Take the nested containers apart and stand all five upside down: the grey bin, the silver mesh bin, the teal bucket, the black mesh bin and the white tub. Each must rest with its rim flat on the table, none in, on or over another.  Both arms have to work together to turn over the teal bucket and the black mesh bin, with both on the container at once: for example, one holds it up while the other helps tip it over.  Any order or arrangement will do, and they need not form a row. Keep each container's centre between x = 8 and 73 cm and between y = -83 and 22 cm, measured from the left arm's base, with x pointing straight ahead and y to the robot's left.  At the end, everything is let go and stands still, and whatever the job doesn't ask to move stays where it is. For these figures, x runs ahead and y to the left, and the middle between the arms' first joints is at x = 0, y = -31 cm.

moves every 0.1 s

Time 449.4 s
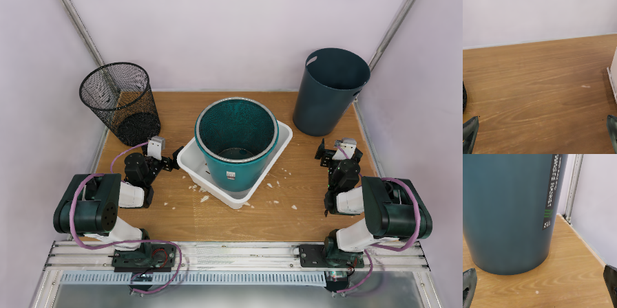C559 R592681371524508597597492476089 L440687373534522591594496466090

R494493506498500500500
R489486513497499500500
R481471522495498501500
R477456530494499501500
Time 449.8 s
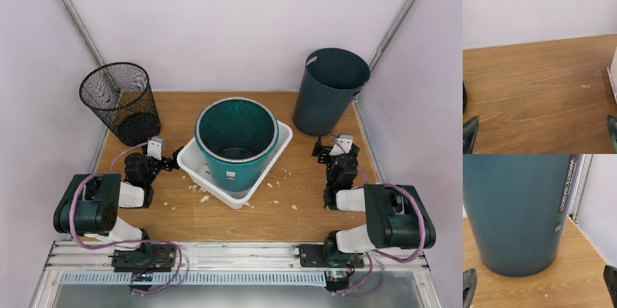C559 R588676375521511597598491480089 L440687373534522591594496466090

R475453529489500501493
R474460526484500502493
R474468520478501502489
R474470517475501502493
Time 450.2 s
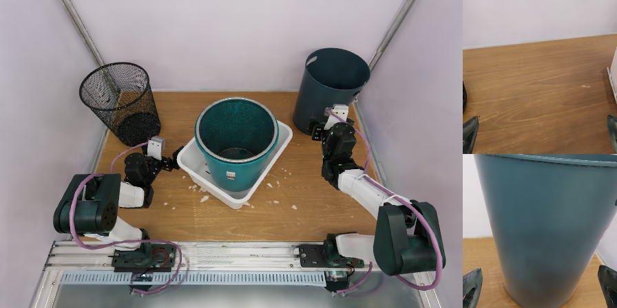C559 R578657385516518597599491485079 L440687373534522591594496466090

R472466515474501501489
R472463515474501501493
R475469519473500501489
R478478522472500500493
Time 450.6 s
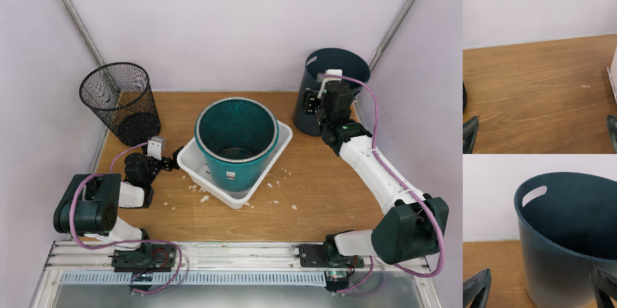C559 R567638395512534593599492490066 L440687373534522591594496466090

R486486524473498500493
R489489525475496501500
R493498521479495502500
R496506516483495502500
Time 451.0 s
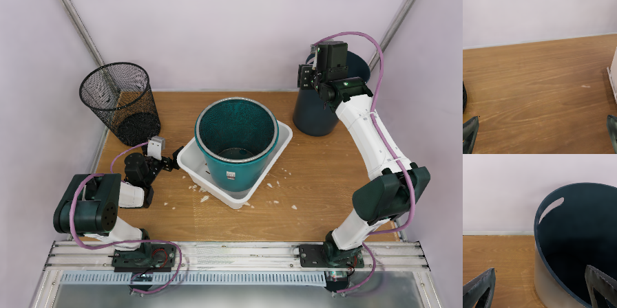C559 R562631406508550586599491496061 L440687373534522591594496466090

R501512510486496502500
R502509508489497502500
R500502505494498502500
R500499505497498502500
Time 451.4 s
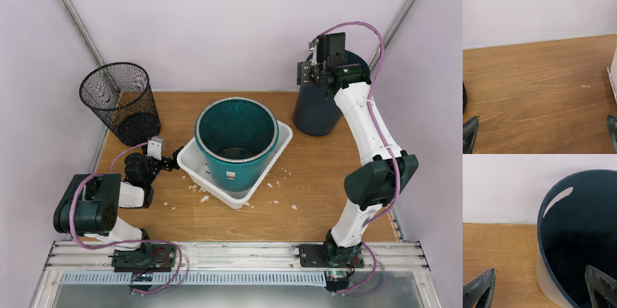C559 R562635409505559580600492499061 L440687373534522591594496466090

R501499504
R502498507
R503499509
R503499510500500501500
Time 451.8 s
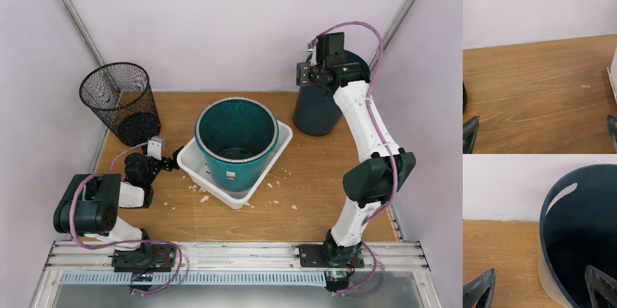C559 R562637411504561579600493500061 L440687373534522591594496466090

R502497510
R502494508
R502494504
R503493502
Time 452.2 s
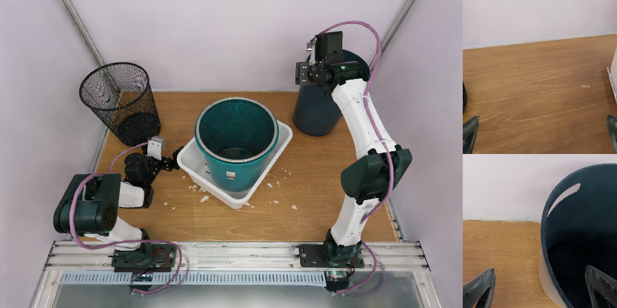C559 R562638412504562579600493501061 L440687373534522591594496466090

R503492502
R503492502
R503493501
R502497501
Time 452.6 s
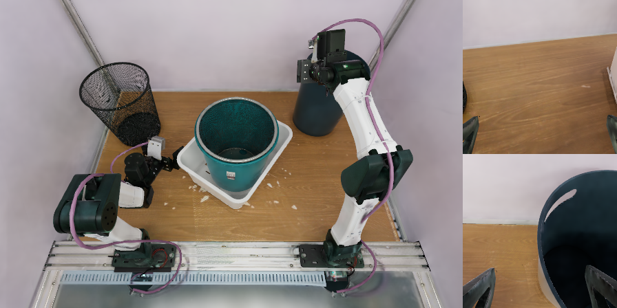C559 R563636413504560580600494500061 L440687373534522591594496466090

hold
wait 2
R499507507
R499514513
R498520520
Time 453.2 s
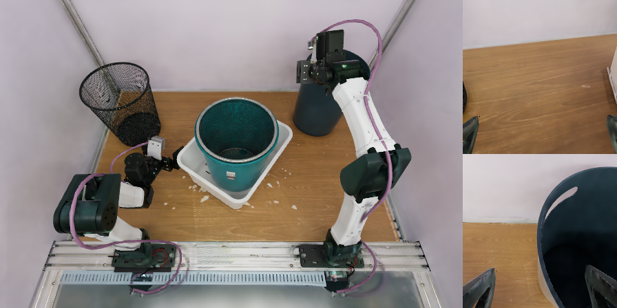C559 R563639414504562579600493500061 L440687373534522591594496466090

R499522525
R499518527502500500484
R500513528504499500484
R500508526504499500481
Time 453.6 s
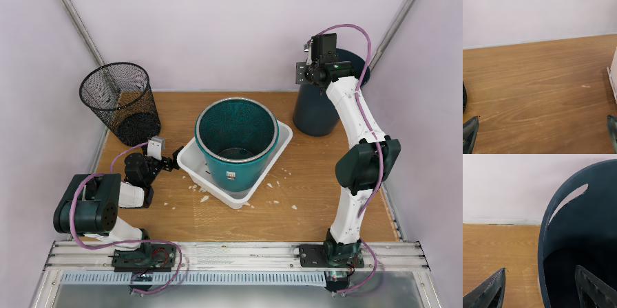C559 R563645421505562578600493499044 L440687373534522591594496466090

R499512523503499500490
R498510516501499500460
R497509509500499500464
R496509504499499500480
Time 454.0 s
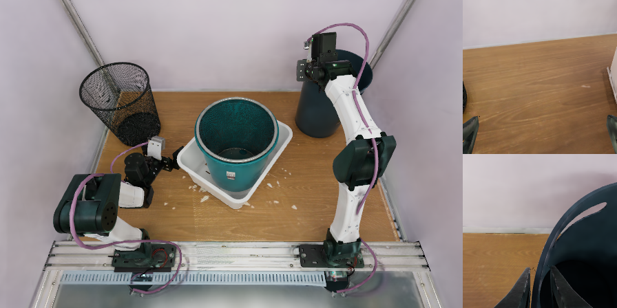C559 R564645425505560580600492499009 L440687373534522591594496466090

R495509503499499500493
R495510502499499500492
R495510502499499500492
R496503500
R498495498
R498486495
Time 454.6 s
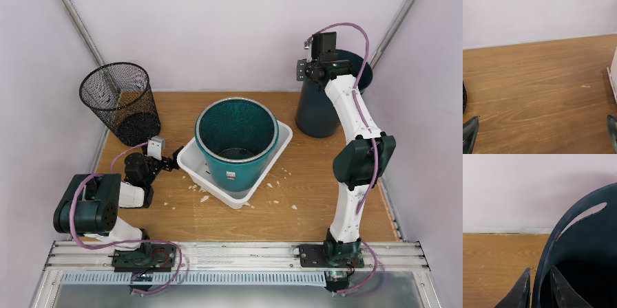C559 R564645426505560580600492499009 L440687373534522591594496466090

R499476491
R499470488
R500465486
R502465488503501500492
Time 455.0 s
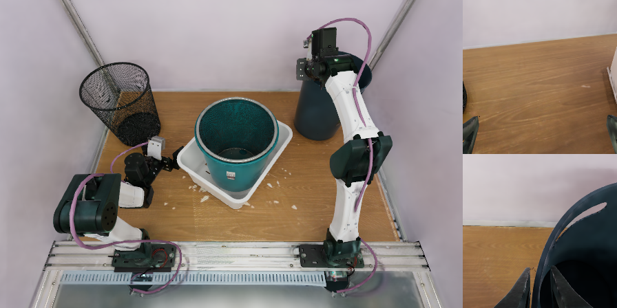C559 R563644424503564576600494501009 L440687373534522591594496466090

R502467492505501499492
R502472494506501499492
R502475496506501499492
R502475497506501499492
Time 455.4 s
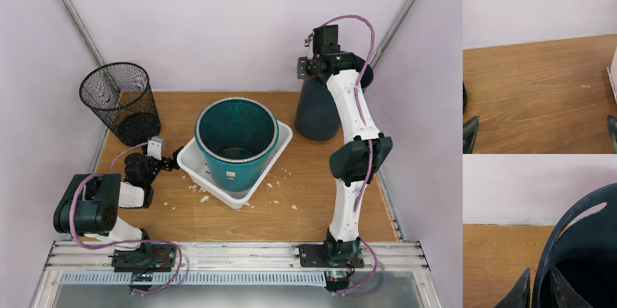C559 R563643423503565576600495501009 L440687373534522591594496466090

R502475497507501499492
R502475497507501499492
R502475498507501499492
R502476498506501499492
R502476498506501499492
R503477498506501499492
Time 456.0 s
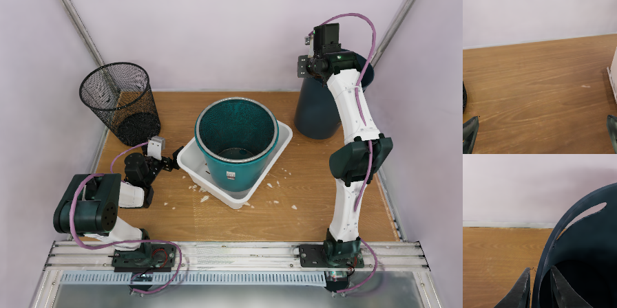C559 R563640423503563577600495501009 L440687373534523591594496466090

R503484497504501499492
R503491498
R501498500
R500504502
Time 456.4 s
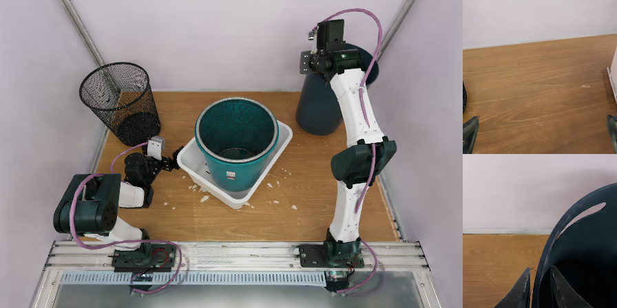C559 R564635422504560580600494499009 L440687373534523591594496466090

R499507503
R499507503
R499507503
R499507503
R499507502
R499507502
R499506502
R499507502
R500501503500500505492
R501496503501500510492
R502488505503500519492
R501481506504499526492
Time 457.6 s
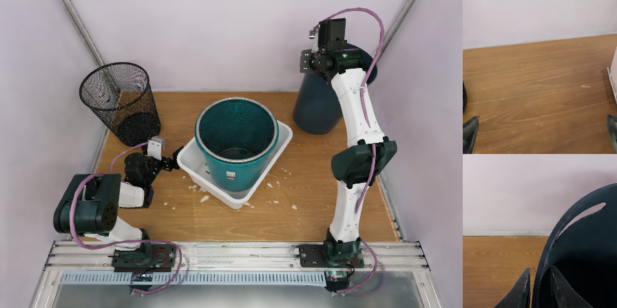C559 R563633422500559581600500500009 L440687373534523591594496466090

R504478507504500531492
R504479507503500533492
R500483505501499534492
R496486502500498535492
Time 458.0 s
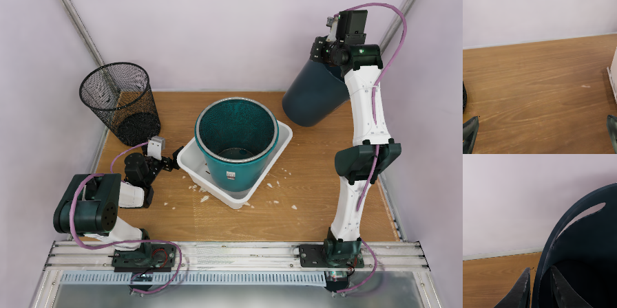C559 R567625425489551585597524498009 L440687373534523591594496466090

R495488500499497536492
R494486499500497537492
R495482500501496538492
R496478500502496538492
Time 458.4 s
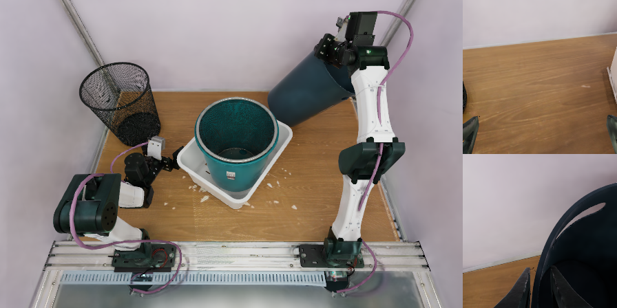C559 R568627427476548584587550496009 L440687373534523591594496466090

R497473501502495538492
R497473505502494538492
R496487512500493534492
R495505520497493530492
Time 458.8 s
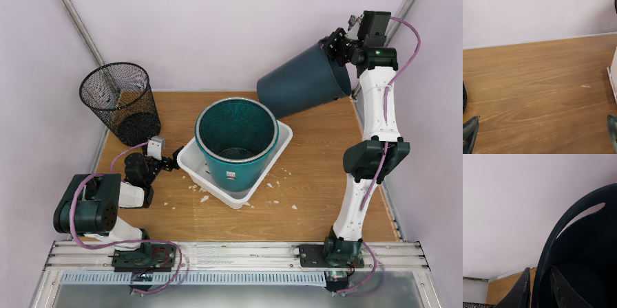C559 R570623430465538585571571497009 L440687373534523591594496466090

R495523528494492527492
R494524521493493521492
R495527517493493523492
R496524513495494524492
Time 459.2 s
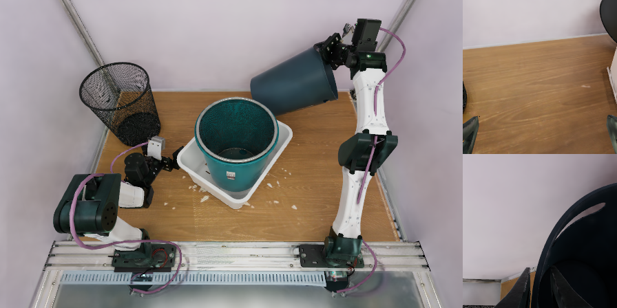C559 R571634439458538582560580494009 L440687373534523591594496466090

R495513510498494524493
R494513504499495527492
R491515497499495529492
R490518492499494533493
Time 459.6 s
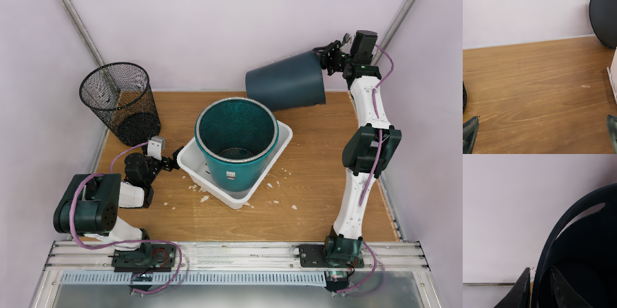C559 R572642443452527584543590495009 L440687373534523591594496466090

R490516491500494535493
R488516492501493536493
R489512491502493536492
R490508490503493534493
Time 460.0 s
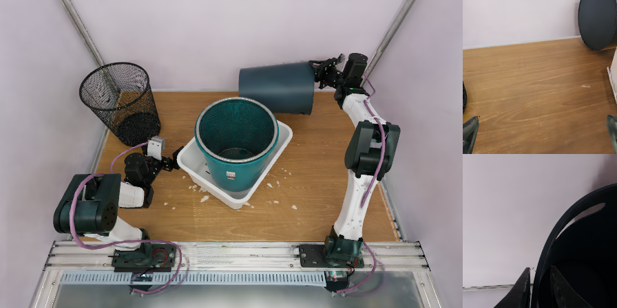C559 R571654443448514584518598495009 L440687373534523591594496466090

R491504490505493532492
R492497492505493524493
R493506493502493522493
R495513493499493520493
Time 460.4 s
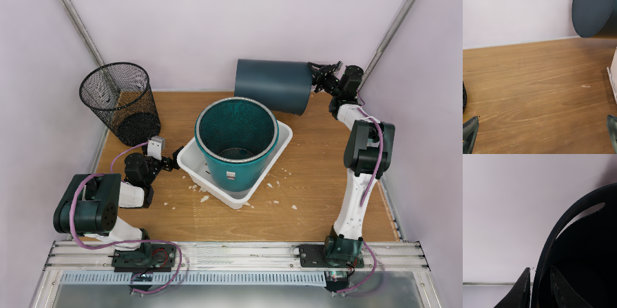C559 R570655442446497584500600503009 L440687373534523591594496466090

R495514493498493517493
R496518494496493517492
R497518494495494516493
R497517494495494515493
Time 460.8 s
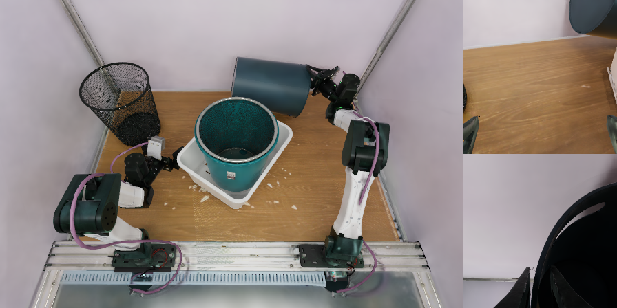C559 R570658442445490583491599506009 L440687373534523591594496466090

R498517494495495514493
R498514494494495512493
R498515494494495512493
R498518495493495513493
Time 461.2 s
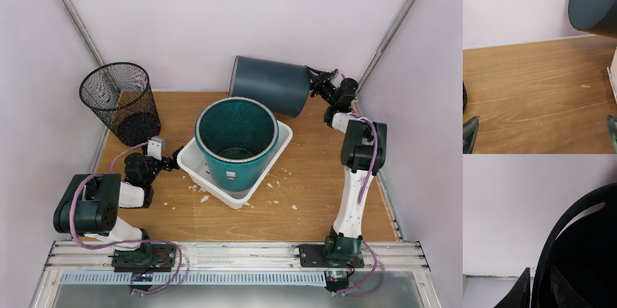C559 R570659442445485582486599508009 L440687373534523591594496466090

R498521496493495514493
R498522496492496513493
R498521496491496511493
R498521497490496510493
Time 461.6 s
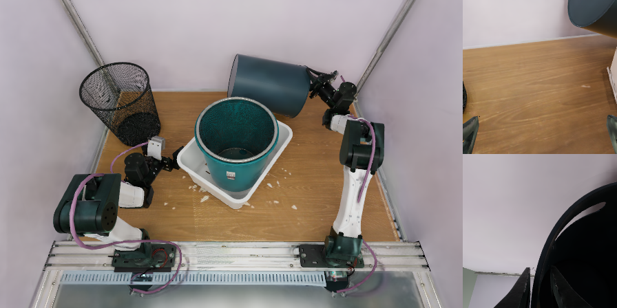C559 R570660441445480581481598511009 L440687373534523591594496466090

R498521498489496509493
R498521499489496508493
R498521499489497508493
R498520499490497507493
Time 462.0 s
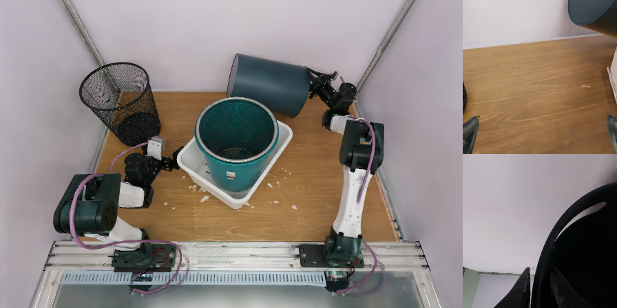C559 R569660441445480581479597510009 L440687373534523591594496466090

R498519499490497506493
R499519500491497505493
R499518501492498504493
R499517501493498502493
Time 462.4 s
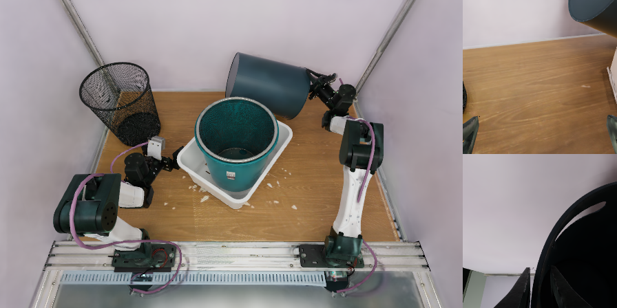C559 R569660440445479581474596507009 L440687373534523591594496466090

R499516501494499501493
R499515501494499500493
R499515501495499500493
R499514501495499500493
R499514501495499500493
R499514501495499500493
R499512501496499500493
R499512501496499500493
R499512501496499500493
R499512501496499499493
R499512501496499500493
R499511501496499500493
R499511501496499500493
R499511501496499500493
R499511501496499500493
R499511501496499500493
R504511501496499500508
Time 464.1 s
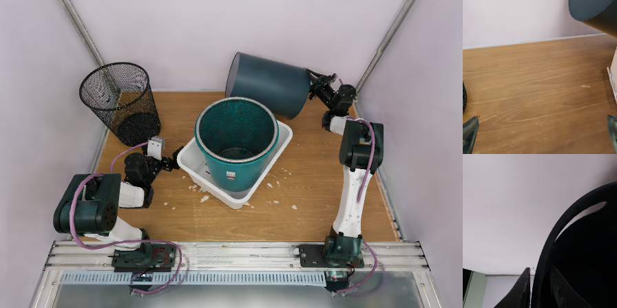C559 R570661440445479581473596506009 L440687373534523591594496466090

R509511500496499500500
R518514500496499500500
R524516499496499499500
R532520499497499499500
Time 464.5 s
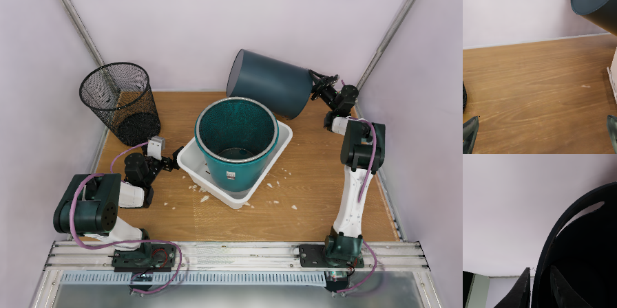C559 R574662440445480581471596504009 L440687373534523591594496466090

R536522498498498498500
R534527498500498497500
R530529498501498496500
R526530497503498494500
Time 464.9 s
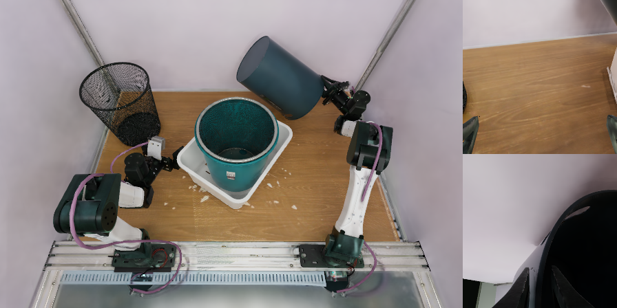C559 R587669440447482583467594499010 L440687373534523591594496466090

R525533496504498493508
R523539496505498490500
R521544495506498489508
R515546495504497489508
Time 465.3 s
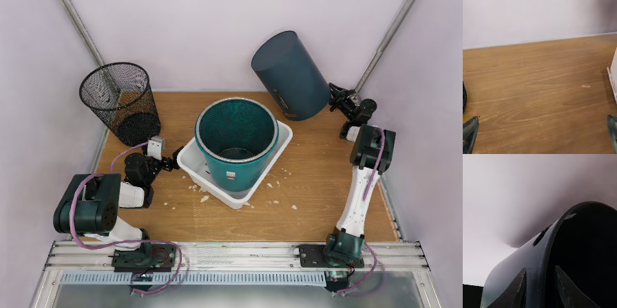C559 R598681439448484584464593495015 L440687373534523591594496466090

R507543494503496490508
R500526501498494490540
R500500510497494491540
R504481516498496487540
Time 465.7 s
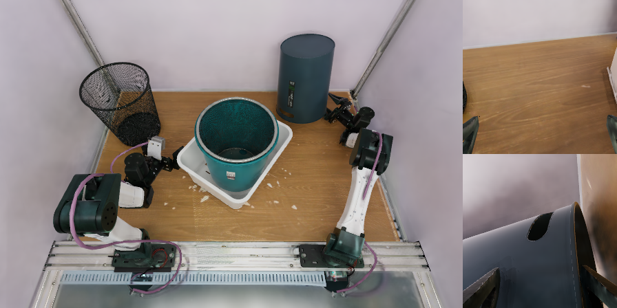C559 R599697438442496581469593483057 L440687373534523591594496466090

R506485518497499483526
R507489512500501478520
R508498507502503475509
R513499499505504477500
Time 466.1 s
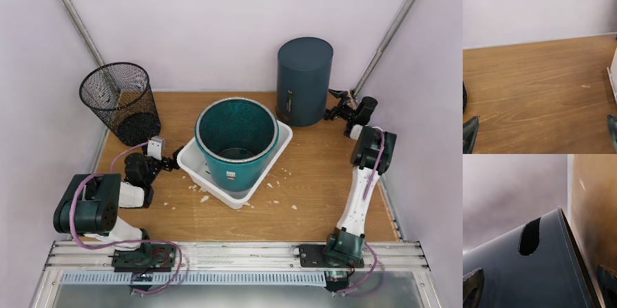C559 R597697440437508577482595475078 L440687373534523591594496466090

R518496494506505481500
R524493489506506486500
R530489486505507489500
R533479487505507492500
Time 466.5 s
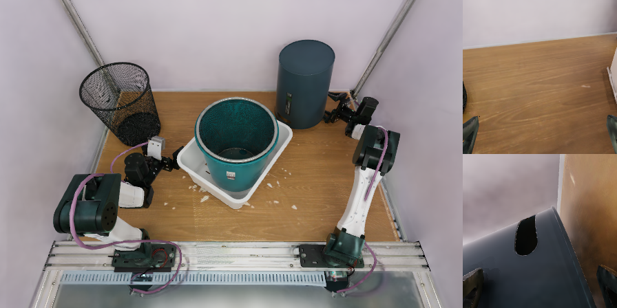C559 R597698436437513576490597476079 L440687373534523591594496466090

R534469489505507493500
R533460492506507493500
R531453494507507492500
R527452499509507491500
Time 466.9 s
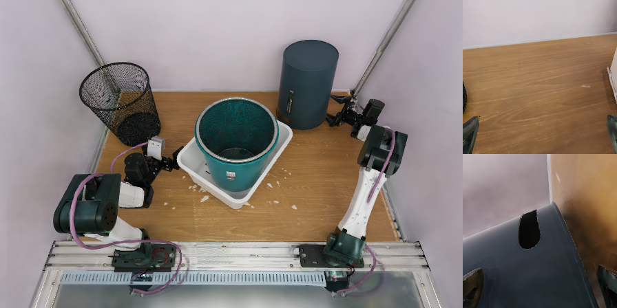C559 R601699431437517576487594468079 L440687373534523591594496466090

R523452503512506490500
R520453507515506489500
R519452509516505488500
R519452509516505488500
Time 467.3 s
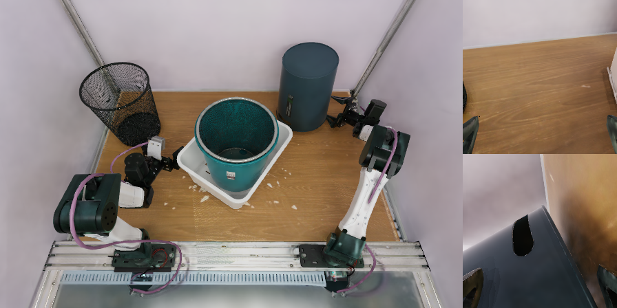C559 R602699430437519576486593465079 L440687373534523591594496466090

R519452509516505488500
R518452509516505489500
R515452510516504490500
R508453509516502491500
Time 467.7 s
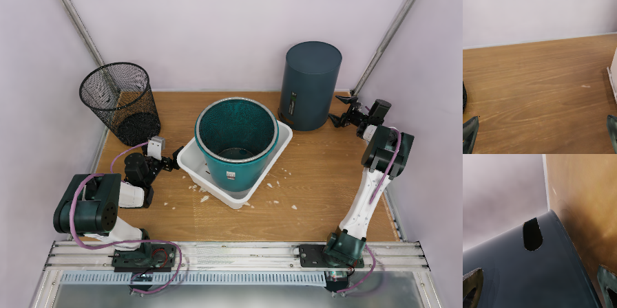C559 R607697430442520579488594468080 L440687373534523591594496466090

R500457509515500492500
R496467508512499494500
R496485506508499496500
R497501504503499499500
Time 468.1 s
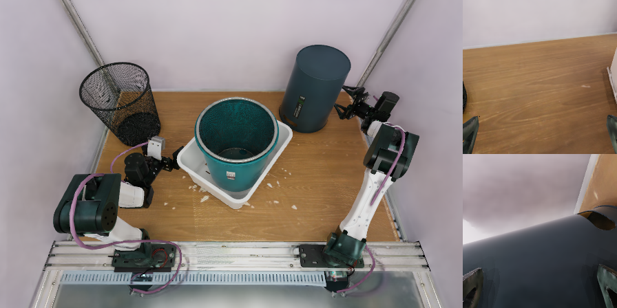C559 R608685432444513582495598480080 L440687373534523591594496466090

R496509502
R496511501
R496512501497499502500
R498513501497499502500
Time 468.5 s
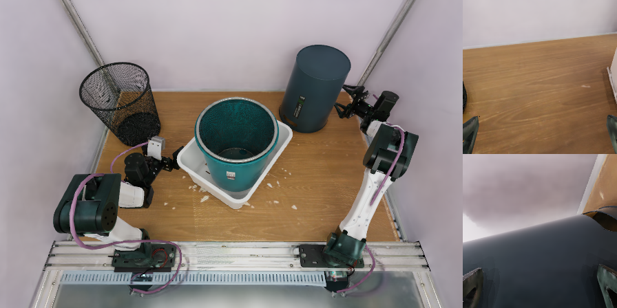C559 R607684432443512581496598482080 L440687373534523591594496466090

R499513500497500502500
R500514499497500502500
R500512498497500502500
R500508498497500502500
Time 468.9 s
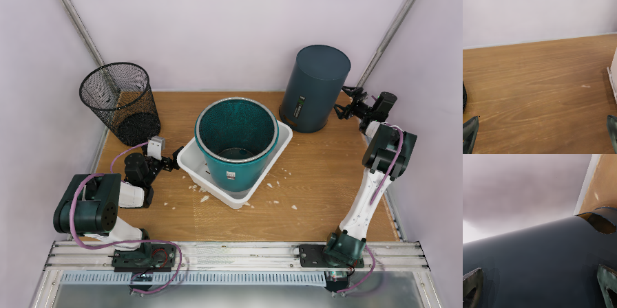C559 R607686433443513581495598481080 L440687373534523591594496466090

R500504498
R500502498
R500502498
R500502498
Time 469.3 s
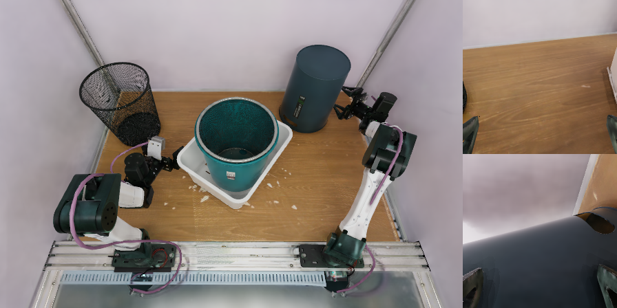C559 R607687433443513581495598481080 L440687373534523591594496466090

R500502498
R500502498
R500502498
R500502498
hold
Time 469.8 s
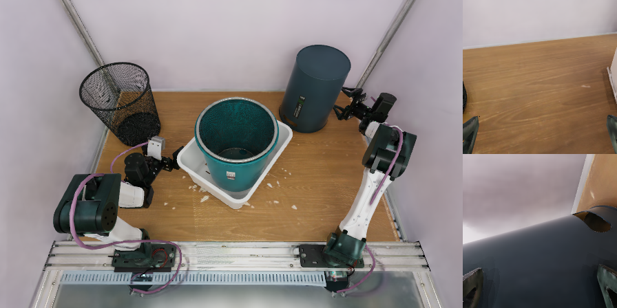C559 R607687432443514581494598479080 L440687373534523591594496466090

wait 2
R500498500
R500498500
R501491487500499496500
R502484474499498493500
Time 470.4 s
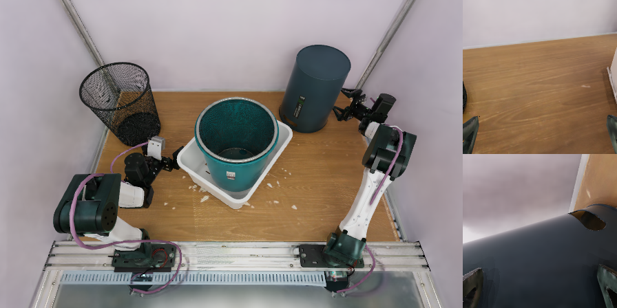C559 R607690431443516580494597476080 L440687373534523591594496466090

R502482474500498493500
R502459463503497488500
R501445454505496483500
R491442441503494479500
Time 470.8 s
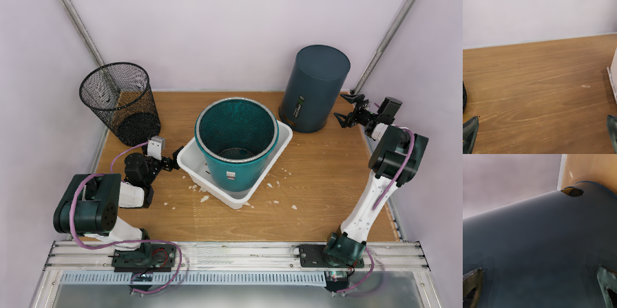C559 R606685419443524579501596471080 L440687373534523591594496466090

R484438438503493477500
R473444440502492474496
R465457442498493473500
R465472451495494475494
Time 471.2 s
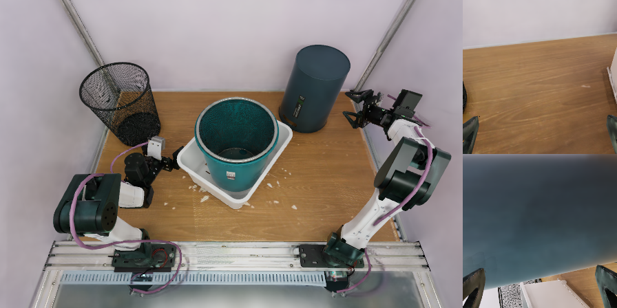C559 R600665402445534576524594475076 L440687373534523591594496466090

R464482459493494477500
R465487466493494479500
R476496474493496483500
R478492476494496483500
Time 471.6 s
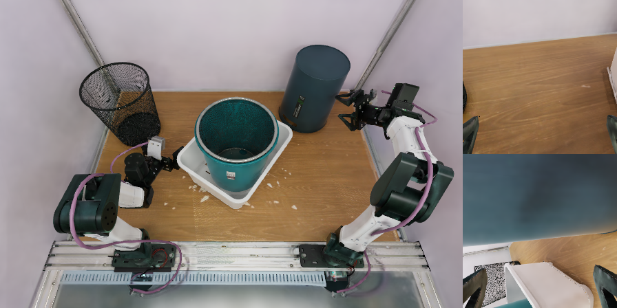C559 R589660393447547570540587472074 L440687373534523591594496466090

R477487476495496483500
R471480474496495481500
R476476480499496483500
R477471481501496482494
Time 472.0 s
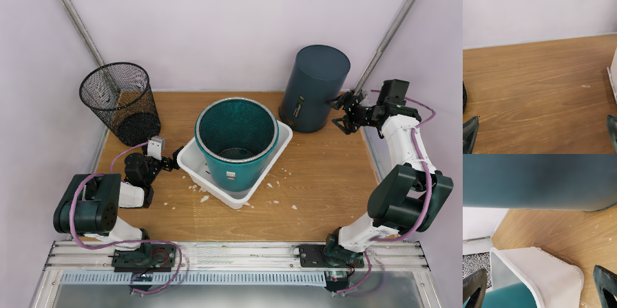C559 R579657386449558564552579469073 L440687373534523591594496466090

R478472481500496482494
R474473479499496481500
R478476482499496484500
R479475480500496484500
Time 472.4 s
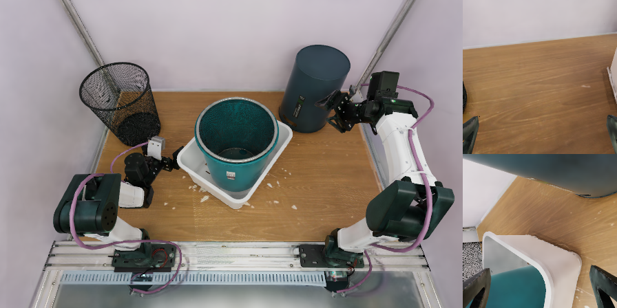C559 R570651380453566559564571471068 L440687373534523591594496466090

R480475479499497483500
R475474476499496482500
R479475480500496484500
R482476478501496484494
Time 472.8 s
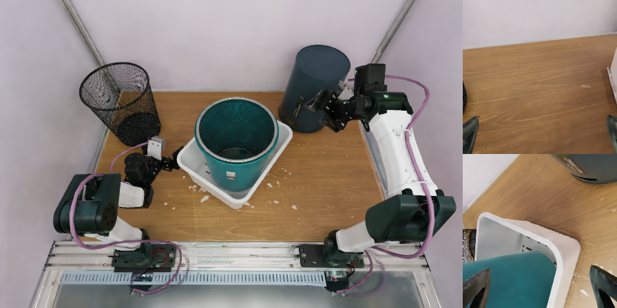C559 R560646374458573554574562474067 L440687373534523591594496466090

R483477477500497483495
R478476475500496482500
R481477478501496485500
R484479477500496485500
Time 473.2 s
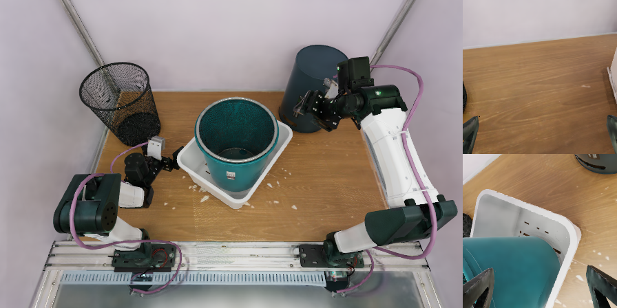C559 R550641368463578550583552480063 L440687373534523591594496466090

R486481476500497483500
R480479473500496482500
R485485480500497486500
R488492481499498484500
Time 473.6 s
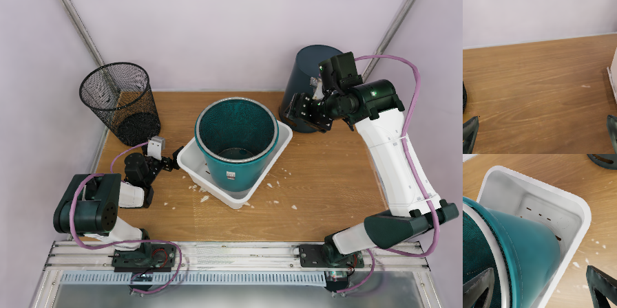C559 R542634359468582548590542488063 L440687373534523591594496466090

R490496483498499483500
R485493482500497482500
R489492486501498486500
R496495489502500486500
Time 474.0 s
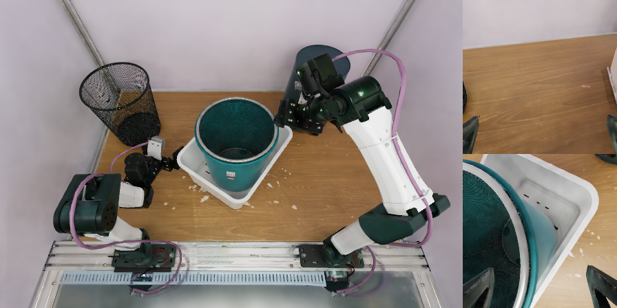C559 R534633353475586545595531495063 L440687373534523591594496466090

R498497492502501487500
R496497494503500487500
R493497495503499489500
R499497499503501491500
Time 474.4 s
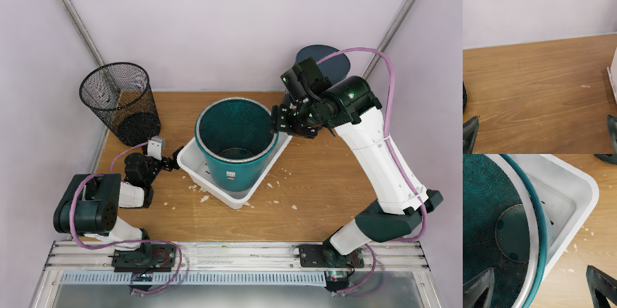C559 R531633350480588544597522499063 L440687373534523591594496466090

R502498502503502492500
R502500505504502493500
R500501506504501494500
R498502506504501494500
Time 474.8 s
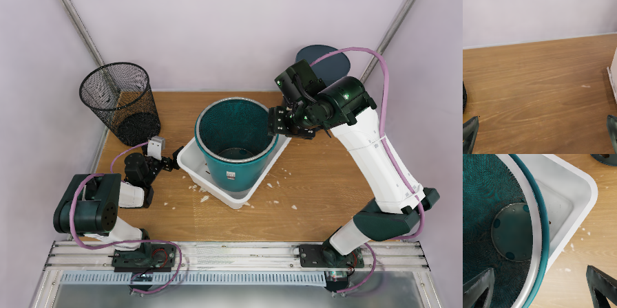C559 R530633349483588544598519500063 L440687373534523591594496466090

R497504507504501494500
R498504508503501495500
R500504509503502496500
R501502510503503497500
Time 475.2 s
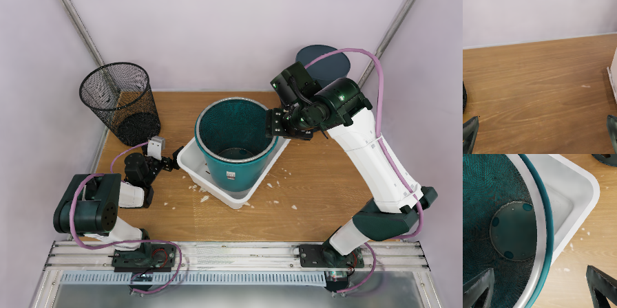C559 R529634348484588544599517501063 L440687373534523591594496466090

R501501509503503497500
R501500509504503497500
R501500509504503497500
R501500508503502497500
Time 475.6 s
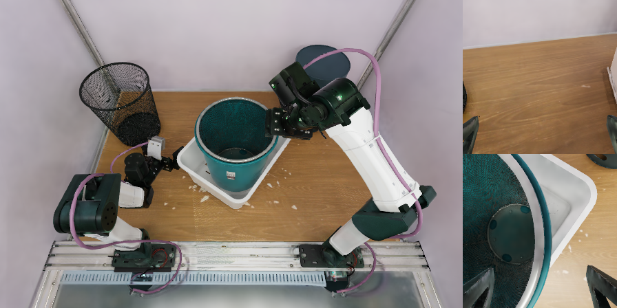C559 R529634350487588545599515500063 L440687373534523591594496466090

R500499506502501498500
R500499503
R500497501
R500495500
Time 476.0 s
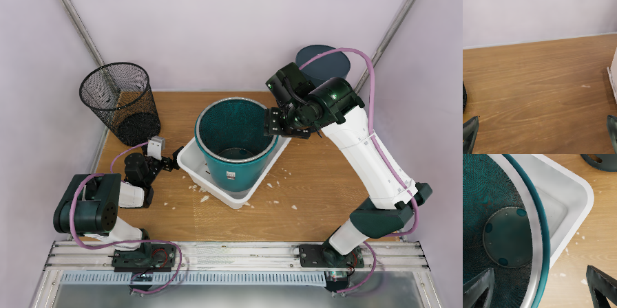C559 R530636351489588546599513499063 L440687373534523591594496466090

R500495499
R500495499
R500497499
R500498499
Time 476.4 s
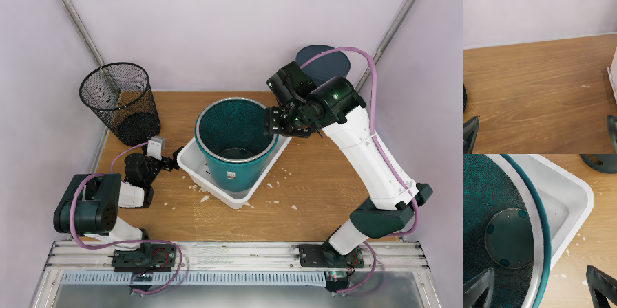C559 R529635351489588547599513499063 L440687373534523591594496466090

hold
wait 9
R499508504
R498516509
R497525514500500500493
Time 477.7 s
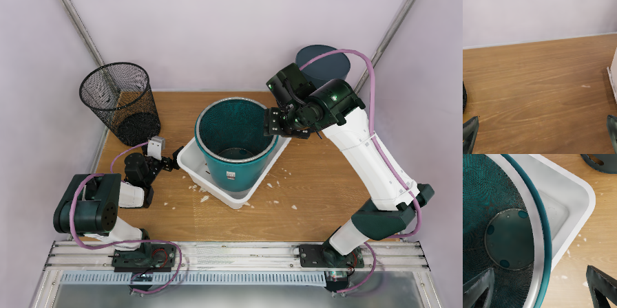C559 R529637352488588547599513499062 L440687373534523591594496466090

R496529517500499500493
R495530520500499501484
R494528520501499502488
R494524518502499502484
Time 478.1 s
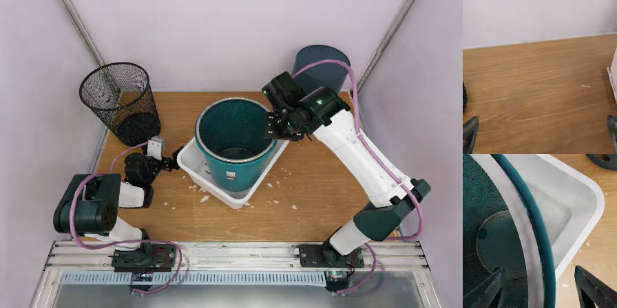C559 R528646356490588546599512499044 L440687373534523591594496466090

R494521516502499502491
R496512512502499502460
R498506508501499502464
R500503505501499501480
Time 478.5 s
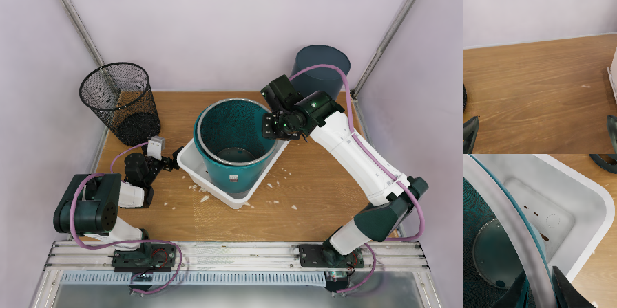C559 R527649359488587547599514500011 L440687373534523591594496466090

R499504503500500500490
R499504503500500500490
R499504503500500500490
R499497503
R499489503
R499479503
R499469503
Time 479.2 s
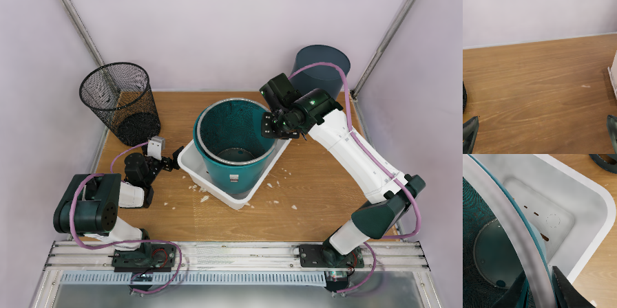C559 R527649360489588546599512500011 L440687373534523591594496466090

R500465501
R502465499
R503473498502501503490
R501480499502501503490
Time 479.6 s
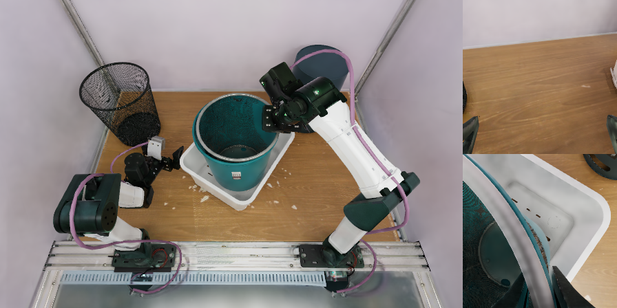C559 R527642360490589545599511501011 L440687373534523591594496466090

R500486500502501503490
R499488501502501503490
R499488501502501503490
R499487501502501504491
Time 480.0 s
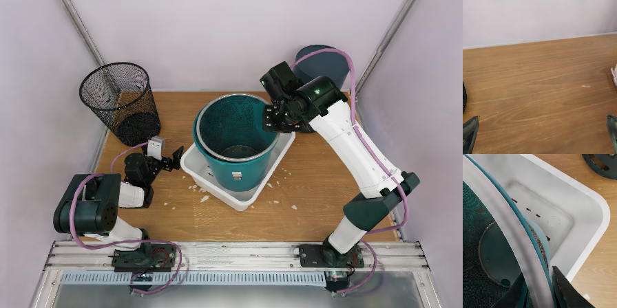C559 R528642359490589545599511501011 L440687373534523591594496466090

R499488501502501504490
R498490502502501503491
R498493503502501503490
R496496503502501503490
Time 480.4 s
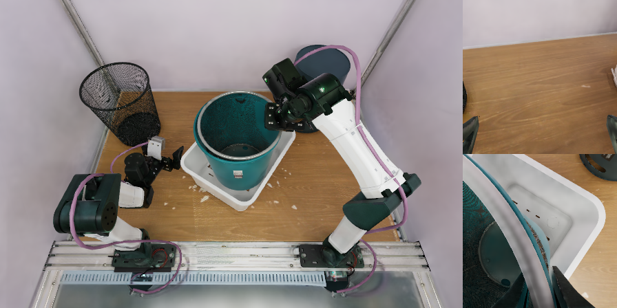C559 R528640359490588546599511500011 L440687373534523591594496466090

R496498503
R496498503
R496499503
R496499503
R496499503
R496499503
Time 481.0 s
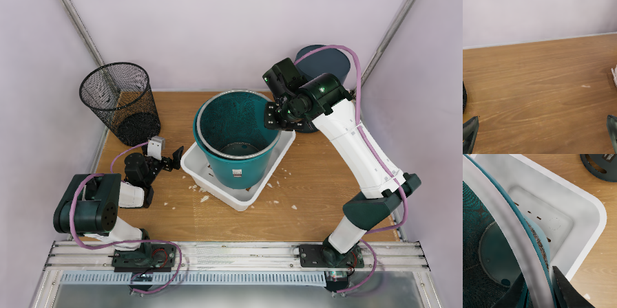C559 R528639360489588547599512500011 L440687373534523591594496466090

R497500501
R498501500
R499501499
R500501498
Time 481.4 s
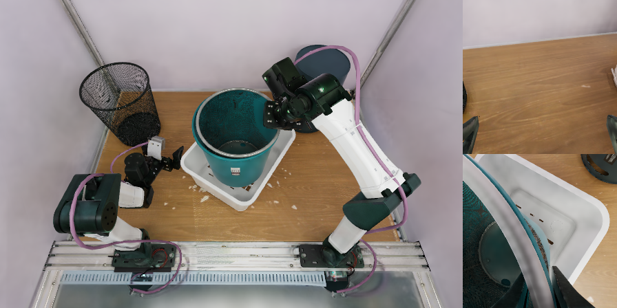C559 R527639360489587548599514499011 L440687373534523591594496466090

R500501498
R500501498
hold
R501499499
R501499499
R501498499
R502485493503499500491 L502497504497501501500
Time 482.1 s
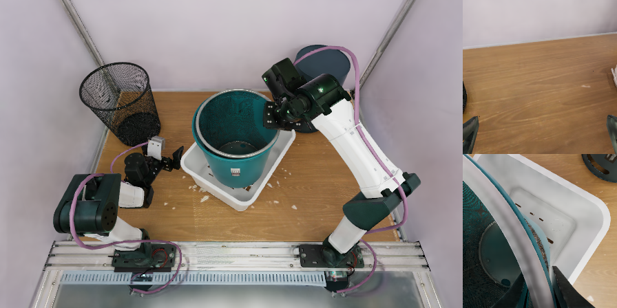C559 R527640360489587547599513499011 L440688373534523591594496466090

R504471487506499501491 L504494508494503501500
R505471487506500501491 L504493508495503501500
R508461480510500502491 L506489510494504502500
R511457475513501503491 L508494508491505502500
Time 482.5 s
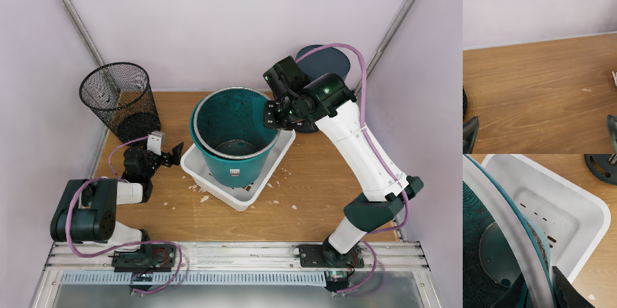C559 R526635357486586550599515502011 L440685376534527590594495466090

R514452469515501503491 L510494509488506503500
R515459475514502502491 L510494506490506502500
R516460477515503503491 L512494503489507502492
R515462480515505502491 L513496501487508502492
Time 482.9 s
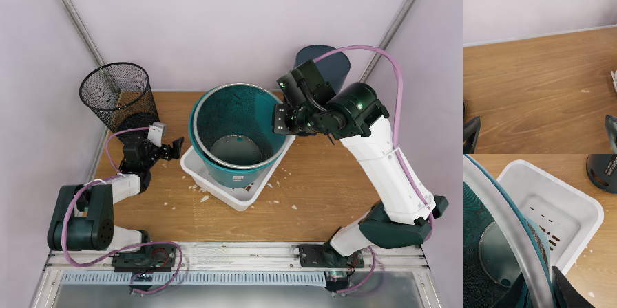C559 R528623348480579559598520507011 L442682380536535586593494463085

R515460479517505502491 L515492503485509503495
R513467485515505501491 L514491502489508502500
R515464483517506503491 L517491498487508502493
R518460482520508505491 L520493494484509503493
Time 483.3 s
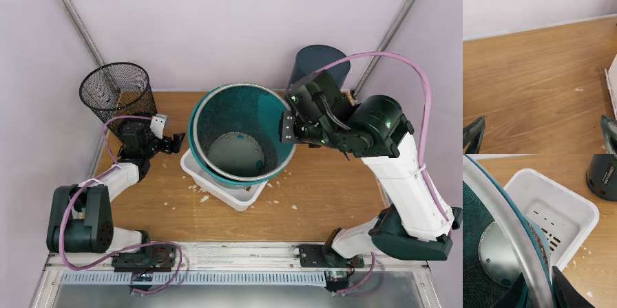C559 R530616339478572565597520511011 L444679382540545580591492459078

R519457481522509506491 L522489495483509503495
R531461489520514507491 L525483494483510504492
R544467501518521507491 L527488489480510505493
R548474512515525505491 L525495486479509505495
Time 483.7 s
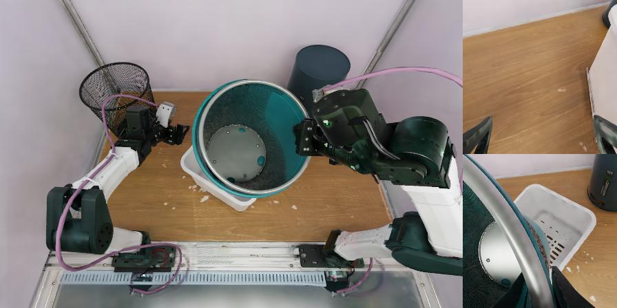C559 R535608331474562574596526512011 L452670383545554571587490453069

R553480520512529503491 L526499484477508505494
R554484523509530502491 L524502481476507506494
R550486523508528503491 L523502481477506507500
R552486520507527503491 L523499479478507507500
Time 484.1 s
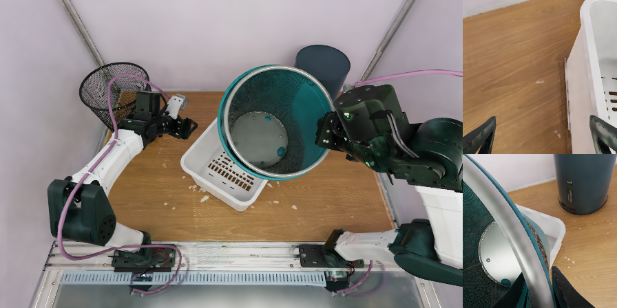C559 R549607335490561579596527492011 L460666381547567557584486448064

R553485516507527504491 L522498478477506507500
R549486514507525504491 L520499478478506507500
R548487511506523504491 L519502478479505507500
R547488509505522504491 L518506477480505507500
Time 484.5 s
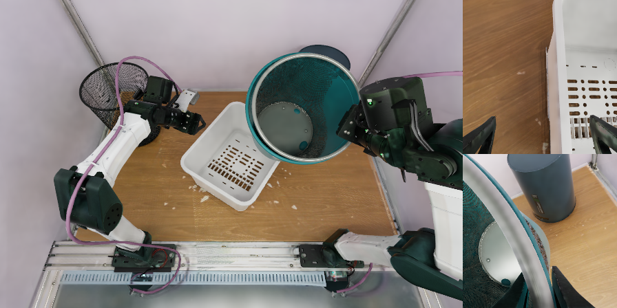C559 R565606337507561579591528470011 L468663379547577543581482445064

R544489509505521504491 L516508478482504506500
R545490507504520503491 L514511484485503505500
R545490506504519502491 L511515488488501504500
R542491506504517502491 L509515493490500503500
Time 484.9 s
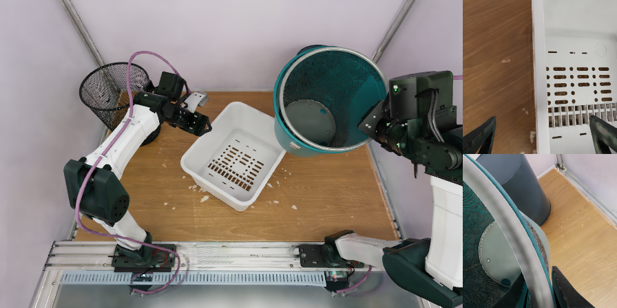C559 R579608337522564574581530450011 L473665376545583533579479443064

R542494506503518502491 L506511494493499502500
R541498506501517502491 L503505496495499502500
R534499508501514502491 L501501496497499501500
R534506511498515502491 L500499496
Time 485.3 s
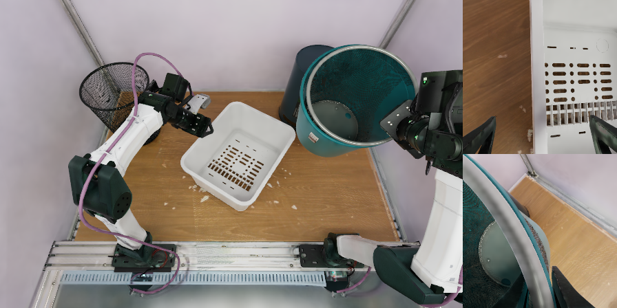C559 R592609334533567567569532434011 L473667375544584530580478444064

R534513515496515503491 L501500496
R529515518495512503491 L501500496
R532520520493513504491 L501500497
R534521521493514504491 L501500498
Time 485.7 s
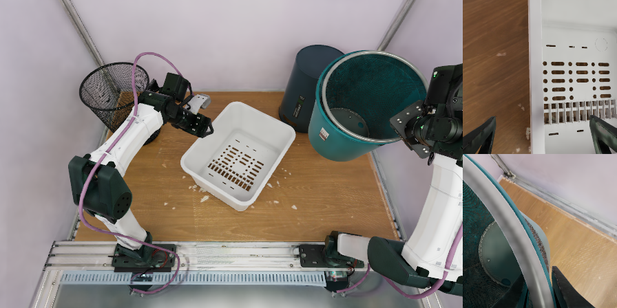C559 R601614335538573556557529423011 L474667375544585529580478444064

R532519519494513504491
R534523519494513504491 L500502499
R536525520494514504491
R537525520494514503491
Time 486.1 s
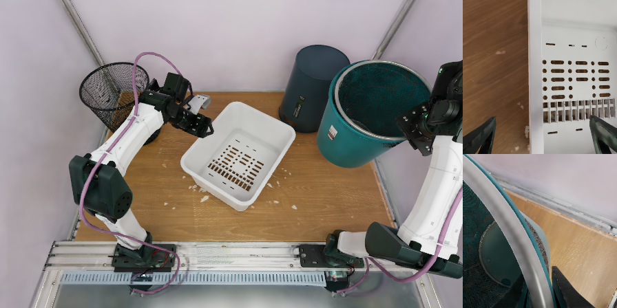C559 R610622337541581543544523413011 L474667374544585528580477445064

R539526522495515503491
R539527523495514502491
R541529521495515502491
R532521517497511500491
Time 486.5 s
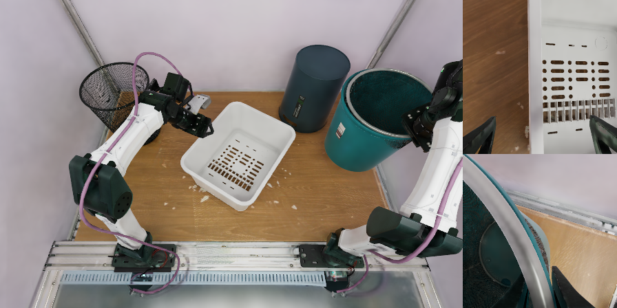C559 R619631341541586531532518407011 L474667374544585528580477445064

R531525516497510500491
R529529514496510500491
R528529512496509500491
R525533511496508499491
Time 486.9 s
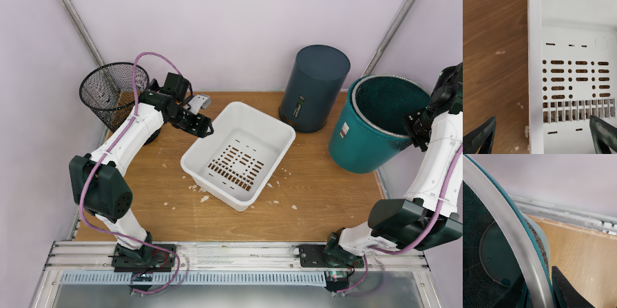C559 R625639343540588525524516404011 L474667374544585528580477445064

R520534509497506498491
R515532506499504497491
R512527503500503496491
R511519501502503495491
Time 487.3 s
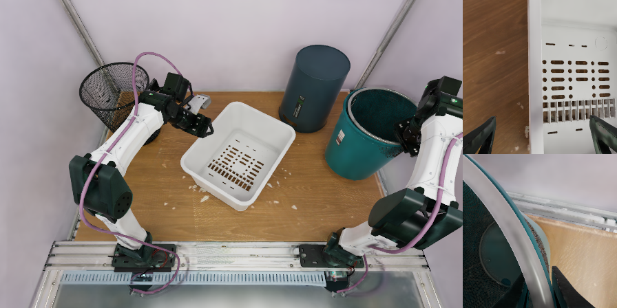C559 R627652345538590520522512403011 L474667374544585528580477445064

R510513500504503494491
R509509498502502495491
R508504498500502496491
R508501497498502496540
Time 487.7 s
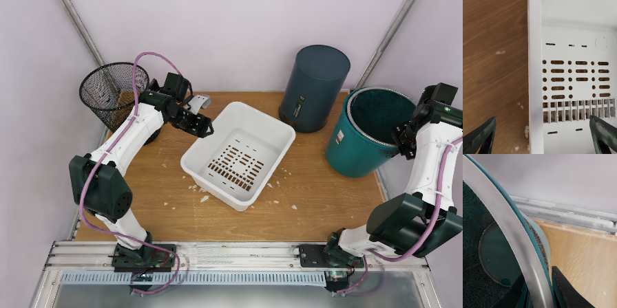C559 R628654346541588525522517404014 L474667374544585528580477445064

R507500496497502497540
R506501494496502497533
R502508487491501500500
R501512486489501501500
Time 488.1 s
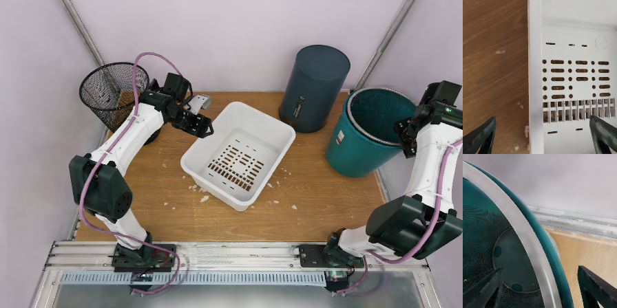C559 R629652349544585530521522405050 L474667374544585528580477445064

R501511486489501501500
R501511487490500501500
R497502488492500501500
R493492490494499501500
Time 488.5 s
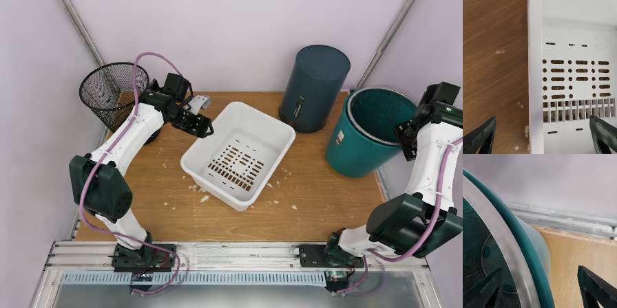C559 R629653346544587524519516403050 L474667374544585528580477445064

R489483492496499500500
R488481493
R487486494497499501500
R488491495497499502500
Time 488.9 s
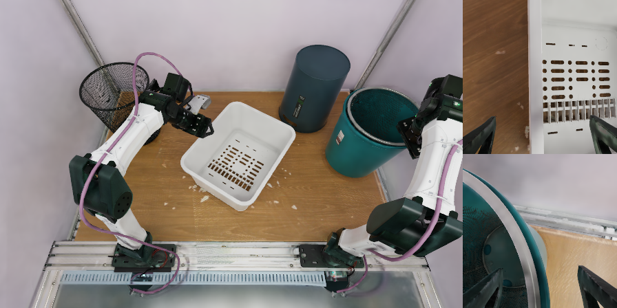C559 R628646344545586523520515403050 L474667374544585528580477445064

R490494496498500502500
R491496497
R491497498
R491495499
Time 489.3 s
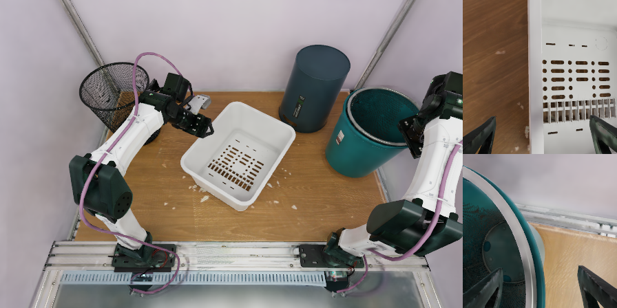C559 R626643342545587522520514403050 L474667374544585528580477445064

R491494500
R492496500
R493499500
R495502500
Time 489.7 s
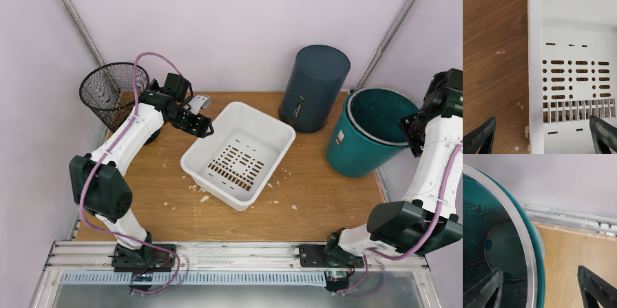C559 R625641342545587522520514403050 L474667374544585528580477445064

R495502501
R496502502
R497502502
R498501502
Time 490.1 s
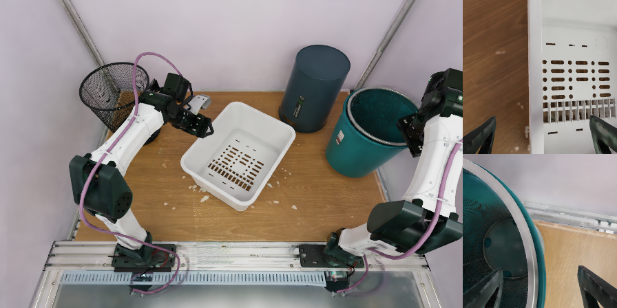C559 R625642342544587521520514403050 L474667374544585528580477445064

hold
hold
hold
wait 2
L502509503
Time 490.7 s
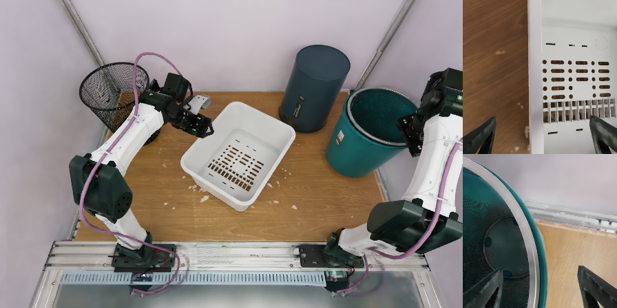C559 R624642342544587521520514403050 L474667374544585528580477445064

L503519505
L505527508500499500493
L507531511500499500493
L511531514501498500483
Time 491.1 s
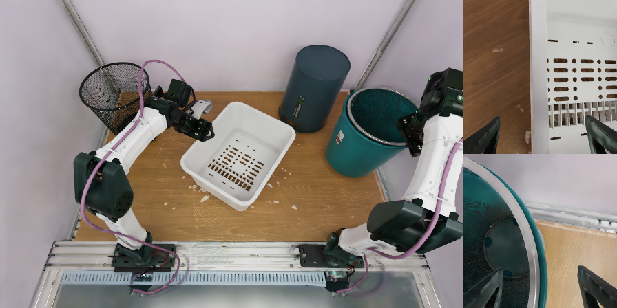C559 R624642342544587521520514403050 L475675375544586528580477445055

L514530516501498500487
L513527515501498500484
L512522515501498499491
L507515512501498499460
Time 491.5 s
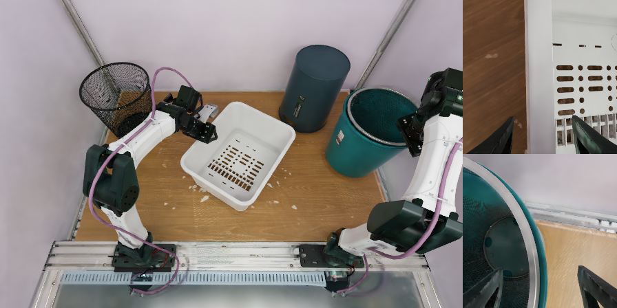C559 R624642342544587521520514403050 L479682378544586528580477444029

L503509508501498500463
L501505505500498500480
L500506505501499500490
L500506505501500500490
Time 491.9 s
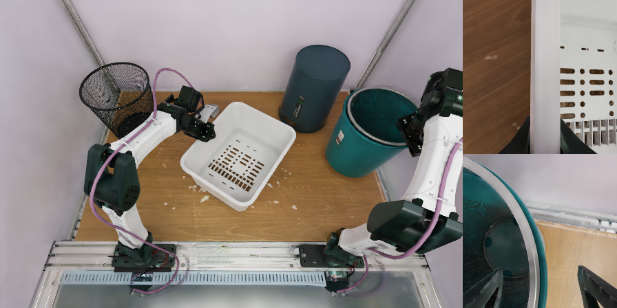C559 R624642342544587521520514403050 L479682378544586528581477446011

L501506505501500500490
L500499505
L500492505
L501482505
L501473505
L501468506
L503466505
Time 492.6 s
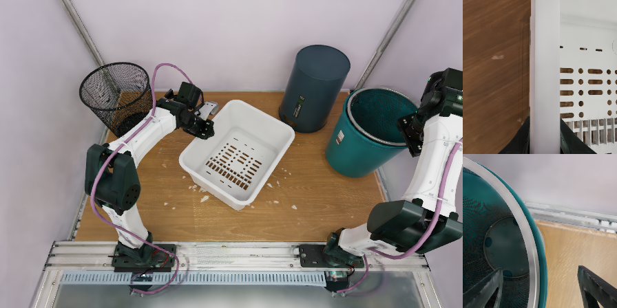C559 R624642342544587521520514403050 L478679379540587529582480446011

L505473503501500497490
L506479502500500496490
L506484502500500495490
L507485502500501495490
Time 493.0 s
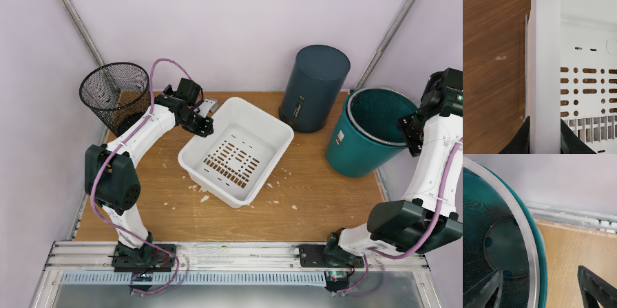C559 R624642342544587521520514403050 L478677379539587529582481446011

L507485502501501495490
L507486502501501495490
L507486503501501495490
L507488503501500495490
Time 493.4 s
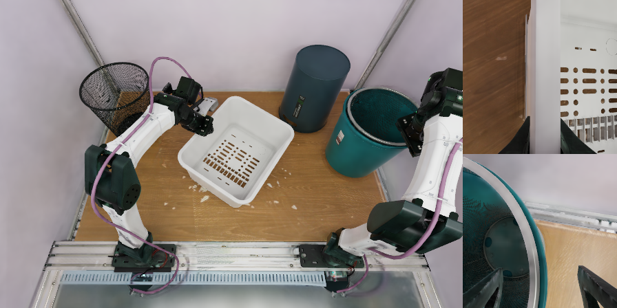C559 R624642342544587521520514403050 L478675379539587529582481446011

L506491502501500495490
L505496500500500496490
L504498499499500497490
L502499500
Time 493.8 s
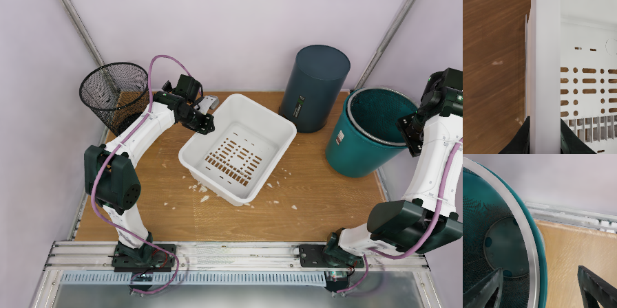C559 R624642342544587521520514403050 L479673379542586529581478446011

hold
hold
hold
hold
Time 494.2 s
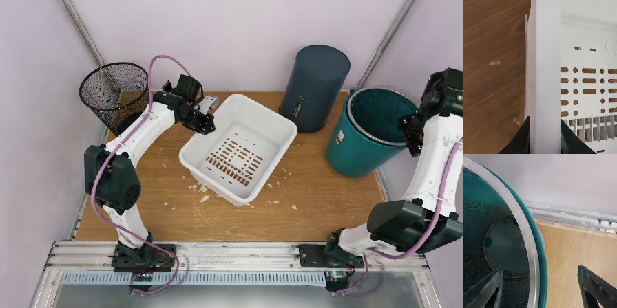C559 R624642342544587521520514403050 L480673379543586528581477446011

hold
L502492499505503502490
L504485496509506504490
L506473492515510508490
L508461488521513511490
L506451486525515513490
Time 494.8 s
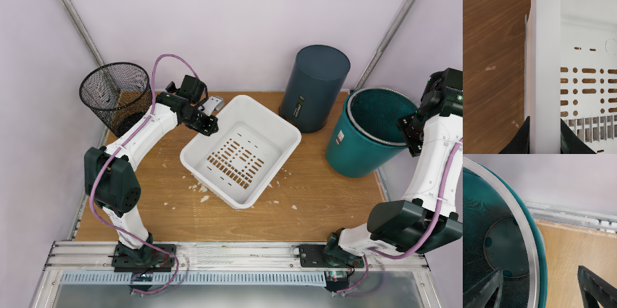C559 R624642342544587521520514403050 L483670377543585531576484437011

L503444486528515514490
L499445487528514515490
L497449488528513516490
L496452489528513517490
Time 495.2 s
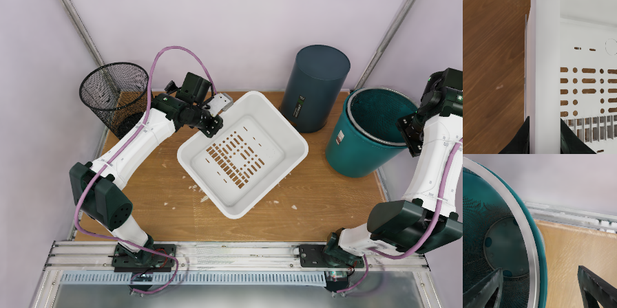C559 R624642342544587521520514403050 L488657371542580542565505424011

L496454490529512517490
L496454491530511517490
L496454493531510516490
L496454494532510516490
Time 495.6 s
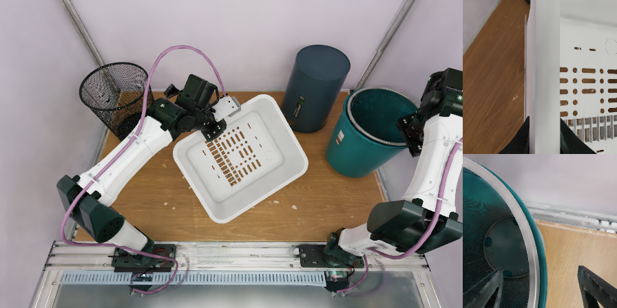C559 R624642342544587521520514403050 L490647365542575551551527418011

L496456496533509515490
L496458498534509515490
L497460499535508515490
L498460500535508515490
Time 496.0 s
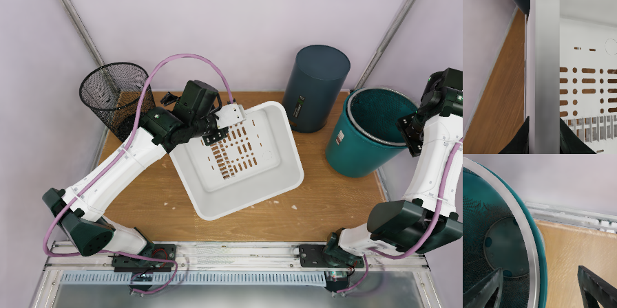C559 R624642342544587521520514403050 L493639360543568559534548420011

L499458500535508515490
L499456501535508514490
L499454501536508514490
L498455502537507514490
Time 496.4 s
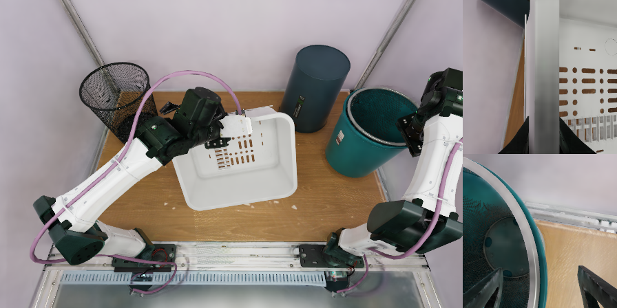C559 R624642342544587521520514403050 L497633355548559565515567428011

L498455502537506513490
L499459504538505512490
L499461506539503511490
L498469511541500508490
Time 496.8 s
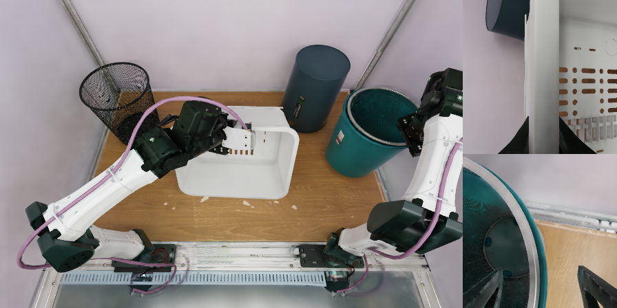C559 R624642342544587521520514403050 L500630351553549569498582443011

L497475514543498505490
L493483518544494501490
L491484520546492497490
L490481520546490493490
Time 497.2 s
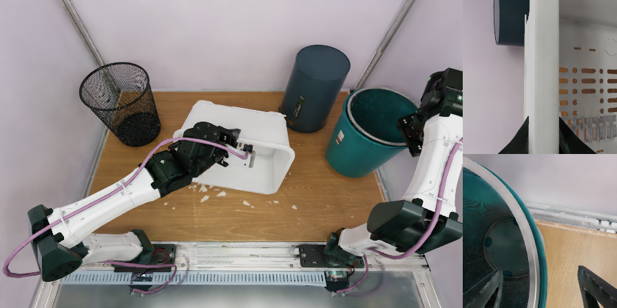C559 R624642342544587521520514403050 L502641351556536575487593465011

L489474519547489490490
L489468517546489488490
L487472514544489488490
L485480513538488491490
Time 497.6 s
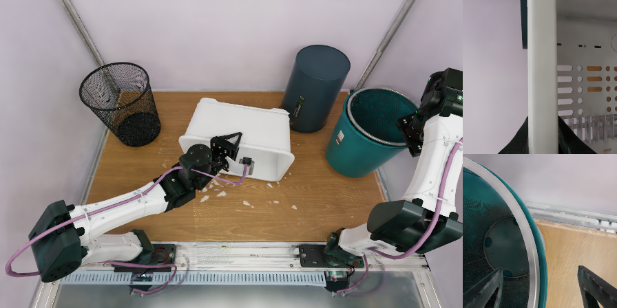C559 R624642342544587522520514403050 L503645353560509580495600493011

L484487512533487492490
L483492510528487495490
L481496508524487497490
L481498507518487498490
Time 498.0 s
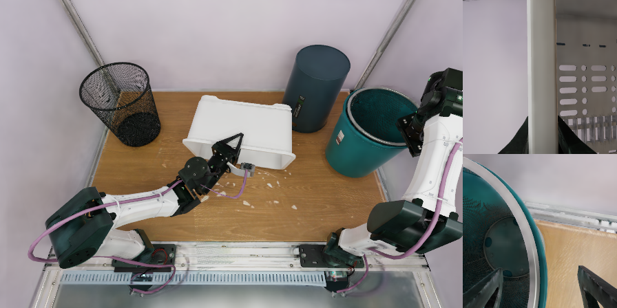C559 R624642342544587522520514403050 L504647354559489580501599513011

L481501507514487498490
L481504506511488499490
L481506507509488499490
L481508506507488500490
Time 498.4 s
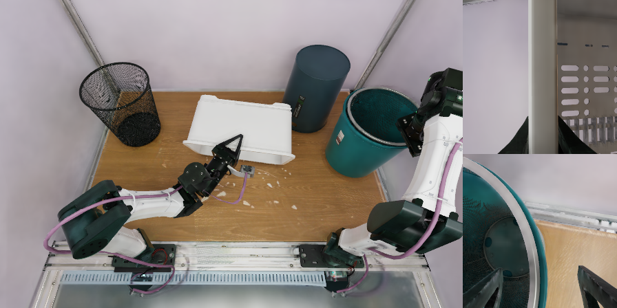C559 R624642342544587522520514403050 L504647354558481579503598521011

L482510506506488500490
L482512507506488501490
L482514507505489501490
L482514507504489501490
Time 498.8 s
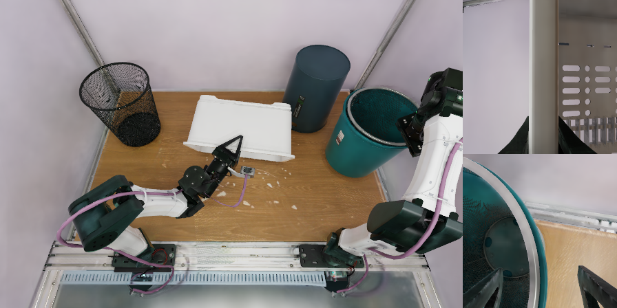C559 R624642342544587522520514403050 L504648354558475578505596527011

L482513507502489502490
L482512508500489502490
L482512508499489502490
L482512508499489502490
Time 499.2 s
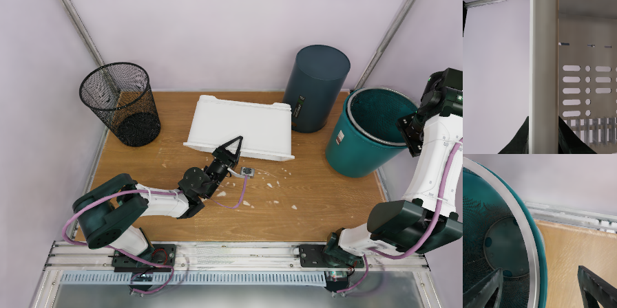C559 R624642342544587522520514403050 L504649353557473577505596529011

L482512508499489502490
L484511508499489502490
L485510509498490503490
L487509510497490503490
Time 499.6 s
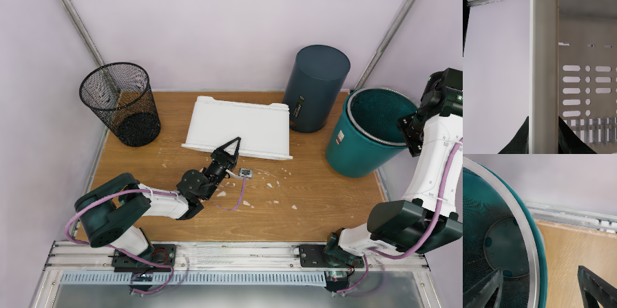C559 R624642342544587522520514403050 L502649353556472578505595531011

L489509509497491503490
L491509508496492502490
L493509507497494502490
L496509505497496502490
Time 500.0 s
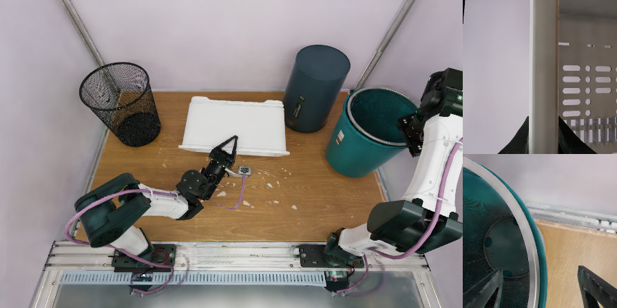C559 R624642342544587522520514403050 L500649355551472581503595531011

L499508503497498502490
L500508502497500502490
L501508502497500502490
L501508502497500502490
L501508502497500502490
L501508501497501502490
L501508501497501502490
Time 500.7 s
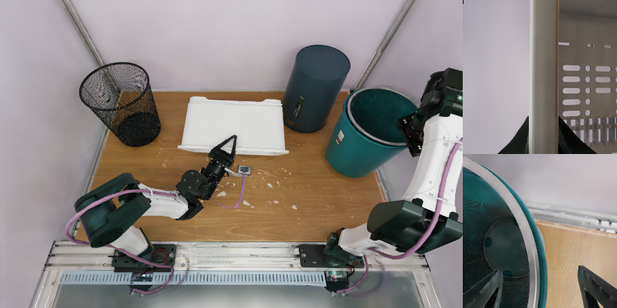C559 R624642342544587522520514403050 L500649355550472582503595531011

L501508501497501502490
L502508501497501502490
L502508501498501502490
L502507500
L502506500
L502506500
L502506500
L502506500
L502506500
L502506500
L502506500
L502506500
L502506500
L502510497498501502508
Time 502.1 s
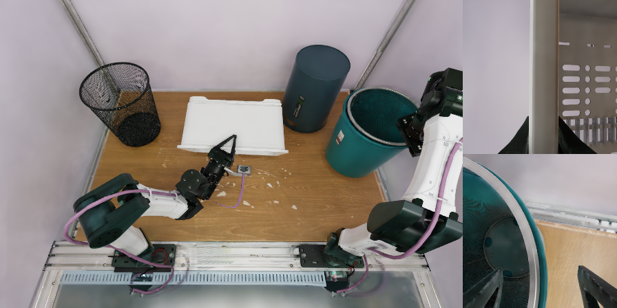C559 R624642343544587522520514403050 L499649355550472582503595530011

L502513495497501502500
L501516486496501502500
L501518478495500503500
L502520470493500503500
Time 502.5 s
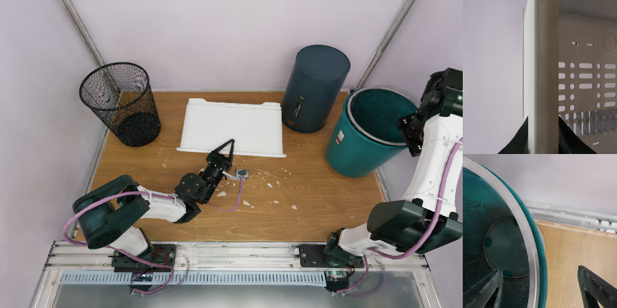C559 R624642343544587522520514403050 L498653353549476584502596526012

L502517466494501502500
L502522463491502501508
L502531461489502501500
L502538461487502501508
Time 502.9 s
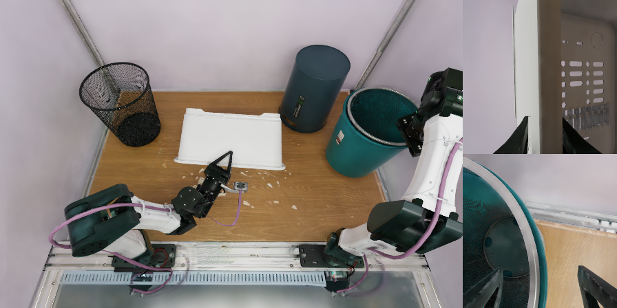C559 R624642343544587522520514403050 L496656343548479585501597523016

L502544461485502501508
L502551462484502503514
L501557463484502506505
L503553465488501513540
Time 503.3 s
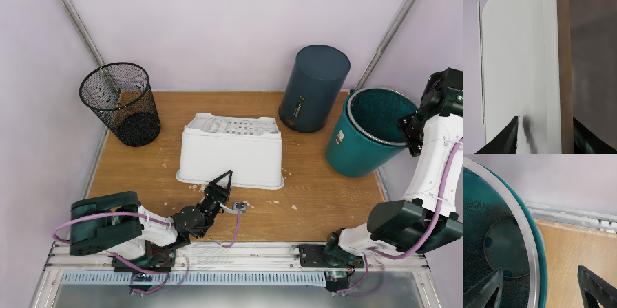C559 R624642343544587522520514403050 L496669332550493586496599511034

L505531470495500514540
L507532473498501516540
L512517477501502507516
L514514482501502501507
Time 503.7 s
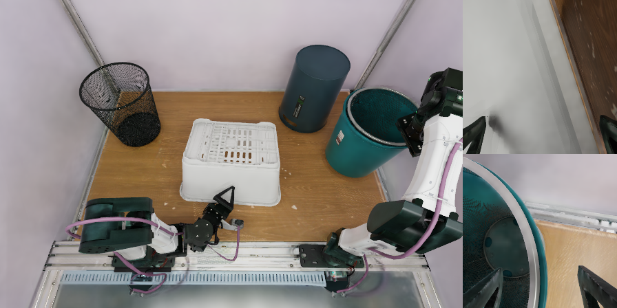C559 R624642343544587522520514403050 L494689325547514587467594503079

L514514483500503497500
L513506483499503491500
L512498481498503486500
L514490481498503481500
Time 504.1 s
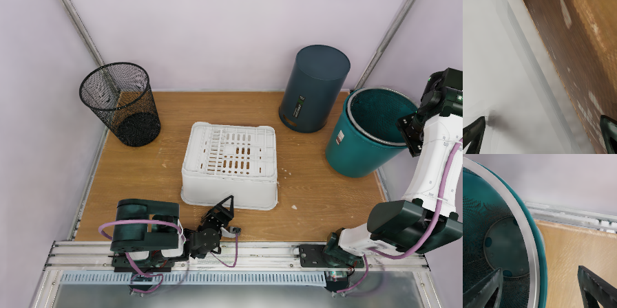C559 R624642343544587522520514403050 L492699322543520588457590500080

L515495478496505482500
L514497475496507485500
L514499471496510488500
L513497466496512492500
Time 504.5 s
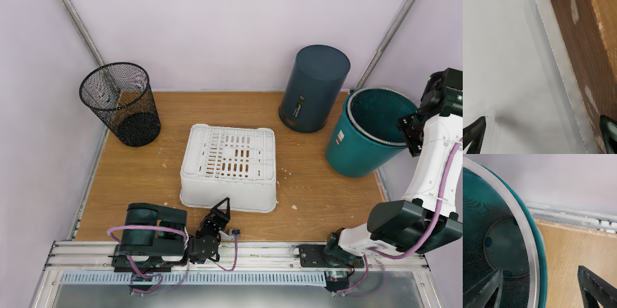C559 R624642343544587522520514403050 L490698319540516590467594498079

L511495466497512494500
L510490468497511496500
L509484472498510496500
L509477477498508496500
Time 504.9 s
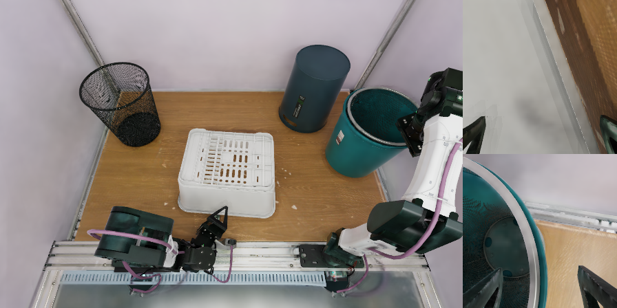C559 R624642343544587522520514403050 L488699312546519587464593499079

L509468481498505493500
L511464484498503490500
L513465486498503489500
L516473488499503490500
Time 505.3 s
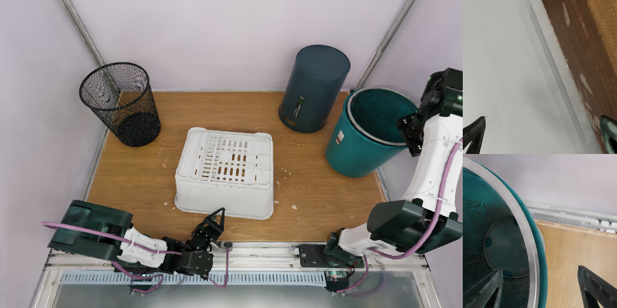C559 R624642343544587522520514403050 L485694310546520586461592499079

L518478489499503490500
L520478489498503488500
L522475489498503485500
L524475488497503484500
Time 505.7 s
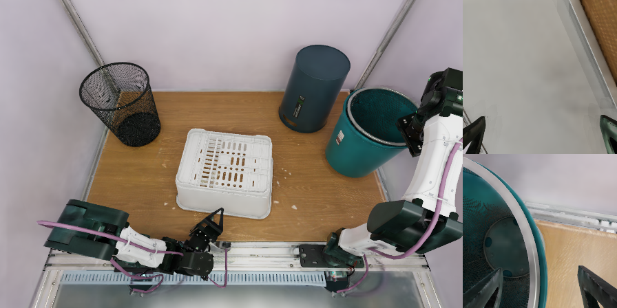C559 R624642343544587522520514403050 L484695310545521587457590500079

L524475488497504483500
L522477490497504484500
L515482494497502487500
L510487496498502490500
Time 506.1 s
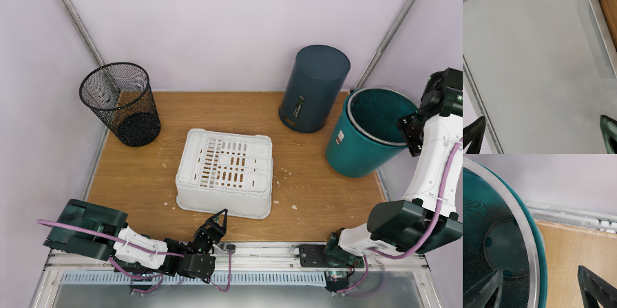C559 R624642343544587522520514403050 L489691308548518586465594500079

L508490497498501492500
L505494498499501495500
L503497499499501497500
L502499499
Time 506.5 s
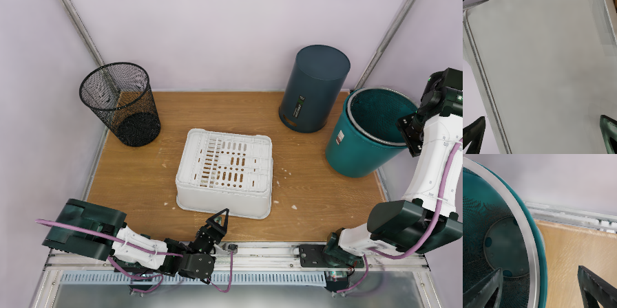C559 R624642343544587522520514403050 L490689307550516585470596499079

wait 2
L500502500
L500502500
L500503500
L500502500
L500502500
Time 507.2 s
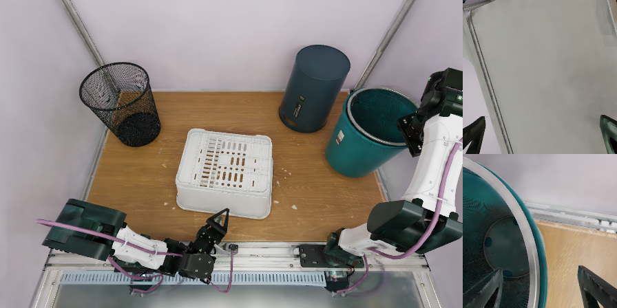C559 R624642343544587522520514403050 L490688307550516585471596499079

L499502500
L499502500
L499502500
R494492511502496503500 L496496503497499499500
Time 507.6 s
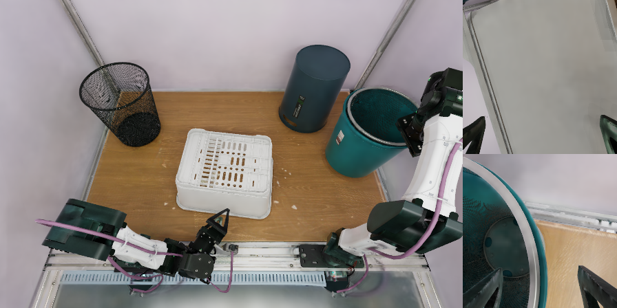C559 R624642343544587522520514403050 L490688307551516585471596499079

R488484523504493505500 L492491506495498497500
R488484523504493506500 L492490506495498497500
R480487526504491508500 L492488507492497495500
R475491524503490510500 L491489509491496497500
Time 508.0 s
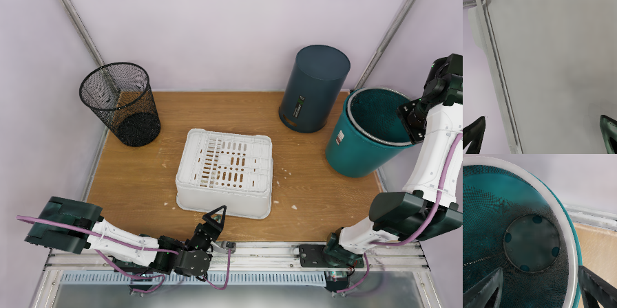C559 R622636351539587530525521406050 L489684308551518584477597494079

R471487530505488511500 L489487511489496496500
R475491524504491509500 L490490509491496496500
R474494523505491510500 L488490509490496497500
R471495524506491511500 L487490509488497498500
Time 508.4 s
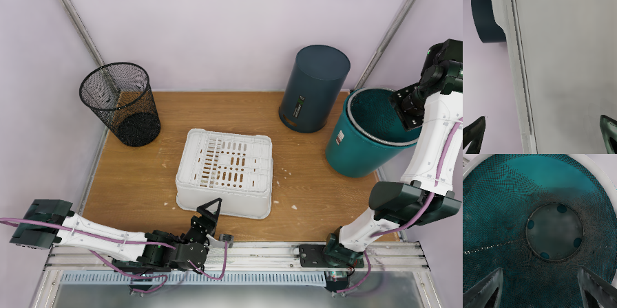C559 R616632360530587539533529410050 L486678311550522584484597484079

R468492531508489512500 L485483511486496495500
R474494525506492510500 L487485508488496494500
R473496525507492511500 L486488508488496496500
R470497526508492511500 L484490508487496497500
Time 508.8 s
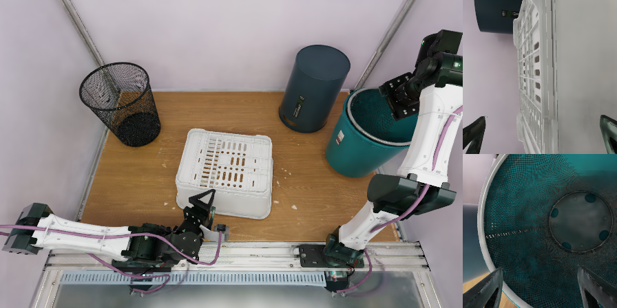C559 R609631369519586547538538416050 L483671314549527583493596473079

R466493532510490512500 L480485511485495496500
R463489539513489512493 L477479512484494492495
R463488542515489513493 L476478511483494491495
R464490541515490513495 L476484511483494493500
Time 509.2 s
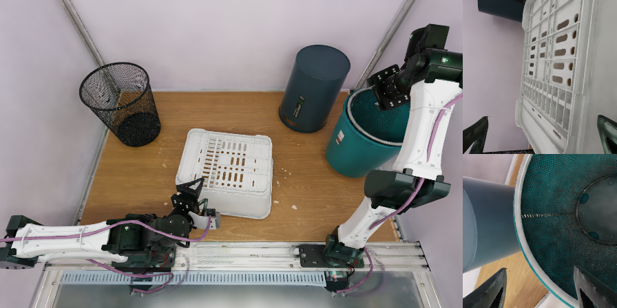C559 R599629378505583556542549423044 L476662318547533582506592460075

R462489540516490513495 L477488511483493494500
R461490541516489514495 L476489511484493493500
R461493540514489513500 L477488511484492492500
R460493539515488514495 L478487513485491491495
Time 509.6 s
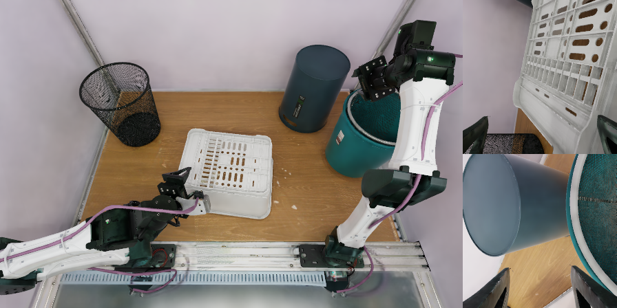C559 R589627388491575566543563435039 L468657323541540582517585450074

R459493539515488514495 L480487516486490491495
R459495536514488514500 L483489516487490492500
R457491534515487513495 L484490520487490492500
R455491533516486513495 L485490523488489491500
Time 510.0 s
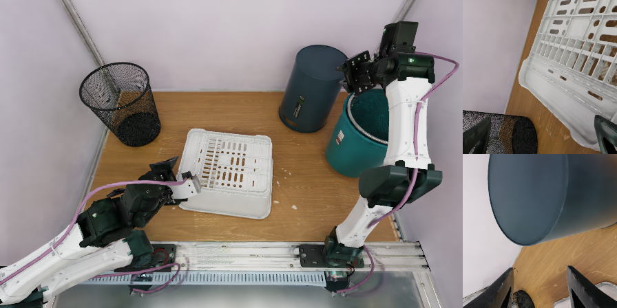C559 R578628397476566571541573446032 L460653330532546582531577445071

R456493530515487513500 L486490524489489491500
R455494527515486513494 L487488526490490490495
R454491524516486513495 L487486529491490489495
R454489522516485513500 L485485532491490489500
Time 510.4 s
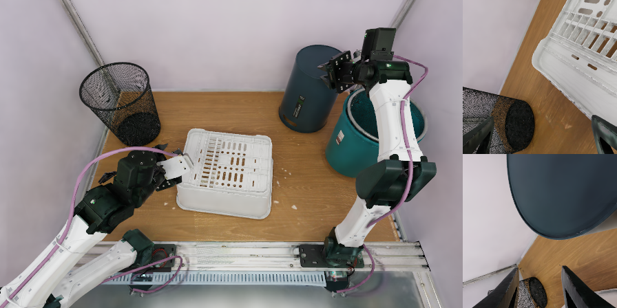C559 R566631405461556573539582457025 L453650340522552582544570444066

R453489518516485512494 L485485533492490488500
R452489515516484512494 L485485533492491487500
R452493514515484511500 L484484534493491487500
R462492510513487509500 L489486525495494489500
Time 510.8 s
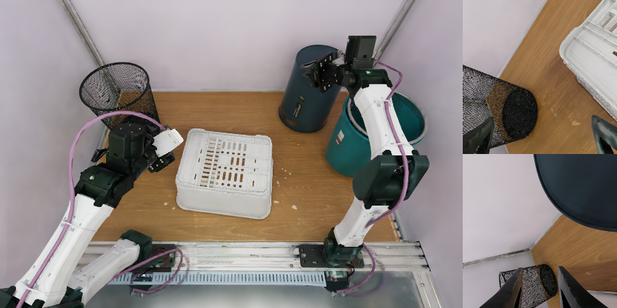C559 R553633409447545572536589471020 L445646352515557581558561446066

R461493510513487509493 L489486524495495488494
R459499510512486509493 L487487525494495487494
R453507511510484509500 L480482530495492486500
R460507509508486508500 L485485525496494488500
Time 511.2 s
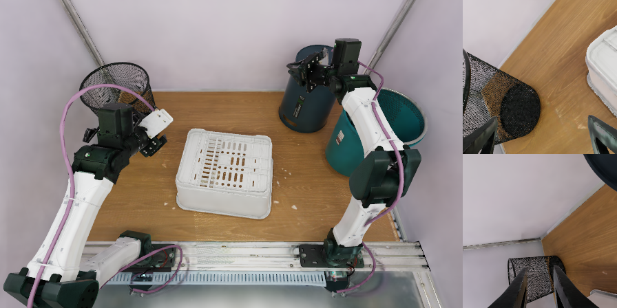C559 R541634412437535569533593482013 L439643361513561578567553448061

R460509509508486507495 L487490523495495487500
R461509508508486507495 L485491523494495486500
R456510508509485508500 L480487528493493485500
R461510506507486507500 L484490523494495487500
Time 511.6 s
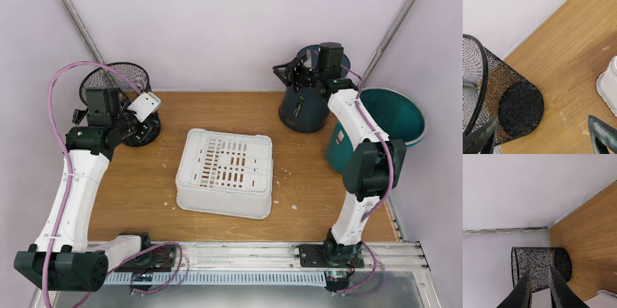C559 R530638415428529563529595490007 L432641370514563576576543451061

R461513506506486507494 L486493521494496486500
R463513507506486507494 L485495520494496485500
R460514509506485507500 L480494525494494484500
R465509507506487506500 L484495521495495486500
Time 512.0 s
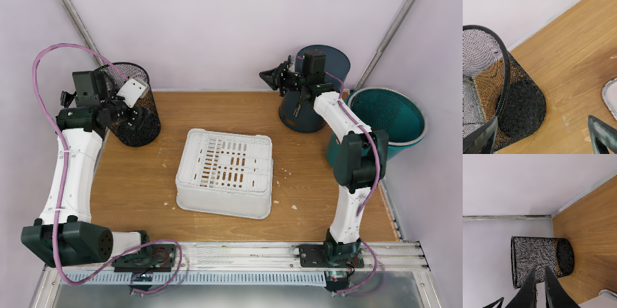C559 R520647418420525555526596494000 L425639377516566574583532454061

R465509508505487507500 L488499519495496486500
R466505508507487508500 L490500517495497486500
R464504510508486509500 L487500521495496486500
R470503507507487507500 L489501517496496488500
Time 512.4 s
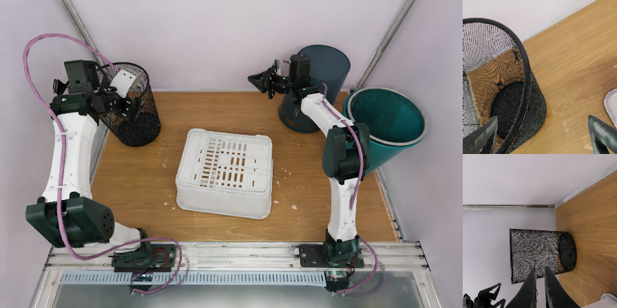C559 R511654422414520547521598497000 L420640384518568571588521457061

R471510506505487507500 L494504514497498490500
R473512506504486507500 L499504510498499492500
R471516508504485508500 L499502512499499493500
R476514505503487507500 L499501511499499494500
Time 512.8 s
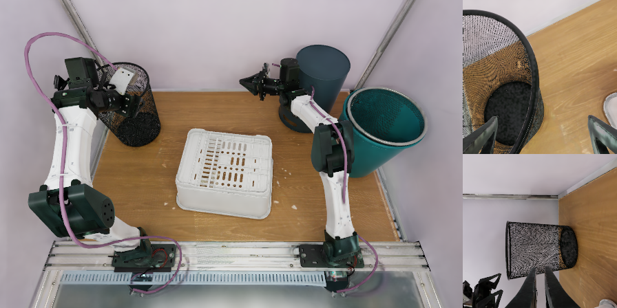C559 R503662427409515538517599500000 L419643387521569569589515458061

R478521501502487507500 L499499508500499495500
R480522499501486507500 L499497505501499495500
R480521501502485508500 L499494503502500496500
R484517500502487507500 L499494503502500496500
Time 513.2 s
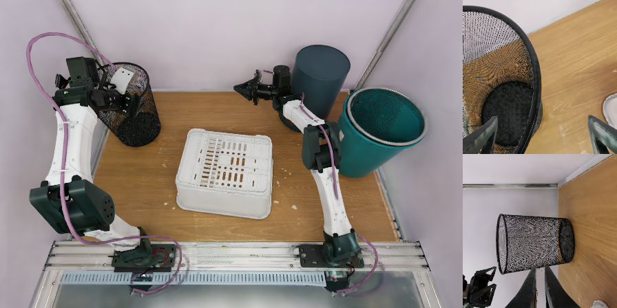C559 R498673429405511529511599499000 L419644388521570569590513458061

R487519496501487506500 L500494503502500497500
R490515493501488506500 L500494503502500497500
R492509494502489506500 L500494503
R493509494502490505500 L500495503
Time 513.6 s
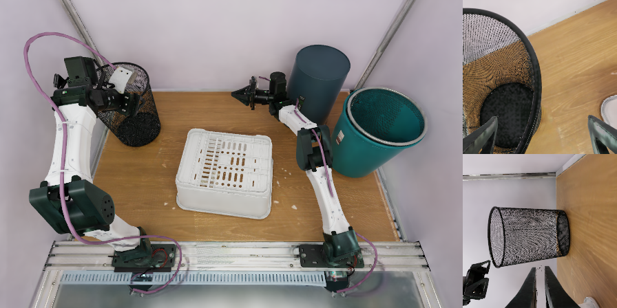C559 R496681429403508521507600497000 L419643388523568569590512458061

R494507494502491504500 L500497503
R496505493502492503500 L500499502
R497503493502493503500
R498501493502494502500
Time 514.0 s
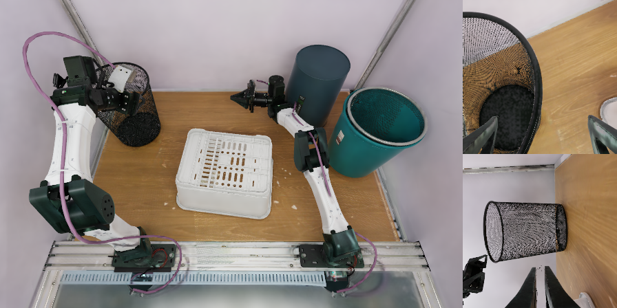C559 R495685429402506517506600497000 L419642389524568570590511458061

R498501495502494502500
R499503495502494502500
R499505495501494502500
R500505495500495502500
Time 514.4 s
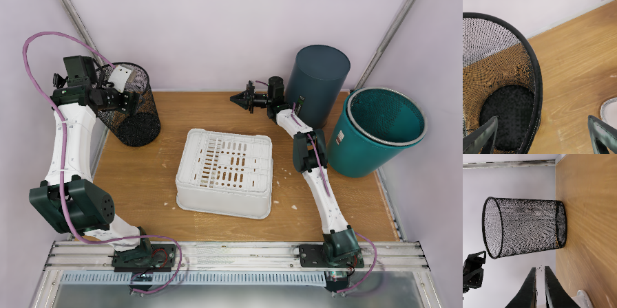C559 R495687428401505514505600497000 L419642389524568570590511458061

R500502496501496502500
R500497496502497502500
R500493497503497502500
R500493497503497501500
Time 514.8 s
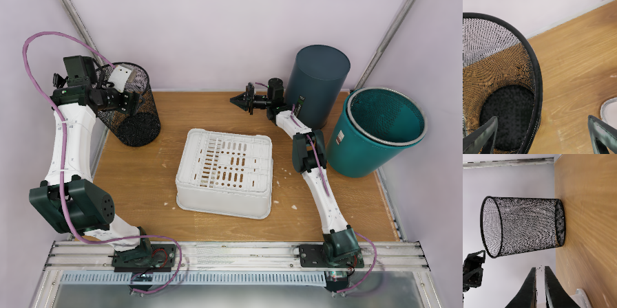C559 R495688428401504513504600496000 L419642389524568570590511458061

R500494497502497501500
R501496497502498501500
R501500498
R500502499
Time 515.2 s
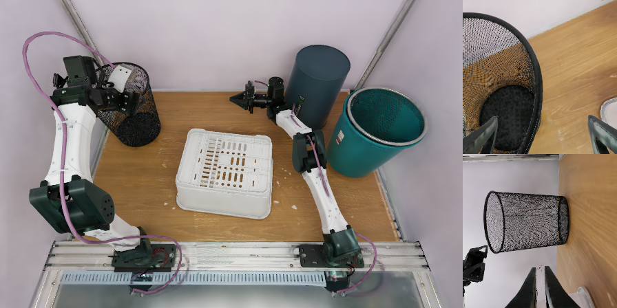C559 R495686427401503511503600499000 L419642389524568570590511458061

R500504499
R500504500
R501504500
R500504500
R500504500
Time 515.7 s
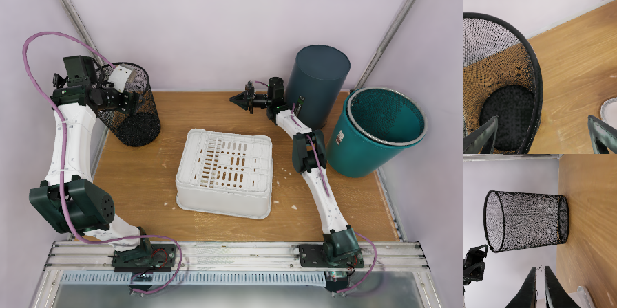C559 R495686427401503511503600499000 L419642389524568570590511458061

R500503500
R500502500
hold
hold
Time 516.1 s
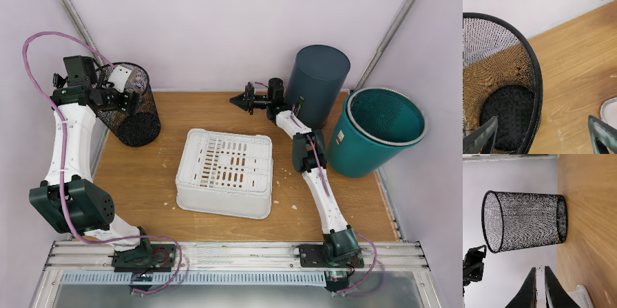C559 R495687427401503511503600498000 L419642389524568570590511458061

R500498501
R500498501
R500498501
R500498501
R500498501
R500498501
R500498501 L499507509
R500498501 L499514519
R500498501 L499521528
R500498501 L500526533
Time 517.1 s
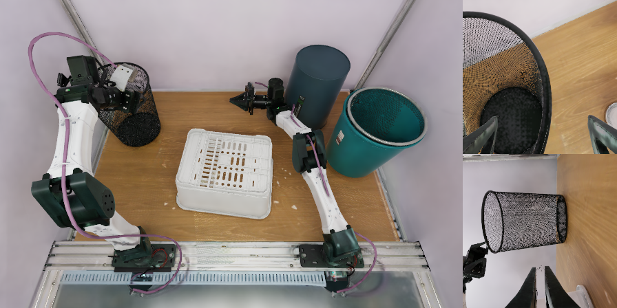C559 R495687427401503511503600498000 L418646394523568569590511459061

R500498500 L504526532500500500484
R500498500 L508522531501499500484
R500498500 L512518528502500500481
R500498500 L513516525502500500491
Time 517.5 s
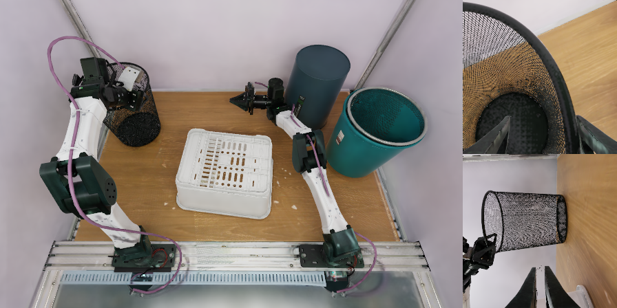C559 R495687427401503511503600498000 L419654402523568569590512458040

R500498500 L509510518501499500460
R500498500 L506510511500499500463
R500498500 L504511506498499499479
R500498500 L503511503498499499492
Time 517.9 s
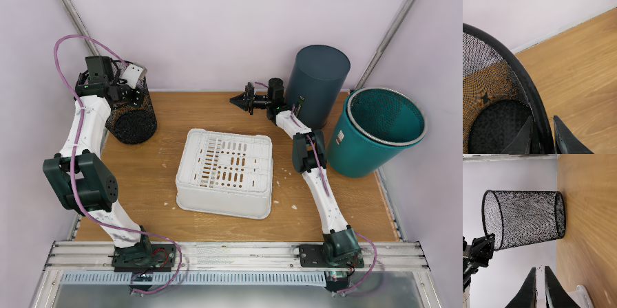C559 R495687427401503511503600498000 L420653405522567571590513459009

L503511502498499499492
L503511502498499499492
L503504502
L503497501
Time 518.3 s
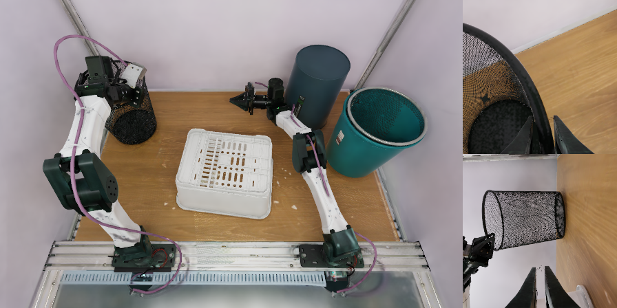C559 R495687427401503511503600498000 L419653405521567571591513460009

L504487501
L504477500
L505472498
L505467495
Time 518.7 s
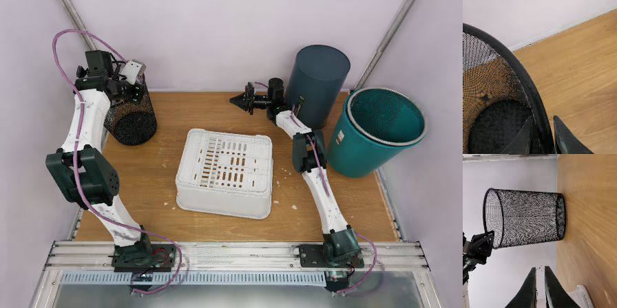C559 R495687427401503511503600498000 L419653407522570568592509461009

L506468494503502501492
L505471496505503501492
L505473498506503502492
L504474500507503502492
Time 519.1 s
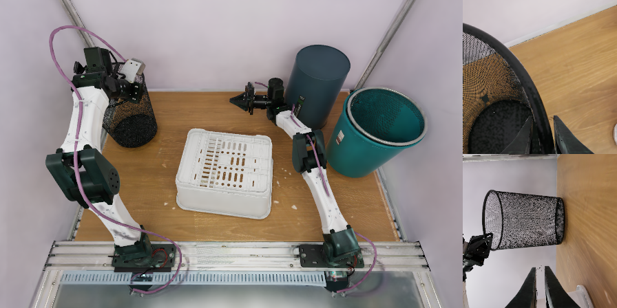C559 R495687427401503511503600498000 L419652405522572566592507461009

L504473500507503502492
L504474500508503502492
L504475501508503502492
L504479501507503502492
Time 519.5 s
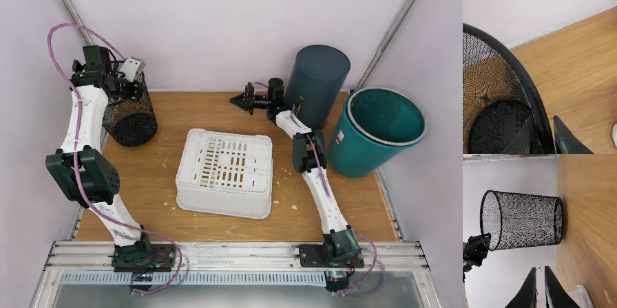C559 R495687427401503511503600498000 L420650405523572566592507461009

L503480500506502502492
L501482500506502502492
L500486499505501502492
L499490499503500501492
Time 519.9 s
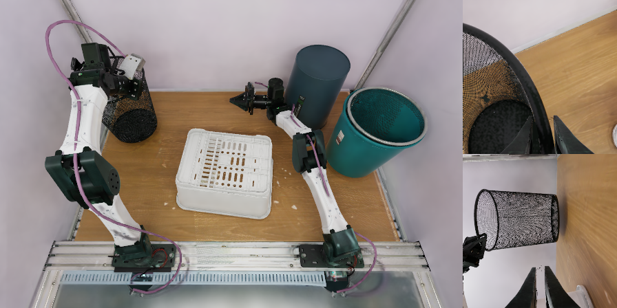C559 R495687427401503511503600498000 L421647405523570568591510459009

L499494500
L499498501
L498501502
L498501502
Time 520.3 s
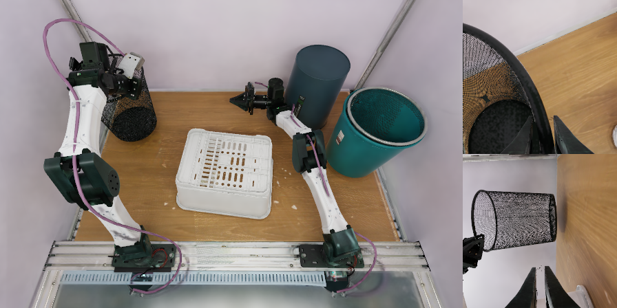C559 R495687427401503511503600498000 L421645405523569569591510459009

L498501501
L499501501
L499502501
L499502500
L499502500
L499502500
L499502500
L504494502500498495492
L509485503500495490492
L516475505500493483492
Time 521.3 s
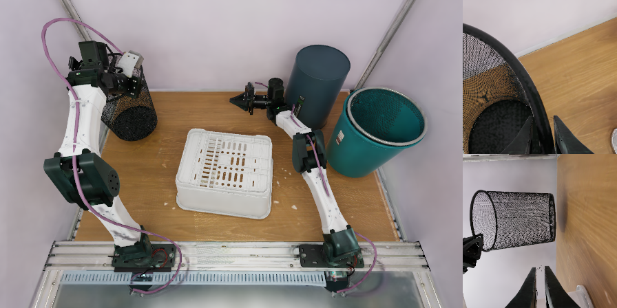C559 R495687427401503511503600498000 L421643406523567571592508462009

L523468506499491477492
L529472506497492472492
L531482506493492469492
L530493507489492467492
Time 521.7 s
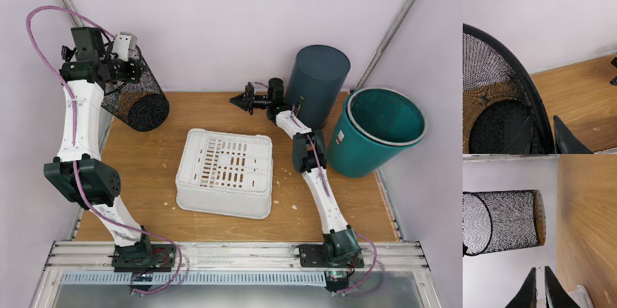C559 R495687427401503511503600498000 L427628408530556577595491470009

L528498509487492467492
L527499510486493466492
L527497510487493466492
L528493510487493466492
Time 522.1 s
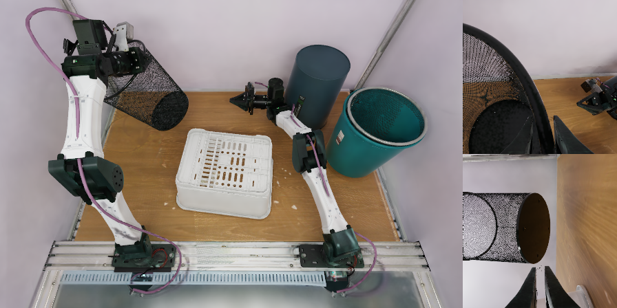C559 R495687427401503511503600498000 L433622410538551577591464479009

L528490510488494466492
L529486512489494465492
L529486512489494465492
L530486515489494465492
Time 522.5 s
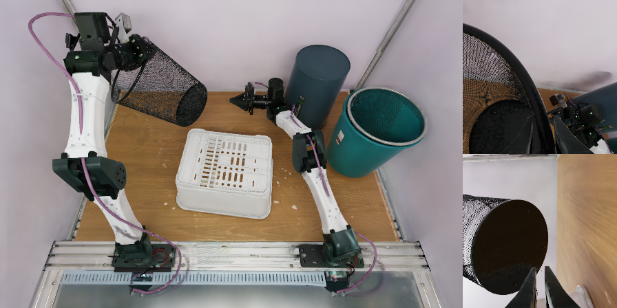C559 R495687427401503511503600498000 L439615412544544578579440488009

L532486517489494464492
L533489521489495465492
L532493522489495466492
L527499520490497472492
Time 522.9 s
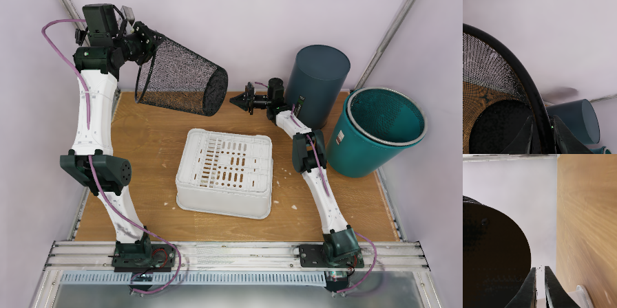C559 R495687427401503511503600498000 L448608416550535579562421495009

L523504518490497476492
L520506517491498479492
L518507517492498482492
L517507517493498484492
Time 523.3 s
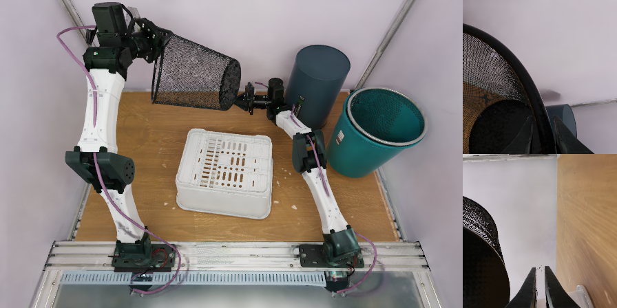C559 R495687427401503511503600498000 L453607418553530579550413500009

L513508515494498487492
L511509514494498488492
L510510514494498489492
L510512515493498489492
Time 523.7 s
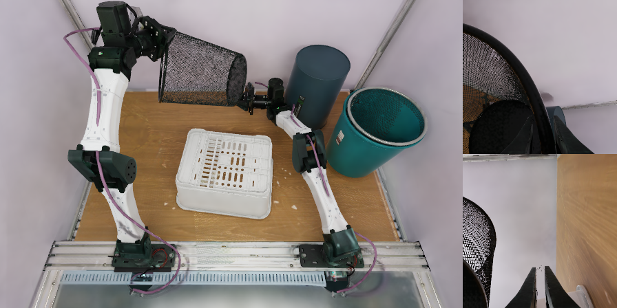C559 R495687427401503511503600498000 L455606420554528580544410501009

L512515516493498489492
L510515515493498490492
L508514513494498491492
L505513511494499493492
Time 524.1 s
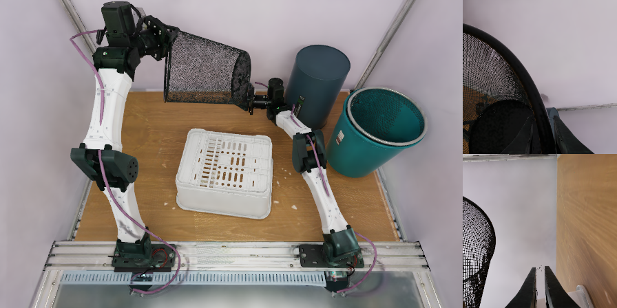C559 R495687427401503511503600498000 L457606421554526580541409502009

L504514511494499493492
L504516510493499494492
L504515510493499494492
L503514509494499495492
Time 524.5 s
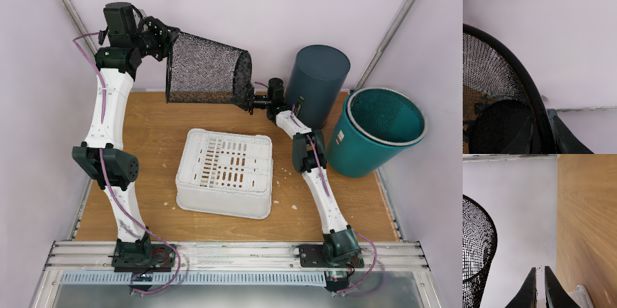C559 R495687427401503511503600498000 L457609423554527579538408506009

L503509506496500496492
L502501500498500497492
L501494497
L501493497
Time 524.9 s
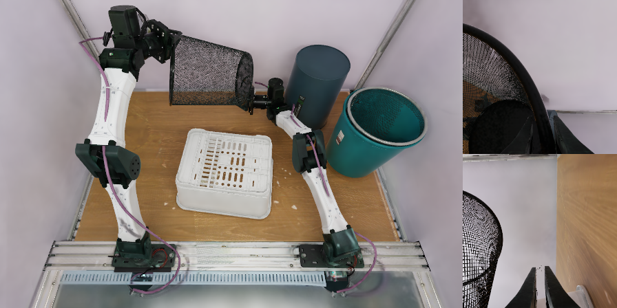C559 R495687427401503511503600498000 L458612424554529579535407510009

L501493497
L501494497
L501496497
L501498498
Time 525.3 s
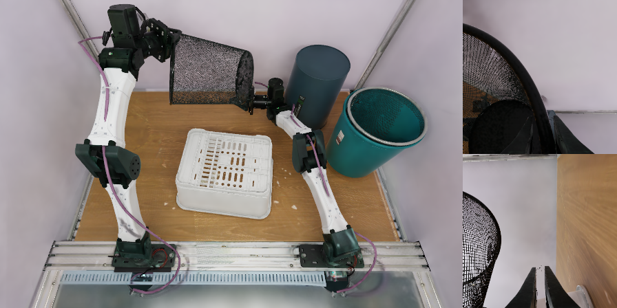C559 R495687427401503511503600498000 L458611424554528579535407509009

L501498498
L500498498
L500498498
R501500497 L499502498502499499492
R502500494 L498506498503497497492
R504501489 L496514498503495495492
R505501486 L494514497505494493492
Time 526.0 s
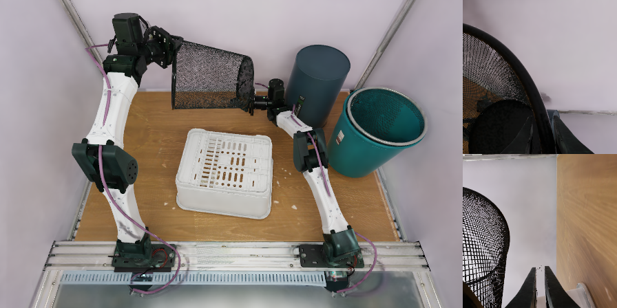C559 R495687425401504511503600497000 L458618424554529579533406512009

R503500489 L493512498507494494492
R502500494 L492511499508495496492
R500499497 L484514499508496494492
R501498498 L476522499506496492492
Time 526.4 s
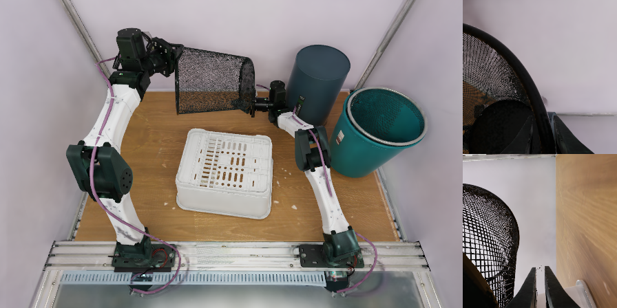C559 R496688424401504512503600496000 L457622423554521581527404507009

R500499498 L468531498504497488492
R498497497 L463536497503497486492
R498497497 L467532498503498488492
R498496497 L469533498503498489492
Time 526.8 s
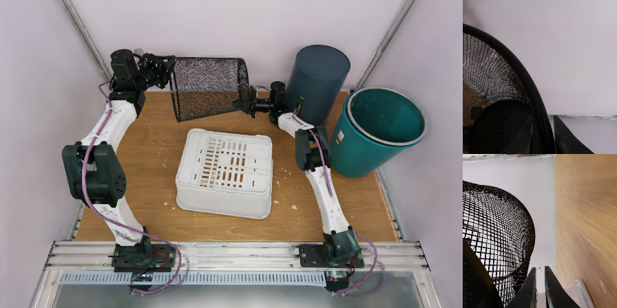C559 R497689424401504512503600496000 L449632422555512582513401505009

R497494498 L470533497503498490492
R497494498 L472531497503498492492
R497496498 L472538497502498492492
R498498498 L472545498501498492492
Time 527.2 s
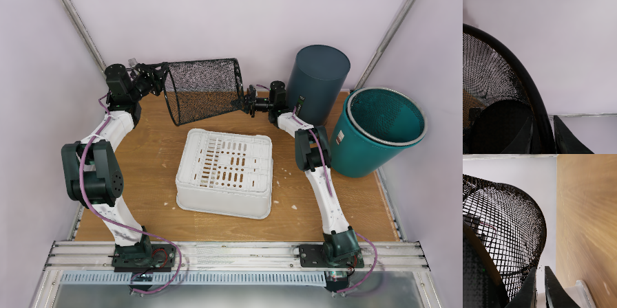C559 R496687423401503512503600498000 L442636420557502582503400500009

L476546500499498492492
R501504500 L476554502498497491492
R502506500 L478558503496497491492
R502506500 L481553502496497493492
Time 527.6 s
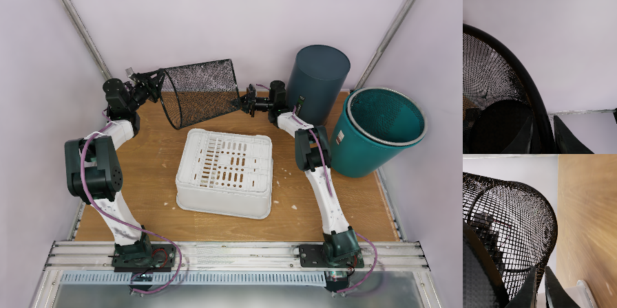C559 R496687423401503511503600498000 L438642419558492581493400496009

R502506500 L483553503495497494492
R502506500 L485551502495496495492
R502506501 L485551502494496495492
R502506501 L486552502493496495492
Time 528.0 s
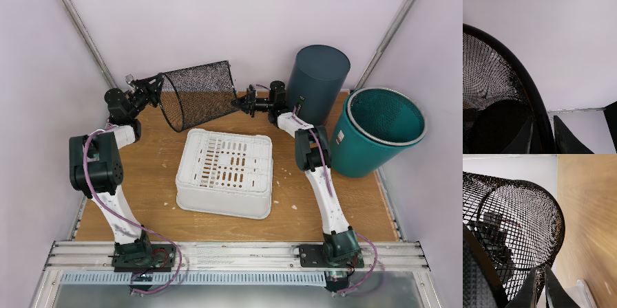C559 R496687423401503511503600498000 L435647418558486580487401492009

R502506501 L488547503492496496492
R502506500 L488547503491496497492
R502506500 L488548503490496497492
R502507500 L487550504490495496492
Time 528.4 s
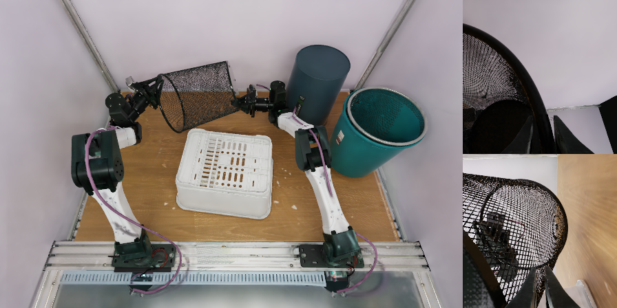C559 R496687423401503512503600498000 L435648418558483579485402489009

R502507499 L487552504489495495492
R502507499 L487553504488495495492
R501507499 L488550504488495496492
R501505499 L488547504488495497492
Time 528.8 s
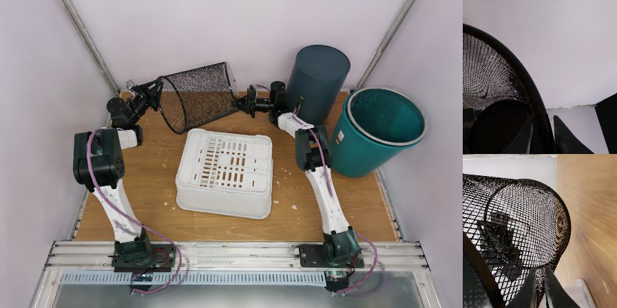C559 R496688423401503512503600498000 L434651418558480579482402489009

R501504499 L489545504488495498492
R500505499 L489544504488495498492
R500505499 L490545505487495498492
R500505500 L489545505487495498492
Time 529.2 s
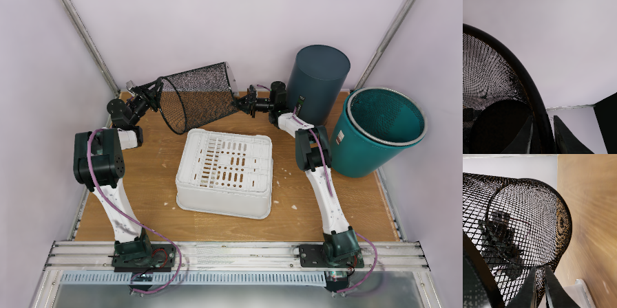C559 R496688423401503511503600498000 L433652417557480580480402490009

R500505500 L490542505488495499492
R500503501 L493535505490496500492
L496526504493497502492
L499519503494499502492
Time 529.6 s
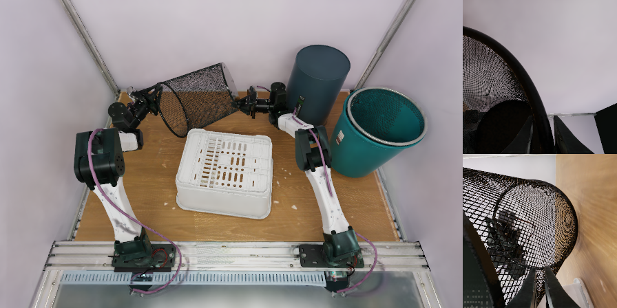C559 R497689423401503511503600498000 L431657418555483582479403494009

L499518503494499502492
L499518503494499502492
L499518503494499502492
L499518503494499502492
L499518503494499502492
L499518503494499501492
L499518503494499501492
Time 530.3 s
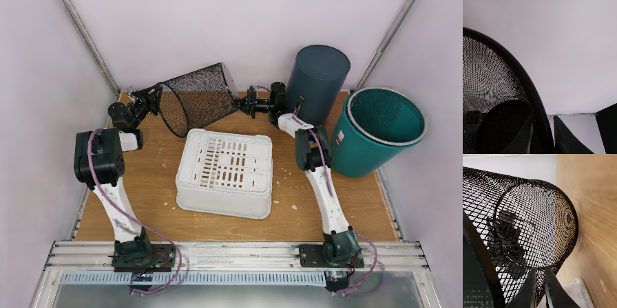C559 R497688423401503511503600498000 L431657418555483582480402493009

L500518503494499501492
L500517503494499501492
L500517502494499500492
R499502500 L499516502494499500492
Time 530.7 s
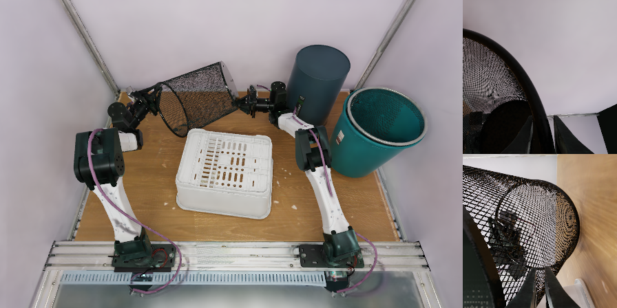C559 R497688423401503511503600499000 L431657418554483582481402493009

R500503500 L500516502494499500492
R500503500 L500516502494500500492
R500503500 L500516502494500499492
R500503500 L499515502494499499492
R500503500 L500516502494500499492
R500503500 L500516502493500499492
R500503500 L500516502493500499492
R500503500 L501516502493500499492
R500503500 L501515502494500499492
R500495499499500500508 L497514501493500499508
R500487498 L494512501493500499500
R495476496 L486516500493500499500
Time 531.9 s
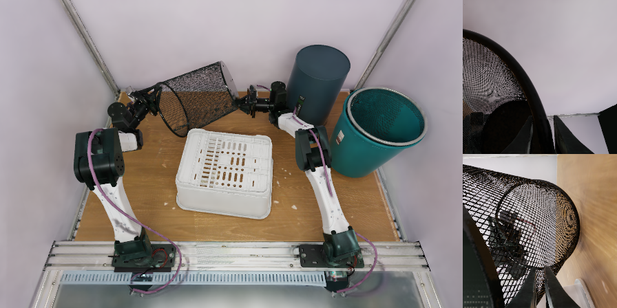C559 R497688423401503511503600498000 L430657418554483582482402492009

R491465493 L477519499493500499500
R486452492 L470529497493501498500
R484439493 L468537496493502497500
R481434494 L471543495494503497500
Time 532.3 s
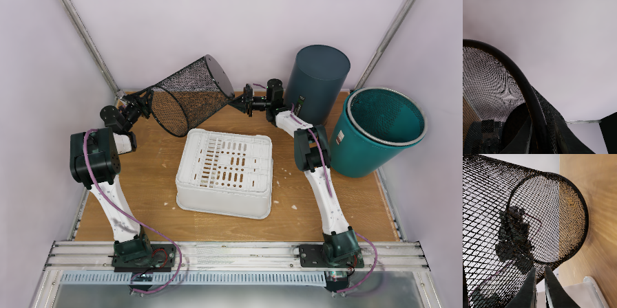C559 R492682421400504508503600497000 L420662418551484585481402493011

R480436497 L475548494494504498508
R478440499 L478554494494505501500
R477445499 L482560494494505502508
R479452498 L488564493493507503508
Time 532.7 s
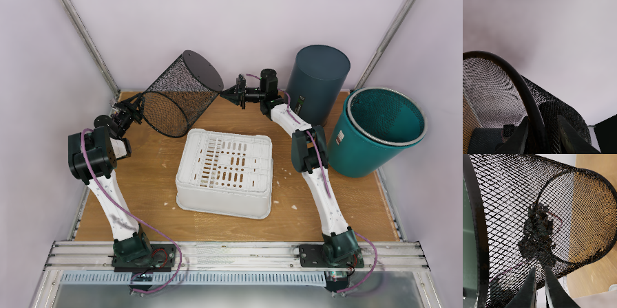C559 R484669420400503507503600500000 L409670418547482587478403492016

R482460499499503500500 L493569491492508505508
R494473501497503499514 L498567492486511501524
R503481503497503499506 L502561492482513497522
R512489504496504499505 L506546497480514499540
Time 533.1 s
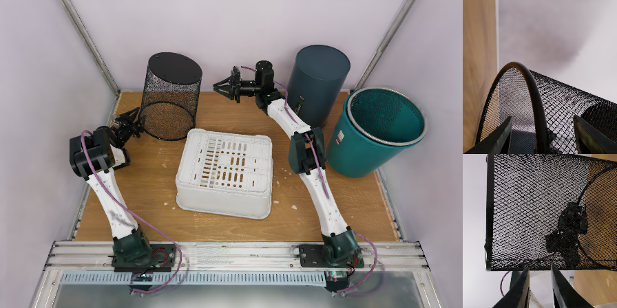C559 R480661418400502507502600501007 L404695416548498588475404511044

R516489503496503499500 L502510504487511503540
R517486503497503499505 L500487505497508512531
R519478503499503500500 L500501503494505514511
R519472502501503500500 L496505492495503512500
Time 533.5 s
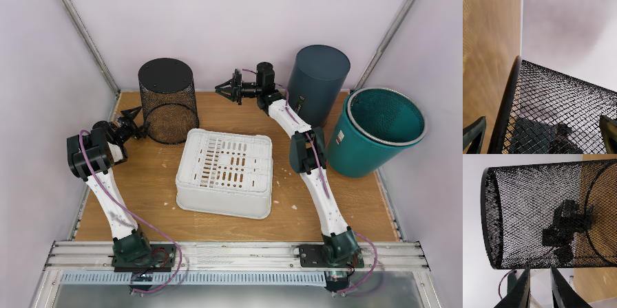C559 R482664419400504508504600497009 L405697417554508584489402517079

R518470500501503501500 L491504485495501509500
R517468498502502501506 L486499480495500504500
R518469498502502501506 L481495476496499500500
R518469498502502501507 L481487479496499497500
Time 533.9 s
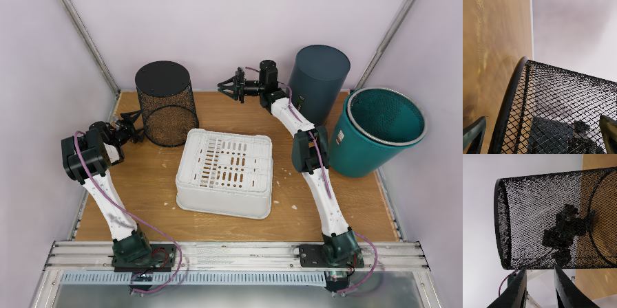C559 R484662420401504509504600496015 L403699412554514583499402518079

R518471497 L484480483497499495500
R517472497 L488475486497499495500
R514473496 L491474491498500495500
R513474496 L493470493500501496500
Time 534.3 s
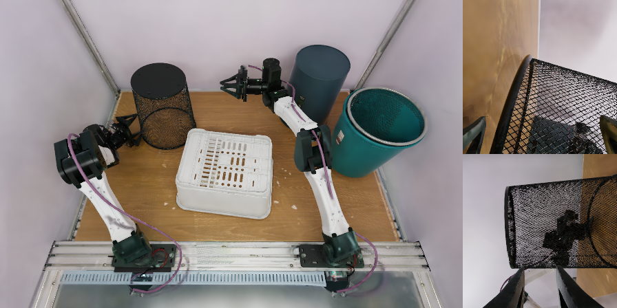C559 R486660420401504511504600496017 L400699408552518583498403523079

R512476495 L494467496502501496500
R512476495 L495464496503501497500
R513476496 L495461497504501497500
R513475496 L495458497505501498500
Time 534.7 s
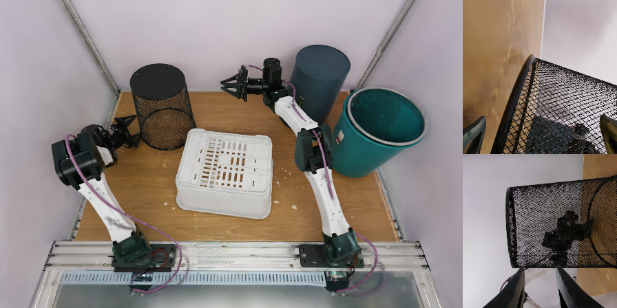C559 R487659420401504510504600496017 L399700406552520583496404526079

R513475496 L495455498506501498500
R512475495 L496455500507502499500
R511476495 L497455502509502500500
R510477495 L497455503510502500500
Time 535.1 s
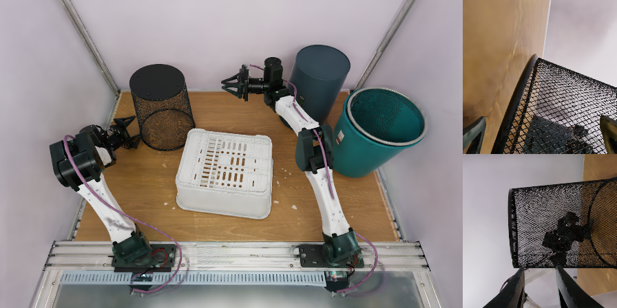C559 R487659420401504511504600496017 L399700405552522582494405529079

R510477496 L497455504510502501500
R510478496 L498454504510502501500
R509478496 L498455504510502501500
R507483497 L498456504510502501500
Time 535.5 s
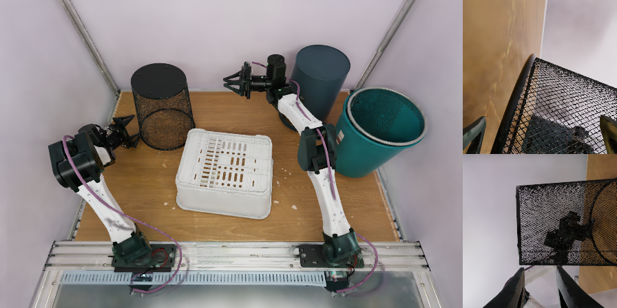C559 R490654419401504511503600497017 L398697405552521583494404528079

R502492498 L498462504510502501500
R499502499 L499473504508502501500
R498510501 L499486504505501501500
R497510501 L498496503
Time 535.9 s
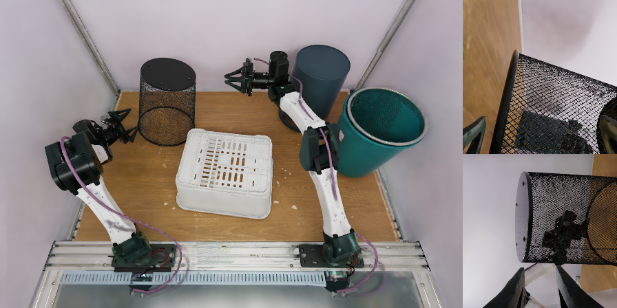C559 R490651419401503511503600499017 L399688406554515583494402521079

R498509501 L498500502
R498508501 L498502502
R498509501 L498503502
R498508502 L498503501
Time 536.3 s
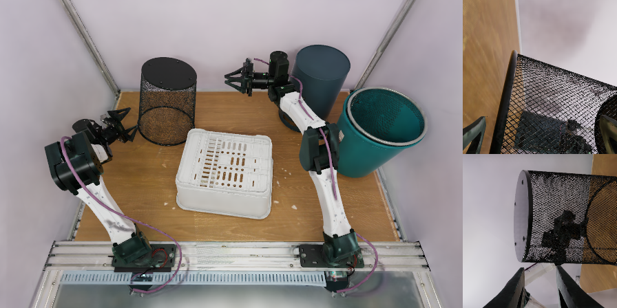C559 R490651419401503511503600499017 L398687406554514583495402520079

R499508502 L499504501
R499507502 L499504500
R499507502 L499505500
R499507502 L499504500
R500507502 L499504500
R500505502 L499504500
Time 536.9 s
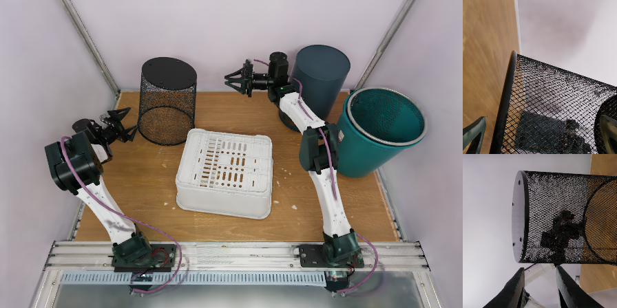C559 R490653419401503511503600498017 L398687406554514583495402520079

R500503501 L499504500
L499504500
R500498500 L500504500
R500498500 L500504500
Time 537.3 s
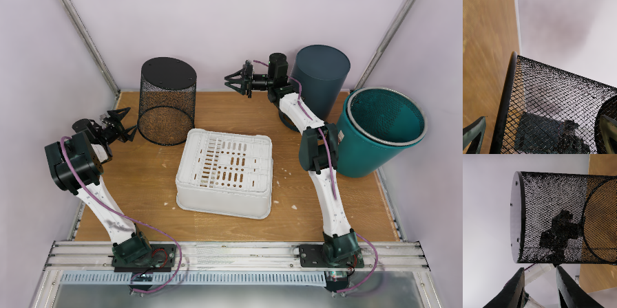C559 R490653419401503511503600497017 L398687406553514583495402520079

R500498500 L500504500
R500498500 L500503499
R500498500 L501503499
R500498500 L501503499
R500498500 L501503499
R500498501 L501503499
R500498500 L501503499
R500498500 L500503499
R500498500 L500509499
L500515499
R500498500 L500519499
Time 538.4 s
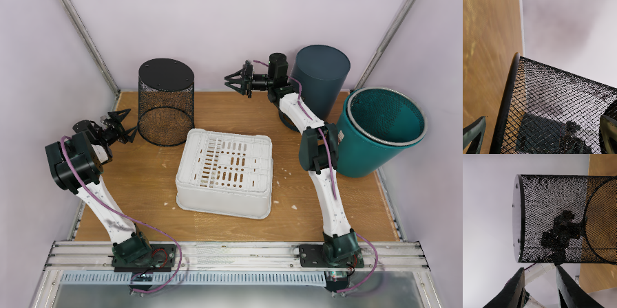C559 R490653419401503511503600497017 L397690406553515583494403522079

R500498500 L501519499
L502516499
L503512499503501501500
L499507497503501501500
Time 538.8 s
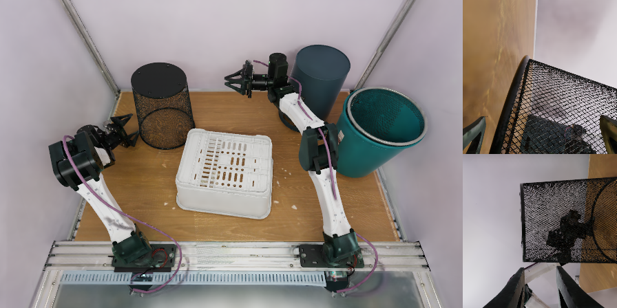C559 R490653419401503511503600497017 L397697406553516583493403523079

L496504495503501501500
L491499492503502501500
L487496489503502501500
R500498500 L489492485502503501500
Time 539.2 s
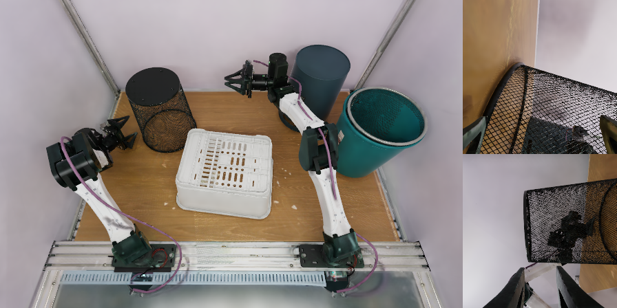C559 R490653419401503511503600497017 L392698404551516585494403522079

L492488484502503500500
L499482483501504500500
L504475481500505499500
L507474485501505499500
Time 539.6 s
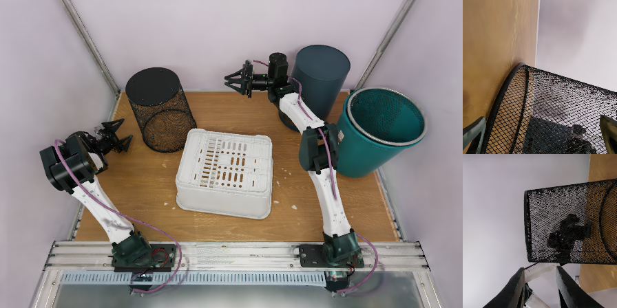C559 R490653419401503511503600498017 L389697400550516585494403522079

L508477490501504500500
L508485494501504499500
L509492494499504498500
L509492495499504498500
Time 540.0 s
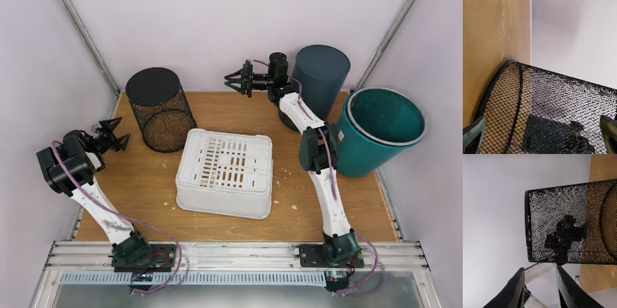C559 R490653419401503511503600498017 L389694400551515585495402521079

L508492495500504498500
L507492496500503499500
L505492498
L503494499
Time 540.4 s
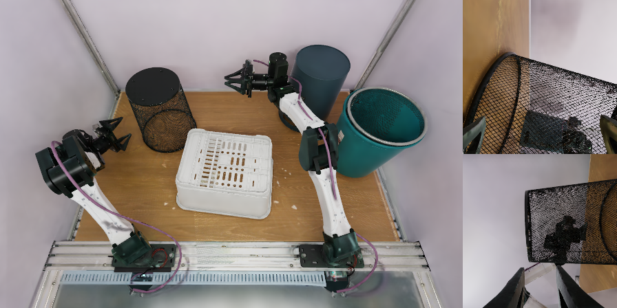C559 R490653419401503511503600498017 L390692398553515583495402521079

L502498500
hold
L500503501
L500502501
L500502501
L499502500
L499502500
L499502500
L500502501
L500502501
R510498495502502496500 L508494491
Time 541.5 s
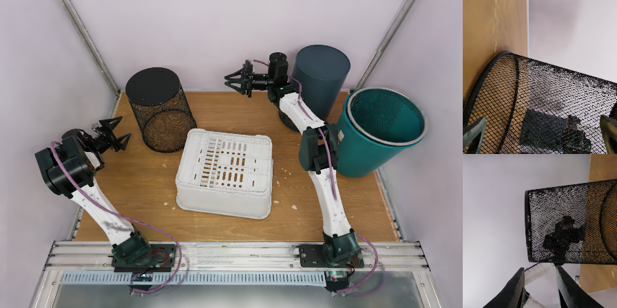C559 R490653419401503511503600498017 L391692398554515583495402521079

R521496490503504491500 L516485482501499501500
R521495489503504491500 L516483482
R528483485507505489500 L518471484504499504500
R533476483511506488500 L520467486505499506500
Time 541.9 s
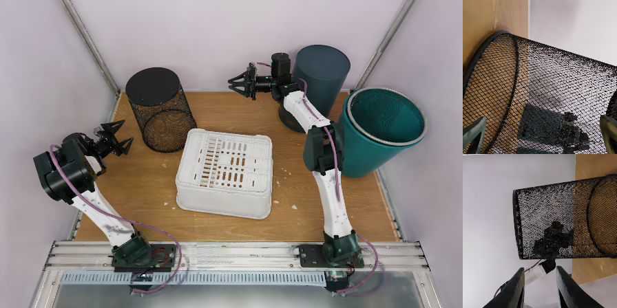C559 R495655416402512514512599496017 L396688391554516583494403522079

R537481479511507486500 L528469482504499505500
R530486482509506488500 L523475487503499504500
R529490482508506487500 L524477488503498504500
R530495482508506486500 L524481487502497504500
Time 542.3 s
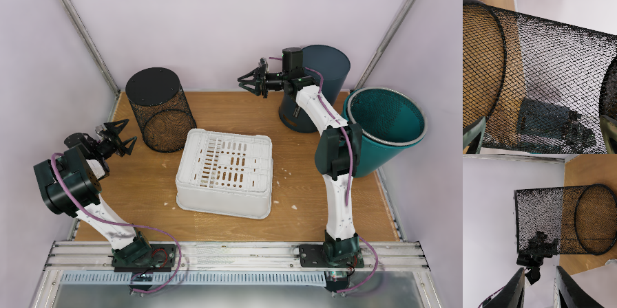C559 R503649412405522521523597503017 L404680385554515583498402519079

R533500479507506484500 L531481483501497504500
R530497482506505487500 L525481488501497504500
R531492481508505486500 L524480489502497504500
R532493479508504485500 L525484488501497504500
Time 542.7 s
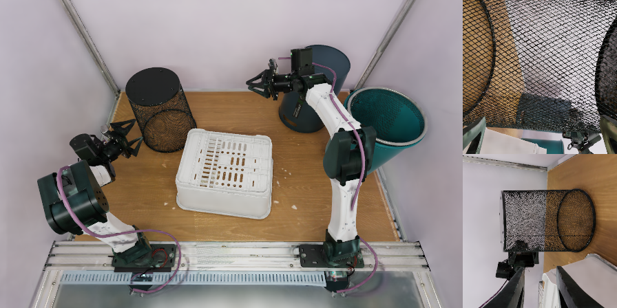C559 R511649408409533527535593505017 L414673380553514583502401516079

R535496475507505483500 L531487484499497503500
R530496479506504486500 L526489488499497503500
R532496478506504486500 L525488489500496504500
R534497477506503485500 L524491488500496504500
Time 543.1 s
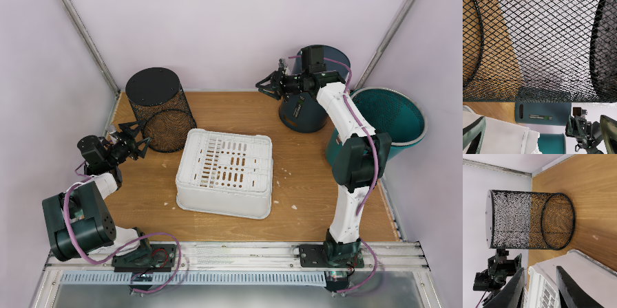C559 R520647403416542533547588508017 L424667375553515583506401513079

R537500473506504483500 L530492484499496504500
R532499477505503485500 L523493488499496504500
R533497475505503485500 L522491487500496505500
R534496475506502484500 L522494487500495505500
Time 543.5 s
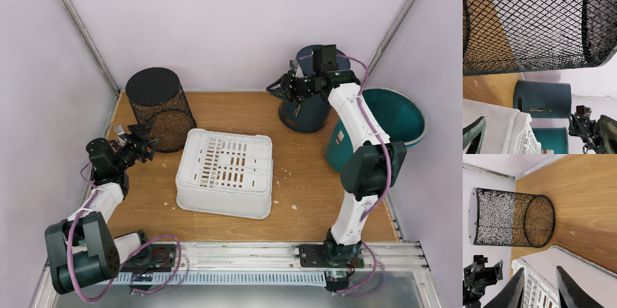C559 R529645397424552539559580509017 L434662369553514583511401510079

R539500471505503483500 L528497482499495505500
R534500475504502485500 L522497486499496504500
R534499474504502485500 L519496485500495505500
R533499475504502484500 L517498484499494505500
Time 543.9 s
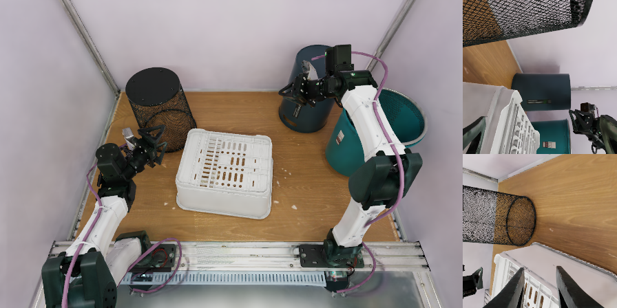C559 R538644391432559544569571510017 L444657362554514583516401506079

R537501472504502482500 L523498479500495506500
R532501475503502485500 L518498483500495505500
R533499475504502485500 L513500482500494506500
R533500476504502484500 L511504481499493506500
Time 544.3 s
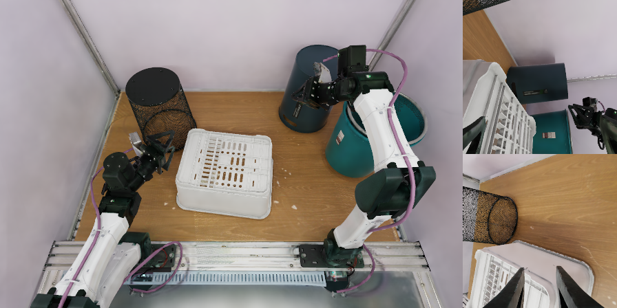C559 R547641386443566549579561511017 L453653353555511583520402500079

R536501475504503483500 L516503474500495507500
R531502478503502485500 L511503480500495506500
R530501478503502485500 L506503479501494507500
R531501478503502484500 L504507477501494508500
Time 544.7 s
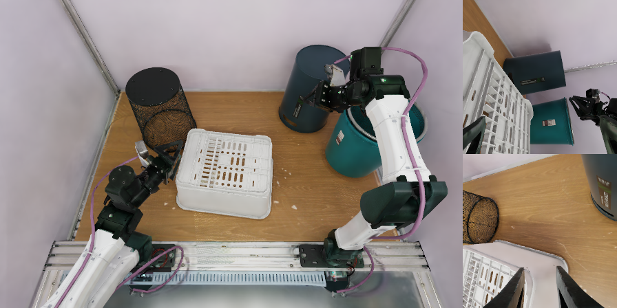C559 R556639380453570554586549510017 L460650343556510582524403495079

R535502477503503482500 L508508471502495510500
R529502480502502485500 L505508477502496508500
R531500478503503483500 L501510478503495510506
R534500477503503482500 L499517479503494513506
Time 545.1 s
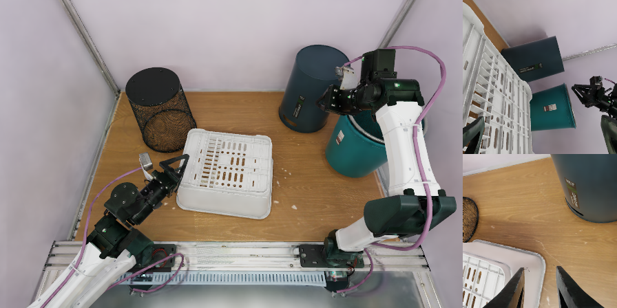C559 R564637376465574558593537509017 L465649332560508580529405488083

R535501476502503481500 L500517476504495513500
R540499474503504479500 L503517474507497516500
R542499473502504477500 L500521478509495519500
R536503477501504480500 L498520487508494517500
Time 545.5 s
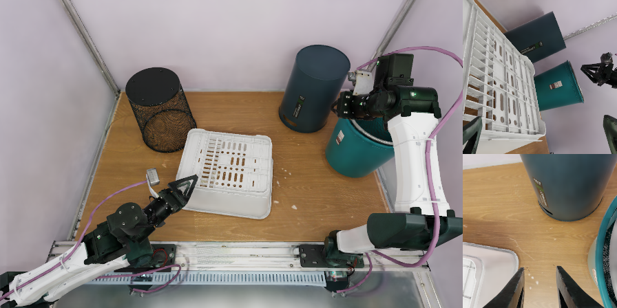C559 R575634369481575563598520505017 L471653319567510573538411477084

R536504479500504480500 L500522488511494519500
R535507482500504480500 L501521491513493520500
R532513489499504482500 L508524485516496523500
R528517495499503484500 L512524483517498524500
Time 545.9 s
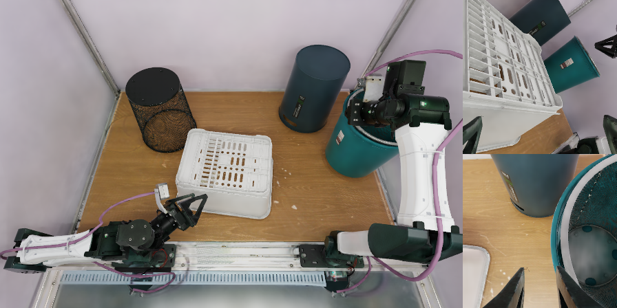C559 R583635364496577564600504501017 L475661310570514570552423464084

R519514500500502489500 L512525488518496524500
R513509504501501492500 L513524490519495522500
R509503504502500495500 L513525492518496520505
R507501503503500496500 L513526492518497519505
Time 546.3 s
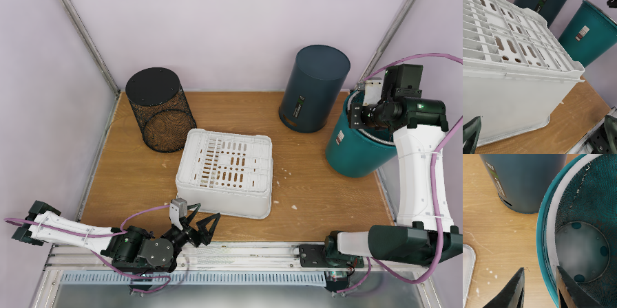C559 R586638364501578563600499500017 L481672304568521570569448449087

R505501502502500497500 L511526494517497518500
R505502502502500497500 L511527495517497517500
R504501501501500497500 L509530499516497518500
R503500501 L507533503515496518500
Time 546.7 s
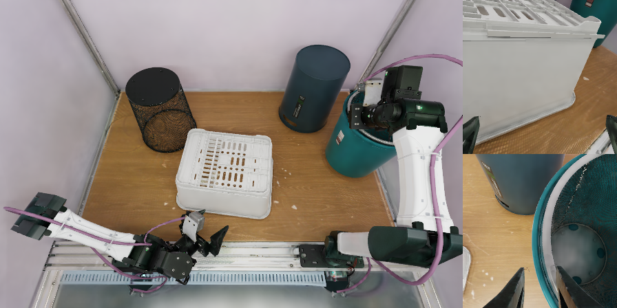C559 R587638364503577563600496500017 L485685302564527572577477441089

R502499501 L504532510513494516500
L503531515512492515500
L502518515508492508500
L504506525506486502500
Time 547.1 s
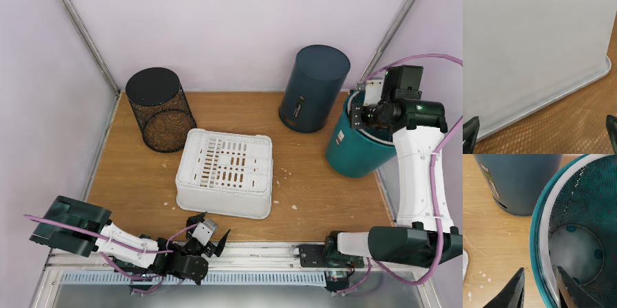C559 R587638365503577564600495500017 L485699304555534577581503441089

L508496532505481496500
L510494540505477496500
L512490541505475494500
L509486544505478492500
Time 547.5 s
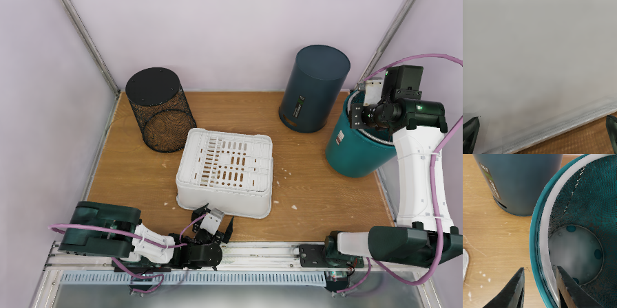C559 R587638365503577564600495500017 L488701315539533586590506457089

L504486547506480492500
L500490540506485494500
L500491539505494495500
L503489539504502494500
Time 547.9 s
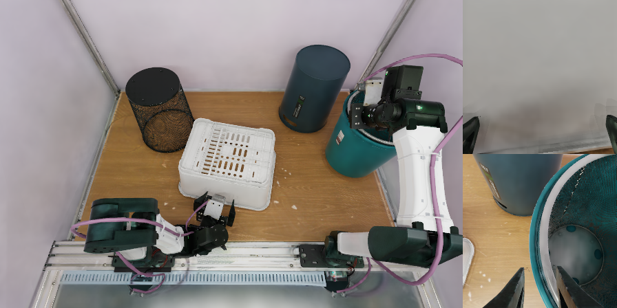C559 R587638365503577564600495500017 L486700328527530592595505470089

L503489535503504494500
L510491535503504495500
L522491534503503496500
L527492539503500496500
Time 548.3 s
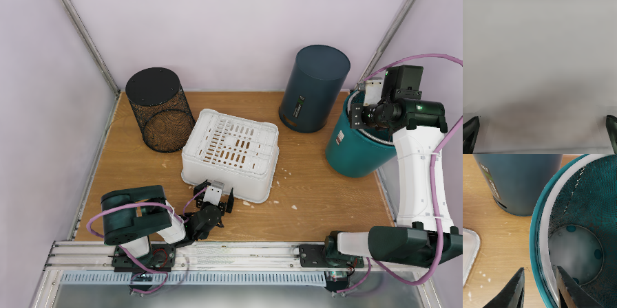C559 R587638365503577564600495500017 L487700339528529592595505470089

L532491542503494495500
L533492541503490496500
L531495539502487497500
L523499541501484499500
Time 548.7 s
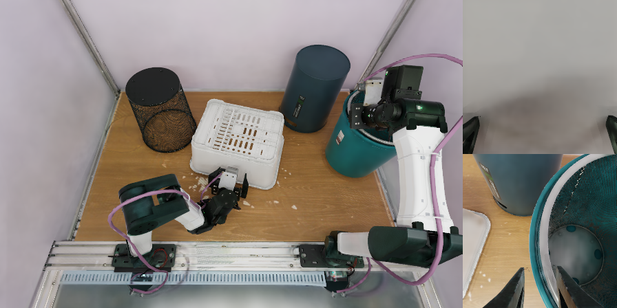C559 R587638365503577564600495500017 L499697351524526594597502475089

L514503544500482500500
L508505545500480501500
L503506547499481501500
L499507548499483501500
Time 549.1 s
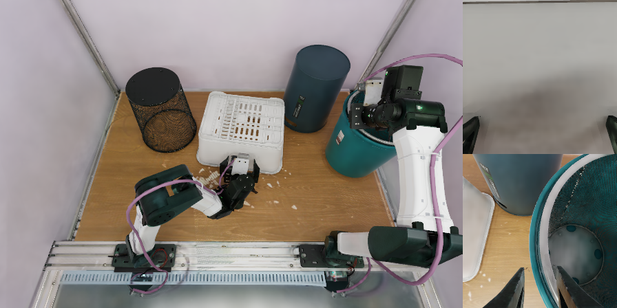C559 R587638365503577564600495500017 L506696364513525596599501487089

L496508548499484501500
L493508549499487501500
L493508549500490501500
L492507548500492501500
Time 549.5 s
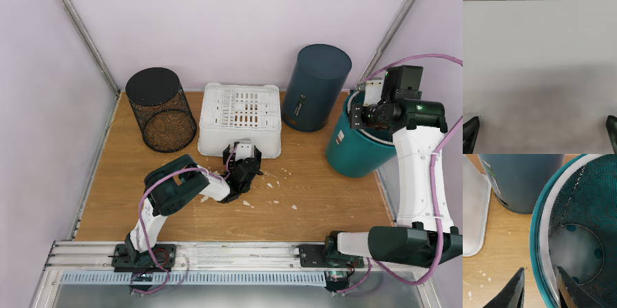C559 R587638364503577564600495500017 L506697378503525597600501496089

L494507549500495501500
L495507550
L496507546499499501500
L497507545
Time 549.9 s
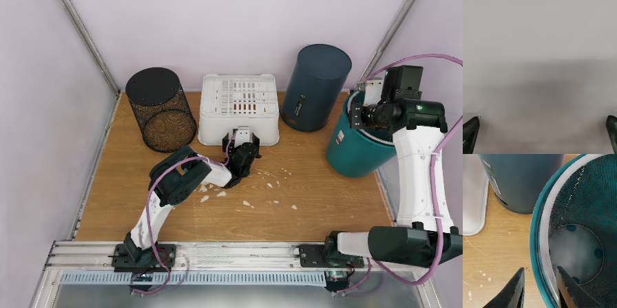C559 R587638364503577564600495500017 L505697393500525597600501499089

L499507544
L500496521
L500485498
L499484485
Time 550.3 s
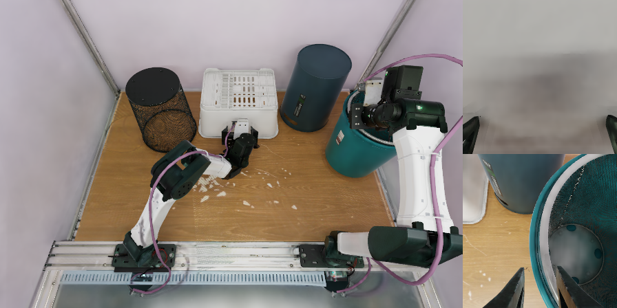C559 R587638364503577564600495500017 L504698399500528596600503499089

L496470479
L497457476502499498500
L493451472501499498500
L493459478502497498500
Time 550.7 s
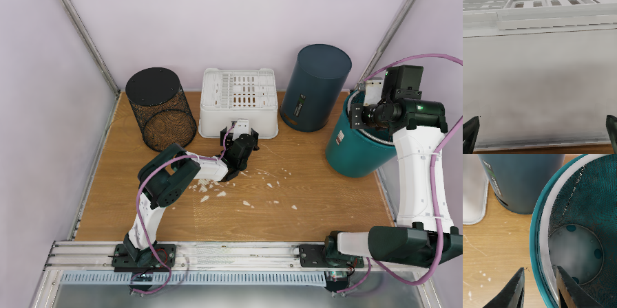C559 R587638364503577564600495500017 L504688392503528596600505495089

L484463483500496498500
L476469486498496499500
L467471484495496500500
L473472488496496499500
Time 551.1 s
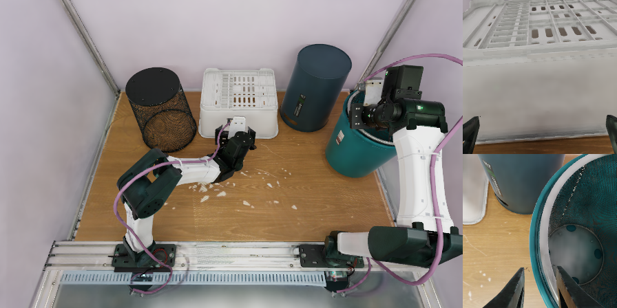C559 R587638364503577564600495500017 L499678387503530595600506495089

L472469490496497497494
L468474491495497498494
L462478488493497499500
L468482490494497499500
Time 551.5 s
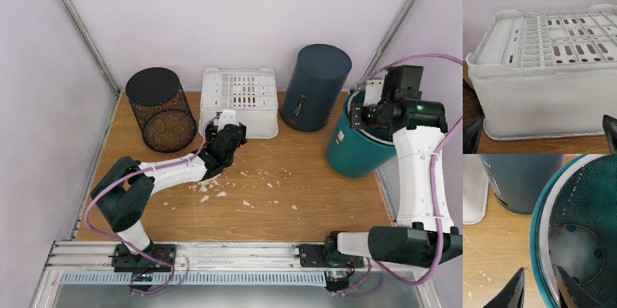C559 R587638364503577564600495500017 L491668384502533594600505496084

L469480489494498498500
L469482487493498499500
L464481485492499500500
L469484487494498499500
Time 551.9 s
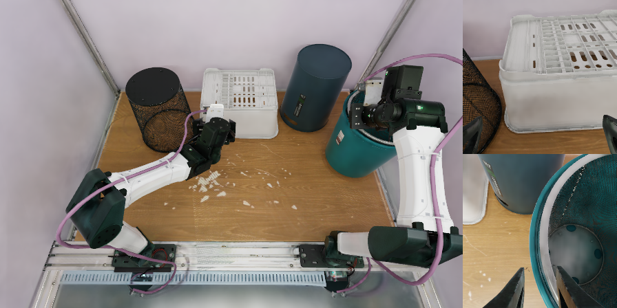C559 R587638364503577564600495500017 L482660380503538593600504495084

L470482486494498499491
L470485485493499499491
L467483484492499500495
L472482488494498499500
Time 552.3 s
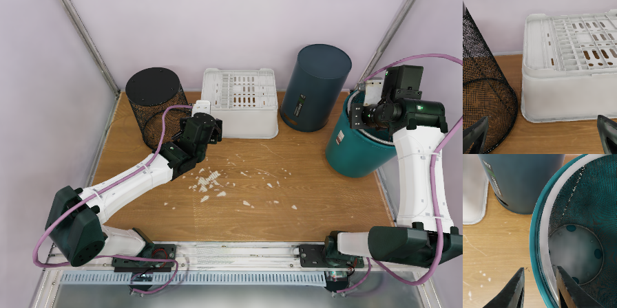C559 R587638364503577564600495500017 L473654375503543590600504495075

L473476488496498498495
L474473488496499498495
L469469486495499498500
L474471489497499498500
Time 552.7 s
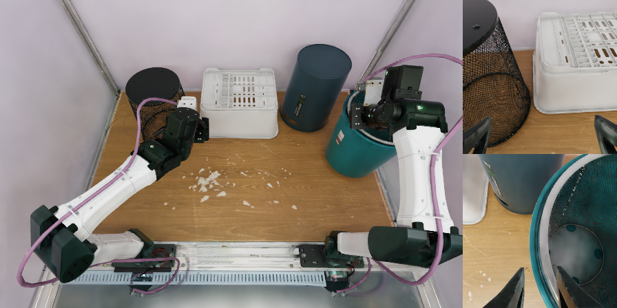C559 R587638364503577564600495500017 L464647371503547588600503495071

L474470487497499499500
L474474486496500500500
L470473484495500500500
L475475487497500500495
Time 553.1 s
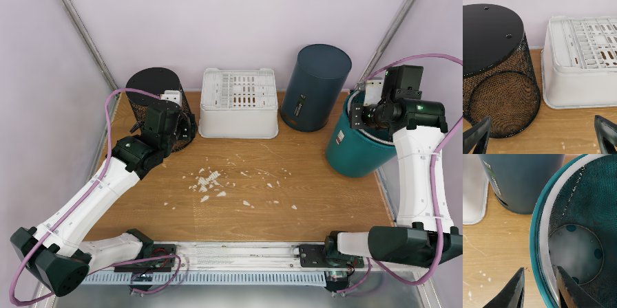C559 R587638364503577564600495500017 L456639367503550587600502495070

L475473485497500500491
L474474484496501500493
L469473483495500500500
L475476485497500500500
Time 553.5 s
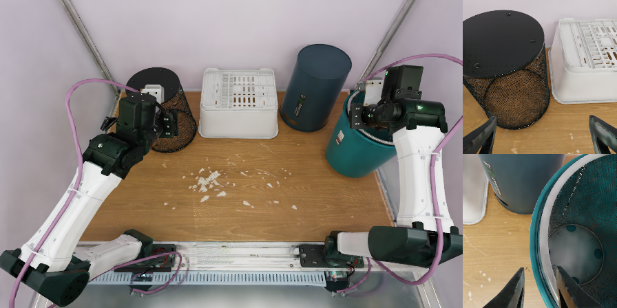C559 R587638364503577564600495500017 L447631363503552585600501496063

L477476483497501500500
L477478482496501500500
L472476481496500500500
L477478484497500500500
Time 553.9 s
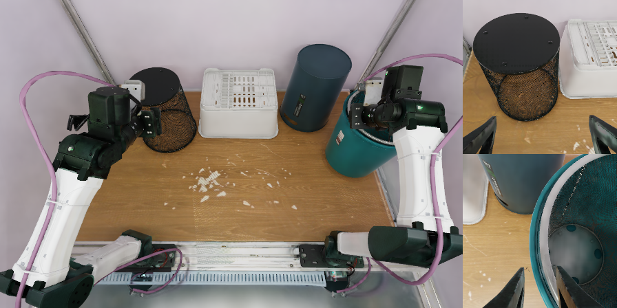C559 R587638364503577564600495500017 L438624357502554584600501497063

L481480483497501500500
L486484486497502500500
L486487488497501500500
L488489491
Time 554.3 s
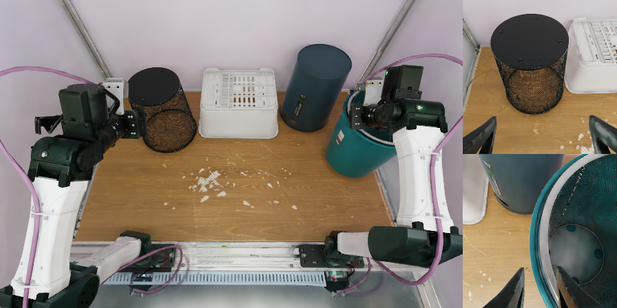C559 R587638364503577564600495500017 L432619352502556583600502496063

L491490493
L493490495
L494490496
L494490497500500499500
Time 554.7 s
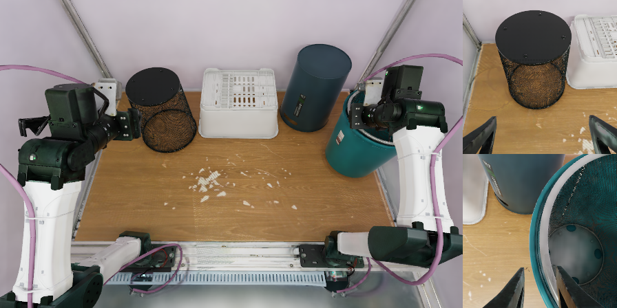C559 R587638364503577564600495500017 L430618350503558582600502496063

L494489498
L494488498
L495490500
L497494502
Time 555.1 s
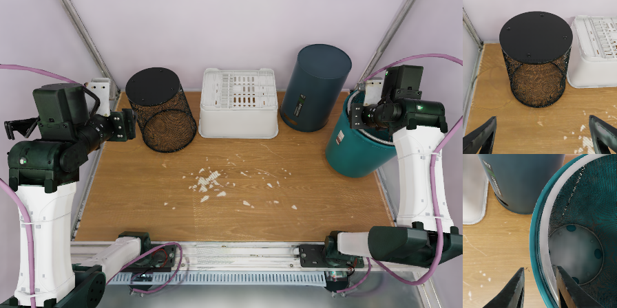C559 R587638364503577564600495500017 L428615348503558582600501495063

L498495504
L499496505
L498495505
L498495506
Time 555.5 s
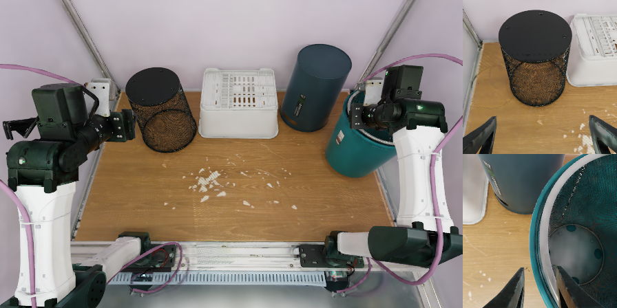C559 R587638364503577564600495500017 L428615348503558581600501495063

L498495505
L499496504
L499497502
L500497501
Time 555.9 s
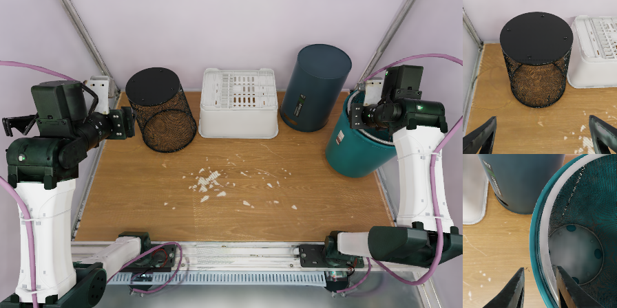C559 R587638364503577564600495500017 L428615349503558581600501495063

L500498501
L500498501
L500498501
L500498501
L500498501
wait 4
L489489490499498500500
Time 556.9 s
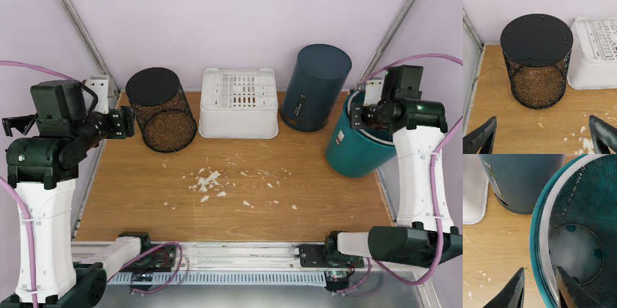C559 R587638364503577564600495500017 L428614349503557582600501496063

L478480480498497500500
L474478475497497501500
L480488473495500501500
L496505480492505501500
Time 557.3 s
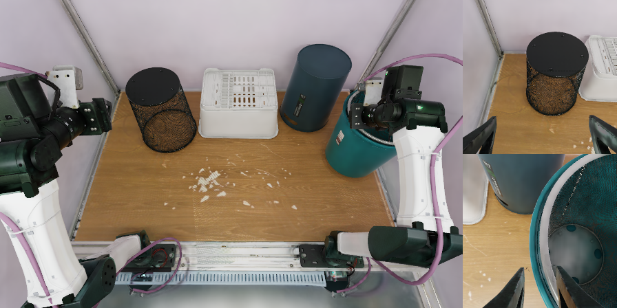C559 R587638364503577564600495500017 L418602344495552585600502505063

L504514488491506500500
L508516493491506500500
L507515495493505499500
L505512496494504500500
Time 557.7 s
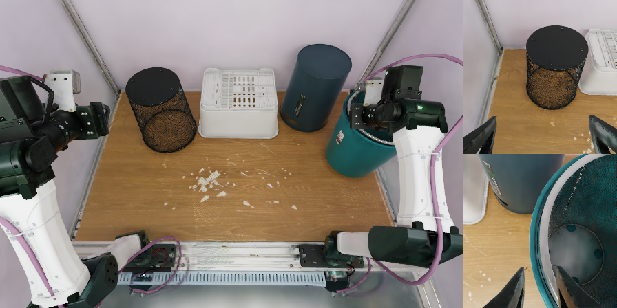C559 R587638364503577564600495500017 L418604342497555584600502503063

L505511496495503500500
L504510498495503500500
L502508498496501500500
L502506499
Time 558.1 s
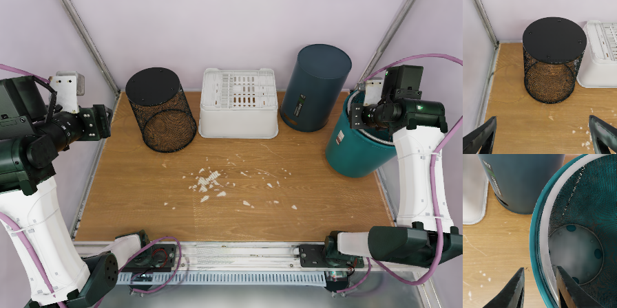C559 R587638364503577564600495500017 L419606342499558581600502501063

L501503500
hold
hold
hold
R502508506
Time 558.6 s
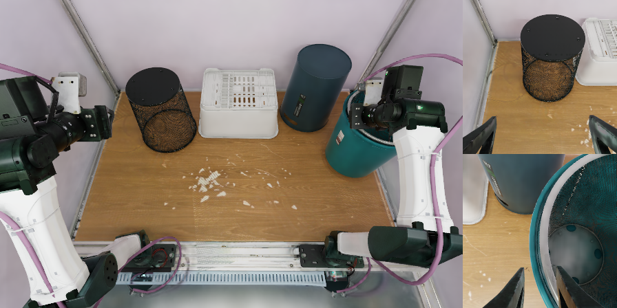C559 R587638364503577564600495500017 L420607341499559581600502500063

R503515512
R504519516
R504523517
R503521516
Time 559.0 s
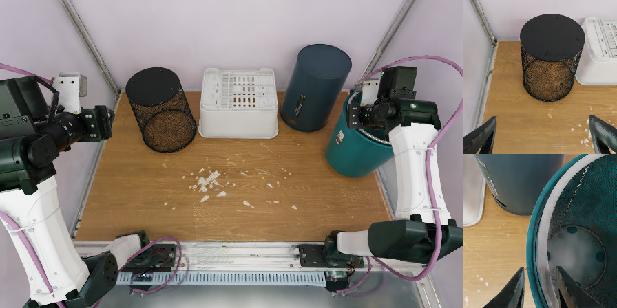C559 R588642368504577563600495500017 L420607341499559581600502500063

R503517514
R502518513
R502521512
R501520509498500500483
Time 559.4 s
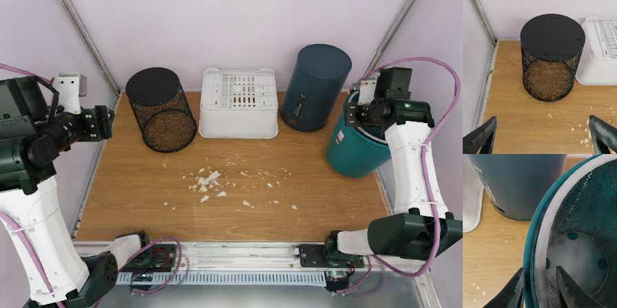C559 R589644372503576565600495500014 L420607341499559581600502500063

R501514505499500500483
R500514501498500501490
R500515499497500501491
R500515499497500501491
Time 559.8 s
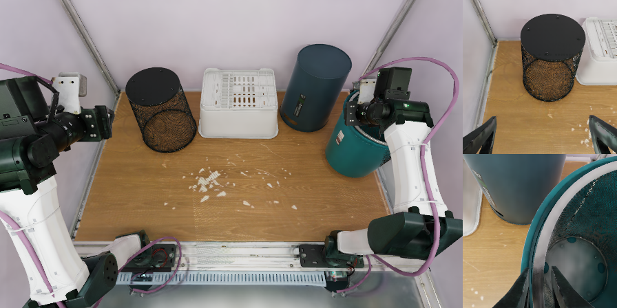C559 R589644373504575566600495500010 L420607341499559581600502500063

R500515499497500501491
R500507499496500501491
R499500498496500501491
R499490497496500501491
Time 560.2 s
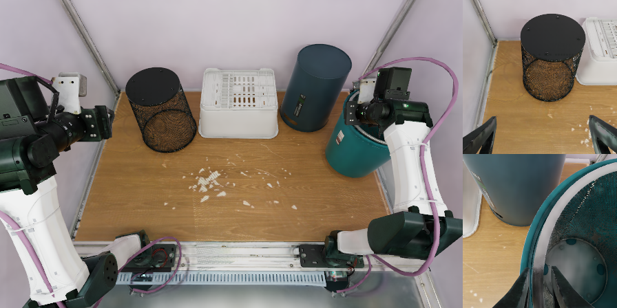C559 R589644374504575566600494500010 L420607341499559581600502500063

R499481497496500501491
R499476495497500501491
R499473493
R499476493
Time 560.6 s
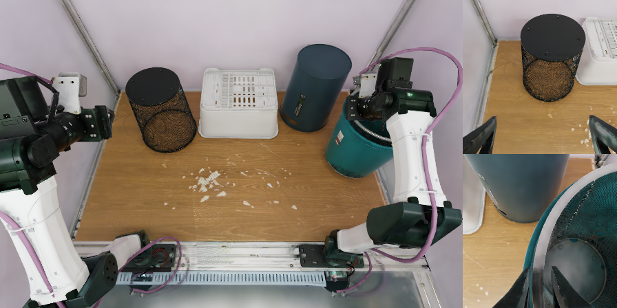C559 R588641374502578562600497501010 L420607341499559581600502500063

R500479493
R501482495503500499491
R501483496503500499491
R501483496503500499491
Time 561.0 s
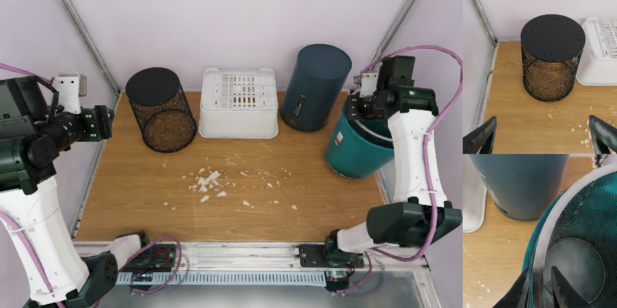C559 R588640373502579562600497501010 L420607342499559581600502500063

R501483496503501499491
R501485497503501499491
R502489499503501498491
R502492500503500498491
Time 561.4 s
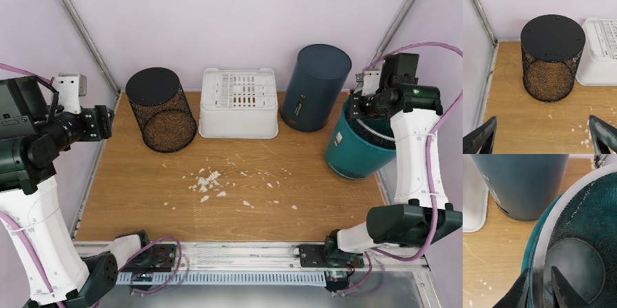C559 R588638372502578562600497501010 L420607342499559581600502500063

R502494501503500498491
R502494501503501499491
R502494501503501499491
R502494501503500499491
R502494501503500499491
R502494501503500499491
R501495501
R501496502
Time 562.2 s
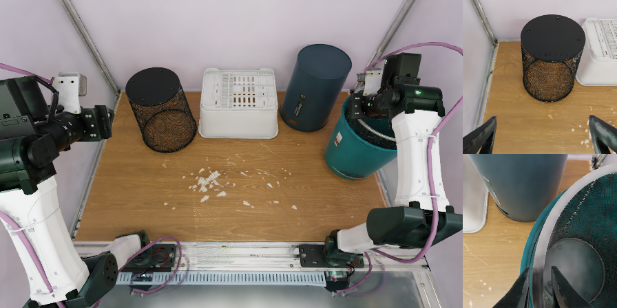C559 R588637372502578563600497500010 L420607342499559581600502500063

R501499503
R501500504
R501500504
R500501503
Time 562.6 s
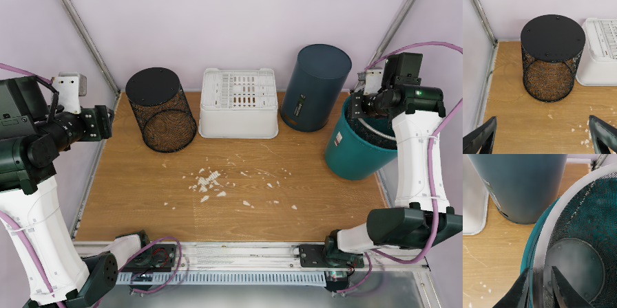C559 R588636372502577564600497500010 L420607342499559581600502500063

R500502502
R500502501
R500503500
R500503500
R500503500
R500489495500500499491
R500474491502500499491
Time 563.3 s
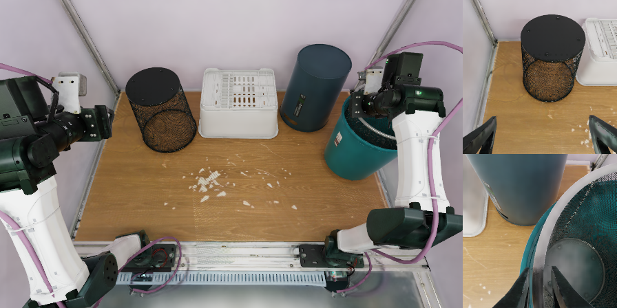C559 R589635372503576565600496500010 L420607342499559581600502500063

R499455484506500499491
R498442478508500499491
R498441472509500499491
R497444465508500500491
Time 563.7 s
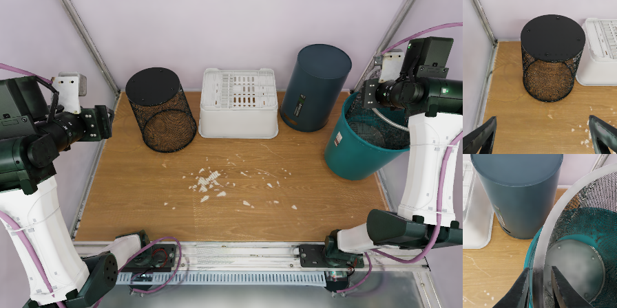C559 R589616368505567574600494499010 L420607342499559581600502500063

R497448461509500500491
R495449457510499500491
R493448454513498500491
R491446453516497500491
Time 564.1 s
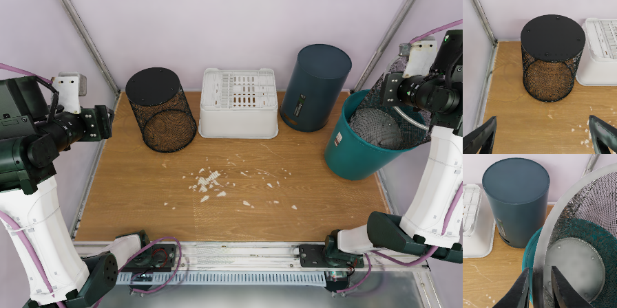C559 R589600357508557582600493495010 L420607342499559581600502500063

R490446452518496500491
R490448452520496500491
R489448454521495500491
R488448457522494499491
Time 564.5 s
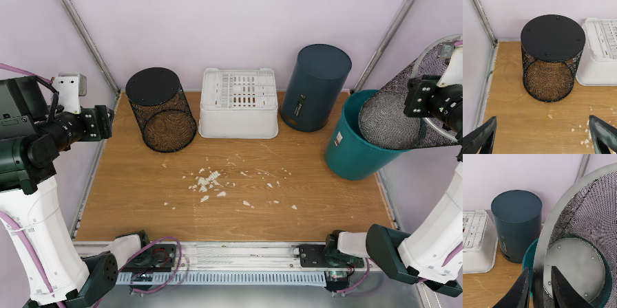C559 R590584342511539591599493491010 L420607342499559581600502500063

R474449470521488500491
R460453483520482501491
R446467501514475505492
R440478513509472508491
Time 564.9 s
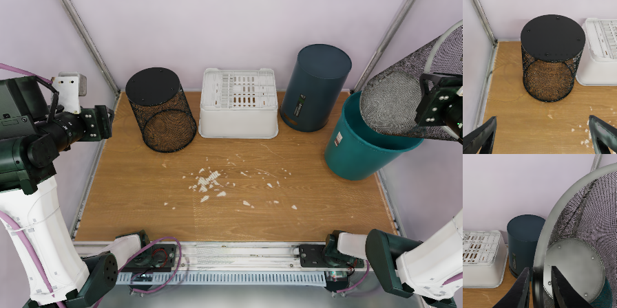C559 R580573334500525597600493502010 L420607342499559581600502500063

R449483518506477510491
R454486520505483510491
R460487520504489509491
R460491524502491509491
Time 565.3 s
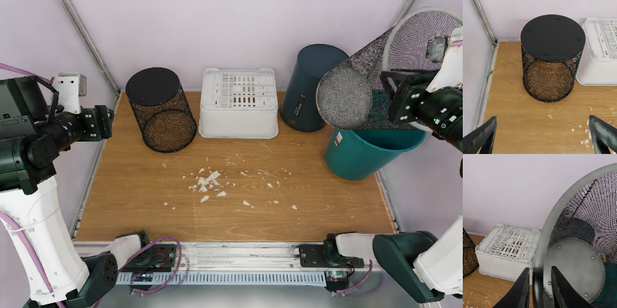C559 R564574336476526594597500525010 L420607342499559581600502500063

R471490521502494508491
R473497522500498507491
R470504521498500506491
R462510520496499505491
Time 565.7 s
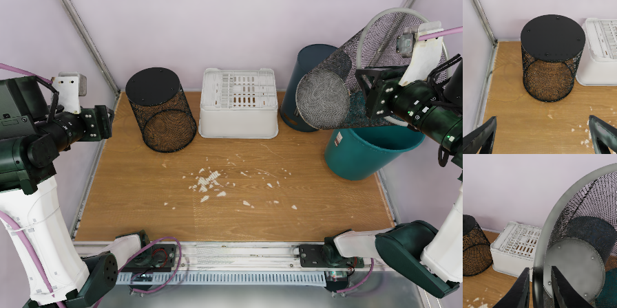C559 R554576340469529590595504531010 L420607342499559581600502500063

R469508517496499506491
R475512517495503505491
R476516517494505503491
R470524516492505501491
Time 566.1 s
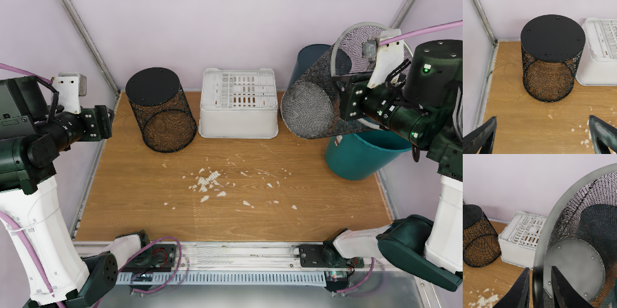C559 R546583342468536587594506532010 L420607342499559581600502500063

R473518513493504502491
R476524514492506501491
R478530512491507500491
R476538509489507498491
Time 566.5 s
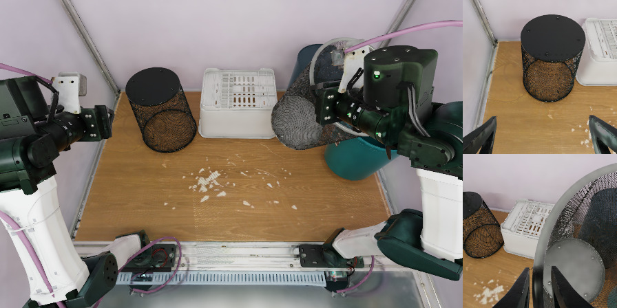C559 R539591343470545584595507530010 L420607342499559581600502500063

R480529507492506499491
R482528506492507499491
R483533506491508497491
R479543506489508495491
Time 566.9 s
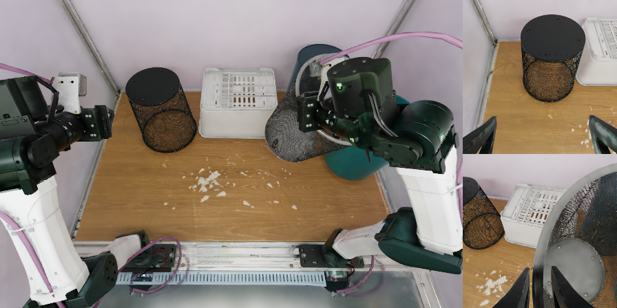C559 R533599343473552581596508527010 L420607342499559581600502500063

R481539506490507495491
R483541505489508494491
R485541504489509493491
R485548502488509491491
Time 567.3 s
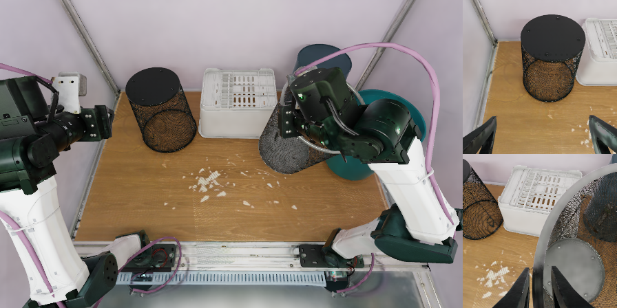C559 R527609344477560577597507523010 L420607342499559581600502500063

R489543501489508491491
R490547499489508490491
R492547498489509490491
R491552497488509488491
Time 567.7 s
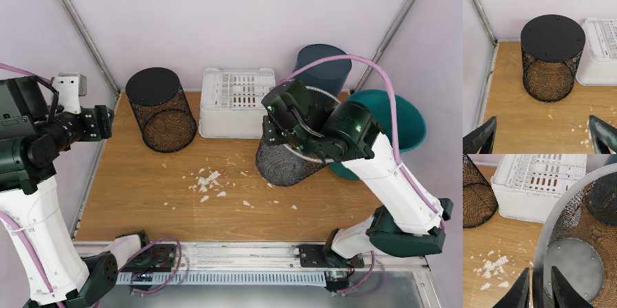C559 R522620344483568571598505519010 L420607342499559581600502500063

R493544499490508489491
R496547499491508489491
R499549498493508489491
R501545497494507490491
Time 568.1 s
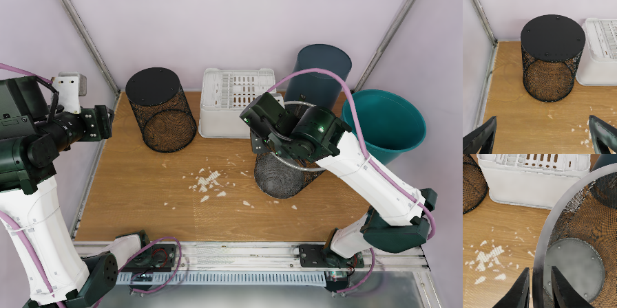C559 R518633344490575565599501515010 L420607342499559581600502500063

R502542498497506492491
R504539500499505494491
R506538500500504495491
R509531498501503496491
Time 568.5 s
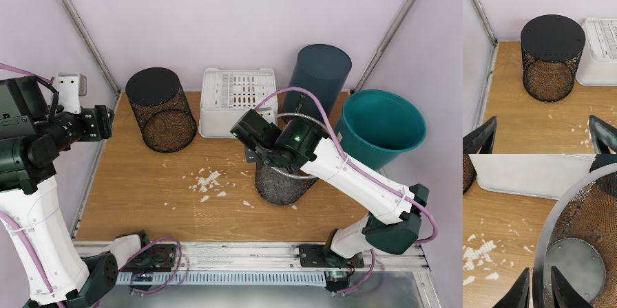C559 R517644345494576564599497513010 L420607342499559581600502500063

R510523497501503497491
R507526494498502497491
R503526494496502497491
R502525494494502497491
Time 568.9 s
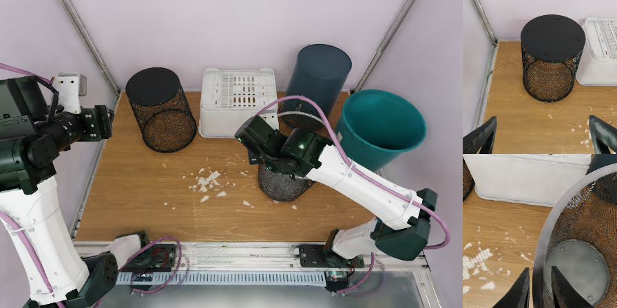C559 R518645346494572569599497512010 L420607342499559581600502500063

R502524493493502496491
R503523492493502496491
R503523492493502496527
R504523492492502496527
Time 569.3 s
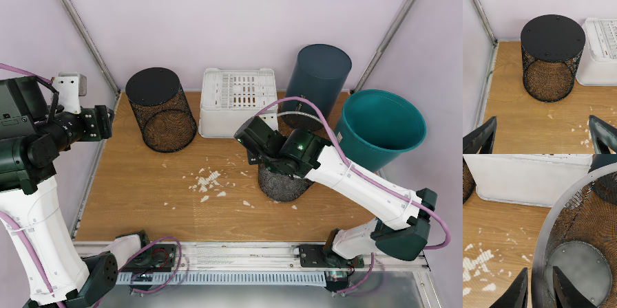C559 R518647346494572569599498511024 L420607342499559581600502500063

R505521491492502495523
R503514492494501496500
R503510493495500496500
R502506495497499497500
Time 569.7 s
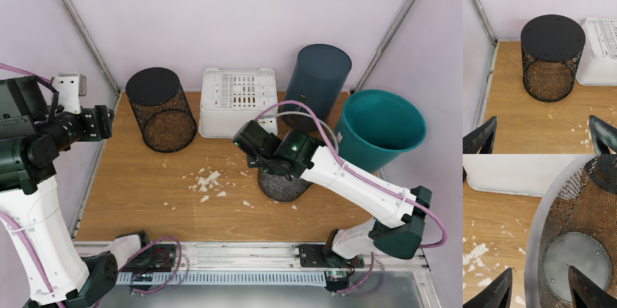C559 R518651344497576565599496509036 L420607342499559581600502500063

R502503496498499498500
R501506503499499498500
R500510510500499497500
R500514515500499496500
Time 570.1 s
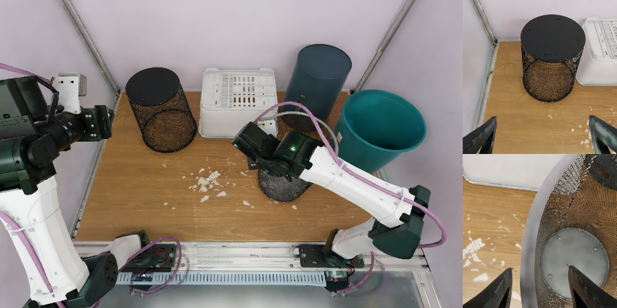C559 R519652344498577564599494510036 L420607342499559581600502500063

R498515519501499497500
R498512516501499498465
R497509512501499499465
R498510508500499498480
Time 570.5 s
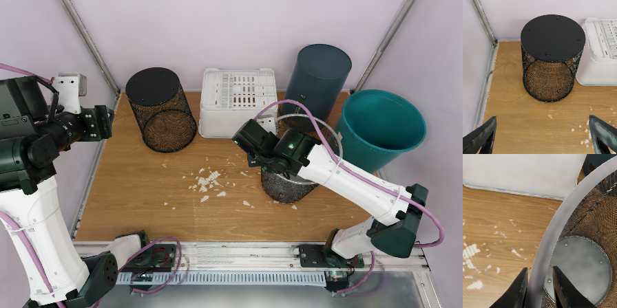C559 R519653347499576565599492511012 L420607342499559581600502500063

R497511506499500499489
R497511506499500499489
R497511506499500499489
R497504506
R497497506
R497487506
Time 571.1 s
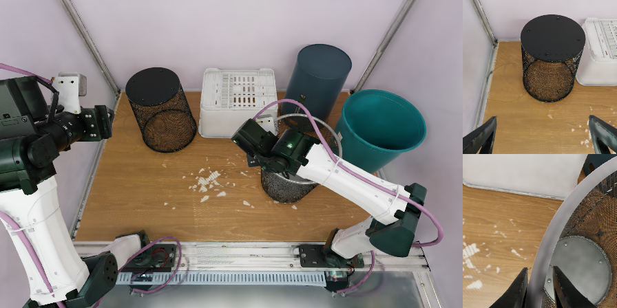C559 R519653347500576565599490511012 L420607342499559581600502500063

R498477506
R499472504
R500468505502501503490
R504473505504501502490
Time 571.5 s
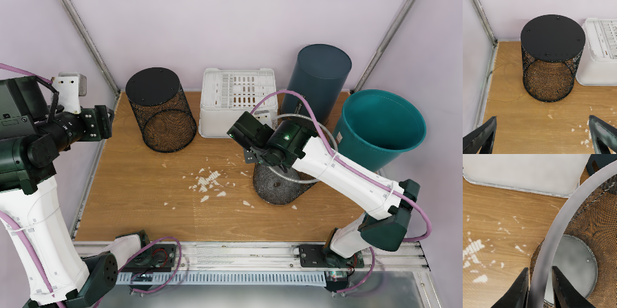C559 R517649347499579562599491512011 L420607342499559581600502500063

R505479506504501501490
R507484506505501500490
R506484507505501500490
R505483508506501501490
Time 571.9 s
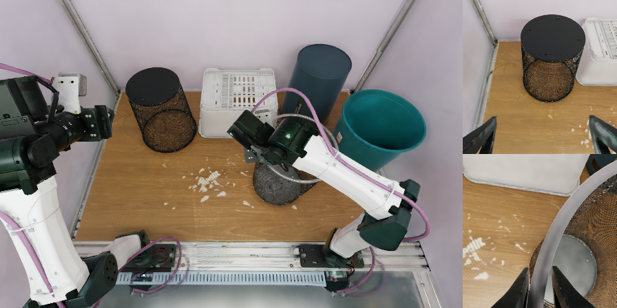C559 R517649346500580561599491512011 L420607342499559581600502500063

R505483508506501501490
R504484508506501501490
R504486507505501500490
R504489505505500499490
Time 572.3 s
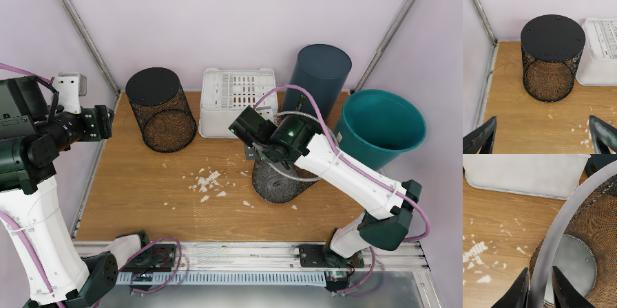C559 R517646347499578562599493511011 L420607342499559581600502500063

R504492504504500499490
R504495503503500498490
R503496502
R501497501
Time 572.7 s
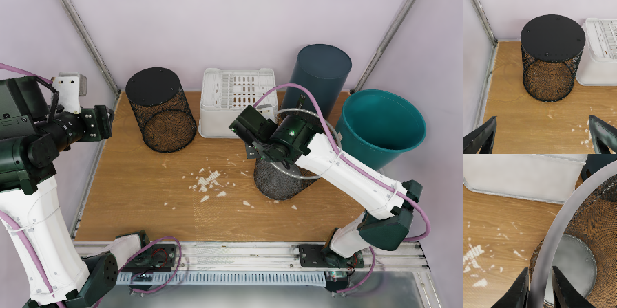C559 R518646348500577564599491511011 L420607342499559581600502500063

R501498500
R500498500
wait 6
R491492500500500506490
R483484500501501511490
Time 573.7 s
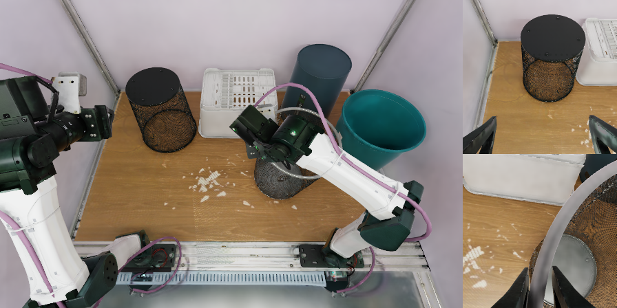C559 R518644349499576565599492511011 L420607342499559581600502500063

R472475500501501519490
R463474500499501525490
R456481499496501528490
R449487498494500530490
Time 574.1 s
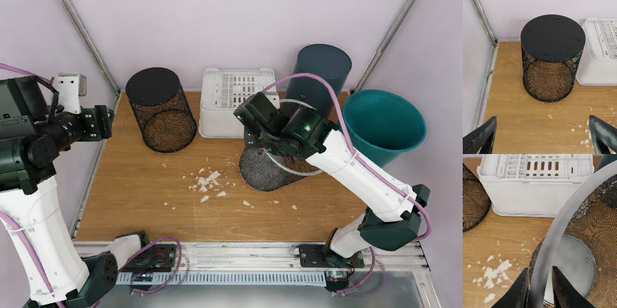C559 R514633350487571569599511507011 L420607342499559581600502500063

R442494499493499531490
R438498499493499532490
R434499500492499534490
R432499500492499536490
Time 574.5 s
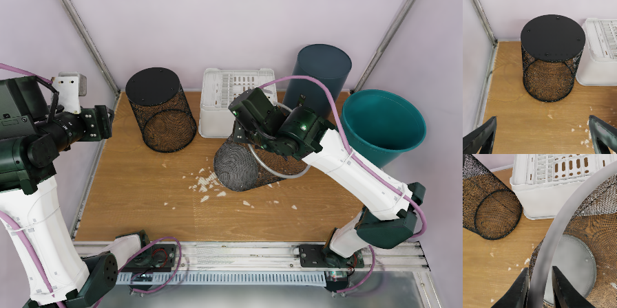C559 R503630350473567569594533505011 L420607342499559581600502500063

R429501500492500537490
R428504500491499537490
R428510500490499537490
R429513501489498538490
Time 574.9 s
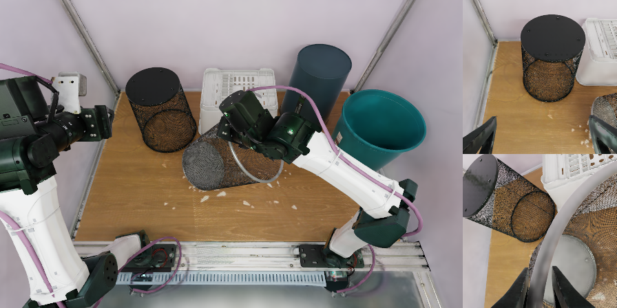C559 R491631352459561568582557500011 L420607342499559581600502500063

R435517501491497539490
R440517500493496540490
R449516498496495542490
R458507495499494545490
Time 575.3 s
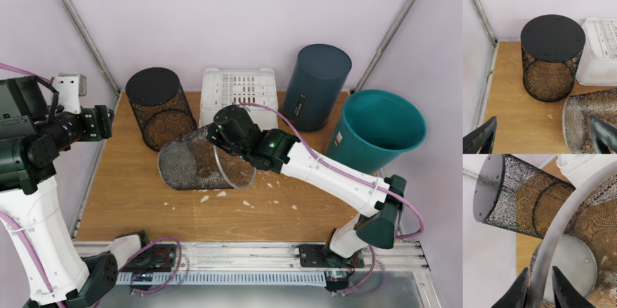C559 R481641354447550568565576495011 L420607342499559581600502500063

R466510491499492543490
R469510491499491542490
R470509491500490542490
R473508491501490542490
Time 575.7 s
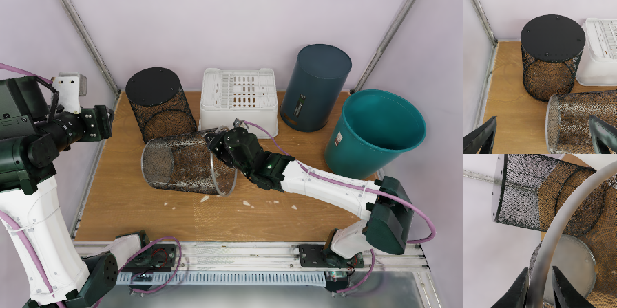C559 R478651354436533570542591496011 L420607342499559581600502500063

R476508492501490541490
R477506492502491540490
R477496493502490533490
R480492492503490531490
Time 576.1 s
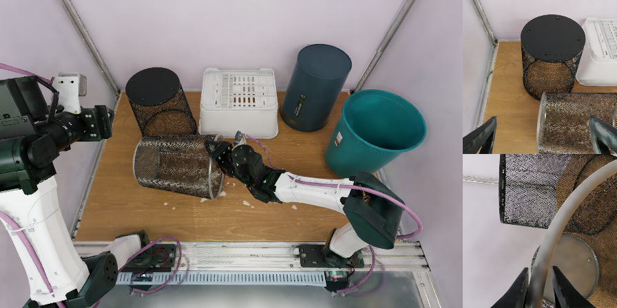C559 R476658354431517571521598498011 L420607342499559581600502500063

R483495490502490528490
R485499489501490525490
R486505488499489522490
R488511487498489519490
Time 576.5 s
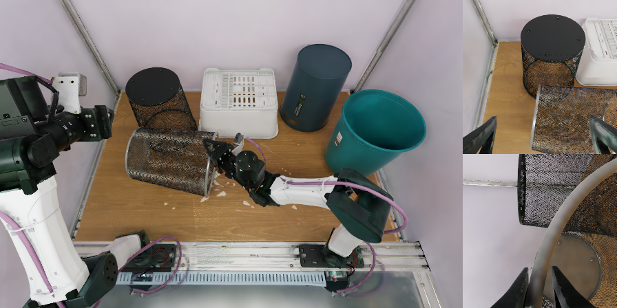C559 R475656355430501571505600504011 L420607342499559581600502500063

R488514487497489517490
R489518487496489515490
R489519487495489511490
R490522486495489510490
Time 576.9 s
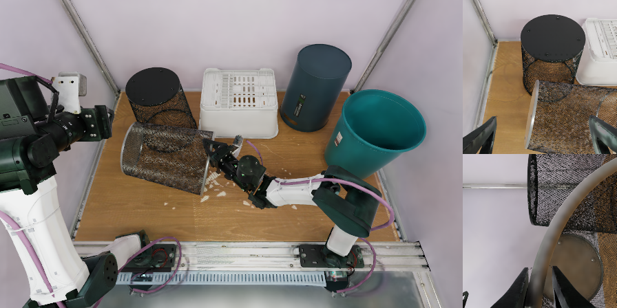C559 R474656355430491571494600506011 L420607342499559581600502500063

R490525486495489509490
R490527486495489509490
R490527486494489507490
R491526486494489504490
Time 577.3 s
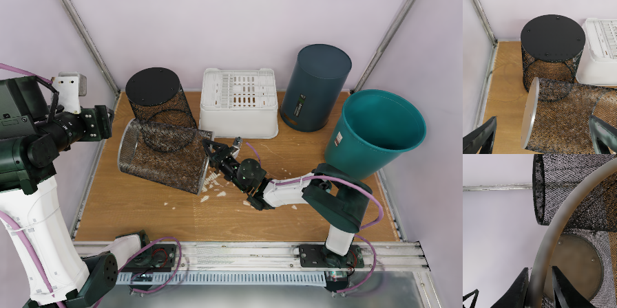C559 R474657355431485570486599508011 L420607342499559581600502500063

R491526485493488502490
R490526485493488501490
R490526486493489500490
R490526486493489500490
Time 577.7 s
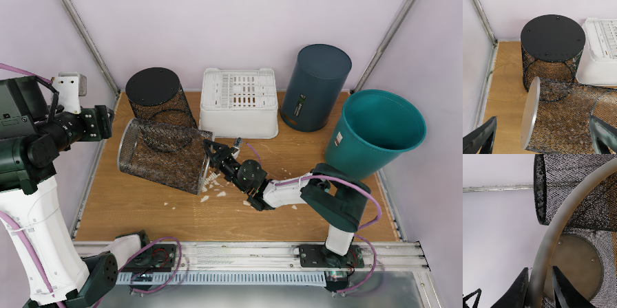C559 R474657355431483570484598508011 L420607342499559581600502500063

R490525487493489499490
R490524488494490498490
R490523490494491496490
R490522491495492494490
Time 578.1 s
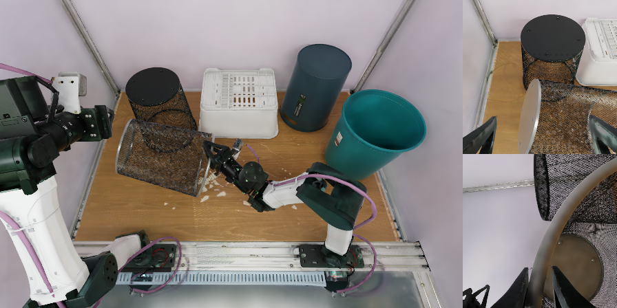C559 R474657354429480568478597505011 L420607342499559581600502500063

R491521493496494493490
R492521494496495492490
R493521495497496492490
R494521496497497492490
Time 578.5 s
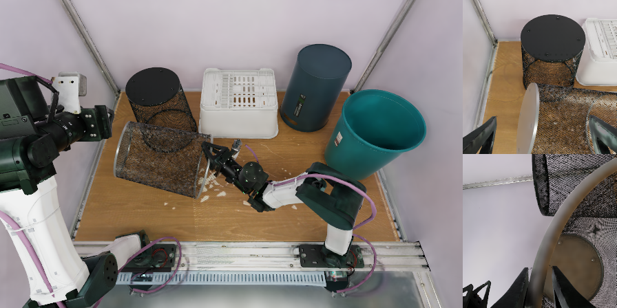C559 R473657353427480566478597504011 L420607342499559581600502500063

R495519496497497492490
R496519498497498493490
R496519498497499493490
R497518499497499493490
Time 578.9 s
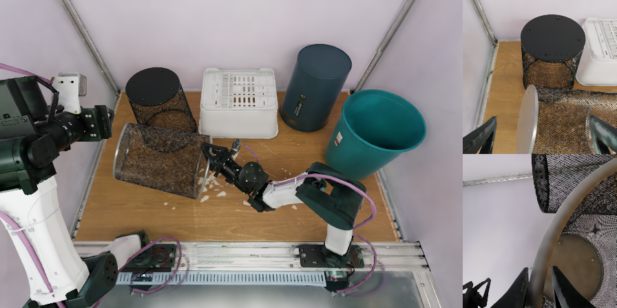C559 R473657353426480565478597504011 L420607342499559581600502500063

R497518499497500493490
R497518499497500493490
R497518499497500493490
R497518499497500493490
R497518499497500493490
R497518499497500493490
R497518499497500493490
R498514499497500493508
R500510499497500493500
R508513499497500493500
R517515499497500493500
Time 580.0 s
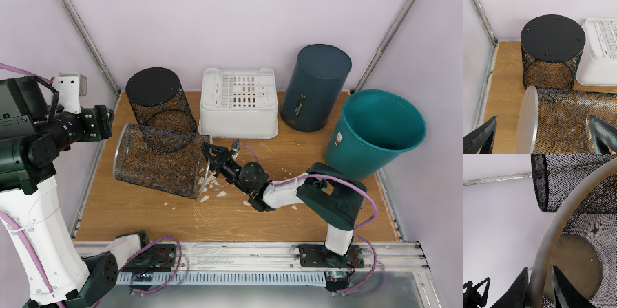C559 R474658352426481564478598504011 L420607342499559581600502500063

R526519499497500493500
R532522500497500493500
R533528499498500492500
R533533500499501491500
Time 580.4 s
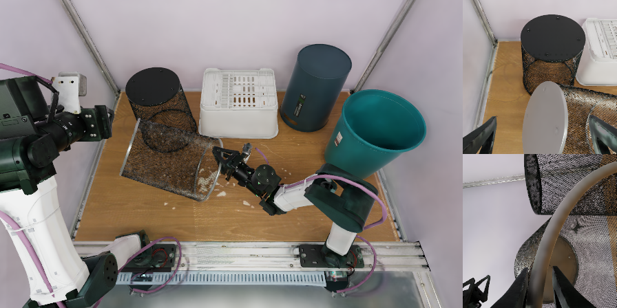C559 R483662351425483564479598501012 L420607342499559581600502500063

R532538499500501488500
R532545499500501484500
R532555500499502478500
R531564502498504474508
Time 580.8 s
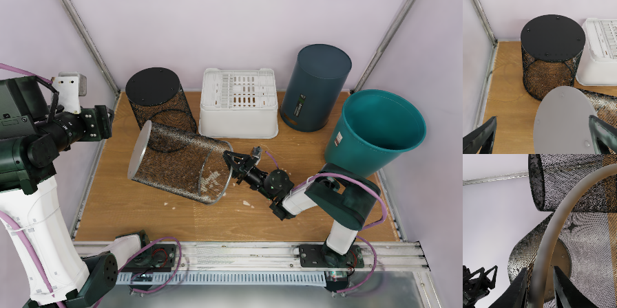C559 R491664348423480560477597503013 L420607342499559581600502500063

R530574502496505469500
R522571504496505470508
R523579502495505467508
R519573503496505469524
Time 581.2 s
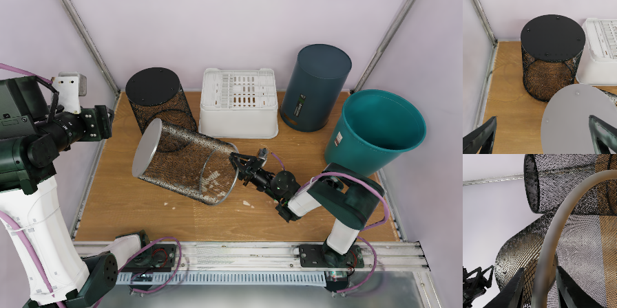C559 R496669348423485561483598502021 L420607342499559581600502500063

R516571501496505470523
R515566500491503476516
R513516508496504494500
R508473520502506510534
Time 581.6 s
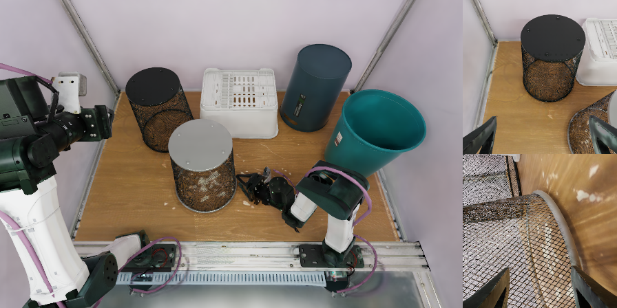C559 R502703343424530558518595475046 L420607342499559581600502500063

R507462526501509515534
R509466523503509513527
R512474517505508509508
R515480511508507505505
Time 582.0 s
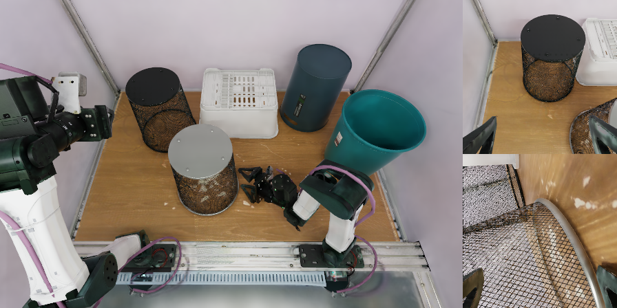C559 R504702344424528558511594469079 L420607342499559581600502500063

R519487506508506502500
R522485503508506501500
R523483501508506501500
R522477502508506501500
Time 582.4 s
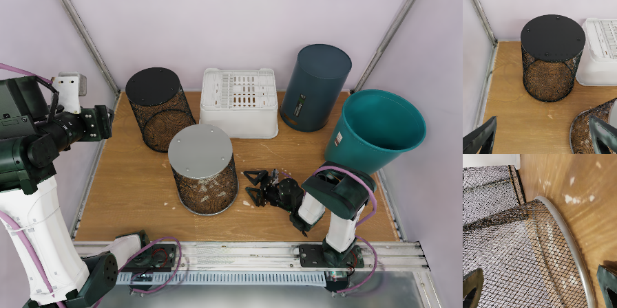C559 R509701341424528558511595469079 L420607342499559581600502500063

R520473503508506501500
R517464506508506502500
R513454509510506503500
R508447513512506505500
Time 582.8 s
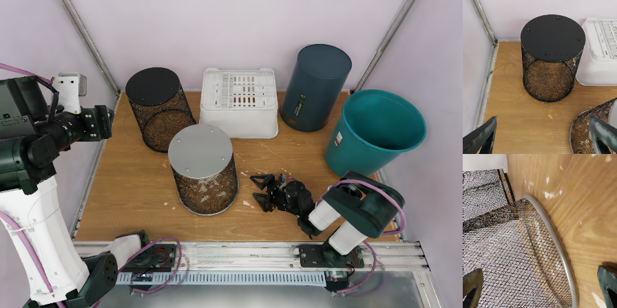C559 R515700336425534557514592464080 L420607342499559581600502500063

R505444515514505506500
R504455516513505505500
R503464518512505505500
R500465519514505505500
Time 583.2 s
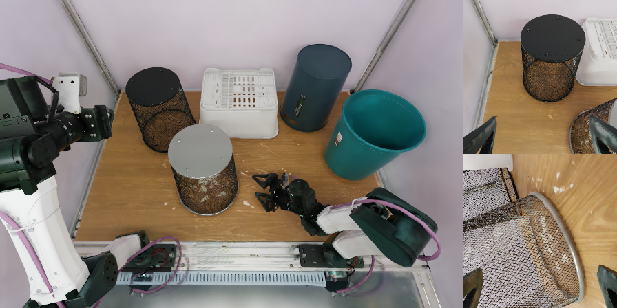C559 R516698335426536556516591462080 L420607342499559581600502500063

R499462521515505507500
R498458522517505508500
R497456523518505508500
R496456522518505508500
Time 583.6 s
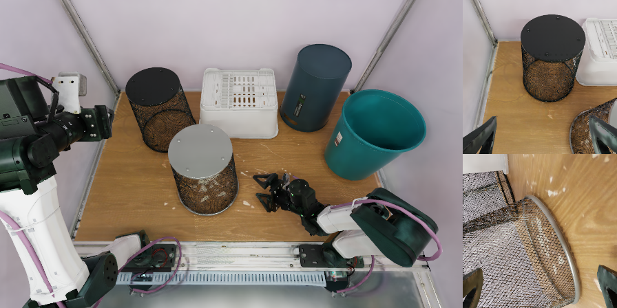C559 R517698335427537557516591461080 L420607342499559581600502500063

R495457519517504508500
R495462516515503508500
R498474511511502506500
R499485506507501504500
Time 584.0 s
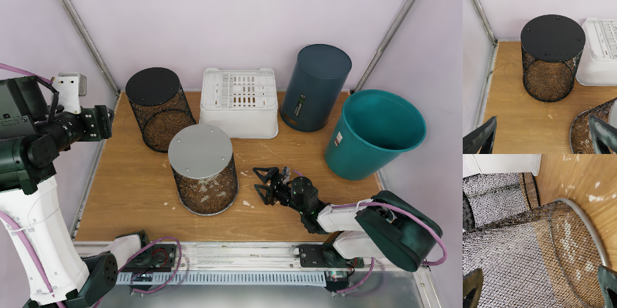C559 R516689339426525563510596472080 L420607342499559581600502500063

R499492503504501502500
R499498501
R499502499
R499504499
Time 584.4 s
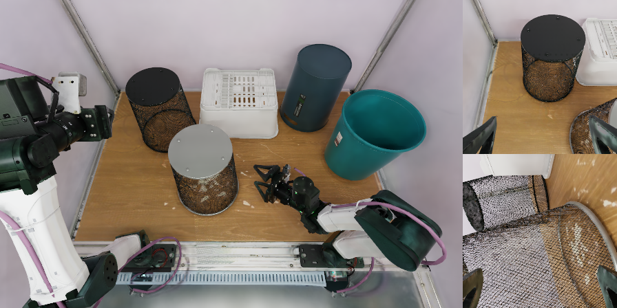C559 R516687341427522565507597476080 L420607342499559581600502500063

R499504498
R499503498
R499502498
R500502499
hold
R500502499
R500502499
R499501499503497497500
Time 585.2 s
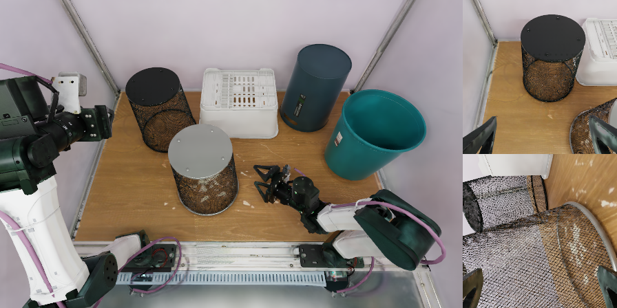C559 R516687341427522564508597476080 L420607342499559581600502500063

R498501499507494494500
R497501499512490491500
R496501498517487488500
R495499499521485488500
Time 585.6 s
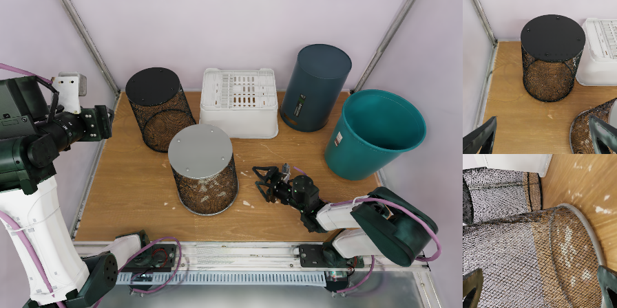C559 R516689341425524562518597484080 L420607342499559581600502500063

R493495497524483488500
R492493497526482488500
R492491497527482489500
R492491497528482489500
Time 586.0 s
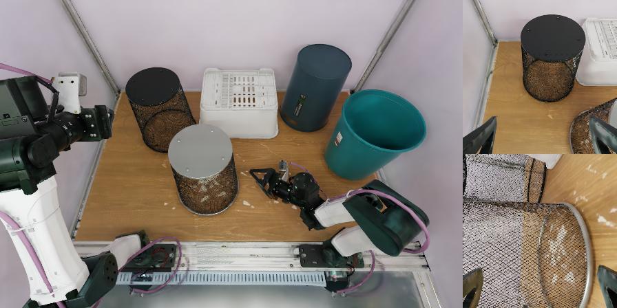C559 R515690341420523555532595507080 L420607342499559581600502500063

R493493496527482489500
R493494496527481489500
R493495496527481489500
R493497496527481489505
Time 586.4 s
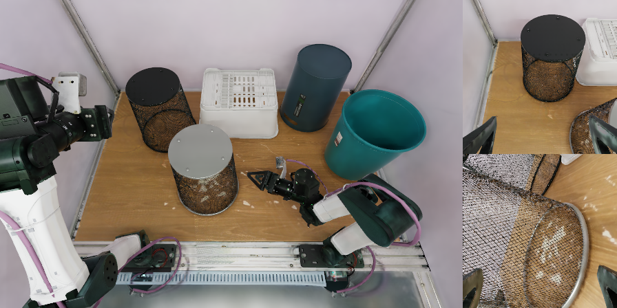C559 R514690341415521548539586533080 L420607342499559581600502500063

R492499494527481490505
R493500494527481490505
R494501494527481490500
R495501494528481491500
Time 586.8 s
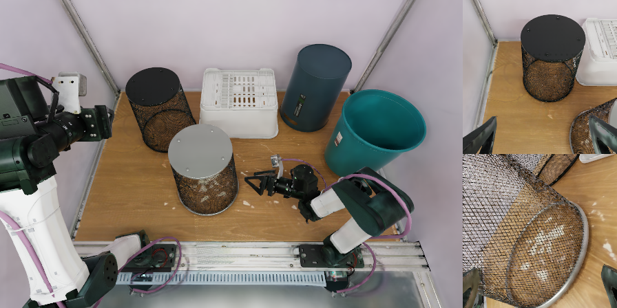C559 R512691341410520539541571557086 L420607342499559581600502500063

R495502494527481491500
R496506493526481490500
R497506492527482490500
R498509492526482490500
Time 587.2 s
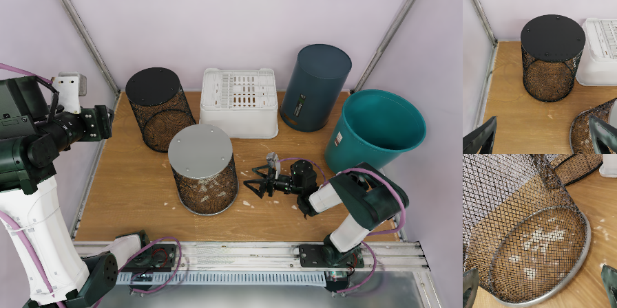C559 R511691341407519531537549579086 L420607342499559581600502500063

R499513490525483490500
R498514491524483490500
R498513491524483491500
R495512492524482492500
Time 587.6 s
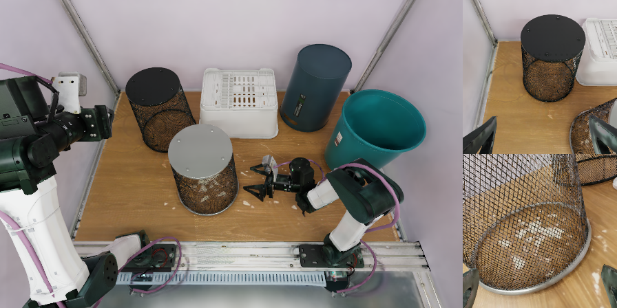C559 R510694341405522524529524593086 L420607342499559581600502500063

R493513492523482493500
R483512493519483494500
R475511494515483495500
R467508494508485497500
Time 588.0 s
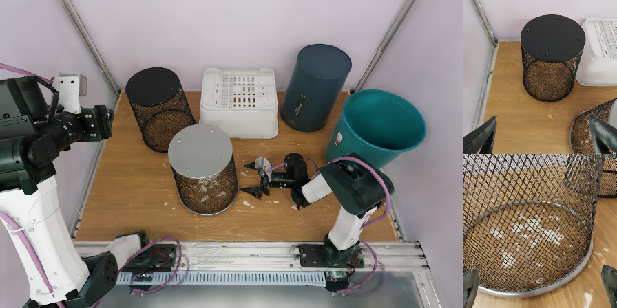C559 R504696342404523516517502599086 L420607342499559581600502500063

R463506492503487498500
R462507491499490498500
R460507493497492498500
R457507497497494498500
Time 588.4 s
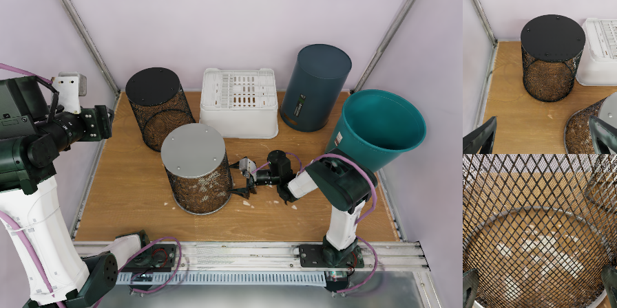C559 R491696341403522506505497600086 L420607342499559581600502500063

R456508499496495498500
R460509499495497497500
R460509498494498497500
R460509497493499497500
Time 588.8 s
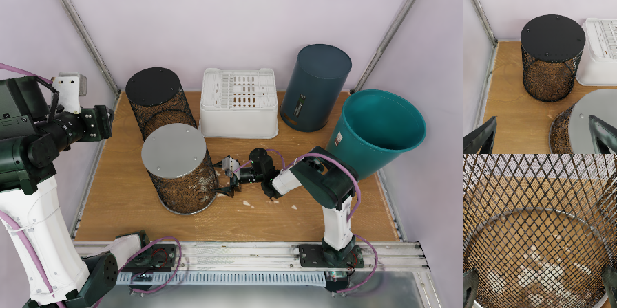C559 R477696341402521501500495600086 L420607342499559581600502500063

R458509497493500497500
R457509496493502496500
R457510495493505496500
R458510495493507496500
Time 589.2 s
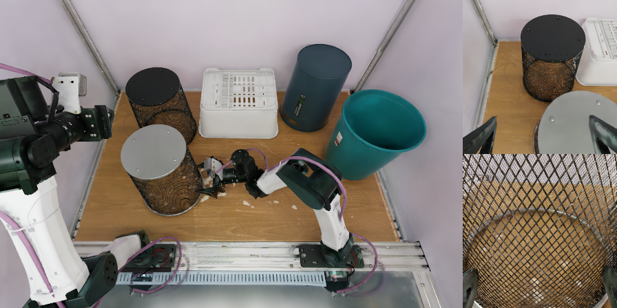C559 R462696340402521501500495600086 L420607342499559581600502500063

R458511496493509497500
R457510498493511497500
R458510499494512497500
R457509502494513497500
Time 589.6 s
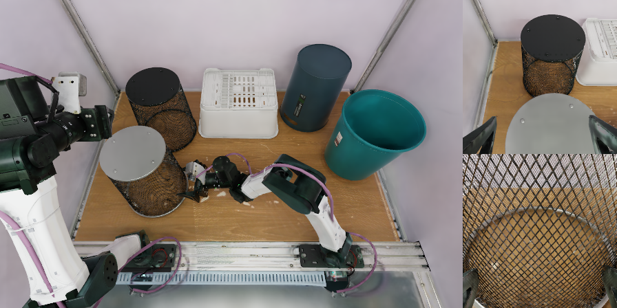C559 R448696338403521506506497600086 L420607342499559581600502500063

R458509504495513497500
R459509506495513497500
R459510508495512496500
R459510510495511496500
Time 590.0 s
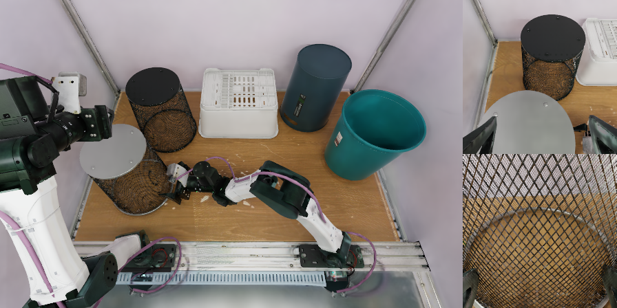C559 R433696338403521515514497599086 L420607342499559581600502500063

R459511510495511496500
R460512511495510496500
R460514511495509496500
R461514511495508496500
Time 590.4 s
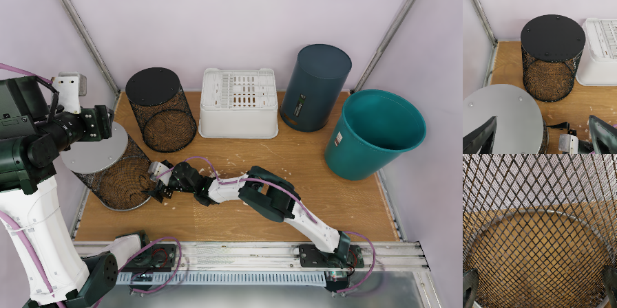C559 R418695341404520521521497598086 L420607342499559581600502500063

R461514512495507496500
R461514512495506495500
R469515510495504495500
R476514508495503495500
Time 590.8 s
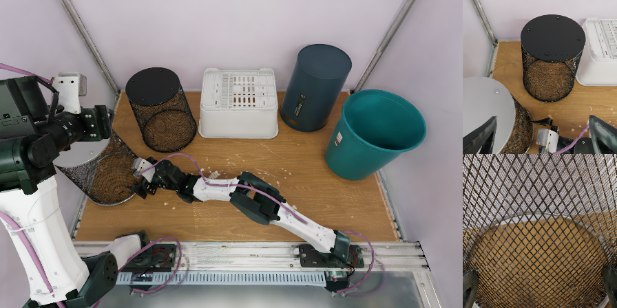C559 R405695345405519525525497597086 L420607342499559581600502500063

R481515505494502494500
R499502500494502495500
R516490494495502495500
R527484491495502495500
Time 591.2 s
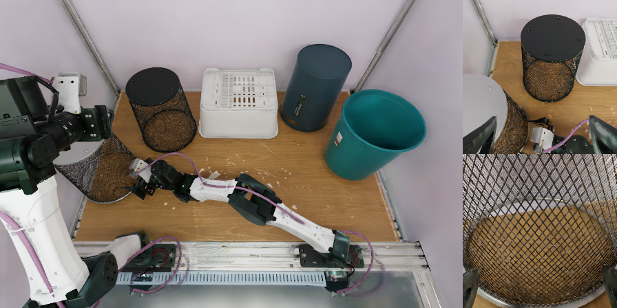C559 R405702345407527525526499597086 L420607342499559581600502500063

R526462492
R513445496500501506500
R506448499501501508500
R502463500500501507500
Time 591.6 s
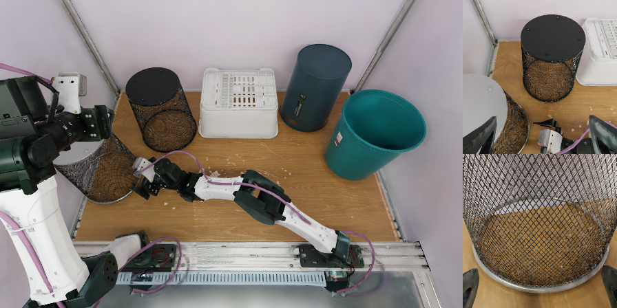C559 R409694343407528525526499597086 L420607342499559581600502500063

R503480500499501504500
R503485500498501502500
R503484500499501503500
R502482500499501503500
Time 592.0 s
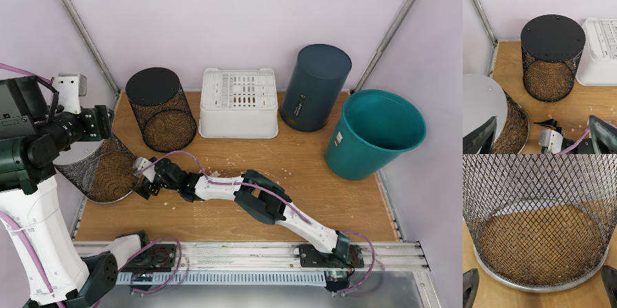C559 R410694343407528525526500597086 L420607342499559581600502500063

R501482501500501503500
R500483501500501503500
R500489501
R500497501
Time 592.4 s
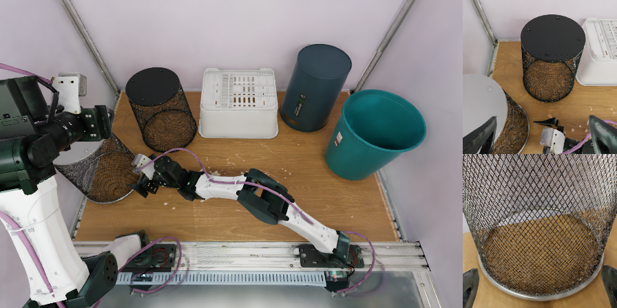C559 R410688343407525526527501596086 L420607342499559581600502500063

R500504500
R500506500
R500506500
R500506500
R500506500
R500506500
R500506500
R500506500
R500506500
R513500503499501497500 L507509503499502495500
R527494506497503494500 L513518506498504490500
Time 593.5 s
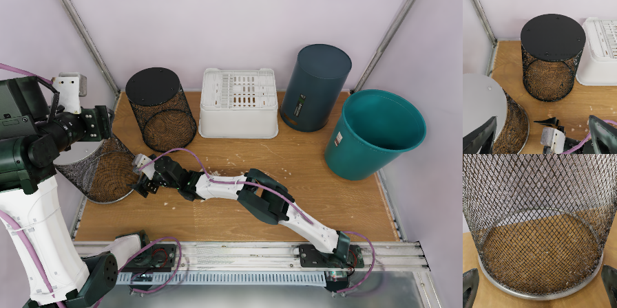C559 R411691343407527526527501596086 L420608342500560580600501500063

R539487507496505492500 L519526509497505486500
R544468510497506494500 L525526511498507483500
R545454515498507496500 L528522512500508481500
R533462513498506498500 L522512509501506485500
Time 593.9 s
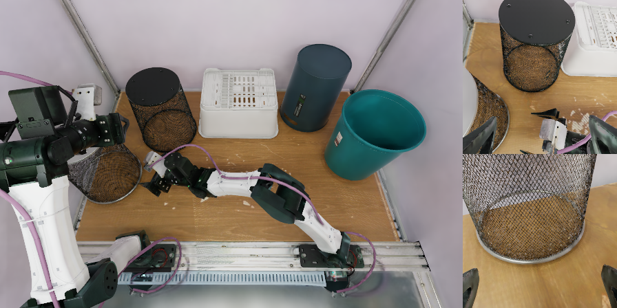C559 R423685344411534529532502595086 L425619344511565575599487496063

R534475511497506496500 L523511509502506485492
R538489507496506493500 L525512509502506484492
R547497506494506490500 L528520510500507482494
R537493507495506493500 L523513508500506485500
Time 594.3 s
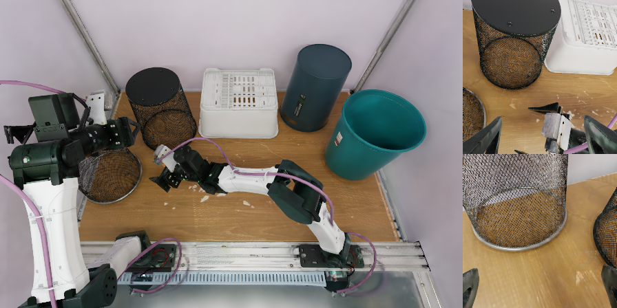C559 R434681346414540532536503593086 L430626346522565573596475493055

R537483509496506495500 L523511509501506484492
R539481508497507495500 L525512509501507483492
R547486505495507493500 L528520509500508481494
R538489505496506494500 L524513507500507485500
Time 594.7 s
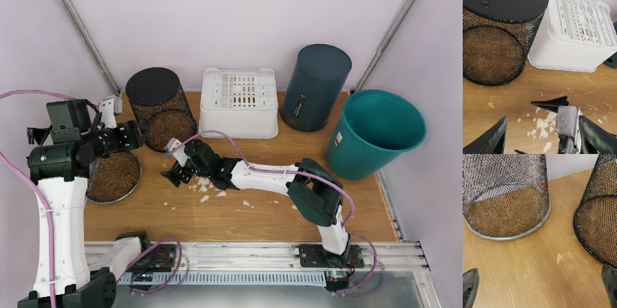C559 R445675348418543536542503591086 L436634348534563569592462490047

R539488506496506494500 L524511508501506484492
R541491506496506494500 L525510508501507484492
R548495505495507492500 L528518509500508481495
R539495505496506493500 L523512506500506485500
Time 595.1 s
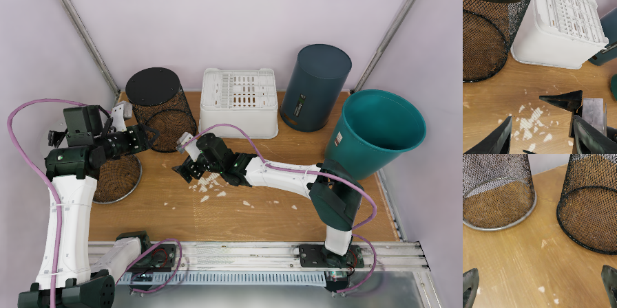C559 R456671349421547540547504588086 L441641350545561566586450488039

R539491504496506494494 L523510507501507484491
R541493502496506494494 L524509507501507483491
R549496502494506492500 L527516508500508481494
R541497502495506493500 L523511505500507485500
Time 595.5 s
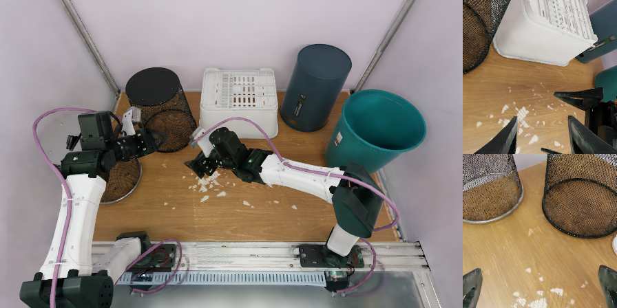C559 R467666351425551543552504585081 L447648352555556562578439487031

R540495502496505494500 L523509506500507484492
R541498499495505493500 L523509507500508483492
R549501498494505492500 L526518508498509481495
R540500500495504493500 L521515505498508485500
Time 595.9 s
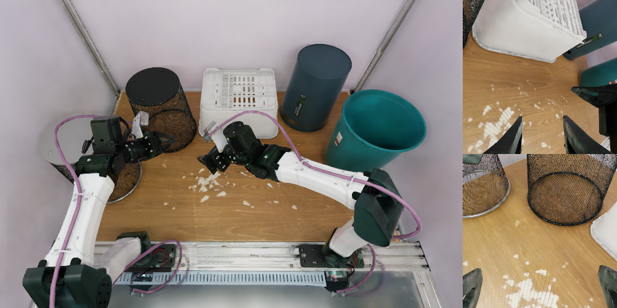C559 R478662352430554547557504582081 L452654354564550558568428486024

R540498498495504493494 L522512505498508485491
R540500496495503493494 L522509505500508484491
R547502495494504492500 L525515504498509482494
R540503495495503493500 L520513502498508485500
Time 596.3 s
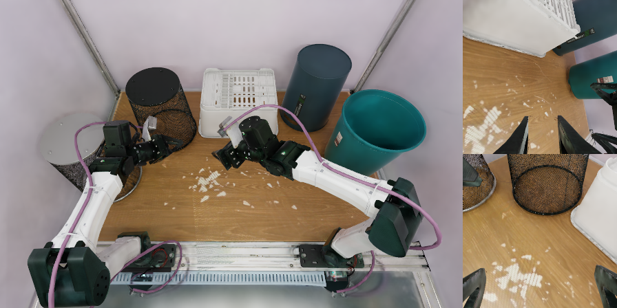C559 R490659353435556550563504578075 L457661356573544553558420486015

R539501494495502493500 L519511502498508484493
R539502493495502492500 L520508502499509484493
R547504494494503491500 L523514500498510482500
R538506493494501492500 L520511499498509485500
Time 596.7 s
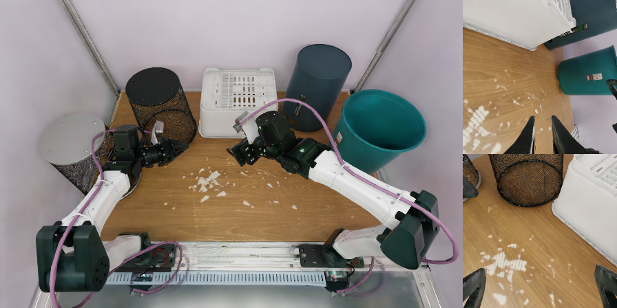C559 R502655354440559554568502573075 L461668357580537547547412488006

R538504491494501493494 L519509497498509485494
R538506490493500493494 L518505497499510485494
R544505490493501492500 L520510496498511484500
R535505491494500494500 L517509495498510487500
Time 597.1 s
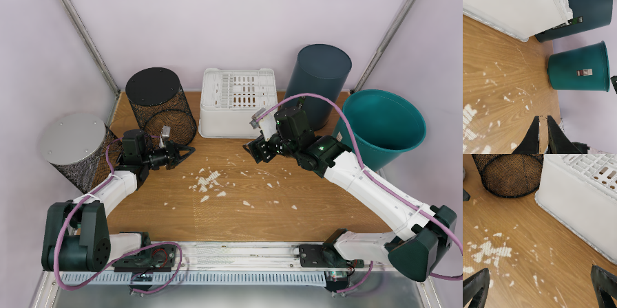C559 R514652354446562556573501569070 L466674357587529541535407491000

R535503489494500494500 L516507493498510487500
R535503489493501494500 L515503493499510487500
R543502491493502493500 L516507492498511486500
R533500491494501495500 L514506491498509489500
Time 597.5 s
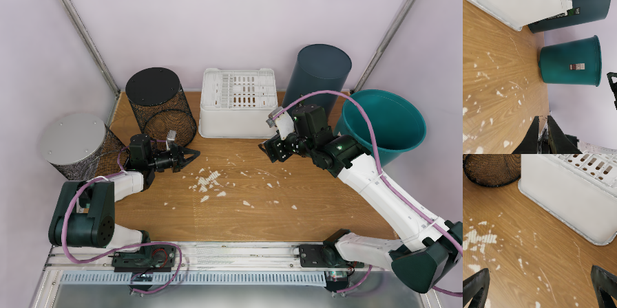C559 R527652354452566558577500564070 L469679357591522534525403494000

R532496491495501495494 L513504491498509489500
R532492492496501496494 L513501490499509489500
R539489493496503496500 L513506490498510489500
R532491494497502497500 L510506490498509491500
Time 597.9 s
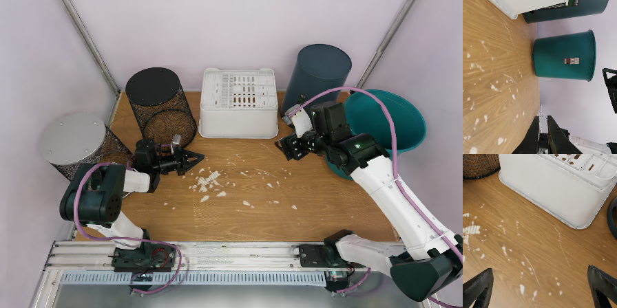C559 R539650354459569560582498558064 L473684356595515529516401498000

R530491492497501496500 L509503490499508492500
R531492492496501496500 L508499490501508493500
R539490493496503496500 L509503489499508493500
R530491493496502497500 L508503489499507494500
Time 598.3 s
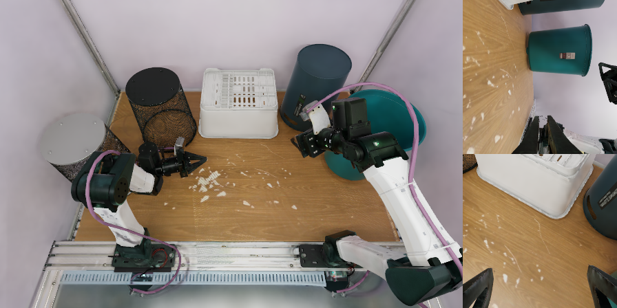C559 R551647354467570563586495551064 L475686355596510525510400500000

R528491491496501497500 L506502490499507495500
R529492490496501497500 L505500490500506496500
R537491491496503496500 L505500491500506496500
R529493492496502497500 L504501492499505497500
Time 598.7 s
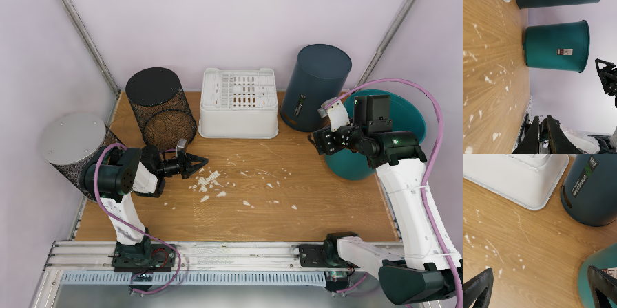C559 R563644354475572565590492543064 L476687354597506522506400500000

R526493491496501497500 L503501492499505498500
R527494491496501498500 L502499493500504499500
R534494491496503498500 L502498494500503499500
R527496493496502498500 L502499494499503499500
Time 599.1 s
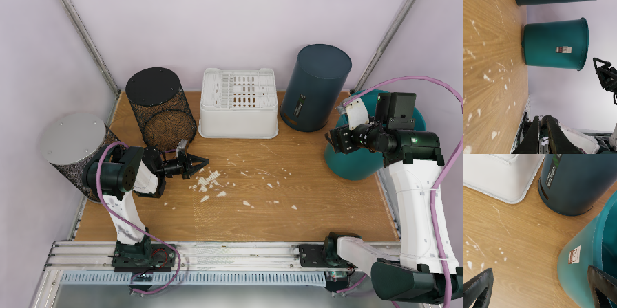C559 R575641352484573567593488535064 L476687354598505521505400500000

R520498494495500499500 L502500494499503500500
R515501496495499499500 L501501495
R515502498495500500500 L501502496
R515503498496500500500 L501502497
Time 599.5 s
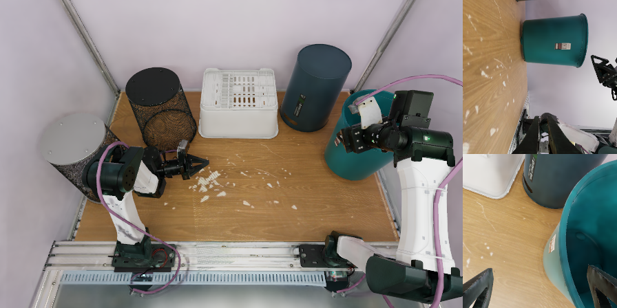C559 R582640352490574567594486531064 L476687353598505518505400501000

R510502498496499501500 L500501498
R504502498496497501500
R502503500497497502500
R500505502497497502500
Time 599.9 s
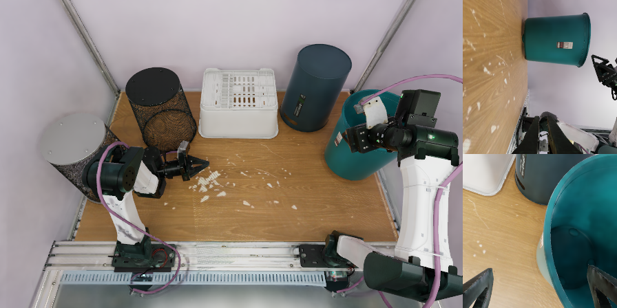C559 R585640352492574566595485529064 L476688352598506518505400503000

R502506503497498502500 L500498501
R502508505497498502500 L500497501
R503509506497498502500 L500498501
R502508506497498502500 L500498501
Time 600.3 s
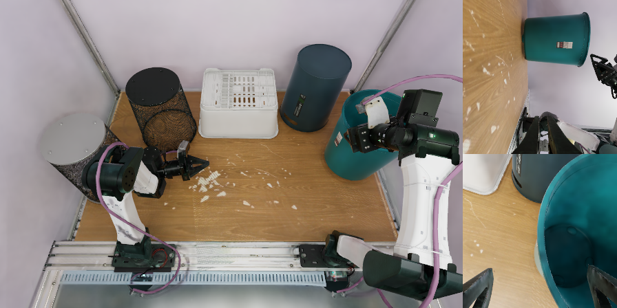C559 R587640352493575566595485528064 L476687352598506518505400502000

R500507505497497502500
R498506504498497502500
R498505503498497502500
R498505503498497502500
R498505503498497502500
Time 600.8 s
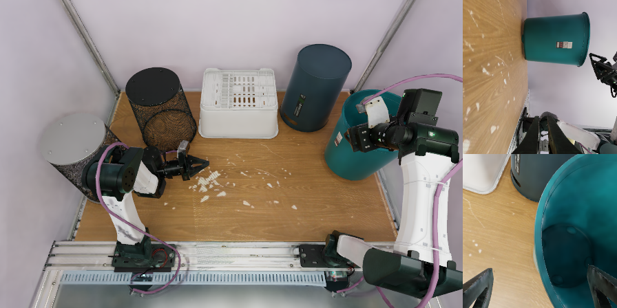C559 R587641353493575565595485528064 L476687352598506518505400502000

R498505503498497502500
R497503501499498502500
R497500500
R498499499
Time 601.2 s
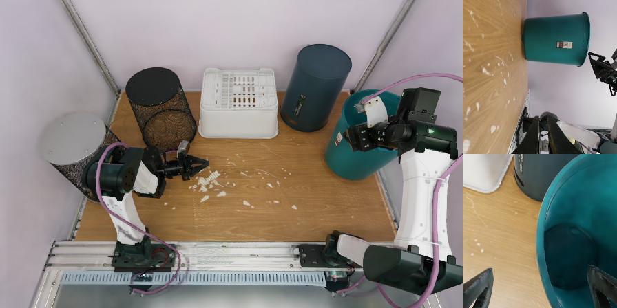C559 R587642354490576564594487530064 L476687352598506518505400502000

hold
hold
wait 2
R499507505
R498514512
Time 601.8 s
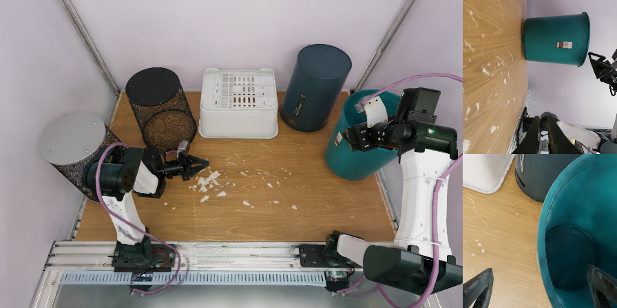C559 R587642354490576564594487530064 L476687352598506518505400502000

R497522519500500500492
R497527524500500500492
R497528527500501500483
R499526527501502499488
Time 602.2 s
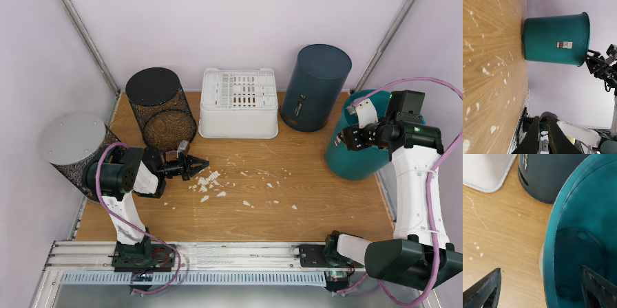C559 R585650359487577563594489533049 L476687352598506518505400502000

R500522525501503499484
R501519523502504498491
R502513517502504498460
R503510511501504499464
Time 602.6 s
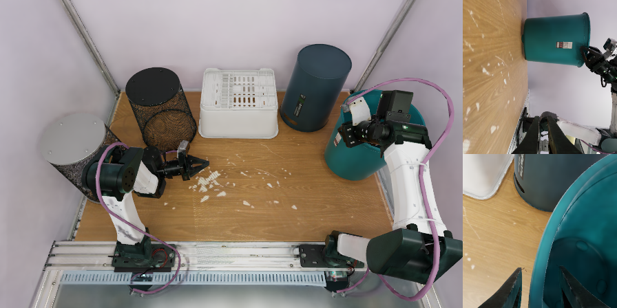C559 R585653364489575566594486532015 L476687352598506518505400502000

R502511505498503500480
R499513502497502501493
R499513502497502501493
R499513502497502501493
R499506502497502501493
R499499502497502501493
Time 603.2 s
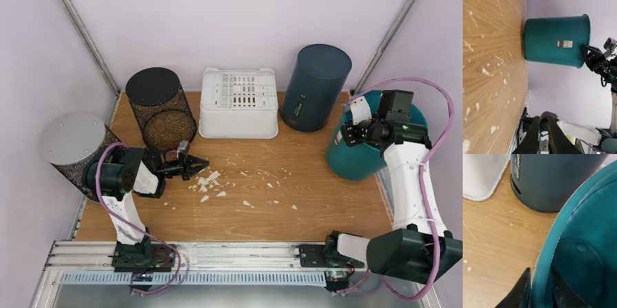C559 R586653365490575566594485531008 L476687352598505518505400501000

R499489502497502501493
R499480502497502501493
R498474500
R498471501
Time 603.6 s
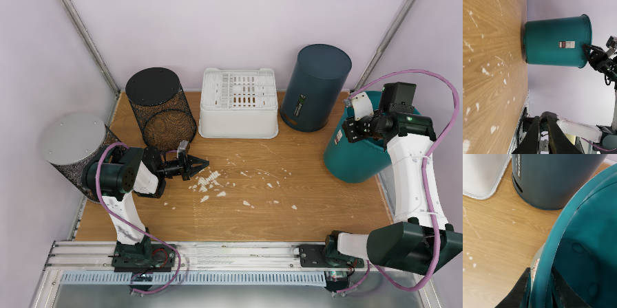C559 R585649365489577562594488531008 L476687352598505518505400501000

R499478501
R500486502
R500489504503501499494
R501488506504501498494
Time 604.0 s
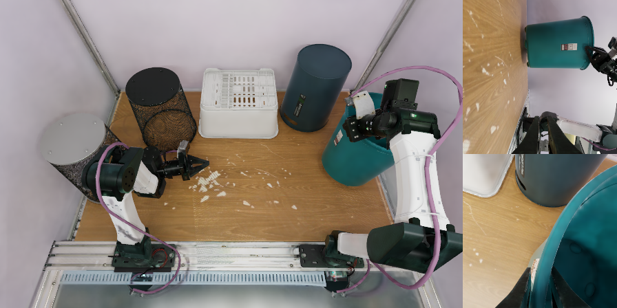C559 R585648363488579560595490531007 L476687352598505518505400501000

R501487507505501498494
R501487507505501498494
R502490506504501498494
R502493505503501498494
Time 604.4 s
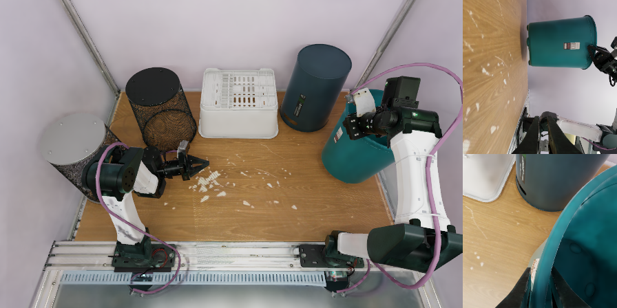C559 R584646364488577562594489531007 L476687352598505518505400501000

R503496504503501498494
R503498504
R503499503
R502500502
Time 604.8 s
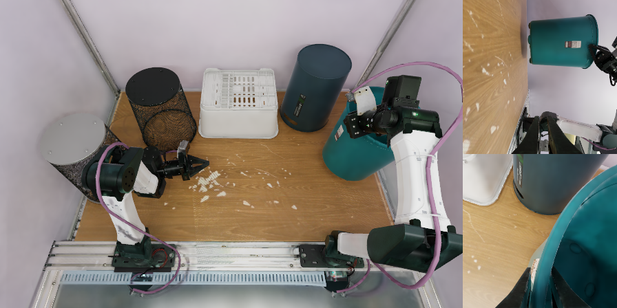C559 R585645365490576564595488530007 L476687352598505518505400501000

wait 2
R500502498
R499502498
R499502498
R499502498
R500502498
R500502498
R500502498
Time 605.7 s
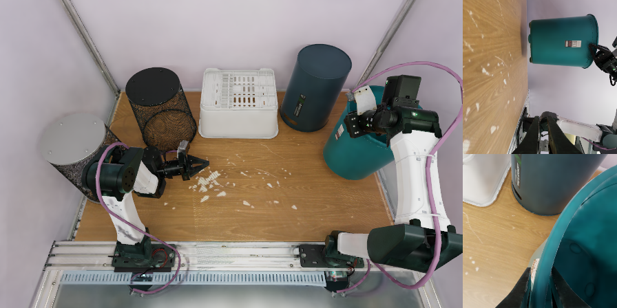C559 R585645366490576564595487530007 L476687352598505518505400501000

R500501498
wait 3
R491492497500499506494
R482486496500499511494
R467476494500500519494
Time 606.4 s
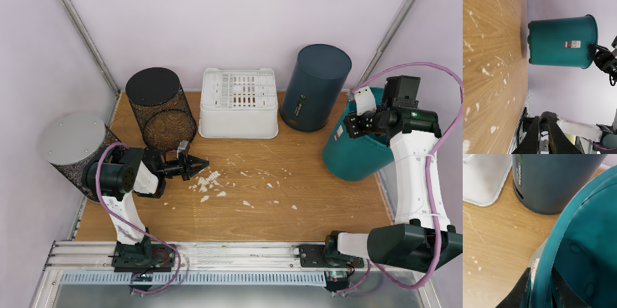C559 R584645365489576564595490529007 L476687352598505518505400501000

R454466493501499525494
R446463493500499528494
R445465492499500529494
R454472491497501525494
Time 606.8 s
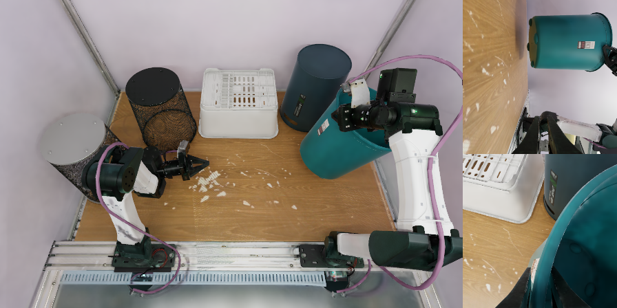C559 R570636365473571565595510529007 L476687352598505518505400501000

R455475491496502525494
R454475492495503526494
R458475493496502524494
R455472493496502525494
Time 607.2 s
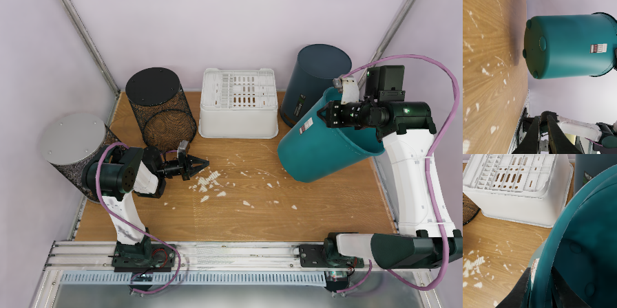C559 R559633363462568562592528526007 L476687352598505518505400501000

R455469494496502526494
R460470496497502524494
R457467496497501526494
R456465497496501528494
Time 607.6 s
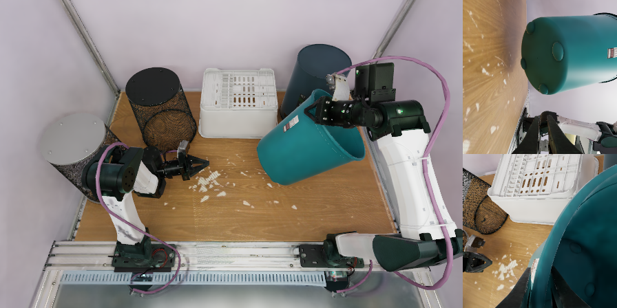C559 R548629362452564560587545521007 L476687352598505518505400501000

R463468498497500524494
R459465497496499526494
R457464498494499528494
R463468499495498524494
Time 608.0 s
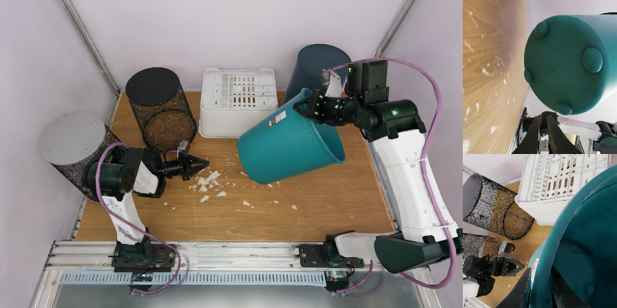C559 R539623360443556559577561517007 L476687352598505518505400501000

R459467498493497526494
R457467500492497528494
R462472501493497524494
R457470500492496525494
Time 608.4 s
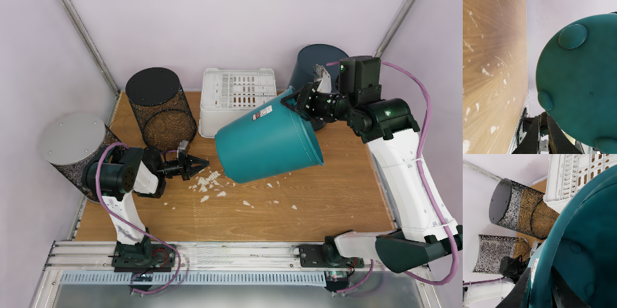C559 R529617360433548557565575513007 L476687352598505518505400501000

R458471500492497525494
R460472501492497524494
R462472501493497523494
R468475501494498520494
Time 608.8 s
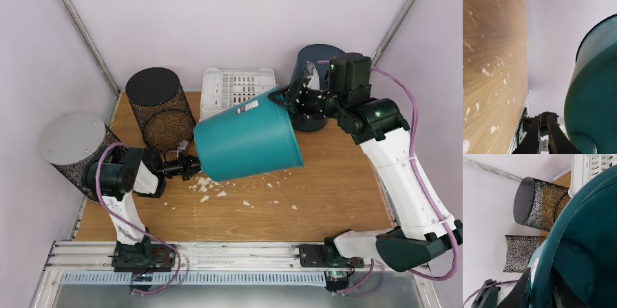C559 R520612359426540555552585508007 L476687352598505518505400501000

R471479502494498518494
R474482502495498515494
R479486503495498513494
R481489504496499511494
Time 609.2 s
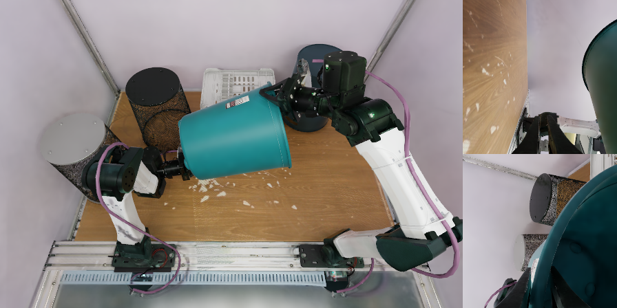C559 R515608359422533554543590506007 L476687352598505518505400501000

R483490504496499510494
R482491504496499510494
R483493505496499510494
R484494506496499509494
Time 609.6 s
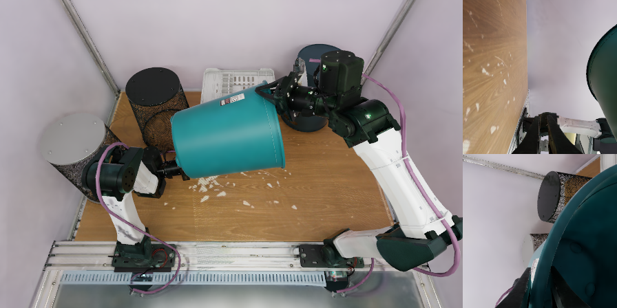C559 R512606358421530553538592504007 L476687352598505518505400501000

R487496506497499507494
R489496505497499506494
R491496505498499505494
R492496505498499505494
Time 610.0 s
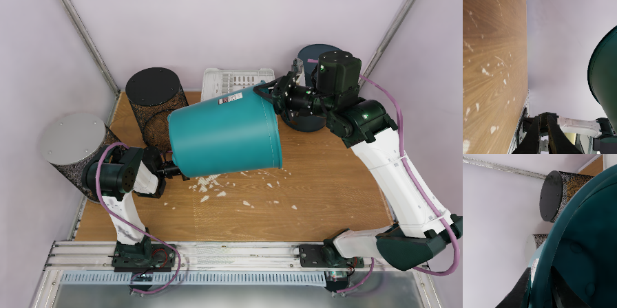C559 R511606358421529553537593503007 L476687352598505518505400501000

R492496504498499505494
R492497504498498505494
R492497504498498504494
R494497502499498503494
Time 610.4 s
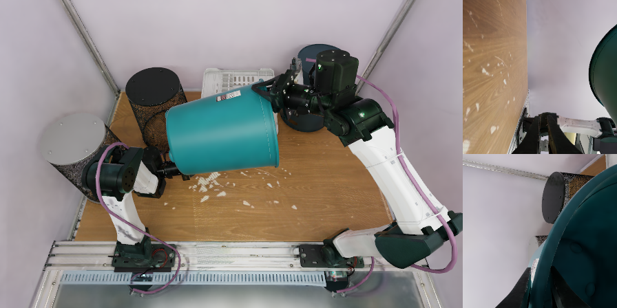C559 R510606360420528554534594502007 L476687352598505518505400501000

R496497499499498502494
R498495496
R499494495
R500495496
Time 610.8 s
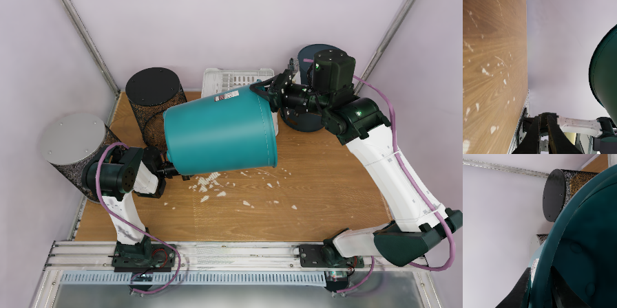C559 R509606360419528552533594501007 L476687352598505518505400501000

R501495497
R501496498
R501496498
R502496498
R502496498
R502496498
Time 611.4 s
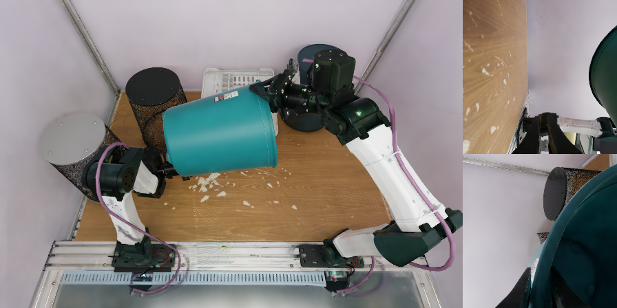C559 R508606360419528551533594501007 L476687352598505518505400501000

R504509499502502499494 L499501493
R506523500503503498494 L498501486
R507536500502504498494 L498501485
R507544502502504498494 L498501487
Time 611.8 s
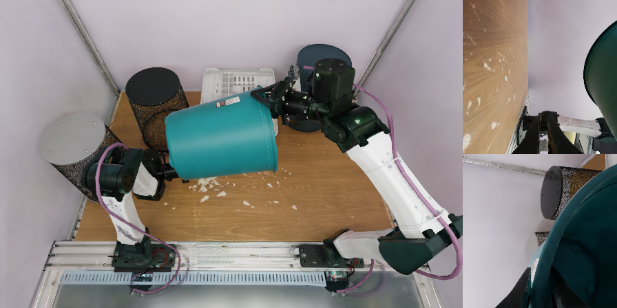C559 R510612358419528552533594501007 L476688350598506518505400502000

R510543506502504500494 L499499493
R513538509503503502494 L499499495
R522533510503503508494 L499499495
R531529510503502513494 L499500495
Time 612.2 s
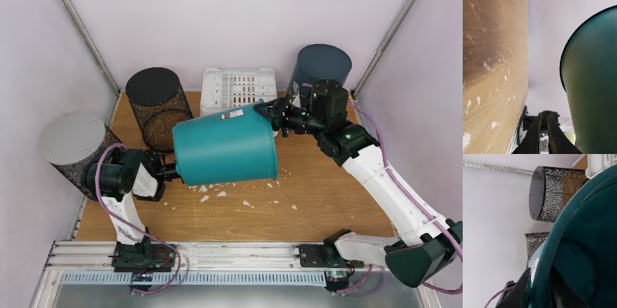C559 R513624359419525553530595501007 L476688350598506518505400502000

R528526508501502513494 L499499495
R526527505500500513494 L499499495
R524528503500499513494 L500498497
R522527501500498512494
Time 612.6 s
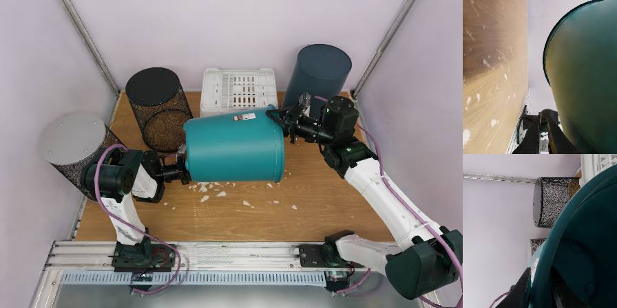C559 R522632361418515555518598500007 L476688348598506518505400502000

R523532501499499512494
R522535501499498511494
R519534501499499510494
R519538501498499510494 L500502500
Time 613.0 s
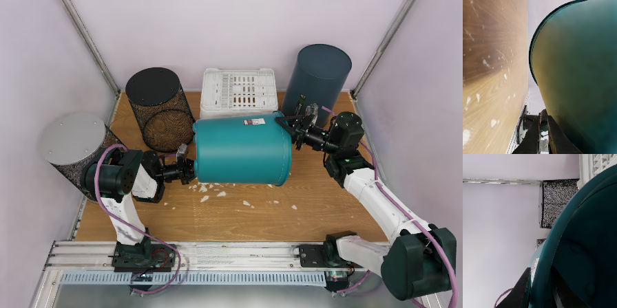C559 R529639361416504555507600502007 L476688348598505518505400501000

R517542502497499510494 L500503500
R514539503496500508494 L500503500
R513540503494500507494 L499505500
R511538501495500506494 L499505500
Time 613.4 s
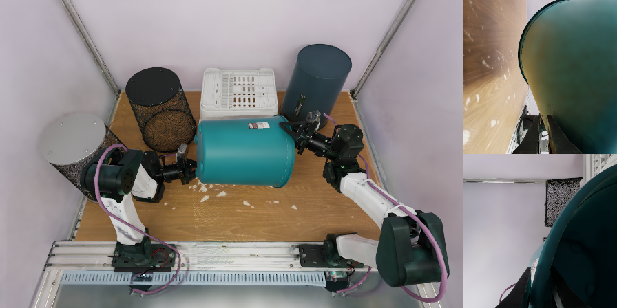C559 R533644362415495553497600505007 L476687348598505518505400501000

R511540502493501506494 L499506499
R511542502492502506494 L499507499
R509539502492502505494 L499506499
R509537502491503504494 L499505500
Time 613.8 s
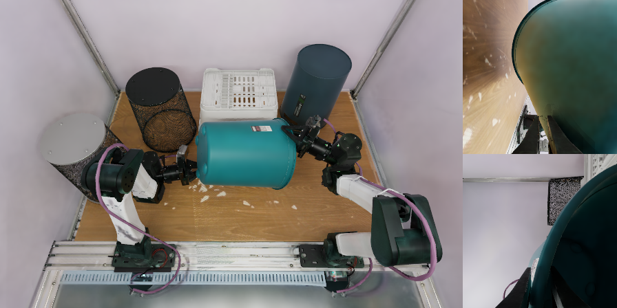C559 R535649362415489551491599506007 L476688348598506518505400502000

R508535502491503504494 L499504500
R507533501490503502494 L500503500
R507534502489503502494 L500504499
R507535502488503502494 L500504499
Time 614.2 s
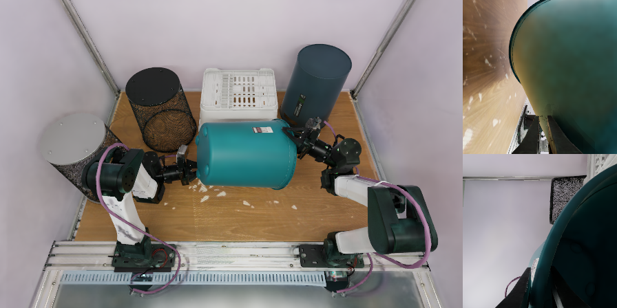C559 R535650361415485550488599508007 L476689348598505518505400501000

R508537503488503503494 L499505499
R507537503487504503494 L499504500
R506532502487504502494
R505528501488504501494
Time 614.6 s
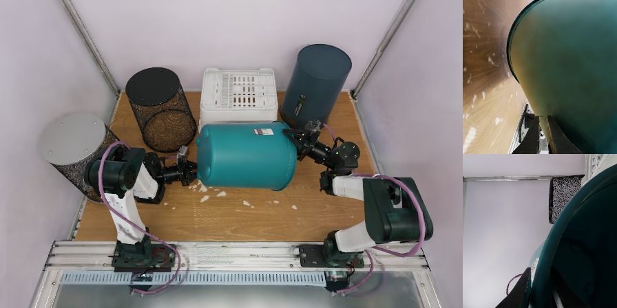C559 R536653362415484550486599508007 L476690348598506518505400502000

R506527502488504501494
R506528502488504501494
R505528503487504501494
R504527503488503500494
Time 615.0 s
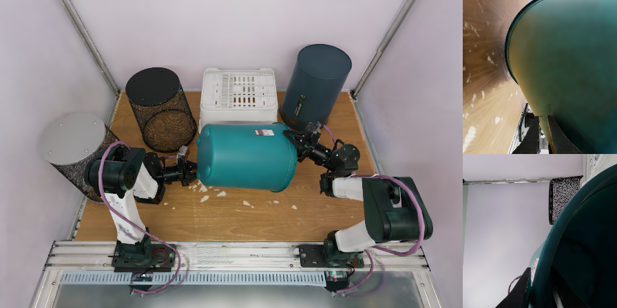C559 R537654361416484552484599505007 L476690348598505517505400502000

R502523503490502499494
R501518502493501498494
R501518502493501498494
R501518502493501498494
R501516502494501498494
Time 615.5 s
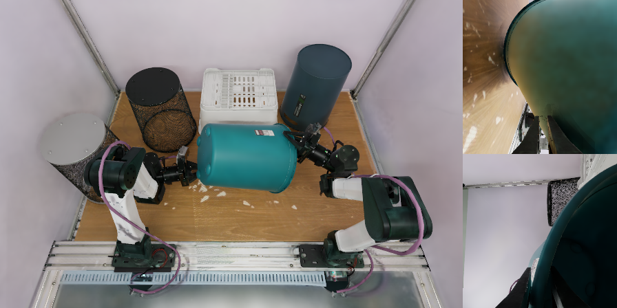C559 R537655361417484553484599504007 L476690348598505517505400501000

R501516502494501498494
R501516502494500498494
R501516502494500498494
R500516502494500498494
R500516502494500498494
R500516502494500498494
R500516501494500498494
R500516501494500498494
R500516501494500498494
R503513502493500498508 L504497497500500500508
R505510502493500498500 L507495495
R514513503493500497500 L510486496
R521514505494500497500 L512479496
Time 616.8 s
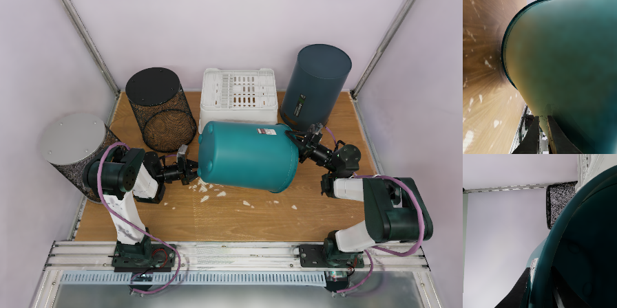C559 R540656362418486555484599502008 L477688348598505518505400500000

R527520504495499496508 L514470496
R528525504497498494500 L515466496
R527531502500496491508 L512476497497500499500
R526536499502494489508 L508488499496500499500
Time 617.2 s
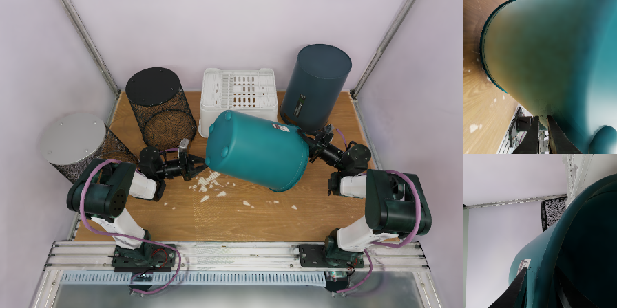C559 R551660366421489560484599497014 L480677347598504518505400495000

R524542495503492487508 L505500500495500500500
R524547493504492486508 L503507499493500500500
R520552490504491485508 L502507499493500500500
R515554486506488484508 L502507499493500500500
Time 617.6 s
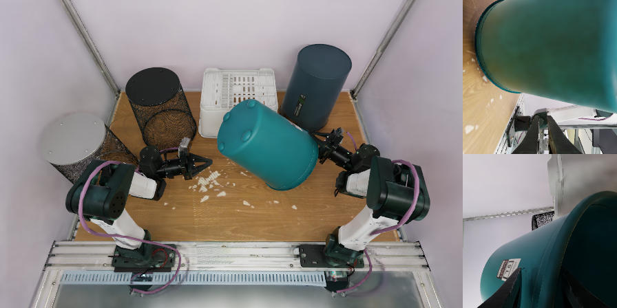C559 R562669370424494565488599494023 L480676347598504517504400496000

R509557482507486485508 L502507499494500501500
R505560481505485487508 L502507499495500501500
R502559482500485491514 L500505500496499501514
R498555483494486496505 L497501500498499500507
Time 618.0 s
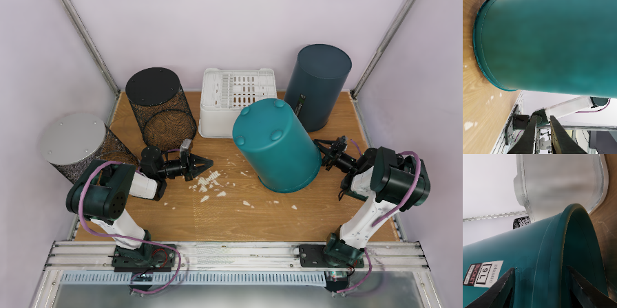C559 R569686368422503563494599488034 L481678347598505517505400501007

R495536490490487501540 L494497500500499500509
R502509502492492502538 L491494500
R506505509496495499533 L490493499501500500512
R507506510500497495508 L489490499502500500507
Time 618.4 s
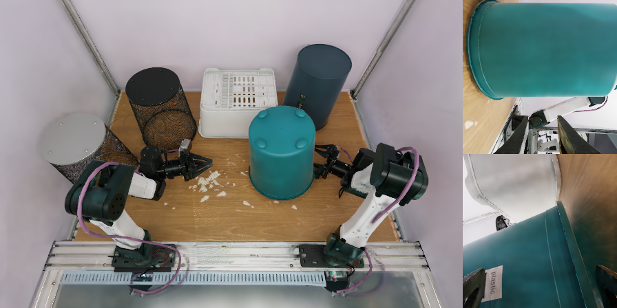C559 R568697366418510556492596472078 L480678348598506518505400503017

R509507504504497492500 L490490497502501500509
R512507501506497490500 L492491496502502500505
R518505498505500491500 L492491496503502500510
R523504496503502492500 L492491496503502500507
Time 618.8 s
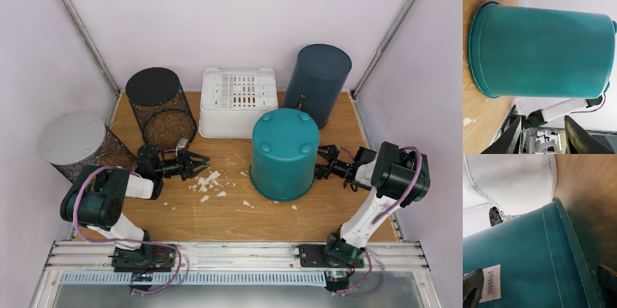C559 R569698365415510551497597477079 L478676347598506519505400505028

R525502493501504494500 L491490496504502500510
R525500492499504495500 L491489496505502500506
R521491491498503495500 L491489495505502500511
R517481491498501496500 L490489495505502500507
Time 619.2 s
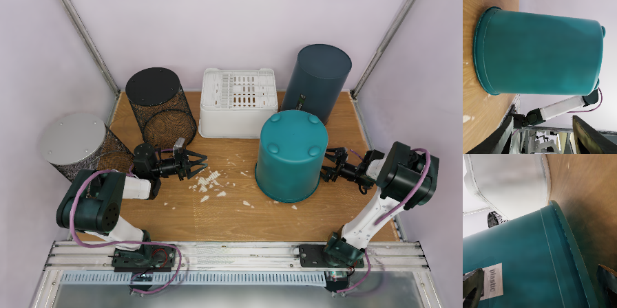C559 R577698363418514555500597475079 L476675347598506519505400505040

R515470491 L490489495505502500512
R513459493503499498500 L490489495505502500508
R514453493504499499500 L491490494504503500510
R514453492504499499500 L492490494504503500505
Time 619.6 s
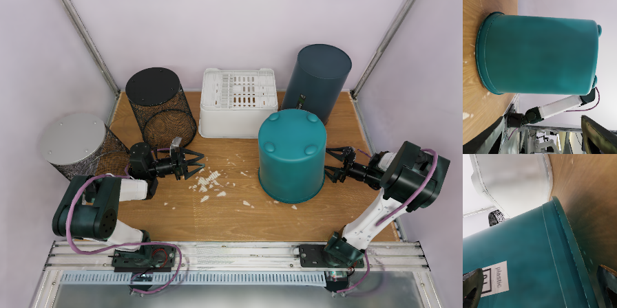C559 R581692360417517554502596472079 L474673347598506519505400505052

R512458495504500499500 L494491495504503500500
R510461496504500499500 L494492496505502500500
R507466496504500500500 L495493496505502500500
R507466499505500499500 L495493496505502500500
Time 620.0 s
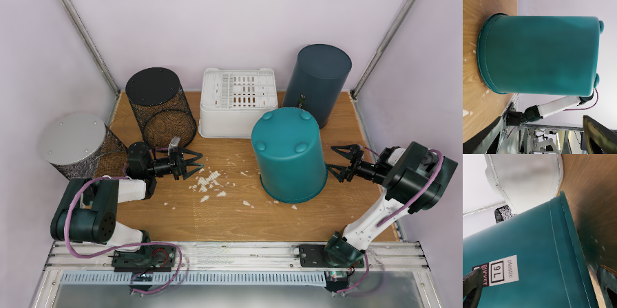C559 R583685357417517553501596472079 L473672346598506519505400506053

R508468501506500498500 L495493496505502500500
R507472501505500498500 L495493496505502500506
R507474502505500498500 L496493496505502500506
R507476502505500498500 L496493497505502500505
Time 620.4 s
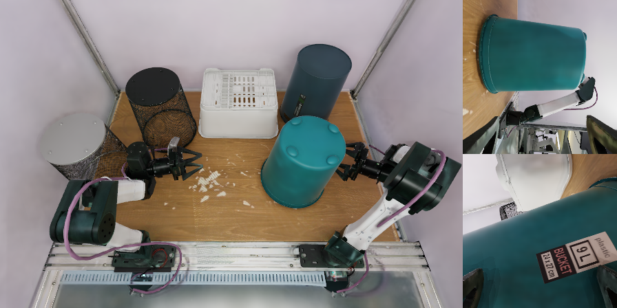C559 R584680357417515553501596473079 L473672346598506519505400506059

R506477502505500498500 L496493496505502500500
R506478502504500498500 L496493497505502500500
R506482502504501498500 L497493497505502500500
R506485503504501498500 L498496498503501500500
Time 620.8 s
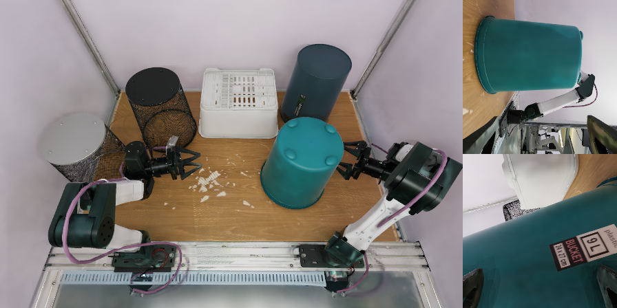C559 R584678356416514553500596473079 L472670345598505518505400502060

R505487504504501497500
R505488504504500497500
R505488505504500497500
R505488505504500497500
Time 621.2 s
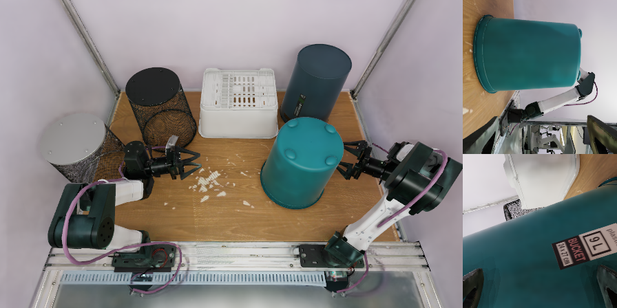C559 R585677356416515553500597474079 L471670345598505517505400501060

R504490504504501497500
R502493502502501498500
R501495500
R501495500
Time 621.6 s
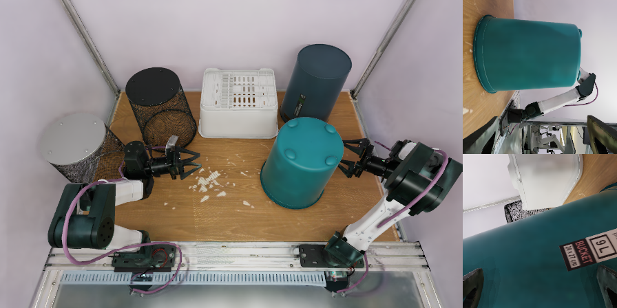C559 R586675357417515553502597476079 L471670345598505517505400501060

R501497501
hold
hold
hold
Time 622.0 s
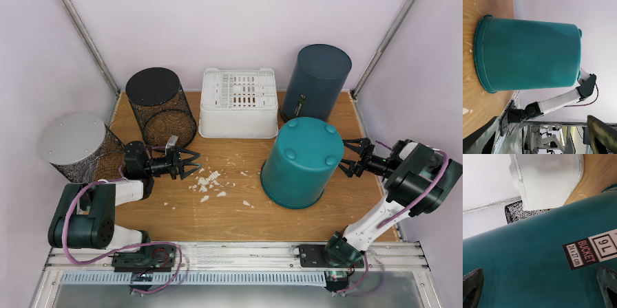C559 R586675357417515554502597476079 L471670345598505517505400501060

hold
hold
hold
hold
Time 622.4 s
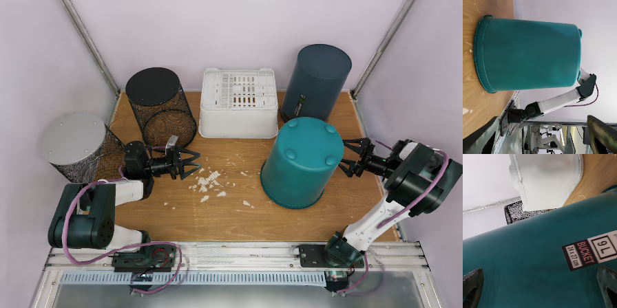C559 R586675357417515554502597476079 L471670345598505517505400501060

hold
hold
hold
hold
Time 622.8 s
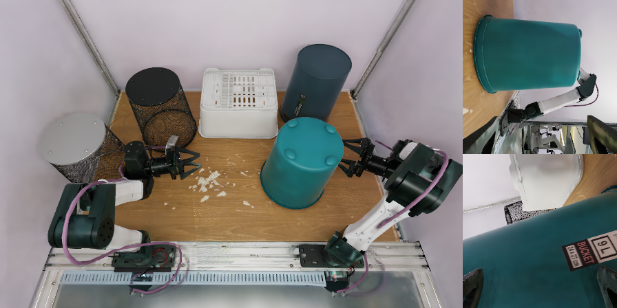C559 R586675357417515554502597476079 L471670345598505517505400501060

hold
hold
hold
hold
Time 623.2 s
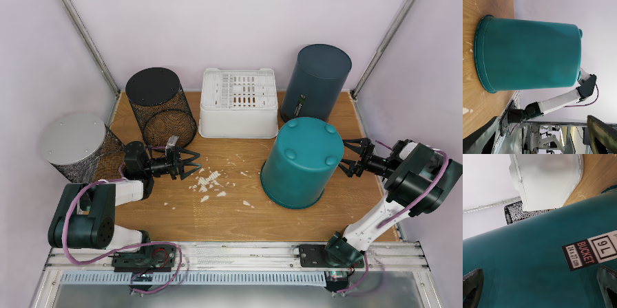C559 R586675357417515554502597476079 L471670345598505517505400501060

hold
hold
hold
hold
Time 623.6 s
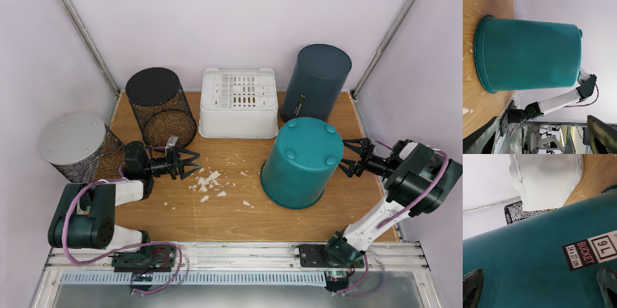C559 R586675357417515554502597476079 L471670345598505517505400501060

done
